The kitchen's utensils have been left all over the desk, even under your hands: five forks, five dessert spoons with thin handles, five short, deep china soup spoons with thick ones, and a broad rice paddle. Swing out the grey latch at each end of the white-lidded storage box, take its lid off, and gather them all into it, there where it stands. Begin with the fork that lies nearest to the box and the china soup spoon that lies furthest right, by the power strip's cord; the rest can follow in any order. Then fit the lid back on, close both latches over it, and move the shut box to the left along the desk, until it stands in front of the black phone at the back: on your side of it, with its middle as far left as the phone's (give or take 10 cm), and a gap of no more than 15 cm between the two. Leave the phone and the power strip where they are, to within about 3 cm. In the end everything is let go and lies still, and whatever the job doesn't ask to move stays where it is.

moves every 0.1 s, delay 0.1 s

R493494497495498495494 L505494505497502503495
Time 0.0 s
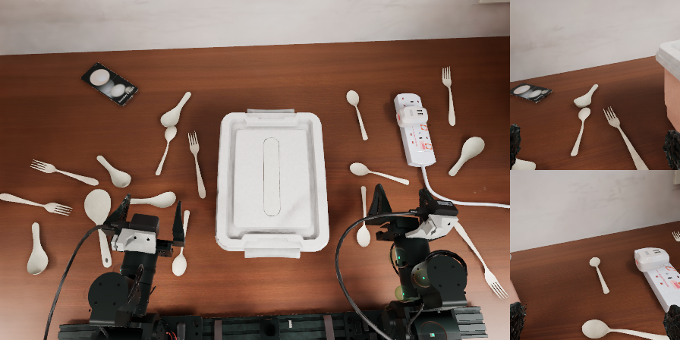C569 R568657303502509600599516496091 L449654297509508599598516490090

R485488494490497491494 L509489510493503505495
R471471487483492481485 L519478521487508511487
R464452482482490473487 L525461530487512516489
R461451480480486468480 L533458540486518520480
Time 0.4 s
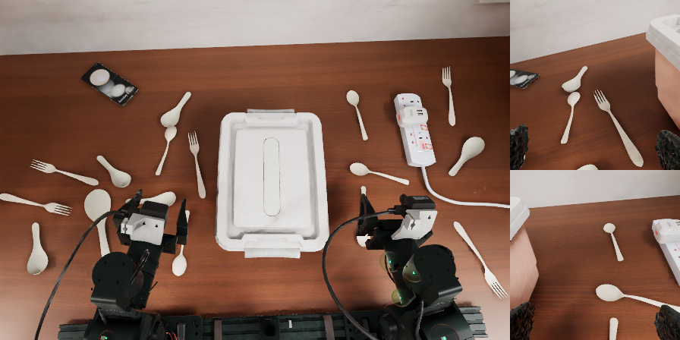C569 R555659298488539592599500512074 L454655303515528595596520478075

R463457482481484467485 L538463545484523522485
R461463485482480471479 L544471549483530522478
R454468486482475477486 L550472552484537519484
R446474484481468484480 L554476552487543515477
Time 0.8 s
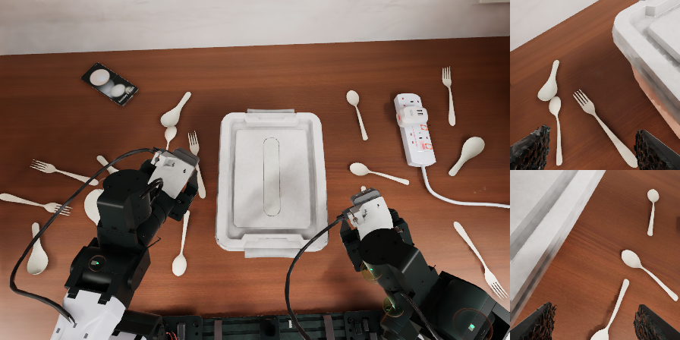C569 R542653289489571570585470544047 L465651318526561574581528448046

R439480480478461488485 L558477552490547510484
R433486475477453493479 L559480551493550504478
R429490472476448497485 L559483550494551500485
R430492468477445502482 L555485545498548495485
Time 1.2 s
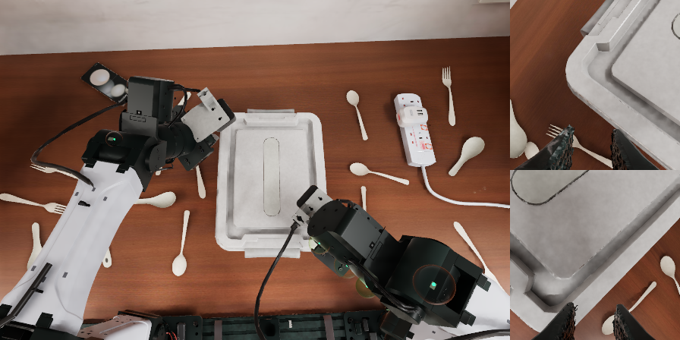C569 R525652283481590540556477580019 L480650335546579540547516413016

R431491467479444507489 L552485542501545491491
R443489470484452510489 L543485531504537489489
R454488475488461511494 L536485525506530488494
R470485483493474510500 L525485514507520490500
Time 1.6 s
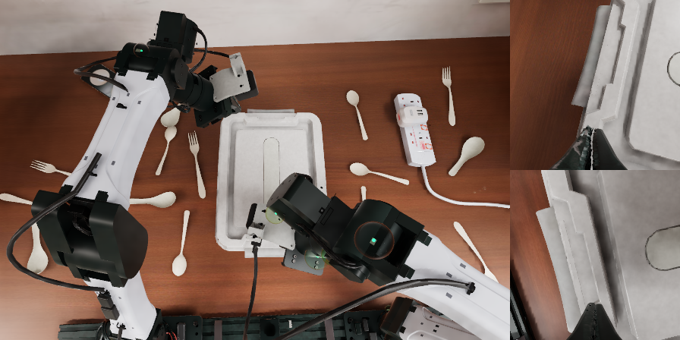C569 R509654275468595507515498599000 L491650346561578514514507401000

R480484490497484509500 L519486508507513492500
R487485494500491507500 L513488502505508494500
R489485497501494506500 L511491501504505495500
R490486499501496505500 L510493502503504496500
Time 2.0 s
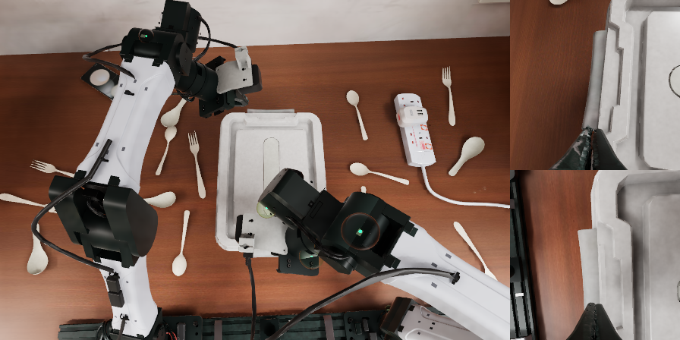C569 R506654273465594500505502600000 L493649348565575512507510401000

R491486499501496505500 L509494501502503497500
R493490499501497504500 L507495502502503497500
R496495499 L505497502
R498497499 L502499502
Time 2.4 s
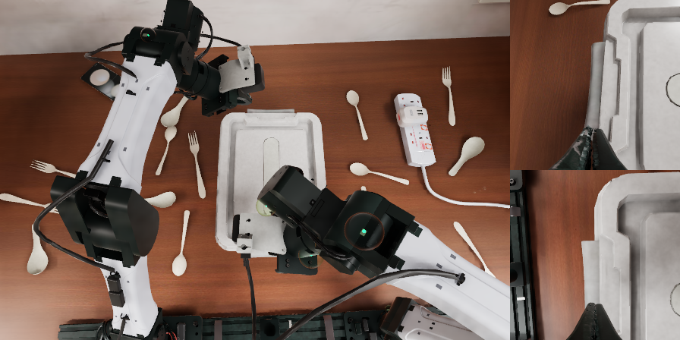C569 R504651273461592499501501600000 L495647348567573512504512401000

R499498500
hold
hold
hold
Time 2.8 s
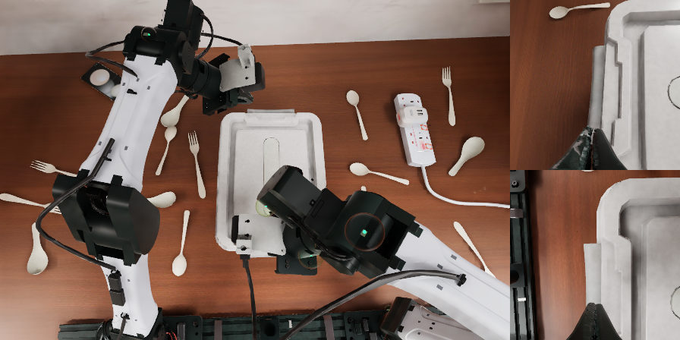C569 R504650273461592499501501600000 L496647349568573512504513401000

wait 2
R500506501 L507507500498500501500
R499512500 L514513501497501501500
R500518499 L523521501495502501500
R504525496498499497500 L526524502494502501500
R506526496498499497500 L524522503494501501500
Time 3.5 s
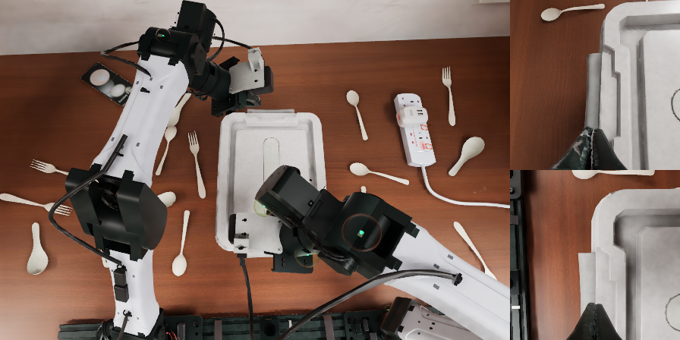C569 R502652274459591501501500600000 L502653349567574506500508400000

R506525496498499497500 L520518503495500500500
R506521496498499497500 L511509502
R506515496 L505503502
R505512496 L502498503
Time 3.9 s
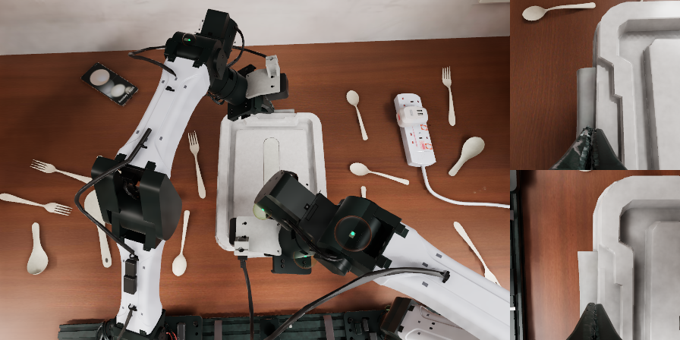C569 R502656273459591500500500600000 L507658349567574502498504400000

R506511496 L501498502
R506511496
R506511496
R504514498 L500505498
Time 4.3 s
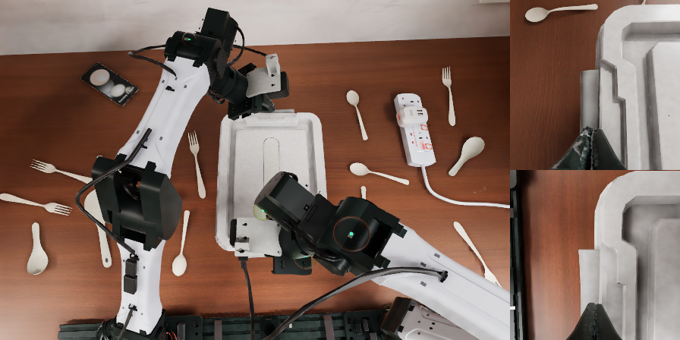C569 R503658273461592499499501600000 L507657349567574503499504400000

R502516499 L499510496
R502517499 L498515493
R503515500 L498511492
R504516498 L496514492498500502500
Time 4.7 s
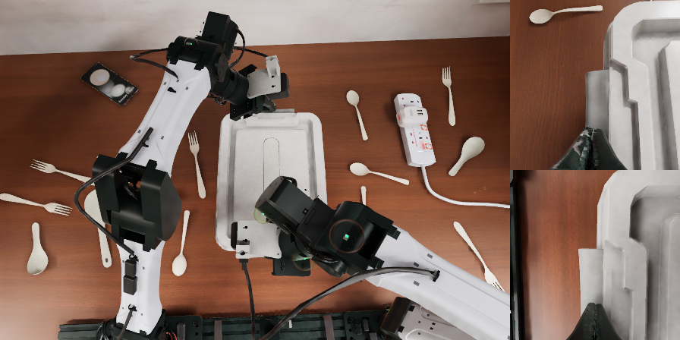C569 R502661273458591500499500600000 L508659351569572505500507400000

R506519497499501497500 L495517492497499503500
R507522494498501496500 L494520496498498505500
R508524491497501494500 L492523498498497506500
R508526486497502493500 L491523502499497507500
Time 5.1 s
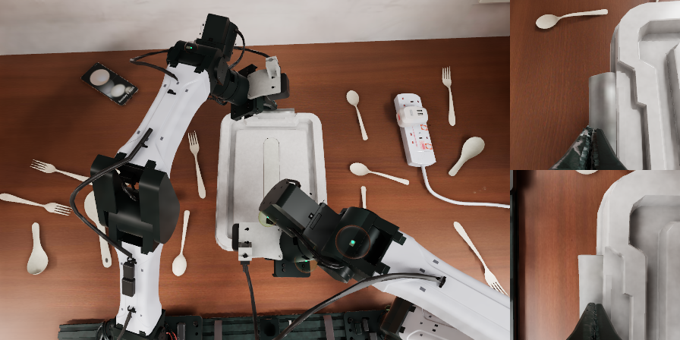C569 R502661272454589501498497600000 L509660353571570508500511401000

R508527481496502492500 L491523505501496507500
R510526478493502491500 L489525512502494506500
R509517481492504493500 L487527518502493506500
R505505481492503496500 L488516522504493504500
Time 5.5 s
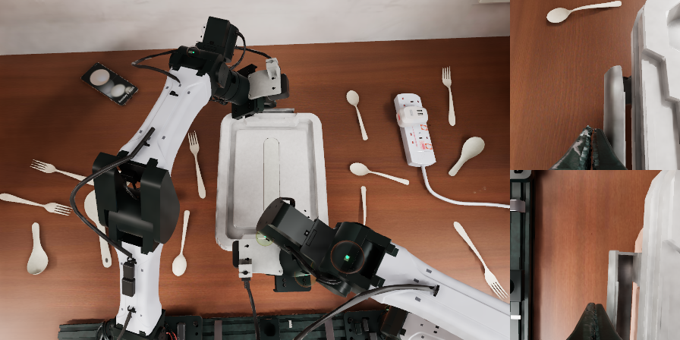C569 R503666265458591496495503600000 L508663357569571514503517401000

R504500478490502496500 L491507526507493503500
R503490483490502498500 L492495523507494503500
R500481489492502500500 L490485518505494503500
R495470498496502502500 L488480512504496502500
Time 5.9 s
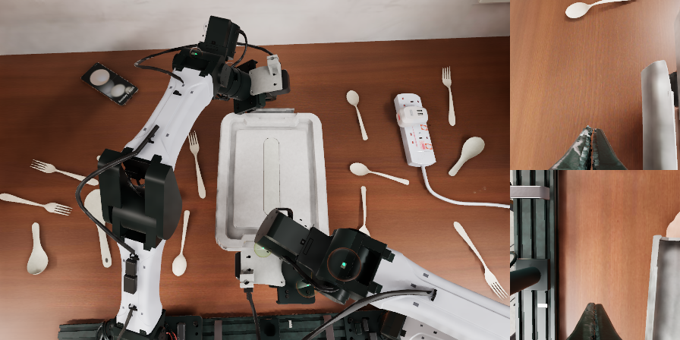C569 R506667259464592486495513599000 L509663363568570521506524403000

R492463503499502504500 L486480505502497502500
R493459514504503503500 L477478498500499500500
R494456524509504502500 L468471494499500498500
R494464529511505502500 L454469490500502495500
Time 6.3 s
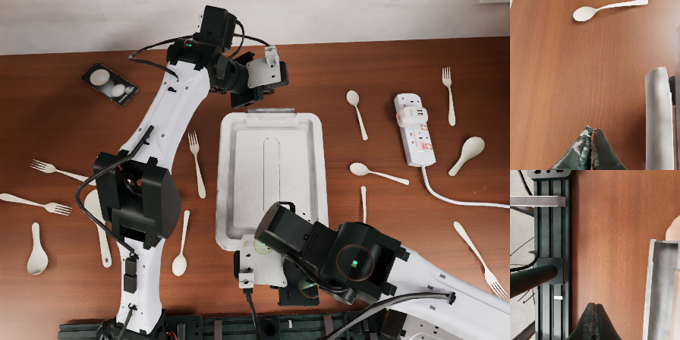C569 R504655259461591487495512599000 L505659361567572519507519402000

R497476533513505501500 L445465487502503491500
R501489525509504498500 L446464484503504490500
R502493518507503498500 L451466480503505490500
R501495513505503498500 L466472482504506492500
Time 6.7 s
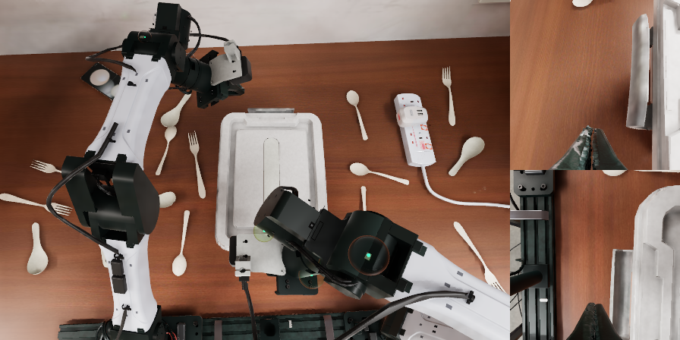C569 R503650265460591495497504600000 L487654359572567516509513401000

R501495511504503499500 L477478484504506493500
R500494510503503499500 L488481488505505496500
R500494510503502499500 L494482492505503497500
R500496508503502500500 L496484494504502498500
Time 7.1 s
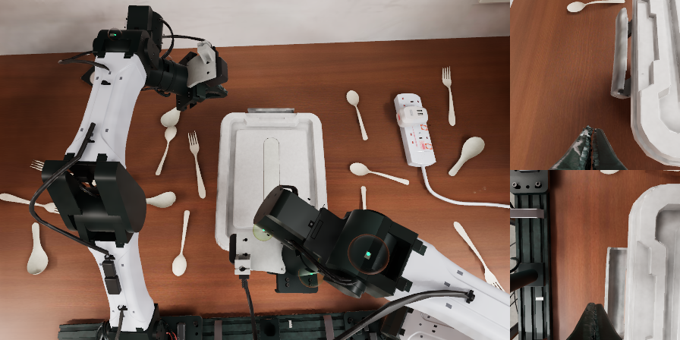C569 R503649266460592497498503600000 L482652356576563513506513401000

R501498505 L496484494504501499500
R501499503 L495485494504500499500
L495486494503500500500
L495487495
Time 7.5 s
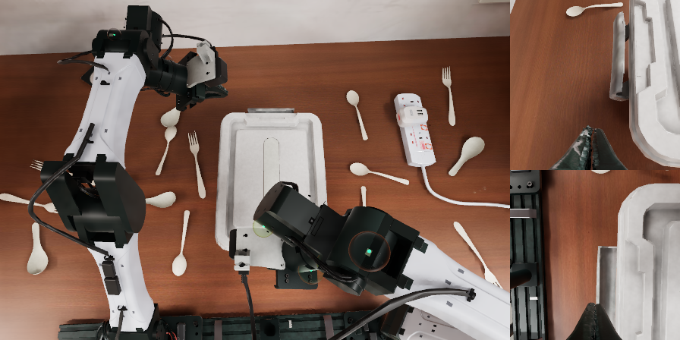C569 R504649268461592499499501600000 L482651355577562513505514401000

L497491497
L498496499
hold
hold
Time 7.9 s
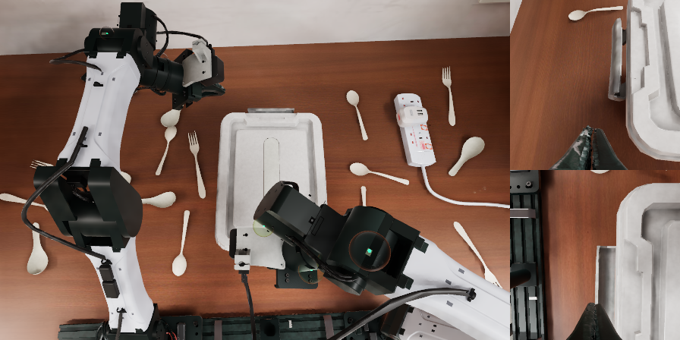C569 R504649268461592499499501600000 L481649355577562514505516401000

hold
L510501499499500502500
L521502498499500503500
L541504496497500507500
L559507494495500511500
L562512494493500512500
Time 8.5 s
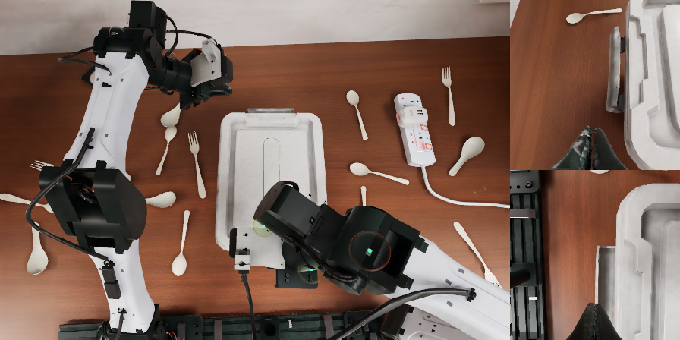C569 R504649268461592499499501600000 L491649353575565511502514401000

L554515500494499512500
L534529504491497510500
L521544506489497508500
L508542507490496507500
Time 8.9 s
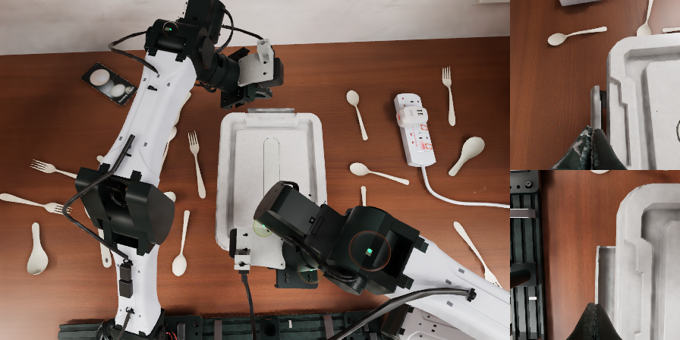C569 R504649268461592499499501600000 L506648350571570507498512401000

L504531507494497505500
L503521506496498504500
L503519505497498504500
L503519505497498504500
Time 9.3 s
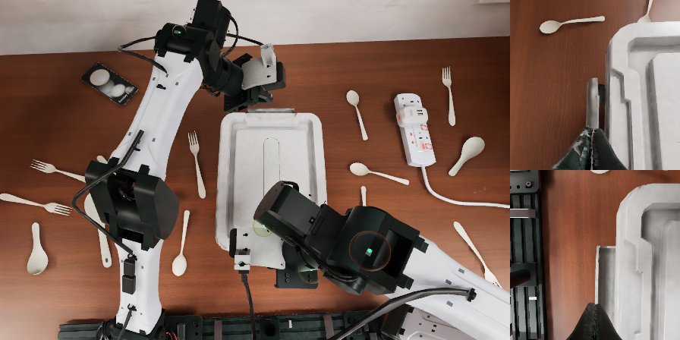C569 R504649268461592499499501600000 L506651351570571506499509400000

L503520505497499504500
L504522504498499503500
L503522501
L501520500500500501500
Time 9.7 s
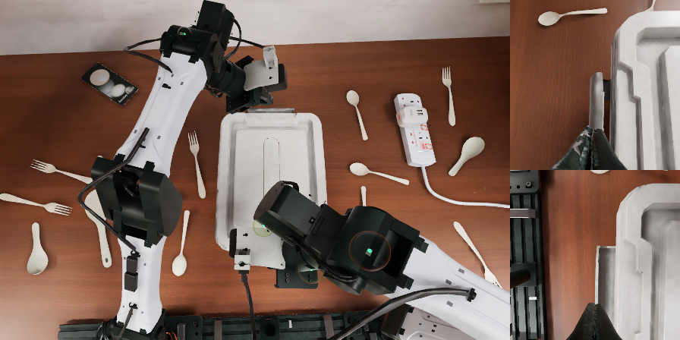C569 R504649268461592499499501600000 L507656353568573506501508400000

L499521497
L499516499501499500500
L499513499
L498509497500499501500
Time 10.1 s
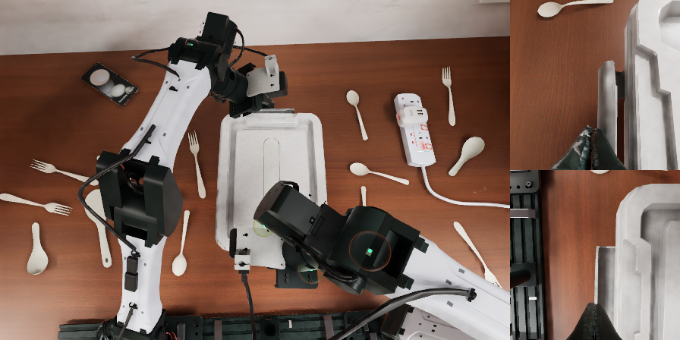C569 R504649268461592499499501600000 L507663355568573508501510400000

L497507496
L497507498501499501500
L497507500502499501500
L497506505502498501500
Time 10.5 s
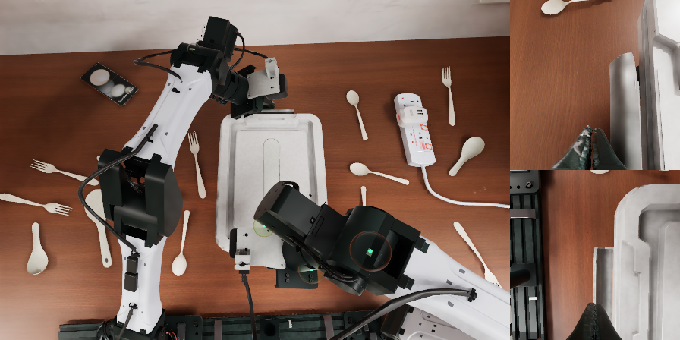C569 R504649268461592499499501600000 L508666357568572510502513401000

L498505509503497501500
L495500516505496501500
L492496520505495501500
L492488517504496501500
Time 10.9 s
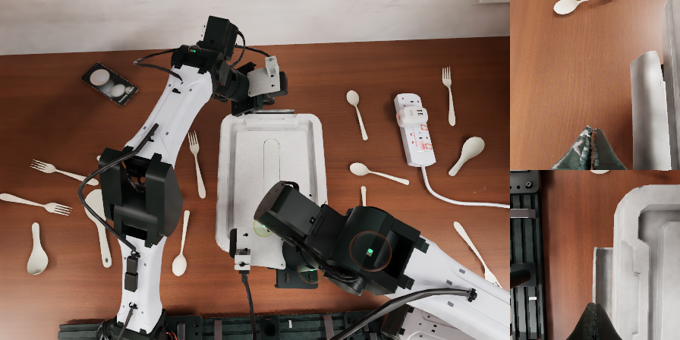C569 R504649268461592499499501600000 L508665360568572515504517402000

L494479515504497500500
L489476508504497500500
L484478504504497500500
L468477497504497499500
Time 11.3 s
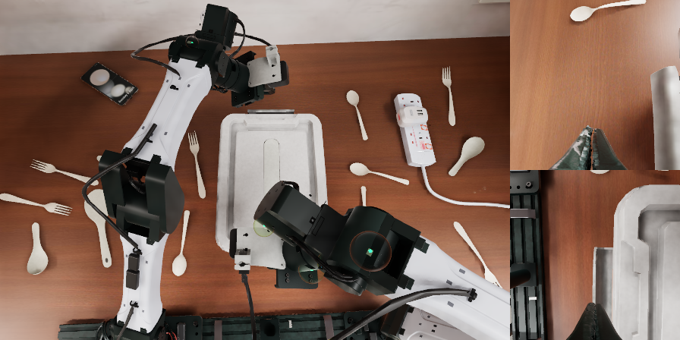C569 R504649268461592499499501600000 L507660363567571519505521402000

L456468492505498498500
L447464488505500496500
L446463486505502494500
L460472486504504494500
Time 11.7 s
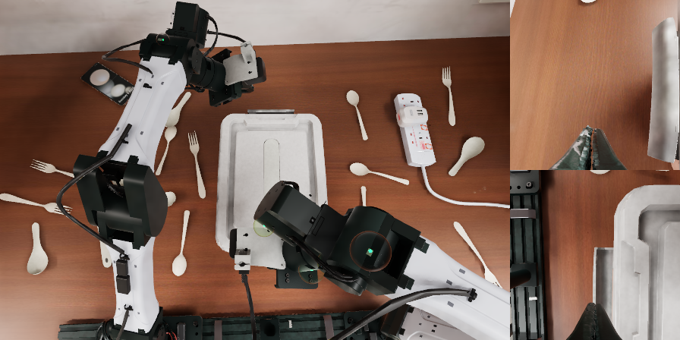C569 R504649268461592499499501600000 L491655362567571522511521403000

L473480486503505495500
L488484488503505496500
L497484490503505496500
L500484492503503497500
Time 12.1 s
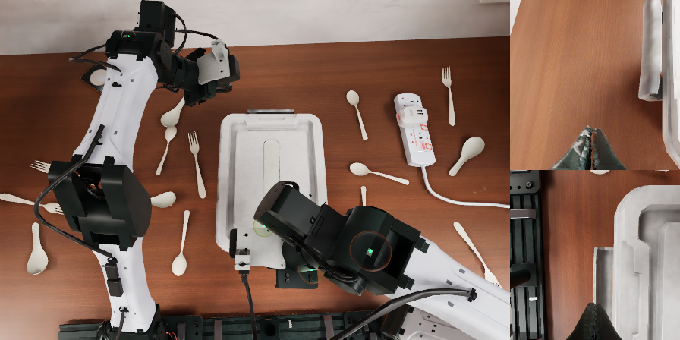C569 R504649268461592499499501600000 L484654360569570520509520402000

L499484493503502497500
L498484494504502497500
L498484494504502497500
L498486495503501498500
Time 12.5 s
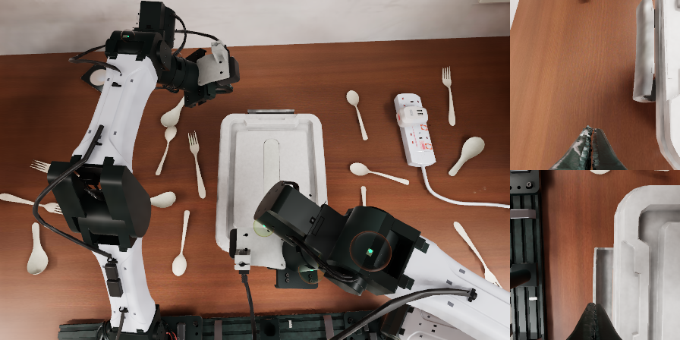C569 R504649268461592499499501600000 L484653359570569520508521402000

L499490498
L500496499
hold
L499502500
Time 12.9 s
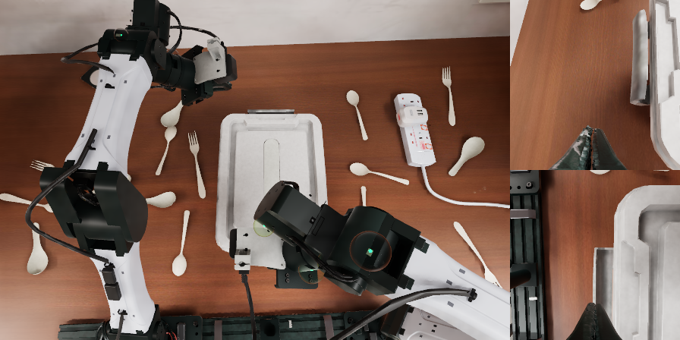C569 R504649268460592499499501600000 L484650359571567521507523403000

L499502500
L499502500
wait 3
L507501497498501501500
L515501493496501501500
L529501487493502502500
L542501483491503504500
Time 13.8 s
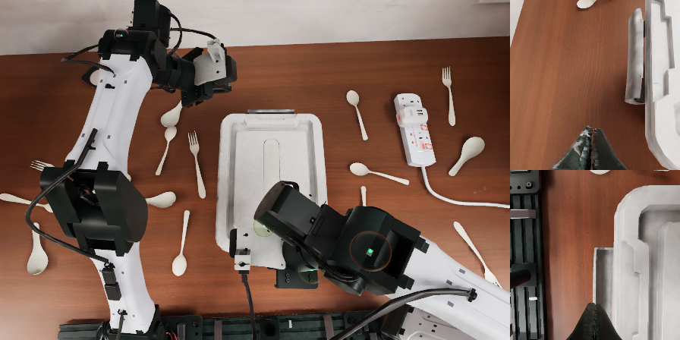C569 R504649268460592499499501600000 L486651357571568518507519402000

L550500481490503505500
L549502484491502505500
L536514491491500505500
L525525496491499505500
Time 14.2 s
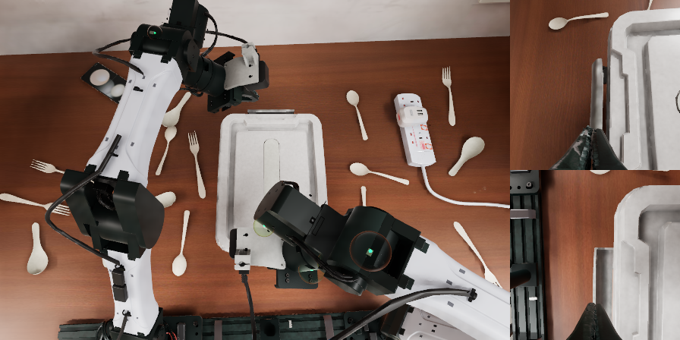C569 R504649268460592499499501600000 L502647348570571508500512401000

L516532500492498505500
L512534502493498504500
L508530502495499504500
L506527501495499504500
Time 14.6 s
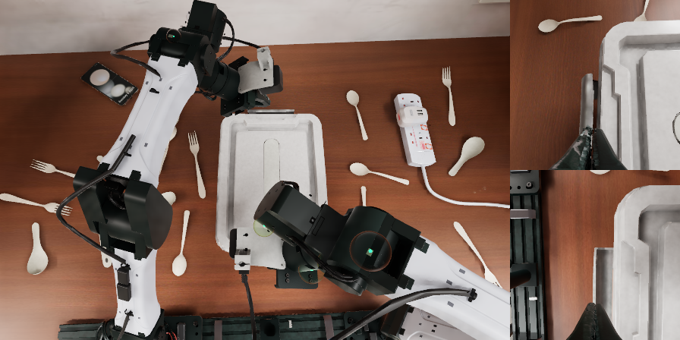C569 R504649268460592499499501600000 L505651348569572506501508400000

L505523501496499503500
L505522501496500503500
L505519500495500503500
L505517501496500503500
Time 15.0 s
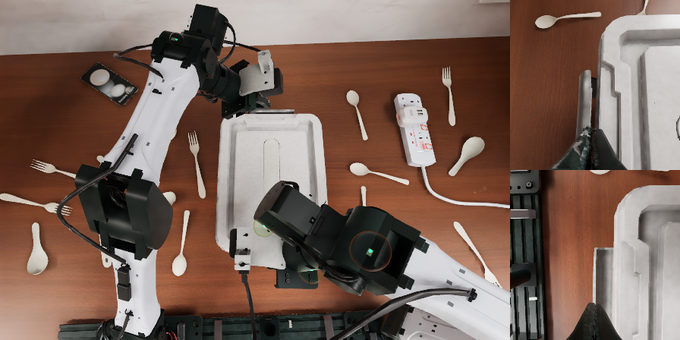C569 R504649268460592499499501600000 L505652348569572506501507400000

L504515501497500503500
L503508502
L501500502
L500497502
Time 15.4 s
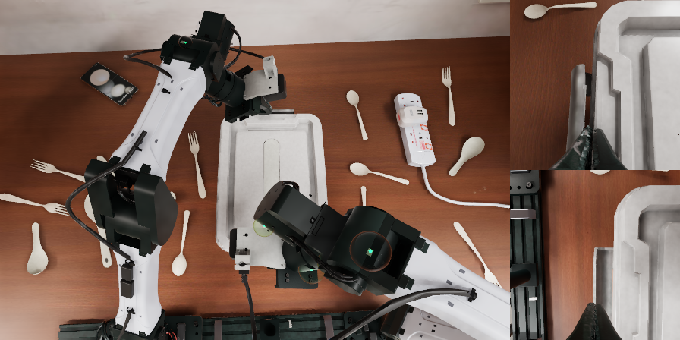C569 R504649268460592499499501600000 L506657348567574504501504400000

L500498502
hold
hold
hold
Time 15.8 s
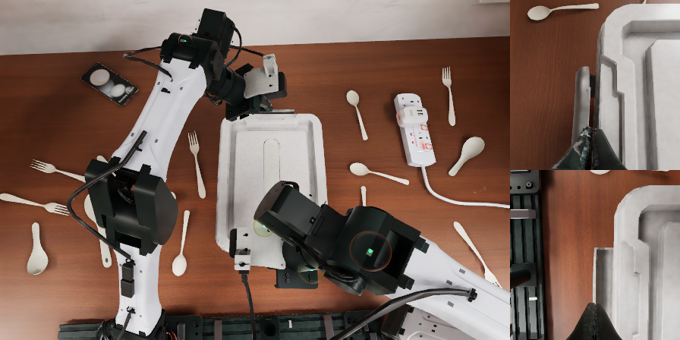C569 R504649268460592499499501600000 L506656348567574504501505400000

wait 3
L500505500
L500511500
L500515500
L499520497
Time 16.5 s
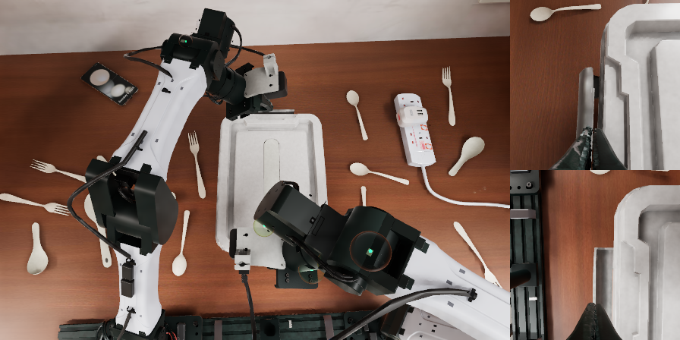C569 R504649268460592499499501600000 L506658349567574505501506400000

L499518498
L498518498499499500500
L498517499
L497516498499499501500
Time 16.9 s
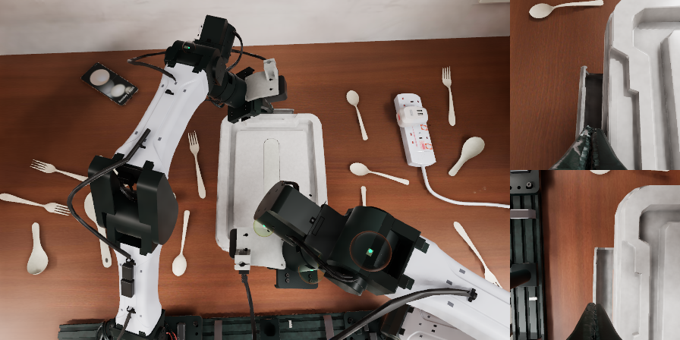C569 R504649268460592499499501600000 L507662350568573506501507400000

L497512500500499501500
L497512500501498501500
L497512502
L496510502501498501500
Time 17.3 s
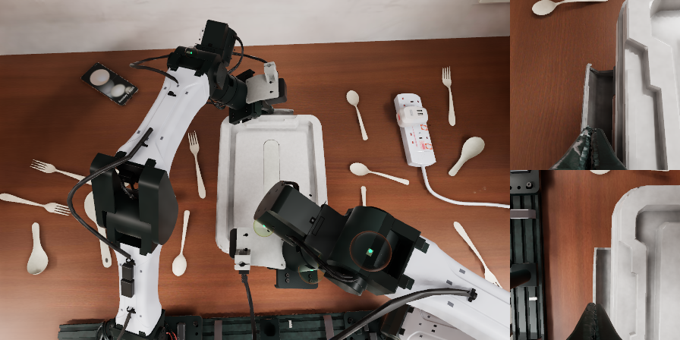C569 R504649268460592499499501600000 L507664352568573508502510400000

L496509505502497501500
L496509508504497501500
L495509511505496502500
L494509513505495503500
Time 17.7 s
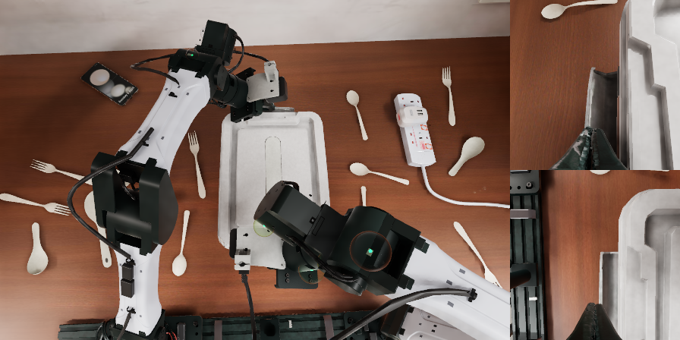C569 R504649268460592499499501600000 L508664355570571512503515401000

L493505515506494503500
L492503517506494503500
L492497514505494503500
L493489512504495503500
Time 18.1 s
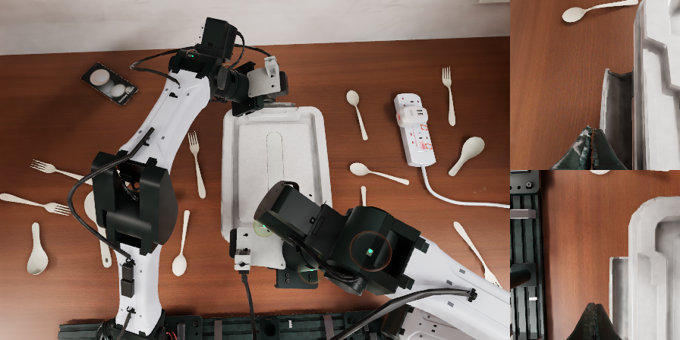C569 R504649268460592499499501600000 L508663360568570520506522403000

L490480508503497501500
L486472505503498500500
L470471497500500499500
L454467492499500497500
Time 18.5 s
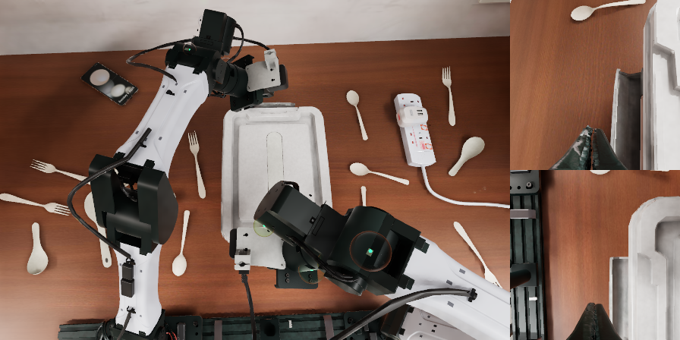C569 R504649268460592499499501600000 L505659359566572520507520402000

L443466490500502494500
L442464486502504492500
L457460487506506492500
L472459489510506492500
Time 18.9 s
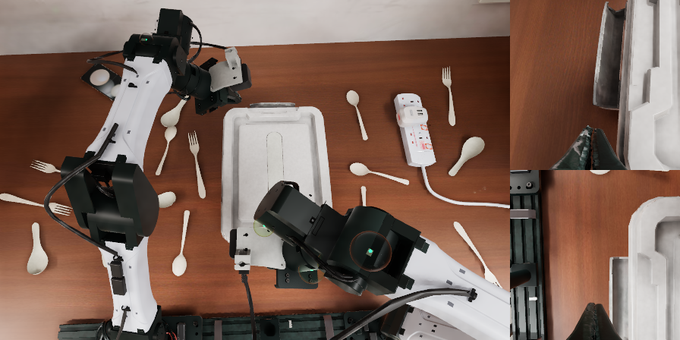C569 R504649268460592499499501600000 L484658356567573512510507401000

L488463493511506493500
L497468494509505495500
L502474494507504496500
L501475497507502496500
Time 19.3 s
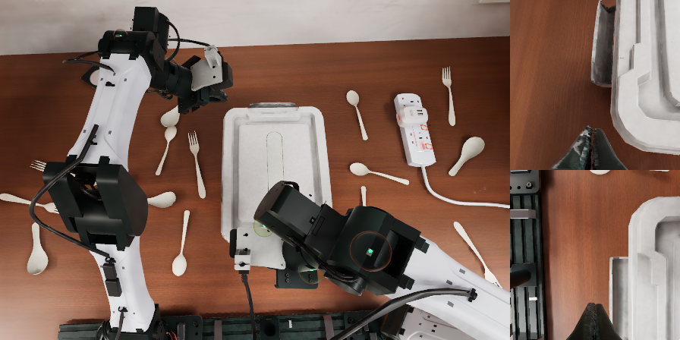C569 R504649268460592499499501600000 L482655355570570512507511401000

L500476497507501497500
L500477497506501497500
L500480497505501497500
L499488499503501498500
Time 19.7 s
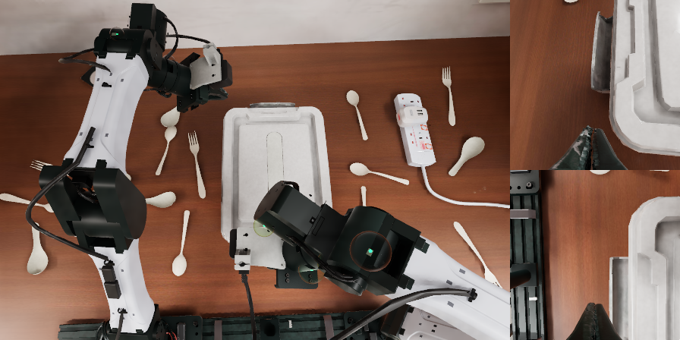C569 R504649268460592499499501600000 L482649354572568515506515401000

L498498500
L498502501
L499502500
L500502500
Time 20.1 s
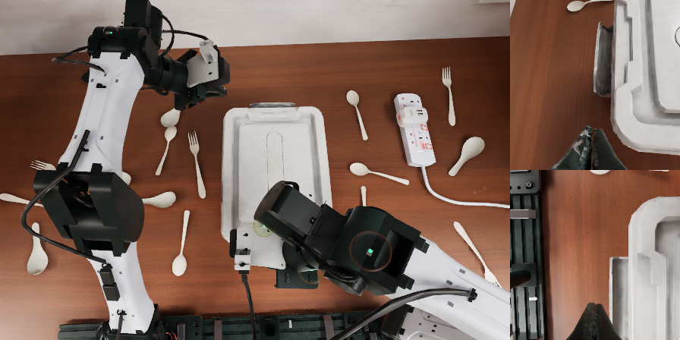C569 R504649268460592499499501600000 L482648354573567515506516402000

L500502500
L500502500
L500502500
L500502500
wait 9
R497494506500506498519 L492504495494492503514
R495488512500512497519 L484507490489484506507
R488486529502527494527 L469511480481471510506
R485492542503541491515 L458509473477460514500
R483499553505552491510 L451506470477451515509
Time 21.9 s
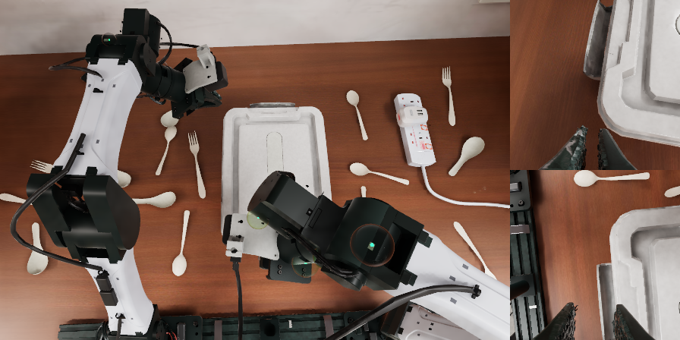C569 R499642275462592508518499598032 L476652349564575517525501403009

R484503556507558493500 L449508470478446516507
R485504558510561498500 L447513469480442514510
R485505560513562501500 L446516469482440514507
R484506561516561506500 L444517468486437512510
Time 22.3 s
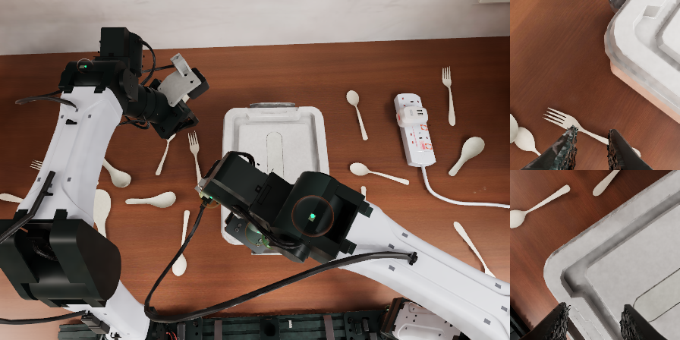C569 R492643292476592532566491574035 L461654339540587529570491429021

R483506561519561509500 L444515469490436511507
R486513557521557512500 L443514468495436509510
R486518554522553515500 L443514468498436508507
R494521539518540511500 L451512472501445507506
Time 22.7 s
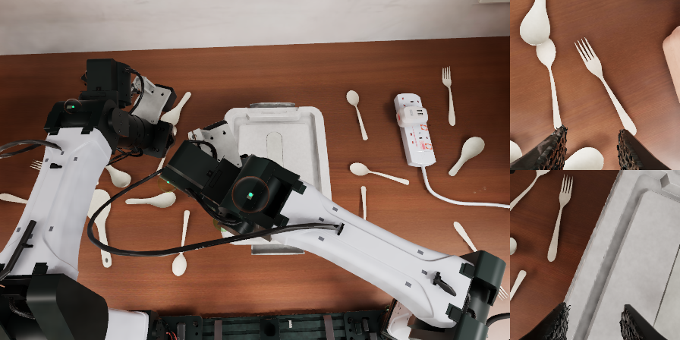C569 R484646311489582557596494527035 L447658329513592538598494481034

R499522526514529507500 L459510477502455506500
R504515514509518502500 L472507486502470505500
R507515505505511497500 L481505491501481504500
R507517501503506495500 L487504494501489504500
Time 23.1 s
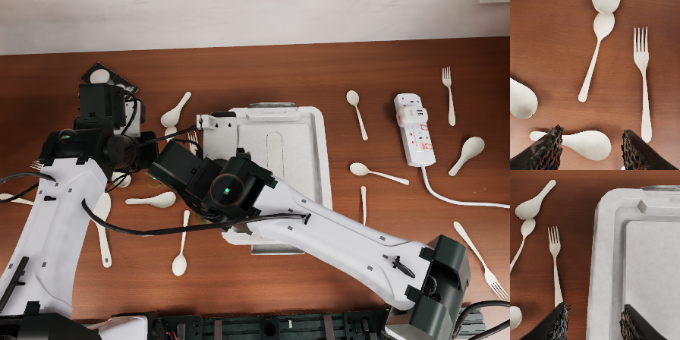C569 R482647317495574567600502505035 L439660324497591541599497514037

R506517500502504494500 L490503494501493504500
R505517499501503494500 L491503494501495503500
R505516499501503494500 L492502495501496503500
R504514499501502494500 L494501496500497503500
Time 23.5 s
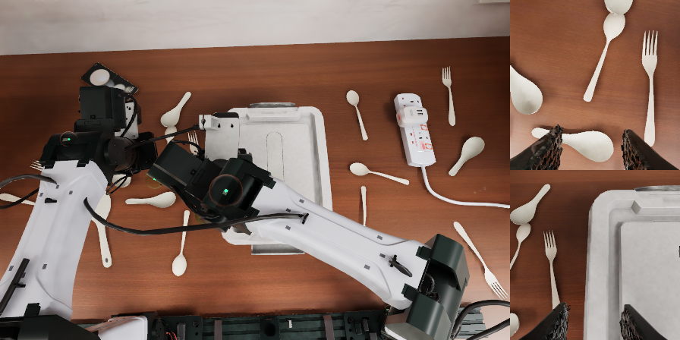C569 R483649318497574568600501503035 L438660323494591541598498518037

R502510499500501496500 L496501498
R501504499 L498501499
hold
hold
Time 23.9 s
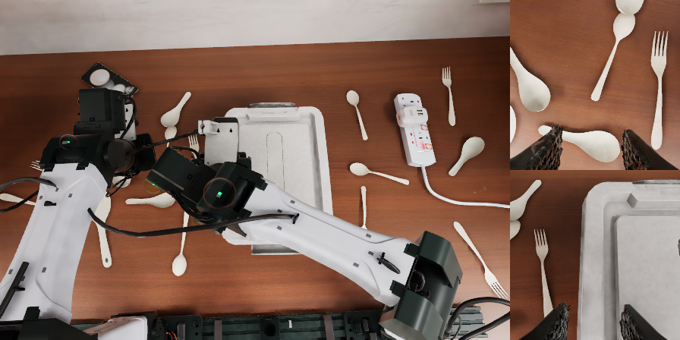C569 R483651318501573568600498502035 L437661323491591541598501520037

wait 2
R498504499
R497507498
R495509498
R494510499
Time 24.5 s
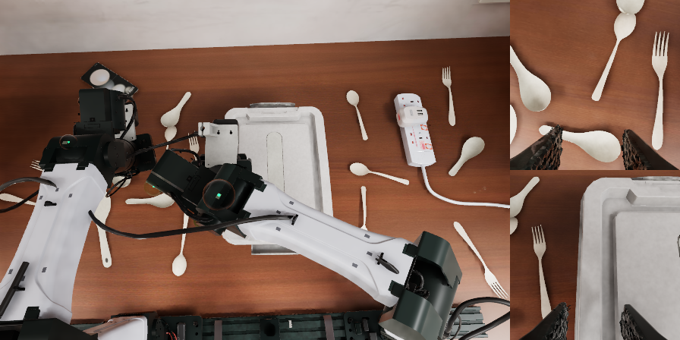C569 R483653317501574568600496502035 L436661323491591541598501520037

R495511500
R497513501
R498513501
R499513501
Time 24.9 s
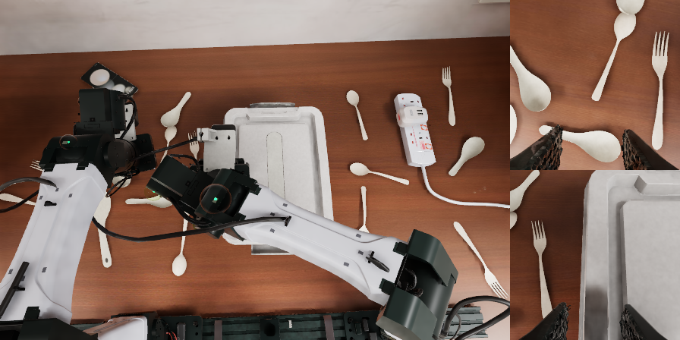C569 R482657317501574568600497502035 L436661323491591541598501520037

R499510501
R499508501
R498504501
R498502502
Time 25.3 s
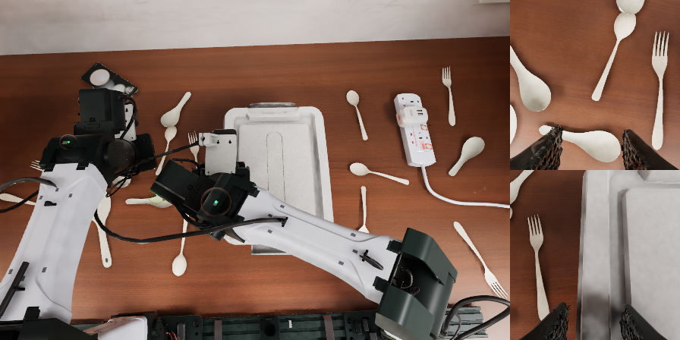C569 R483660316501574567600496502035 L436661323491591541598501520037

R498500502
R498500502
R498500502
R498500502
hold
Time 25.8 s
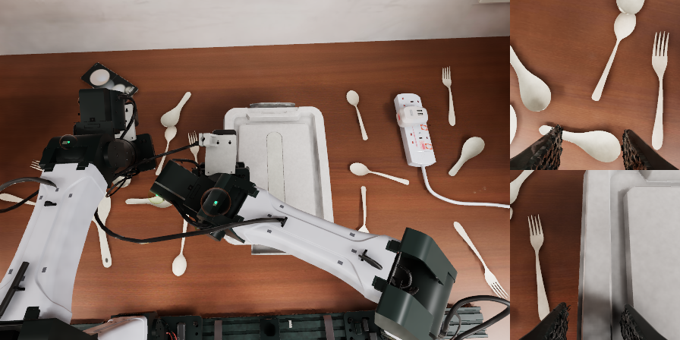C569 R482660317501574568600497502035 L436661323491591541598501520037

hold
R500501500500500500489
R501502500500500500489
R502503500500500500482
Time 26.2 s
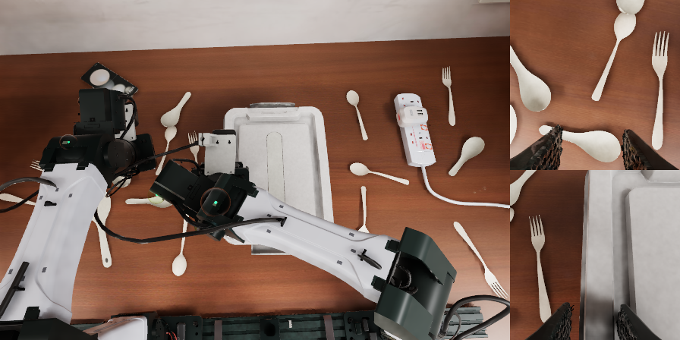C569 R482661317501574568600497502025 L436661323491591541598501520037

R502502500500500500487
R502501500500500500480
R502501500500500500483
R501502497500500500483
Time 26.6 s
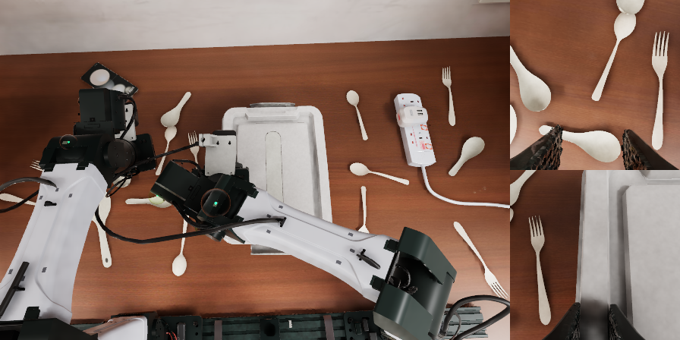C569 R482661317501573568600497502018 L436661323491591541598501520037

R499502494500500500483
R498501491
R497501488
R496502487
R495502486
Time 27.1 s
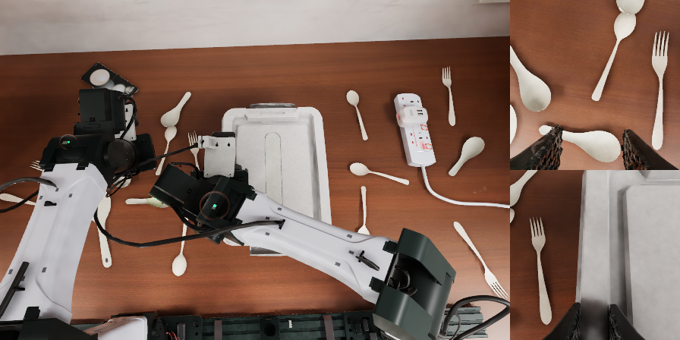C569 R481661316501572569600497501018 L436661323491591541598501520037

R496501489
R497501491
R498501494
R498501494
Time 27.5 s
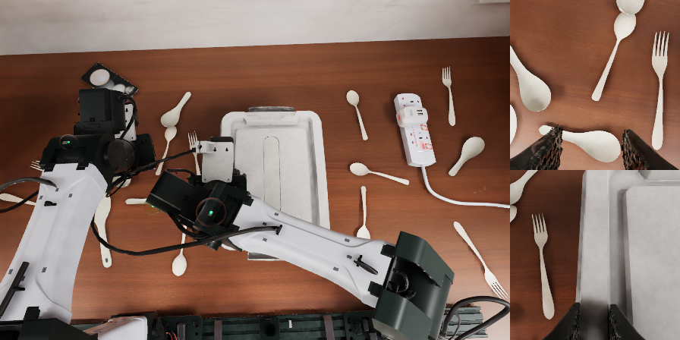C569 R481661314501572569600498501018 L436661323491591541598501520037

R498501494
R498501494
R498501495
R498501495
R498501495
R498497495
R498492495499499502490
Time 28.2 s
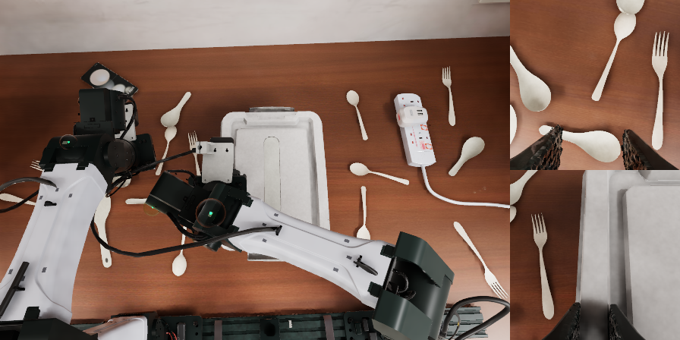C569 R481661313502572569600497501018 L436661323491591541598501520037

R499483497501499505490
R500474499502499507490
R502465498503499509490
R504456498504499511490
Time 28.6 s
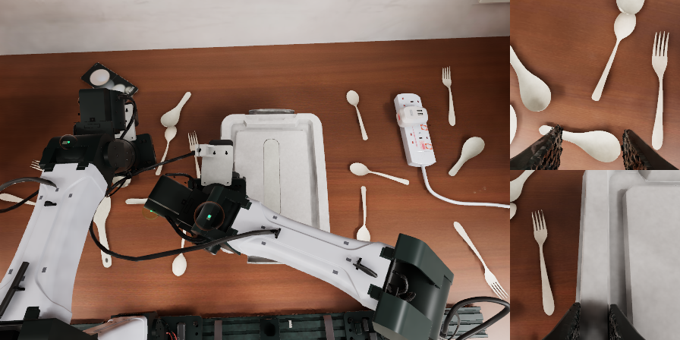C569 R481660312501573569600498501018 L436661323491591541598501520037

R503450500503499507490
R502449503501500501490
R496449508501500500490
R490452512502500501490
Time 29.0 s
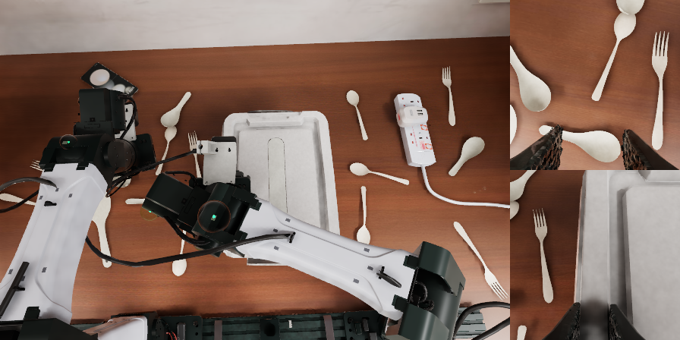C569 R482649310501574567600497502018 L436661323491591541598501520037

R493471510
R494482509
R497486508503500502490
R498484508503500503490
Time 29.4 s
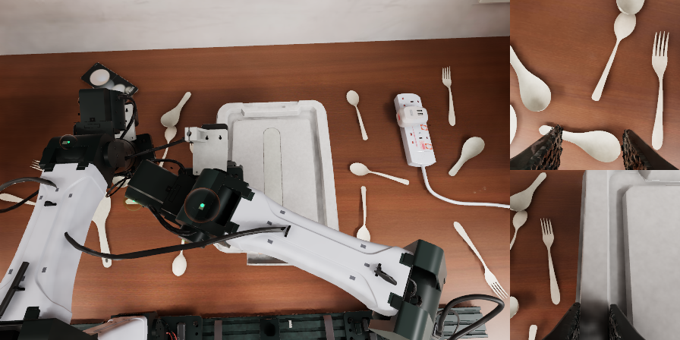C569 R480646311503575566600495502018 L436661323491591541598501520037

R499483508503500503490
R499483508503500503490
R501487507503501502490
R503492506
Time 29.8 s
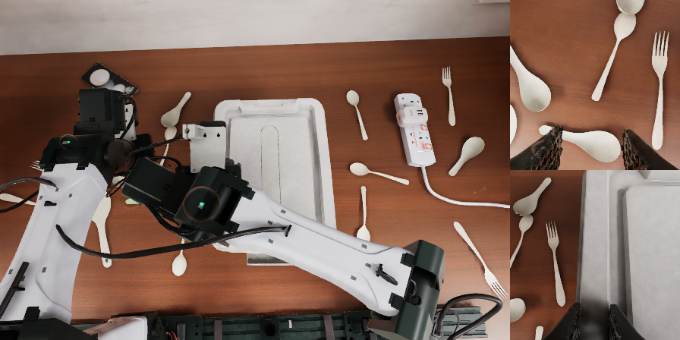C569 R479643311500574567600498502018 L436661323491591541598501520037

R503495504
R503495503
R503496503
R503496503
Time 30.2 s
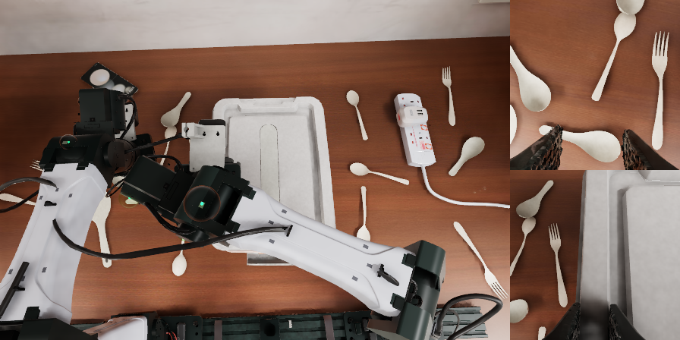C569 R479643312500574567600498502018 L436661323491591541598501520037

R502497503
R502498502
R501499501
hold
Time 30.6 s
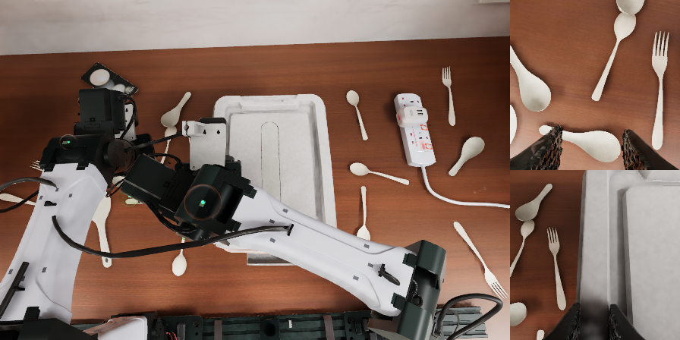C569 R479642312501573568600497502018 L436661323491591541598501520037

hold
R505499508498490500490
R510497516496480500490
R523497525495464497490
R528496527496451496490
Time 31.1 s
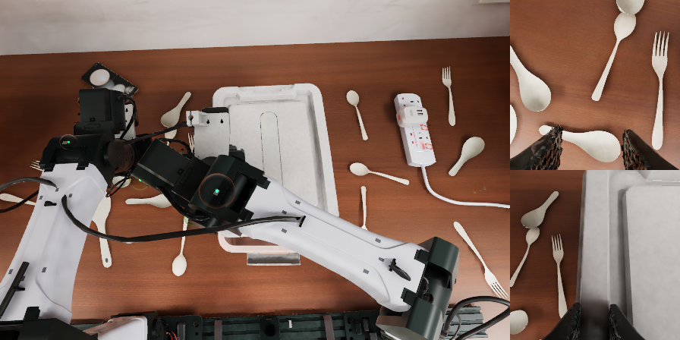C569 R482641320491573568599501512018 L436661323491591541598501520037

R528497528500440494490
R523501526504434493490
R518505526509430493490
R514505527514428495490
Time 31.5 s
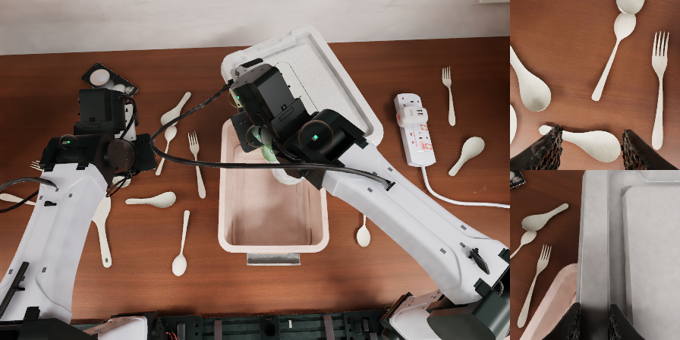C569 R499638338464572560583495555018 L436661323491591541598501520037

R514503530518431496490
R512504536520434496490
R509505540520439497490
R510502542522444498490
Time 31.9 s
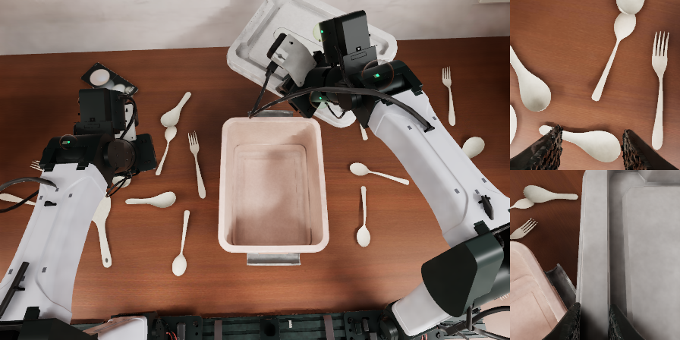C569 R514643355444571542543482589018 L436661323491591541598501520037

R503513534517454502490
R498524527513462504490
R489543514502473506490
R483556508495481507490
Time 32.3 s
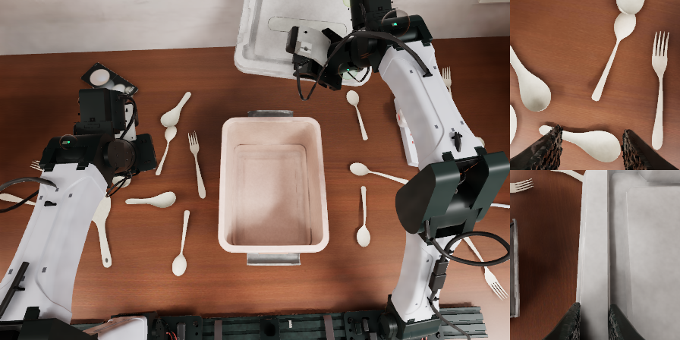C569 R520653367436572527509473596018 L436661323491591541598501520037

R483554501490488507490
R484547498489492508490
R485535496491494508490
R485527496492496509490
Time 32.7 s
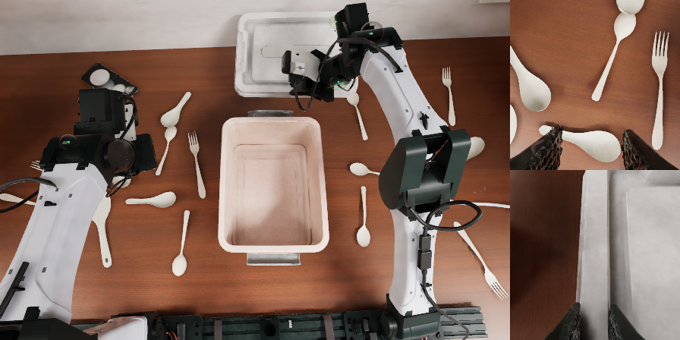C569 R520673368437576514503484599018 L436661323491591541598501520037

R486527495492496509490 L503502500
R486532495491497509490 L505504500501500499500
R486533494491497509490 L506506500
R486530493491497509490 L509509497499500498500
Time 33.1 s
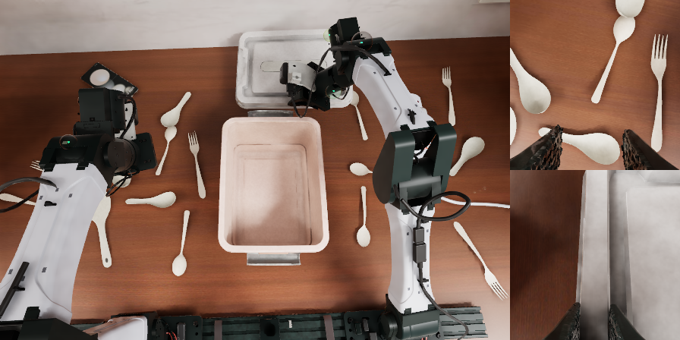C569 R520684367438578508502492600018 L437660324491590543598500521037

R487524492491497509490 L512512495
R487521493492497509490 L513514496499500497500
R487517493493498509490 L514515496
R487514493494498509490 L514516495498500497500
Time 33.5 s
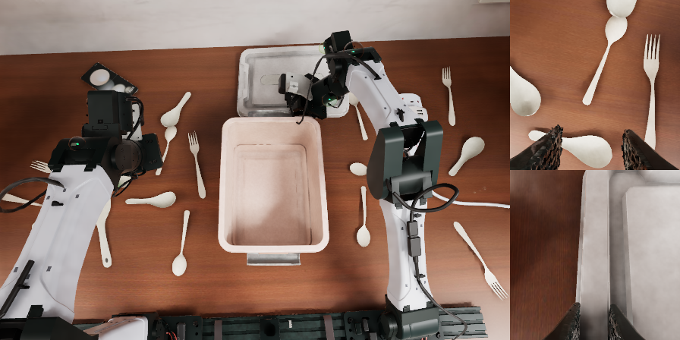C569 R520692366438578502502499600018 L440663324492590543598499520037

R488511493495498508490 L516516495499501497500
R488511494495498508490 L517518496499500496500
R489510494495498507490 L519519495498500496500
R489509494495499507490 L519519495498500496500
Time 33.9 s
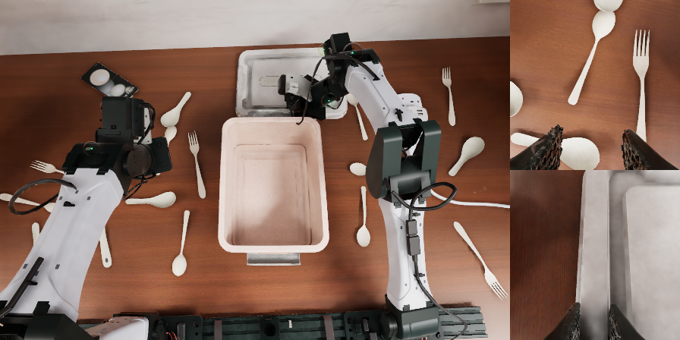C569 R519693366436577502502499600018 L444666324495590544598496519037

R490509493495499507490 L519520495498500496500
R490509493495499506490 L518522494497500496500
R491508493495499506519 L517522494497500496500
R493506493496499504519 L517523494497500496500
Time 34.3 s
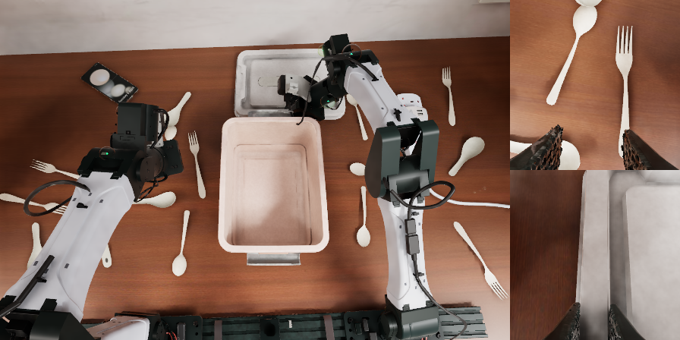C569 R518694366434575500501500600020 L450669325498589546598492518037

R495504495497500503516 L516524494496500497500
R497500496498500502500 L514523493495500497500
R498490498500500502500 L513523493495500498500
R499480500503500502500 L512524493495500498500
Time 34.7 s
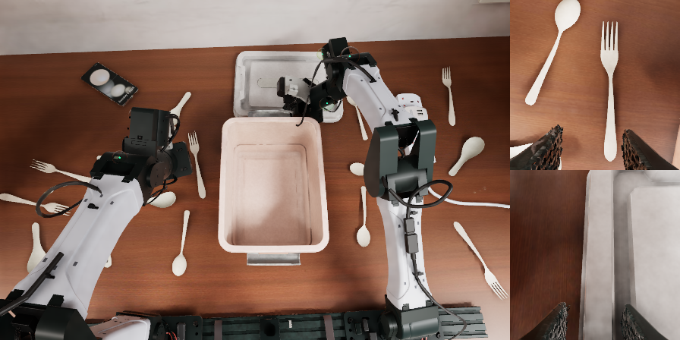C569 R517695365432574499501502600036 L454671325501588547598489518037

R500460503508500502500 L511523493495500498500
R500440506512500502500 L509522493495500498500
R513429507515501502500 L508520493495500498500
R525426506515502502500 L508520493496500499500
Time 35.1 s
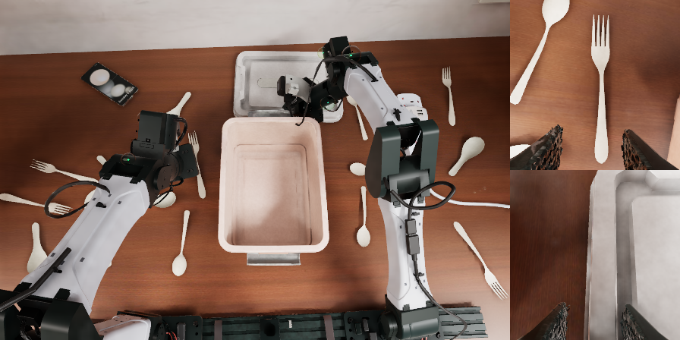C569 R517688365431572502500498600036 L457674325503588547598488518037

R548438499511504501500 L506518493495500499500
R567453495506505500500 L504517493495500500500
R577465488499511497500 L502516493495500500500
R577469485496516494500 L502515493495500500500
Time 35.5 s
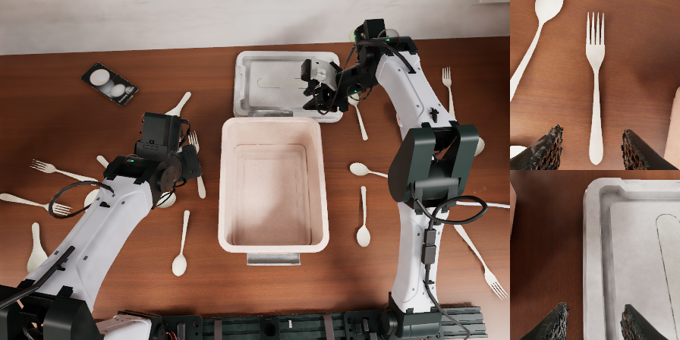C569 R536676364431572508509498600036 L458674325503588547598487518037

R572471478489525489500 L502515493495501500500
R569473474484533484500 L502515493495501500500
R568479470480542481500 L502513494496501500500
R568484469478549480500 L502507496
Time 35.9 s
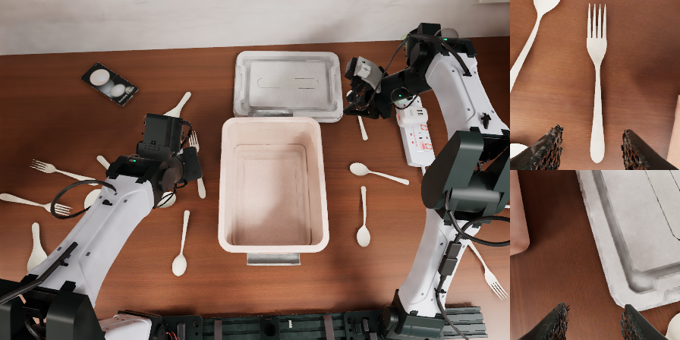C569 R557672355441580512537513592036 L458677324503590544598488518037

R570488468479554480505 L501503499
R571489469481557480505
R573489468485559481500
R573489468488561481500
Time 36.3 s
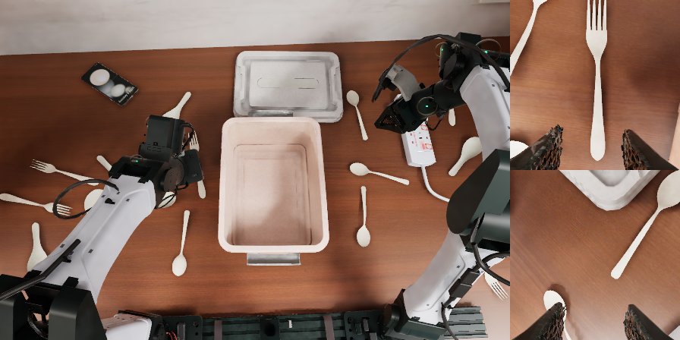C569 R575672345464592517580521557040 L458678323504590543598487518037

R574489467492562482500
R574490466495563483500
R574494465500564484500
R573499464503564484500
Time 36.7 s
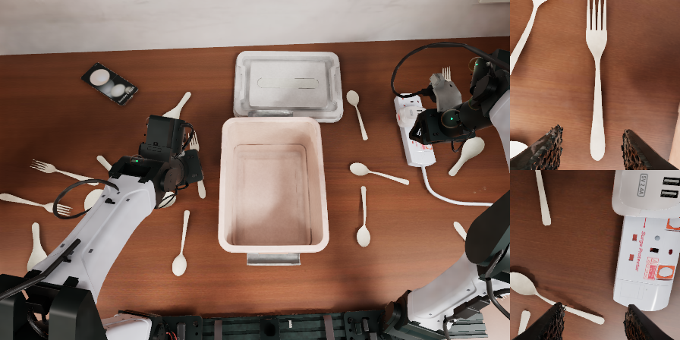C569 R596673337490596524599510500040 L458678323504590544598487518037

R569505463506561486500
R565509463508558487500
R552506469507546489500
R540501475506536491500
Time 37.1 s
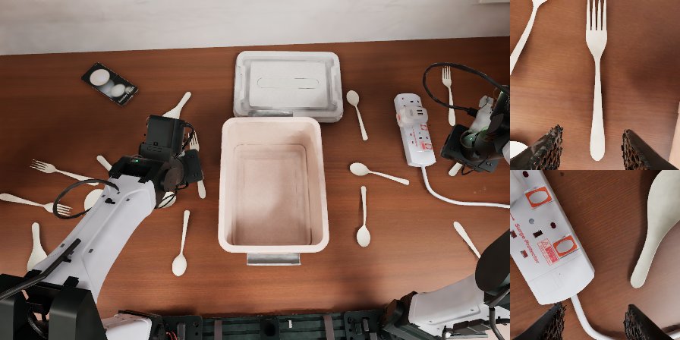C569 R614680328514595529585503447040 L458678323504590544598487518037

R526492485505523492500
R518486489503514493500
R513483493503509493500
R512483495503506493500
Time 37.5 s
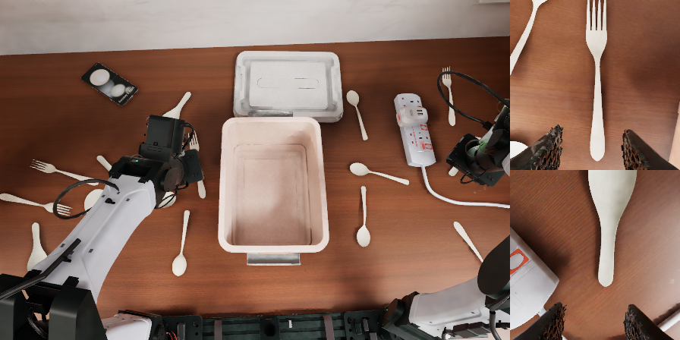C569 R617682326520594527576503435040 L458678323504590544598487518037

R512483495502505493500
R512484495502505493500
R510486496502504494500
R506492497501502496500
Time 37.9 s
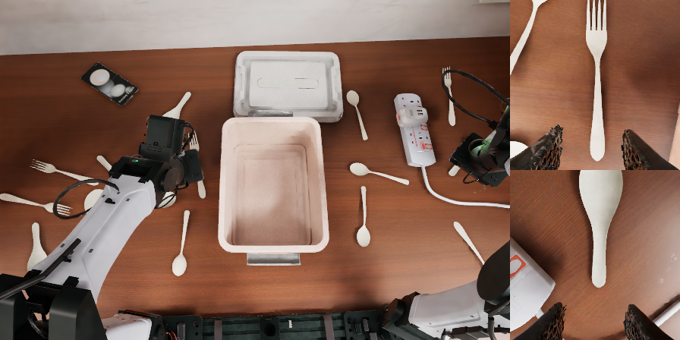C569 R619679325525592529574501433040 L458678323504590544598487518037

R503498498
R501501499
hold
hold
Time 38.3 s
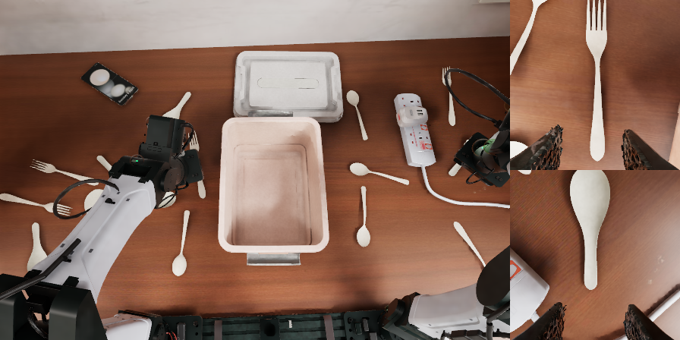C569 R620678324527592528573499432040 L458678323504590544598487518037

hold
L502515506
L505531512
L504544512498499502500
L502548510497499503500
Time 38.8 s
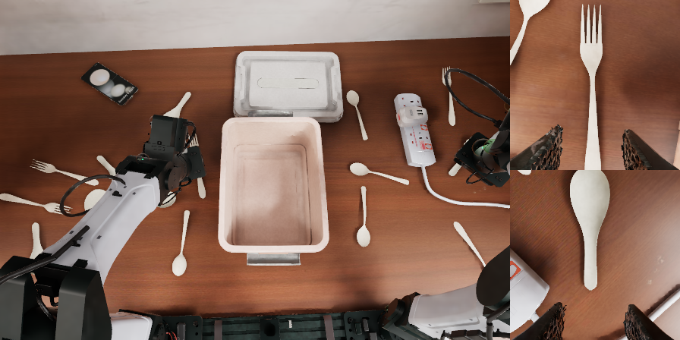C569 R620678324527592528573499432040 L459686328504589546598486517037

L502538508498499502500
L501529506
L500515502
L500507500
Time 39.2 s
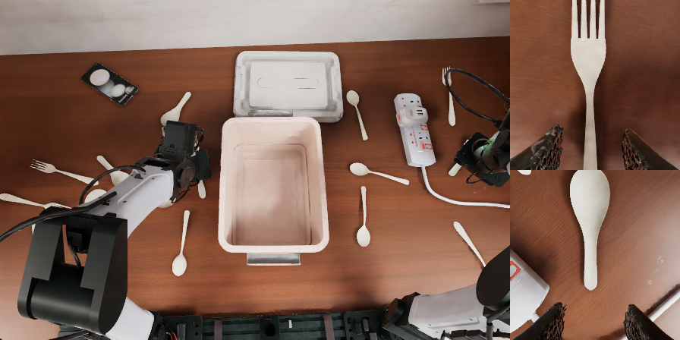C569 R620678324527592528573499432040 L460697331504590544598487518037

hold
hold
L499501499500500502491
L498501499500499502491
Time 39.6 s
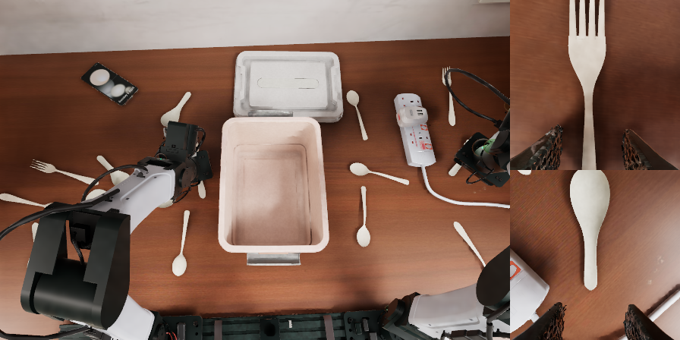C569 R620678324527592528573499432040 L461697331504590544598487518033

L498501499500499502482
L499501499500500501486
L499501499500500501478
L499501500500500500484
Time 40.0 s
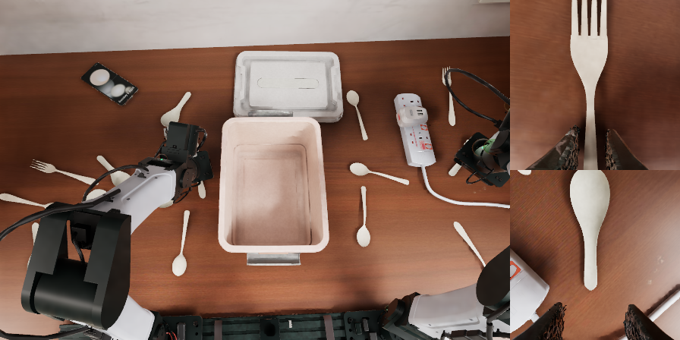C569 R620678324527592528573499432040 L460697331503590544598488518007

L493492499500500500493
L487484498500500500494
L482464496500501500494
L479444496
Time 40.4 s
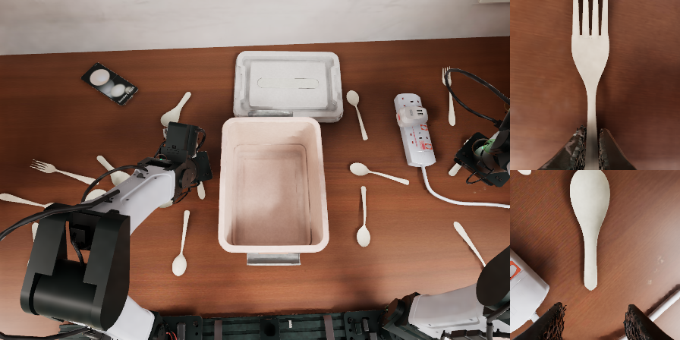C569 R620678324527592528573499432040 L458696327501592539598491519007

L493421504506503499494
L508403513510504498494
L517397514511505498494
L521399510510505499494
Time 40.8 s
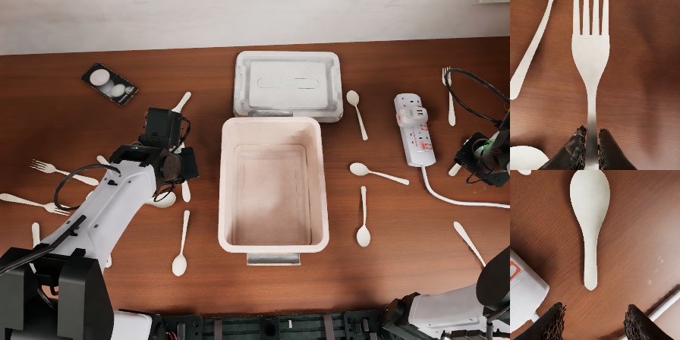C569 R620678324527592528573499432040 L456675325500593536598493518007

L528413503509505499494
L532424498509504500494
L544446488508504501494
L555462482507504501494
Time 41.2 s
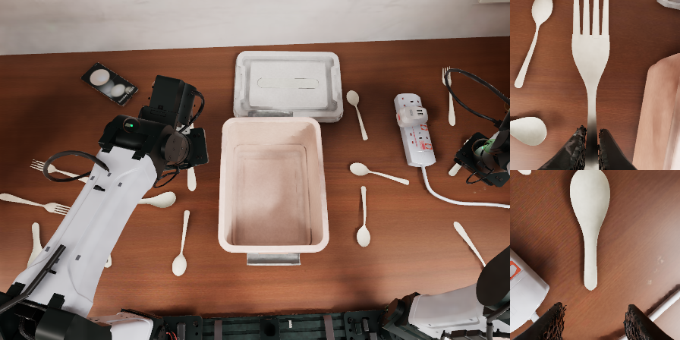C569 R620678324527592528573499432040 L467655323501593538599495509007

L562474475506503502494
L564478474506502502494
L560482478506500501494
L555487481505499502494
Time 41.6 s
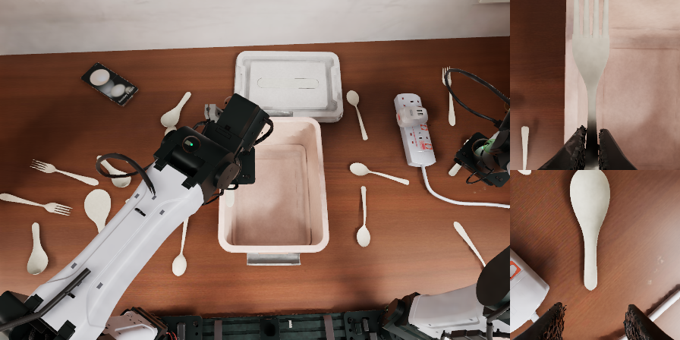C569 R620678324527592528573499432040 L491652312502592540600499497007

L539490488504497501494
L528489493504497500494
L513487500504496499494
L505486504504497498494
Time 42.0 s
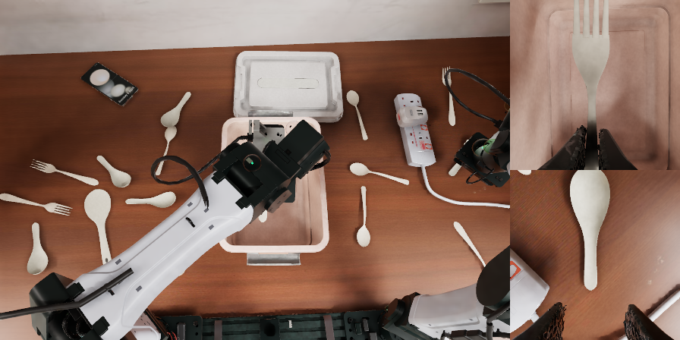C569 R620678324527592528573499432040 L502653307499592540600502496007

L501487505503497498494
L501487505503498499494
L501487505502498499494
L501488504502499498494
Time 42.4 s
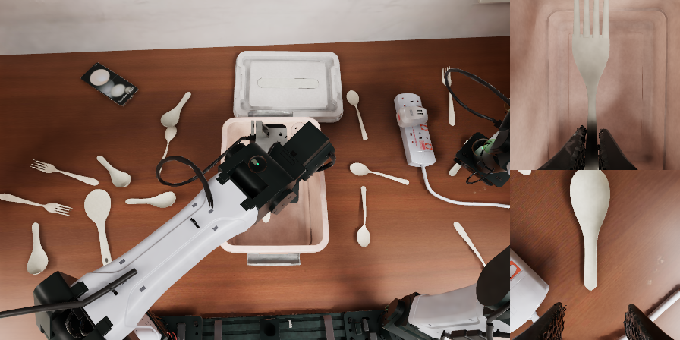C569 R620678324527592528573499432040 L503652307498591541600503498007

L501491503
L499495502
L499495502
L500496501
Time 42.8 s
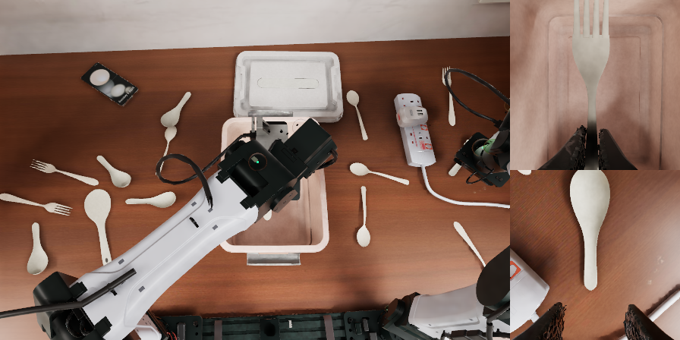C569 R620678324527592528573499432040 L503650308499591542600502498007

L500497500
L500498500
L500498500
L500498499
L500498499
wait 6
R503517505499499500500 L498507498
R506533511497498500500 L496516497501500499494
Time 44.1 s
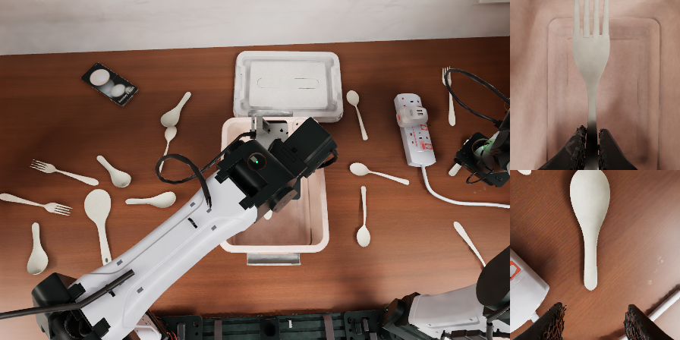C569 R621678326528591530573500432040 L503649308500590543600501498007

R505547512496497502500 L496537496
R503550511497496503500 L494556494498500503494
R504540509499498502500 L493577494495500506494
R505532505 L492589493494500507494
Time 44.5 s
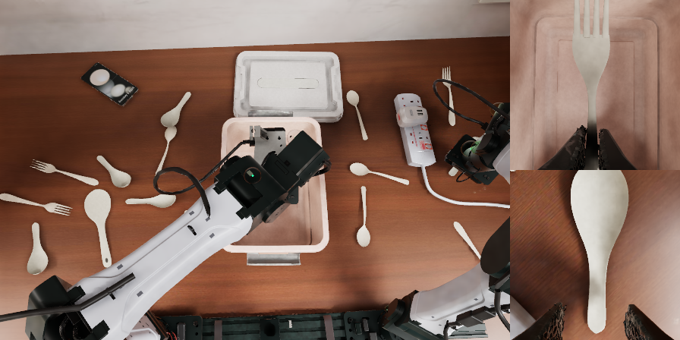C569 R624693330526592529575499434040 L504661308504589546600496498007

R503518501 L491588492494500507494
R500509499 L488587490493500508494
R499503500 L488571490494500508494
R499502500 L488559491495500507494
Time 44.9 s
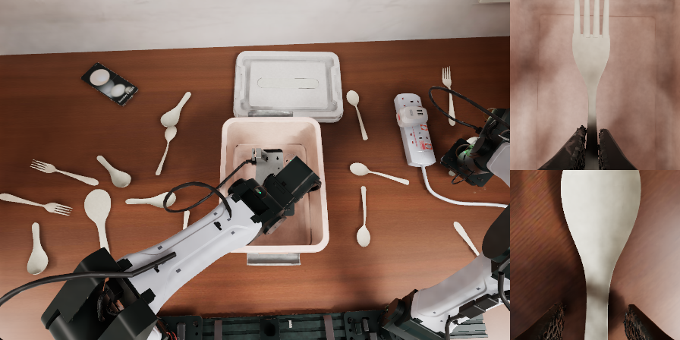C569 R624698331526592528575499434040 L504683308503589545600497499007

R499502500500500500493 L489549492496500506494
R499502500500500500493 L488544491496500506494
R499503499500500500480 L488535491495500507494
R499502499500500500484 L488527491495500507494
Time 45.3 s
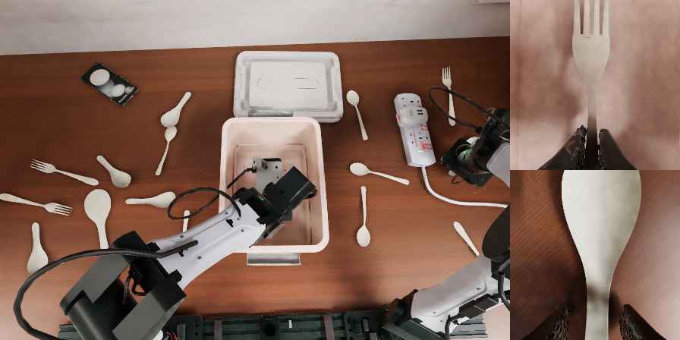C569 R624698331526592529575499434026 L504691308503590544600497499007

R499502500500500500475 L489522492496500506524
R499501500500500500482 L490520493497500505524
R498491499500500500487 L490510493497500505516
R497482498500500500487 L490501493497500505500
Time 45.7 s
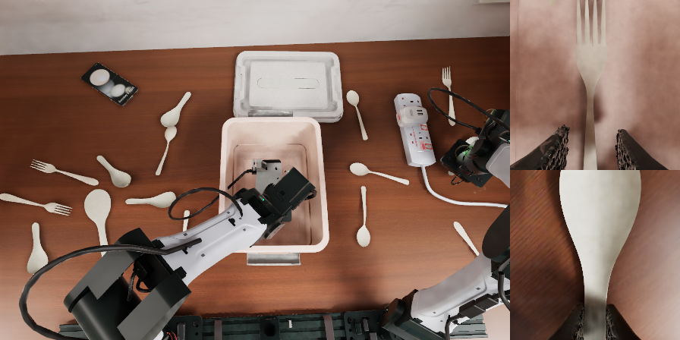C569 R624698331526592529575499434015 L504692308502590544600498499029

R486465496500498500487 L492480494497500505500
R477449496501496499490 L497457499
R462439500504493497490 L506432508504500497500
R450435505507490495490 L511420512506500494500
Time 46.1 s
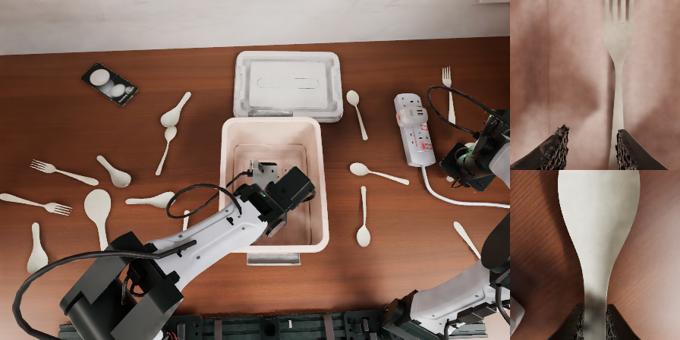C569 R617691325522595523577498437015 L500683304495592538600506498029

R441439501506488495490 L507422510505500495500
R439447494504489495490 L503427509504500496500
R440450491503491495490 L491439510503501497500
R441450490503492495490 L481448514503501497500
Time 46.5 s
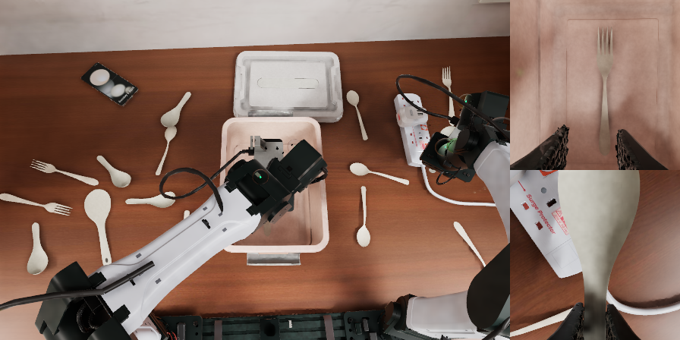C569 R595675324518594528588497452015 L501660307498591541600503499029

R442449491504493495490 L464464516502503498500
R444445495507493495490 L455475518501505498500
R443442500510493495490 L444489517499507498506
R441443499511493495490 L439501516498509499506
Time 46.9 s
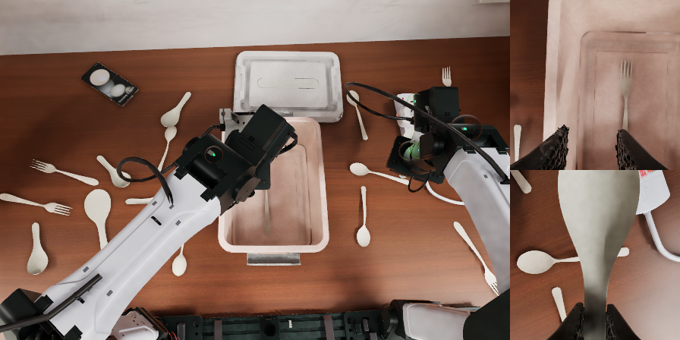C569 R572665319516595526594493467015 L485649315498589545600501502032

R438450498510493496490 L438516514497511500500
R437456496510494497490 L441525513496513501500
R435462496510495497490 L445534511496514500500
R434469496509495497490 L448538510496514499500
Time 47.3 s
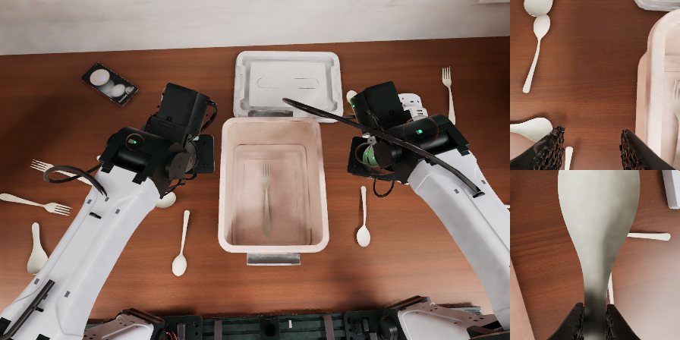C569 R549655315514594530598491483014 L461654322498589545600502500035

R433479496508496497490 L453543508496514499500
R432484495508496498490 L457547509497514499500
R438486496508496498490 L464552507496514498500
R443487497508497499490 L469556504494513498500
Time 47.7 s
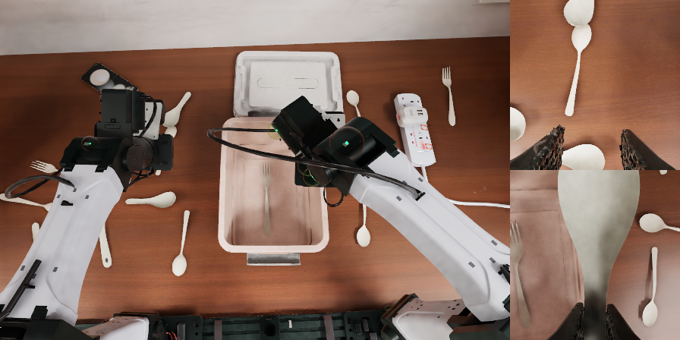C569 R524654311514593533599487496014 L442665328500589546600503495035

R459486500508499500490 L480546501494511497500
R470486502508501500490 L489536500495510497500
R485484504508502501490 L498524498497508497500
R493484505507503501490 L503517496497506496500
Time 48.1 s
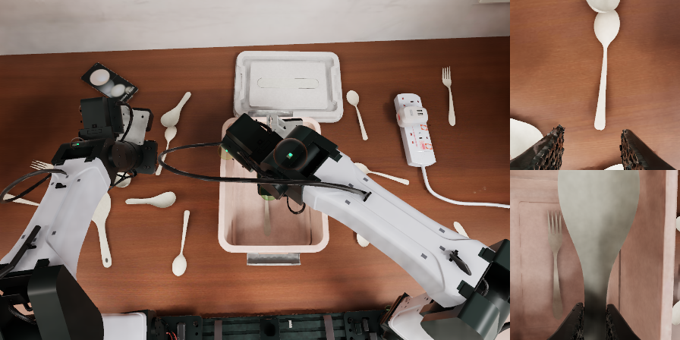C569 R513655309513593535599485500014 L435674330502590544599504488035

R498484506507503501490 L506514495497504496500
R498484506507502501490 L505513495497503496500
R498485506506502501490 L505513495497502496500
R498485506506502501490 L505513495497502496500
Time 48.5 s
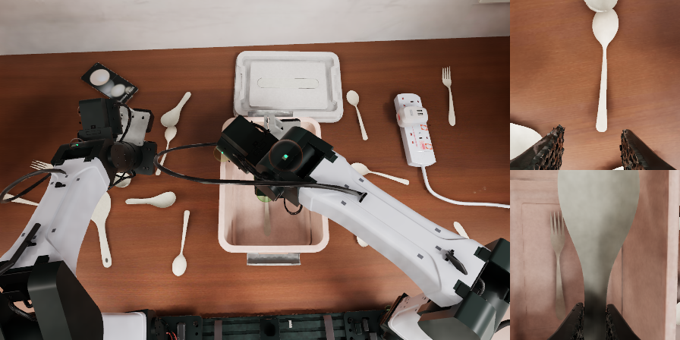C569 R513654310513592536599486499014 L435675330504590544599503486035

R499488504505502501490 L504511496497502497500
R500493502503501500490 L502507498
R500496501 L501503499
R500496501
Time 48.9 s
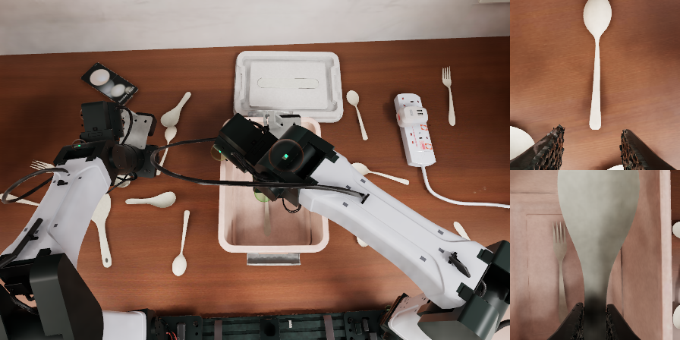C569 R512652311514591539599486497014 L436677329507591541599500484035

R500498500
hold
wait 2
R501508498 L501516506500499501500
R503516497501500501490 L503533513500498502500
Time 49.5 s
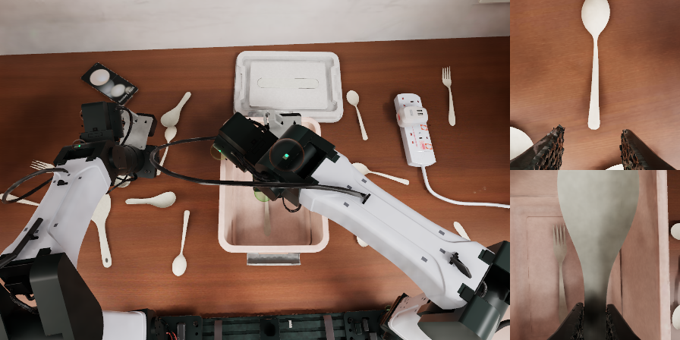C569 R512651311514591540599486497014 L436678330507590543599500484035

R504535496 L505546513498497501500
R507549493 L505549510496497501500
R508564493497500497490 L505539508497498501500
R509575492496500496490 L503531507
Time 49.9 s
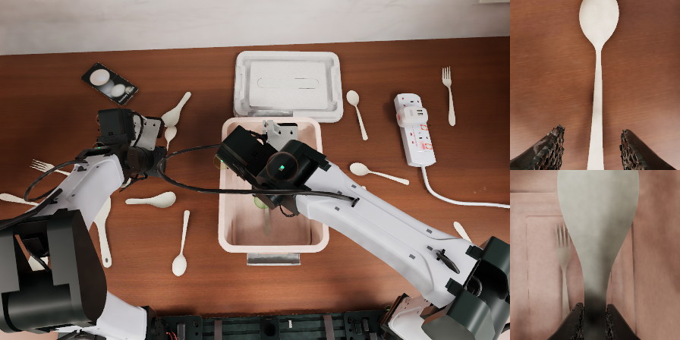C569 R511665312512590542599489497014 L437694335507590542599499485035

R510574492496500496490 L503518503
R512574491495500495490 L502508501
R512562490495500495490 L502502500
R512551491496500495490 L502502500
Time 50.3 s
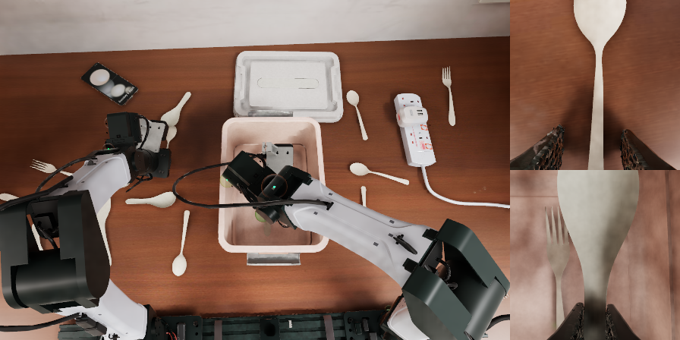C569 R511685311512590542599489497014 L437698336507591542599499485035

R511540492496500496490 L502502500
R511534492497500496490 L502502500
R511526492497500496490 L502502499499500501493
R511519492497500496490 L501502499499500501493
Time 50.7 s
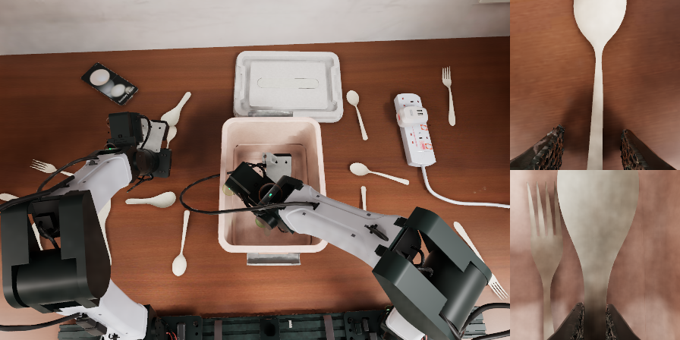C569 R512693311512590541599488497014 L437698336506591542599500486032

R510514493497500497517 L501502499500500500483
R510513494497500497517 L501502499499500500486
R510502494497500497513 L500502499499500500478
R509491494497500497500 L500502498499500500484
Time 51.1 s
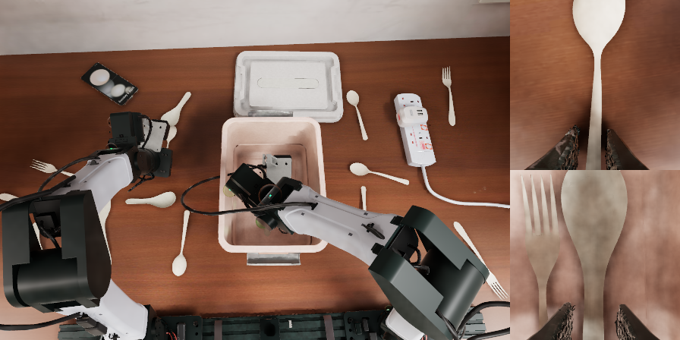C569 R512694310513590541599487497029 L437698336505590542599501486008

R506467496 L500492497499500500492
R499442503 L501483496499500500493
R490417511505500506500 L504463495500500500493
R488408512507500508500 L506444496
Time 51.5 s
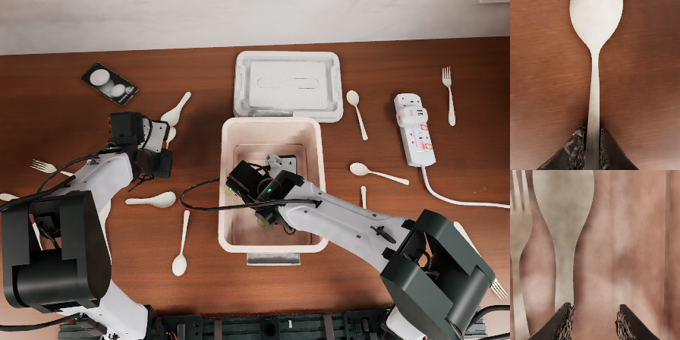C569 R515682308519592535598480498029 L438697333506593537599499486008

R495414510505498507500 L514426500506499502493
R502422509503495506500 L519413508510498504493
R522442510499487505500 L526407507512496505493
R540457512496479505500 L528409504512494505493
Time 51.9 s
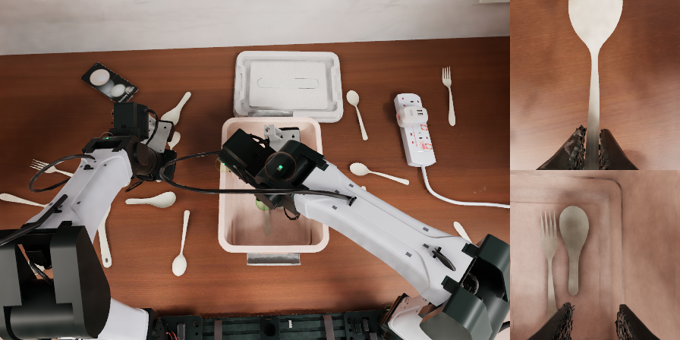C569 R515658311515591539599484500029 L446680327504595530599501484008

R560475510492469504506 L532415498511493505493
R569488506489459503506 L534419495511492505493
R571506502488451503506 L539427491511491505493
R566515501489446504500 L543433487511490505493
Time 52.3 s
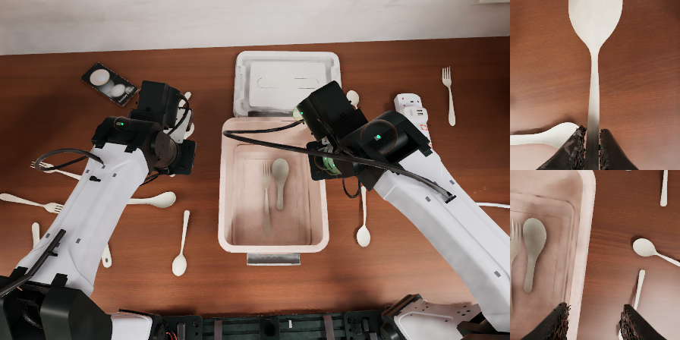C569 R542650317504594533597488522036 L460661321497595530599508485008

R556529500492442506500 L547444483510488504493
R549537501495441509500 L550452481511487504493
R545544501498441512500 L552465481510486504493
R544550503500441513500 L552477482509486504493
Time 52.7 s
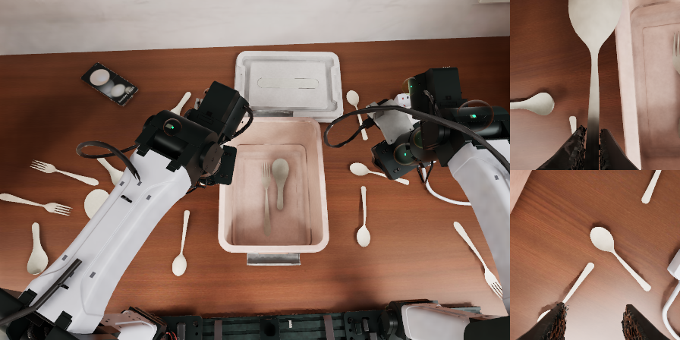C569 R567660318488597521579496561037 L479649311489594531598516487008

R539549504503445515500 L548487484508486503493
R535544505507449516500 L544489486508486502493
R524529506510458514500 L533488492509488500493
R516515510512467512500 L525487497509490498493
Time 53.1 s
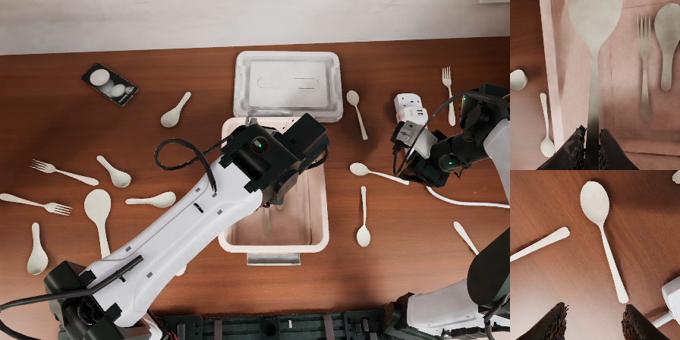C569 R584678317469595507546509588037 L496650302480593530597523494008

R504501510512478509500 L512485502508492497493
R498496508509487507500 L504484506507494497493
R495495506507493507500 L500485507506496498493
R496495505505496506500 L499486507506497498493
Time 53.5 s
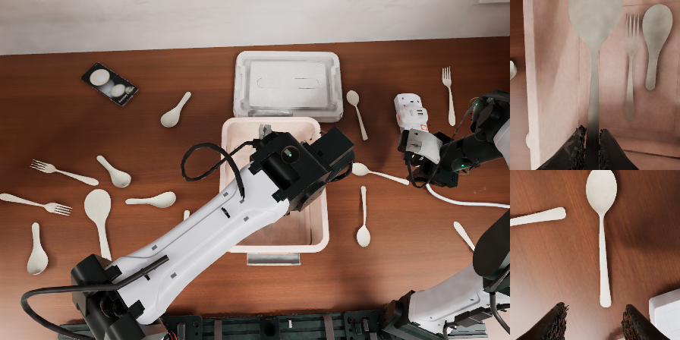C569 R586679319465593507530504595037 L499650301478592531597523500008

R496495505504498506500 L500487507506498498493
R497495505504499506500 L500486507505499498493
R497497504503499505500 L500488505504499498493
R497498502501499504500 L499491503503500499493
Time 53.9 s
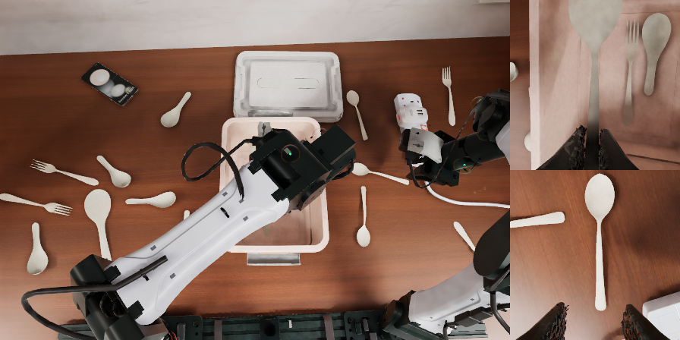C569 R585678320462592509528502596037 L500648303479592534598522502008

R498499501 L498495501
L498496501
L499496500
L499496500
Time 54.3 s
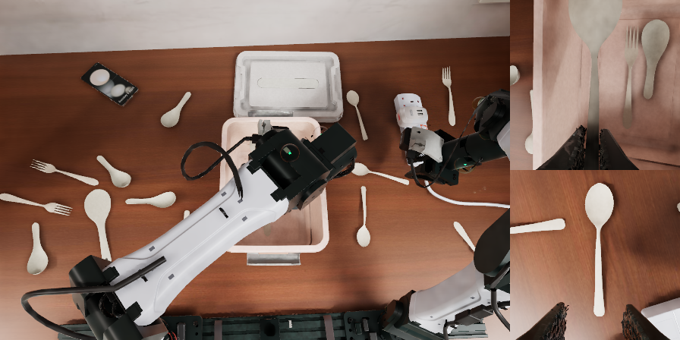C569 R585678320459591509527502596037 L499648303478591535597522502008

L499497500
L499497500
L500497499
L500497499
L500498500
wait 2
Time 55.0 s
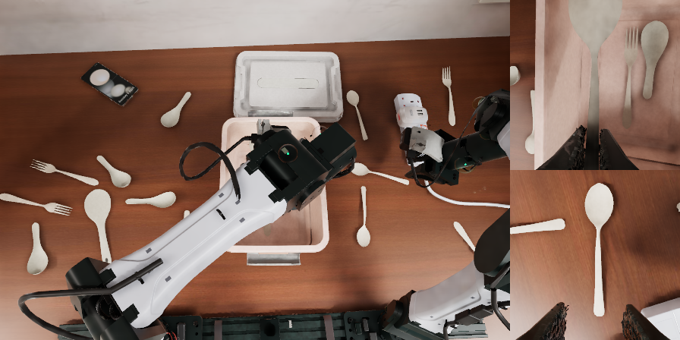C569 R585678320459591509527502596037 L499647303479591535598522502008

hold
L499508498
L497517497
L495536496
L494554496497499503493
L495574493493500505493
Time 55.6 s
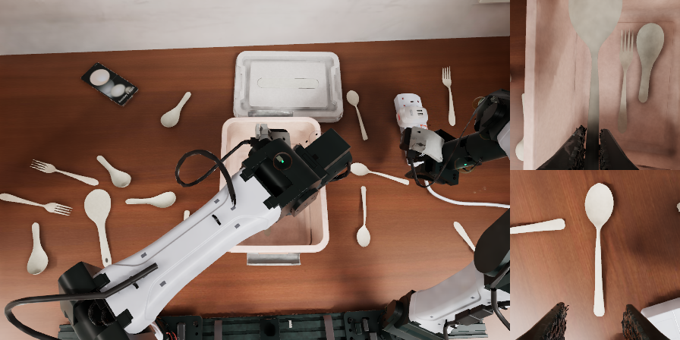C569 R585678320459591509527502596037 L500654303482591538598518503008

L496586490490500506493
L494585489490500506493
L492584488490500507493
L491571487490500506493
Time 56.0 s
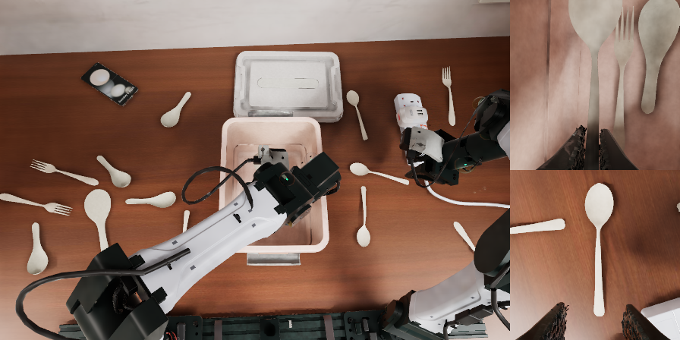C569 R585678320459591509527502596037 L500676303481591536598519502008

L490559488491500506493
L491548489492500505493
L491544490493500505493
L491535490493500504493
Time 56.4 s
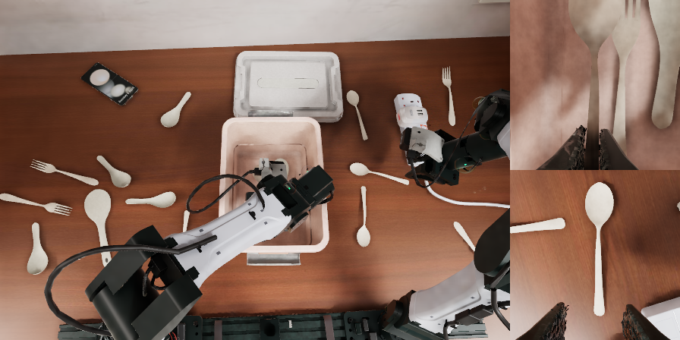C569 R585678320460591509527502596037 L500687302480592534598521502008

L490528489493500504493
L491522490494499504523
L491521491494499504523
L492511491494499503516
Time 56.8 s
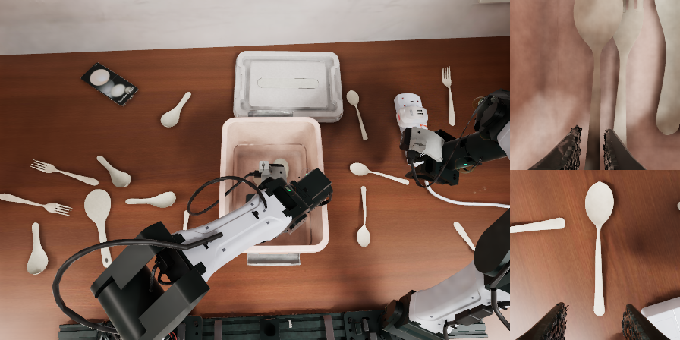C569 R585678320460591509527502596037 L500689302479592533598521502029

L492500492495500503500
L494475494497500502500
L498452499
L507428507504500495500
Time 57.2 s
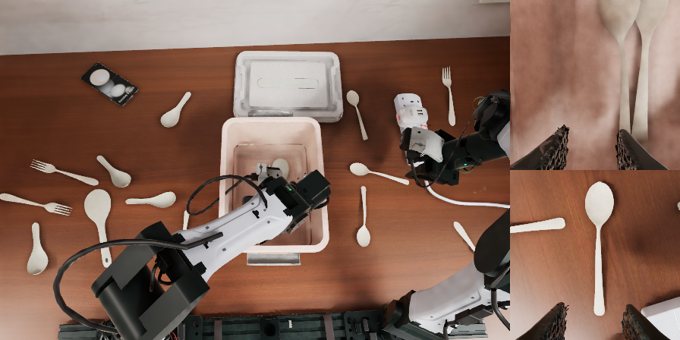C569 R585678320460591509527502596037 L496684299472592528596529500029

L510416510507500492500
L504419507507500493500
L499425505506500494500
L483443497505502494500
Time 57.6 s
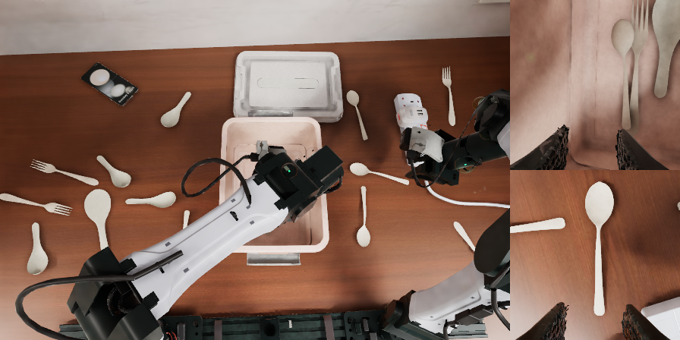C569 R585678320460591509527502596037 L498658301477592532597523501029

L468458492505503493500
L446476481504504493505
L432493472501506493505
L431515469500508493505
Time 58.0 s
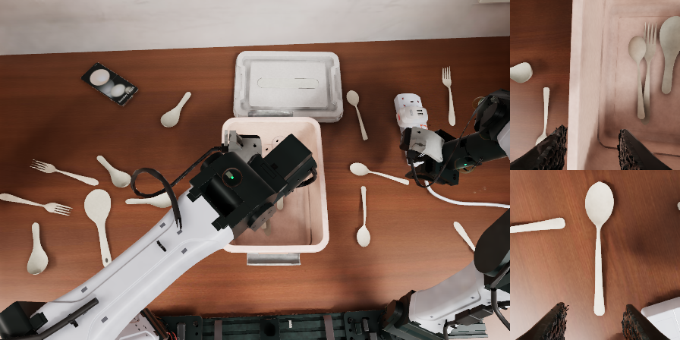C569 R585678320460591509527502596037 L482646296486591540599514502034

L436529468499510493500
L447549470498511494500
L457563473497512495500
L471569478495513496500
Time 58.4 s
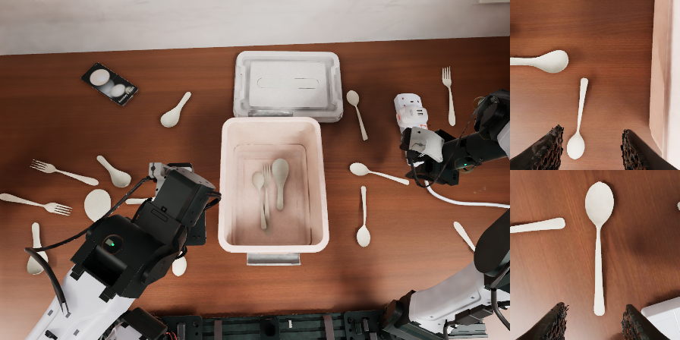C569 R585678320460591509527502596037 L459657289495589546600504502036

L481569480495513497500
L492555485495512497500
L497543487495510497500
L503525492497508497500
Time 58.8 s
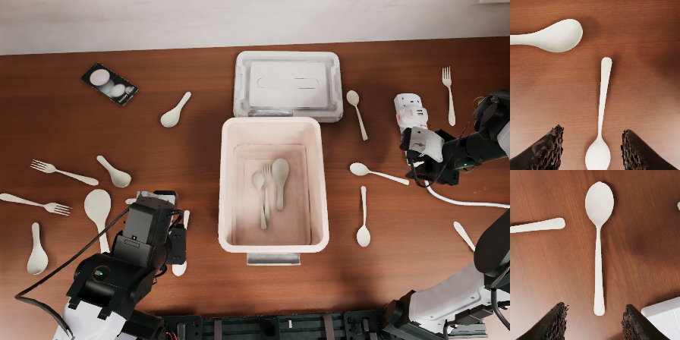C569 R585678320460591509527502596037 L452675285499589545600503495036

L505515493497506497500
L505508495498504497500
L504507497498503498500
L504507497498502498500
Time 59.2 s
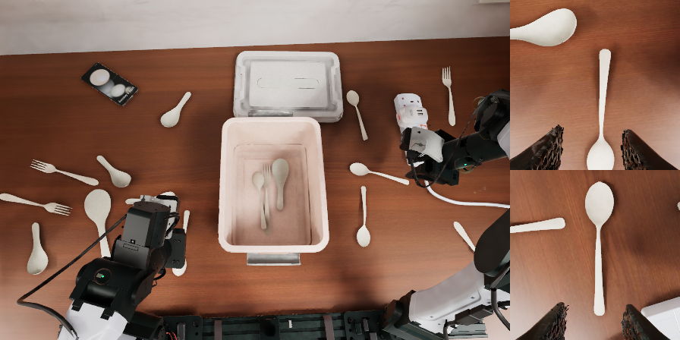C569 R585678320460591509527502596037 L452676284501590544600503492036

L504507497498502498500
L503506496497501498500
L502504498
L501503499
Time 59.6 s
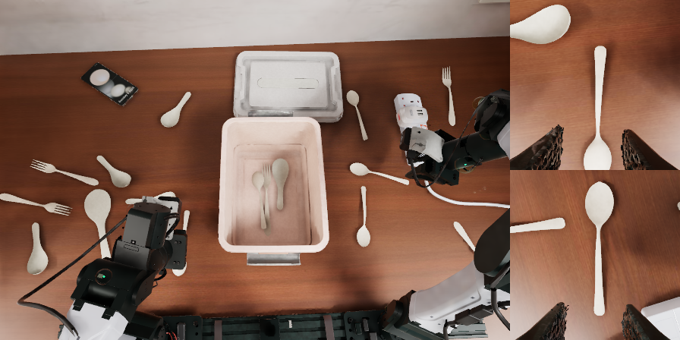C569 R585678320460591509527502596037 L453677284504590543600501490036

L500502499
hold
hold
hold
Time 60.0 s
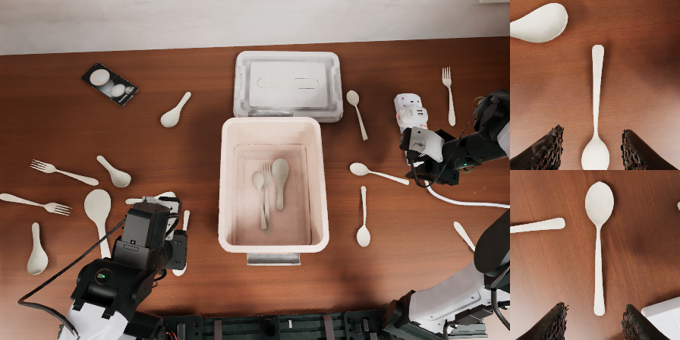C569 R585678320460591509527502596037 L453678284504590543600500490036

L502517505499500501500
L505533509499501501500
L503545509497500503500
L500546508497500504500
L499539507498500503500
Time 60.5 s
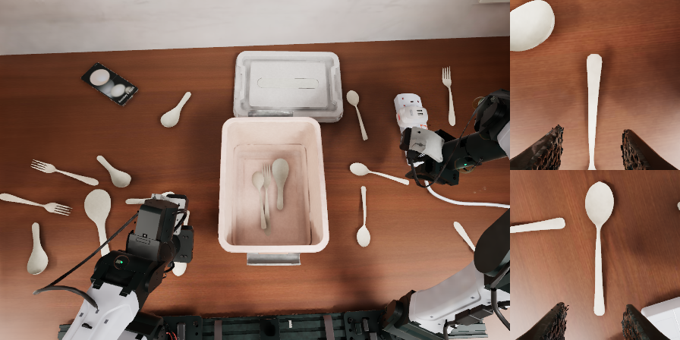C569 R585678320460591509527502596037 L455691289505590543600500490036

L499531505
L498519501
L497508499
L497504497
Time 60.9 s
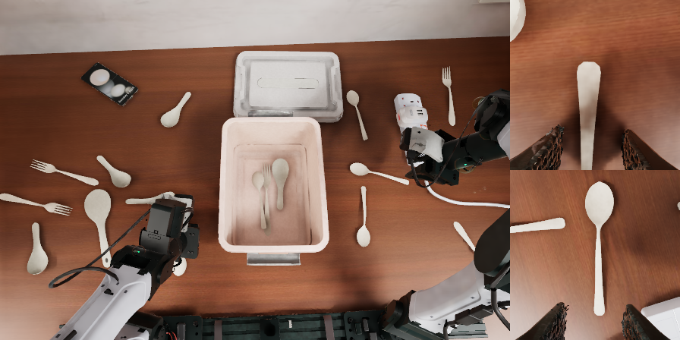C569 R585678320460591509527502596037 L456698291504590543599500490036

L497504497
L497504497
L497504497
L497504496499499502492
L497504497499499502492
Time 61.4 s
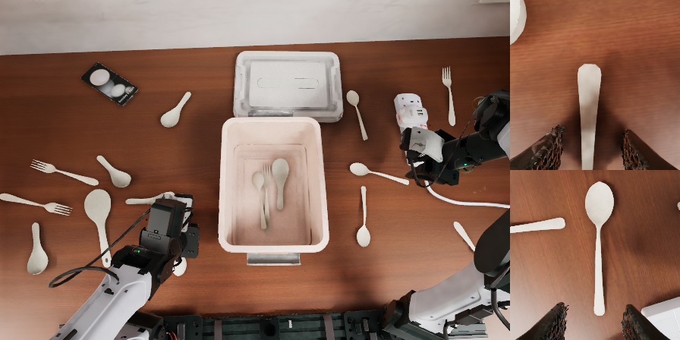C569 R585678320460591509527502596037 L455698291504590543599500490033

L498504496498499501482
L498504496498499501486
L498504496498499501478
L498504495498500501484
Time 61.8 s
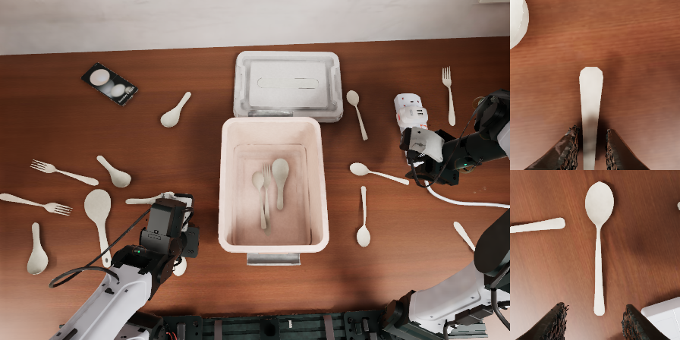C569 R585678320460591509527502596037 L455698291503590544600501490008

L499494494498500501493
L499484493498500501493
L500462496499500500493
L504440506504500499493
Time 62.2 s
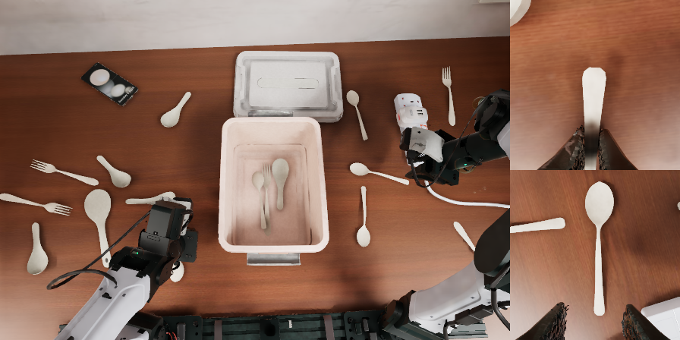C569 R585678320460591509527502596037 L453697284500594533599504490007

L513416523510499497493
L518404531514498496493
L521405530512497496493
L521407528511496496493
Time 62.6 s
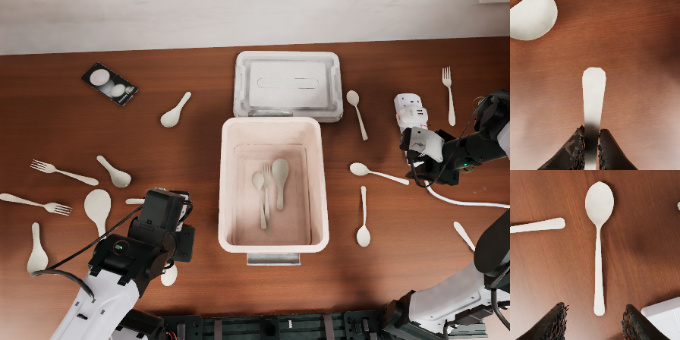C569 R585678320460591509527502596037 L456674287500594534599504488007

L532417533510495496493
L542427536509495496493
L554446540508493496493
L560459543507492495493
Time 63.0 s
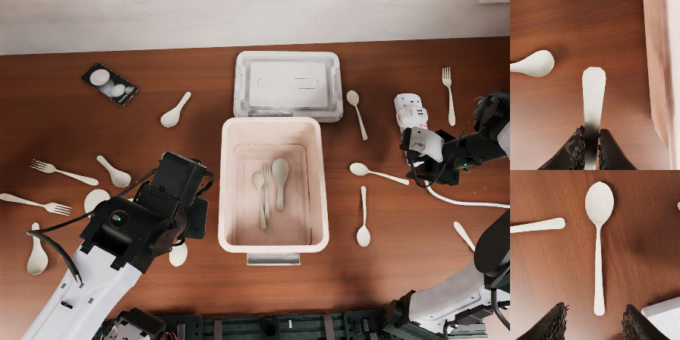C569 R585678320460591509527502596037 L469654296500593537599505488007

L563474543507491495493
L564482543506490495493
L560485540507491495493
L556486539507491495493
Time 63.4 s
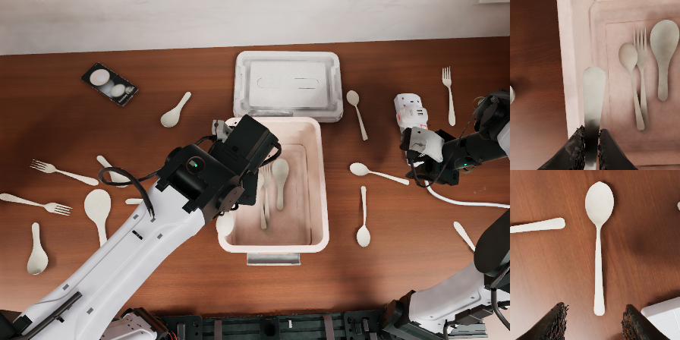C569 R585678320460591509527502596037 L491653309498593537600505492007

L543485530507493495493
L532483524506494495493
L518482515506495495493
L511480511506496495493
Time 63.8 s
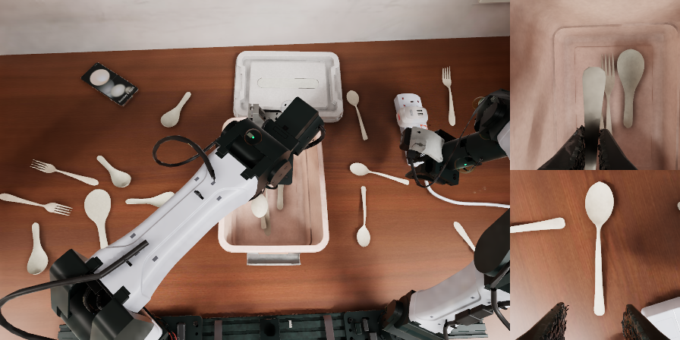C569 R585678320460591509527502596037 L501654316497592538600505497007

L507481507505498496493
L507481507505499496493
L507483506505499496493
L506483506505499497493
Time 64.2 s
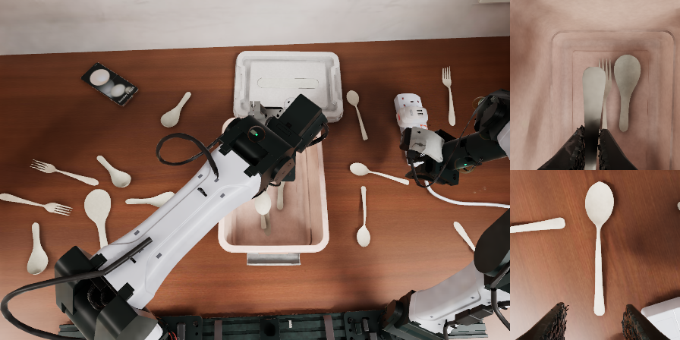C569 R585678320460591509527502596037 L502653316497592539600504498007

L505486505504499497493
L503490503503499498493
L501495501
L500497500
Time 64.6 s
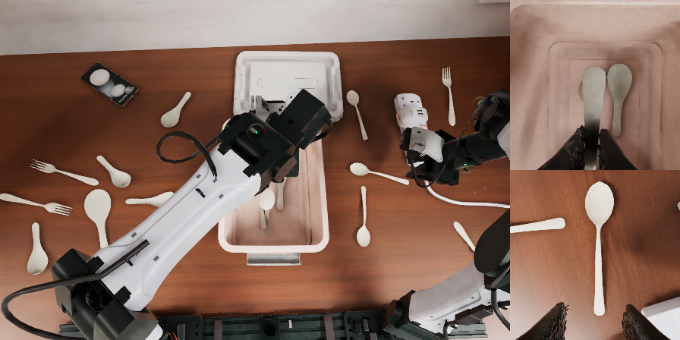C569 R585678320460591509527502596037 L503650317499591542600502499007

L500498500
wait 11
R491516501 L498506498
R483533502499501501500 L497514496
R477547499496501502500 L496533495
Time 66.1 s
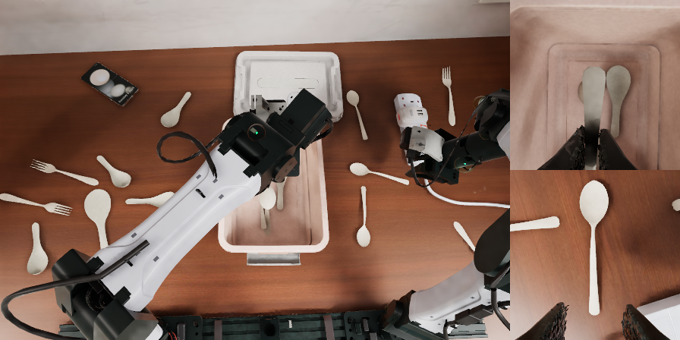C569 R585681322461591513528498596037 L504651318500590544600500500007

R471552495494500503500 L494549494
R477543495495500502500 L493569493497501503493
R483533494496501502500 L492581492495501504493
R489520494497501502500 L490579491494500505493
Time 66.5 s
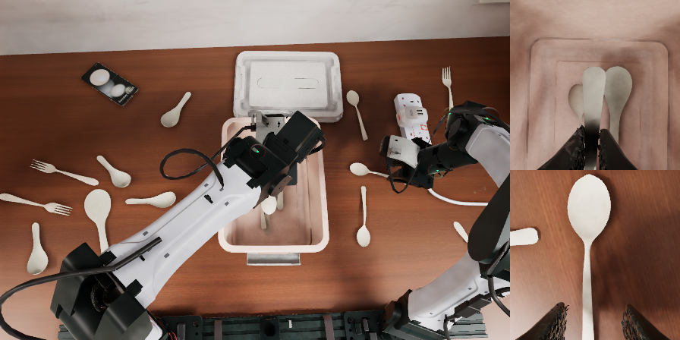C569 R580695324461591511527500596037 L504668318502589546600498500007

R491513493496501502500 L490575491494500505493
R491508493497500501500 L490567491494500506493
R491507493497500501500 L489558490494501506493
R491506493497499501491 L490546491495501505493
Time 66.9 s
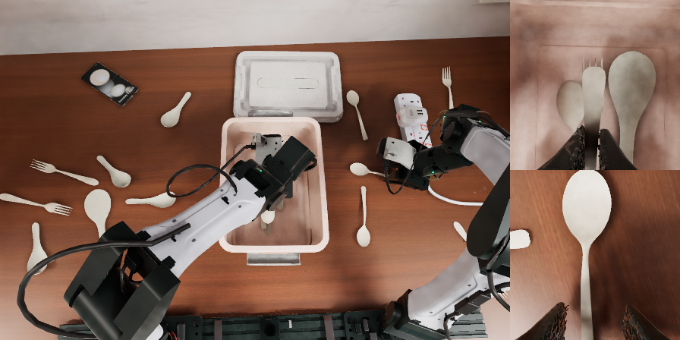C569 R579696324461591511528501596037 L504685318502589545600498500007

R492506493497499501491 L490541491495501505493
R494505494498499501482 L490532492495501505493
R496504496499500501486 L490526492495501505493
R498503498499500500478 L490520492496501504523
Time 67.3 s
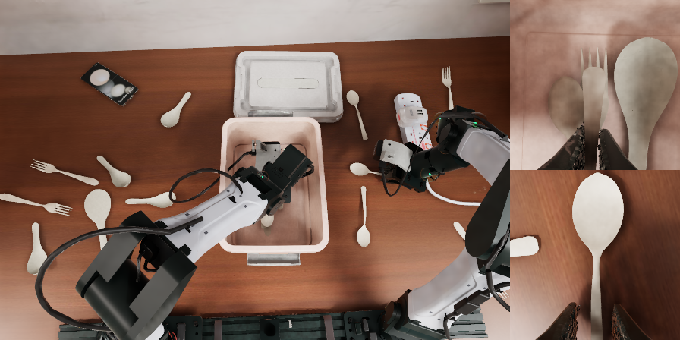C569 R578698322460591509528503596017 L504690317501590544600499500007

R499501500500500500484 L491519492496501504523
R500494500500500500495 L491509492496501504516
R501487499500500500495 L493495495497500504500
R500477500501502500495 L496470498498500502500
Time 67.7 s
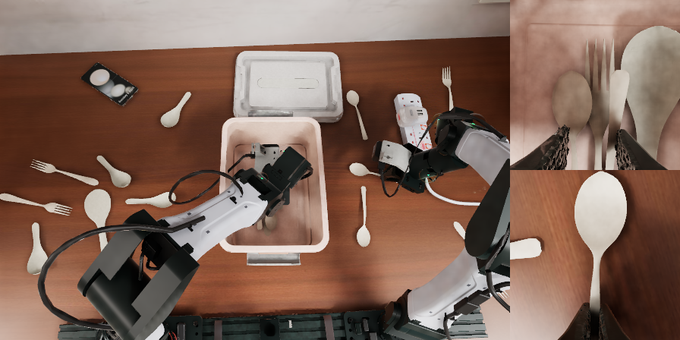C569 R577698321459591507528505596006 L501692315498591541600502499029

R500467503502503499495 L501445504
R498454507504505498495 L509419512505500495500
R496443512506507497495 L512404514508500493500
R490438513507510497495 L508406513507499493500
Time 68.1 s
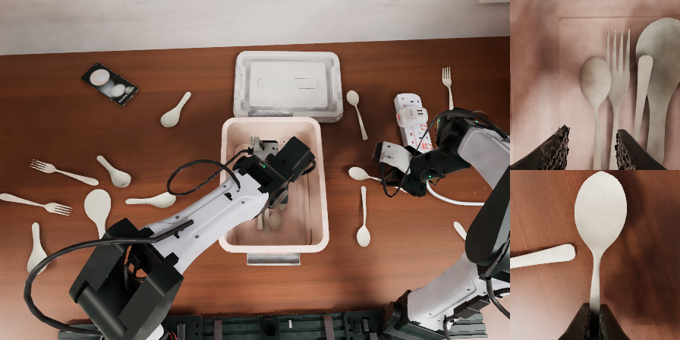C569 R575690318458591503531511594006 L500675314494593537600507499029

R486437511506513497495 L501414510506498493500
R482437508505515497495 L482434507504494494500
R482437507504517498495 L466448504503490494500
R482437506504518498495 L444466502501484494505
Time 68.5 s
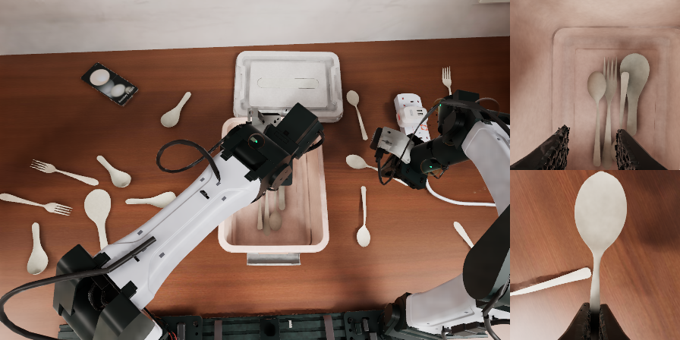C569 R567675318460591508541511590006 L496655316494592538600506503029

R481438505504518498495 L433476500500482493505
R480439504504519498495 L426488495498480494505
R479440503504519499495 L423499490496480495500
R476447502504521499495 L426506489496481496500
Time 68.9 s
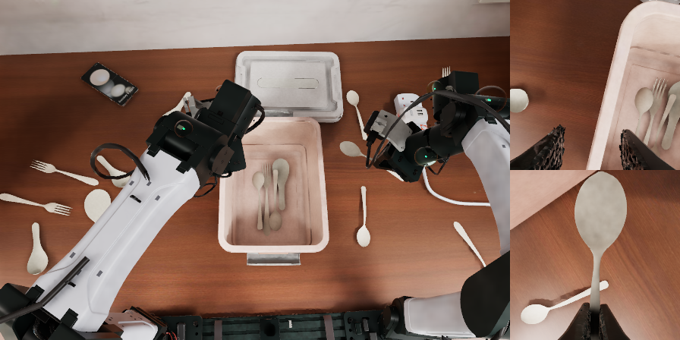C569 R559660317463592512555512583006 L471650317488592537596502527035

R472454500504522500495 L427509488496481496500
R467464497502523501495 L429510490497482496500
R464469496502525501495 L429512492499482497500
R461475495503527502495 L430514492500482497500
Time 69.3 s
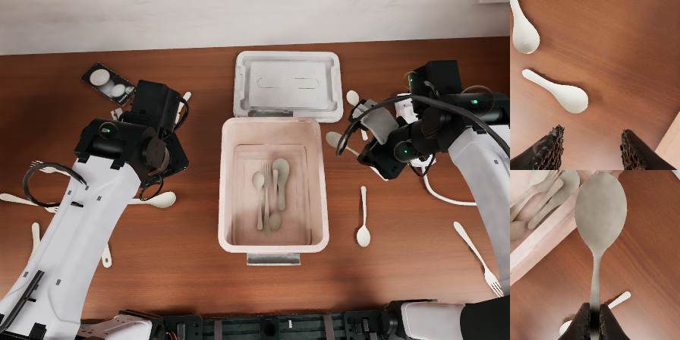C569 R546653315466593515568513572006 L444655315480594529586502551035

R459481495503528502495 L431516491499482498500
R460488491501530503495 L431517491500482498500
R461495490499530503495 L431518493500482499500
R462496491499531503495 L431522492499481499500
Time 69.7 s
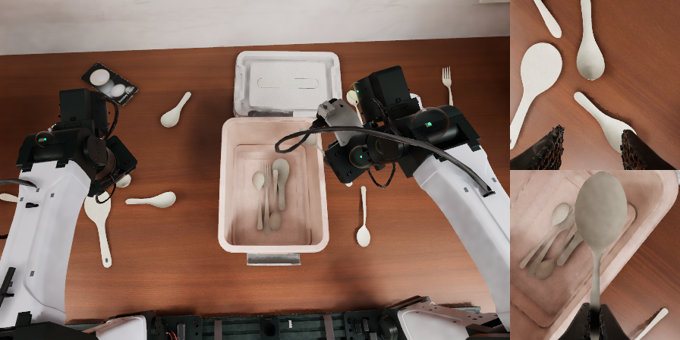C569 R528651313468592523581513557006 L418659313473593524571502571035

R462494492501531504495 L431526493499481499500
R462494494502532504495 L431528492499481499500
R463497495501532504495 L431528492499481500500
R466498498501531504495 L430526492500481500500
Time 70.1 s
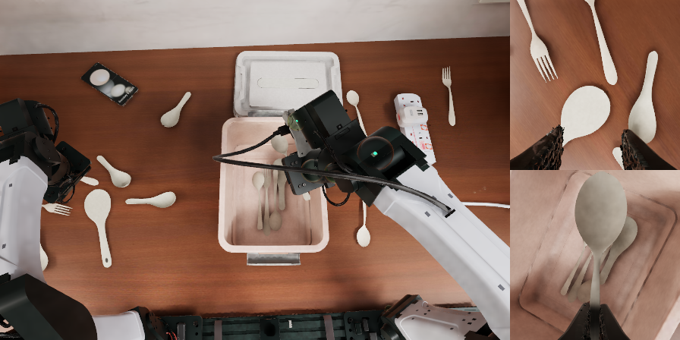C569 R511651308471591529591517537006 L394668311467593517551503586035

R468496502502529504495 L427522495502480502500
R472489506505526505495 L428514499504481504500
R473483509507523506495 L433509500504482505500
R479482510507519506495 L449506500503486504500
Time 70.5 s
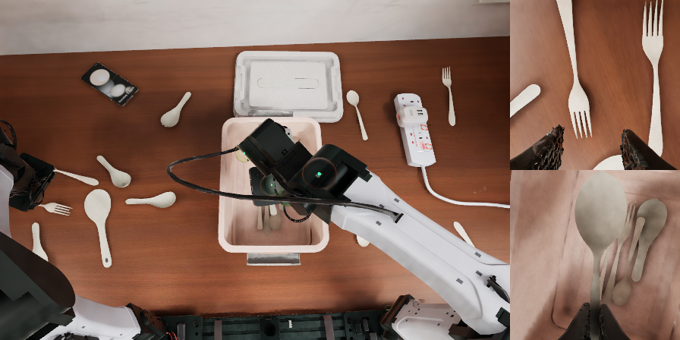C569 R500655305478592531597518516006 L372676309462592510532503595035

R483482511507516505495 L461503500503489503500
R490482512507511504495 L476499502503493502500
R495481512507508504495 L485496503503495502500
R498481512506505503495 L490495503503497502500
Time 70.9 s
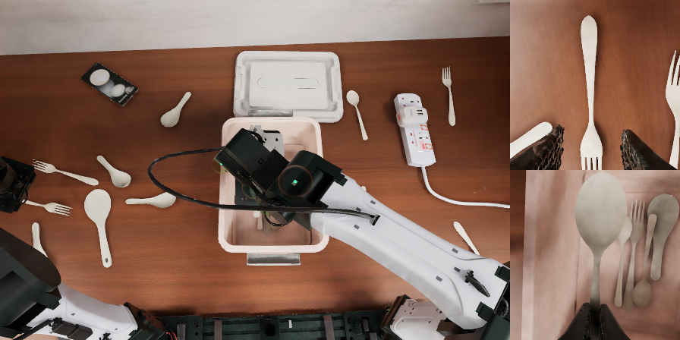C569 R496656305480592534598519506006 L364678308461592508525503597035

R498481511506503503495 L491495503502497502500
R498482511507502503495 L492495503502497502500
R499483510506502502495 L492495502502498501500
R500485509505502502495 L494497501
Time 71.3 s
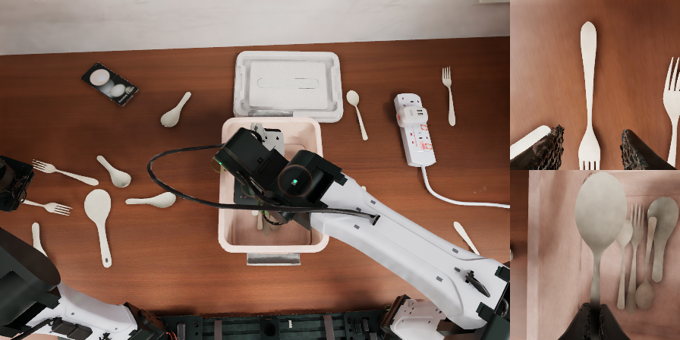C569 R496654306479591537598521505006 L363678309459591509524502597035

R500488506504501501495 L496499500
R502494503
R502496501
R501497500
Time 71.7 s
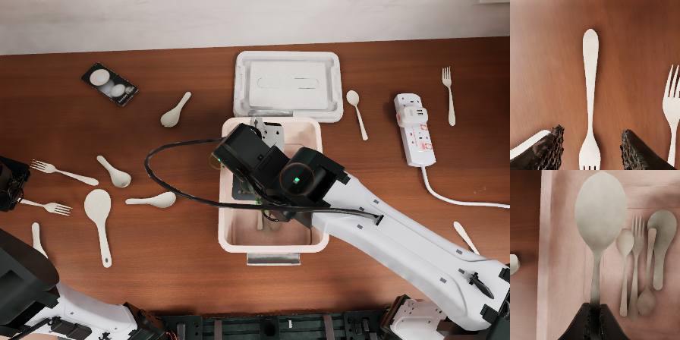C569 R496652308479589540598521505006 L362677308459591508523501597035

R501498500
R501498500
R500498500
R500498499
R500498499
R500498500
R500498500
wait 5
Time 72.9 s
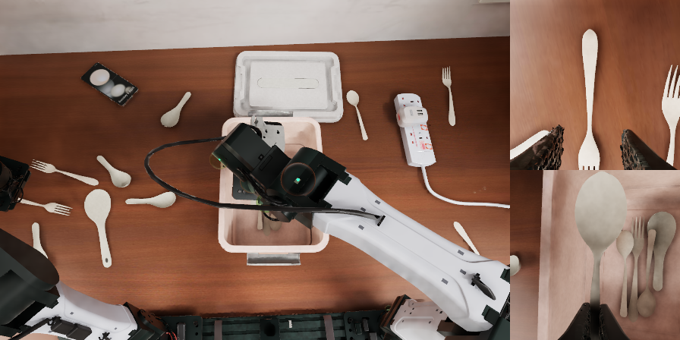C569 R496651308479589540598521505006 L362677309459591509523501597035

hold
R503514497499500499495 L496516500499501499500
R505527496498500498495 L492532500499502498500
R507546495497500497495 L488546498498501497500
R508562493496500495495 L490553495496501496500
R508574492496500495495 L494550493496501496500
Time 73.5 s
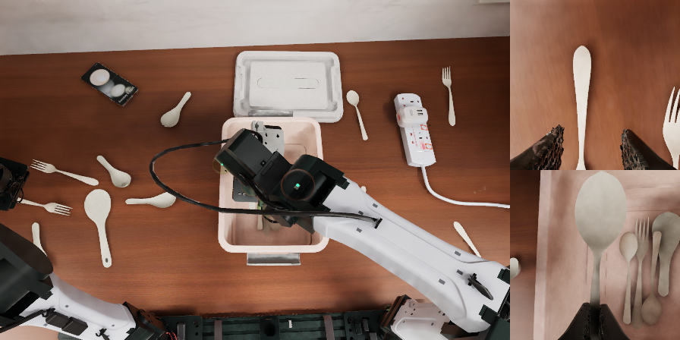C569 R495659308477588542597523505006 L355687311458590511522498597035

R509580492496500495495 L497545493496501497500
R511581491495500494495 L503530493496501498500
R512582490494500493495 L507519492496501498500
R513573489494500492495 L509512491496501498500
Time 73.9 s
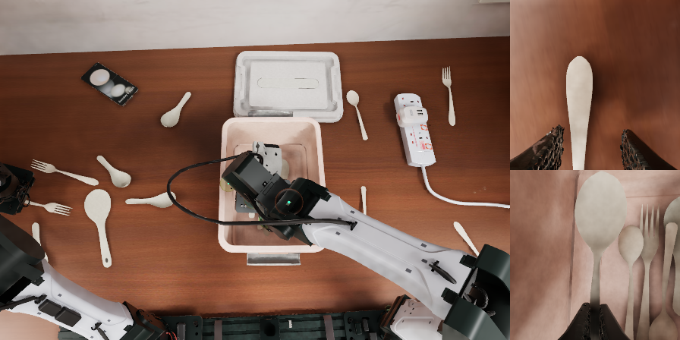C569 R494677308475586543597526506006 L352695311458590510522499598035

R514564489494500492495 L508510492497501498500
R513552490495500493495 L509511492497501498500
R513546490495500494495 L508510492497501498500
R513538490495500494495 L507507494497501498493
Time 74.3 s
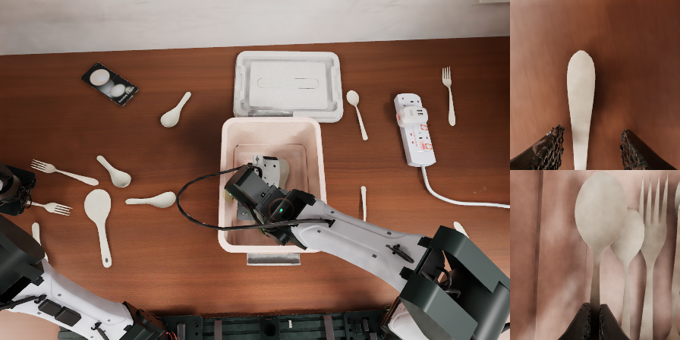C569 R495688308476587543597524505006 L354697310459591509522500598035

R513531490495500494495 L503503497498501499493
R512526491495500494525 L502502498499500499482
R512525491495500495525 L502502498499500499486
R511514492496500495517 L502502498499500500478
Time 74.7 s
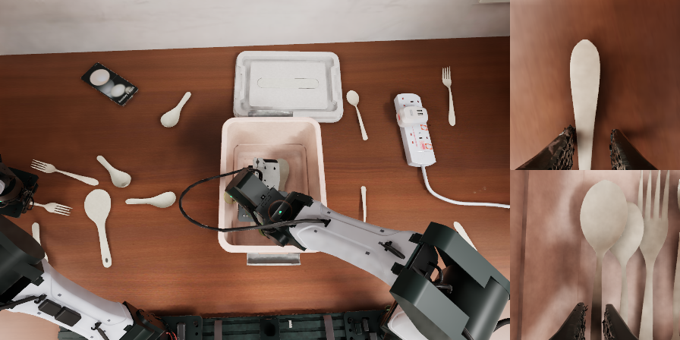C569 R495690307476587542597524505029 L354697310459591509523500597016

R511503492496500495500 L502502498499500500484
R508478494496500496500 L503491498499500500491
R501450500 L503481498499500500491
R490421508504500505500 L511465500499502500491
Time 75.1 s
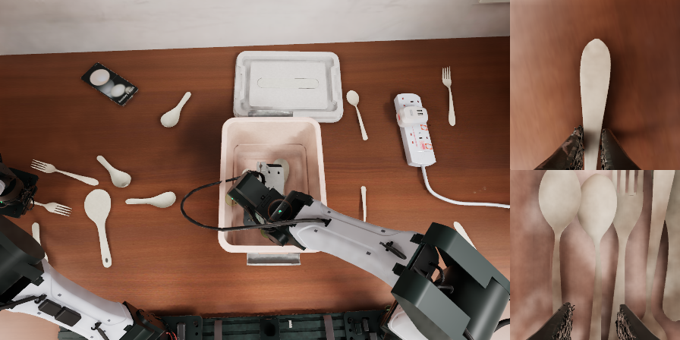C569 R500688303485593535599514504030 L355698309461592507523502597010

R486409511506500508500 L515449504501504501491
R495417511505500506500 L527440511504509503491
R502427511504500504500 L538435519507513505491
R521447518503501502500 L555441519506517504491
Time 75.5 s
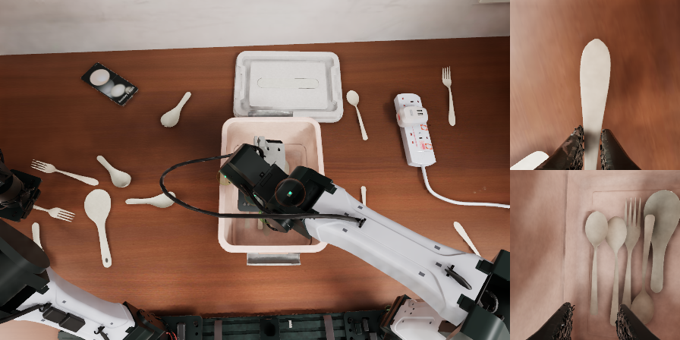C569 R498661307481590539598519504030 L365687307465594505529505596010

R537462525503501501500 L565453514504519500491
R555479529502500500500 L569460512503520499491
R563488531502499499500 L570460512504520499491
R567496529501497498506 L571459512505520499491
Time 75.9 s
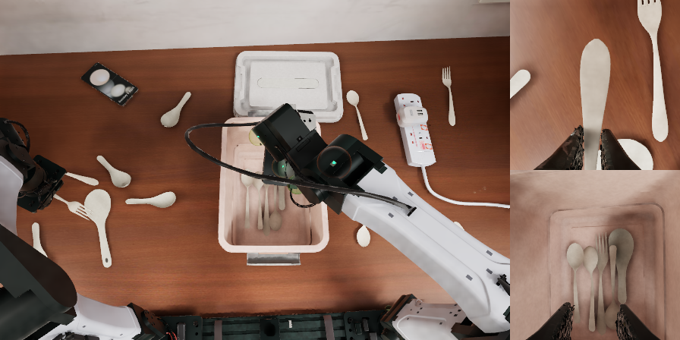C569 R515650318484588544598519497030 L388676309469595511549506587010

R568505526499495496506 L571459511505520499491
R567512525498494495505 L571461510505520498491
R565513525499493496500 L572462510506519498491
R564516526499493496500 L572462510507518498491
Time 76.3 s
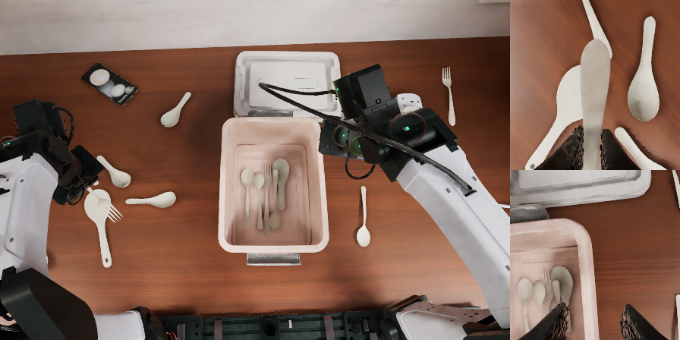C569 R542649330490588546599515493037 L411666311475595516569506572010

R563521526498493496500 L572460511508518498491
R562528527497493496500 L572458512509517498491
R561530530497494497500 L572455515510516498491
R561528531499494498500 L573456515511516497491
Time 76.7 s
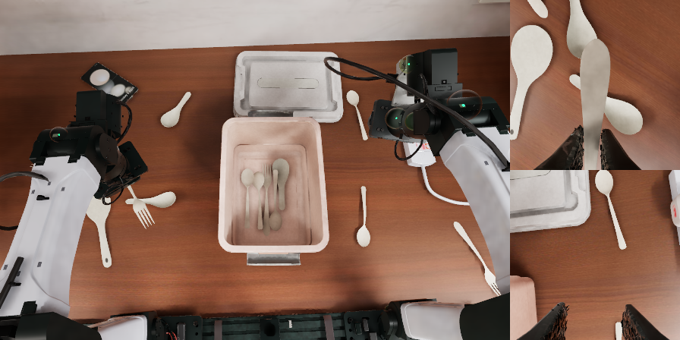C569 R567655339496589546599510490037 L436659311481596520585506552010

R561524534500494498500 L573458514511515497491
R561523535502495498500 L573465512511515498491
R561523537502495498500 L574471512510514498491
R561525535501495498500 L574480511508514499491
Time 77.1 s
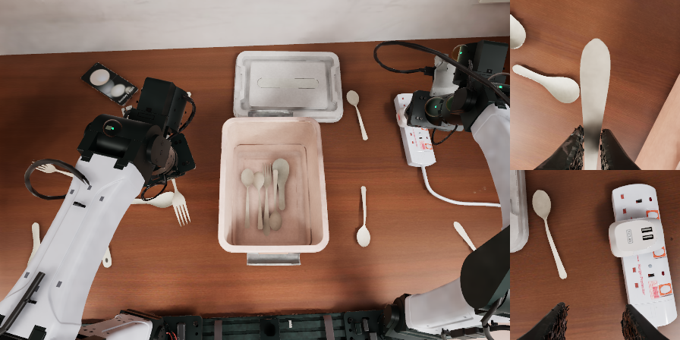C569 R590663349500589546599506489037 L462651314489595530595501531010

R562525536502496498500 L574484511507513500491
R563526537503496498500 L574488511508513500491
R563526537502497498500 L573490511508513500491
R559526534502497498500 L568492511508512500491
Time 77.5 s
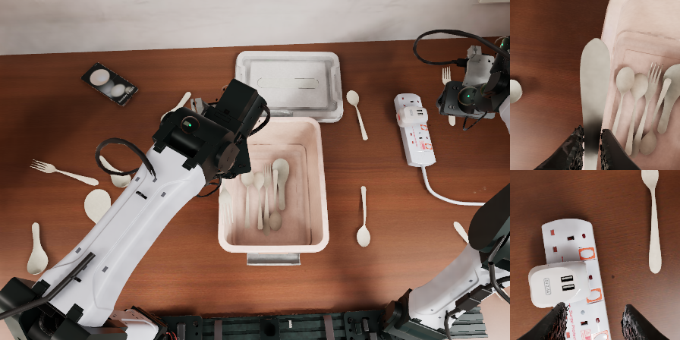C569 R614670361505588548599502487037 L487651315494594534599502511010

R554525531502497499500 L565492512509511499491
R539521522501497500500 L550490512509508498491
R527518517501497501500 L538489510508505498491
R511513510500496502500 L522486510507502497491
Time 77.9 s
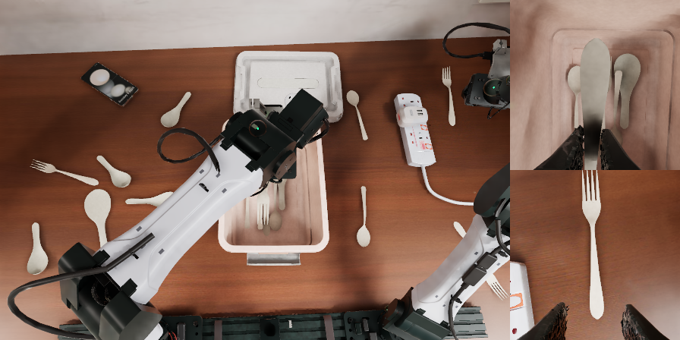C569 R631676369509587549599498486037 L503653316497593537600504499010

R501510507500496503500 L513485509507500497491
R497509503500497503500 L508485508506499497491
R497510503500497503500 L508485508506499497491
R497511502500498504500 L508486508506499496491
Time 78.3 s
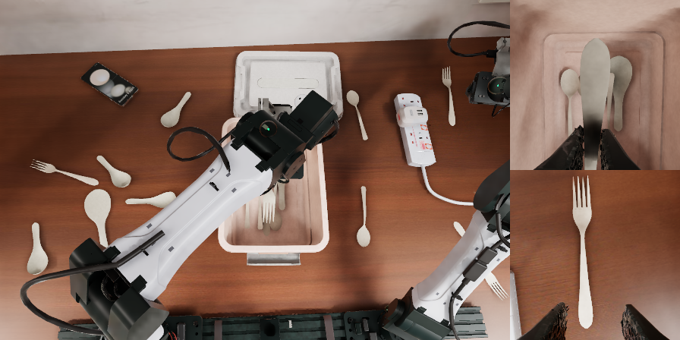C569 R632676370509586550599497487037 L505653317497592538600504498010

R497511502500498504500 L508486507505499496491
R498510502500498503500 L506489505504499497491
R499506501 L504492503503499498491
R500502501 L502497501
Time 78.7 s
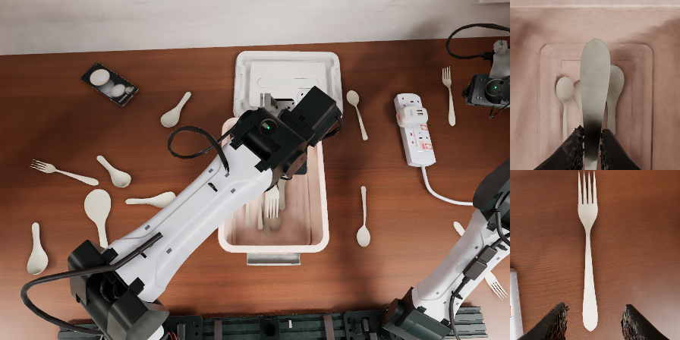C569 R631679370505587549599501489037 L507650318499591542600502498010

L501498501
hold
hold
hold
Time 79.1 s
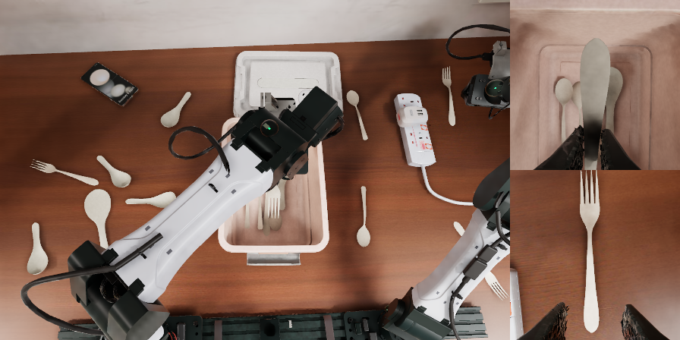C569 R631678370504587550599501490037 L507650319499591542600501499010

hold
R498514510500499499500 L498507497
R495529521500498499500 L495515495
R494545525499498499500 L492535492
R493553523497498499500 L490547489497500503491
R492543518497499500500 L490562490496500504491
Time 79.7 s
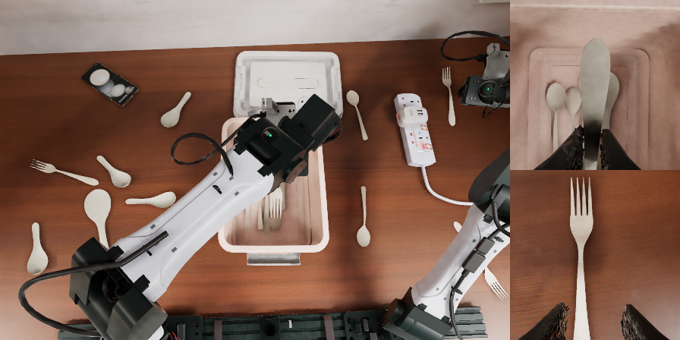C569 R633690377505586551600500491037 L508659320501590544600500499010

R494529515 L490573490496500504491
R497511510 L489574489495501505491
R497501507 L487572487494501506491
R496498504 L487562488494501506491
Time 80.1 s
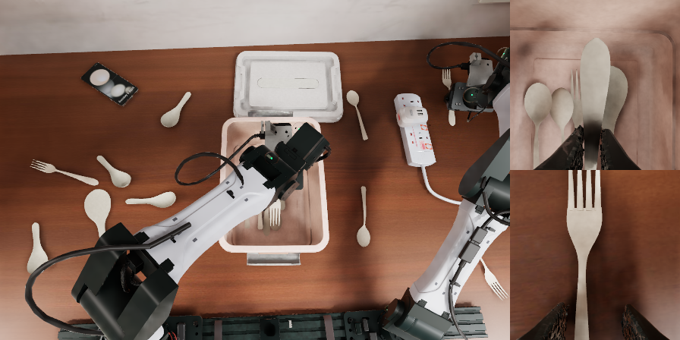C569 R632698379504586550600501492037 L508678320502589545600498499010

R495500503 L487553488495500505491
R495501503499501499492 L488542489495500505491
R495501502499501499492 L488536489495501505491
R495501502499501499482 L488527490496501505491
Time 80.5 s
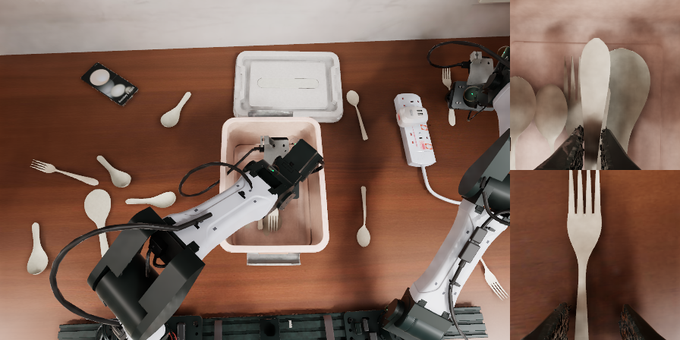C569 R632697380504586551600500492030 L508690319501590544600499499010

R496502501499501500486 L489520490496501504491
R499501500499501500478 L489516490496501504521
R501501499499501500484 L489515491496501504521
R500493497499501500494 L489505491496501504515
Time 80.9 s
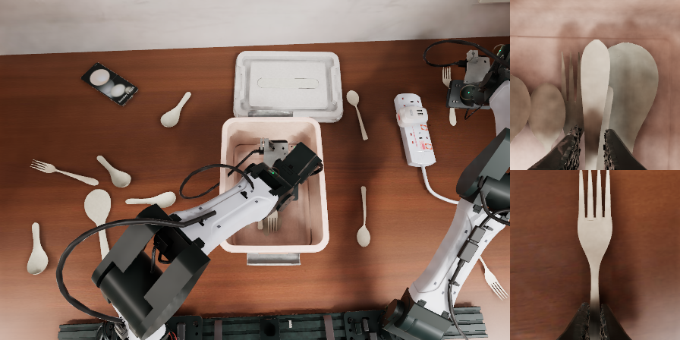C569 R631697381505586550600499492007 L508691319501590544600499500029

R498484495499500501494 L490495491496501504500
R491470490500500500494 L493471494497501503500
R485458486 L498446500
R474444479501500498494 L507419509505500496500
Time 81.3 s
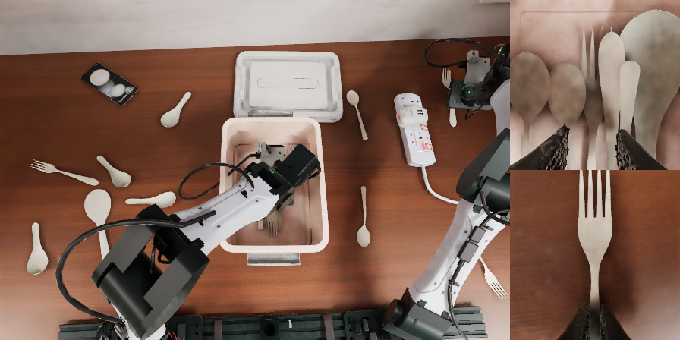C569 R629696378504588547600501491007 L504689315493593536600508499029

R466432478502500497494 L510405511507500493500
R460428476502499496494 L505408509507500493500
R458432473502500496494 L498417505505500494500
R458439469501500496494 L480437498504499496500
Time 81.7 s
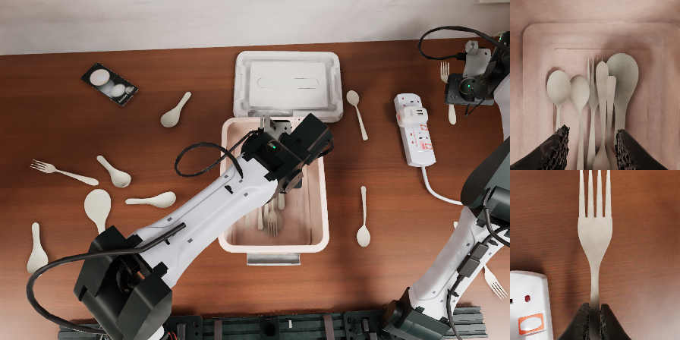C569 R617678372506588547600498493007 L505662317496592539600505499029

R458445467500501496494 L465452493503498496500
R458447466499501496494 L443468487502496497508
R458447466500502496494 L428482481501496498508
R457450465500502496494 L422497474498497499507
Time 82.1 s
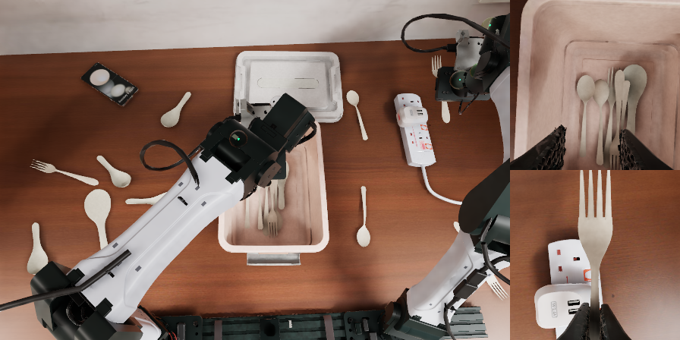C569 R602662363508589545600494494007 L490650315496590543600502505036

R456454463501502496494 L424502474498498499500
R454461461500502496494 L427507474498499499500
R453466459500503496494 L429510473498500499500
R452473458500503496494 L430514473498501499500
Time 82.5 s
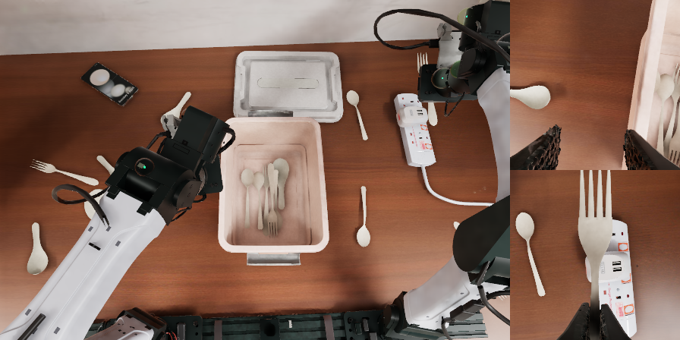C569 R585650353511589544599490496007 L463650308492590543599502515039

R452478457500503496494 L432517474498501498500
R452485456500504496494 L434521474498502498500
R453490456500505496494 L437523474497504498505
R454496455500505496494 L440525474498505498500
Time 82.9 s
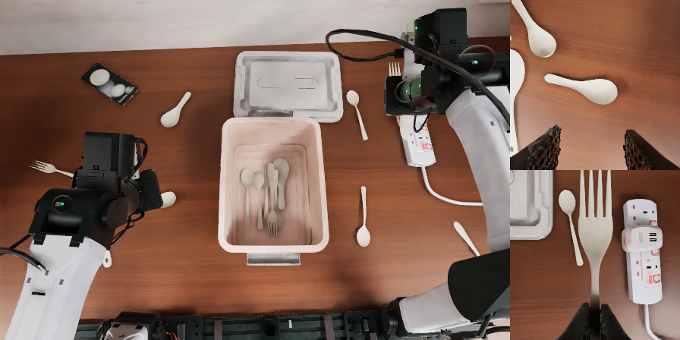C569 R565645342513589543599486498007 L435656301487590541597503525041

R455499456500506496494 L442525476499506497500
R456501457500506496494 L443525476499507497500
R457502458501506496494 L444525478500507497500
R458502458502507496494 L444527480500507497500
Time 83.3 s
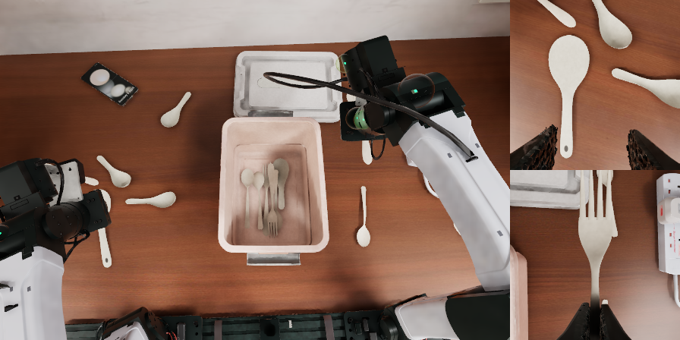C569 R545646329516590540598482501007 L410662293483591539594503533043

R459502459502507496494 L445529480500507496500
R460502462503507497494 L445529481501507496500
R461503466503508497494 L444526483503506496500
R465504472502508497494 L445519487504505498500
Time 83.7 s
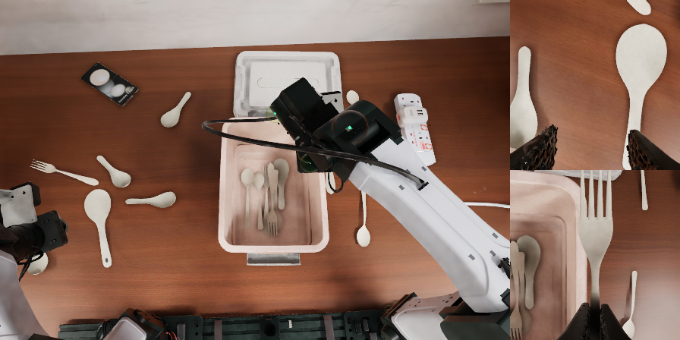C569 R528648315521590539597477501007 L388674284486593535593501536043

R466503477503507498494 L445511492506505500500
R475499485504507500494 L459505497506505501500
R482496489504506500494 L470502499506504501500
R493495496504505500494 L486498503506504500500
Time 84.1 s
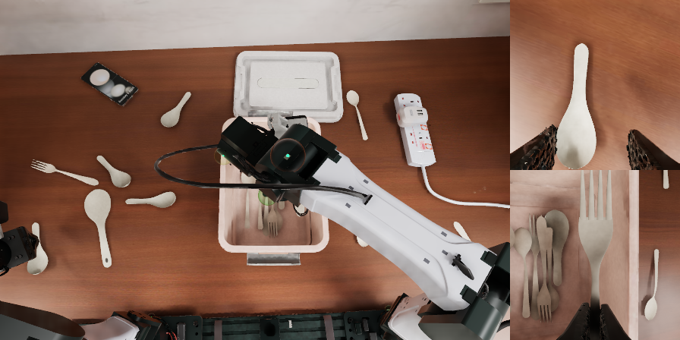C569 R516650308524590537597475498007 L373679280486593535593501536043

R499495500504504500494 L493495505506503500500
R503495501503502499494 L497494506505503500500
R504495502503501499494 L498494506505503500500
R504496501 L498494505505502499500
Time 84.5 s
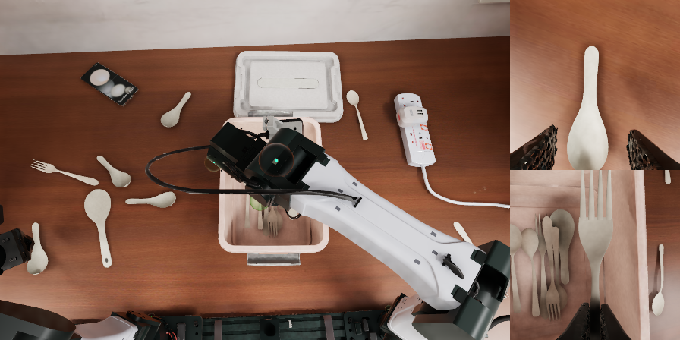C569 R515650307524589538597476495007 L371679280486592536594501535043

R504496501 L498495505505502499500
R504496500 L499496504504501499500
R503497500 L501498503
R502498500 L501499501
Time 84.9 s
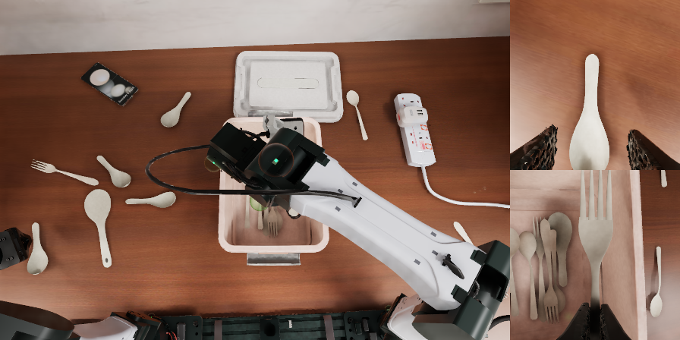C569 R516650308525588540597475495007 L371678281486591540594499534043

R501498499
R501498499
R501498499
R501498499
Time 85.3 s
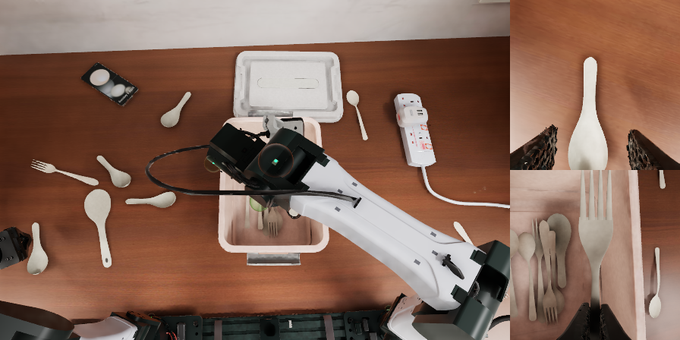C569 R516649308525588540597475495007 L370678281487590540594499533043

R501499499
R501498499
hold
hold
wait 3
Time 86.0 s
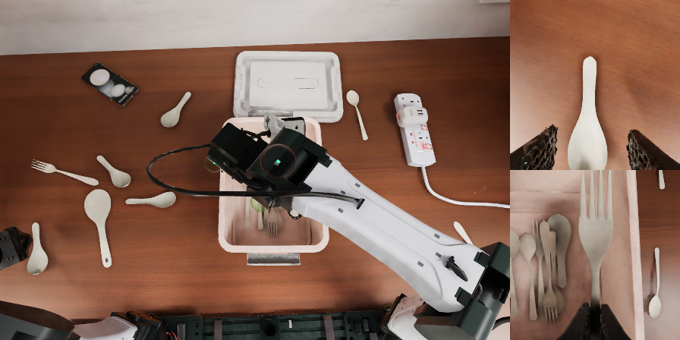C569 R516649308525588540597475495007 L371678281487591540594499534043

hold
R502509498 L500517503498500499500
R504517497 L501533506497499498500
R504534497 L500546509497499498500
R502547498 L506553507496499497500
R503564498497500498494 L507548507497500497500
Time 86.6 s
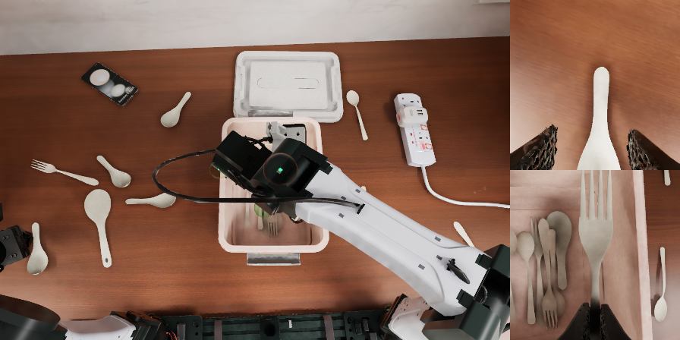C569 R516657307523588541597477494007 L367688284485590541594500534043

R505575497496500496494 L507540506498500497500
R506573496496500495494 L508526503498500498500
R507570495495500495494 L511516500498500498500
R507560496495500495494 L511510499
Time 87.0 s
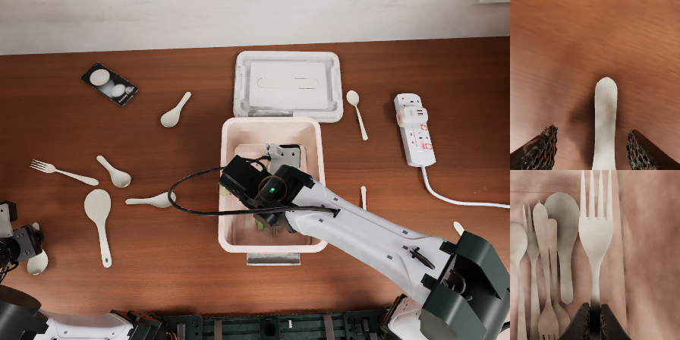C569 R516678307523588542597478494007 L366695286486590540594500534043

R508551495496500495494 L510509499
R507541496496500496494 L510509499498500498489
R507536496496500496494 L510509499498500498489
R507526497496500496494 L508507499498500498479
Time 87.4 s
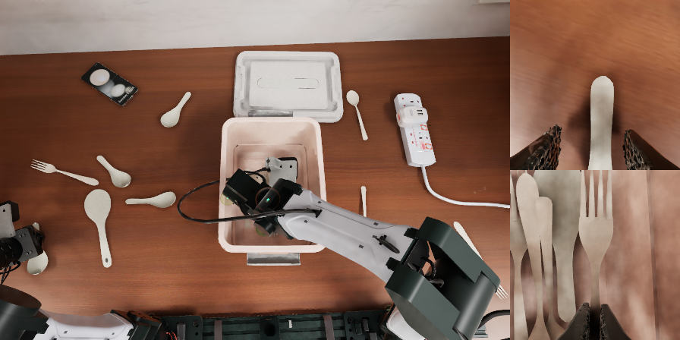C569 R517689307523588541597477494007 L367697286486591540594499533033

R507520497496500496494 L505505499499499499484
R506516498497500496524 L502503499499499500475
R505515498497500497524 L502502499499500500482
R505505498497500497517 L502492498499500499484
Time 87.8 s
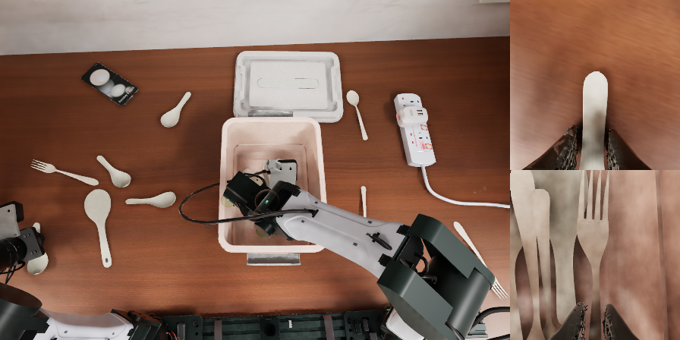C569 R517690306524588541597477495029 L368697286486591539594499534017

R505494498497500496500 L503483498500500499484
R503470499498500498500 L509468499500501501484
R496447505 L510453503502501504490
R488424511504500505500 L521446511503502508490
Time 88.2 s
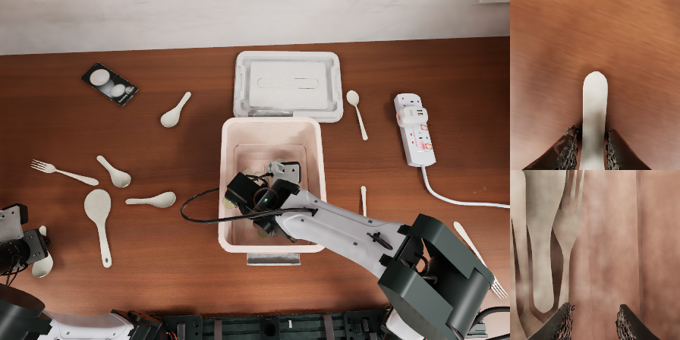C569 R520685304531588535595468496030 L374694284492593536594495533017

R486413512505500507500 L533447516504503509490
R493418509505500507500 L549455516503504507490
R500427506504499507500 L556462514502503505490
R519446497503497507500 L558464514501502505490
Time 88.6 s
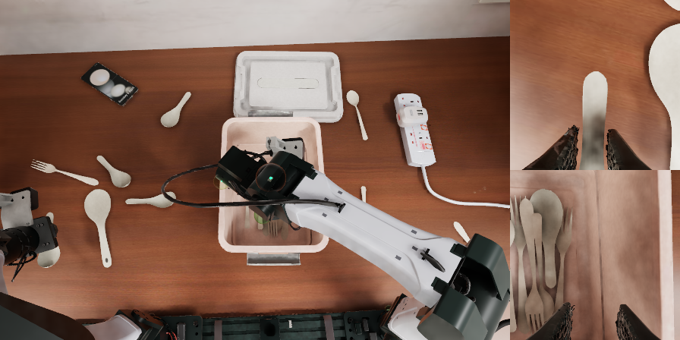C569 R519659305528588538596471496030 L389680290489592539597501526017

R535461491502496507500 L558464514501500506490
R556479482499494506506 L557465513502499506490
R568495475496491504506 L555465511502498506490
R570509472494489503505 L555466511502497505490
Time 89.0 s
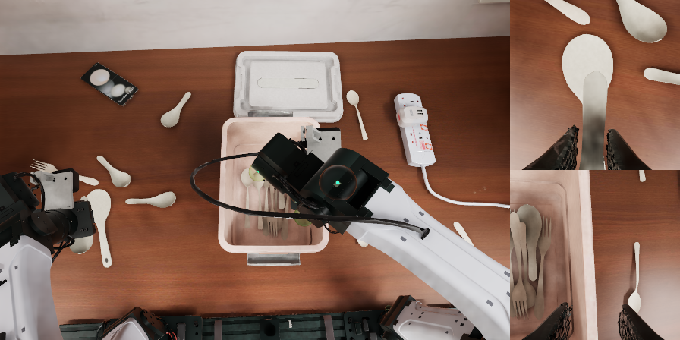C569 R536648301521588542598479496035 L412670296488591539598506516017

R567514471494486504500 L554465512502496506490
R565521471494484504500 L551459517504495507490
R562524471494482504500 L549453521507494507490
R558528471494479504500 L549453522508494507490
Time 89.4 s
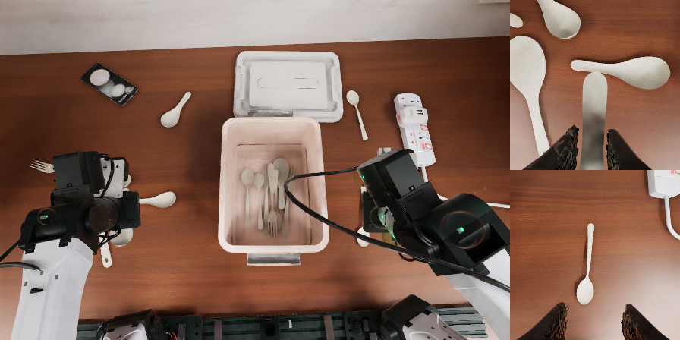C569 R564652291516590541599484496037 L435663299487592536599511508017

R553529472494476505500 L550459522507493506490
R549531474495473506500 L553465523506494505490
R546530479498469508500 L555467524507494505490
R545529483502466509500 L557470524508494504490
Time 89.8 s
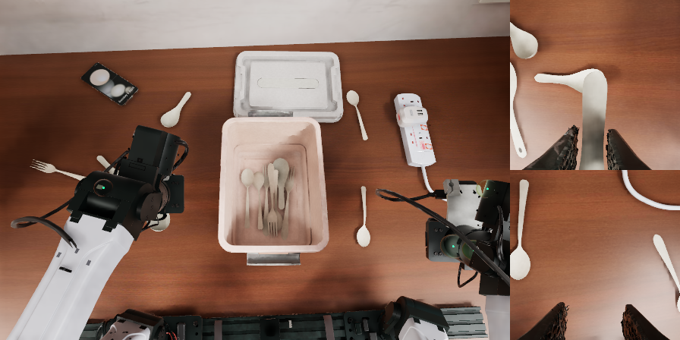C569 R588661279512594533599488498037 L456655304483592536599517503017

R548528487505466509500 L558473524508495504490
R552528488508467508500 L559478524507496503490
R556526489510469506500 L560481524507497503490
R557517492512473502500 L555485523507497502490
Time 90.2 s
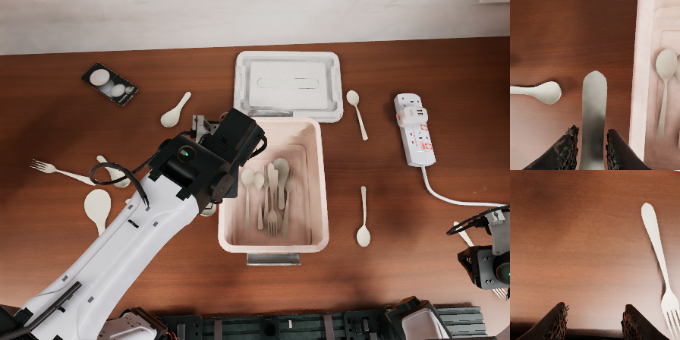C569 R606674269490595529599506516037 L479652310479590537598522501017

R560511494513477498500 L551487521507497502490
R548507497511482497500 L537487518507497501490
R537504499510487497500 L527488515506498501490
R522499504509491497500 L512487511505498500490
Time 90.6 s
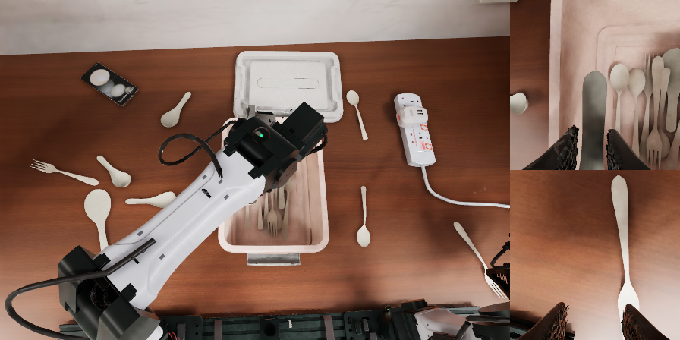C569 R621679265482593532595507532037 L494652314477589539597525501017

R514496506508495498500 L504486509505498500490
R509495508507497498500 L500487506505498500490
R509495508507498498500 L499487506505499500490
R508496507506499499500 L500488506504499500490
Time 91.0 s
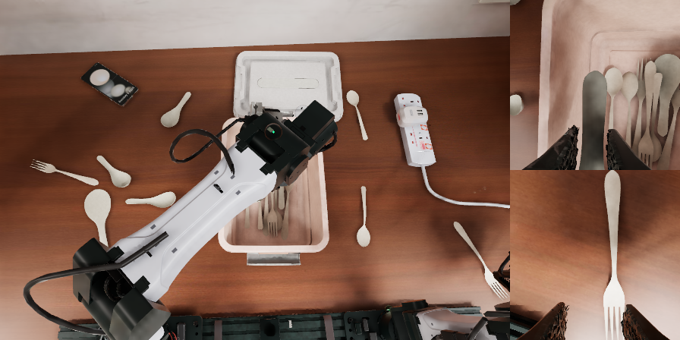C569 R623680264482593533593505536037 L495652315477589540597525502017

R507496507506500499500 L499488505504499500490
R505496506505500500500 L500490505503499500490
R503498505504500500500 L499494503
R502499503 L500497502
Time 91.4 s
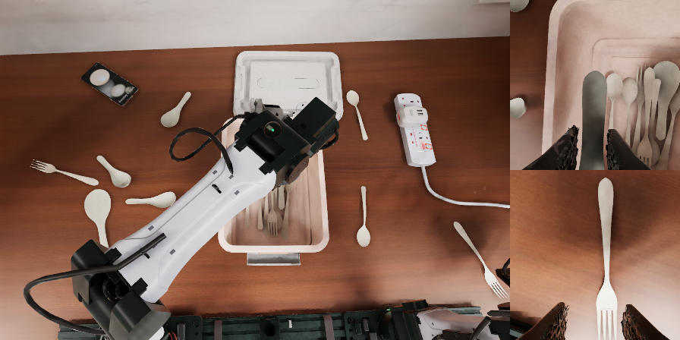C569 R625679266483591537593503537037 L495649316476587542597524504017

hold
hold
hold
hold
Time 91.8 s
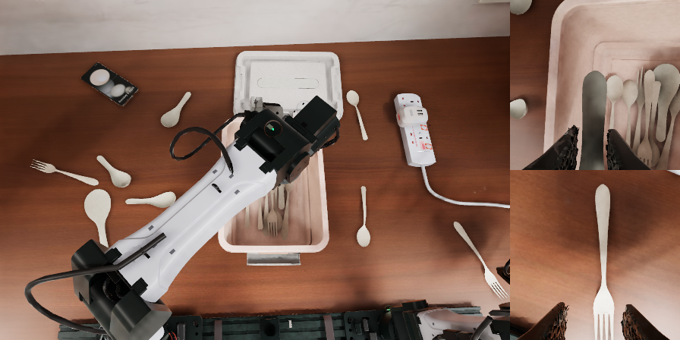C569 R625678266483591538593502537037 L495649316476587543597525504017

hold
R496517507499500502500 L498508498500500499490
R492533514498500503500 L497516497
R485546517498500506500 L495534495
R478551518497500509500 L494544494
R482542513497501507500 L492558493
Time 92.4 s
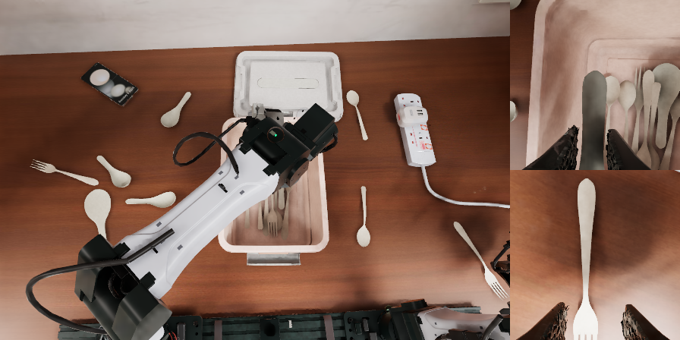C569 R627690271486591538592498539037 L496659317476587542597525504017

R484534509498501506500 L492567493498500502490
R485521504498502505500 L490565491498500503490
R485512501498502506500 L490561492497501503490
R485507500498501505500 L490554492497500503490
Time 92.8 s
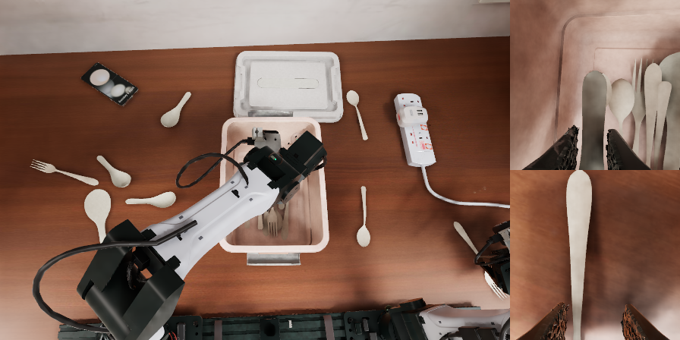C569 R627697274485591538592500538037 L496679317478587544597523504017

R486506500498501505500 L490545492497501503490
R486506500498500505492 L491535492497501503490
R486506500498500505492 L491529493497501503490
R489506500498500504482 L492521493497501503490
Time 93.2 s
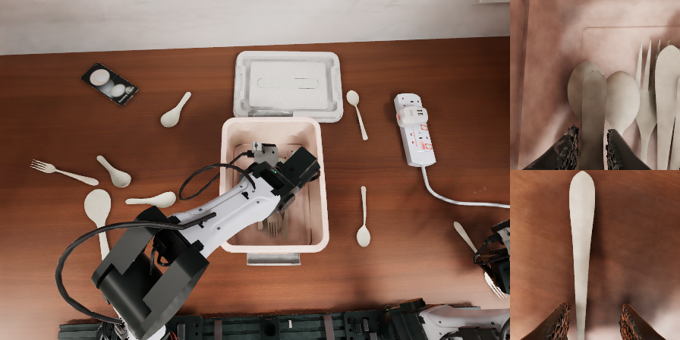C569 R625697274483591538592501538030 L496690316477587543597524504017

R493504499499501502486 L492514494498501502490
R496502499499501501478 L493509494498501502516
R498501499499500500484 L493508494498501502516
R500489499500500500491 L493497495498501502513
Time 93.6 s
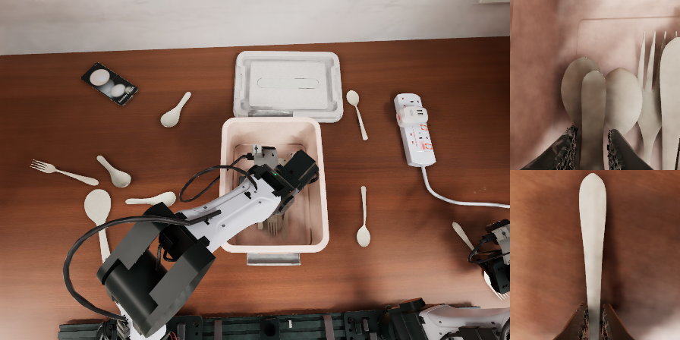C569 R623698274481591537593504537010 L496692316477587543597524504031

R500478497500500499491 L493486495
R491464501500501498491 L496461497
R488451507501502493491 L502436503502501498500
R472447516502504492491 L510412511506500493500
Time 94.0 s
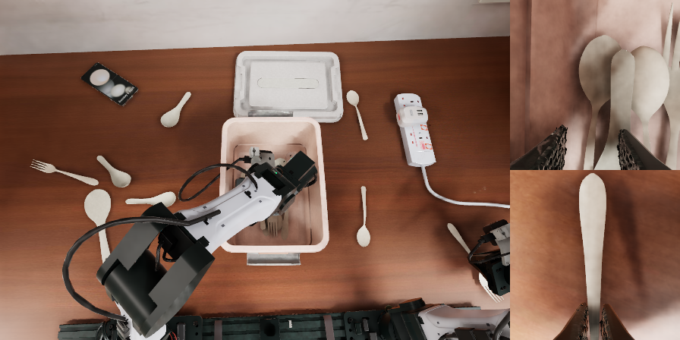C569 R617691273477591535592509537010 L492687312470588536595532502031

R455452520501507493491 L512402512508500492500
R440459520500509497491 L504410508507500492500
R436461519500512499491 L495422503506499493500
R437462519499515500491 L474443492505498493506
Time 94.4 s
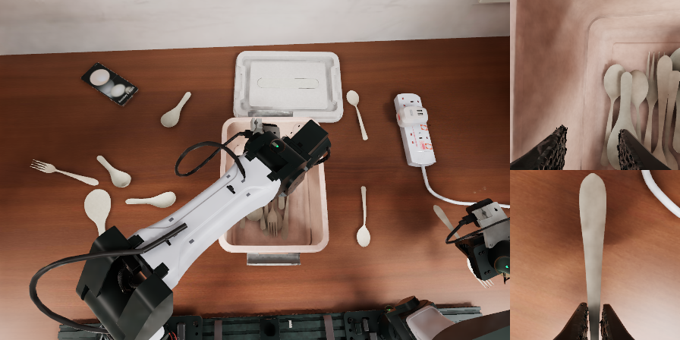C569 R598676281483591537593502538010 L493660314473588539596529503031

R438463518499517501491 L457458487505496491506
R438464517498519501491 L436476477503495492509
R441463517498521501491 L427492469501496492506
R445459521500524499491 L427507467500497492506
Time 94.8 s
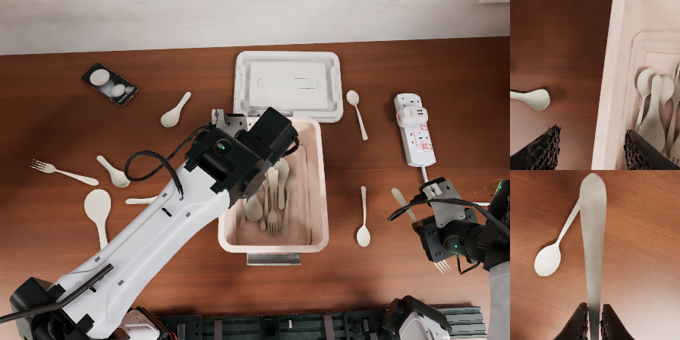C569 R571666287483593534593504537010 L474649309475587543597521512042

R447457525502526498491 L429515466499498492500
R446461527503527498491 L432523466498499493500
R445466529504528498491 L436528467498500492500
R443471531505527498491 L440534468498501492500
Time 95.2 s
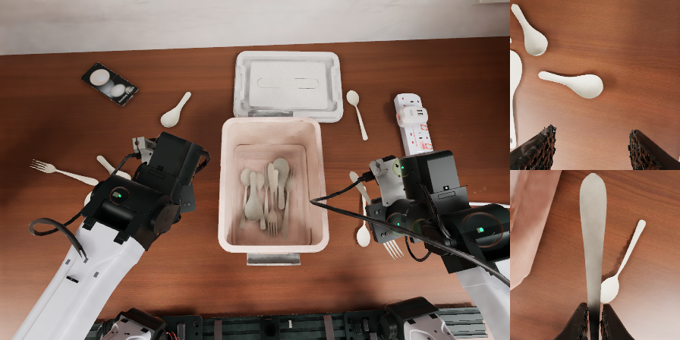C569 R547657293488594532595502530010 L447655299476588542596514524045

R441473534507526499491 L443537468498503492500
R438477536508524500491 L446539469498505492500
R435480535508521500491 L448540471499506491500
R438483533508518500491 L455538476501508491500
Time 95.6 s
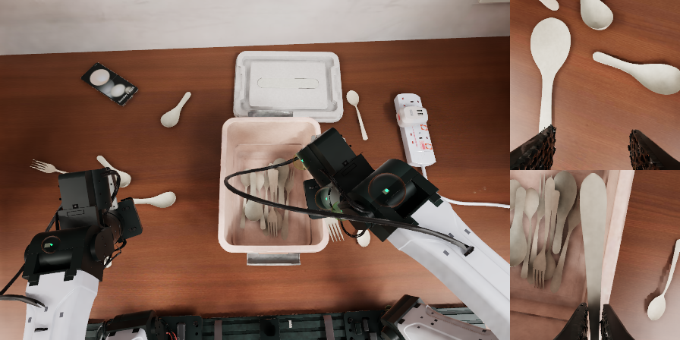C569 R523655302497595532599499515010 L422667289476590537592509537045

R441485532509516501491 L462535480502510491500
R456485528509514502491 L476527487503512492500
R469485523509511502491 L487521493503512493500
R486484517508508501491 L500512500504512495500
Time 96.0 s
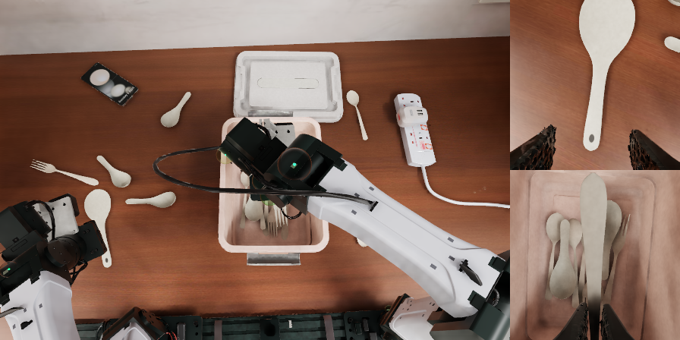C569 R506655308501594534600497504010 L407676281482592536592504538045

R494483514508506501491 L506506503504510496500
R499485511507504501491 L509503504504507497500
R500485511506502501491 L508503503504505497500
R500486510506502500491 L507503503503503497500
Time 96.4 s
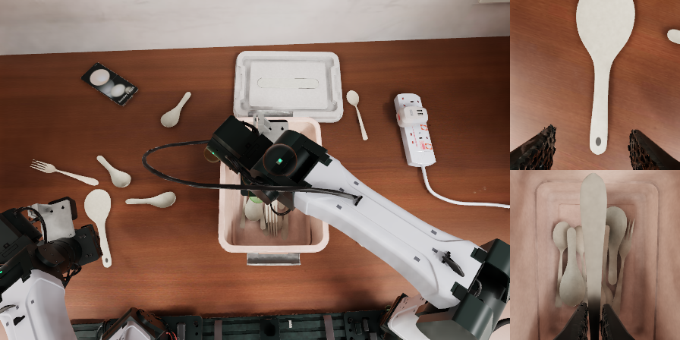C569 R504655309502594535600498501010 L407677282484591537595503533045

R500486510506501500491 L507503502503503497500
R500489508505501500491 L506502502503502498500
R501494505503501500491 L504501502
R501496503 L502499501
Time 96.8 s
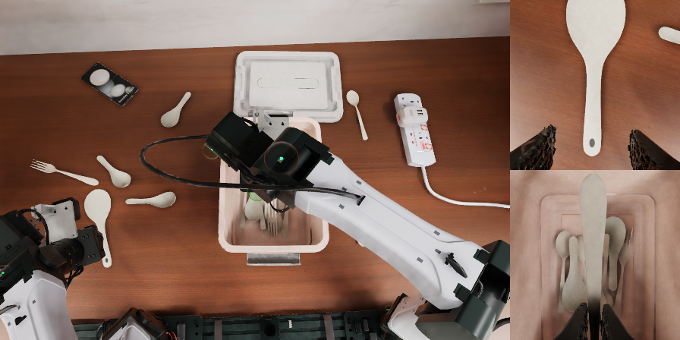C569 R504652311502592540600498500010 L409679282488591539595499530045

R500498502 L500497501
L499498500
hold
hold
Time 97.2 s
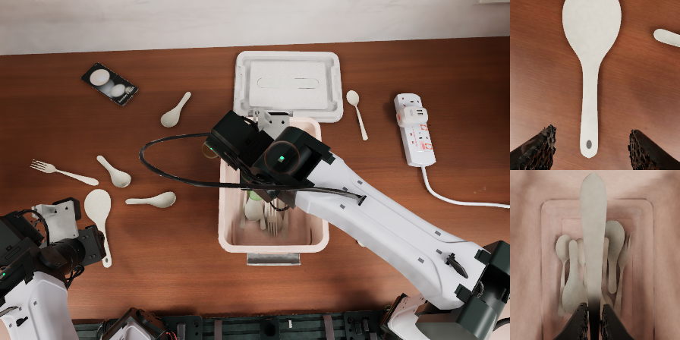C569 R504651311502591540600498499010 L409678282488591540595499530045

hold
R502511498 L497516505499499501500
R504521497 L494532510
R506545495 L496545510496498499500
R509561493 L499551508494498497500
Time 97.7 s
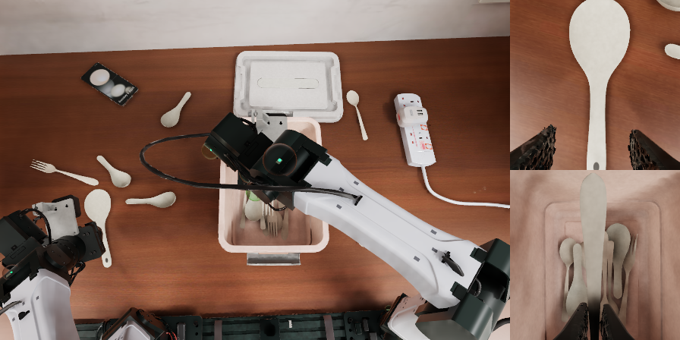C569 R502657313500591542600500499010 L406685286485589544595501530045

R511574491498500497491 L500544506494498498500
R512582491497500496491 L501538503495499497500
R513573490496500495491 L501524500496499498500
R514565490495500494491 L502513498496499498500
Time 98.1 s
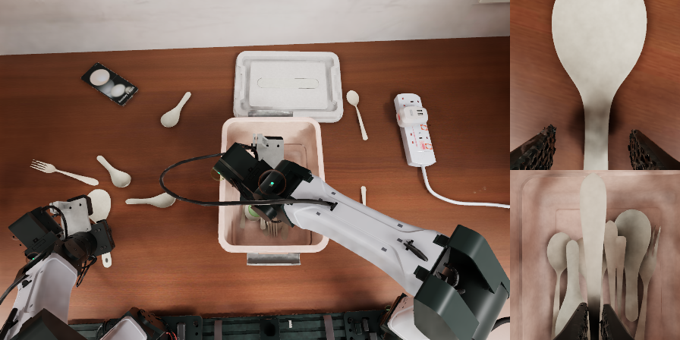C569 R503680312500591542600501499010 L405697289487590542595500530045

R512549490496499495491 L502506498497499499500
R511539492497499497491 L502505499
R511527492497499497491 L501505499497499500500
R511518492497499496491 L501505499497499500500
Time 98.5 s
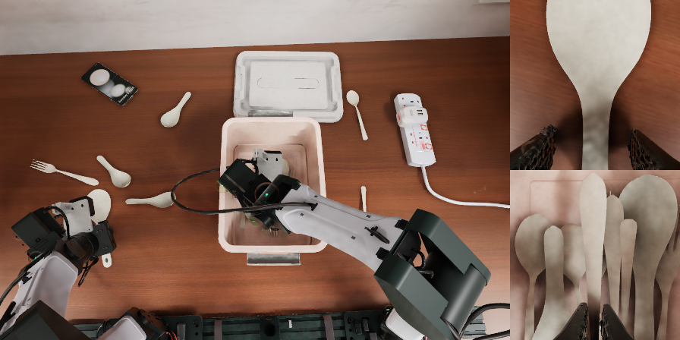C569 R503691311500591541600500499010 L405697289487590541595500530045

R510512492497500497521 L501504499498499500490
R509511493497500497521 L500502499498499500490
R509503493497499497516 L500502498498499500478
R508494494498499497500 L501502499499500499483
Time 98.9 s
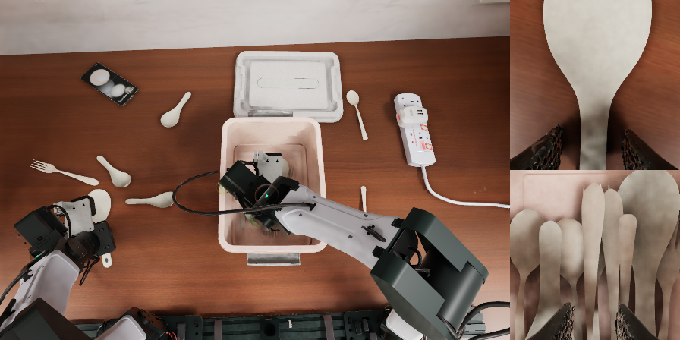C569 R504692311501591541600499499029 L405698289486590541595500531027

R507477495 L501502499499500499472
R501458500 L501502498499500499480
R494437506503500504500 L502493498499500499484
R489424509505500507500 L502483497499500499484
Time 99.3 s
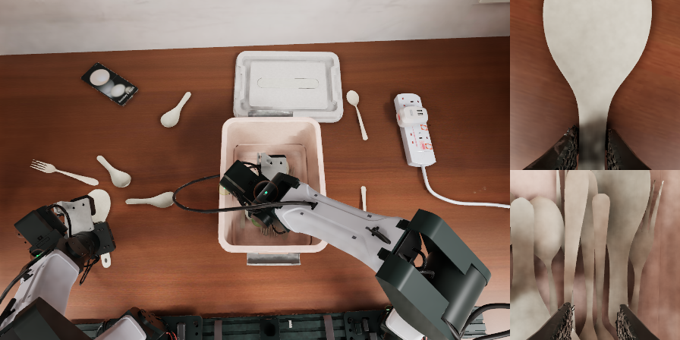C569 R507686308508593535600491500030 L405698289487591540595500531017

R492422510506499507500 L505464498500501500484
R495426509505499507500 L505446502503501502490
R503434512504499506500 L516436513506503504490
R510441516504498505500 L526433522509504505490
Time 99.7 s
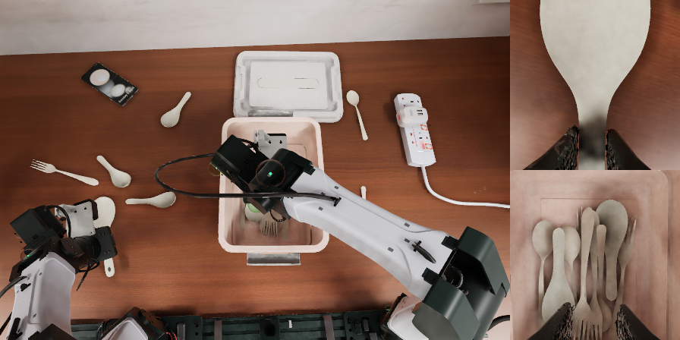C569 R506664311506592538600494499030 L412688285492594533596498529017

R523454522503497504500 L541437521508504503490
R531464526502495504500 L546440519507502502490
R541476530501493503500 L548440519507500501490
R545482532500491503500 L548440519508499500490
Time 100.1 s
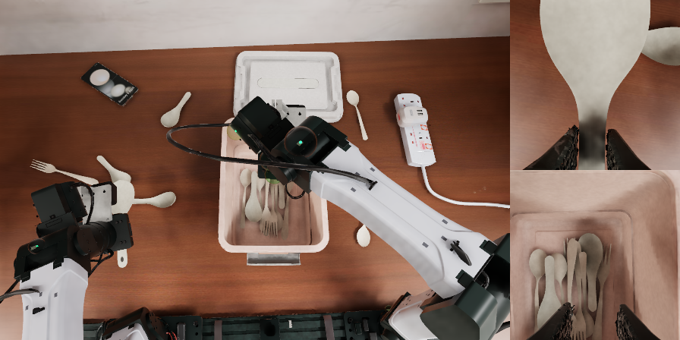C569 R517655321506592539600495497030 L430672289497594534599497516017

R547486533501490503506 L550442518508498500490
R546488533501488503506 L552444517508497499490
R546490532501487503505 L556450517508497498490
R545491532500487503500 L558457517506497497490
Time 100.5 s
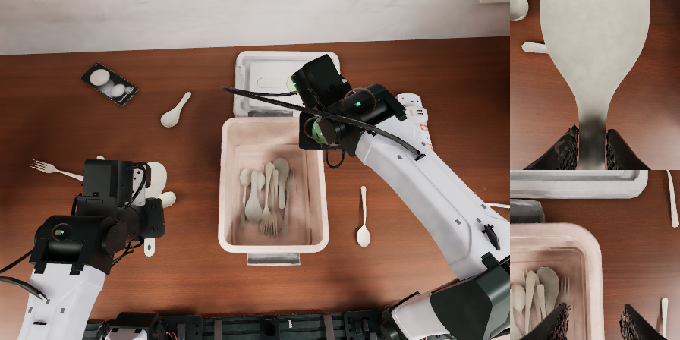C569 R536654333504592538600496498036 L451657293500593537600497507017

R541498534501487503500 L561464517505497497490
R538508536501486503500 L563469517506497496490
R534525532499486502500 L565476517506497496490
R532533530499487503500 L566481516506497496490
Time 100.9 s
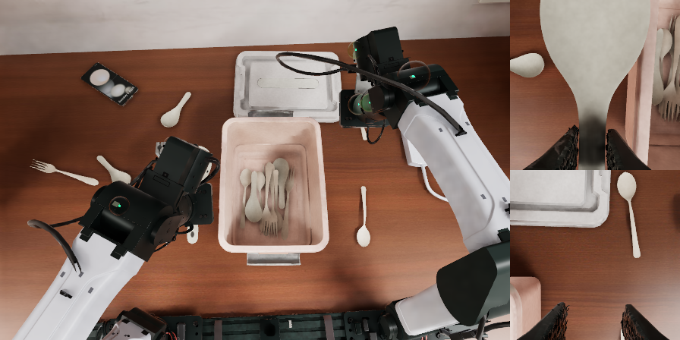C569 R553656346502592540600497503036 L474650297504593537600495501017

R528539526499487503500 L567487516505498496490
R526547520497488503500 L568490517506499495490
R522550513495489502500 L564491518506500494490
R519548510495490502500 L558491517506500495490
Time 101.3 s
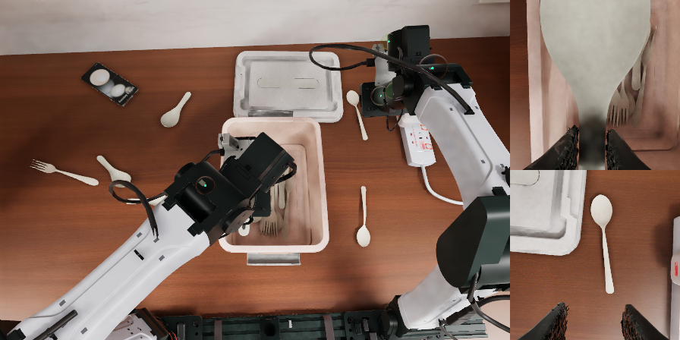C569 R565668356499591542600497509036 L498652301507592537600494497017

R512537507497491503500 L543489515506499495490
R508529504497492503500 L532488513506499496490
R501520499497493503500 L517486510505499496490
R497513497498494503500 L510485509505499496490
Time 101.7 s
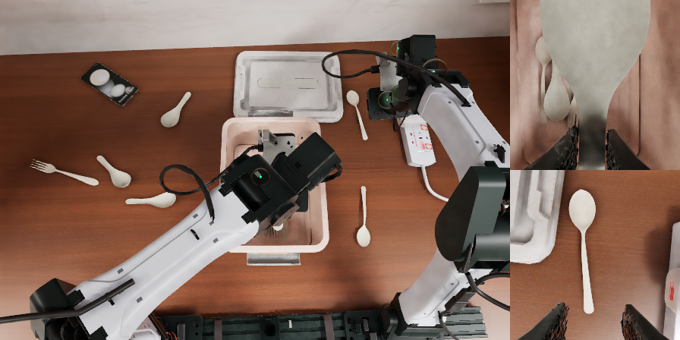C569 R570676359498592540599497513036 L510653303509592538600492495017

R495508496499495503500 L505485508505499497490
R496507496498496504500 L505485508505499497490
R496508495498497504500 L504486507505499497490
R496508495498497504500 L504487507504499497490
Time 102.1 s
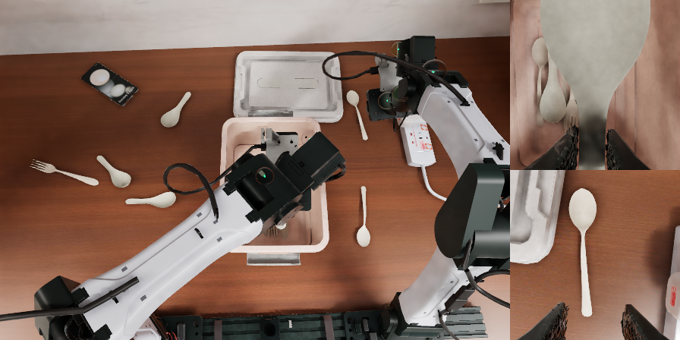C569 R570676359496591540599498515036 L510652303509591539600492496017

R497507495498498503500 L503489505503499498490
R497505497 L502492503
R498503499 L500496502
R500502499
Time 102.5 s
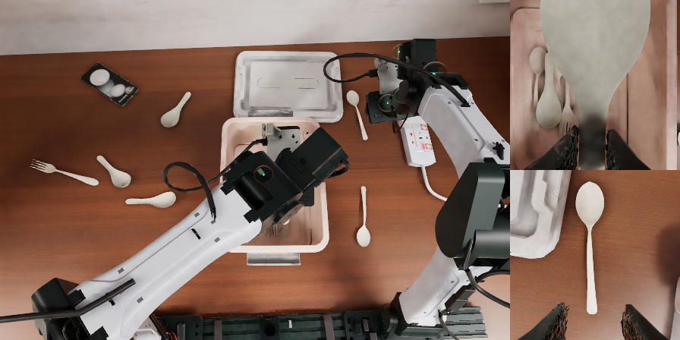C569 R569678358493592539599500517036 L511650305511590542599490497017

hold
hold
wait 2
L497511497
L494523495
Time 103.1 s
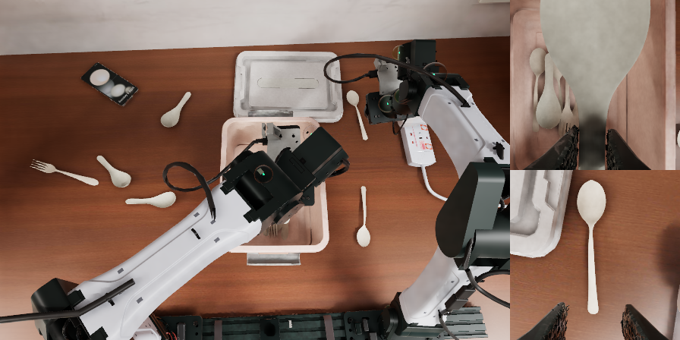C569 R569678358493592539599501517036 L511649305511590543599489497017

L492552493498501502490
L490572491496501504490
L489580491497500504490
L488582491497500504490
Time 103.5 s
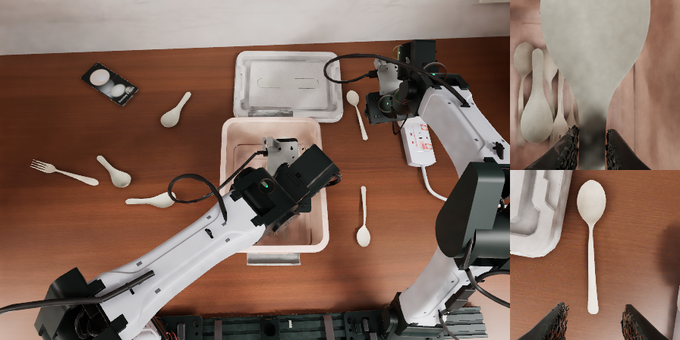C569 R569678358493592539599501517036 L512667305513589544599487497017

L487575490496500505490
L485566489495501506490
L488550491496501505490
L489540492497501504490
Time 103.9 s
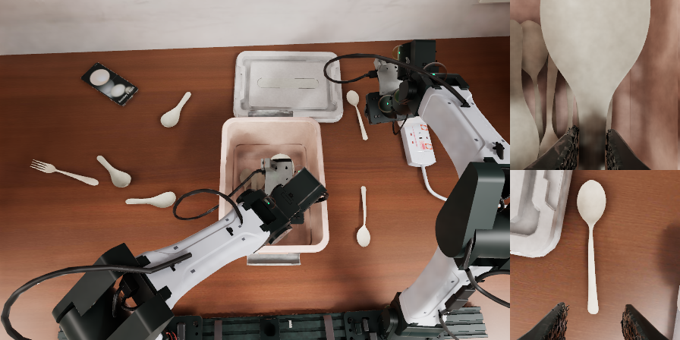C569 R569678358493592539599501517036 L511687305512589543599488497017

L489528492497501504490
L488519492497501504490
L490513493497501503516
L490513494498501503516
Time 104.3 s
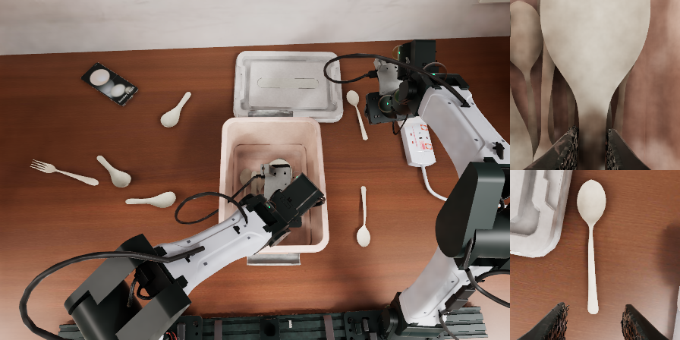C569 R569678358493592539599501517036 L511691304511590542599489497018

L491502494498501503513
L491491493498501503500
L494465496
L502438502
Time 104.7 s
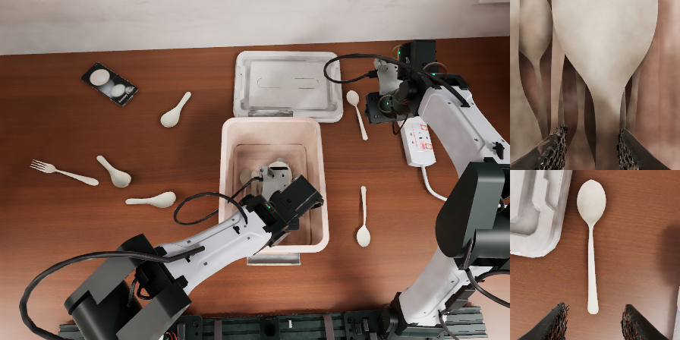C569 R569678358493592539599501517036 L507692301505593537600496497031

L511412511505500493500
L514403512507500491500
L503412509504497493500
L494423508502493494500
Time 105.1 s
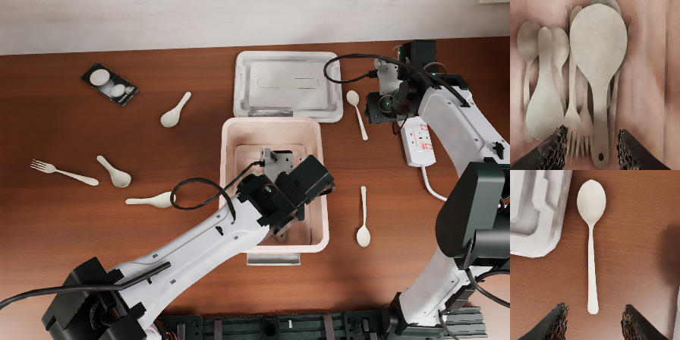C569 R569678358493592539599501517036 L509665303506592539600494497031

L473444507498482494500
L453460509495472493500
L434476508492461494507
L428484506492455494507
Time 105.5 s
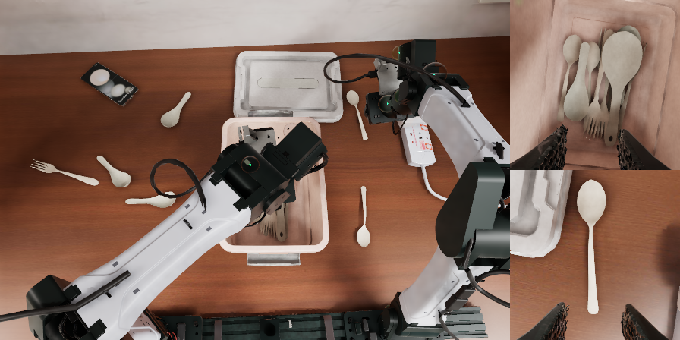C569 R569678358493592539599501517036 L495653305496594533598497521034

L426493505494452495507
L426499505496450496500
L426512502498449499500
L425524499498449503500
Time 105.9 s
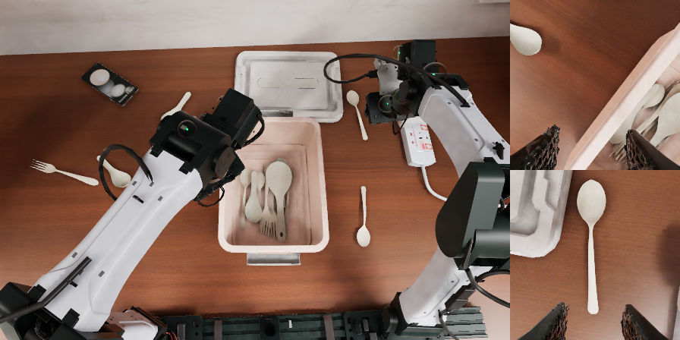C569 R569678358493592539599501517036 L470653309482596522574498568041

L427537496499450507500
L429544498501450509500
L437550498502455511500
L443552497501458512500
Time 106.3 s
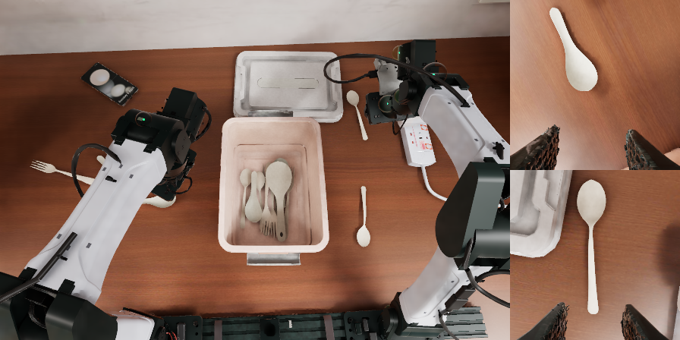C569 R569678358493592539599501517036 L448666310467594509531502595041

L457542494501468510500
L467530494501475509500
L480516493501485506500
L488509494500491504500
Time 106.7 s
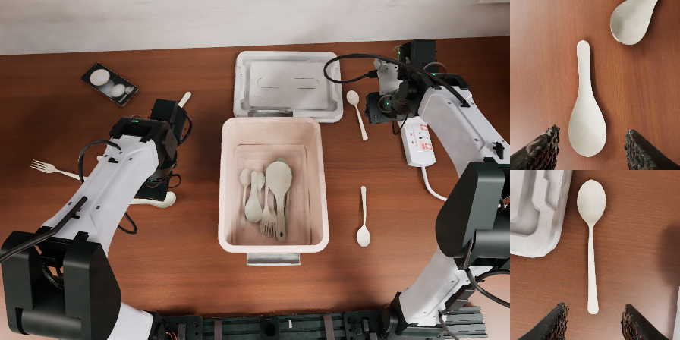C569 R569678358493592539599501517036 L437676311458591501504501600041

L492506493499495502500
L494506493499497502500
L494506493498497501500
L495506493498498501500
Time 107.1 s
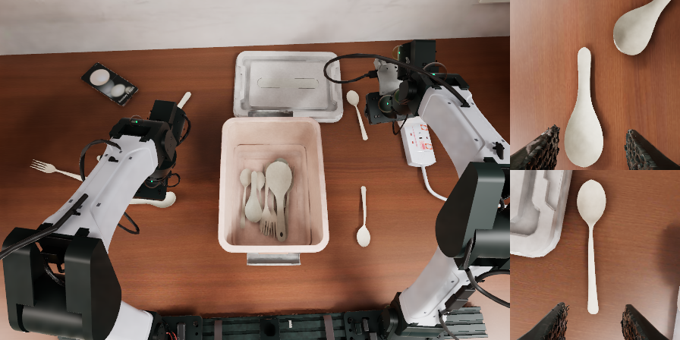C569 R569678358493592539599501517036 L437677310457590500501500600041

L496504495
L498503496
L499501499
hold
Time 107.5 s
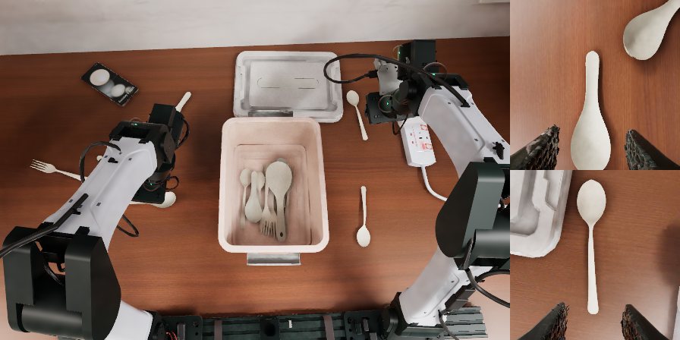C569 R569678358493592539599501517036 L436677309456590499500502600041

hold
L493517500
L486533499499502500500
L482543494496502500500
L482545492494503500500
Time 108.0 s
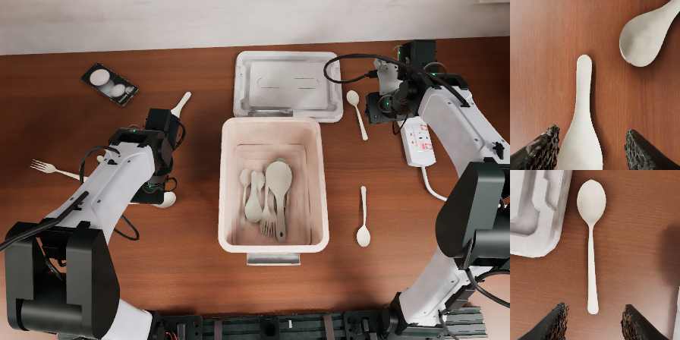C569 R569678358493592539599501517037 L432686310457590500498499600041

L486537494496503500500
L490530495496503500500
L495516497497503500500
L498507498497503500500
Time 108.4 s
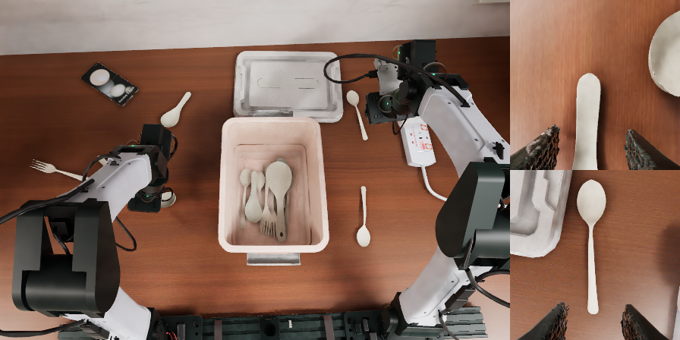C569 R569678358493592539599501517037 L428697308457590498498501600041

L500501499499503500500
hold
L500500499499502500492
L501500499499502500492
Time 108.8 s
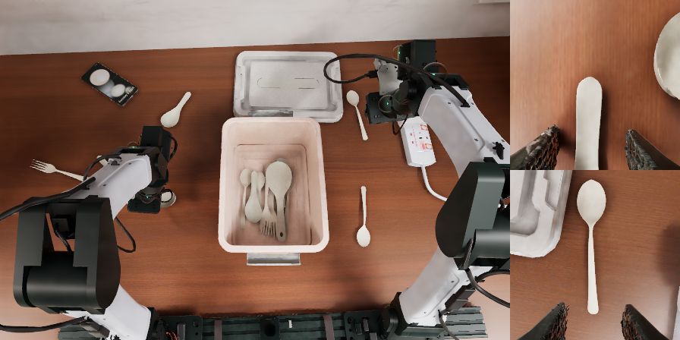C569 R569678358493592539599501517037 L427698308456590499499501600038

L501501499499502500480
L501501499499501500484
L501501499499501500474
L501501499500500499481
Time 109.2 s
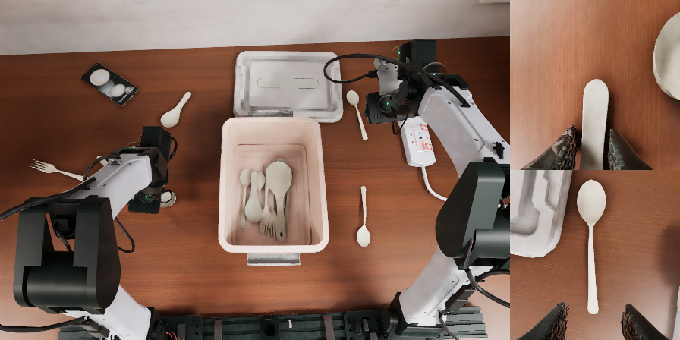C569 R569678358493592539599501517037 L427698308456590499500502600017

L503491499500500499484
L504482499500500499484
L510463502500503498484
L517444510504506497490
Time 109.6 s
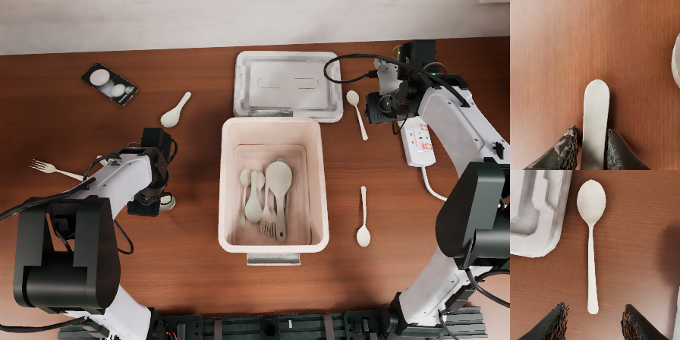C569 R569678358493592539599501517037 L427696303456589491500510599017

L532430521508516494490
L544427524508524491490
L552429519505530490490
L555432516504532490490
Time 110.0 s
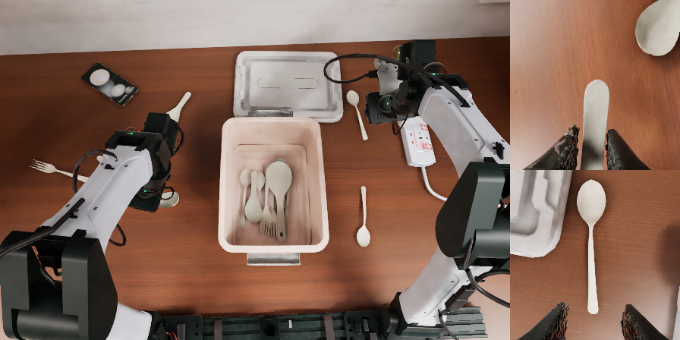C569 R569678358493592539599501517037 L437676306459591499521510597017

L559435514504535490490
L563438513505537489490
L568445511505540490490
L573451509506542491490
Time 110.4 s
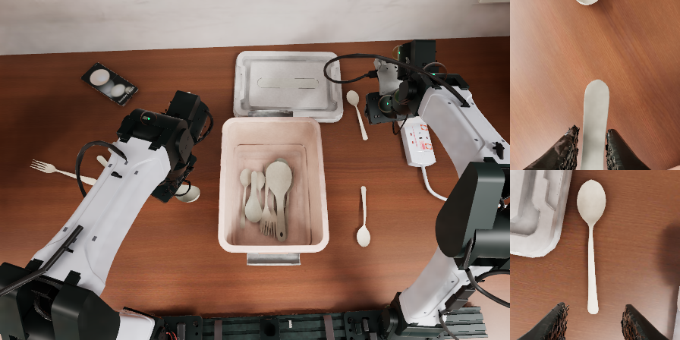C569 R569678358493592539599501517037 L456659309469594513557508582017

L577460506506543493490
L578467504506544495490
L579478503506543497490
L580488504506543499490
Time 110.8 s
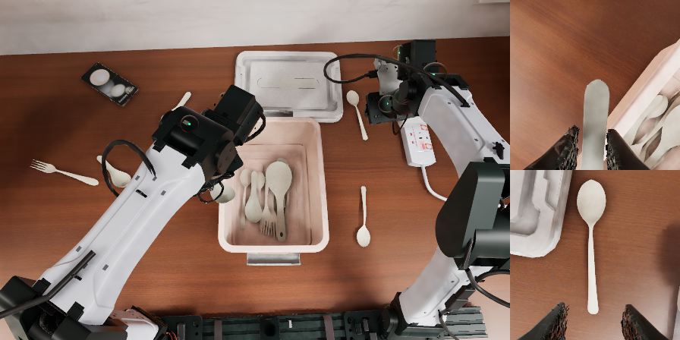C569 R569678358493592538599501517037 L480650310483594529588501547017

L575494505507539500490
L568495504507536501490
L551492504507528501490
L539490505507521501490
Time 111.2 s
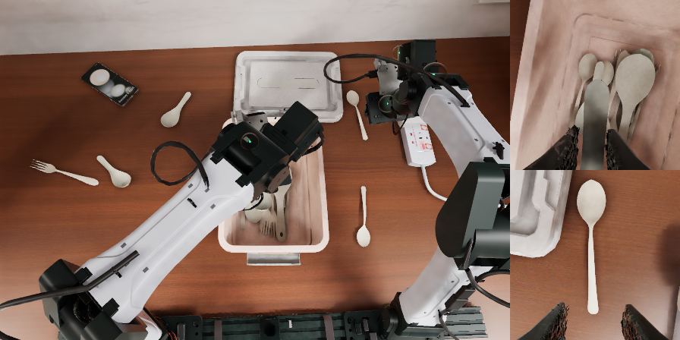C569 R569678358493592539599501517037 L501652311495592538600501510017

L523488505505512500490
L515488506505506499490
L510487506504503498490
L509488505504502498490
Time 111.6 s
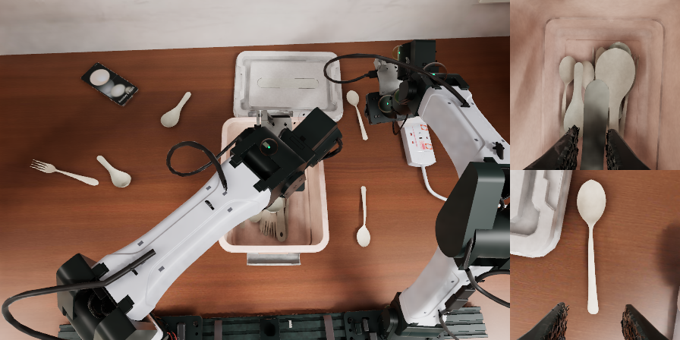C569 R569678358493592539599501517037 L505652311497592539600503500017

L509488505504501497490
L509488505504501497490
L507490504503500498490
L505494503
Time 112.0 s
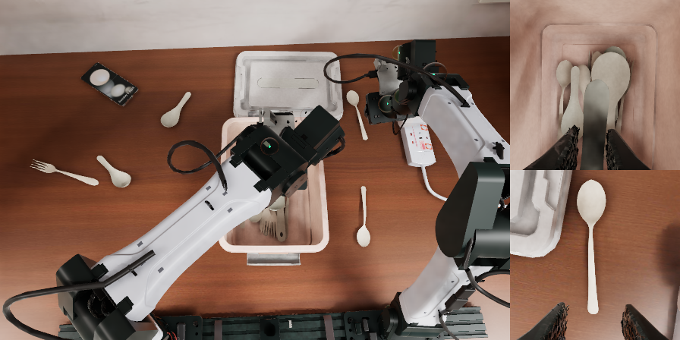C569 R569678358493592539599501517037 L507650312499591541600501499017

L502498501
hold
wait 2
R495516507500498500500 L497510497
R490532514500497500500 L494521495
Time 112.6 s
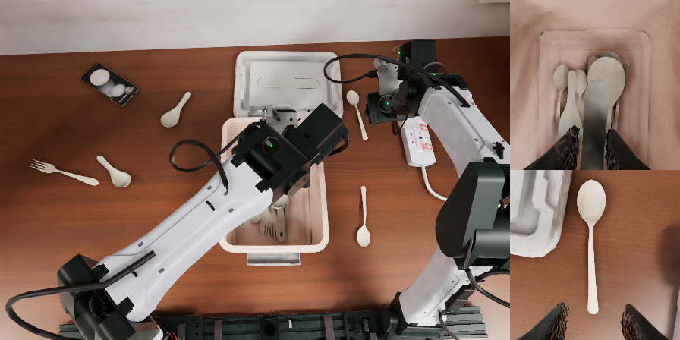C569 R569678359493591540599500517037 L508649313500590543600501499017

R488547515498497500500 L492545493
R488551512497497499500 L490559491
R490540510498497499500 L490570491498500502490
R493529510500498500500 L489577490497500503490
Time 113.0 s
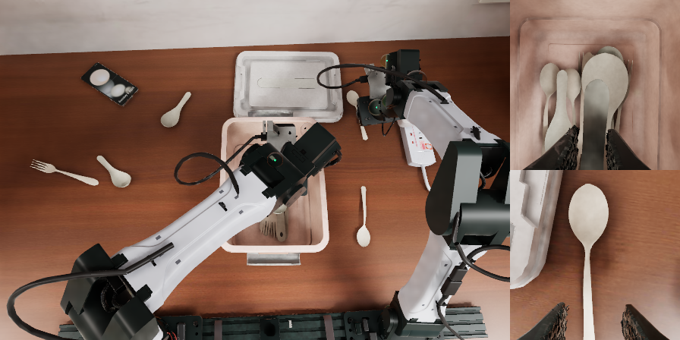C569 R567694365492592539598501518037 L508668313501590543600500499017

R496515507 L488569490496500504490
R496506503 L487563489495500505490
R496501502 L488547491496500504490
R496500502 L489536492497500503490
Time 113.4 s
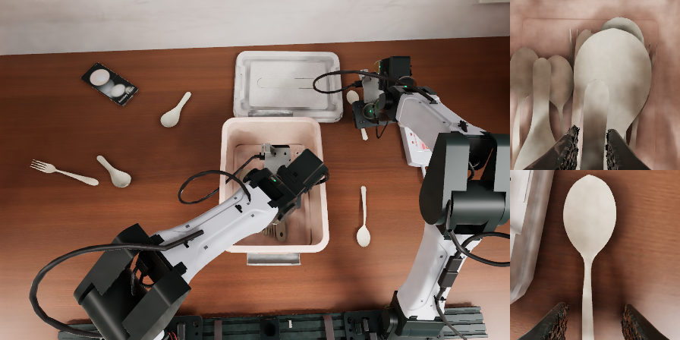C569 R567698366492592539598501518037 L507687312500591543600501499017

R496500501500499499492 L490524493498500503490
R496500501500499499492 L490516493497500503490
R496500501500499499482 L490511493498500503516
R497500501500499500486 L491509494498500503516
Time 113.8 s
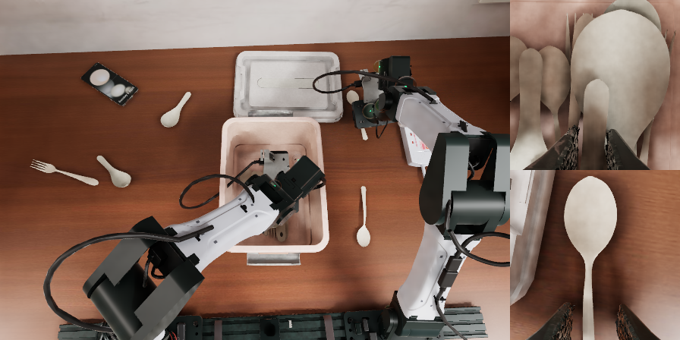C569 R567698366492592539598501518023 L507690312499591542600501499018

R498500501500499500478 L491499494498500503513
R499499502500500500484 L492489494
R499490500500500500494 L495467496499501501500
R500481499500500500495 L502442503
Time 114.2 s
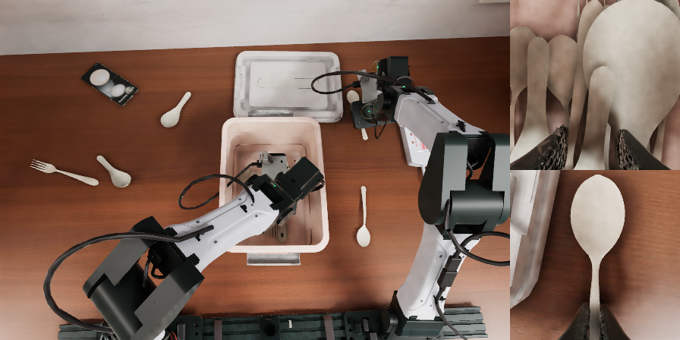C569 R566698366492592539598501519007 L504691309493593537600508499031

R497464495501500499495 L509417509505500494500
R495449493502501498495 L512405511507500492500
R491430492505502498495 L505411510506499492500
R489414497509503498495 L497420509505498493500
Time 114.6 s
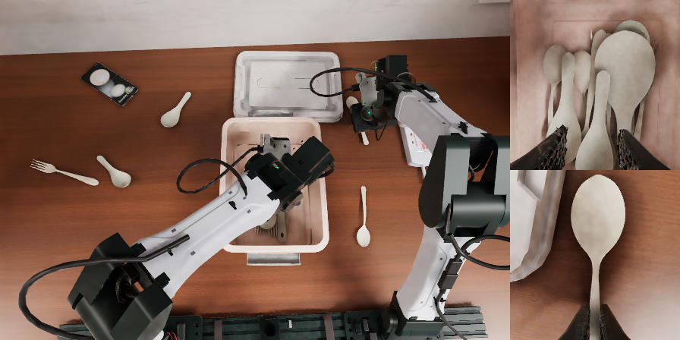C569 R564694359493595530598501520007 L505666311495592539600506499031

R487404498511505497495 L477440509504494494500
R487403496511506497495 L460454511503490494500
R486409492510507497495 L439470513501486495507
R486414488509507497495 L430479512500485495507
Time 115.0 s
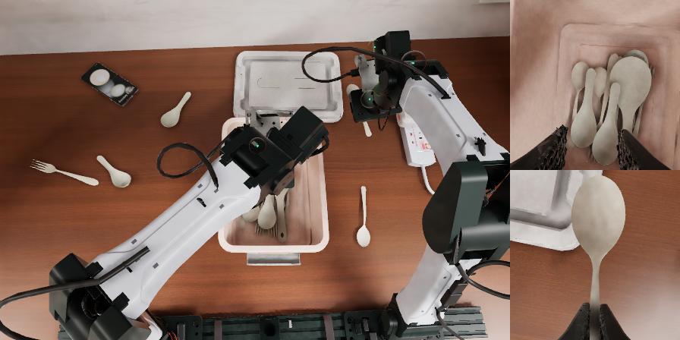C569 R559671355497595531598497519007 L495652315492591540599504509034

R484424483509508497495 L425491509499485496507
R481431479510508497495 L423502504497486498500
R475449469509509497495 L425511503497486498500
R469462462509510496495 L427514504499486497500
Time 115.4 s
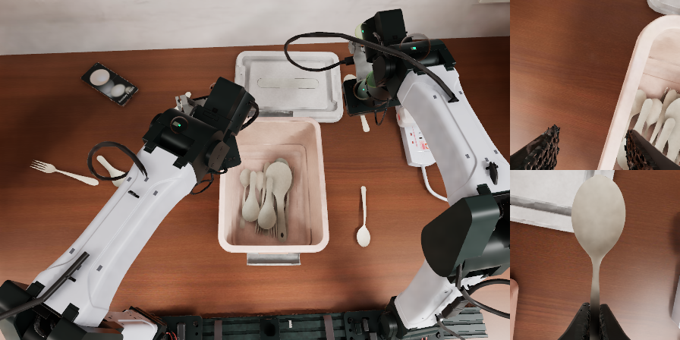C569 R550655348503594534598491517007 L468652320485591538595503531041

R467476452507512496495 L429519504499486497500
R468488446505513495495 L431522503499486498500
R470493446505514495495 L433527503499486498500
R471493448505515495495 L435530502500486498500
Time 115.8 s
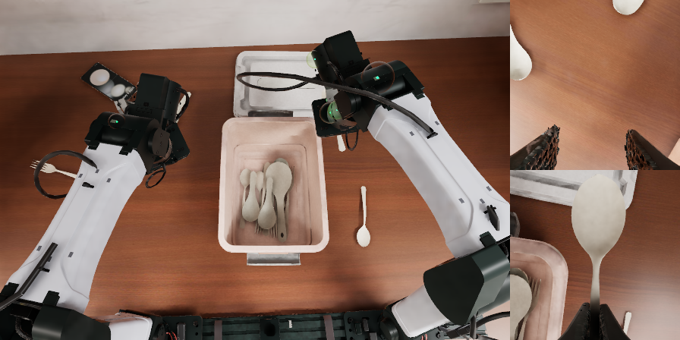C569 R534652332510593536598485514007 L443659324477591535587502550041

R473491450506515495495 L435534502499486498500
R474491453508516496495 L436540502498486498500
R477491459509515497495 L442541501497487498500
R481491464509515498495 L448539500497488498500
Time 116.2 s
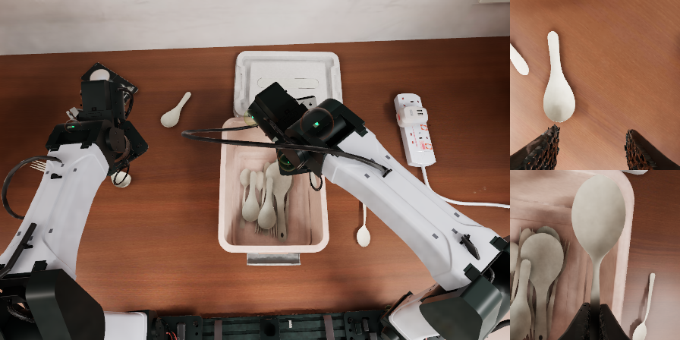C569 R520653315519592535597477509007 L420669328470590532575501567041

R488492474508514499495 L463530499498492498500
R491493483507512500495 L473523497499494498500
R497493495507510501495 L488515495498498497500
R500492502506508501495 L496510494498499497500
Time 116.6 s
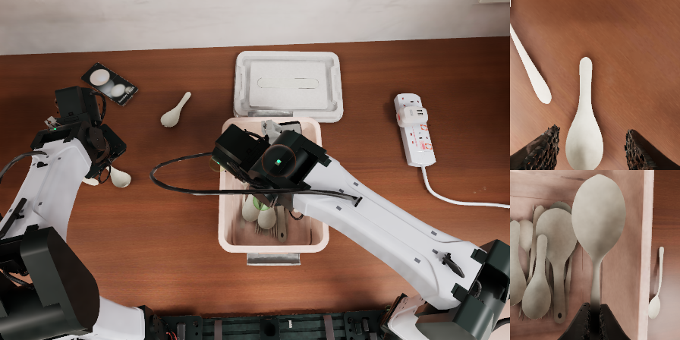C569 R515653306524590536597474501007 L409675329466589529568502573041

R503490505506506501495 L500508495498500497500
R503490505505504501495 L501507495499501497500
R502491504504503501495 L501507495499501497500
R502491504504503501495 L501506495499501497500
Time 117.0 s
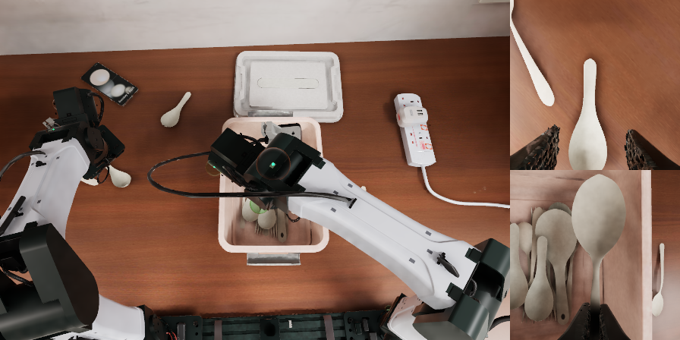C569 R516653307525589537597474497007 L408676329467590529568502573041

R502492503503502501495 L501505496
R502494502 L501503498
R502496501 L501502499
R501497501
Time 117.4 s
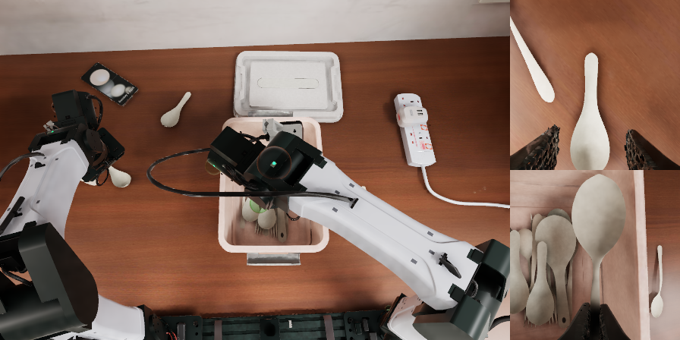C569 R516652307525588539597474495007 L409677328469591528569501573041

R501497500
R501498500
R501498500
R501498500
R501498500
R500498500
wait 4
R502509498 L494516503
R504520497501500501495 L489532507500499501500
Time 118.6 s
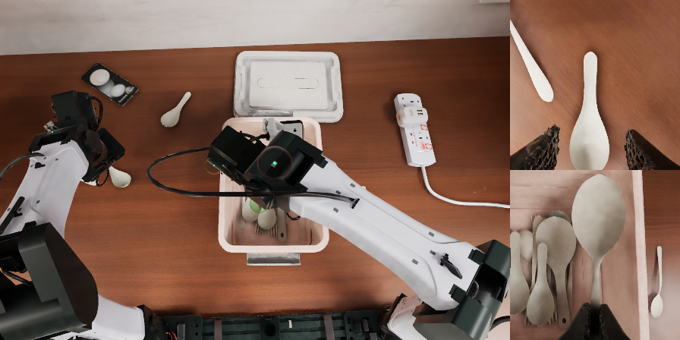C569 R516651308525588540597475495007 L408678329469590530569499573041

R505544495 L487546506
R507565494498500497495 L488552504495499499500
R509582493495500494495 L491543503496500499500
R511590492494500492495 L493533503
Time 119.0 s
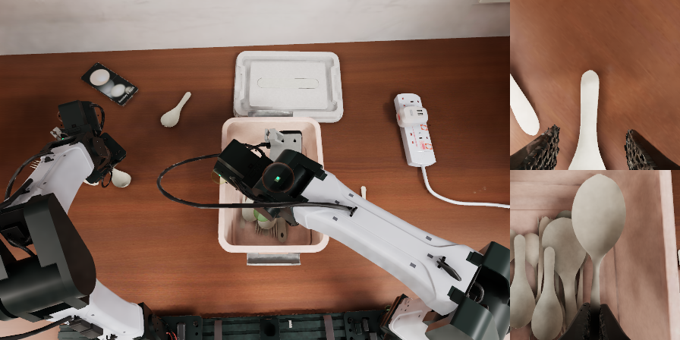C569 R515665308520588543598481494007 L403692332468590529567500574041

R511581491494500492495 L498520501
R513573490493500491495 L500511500
R513556491494500492495 L501505500
R511546492495500494495 L501504500
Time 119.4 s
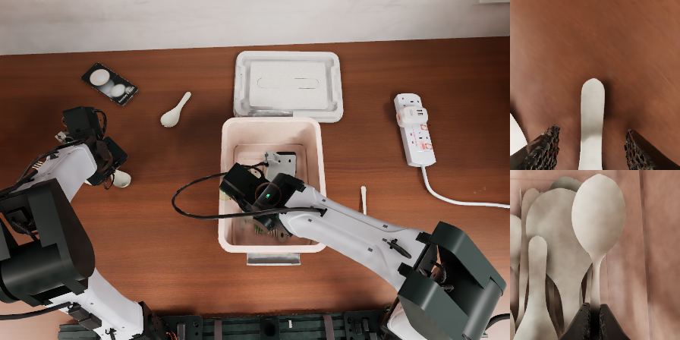C569 R515684308522588542598479494007 L402696332468590529567501574041

R512535492496500494495 L501504500499500500492
R513527491495500494495 L501504500499500499492
R512522492496500494525 L501504500499500499480
R511521493496500494525 L501502501500500500484
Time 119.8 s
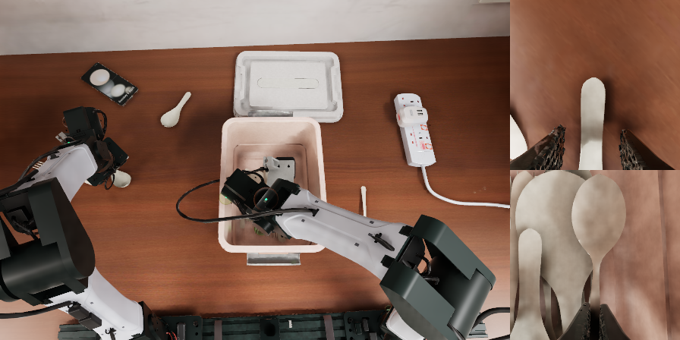C569 R515688307522588542598479494013 L403697332468591528568501574025

R511513493496500494517 L501501501500500500475
R511505493496500494500 L500500501500500500481
R509487494496500495500 L501490500500500500484
R504472498498500498500 L502481499500500500484
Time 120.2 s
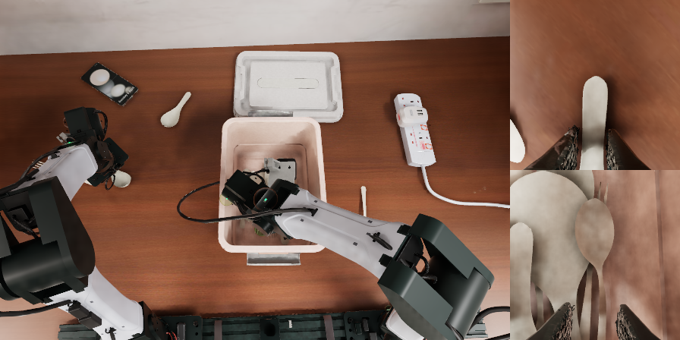C569 R518689305527588538596473496030 L403697332468591528568501574017

R495453504 L512463499500502501484
R492441507503500504500 L520445501502504502490
R493436507504500505500 L535431508506509504490
R495438505504500505500 L547425514509513506490
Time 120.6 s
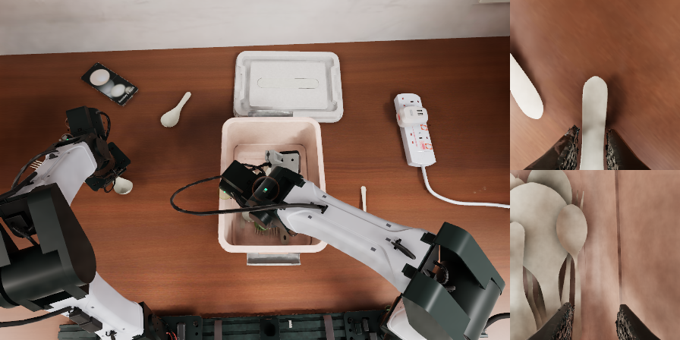C569 R518673305528588537596471496030 L409691327472594521571506570017

R501443503503500505500 L556429511508514506490
R505448501503500506500 L557434506506514507490
R517459498503501506500 L556435505506513507490
R527468494502501507500 L555434505507513507490
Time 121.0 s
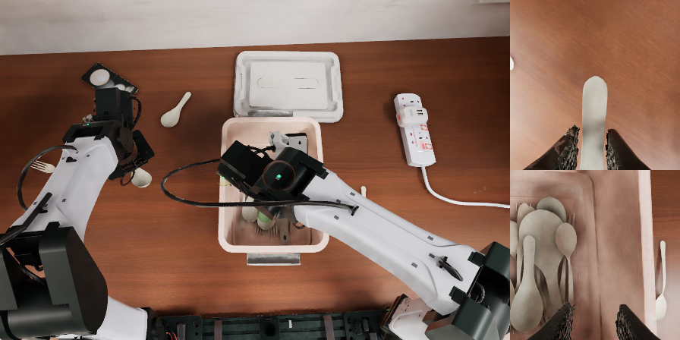C569 R520656305525588540597475494030 L430675327474593525584509554017

R541482488501501508505 L555433504508513507490
R551496481499501508505 L556433503508512506490
R554515478496500507505 L558436502508512506490
R550526478496499507500 L559439502508512506490
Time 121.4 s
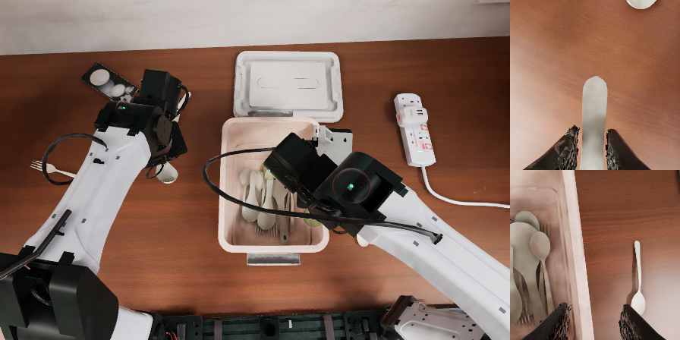C569 R537649302519588543598486487035 L451659326475592529592514537017

R545538478495498506500 L563455501507512506490
R540545479494496506500 L567472500506512506490
R533550481494495506500 L569489498504512506490
R528552481494494505500 L569495497503512507490
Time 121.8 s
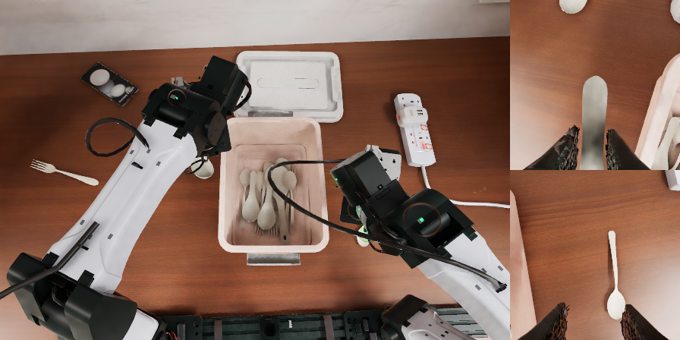C569 R553661298514589544598493481036 L475650325477590536597518518017

R520550483494494505500 L562494498504511506490
R515547485494494505500 L557494499505510505490
R508538488494494504500 L541491500505506504490
R503531489494494504500 L529490501505504503490
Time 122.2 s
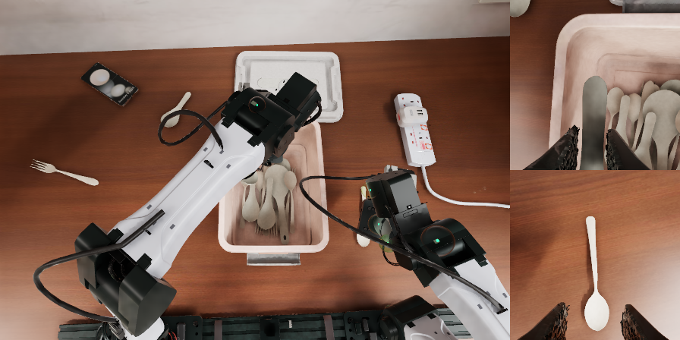C569 R561674294511590542598497481036 L496651323478590539597522503017

R498520492496494503500 L514489503505501502490
R496514493496495503500 L505489503505499502490
R495509494497495503500 L501489502505499502490
R496509495497496502500 L501490502504499501490
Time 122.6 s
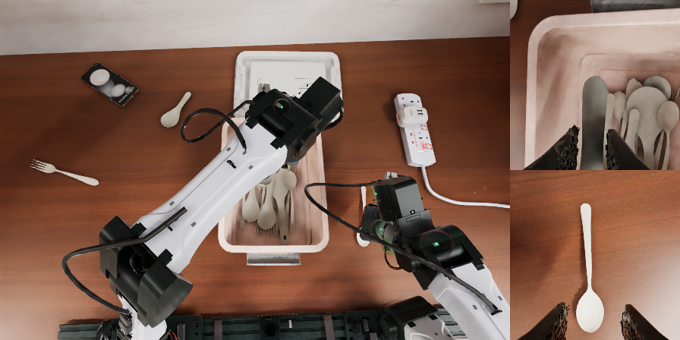C569 R562677293509591541599497483036 L499651323477589539597524502017

R496509495497497502500 L501490502504499501490
R496509495497497502500 L501490502504499501490
R497507496498498502500 L501492502504500501490
R498504498 L500495501
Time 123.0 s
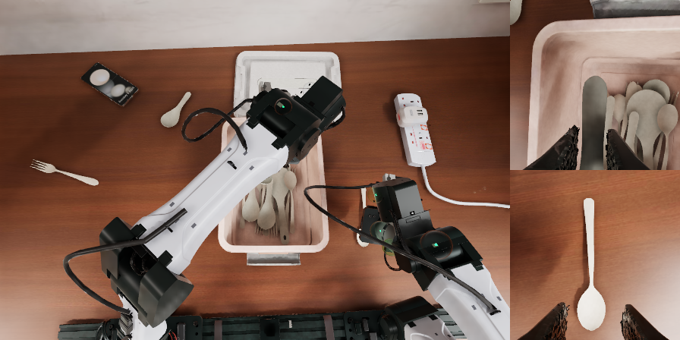C569 R561678292507592540599498486036 L500650324477588542597524503017

R499502499 L499497500
L499498499
hold
hold
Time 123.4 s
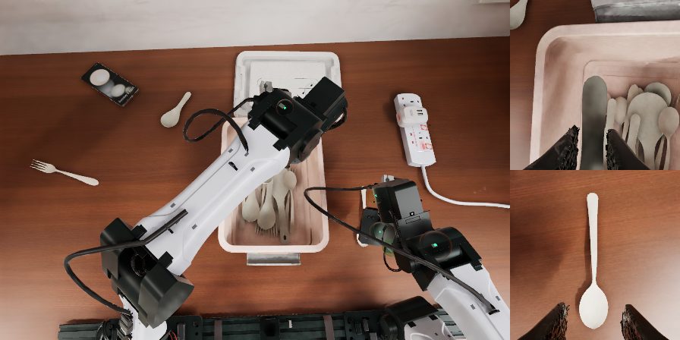C569 R561679292506592539599499486036 L499649324476587543597525504017

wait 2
L498508498
L497518496500500499490
L496540495
L495553495
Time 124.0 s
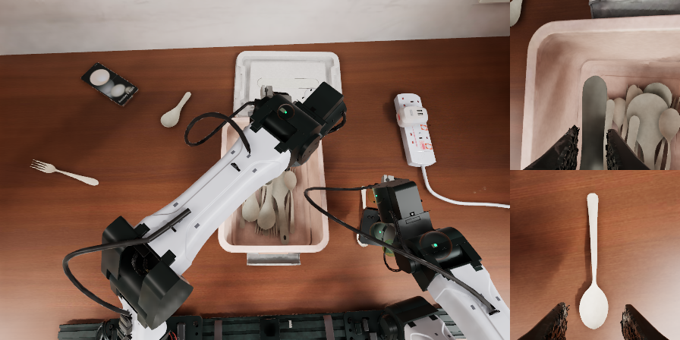C569 R561679292506592539599499486036 L500656324476587543597524504017

L494568494498500501490
L492578493497500502490
L492568493497500503490
L491560493496500504490
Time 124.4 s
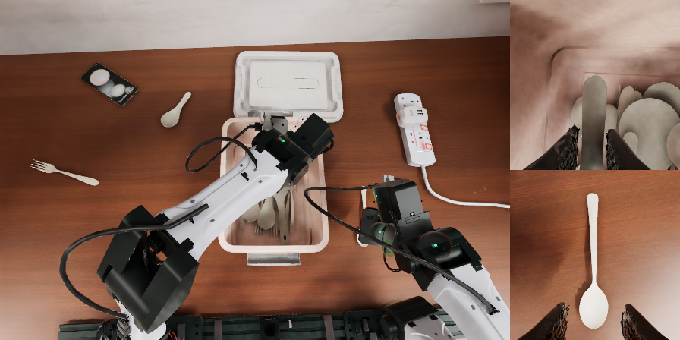C569 R561679292506592539599499486036 L500678324478587544597523504017

L492548494496500504490
L492540494496500503490
L493528495497500503490
L493520496497500502490
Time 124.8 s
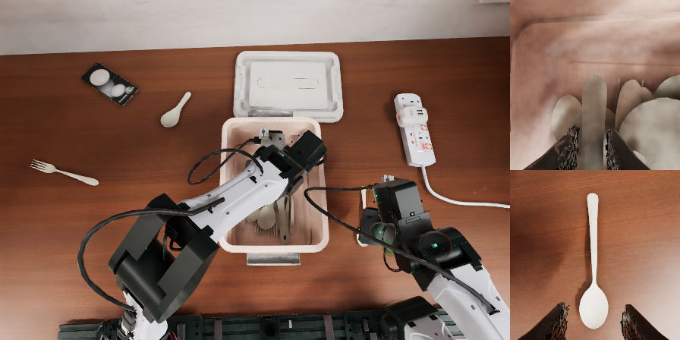C569 R561679292506592539599499486036 L499688323477587543597524504017

L494514496497500502516
L494513496498500502516
L494502497498500502513
L494491497498500502500
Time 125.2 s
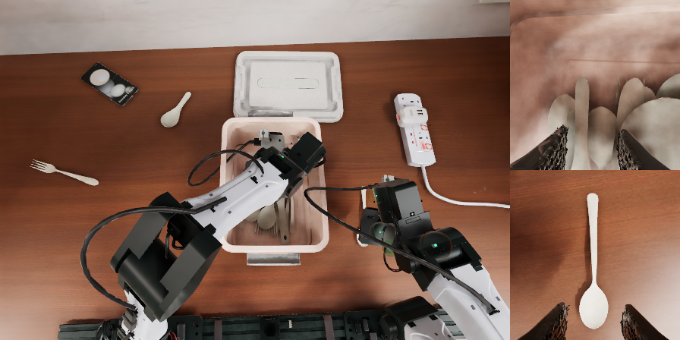C569 R561679292506592539599499486036 L499689323477587543597524504031

L496467499
L501443504
L508419511505500495500
L510406512507500493500
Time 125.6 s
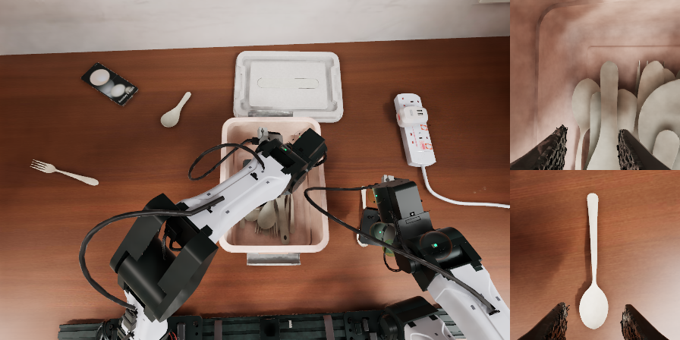C569 R561679292506592539599499486036 L497678321471588537595531502031

L503410516506501492500
L495420520505502492500
L478444530502507492500
L462462540500510491500
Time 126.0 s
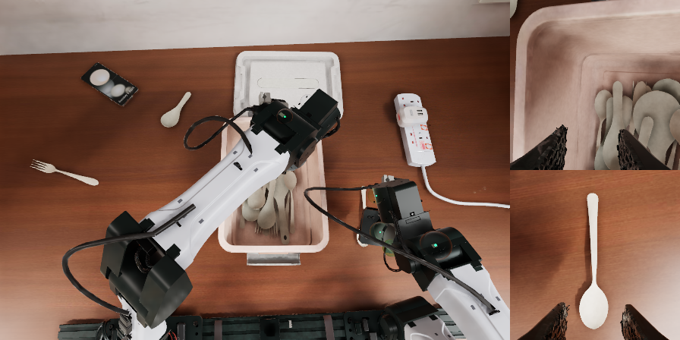C569 R561679292506592539599499486036 L496654326475588541597526502031

L449476546497515491507
L447480549497519490507
L449486550497523489506
L452493550498525489500
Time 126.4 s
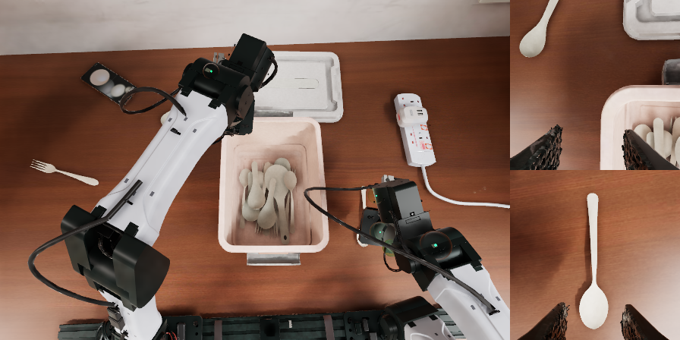C569 R561679292506592539599499486036 L474650343485590540598519495039

L457511550498526490500
L460529549496527490500
L464544545496526490500
L467548544498526489500
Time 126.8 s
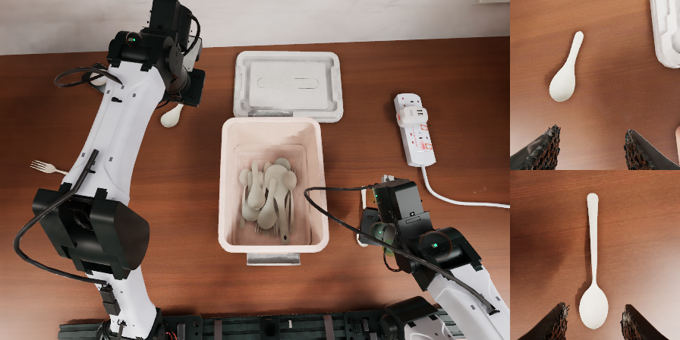C569 R561679292506592539599499486036 L455656360498592539597511478040

L473548538500524489500
L478546534502522489500
L488535525503518491500
L494524519503514492500
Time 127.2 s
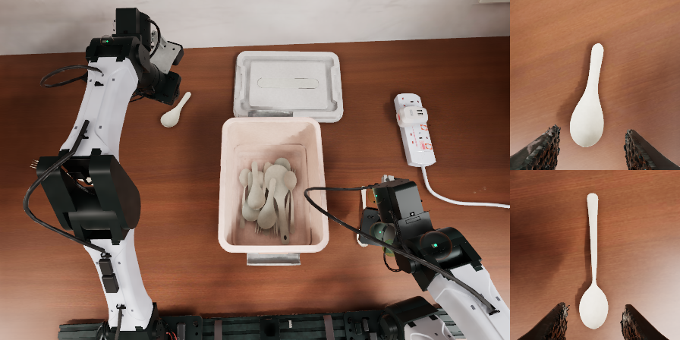C569 R561679292506592539599499486036 L444674370511593535593503463040

L501509513504511493500
L504499510504508494500
L504496508504505495500
L503496507503503495500
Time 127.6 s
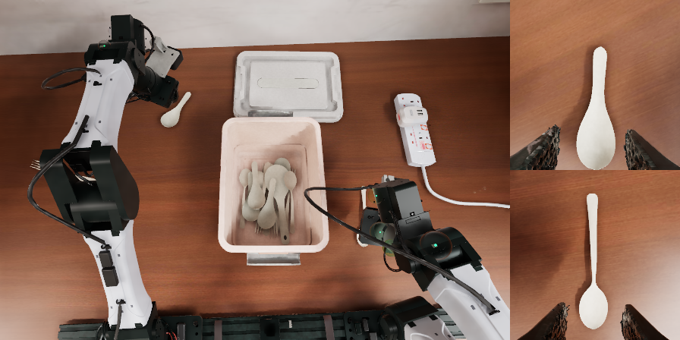C569 R561679292506592539599499486036 L444677372515592535590502457040

L502498506502503495500
L502498506502503496500
L501500504502502497500
L501501501
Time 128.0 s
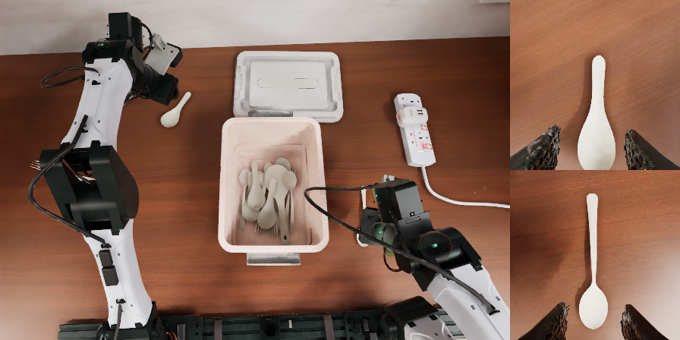C569 R561679292506592539599499486036 L444676373518591537589500455040

L501502500
L501503498
L500503498
L499503498
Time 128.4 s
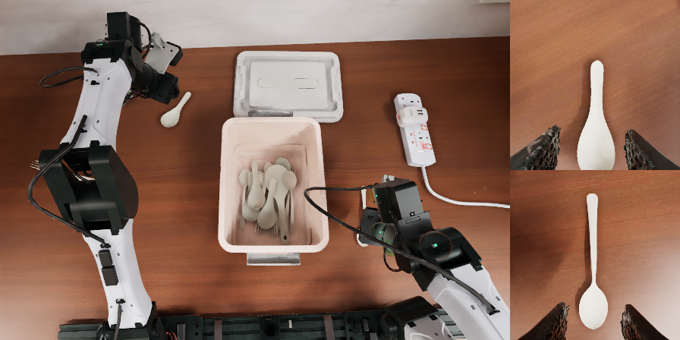C569 R561679292506592539599499486036 L444676374520591538589500454040

L499503498
L499503498
L500503498
L500502499
hold
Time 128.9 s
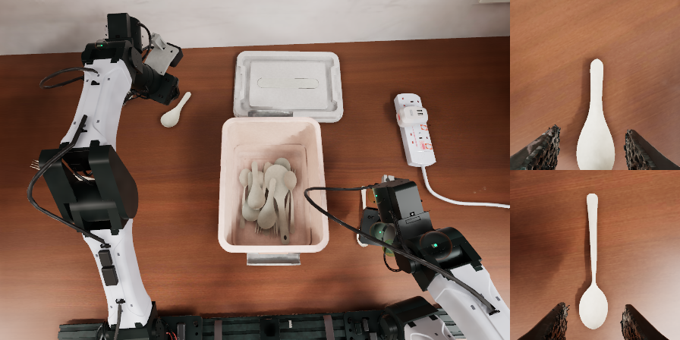C569 R561679292506592539599499486036 L444677374520591537589499454040

hold
hold
L504516501498499500500
L508533503497498501500
L511547504496498501500
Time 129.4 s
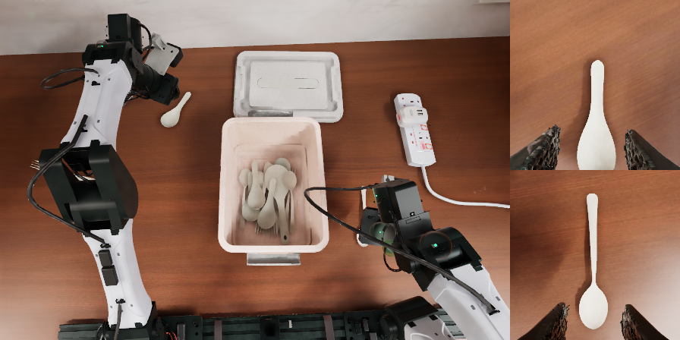C569 R561679292506592539599499486036 L444678375520590539589500455040

L510556503495497501500
L511547506497499501500
L509536509499500501500
L506519507
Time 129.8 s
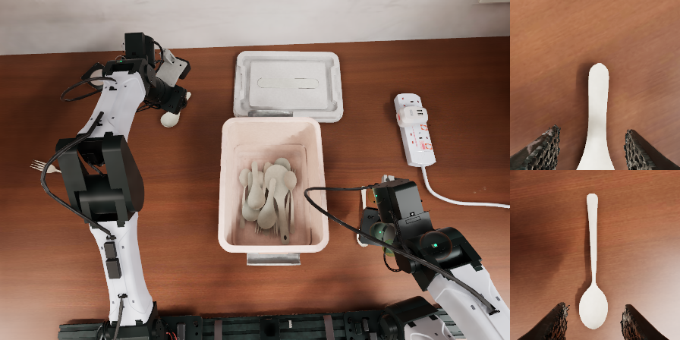C569 R561679292506592539599499486036 L446695377519591536590499455040

L505508504
L505500504
L504498504
L504498504501499501493
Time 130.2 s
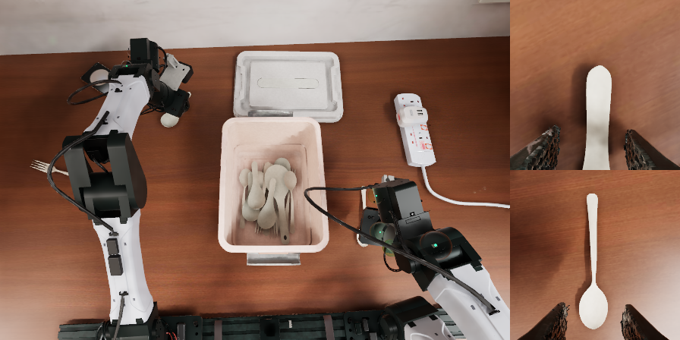C569 R561679292506592539599499486036 L446697377519591536589499455040

L502498503501499500493
L500498503501499500480
L499498503501500500484
L499499502501500500475
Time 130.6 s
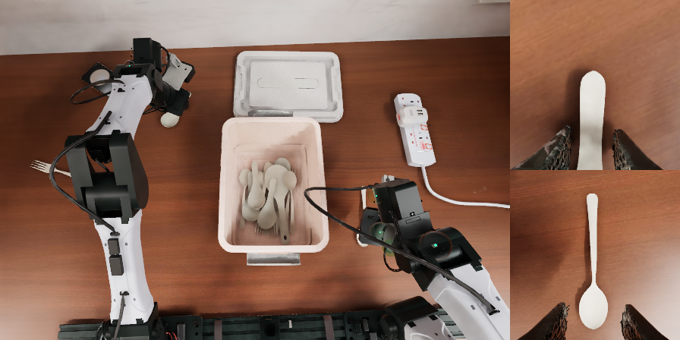C569 R561679292506592539599499486036 L447697378519591536590499456018

L500499501501500500482
L499489499500500500484
L499480497499500500484
L503459493500499499484
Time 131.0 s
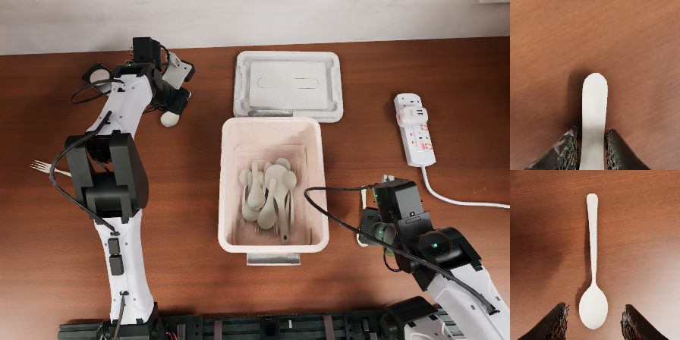C569 R561679292506592539599499486036 L447696377519592535590499456017

L507440491503498499490
L516421486505496498490
L524399486509495497490
L529391484510494496490
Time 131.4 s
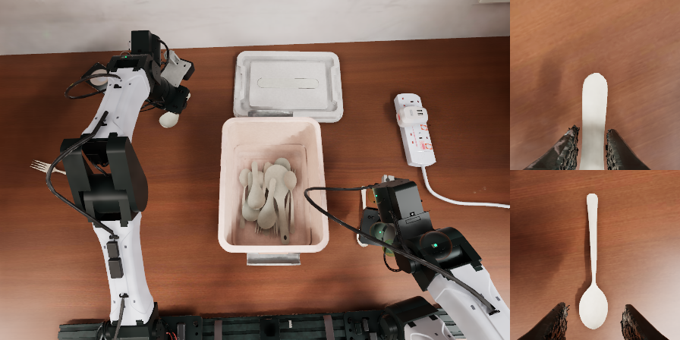C569 R561679292506592539599499486036 L451684372518593532591496459017

L530395482510493495490
L530409478508491495490
L531420473506491494490
L541440463504490494490
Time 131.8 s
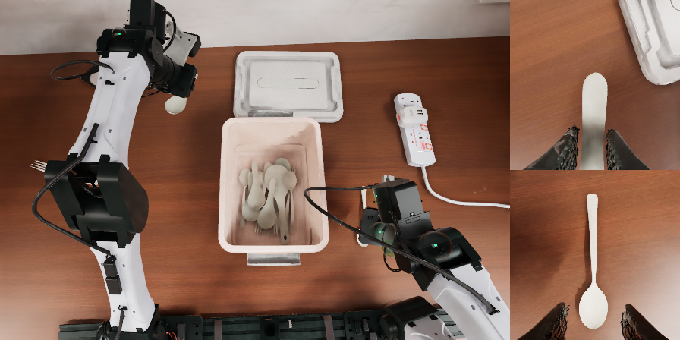C569 R561679292506592539599499486036 L462659366520590537593494464017

L548455457504489494490
L554473447501488494490
L555486443499487493490
L552493442497486494490
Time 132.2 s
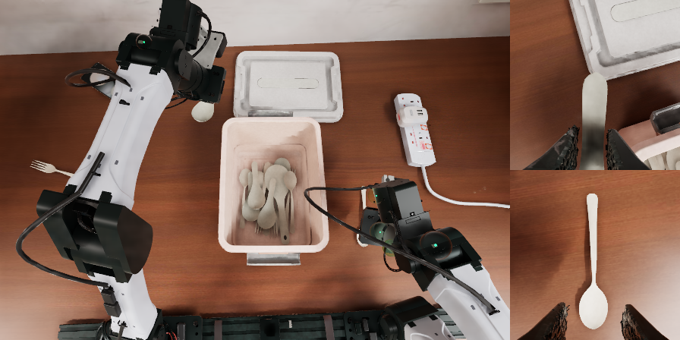C569 R561679292506592539599499486036 L481650352523588541595489470017

L550494442497485494490
L550492444498484493490
L549492445498484493490
L543492450498484494490
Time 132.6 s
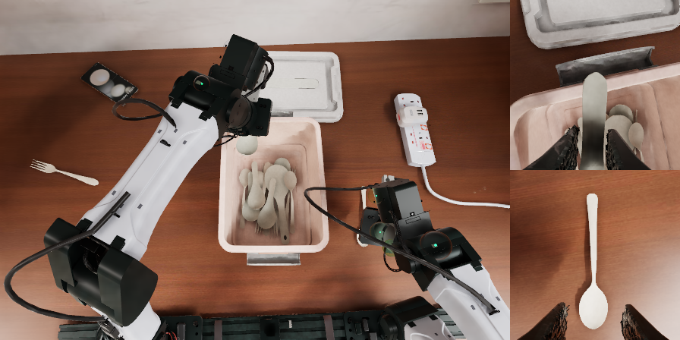C569 R561679292506592539599499486036 L503651334524589539596483479017

L538493455499484494490
L525493466500486495490
L514493474500488496490
L501491486501491497490
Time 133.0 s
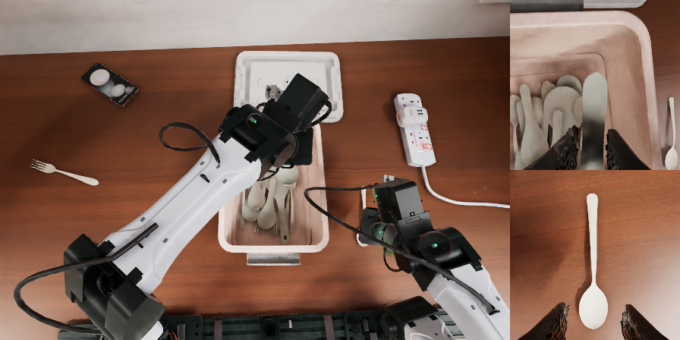C569 R561679292506592539599499486036 L517652322524589538597479489017

L494490493502493498490
L491490495502496499490
L491491495503498500490
L492491494
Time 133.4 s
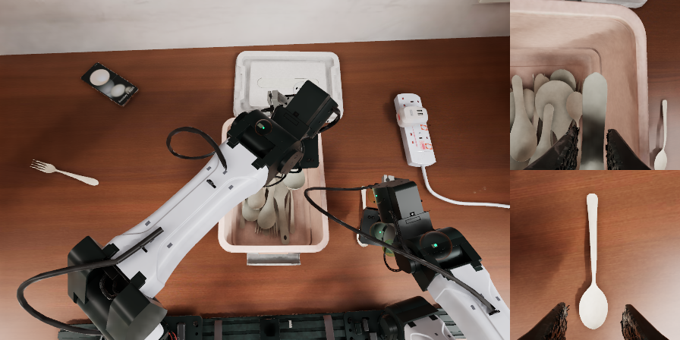C569 R561679292506592539599499486036 L517652321523589539597478494017

L492490494
L495490496
L497495498
L498501498
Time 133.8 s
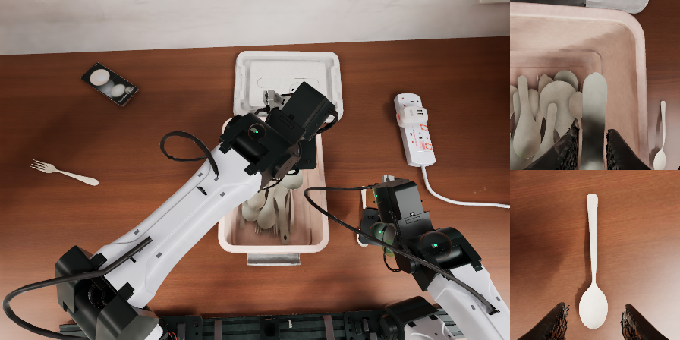C569 R561679292506592539599499486036 L515649320523588542597477494017

L499503498
hold
hold
hold
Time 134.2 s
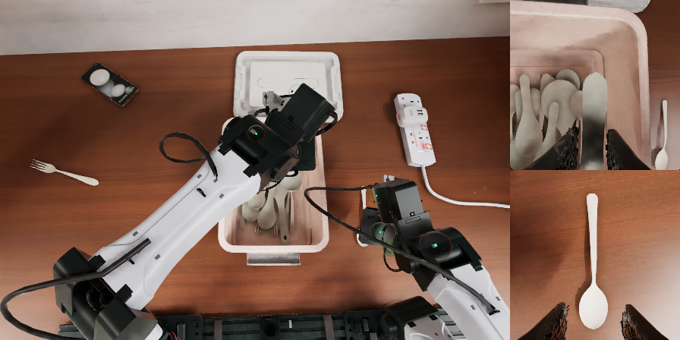C569 R561679292506592539599499486036 L515649320523588542597478494017

R500516507499499500500 L500511500
R501531514498499499500 L500521500
R502545514495498499500 L500547500498500501490
R502550511493496499500 L499566499497500502490
R501540507495496500500 L497577497496500503490
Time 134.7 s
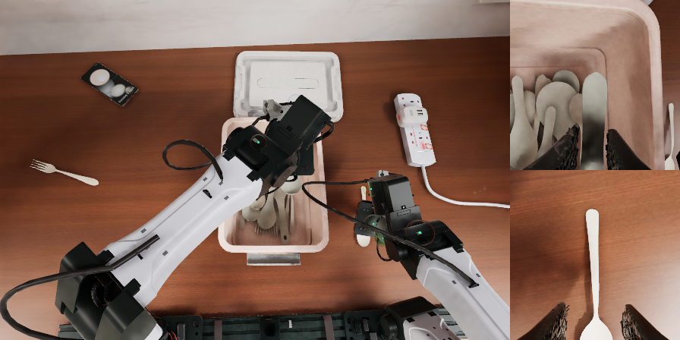C569 R562690300507591541599499484036 L516661320524587543597477494017

R499533503496496500500 L496581496496500503490
R497520499497496501500 L496574497496500504490
R497512496496497501500 L494568495495500505490
R497506496497497501500 L495552497496500504490
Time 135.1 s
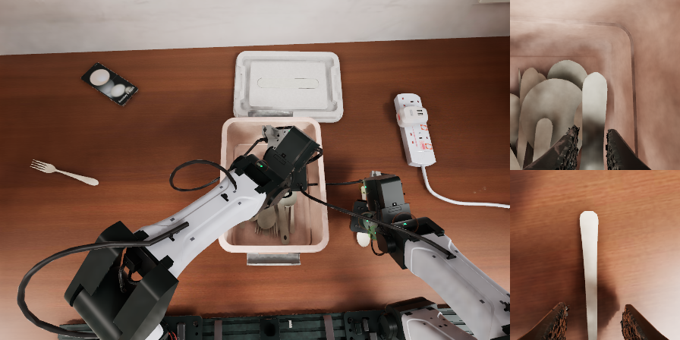C569 R563697301508591540599498486036 L516682320524587542597477494017

R496504498498497501500 L496542498497500503490
R496504498498498501493 L496530498497500503490
R496504497498498502493 L496522498497500503490
R497504498498498502482 L497516499497500503516
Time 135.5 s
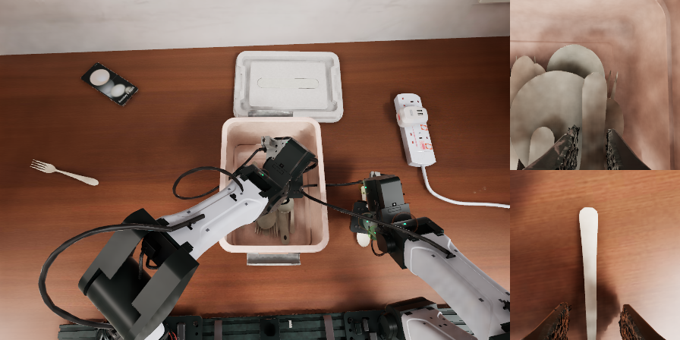C569 R562697301507592539599498486030 L515689319523588542597477494017

R497503498499498501485 L498515500497500502516
R499502499499499500478 L498505500498500502513
R499501499499500500484 L498495500498500502500
R499494499500500500491 L499471501
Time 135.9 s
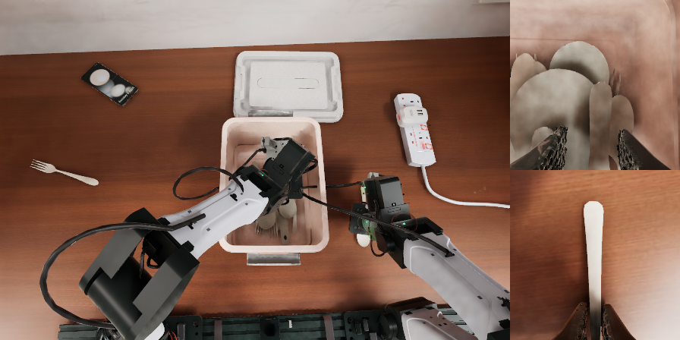C569 R562698300506592539599499488011 L514690318521589540598479495031

R499487498500500500491 L503446505
R498475499500500500491 L509418512505500495500
R495464504 L512403515508500493500
R490452512506500503491 L504407513507498493500
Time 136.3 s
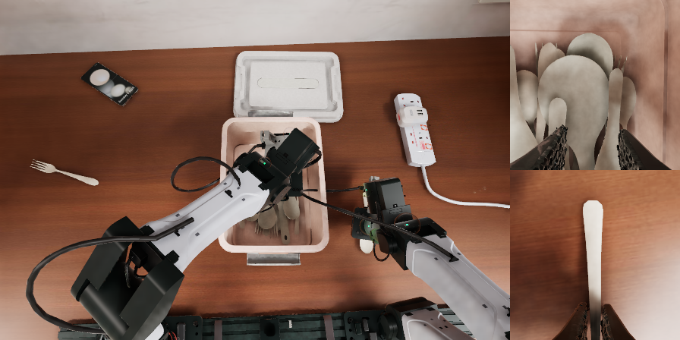C569 R563696295507595531599496488011 L513673317518591536598483495031

R486443516508499504491 L496418511505497494500
R483438516507500505491 L475440509501492496500
R480436515507500506491 L459455511499488497500
R478435515507500507491 L440471512497483497500
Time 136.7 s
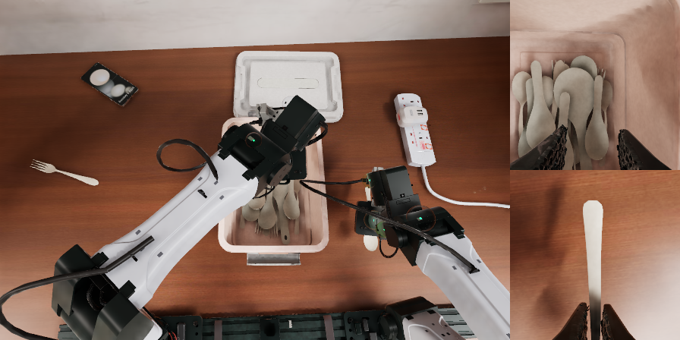C569 R559681296505595531600498491011 L506655318515592537599483501031

R477434513507500507491 L432479511496481497500
R476436512506500507491 L427486507496479498505
R475439510506501508491 L425494503494479499505
R473447509504501508491 L425502500493479500500
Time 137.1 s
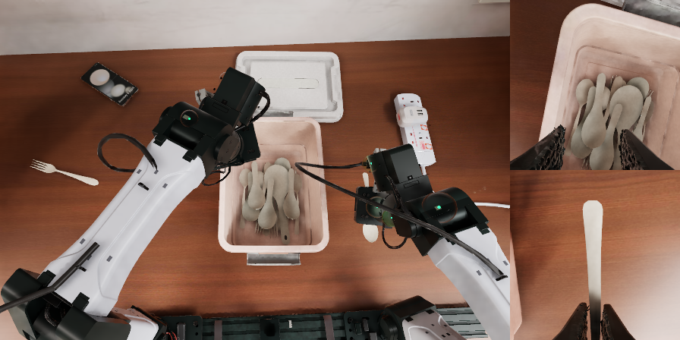C569 R553663299500594533600503494010 L482650322506593536596485525035

R471453508503501508491 L425506501493479500500
R463465508502500508491 L425510500494479501500
R456474507502500509491 L426512500495479502500
R450483505501500510491 L427516499496479503500
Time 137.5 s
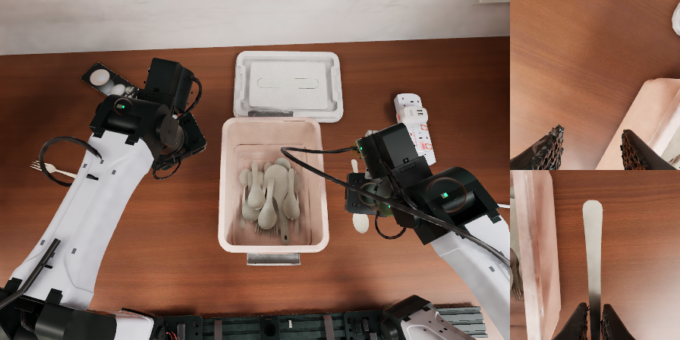C569 R542653301493594533600508498010 L456653323494595530586489550035

R448486505500500511491 L426518500497479504500
R445487506500501511491 L425521501498479505500
R443487507501501512491 L424525502497478506500
R442487506501501512491 L424530501496478507500
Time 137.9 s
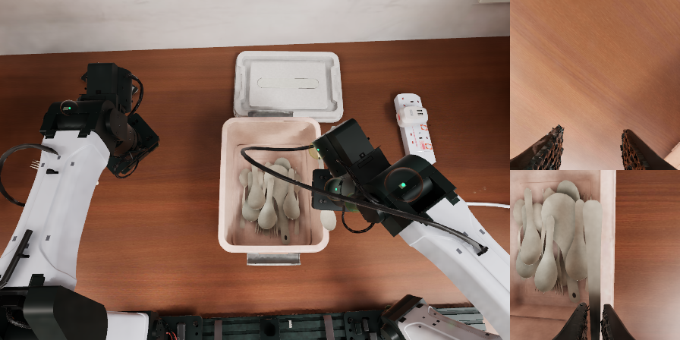C569 R525653301484594530599516502010 L431658324483595527570492571035

R443487505501501512491 L423535501495478508500
R446487505500501512491 L423536499496477508500
R449488505500501511491 L423535499497477508500
R455488505500501510491 L428533497498478507500
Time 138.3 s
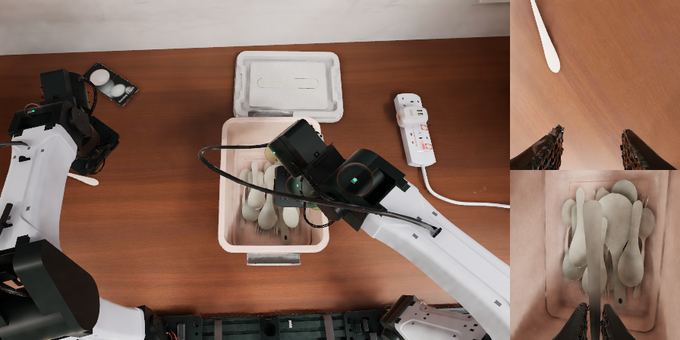C569 R509654303476593529597524504011 L406668326470593521551497586035

R459487504501500509491 L434531497498479507500
R467486503501501508491 L449523497499483506500
R472486503501501508491 L461516499499487504500
R481486502501501506491 L476506501500492503500
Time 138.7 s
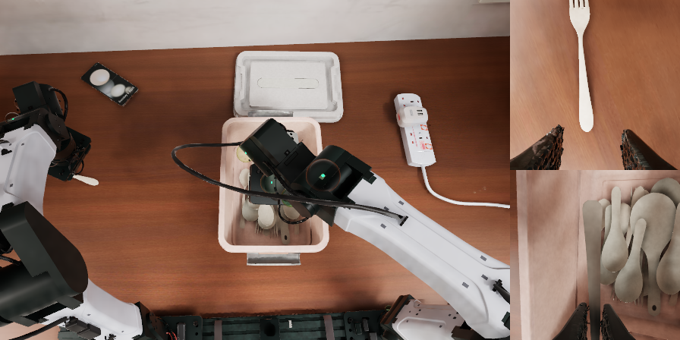C569 R499654303470592527595529505011 L390677324462592513535502594036

R487486502502501505491 L484501504501495502500
R490486502502501504491 L489498505502497502500
R491486502502501504491 L490498506502497502500
R491486502502501504491 L491499505501498501500
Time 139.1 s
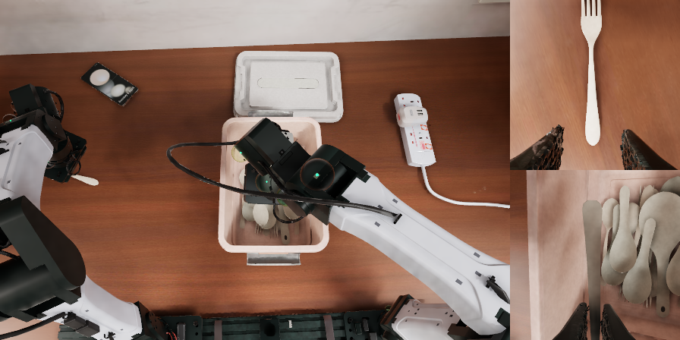C569 R498654303470591527595530505010 L389677324461591512533502594036

R491486502502501504491 L491499504
R493489501502501503491 L492500503
R496495501 L495500501
R499497501 L498500501
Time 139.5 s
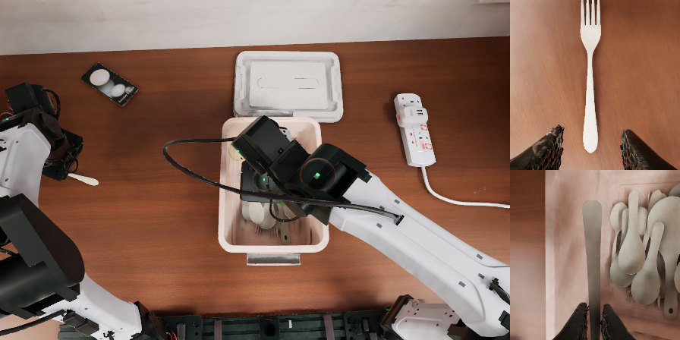C569 R496651304467590528594533505010 L387677325460591512531502595036

R500498501
hold
hold
hold
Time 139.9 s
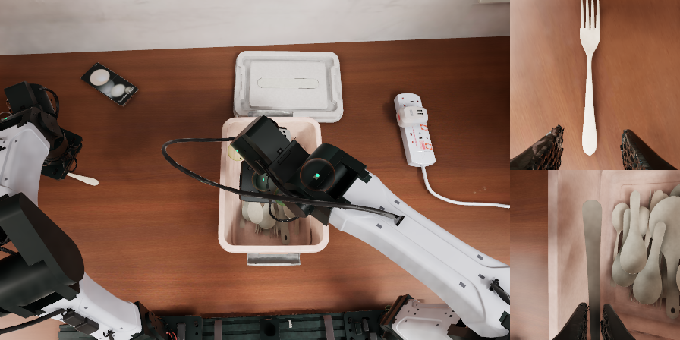C569 R496651304467590529594533505010 L386677325460591512531501595036

R503510498 L494517498499500500500
R505521495 L488534496497501500500
R509551492497500497491 L487549495496501498500
R512573490495500495491 L491559491494502496500
R512581490495500495491 L494551493496502497500
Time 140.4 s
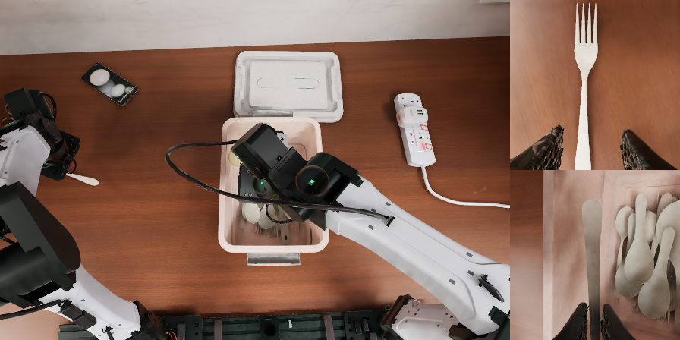C569 R494661305464588531593536506010 L380687328458590513529500596036

R513584489495500494491 L496540495497502497500
R515577489495500493491 L501524494497502497500
R516567488495500493491 L505515494497502497500
R514550489496500495491 L507509495498503497500
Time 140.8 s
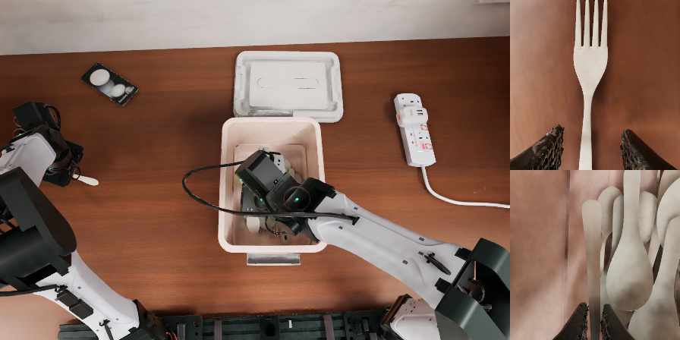C569 R494682304465589530593535505010 L377695328458590511528501596036

R514542490496500495491 L507508495499503498500
R514530490496500495491 L507508495499503498492
R513522491496500495491 L508509494498502497492
R512516492497500496521 L507506495498502497483
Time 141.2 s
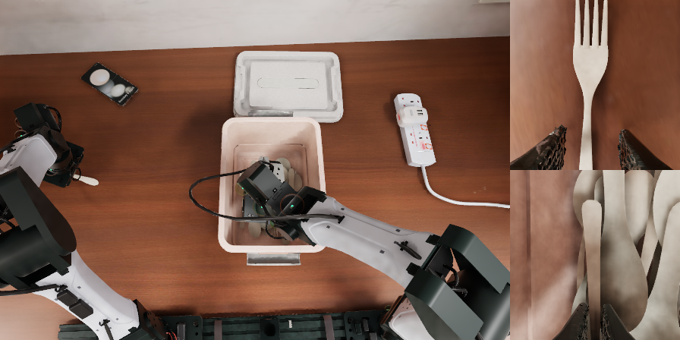C569 R495689304466589530594535505010 L378696327458590511529501596028

R512515492497500496521 L505503498499502498487
R512505492497500496515 L504503497499501498478
R512495492497500496500 L503502498500501499484
R508469495 L503492499500500500493
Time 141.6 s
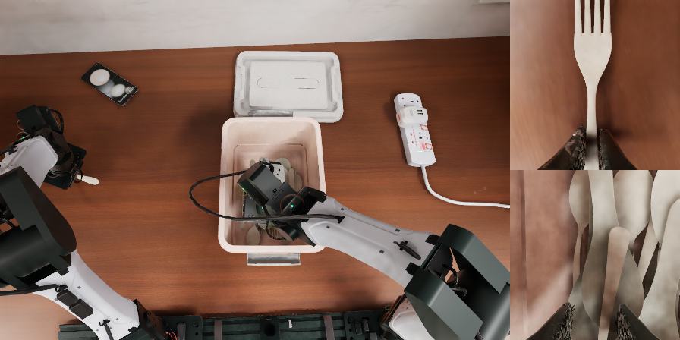C569 R497691302469591527595532504030 L378697327460591511530502595007

R501441502 L505483498500500499493
R491414511505500506500 L515469497500503499493
R488404513507500508500 L523456500501506500493
R494414513507498507500 L536448503504511500493
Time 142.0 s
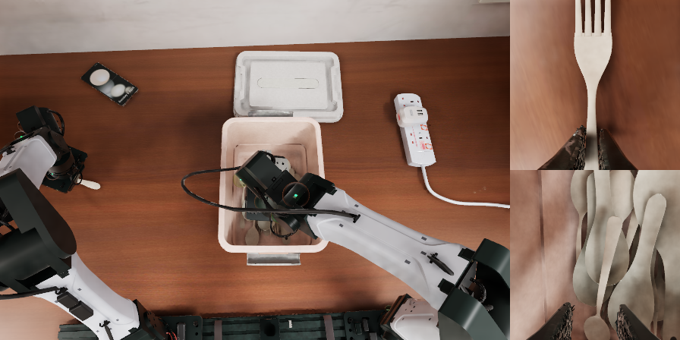C569 R497671302471593525596529503030 L382694322464593506531506595007

R500426514507496506500 L549446505505516501493
R514447525509485504500 L559451502504519500493
R527462538512476503500 L562456499503520499493
R541475549517465501500 L563458498502520499493
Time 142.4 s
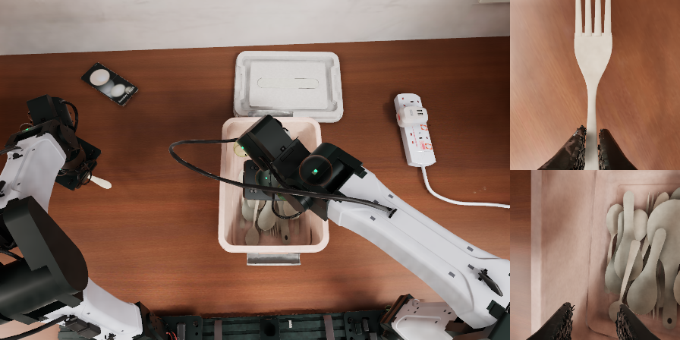C569 R500654310465589528594533511030 L400681321467594513549505587007

R545481552520456500500 L563458497503520499494
R545483554524450499500 L563458497504520499493
R542486556527446499500 L563459496504519499493
R541491554528445499505 L563460496505519499493
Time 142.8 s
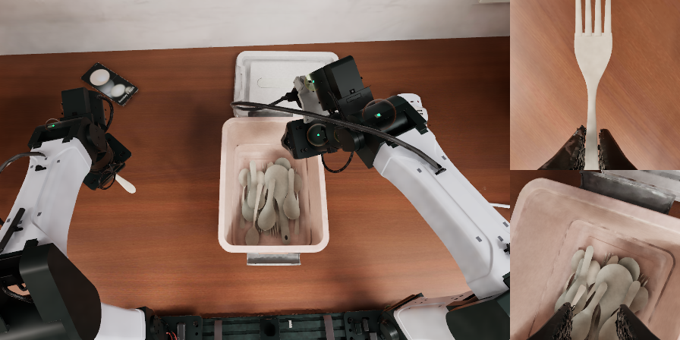C569 R519650330455584530583527548030 L421670318474595518568505573007

R540492554530445500505 L564460497505519499494
R539493555532446501500 L564459498507519499493
R539495556534448502500 L565456500509518498493
R536508551533452503500 L566456501510517498493
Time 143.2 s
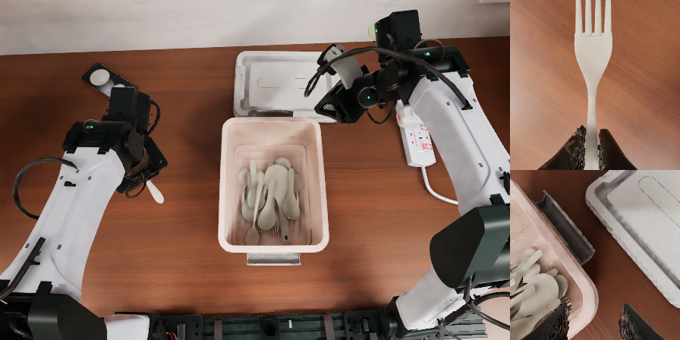C569 R536651350443578524552512585034 L443663314480596521584506554007

R533520547531455503500 L567457501510516498494
R521539532521464503500 L568463500510516498493
R512554522514471503500 L568466499510516498494
R494556510506479502500 L568471497510515498494
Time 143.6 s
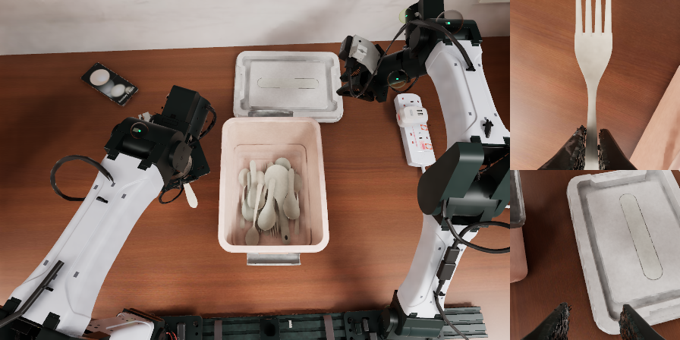C569 R546664363434573516519495598034 L466654311488595528595503532007

R482553507502484502500 L568476498510515499493
R468539505499489502500 L567483498509514500493
R452528505498491502500 L566488498508513501494
R443519503497493502500 L560489499508511501494
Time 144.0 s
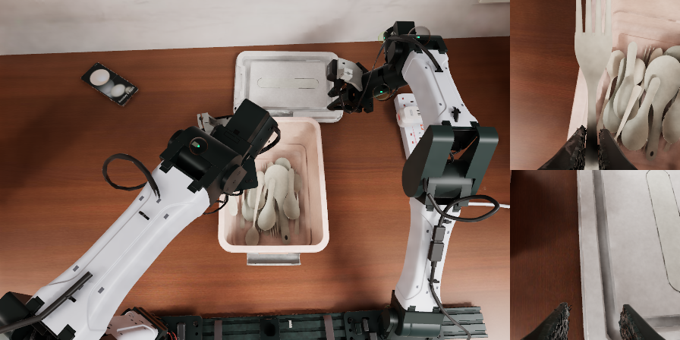C569 R539681365433574506506497600034 L490652308496594534599501511007

R442516503496496501500 L555489500509510501494
R456513502495499501500 L542488503509507500494
R469512502494501500500 L532487505508505500493
R485509502495502500500 L519486508508501499494
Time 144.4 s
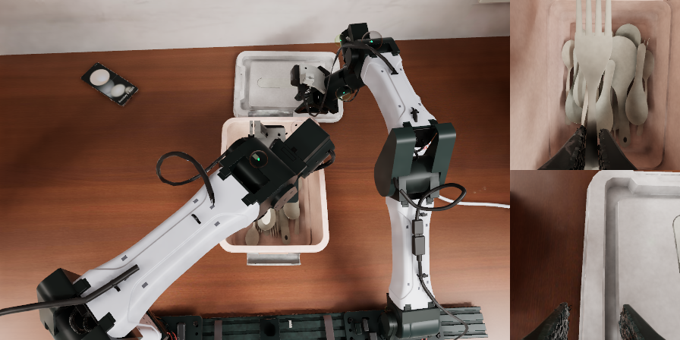C569 R522684366432573501499499600034 L504652305498593537600503498007

R496506501496503500500 L512486509507499498494
R500504500497502500500 L507487509507498498494
R501504499497501500500 L507487509506498498494
R501504499 L507488508506498498494
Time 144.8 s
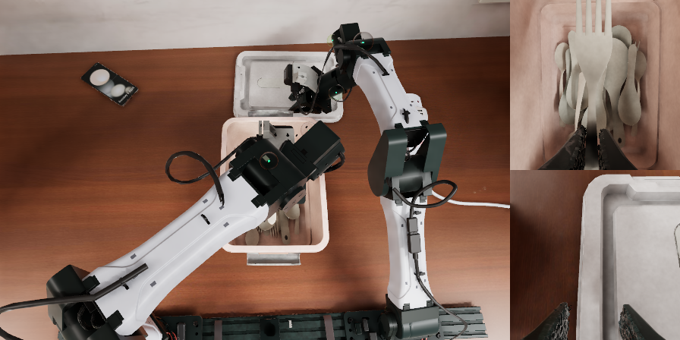C569 R521685367432573501501500600034 L505652306498593538600503497007

R501504499 L507488508506498498494
R501504498 L505490506505499498494
R501503499 L503494504503499499493
L501497502
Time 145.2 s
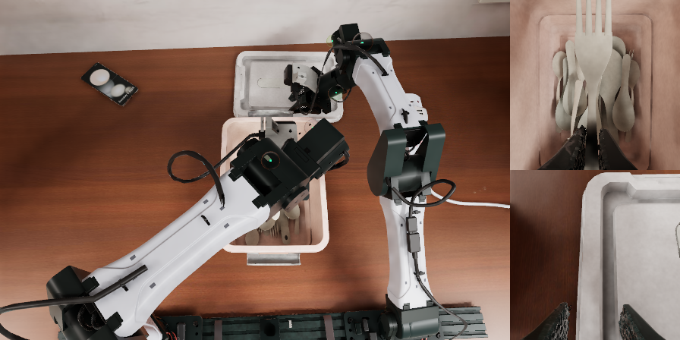C569 R521686367432573500501501600034 L507649307499591542600501498007

L501498501
hold
hold
hold
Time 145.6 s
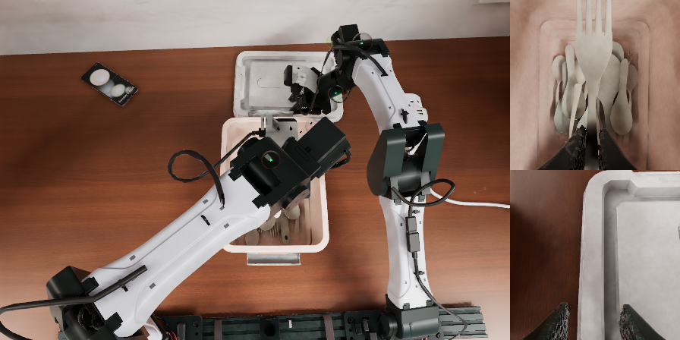C569 R521686367432573500501502600034 L507649308499590543600501499007

hold
R496500498 L497511497
R493502496501500500500 L494521494
R492504494 L493543493
R491504490 L490555491
R491498493 L490566491498500502494
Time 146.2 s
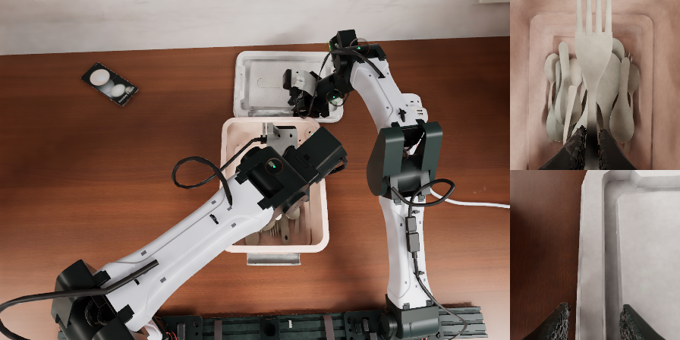C569 R520692366432573499502504600034 L508661308500590543600500499007

R494496495 L489574491497500504494
R496499496502500500500 L489566491497500504494
R498504495501500500500 L488559491496500505494
R497502495 L488545491497501504494
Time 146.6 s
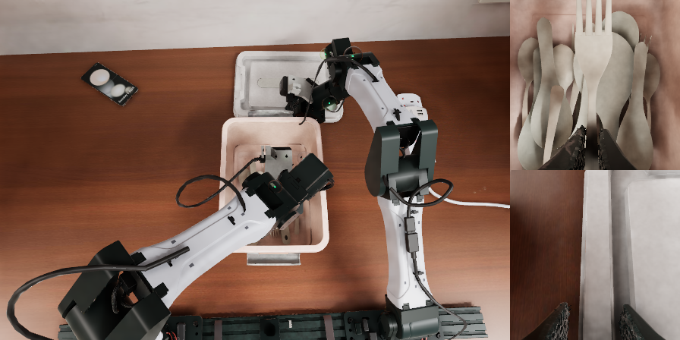C569 R519695365431573499502503600034 L507681308500591543600501499007

R498505494 L490535492498501503494
R499504494 L490524493498501503493
R500503494 L490516493497500504493
R500503494 L491511494498500503523
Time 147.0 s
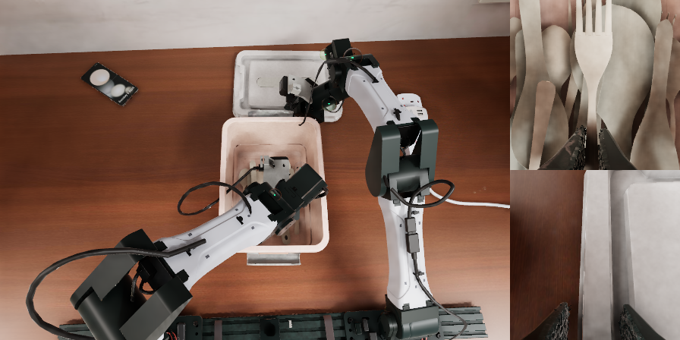C569 R518695366430572500502502600034 L507688307500591542600501499007

R500502494 L492509495498500503524
R499501495 L492501494498501503516
R499501495 L493493495498501503500
R499500496500500498500 L494481496
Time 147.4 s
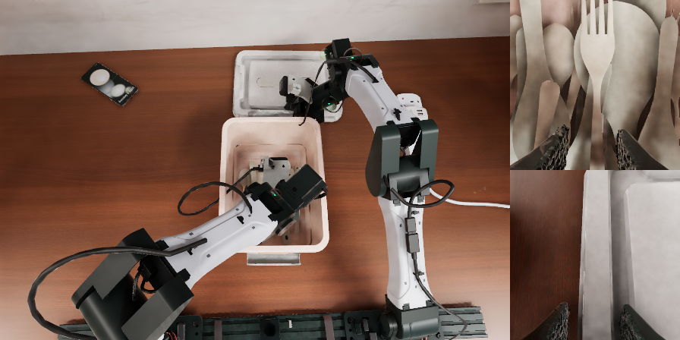C569 R518695366430572500502502600034 L505688306497591541600503499029

R499499497 L500467501501500499500
R499501496500500498491 L506450506503500496500
R499501497500500498491 L507439507505500495500
R500502497500500498482 L508431507505500494500
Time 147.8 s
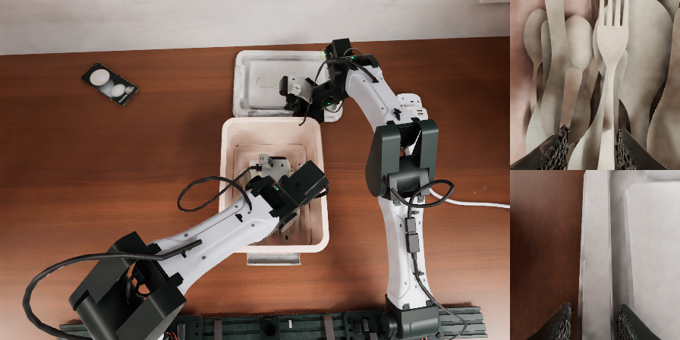C569 R518695366431572500502502600026 L504680305494592538600507499029

R499503497500500498487 L507430507505501494500
R499503497500500498481 L505435504506501493500
R499503497499500498483 L502440501507501493500
R499496498501500498483 L496447494509502494500
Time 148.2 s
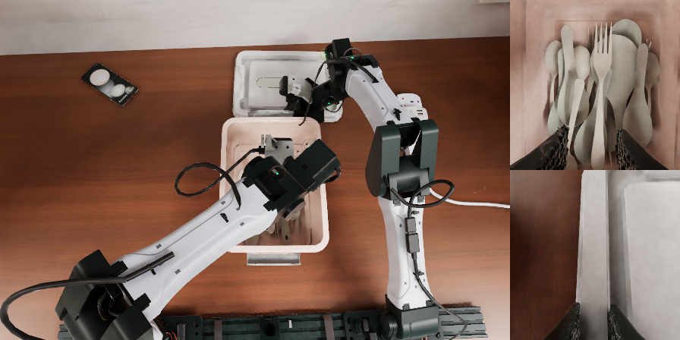C569 R518695366431572500502502600018 L506662307496591540600504499029

R499489500503500498483 L493452490511504494500
R499481501504500499490 L483460481516505494494
R498472502506500499490 L473470474519507494494
R498462504508500499490 L464481466522508496491
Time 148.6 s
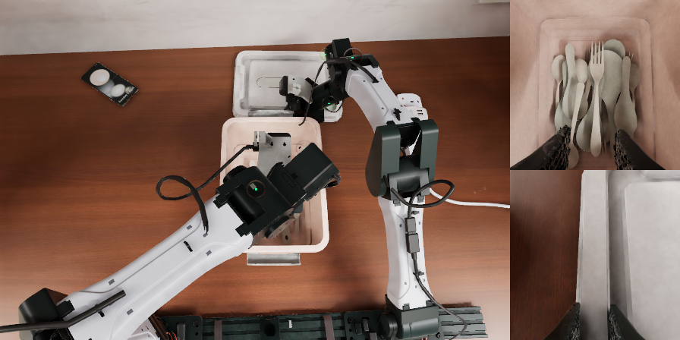C569 R518695366431572500502502600018 L503649302506584554600496494024

R498453504510500500490 L460487463525508497494
R497437506514500501490 L461490461527508498492
R496425506517499502490 L462491463528507499494
R496424504517499502490 L467492466529505500493
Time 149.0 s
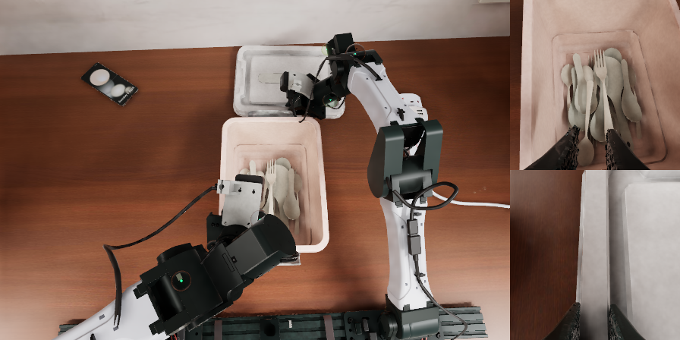C569 R519687368431573505504496600018 L493645287520565573598491481013

R496432501515498502490 L472494468530503500495
R496430497516498503490 L480496475527501500500
R497424495517498503490 L485496482524497499500
R497408490521499503490 L488500487521495497500
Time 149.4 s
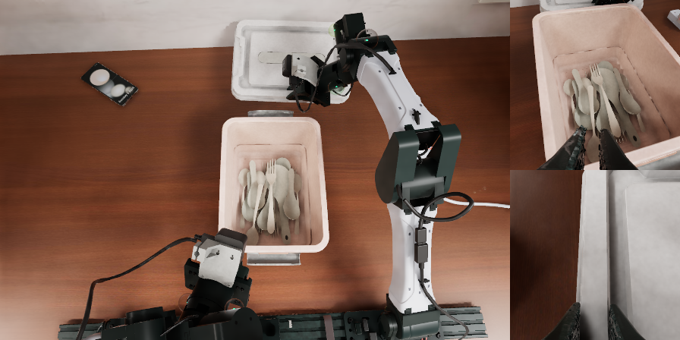C569 R519673369430571513504486599018 L489644276529543585595498469008

R497397487523499504490 L489506488519495496500
R491401477518505504490 L489514489518495496492
R486411469513511505490 L491518490516496496492
R474435453499524507490 L492524496512496496500
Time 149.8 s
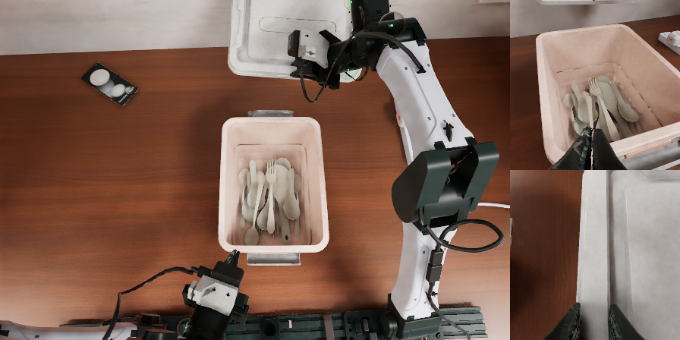C569 R517646366429564529509467594018 L489648270531527591595502468000

R467454442488534510490 L492527500507496495500
R464473435479544512490 L493529502504497496500
R466484437475551513490 L494531502503498498500
R473492442475558511490 L494533502
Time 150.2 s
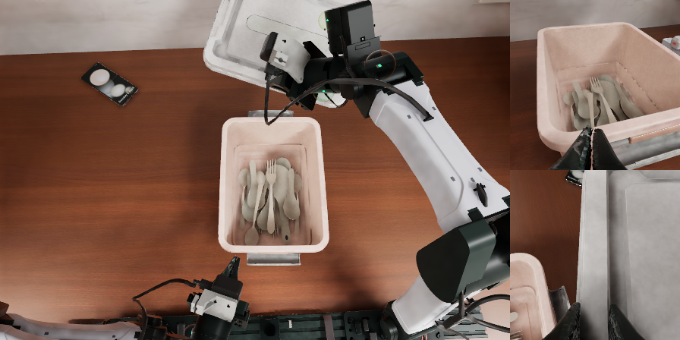C569 R501636345435564541540482590018 L489657269530521593595497470000

R478495448478563508490 L493535502502499503500
R484497453484567504490 L492535502502499503500
R489497458490570501490 L492535502502500503500
R492492469501569501490 L494532502502500503500
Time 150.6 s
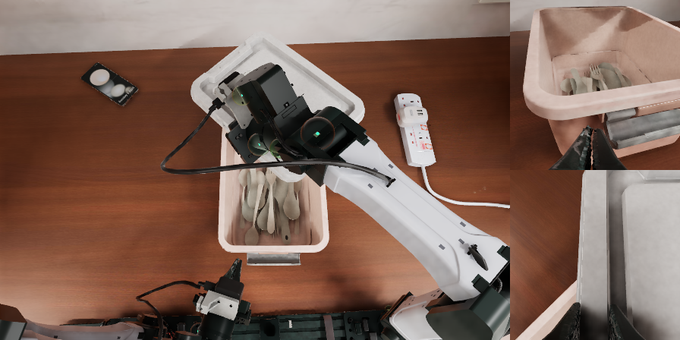C569 R487642321465581547580500560018 L489668269529520594596496471000

R490492481510566503490 L494527503502500505500
R497505493513553504490 L496521504502500507500
R502512502516541505490 L496517505502500507500
R508509508514526505490 L498513506502500508500
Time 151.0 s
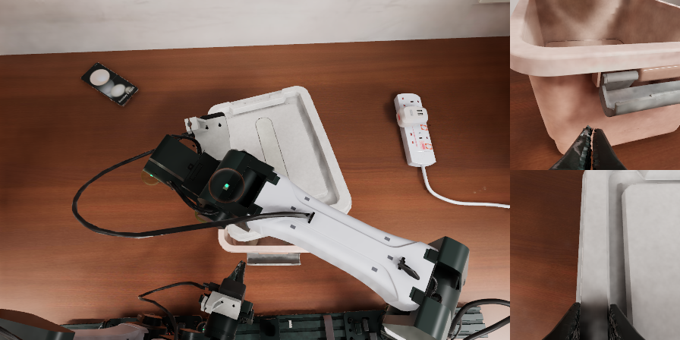C569 R480648312495580559599496514018 L491675269531519593595493470000

R511508509512517503490 L498511508502500509500
R511506506509509500490 L496509506501500509500
R511501504507505498490 L493509504501501510500
R509496503507503497490 L493508503500501508500
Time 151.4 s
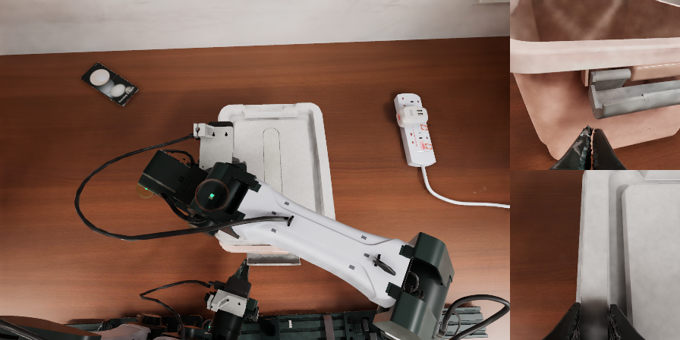C569 R481652314499577563600500502018 L492675270530518594596496471000

R509494503507502497490 L493508503500500506500
R508494503507502497490 L493507503499500505500
R508495502506502497490 L493507502499500504500
R507493502506501497490 L495505502
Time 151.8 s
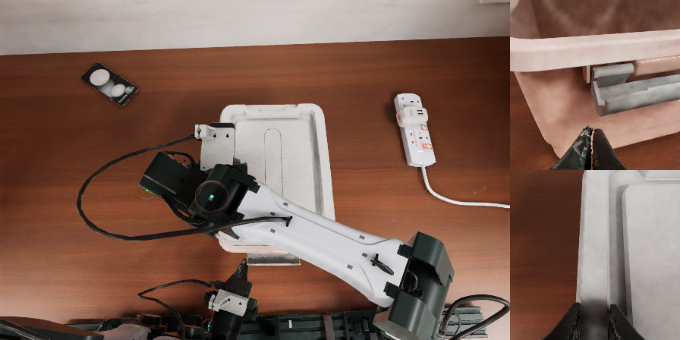C569 R482653314501576565600498500018 L491676271529519594596500471000

R505492502505501499490 L497503501
R504492501503501500490
R503491500
R502492499
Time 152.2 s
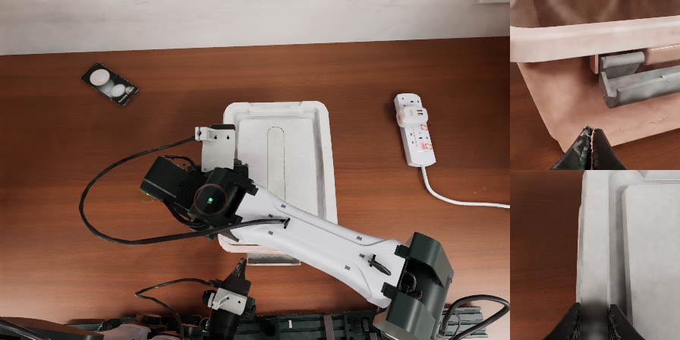C569 R483652315503574568600496499018 L491677271529520594595502470000

R501494499
R500497499
hold
hold
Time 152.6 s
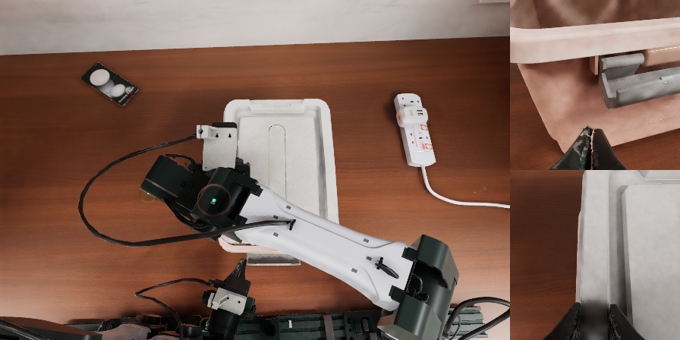C569 R483650315503573568600497499018 L491677271529520594595501470000

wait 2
R496507497
R494513494
R493518492500499500490
R494523491
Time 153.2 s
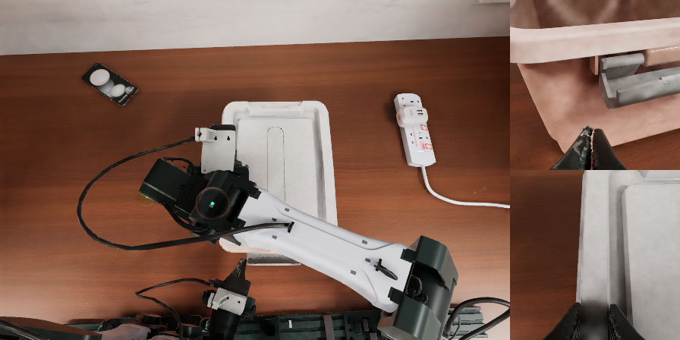C569 R481652313501573568600498500018 L491677271529520594595501470000

R497518495
R500512499
R500508501
R501508502
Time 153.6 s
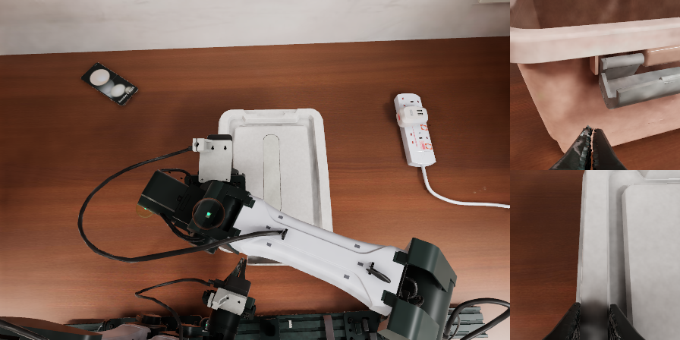C569 R480655312501573568600499501018 L491677271529520594595501470000

R501508502
R501508502
R501511501
R501513501
R501515501
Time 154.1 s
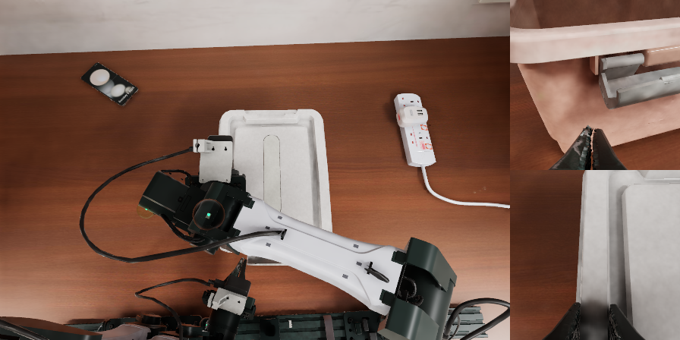C569 R481656312501573569600498500018 L491677271529520594596501470000

R500516501
R500515500
R501514499
R500513498
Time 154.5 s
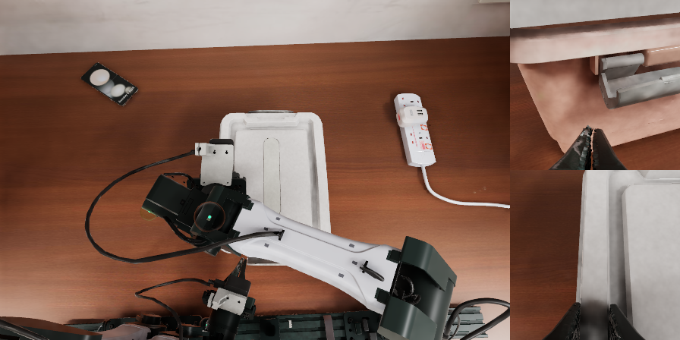C569 R481659312501573569600499500018 L491677271529520594596501470000

R500512498
R499510498499499498519
R499509498499499498519
R498508498499499499515
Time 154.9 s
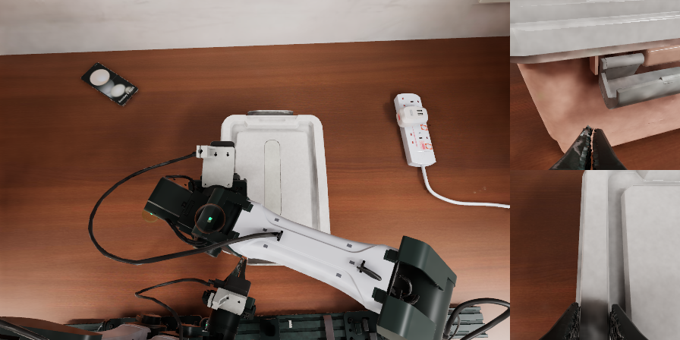C569 R481660312502572569600498500035 L491677271529520594596501470000

R498508497
R499502497
R498495498
R498483499
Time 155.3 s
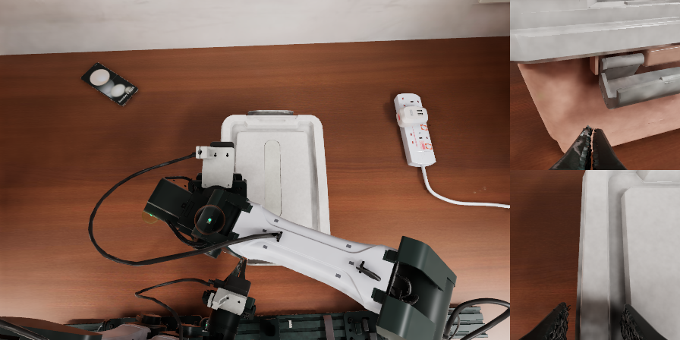C569 R482660311503572569600497500035 L491677271529520594596501470000

R496471500
R494470502
R493474503500500504500
R494483502499500503500
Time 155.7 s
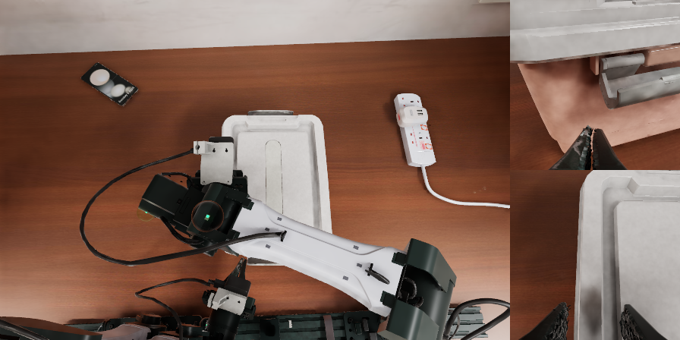C569 R482653311504572569600495500035 L491677271529520594596501470000

R494489502
R494494502
R494496502
R495497501
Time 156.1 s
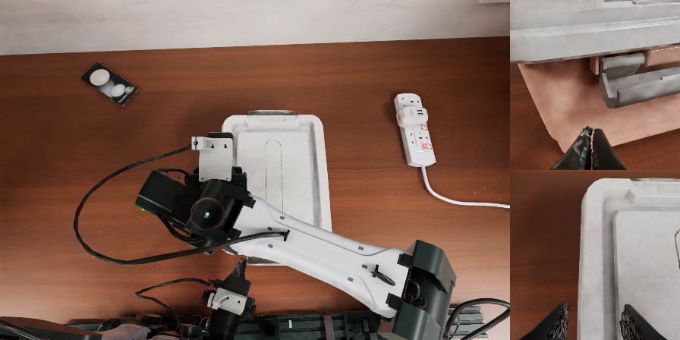C569 R482651311503572569600495500035 L491677271529520594596501470000

R495498501
R495500501
R497502501
R498503500
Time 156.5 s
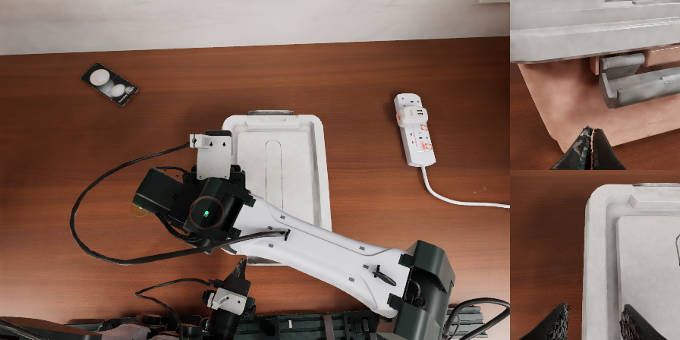C569 R481650311502572569600497500035 L491677271529520594596501470000

R499503499
R499502500
hold
hold
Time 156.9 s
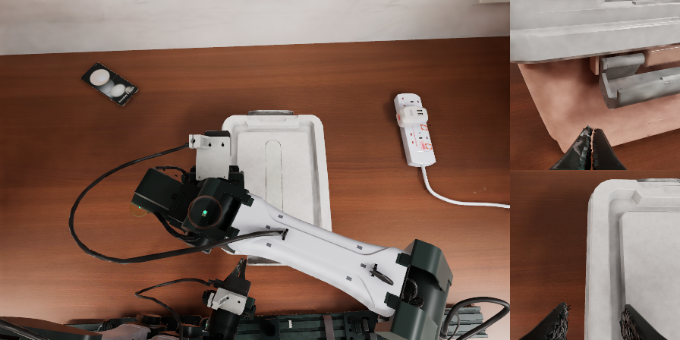C569 R480651311502573568600497501035 L491677271529520594596501470000

hold
hold
R508499506492498504492
R516499512484496508492
R533495526476495515486
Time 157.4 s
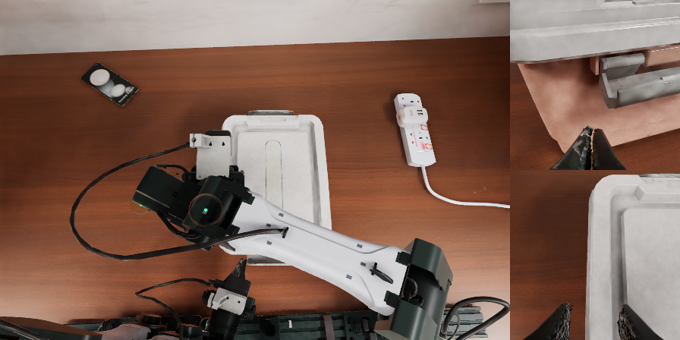C569 R482653313501578563600499500028 L491677271529520594596501470000

R545488532472493522490
R552481535472490530487
R551483533473487536491
R546486530477483542486
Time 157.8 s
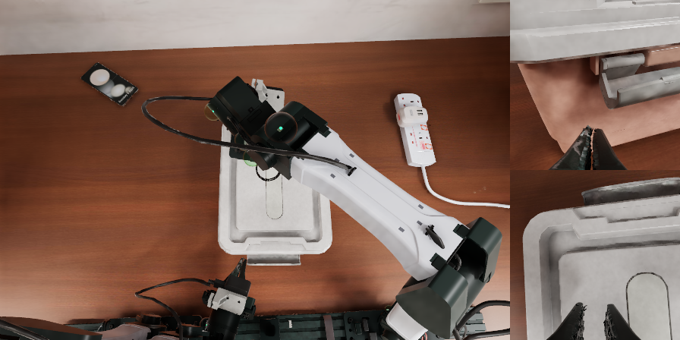C569 R503650331482590539597523491011 L491677271529520594596501470000

R540486529481480547490
R536482529489478553500
R533482533495479557500
R526490528499480558500
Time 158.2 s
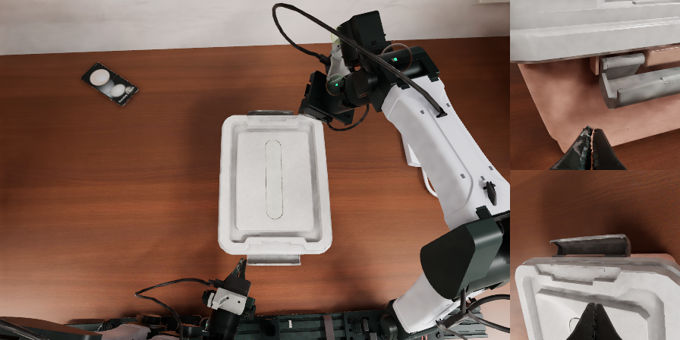C569 R525649346440577522577563488000 L491677271529520594596501470000

R521492525503482558500
R508504513501485555500 L502499500
R501514505499488552500 L503499500500502500500
R495524498495493538500 L505499501
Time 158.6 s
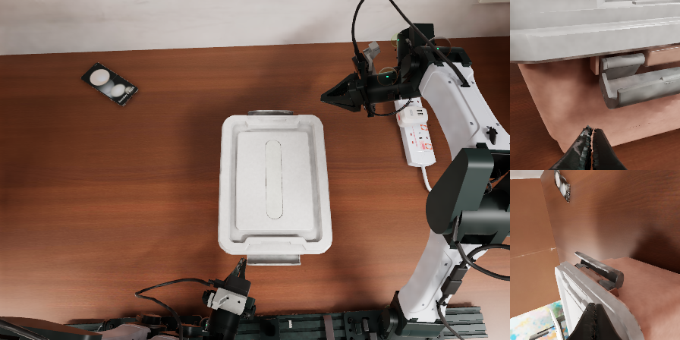C569 R534656354408538511537592487000 L491677271529519594596499470000

R495531495492497525500 L504500501500504503500
R495533493491498516500 L505502500500504505500
R496539493489499511500 L506504499499505506500
R489533492492497508500 L508504499499506505500
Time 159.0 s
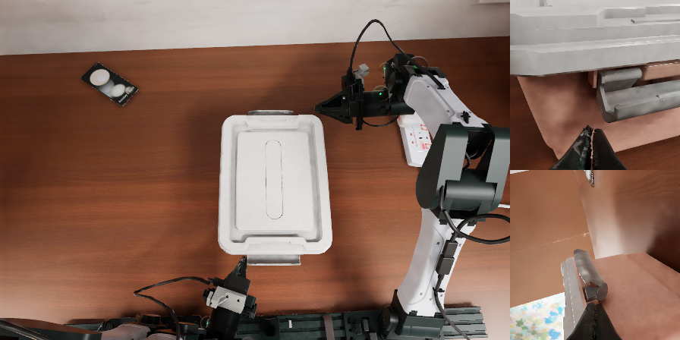C569 R532669353403522505520595477000 L492676272530518594595498470000

R481521490495495506500 L508504499499506504500
R474507489500494505500 L507506498499506506500
R466500489502492505500 L507507498499506507500
R467498489501492505500 L508506498499506505500
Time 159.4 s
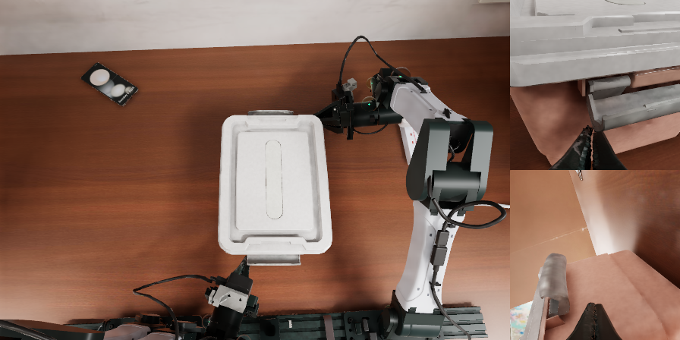C569 R526675352402521500520595475000 L493675272533518593594497467000

R471499490500493504500 L508506499499506505500
R482498495500496504500 L506507498499506506500
R490497497500498504500 L505507498499505506500
R496496499500499504500 L505506498499504505500
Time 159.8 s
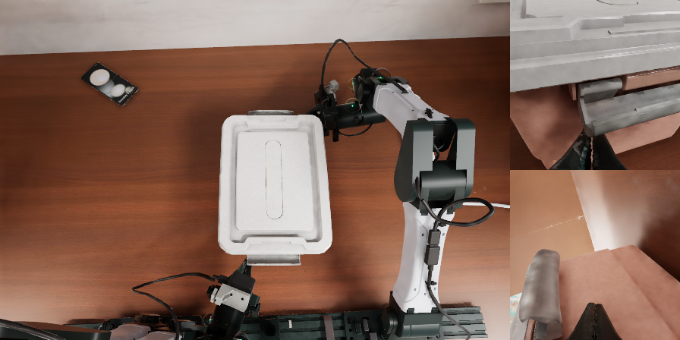C569 R520676349402521494521595475000 L494675272535518592594499465000

R497496499500499504500 L505505498499504503500
R496496499501499504500 L505505498499504503500
R496497499502499504500 L504506497499504503500
R497497499501500504500 L503505498499503503500
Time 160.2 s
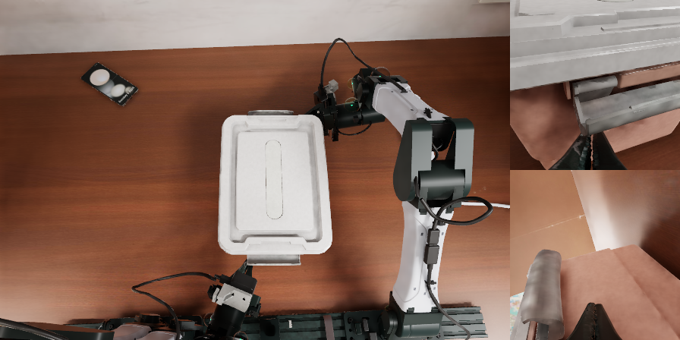C569 R520675349402519494520595475000 L495676272536519591593501463000

R497498498 L502502498
R498500497
R498501496
R499502496
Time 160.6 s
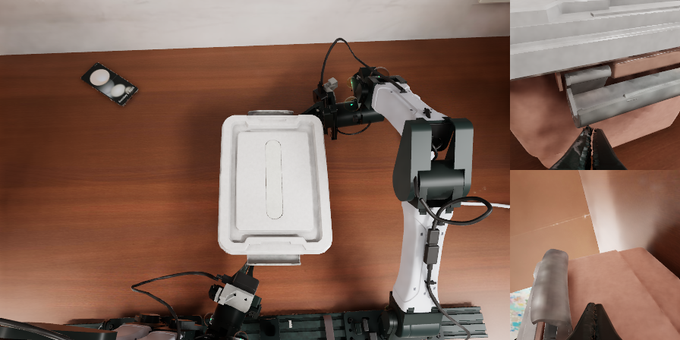C569 R519674350402517494518596477000 L495677272537520591592502462000

R500502497
hold
hold
hold
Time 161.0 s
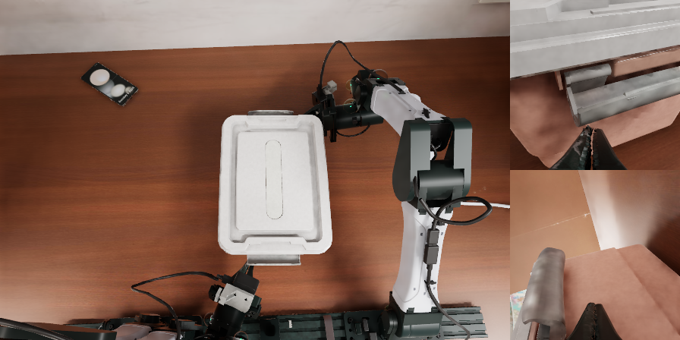C569 R519675349402516494518595475000 L495677272537520591592502462000

hold
hold
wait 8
R496498501502498499500
R493499503503497499500
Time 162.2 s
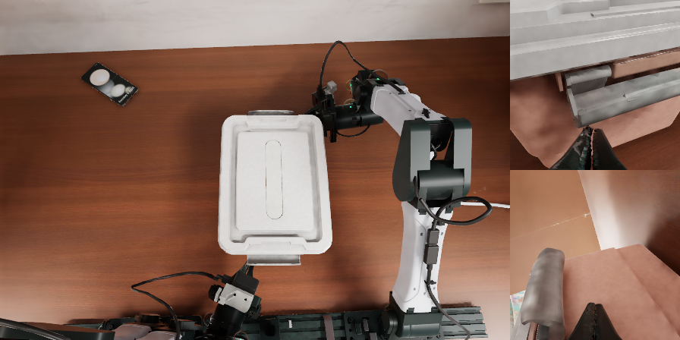C569 R519675349402516494518595474000 L495677272537520591592502462000

R490497505507496500500 L505493500500499497500
R489499507509495500500 L509487500500499495500
R491501505509496500500 L509483500500499495500
R493499504511496501500 L506483500500500496500
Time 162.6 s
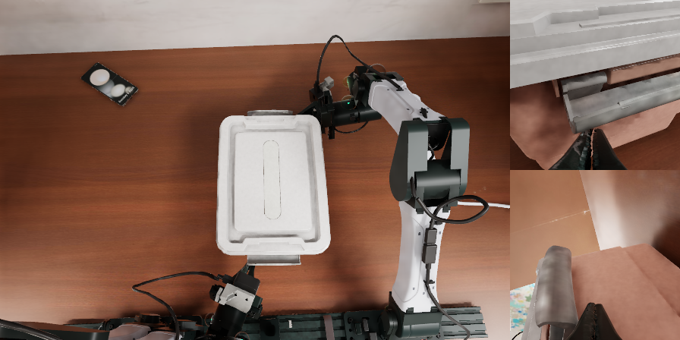C569 R517673349402517491519596478000 L497675272537520591592501462000

R494489504515496502500 L503484500500499497500
R494479504518495502500 L505481500500499495500
R494478504519495503500 L506478501500498494500
R493478504520496504500 L507475501501498492500
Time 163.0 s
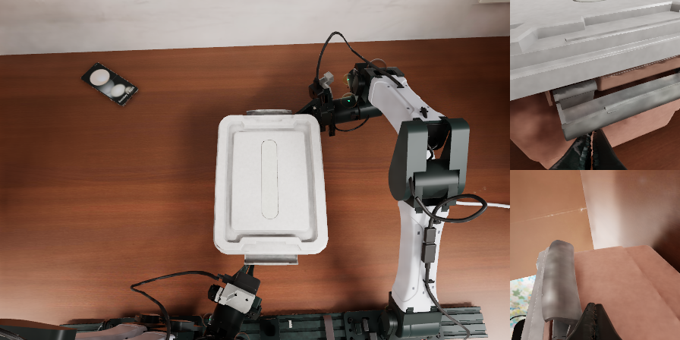C569 R517670350402519490520597490000 L495674271538522590592504460000

R493482503518496504500 L507474501501498492500
R493481501516496504500 L506476501501498494500
R493479501515496504500 L504480502501497495500
R493479502514497504500 L503486502501498496500
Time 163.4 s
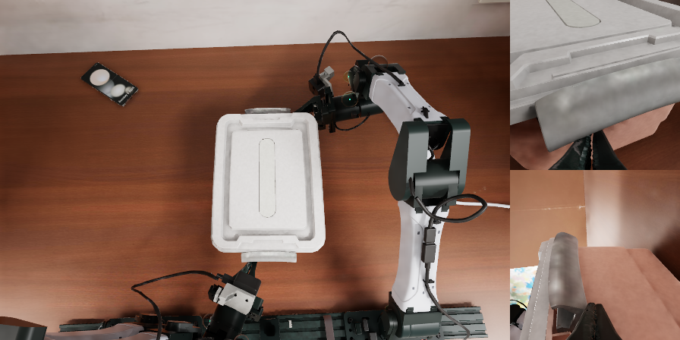C569 R517669349403520490520598502000 L496669271539521590592501460000

R493486502510498504500 L500493502501498498500
R493494502506498504500 L496501503502498502500
R494493501503498504500 L497503502502498502500
R494493501503498504500 L497503502501498502500
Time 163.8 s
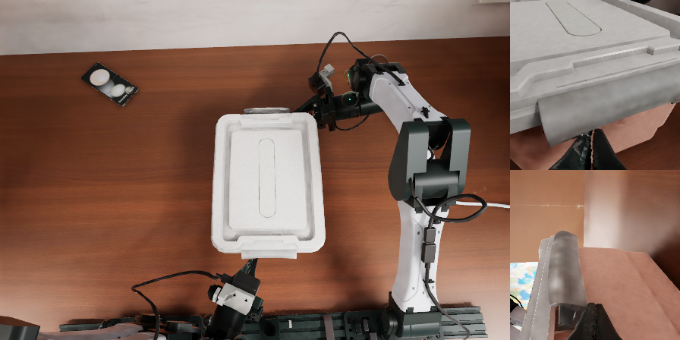C569 R517669349403520490520598507000 L497668271539520590592499461000

R493493502503499504500 L496503502501498503500
R493495503503499504500 L497502502
R494495502501499503500 L498501502
R494494500499499503500 L498500502
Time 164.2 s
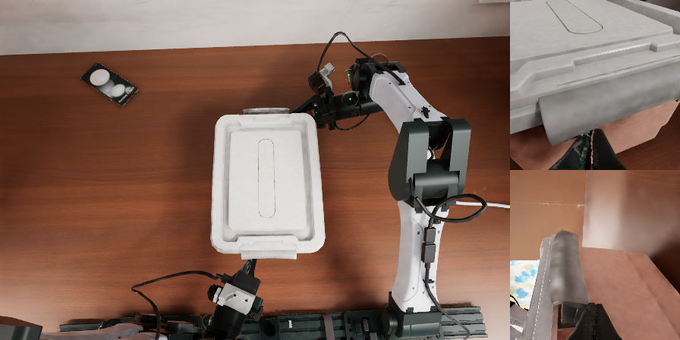C569 R517669349403520490519598509000 L496668271538520590592501461000

R494495502501499503500 L499500502
R495496503501500503500 L499501501
R497497502
hold
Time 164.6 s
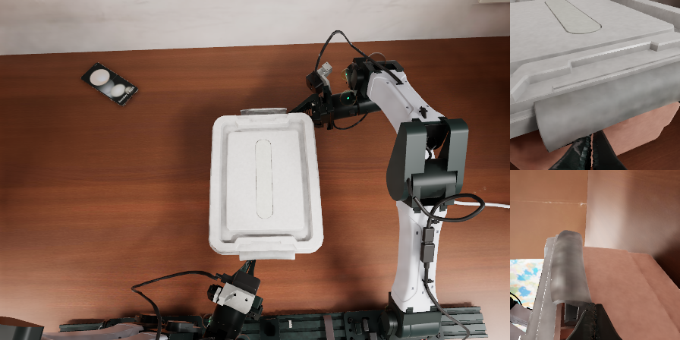C569 R516668350402519489517598511000 L496669272537520591593502462000

hold
hold
hold
hold
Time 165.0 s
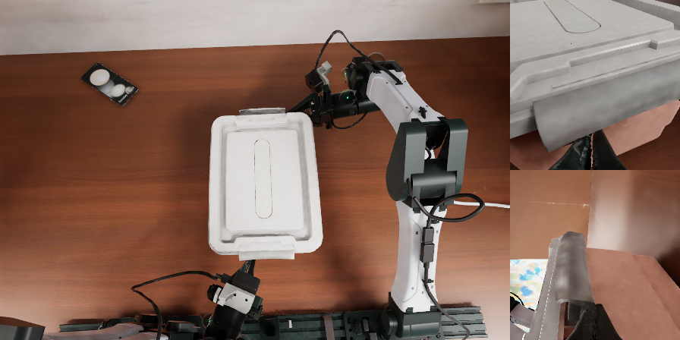C569 R515667350402518489517598510000 L496669272537520591593502462000

R501502499
R501502499
R501501499
R501501499
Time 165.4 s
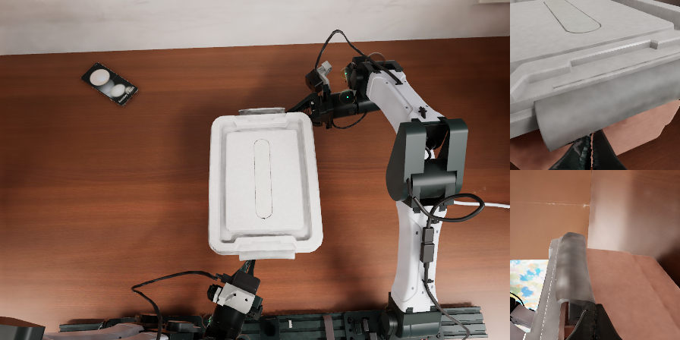C569 R515667350402518489517598509000 L496669272536520591593502462000

R501501499
R501501499
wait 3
R502504501497500500500
R502506502494501499500
R506510507493502499500
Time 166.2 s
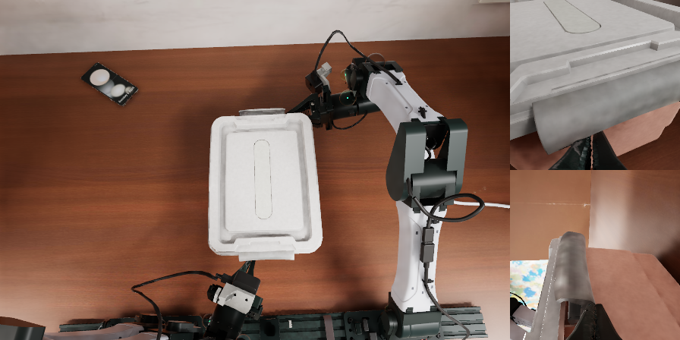C569 R516668349402517489517598505000 L496669272537520591593502462000

R510512511492503499500
R510514513493503499500
R506514513495502499500
R499513510496500498500 L499498501
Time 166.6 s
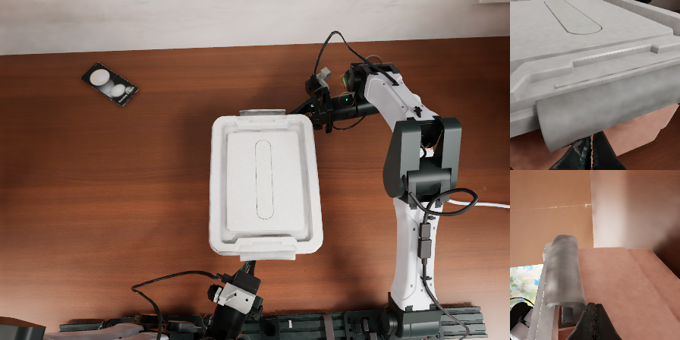C569 R516670351402515488515599496000 L496669272537521591592502462000

R493515506495499497500
R491514504496498496500
R489512502498497496500
R489511503501497497500
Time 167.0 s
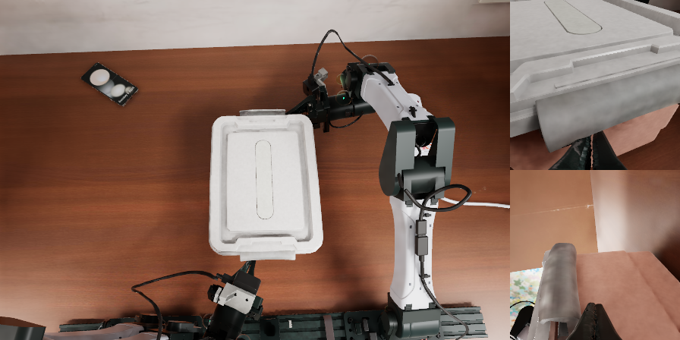C569 R513671351402514487515598491000 L496669272537521591592502462000

R491511503504497497500
R496511504503498497500
R499510505503499497500
R501510505503499497500
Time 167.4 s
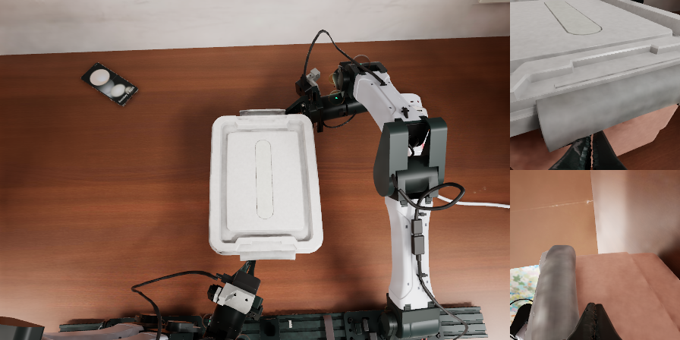C569 R511671351402514485515598492000 L496669272537521591592501462000

R502510504502499497500
R502510504503500497500
R502511504504500497500
R502510501501500497500
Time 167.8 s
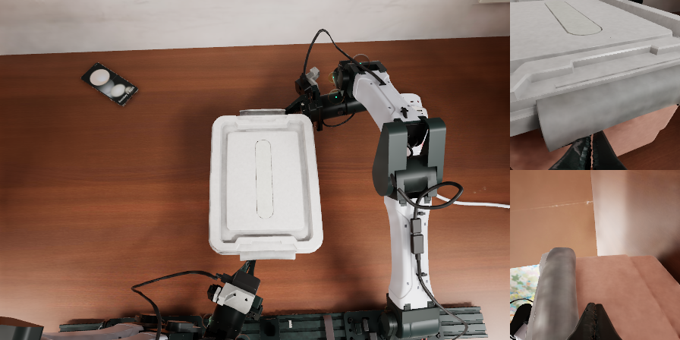C569 R511672352402514485515599496000 L496669272537520591592501462000

R502509498498500496500
R502509498498500497500
R502507499498500497500
R501505499
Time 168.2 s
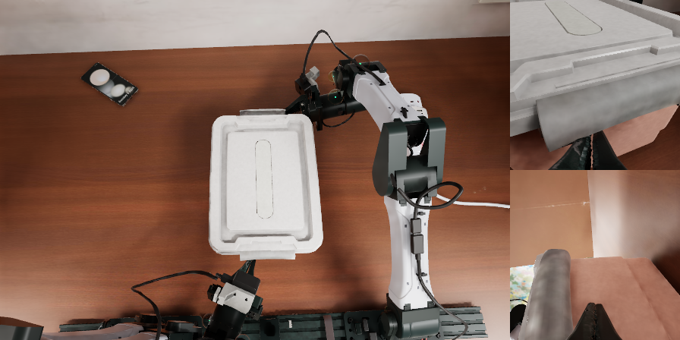C569 R511673352403516485517598495000 L496669272537520591592501462000

R501504500
R501502500
hold
hold
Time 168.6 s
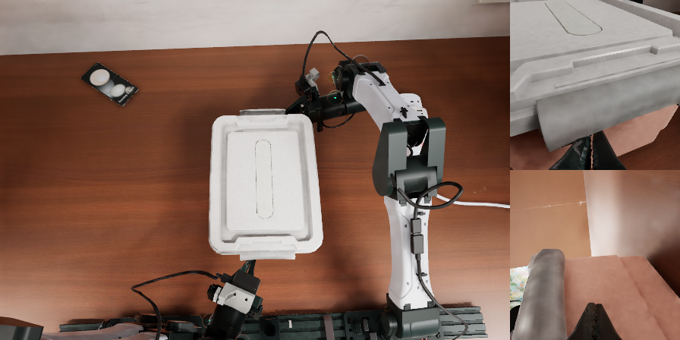C569 R511674352403518485519598494000 L496669272537520591592501462000

R500497501
R499493501
R498490501
R498487502501499501500
R498483502
R498481505507498502500
R498481505510498502500
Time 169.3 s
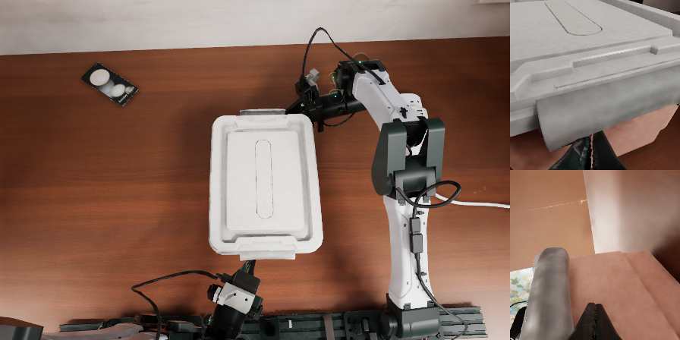C569 R511672351403517483519597488000 L496669272537520591592501462000

R498482505511498502500
R498482503511498502500
R498479503511498503500
R497478503510499504500
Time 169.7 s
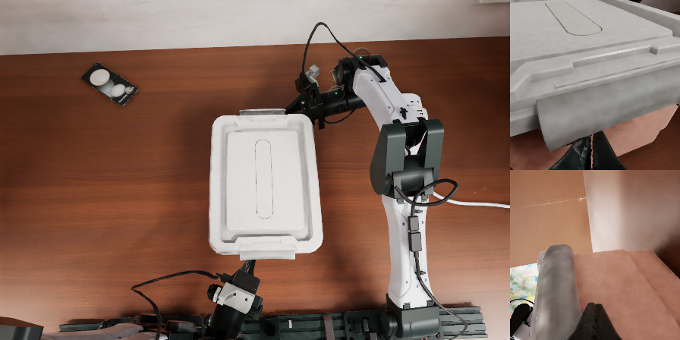C569 R511671351404520482521597492000 L496669272537520591593501462000

R497478503509499504500
R497478502508499504500
R497478502508499504500
R496478502507499505500
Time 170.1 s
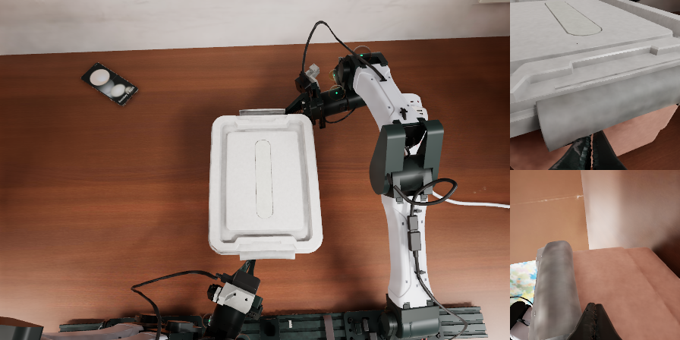C569 R512670351404521481522597495000 L496669272537520591593502462000

R496478502507500505500
R495478503507500506500
R495478502506500506500
R495478502506500505500
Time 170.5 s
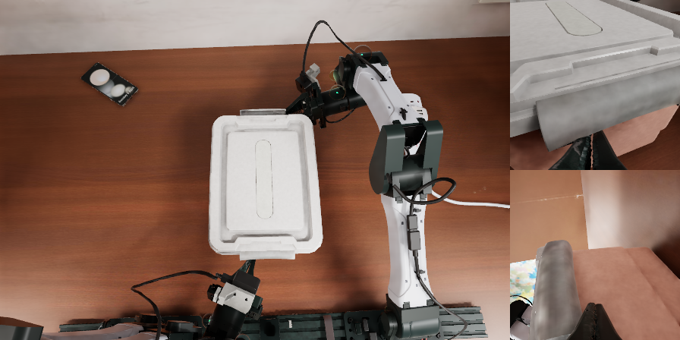C569 R512670351404521481522598496000 L496669272537520591593502462000

R495479503506500505500
R495480502504500505500
R496481502503500504500
R496487501502501504500
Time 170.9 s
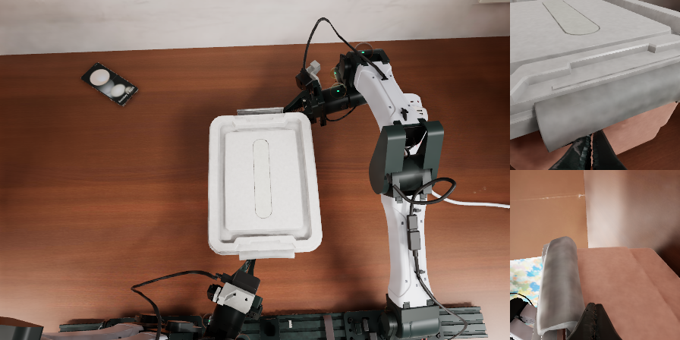C569 R512667352404520482520598500000 L496669272537520591593502462000

R496492500
R498497497
R500502495498499497500
R501506496498499496500
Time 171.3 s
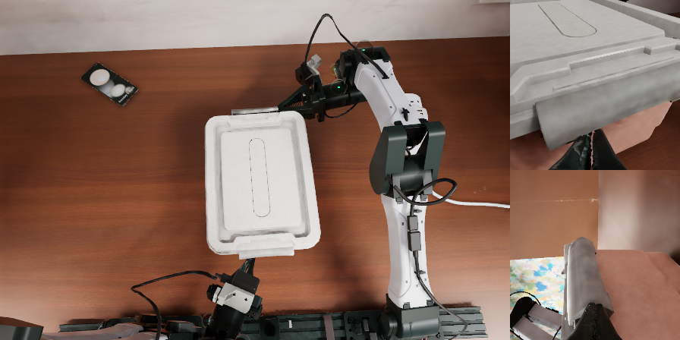C569 R511663353402514484514599502000 L495668272536520591593502463000

R501507496498499496500
R501507496499499496500
R501507500499500496500
R501508505499500496500
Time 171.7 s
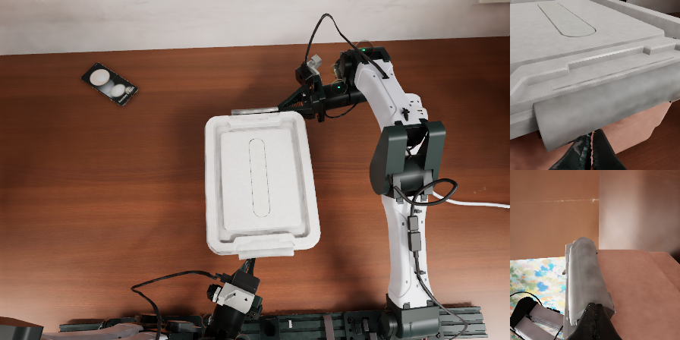C569 R511663353402514484514599501000 L496668272536520591593502462000

R499508508498501496500
R499509512500501496500
R497510512499501496500
R495510511499501496500
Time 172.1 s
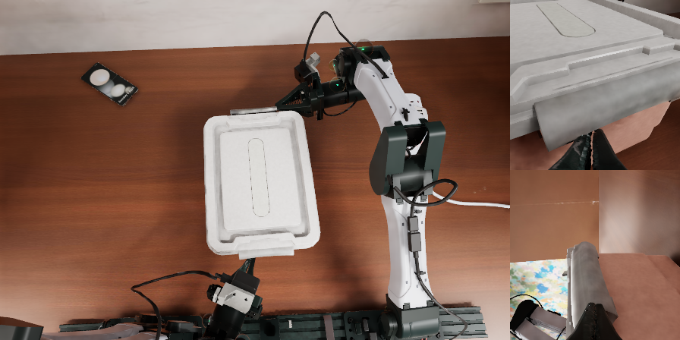C569 R509662355402514484514599501000 L496668272536520591593502463000

R493513509499501496500
R492513504496501496500
R496512500494502496500
R499508499494502496500
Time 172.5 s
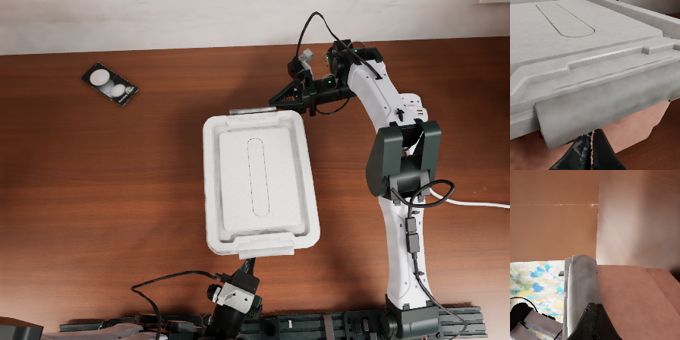C569 R506664357402514485514599504000 L496668272536520591593502463000

R500507499494501496500
R501508499496501496500
R501509500498501496500
R501510500498501496500
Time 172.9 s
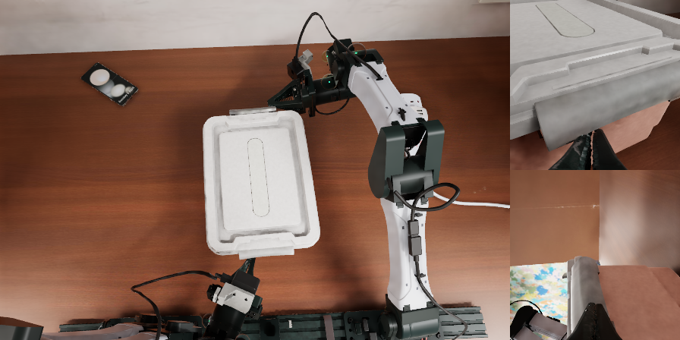C569 R505663356402514485514599501000 L496668272536520591593502463000

R501510500498501496500
R502510500499500496500
R502510500499500496500
R501510502501500496500
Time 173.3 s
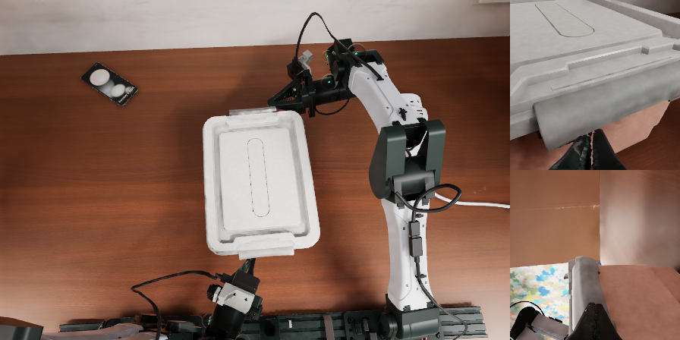C569 R505663356402514485515599498000 L496668272537520591593501462000

R501511503502500497500
R501511502502500497500
R501510502502500497500
R501509502
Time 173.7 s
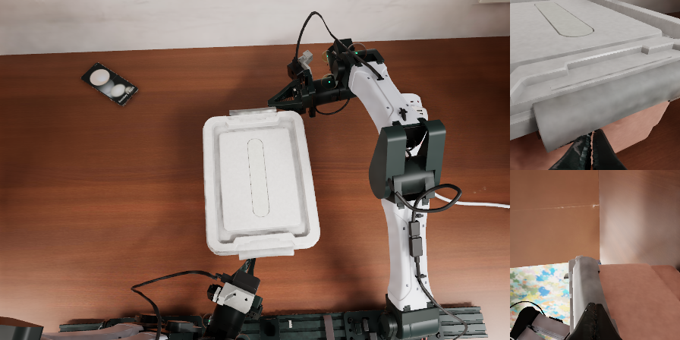C569 R506663356402515485515599499000 L496668272537520591593501462000

R501508501
R501508501
R500506500
R500505500
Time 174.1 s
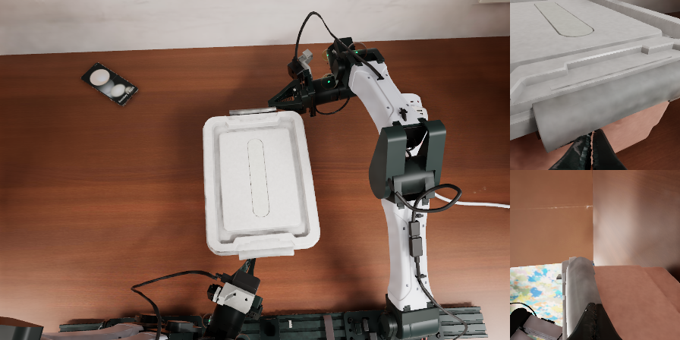C569 R506664356403518486518598502000 L496669272537520591593501462000

R500505500
R500504500497500501500
R500504500497500501500
R500502500
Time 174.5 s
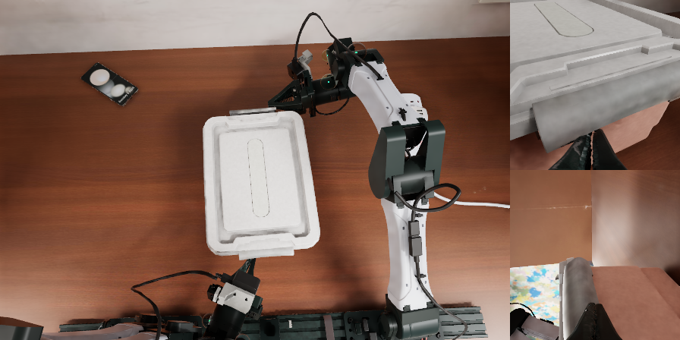C569 R506666356403519485519598501000 L496669272537520591593501462000

R500497500
R500493500
R500491500
R500491500
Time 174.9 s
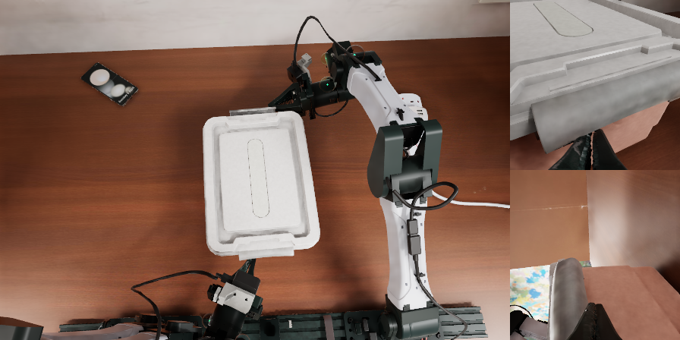C569 R506668356403520485520598500000 L496669272537521591592501462000

R500491500
R500492500
R500493500
R500494500
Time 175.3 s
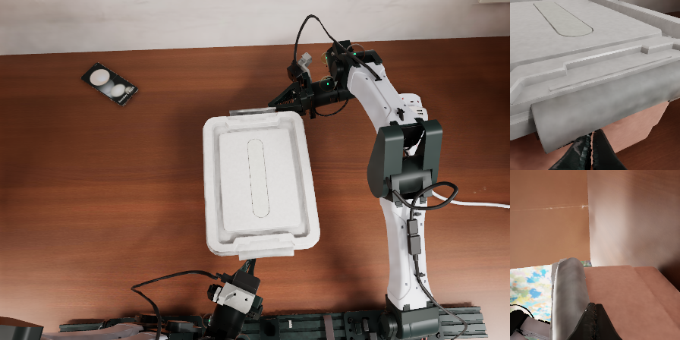C569 R506667356403519485519598500000 L496669272537521591592501462000

R500495500
R500497500
R500498500
hold
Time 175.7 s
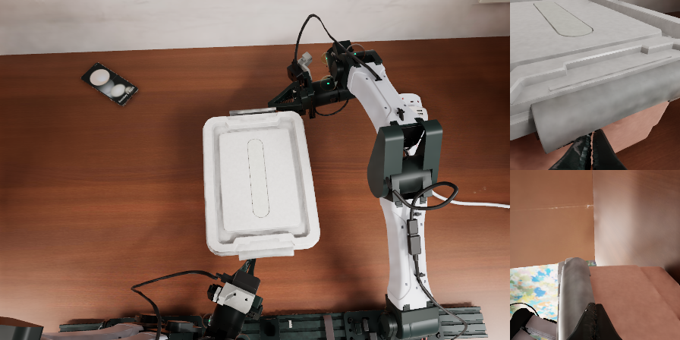C569 R506666356403517485517599499000 L496669272537521591592501462000

hold
R500497499
R499495498
R499494496500499499500
R499492495
R499490495501498499500
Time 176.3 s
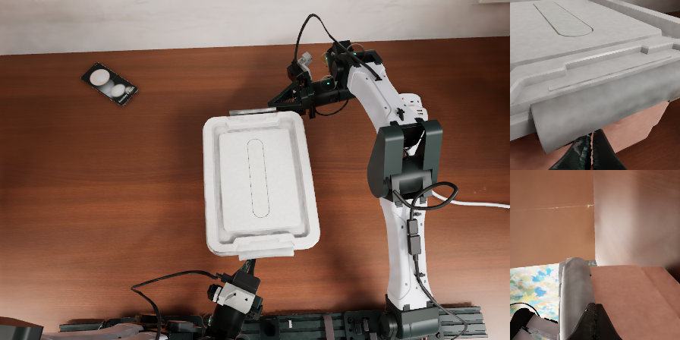C569 R506665356403517484517598497000 L496669272537521591592501462000

R499491496503498500500
R499492499506498500500
R499498500504498500500
R500499501503499500500
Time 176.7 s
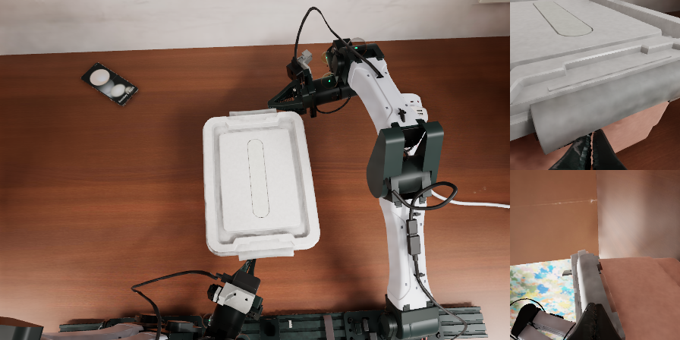C569 R505660354403516482517598498000 L496669272537521591592501462000

R500503501503499500500
R500505501
R500504501
R500504502
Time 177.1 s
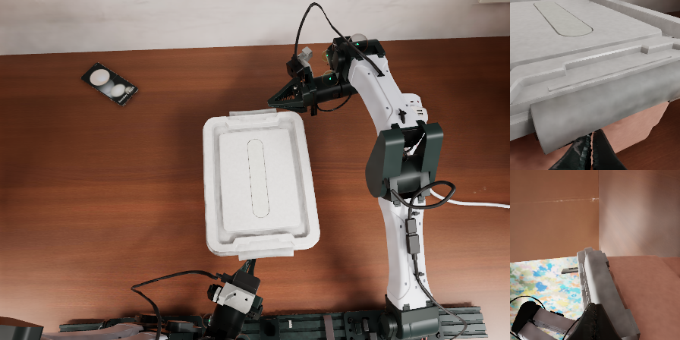C569 R505659354403516482517599500000 L496669272537521591592501462000

R500505501
R501503505501501499500
R501502509500502499500
R503501511499503499500
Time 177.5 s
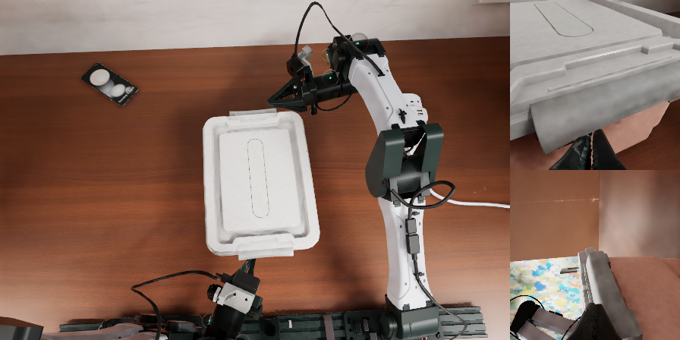C569 R505658355403517483516599503000 L496669272537520591593501462000

R505499511497504499500
R505499508496504498500
R505500503495503498500
R505497500495502498500
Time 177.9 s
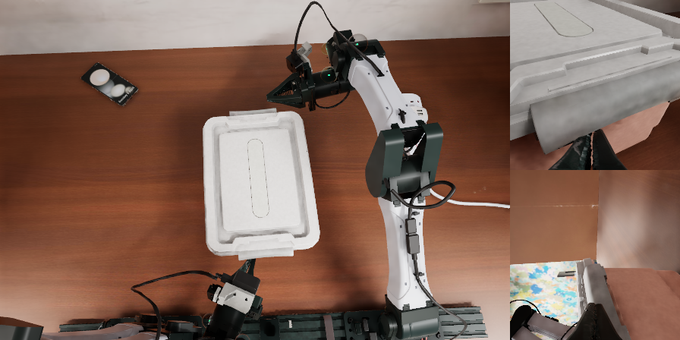C569 R505660357403517484517599501000 L496669272537520591593501462000

R505493500498502499500
R505493501
R505493501
R504491500
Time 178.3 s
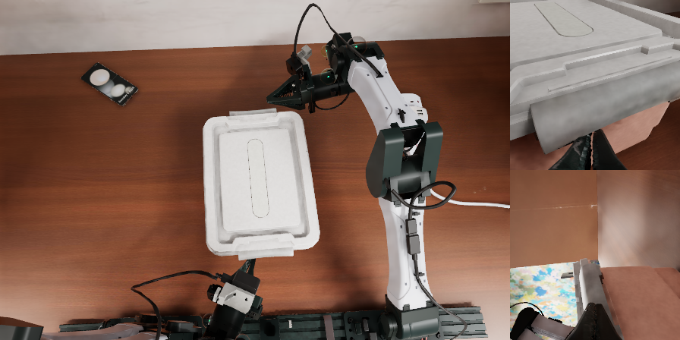C569 R505660357403517485517599498000 L496669272537520591593501462000

R504492501
R503496501
R503501501
R503503501
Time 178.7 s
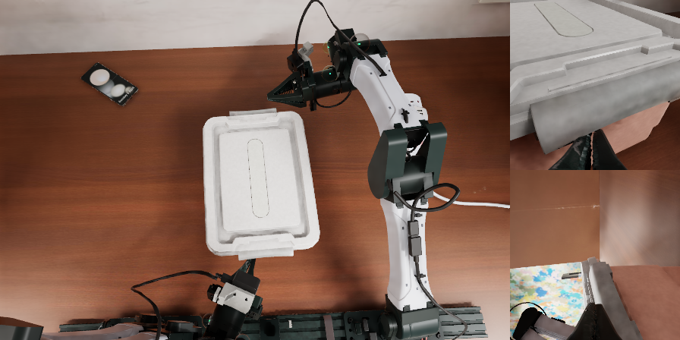C569 R505658357402517485517599499000 L496669272537520591593501462000

R502503501
R500502501
R500502500
hold
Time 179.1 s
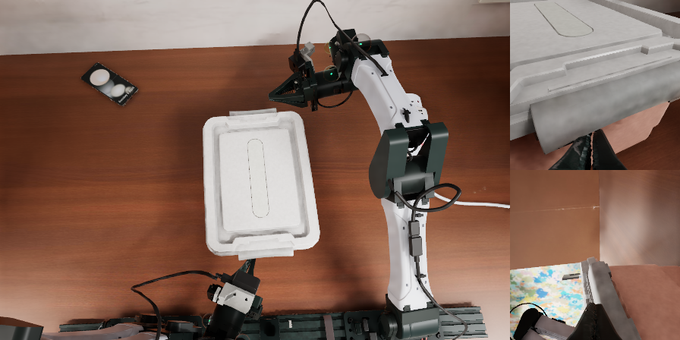C569 R506658357402517486517598499000 L496669272537520591593501462000

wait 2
R508502501499502499500 L499504499
R516503502497503499500 L498508498
R530504504500506500500 L495512496
R539503507505508500500 L493515494
R544505503516507500500 L491514490
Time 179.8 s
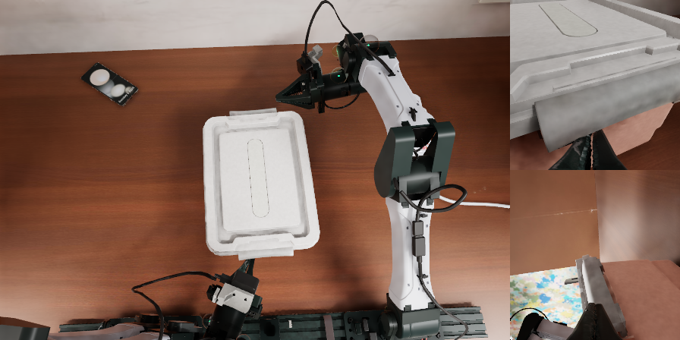C569 R514661358402518491518598495000 L495669272534518592594501465000

R544504498524505500500 L491513487
R537507487535501499514 L492506486498503498500
R530512478542499498510 L496497486497503493500
R520517464547495497520 L500487487496503491500
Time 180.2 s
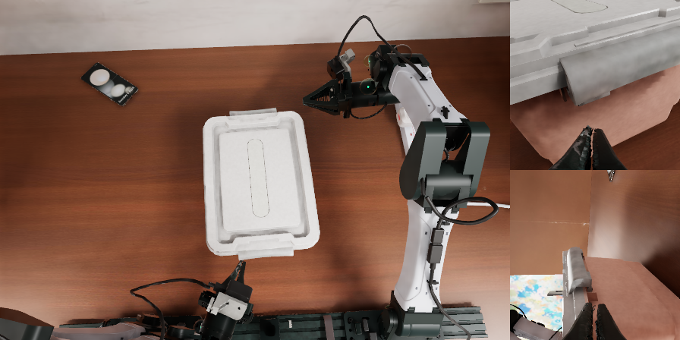C569 R528664355402519502519596520011 L489672269534519592592512463000

R513519454548493496513 L503481488495503489500
R507522447551490496522 L503475490494504489500
R504525443552489495516 L503473492494505490500
R503525443554488495522 L502469494494507492514
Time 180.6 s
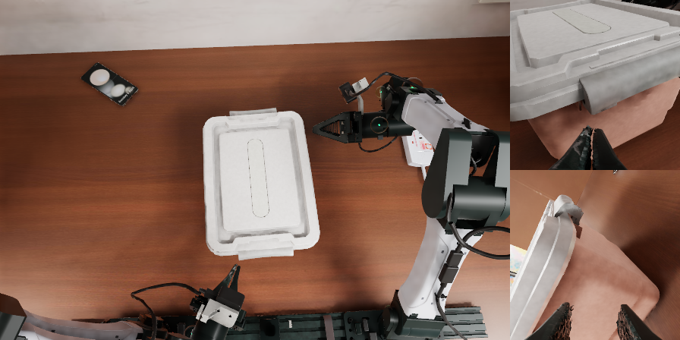C569 R531672337402521504519576562038 L488665267537517591592506461000

R502525444554488495515 L501467495495508496509
R500523451552488496522 L500467496496509501516
R497521455550487496515 L500468496497510503509
R491517466545486497520 L500474497497510505521
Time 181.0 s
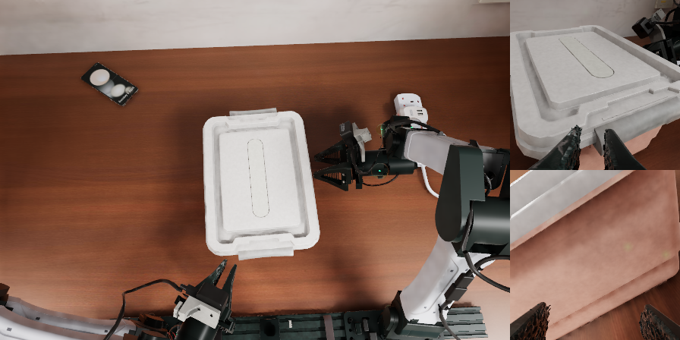C569 R531680318403524503512536593066 L485651267542515590591497458019

R486513474541485497514 L500478497497510506516
R483509483528487499507 L502485497497509506522
R479507485515488500500 L504490497497508506516
R485505491507492500500 L505497496497508506508
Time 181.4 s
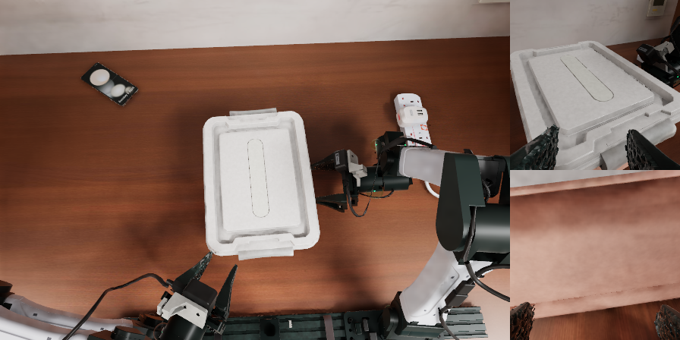C569 R528683312403526499500504600080 L483644268545515588589498455049

R491505494503495500500 L506501495496507505500
R495505497 L507503495496507504500
R496505498 L507503495496506502500
R496505498 L507503495496506502500
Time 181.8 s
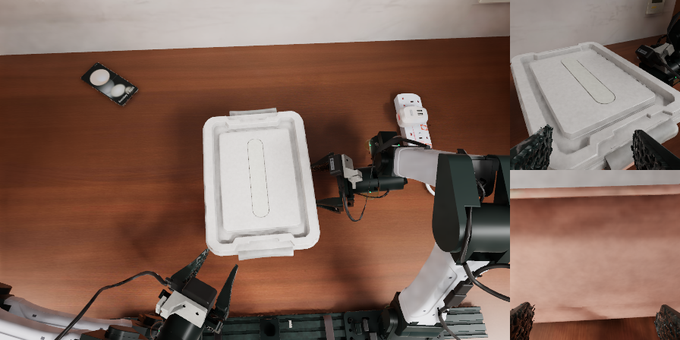C569 R527683312403526498497499600080 L483643268545516588589501454049

R496505498 L507503494496506501500
R496505498 L507502495496505501500
R498504499 L505502496497504500500
R499503500 L503502498498503501500
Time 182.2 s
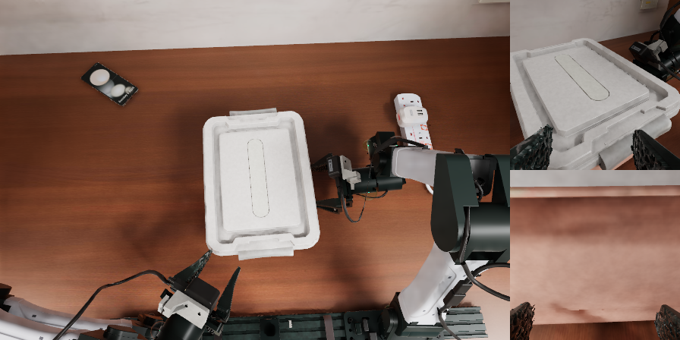C569 R526684311403526496496500600080 L484643267549519585587500451049

L501502499
hold
hold
hold
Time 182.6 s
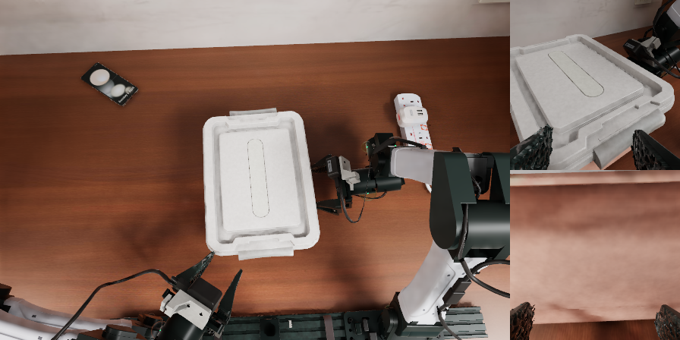C569 R526684311403526496496500600080 L485644267550520584586500449049

hold
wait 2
R495500500
R489500499
R484499496
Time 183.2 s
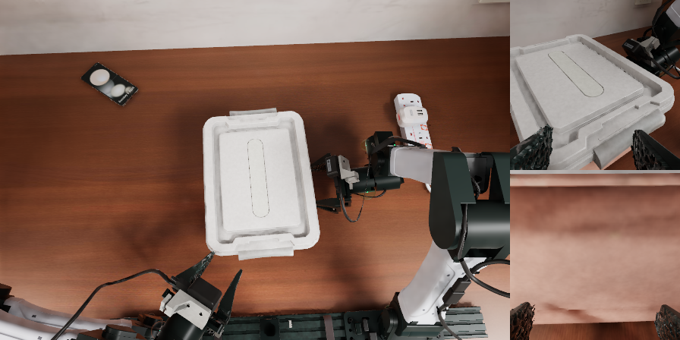C569 R524685313404526496495494600080 L485644267550520584586500449049

R483498490492501500500
R477493487491502500500
R472491486491504500500
R467490483488507500500
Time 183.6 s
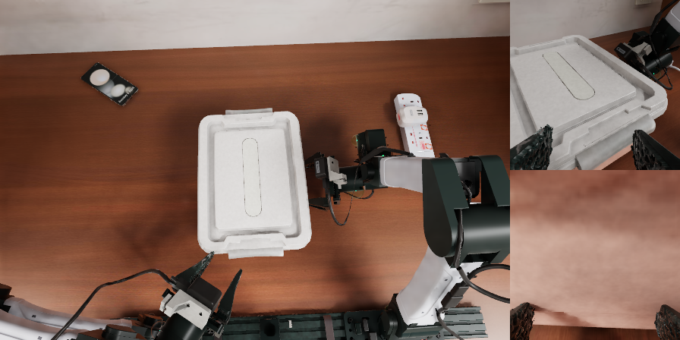C569 R517686314404526499495486599080 L485644267550520584586500449049

R465491481483508501500
R463494481479510500500
R462496483478511500500
R458496487481512499500
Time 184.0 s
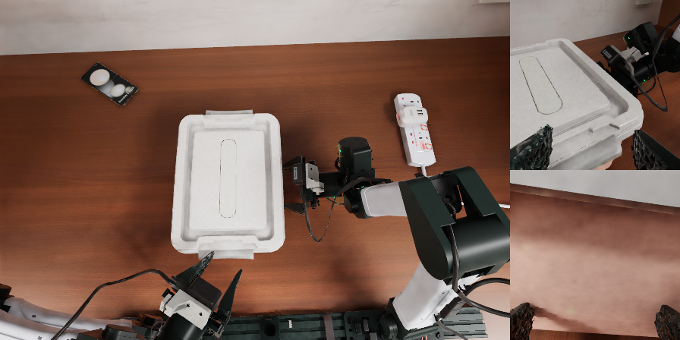C569 R504683310403524504501487599080 L485644267550520584586500449049

R455498491484513499500
R454501496486512499500
R455505500488512498500
R455506507490510498500
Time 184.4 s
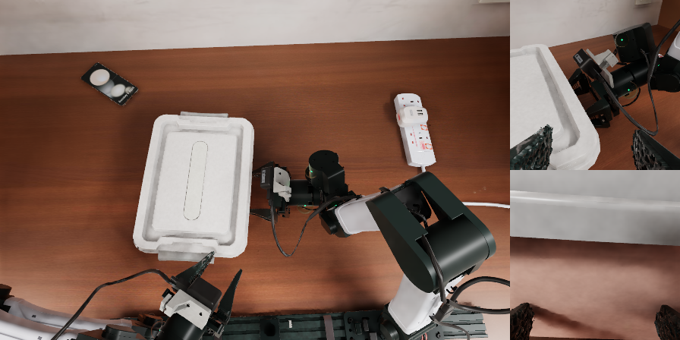C569 R488682306404525508507496600080 L485644267550520584586500449049

R451499514495509499500
R450496516497508500500
R450495517498507500500
R450496516498506500500
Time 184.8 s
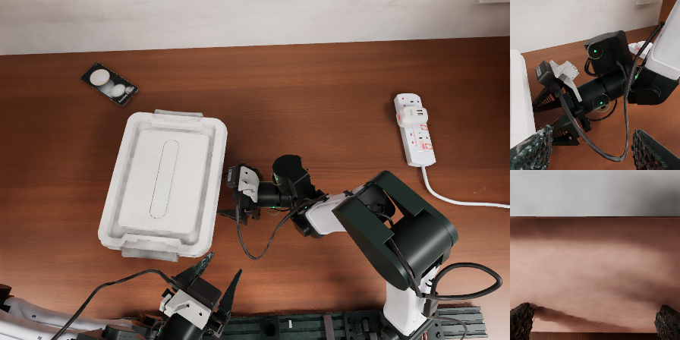C569 R471683308404527509509500600080 L485644267550520584586500449049

R450495515499506500500
R450494515500505501500
R449494514500504501500
R449493515500502501500
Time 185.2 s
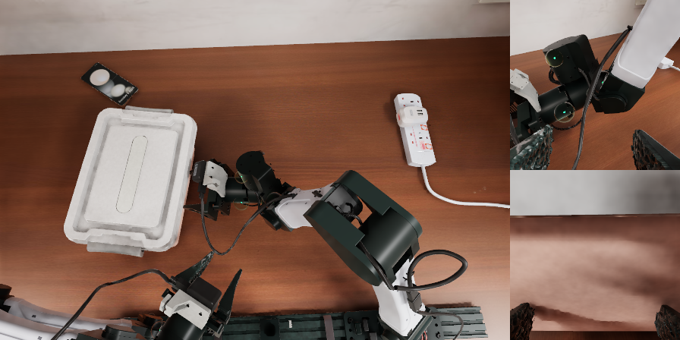C569 R454683311404528509509500600080 L485644267550520584586500449049

R449492515500501501500
R450491514501499502500
R450491513501498502500
R455491512501498502500
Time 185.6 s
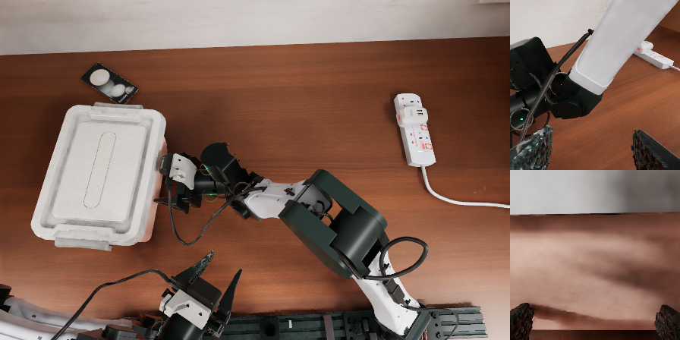C569 R437684315405529505506501600080 L485644267550520584586500449049

R459490509501498502500
R466491507501498502500
R471491505501499503500
R482492503
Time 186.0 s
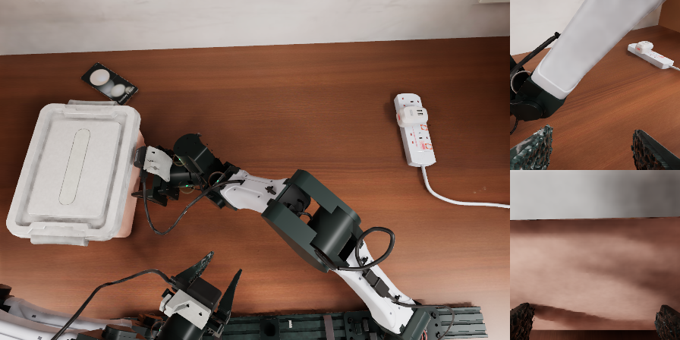C569 R426683318404529503503501600080 L485644267550520584586500449049

R490493501
R494494500
R495494500
R504493500
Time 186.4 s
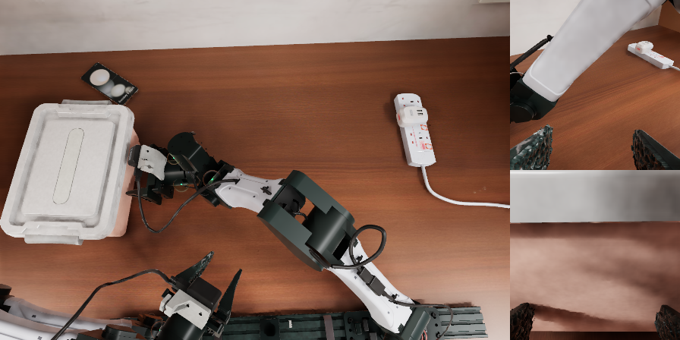C569 R425683318404528502502500600080 L485644267550520584586500449049

R514493500
R531491499
R548489498499501498500
R556472500498507494500
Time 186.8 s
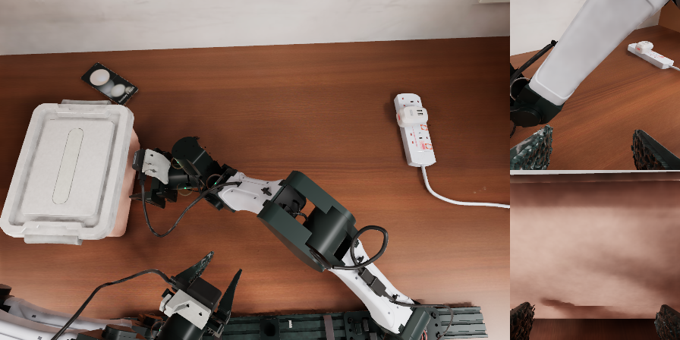C569 R430687315405531501502503600080 L485644267550520584586500449049

R560455506499514490500
R555443507501524485500
R550441508503531481500
R541453512504531484500
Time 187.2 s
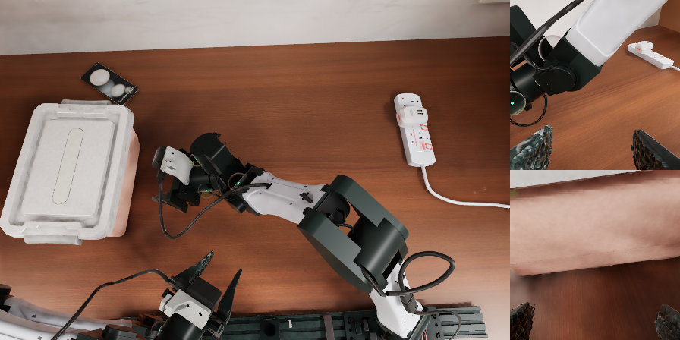C569 R446674314414549514520507598080 L485644267550520584586500449049

R532467510505528489500
R525487510503520493500
R521499509501514495500
R517501507501509497500
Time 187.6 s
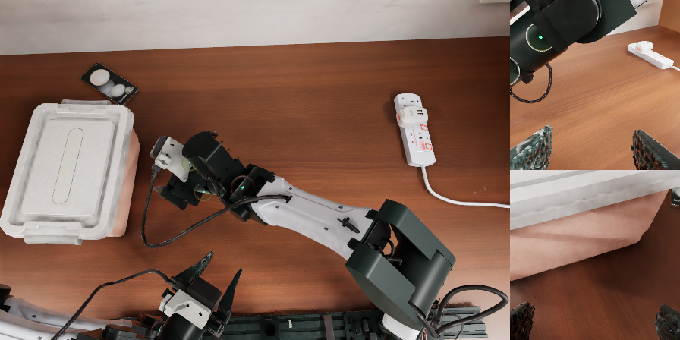C569 R451666315423555531538501592080 L485644267550520584586500449049

R515499503501505499500
R513498501500504499500
R512497500500503499500
R509494502
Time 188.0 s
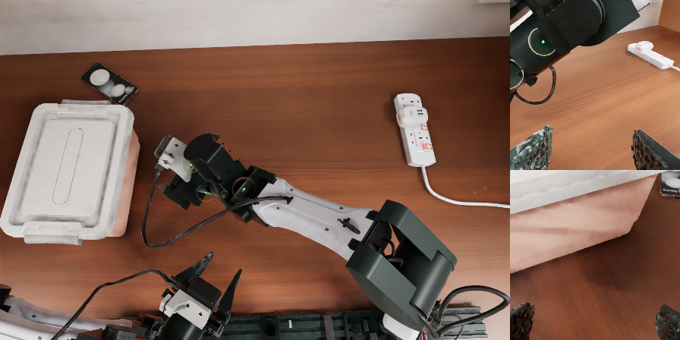C569 R453667316425557534541500591080 L485644267550520584586500449049

R507494502
R505498502
R502501501
R501502501
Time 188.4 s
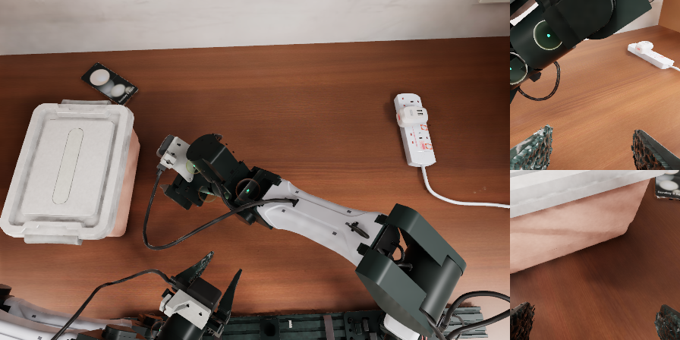C569 R454666315425556535542499591080 L485644267550520584586500449049

hold
hold
hold
hold
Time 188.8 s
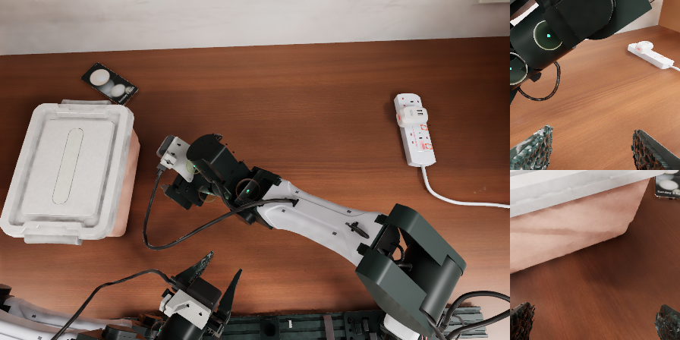C569 R454666315425556535542499591080 L485644267550520584586500449049

hold
hold
hold
hold
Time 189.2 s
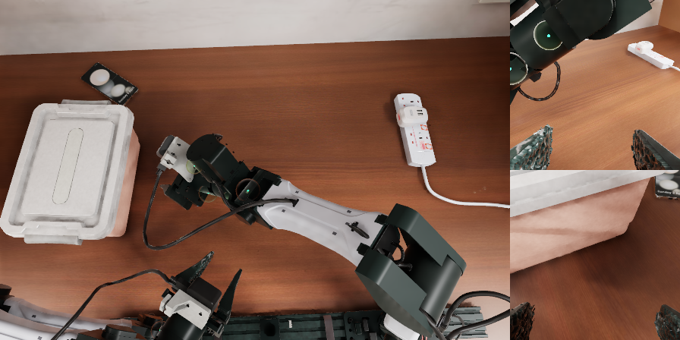C569 R454666316425556535542499591080 L485644267550520584586500449049

hold
hold
hold
hold
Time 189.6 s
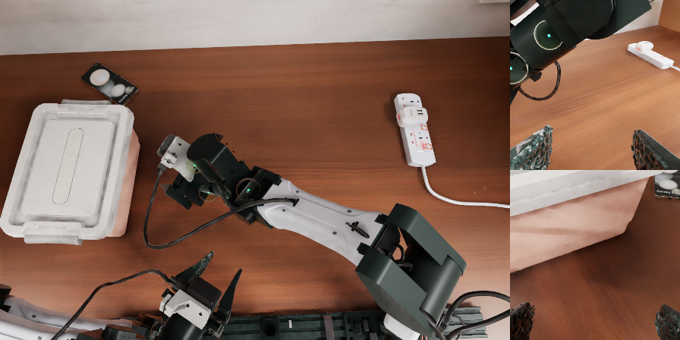C569 R454666316425556535542499591080 L485644267550520584586500449049

done
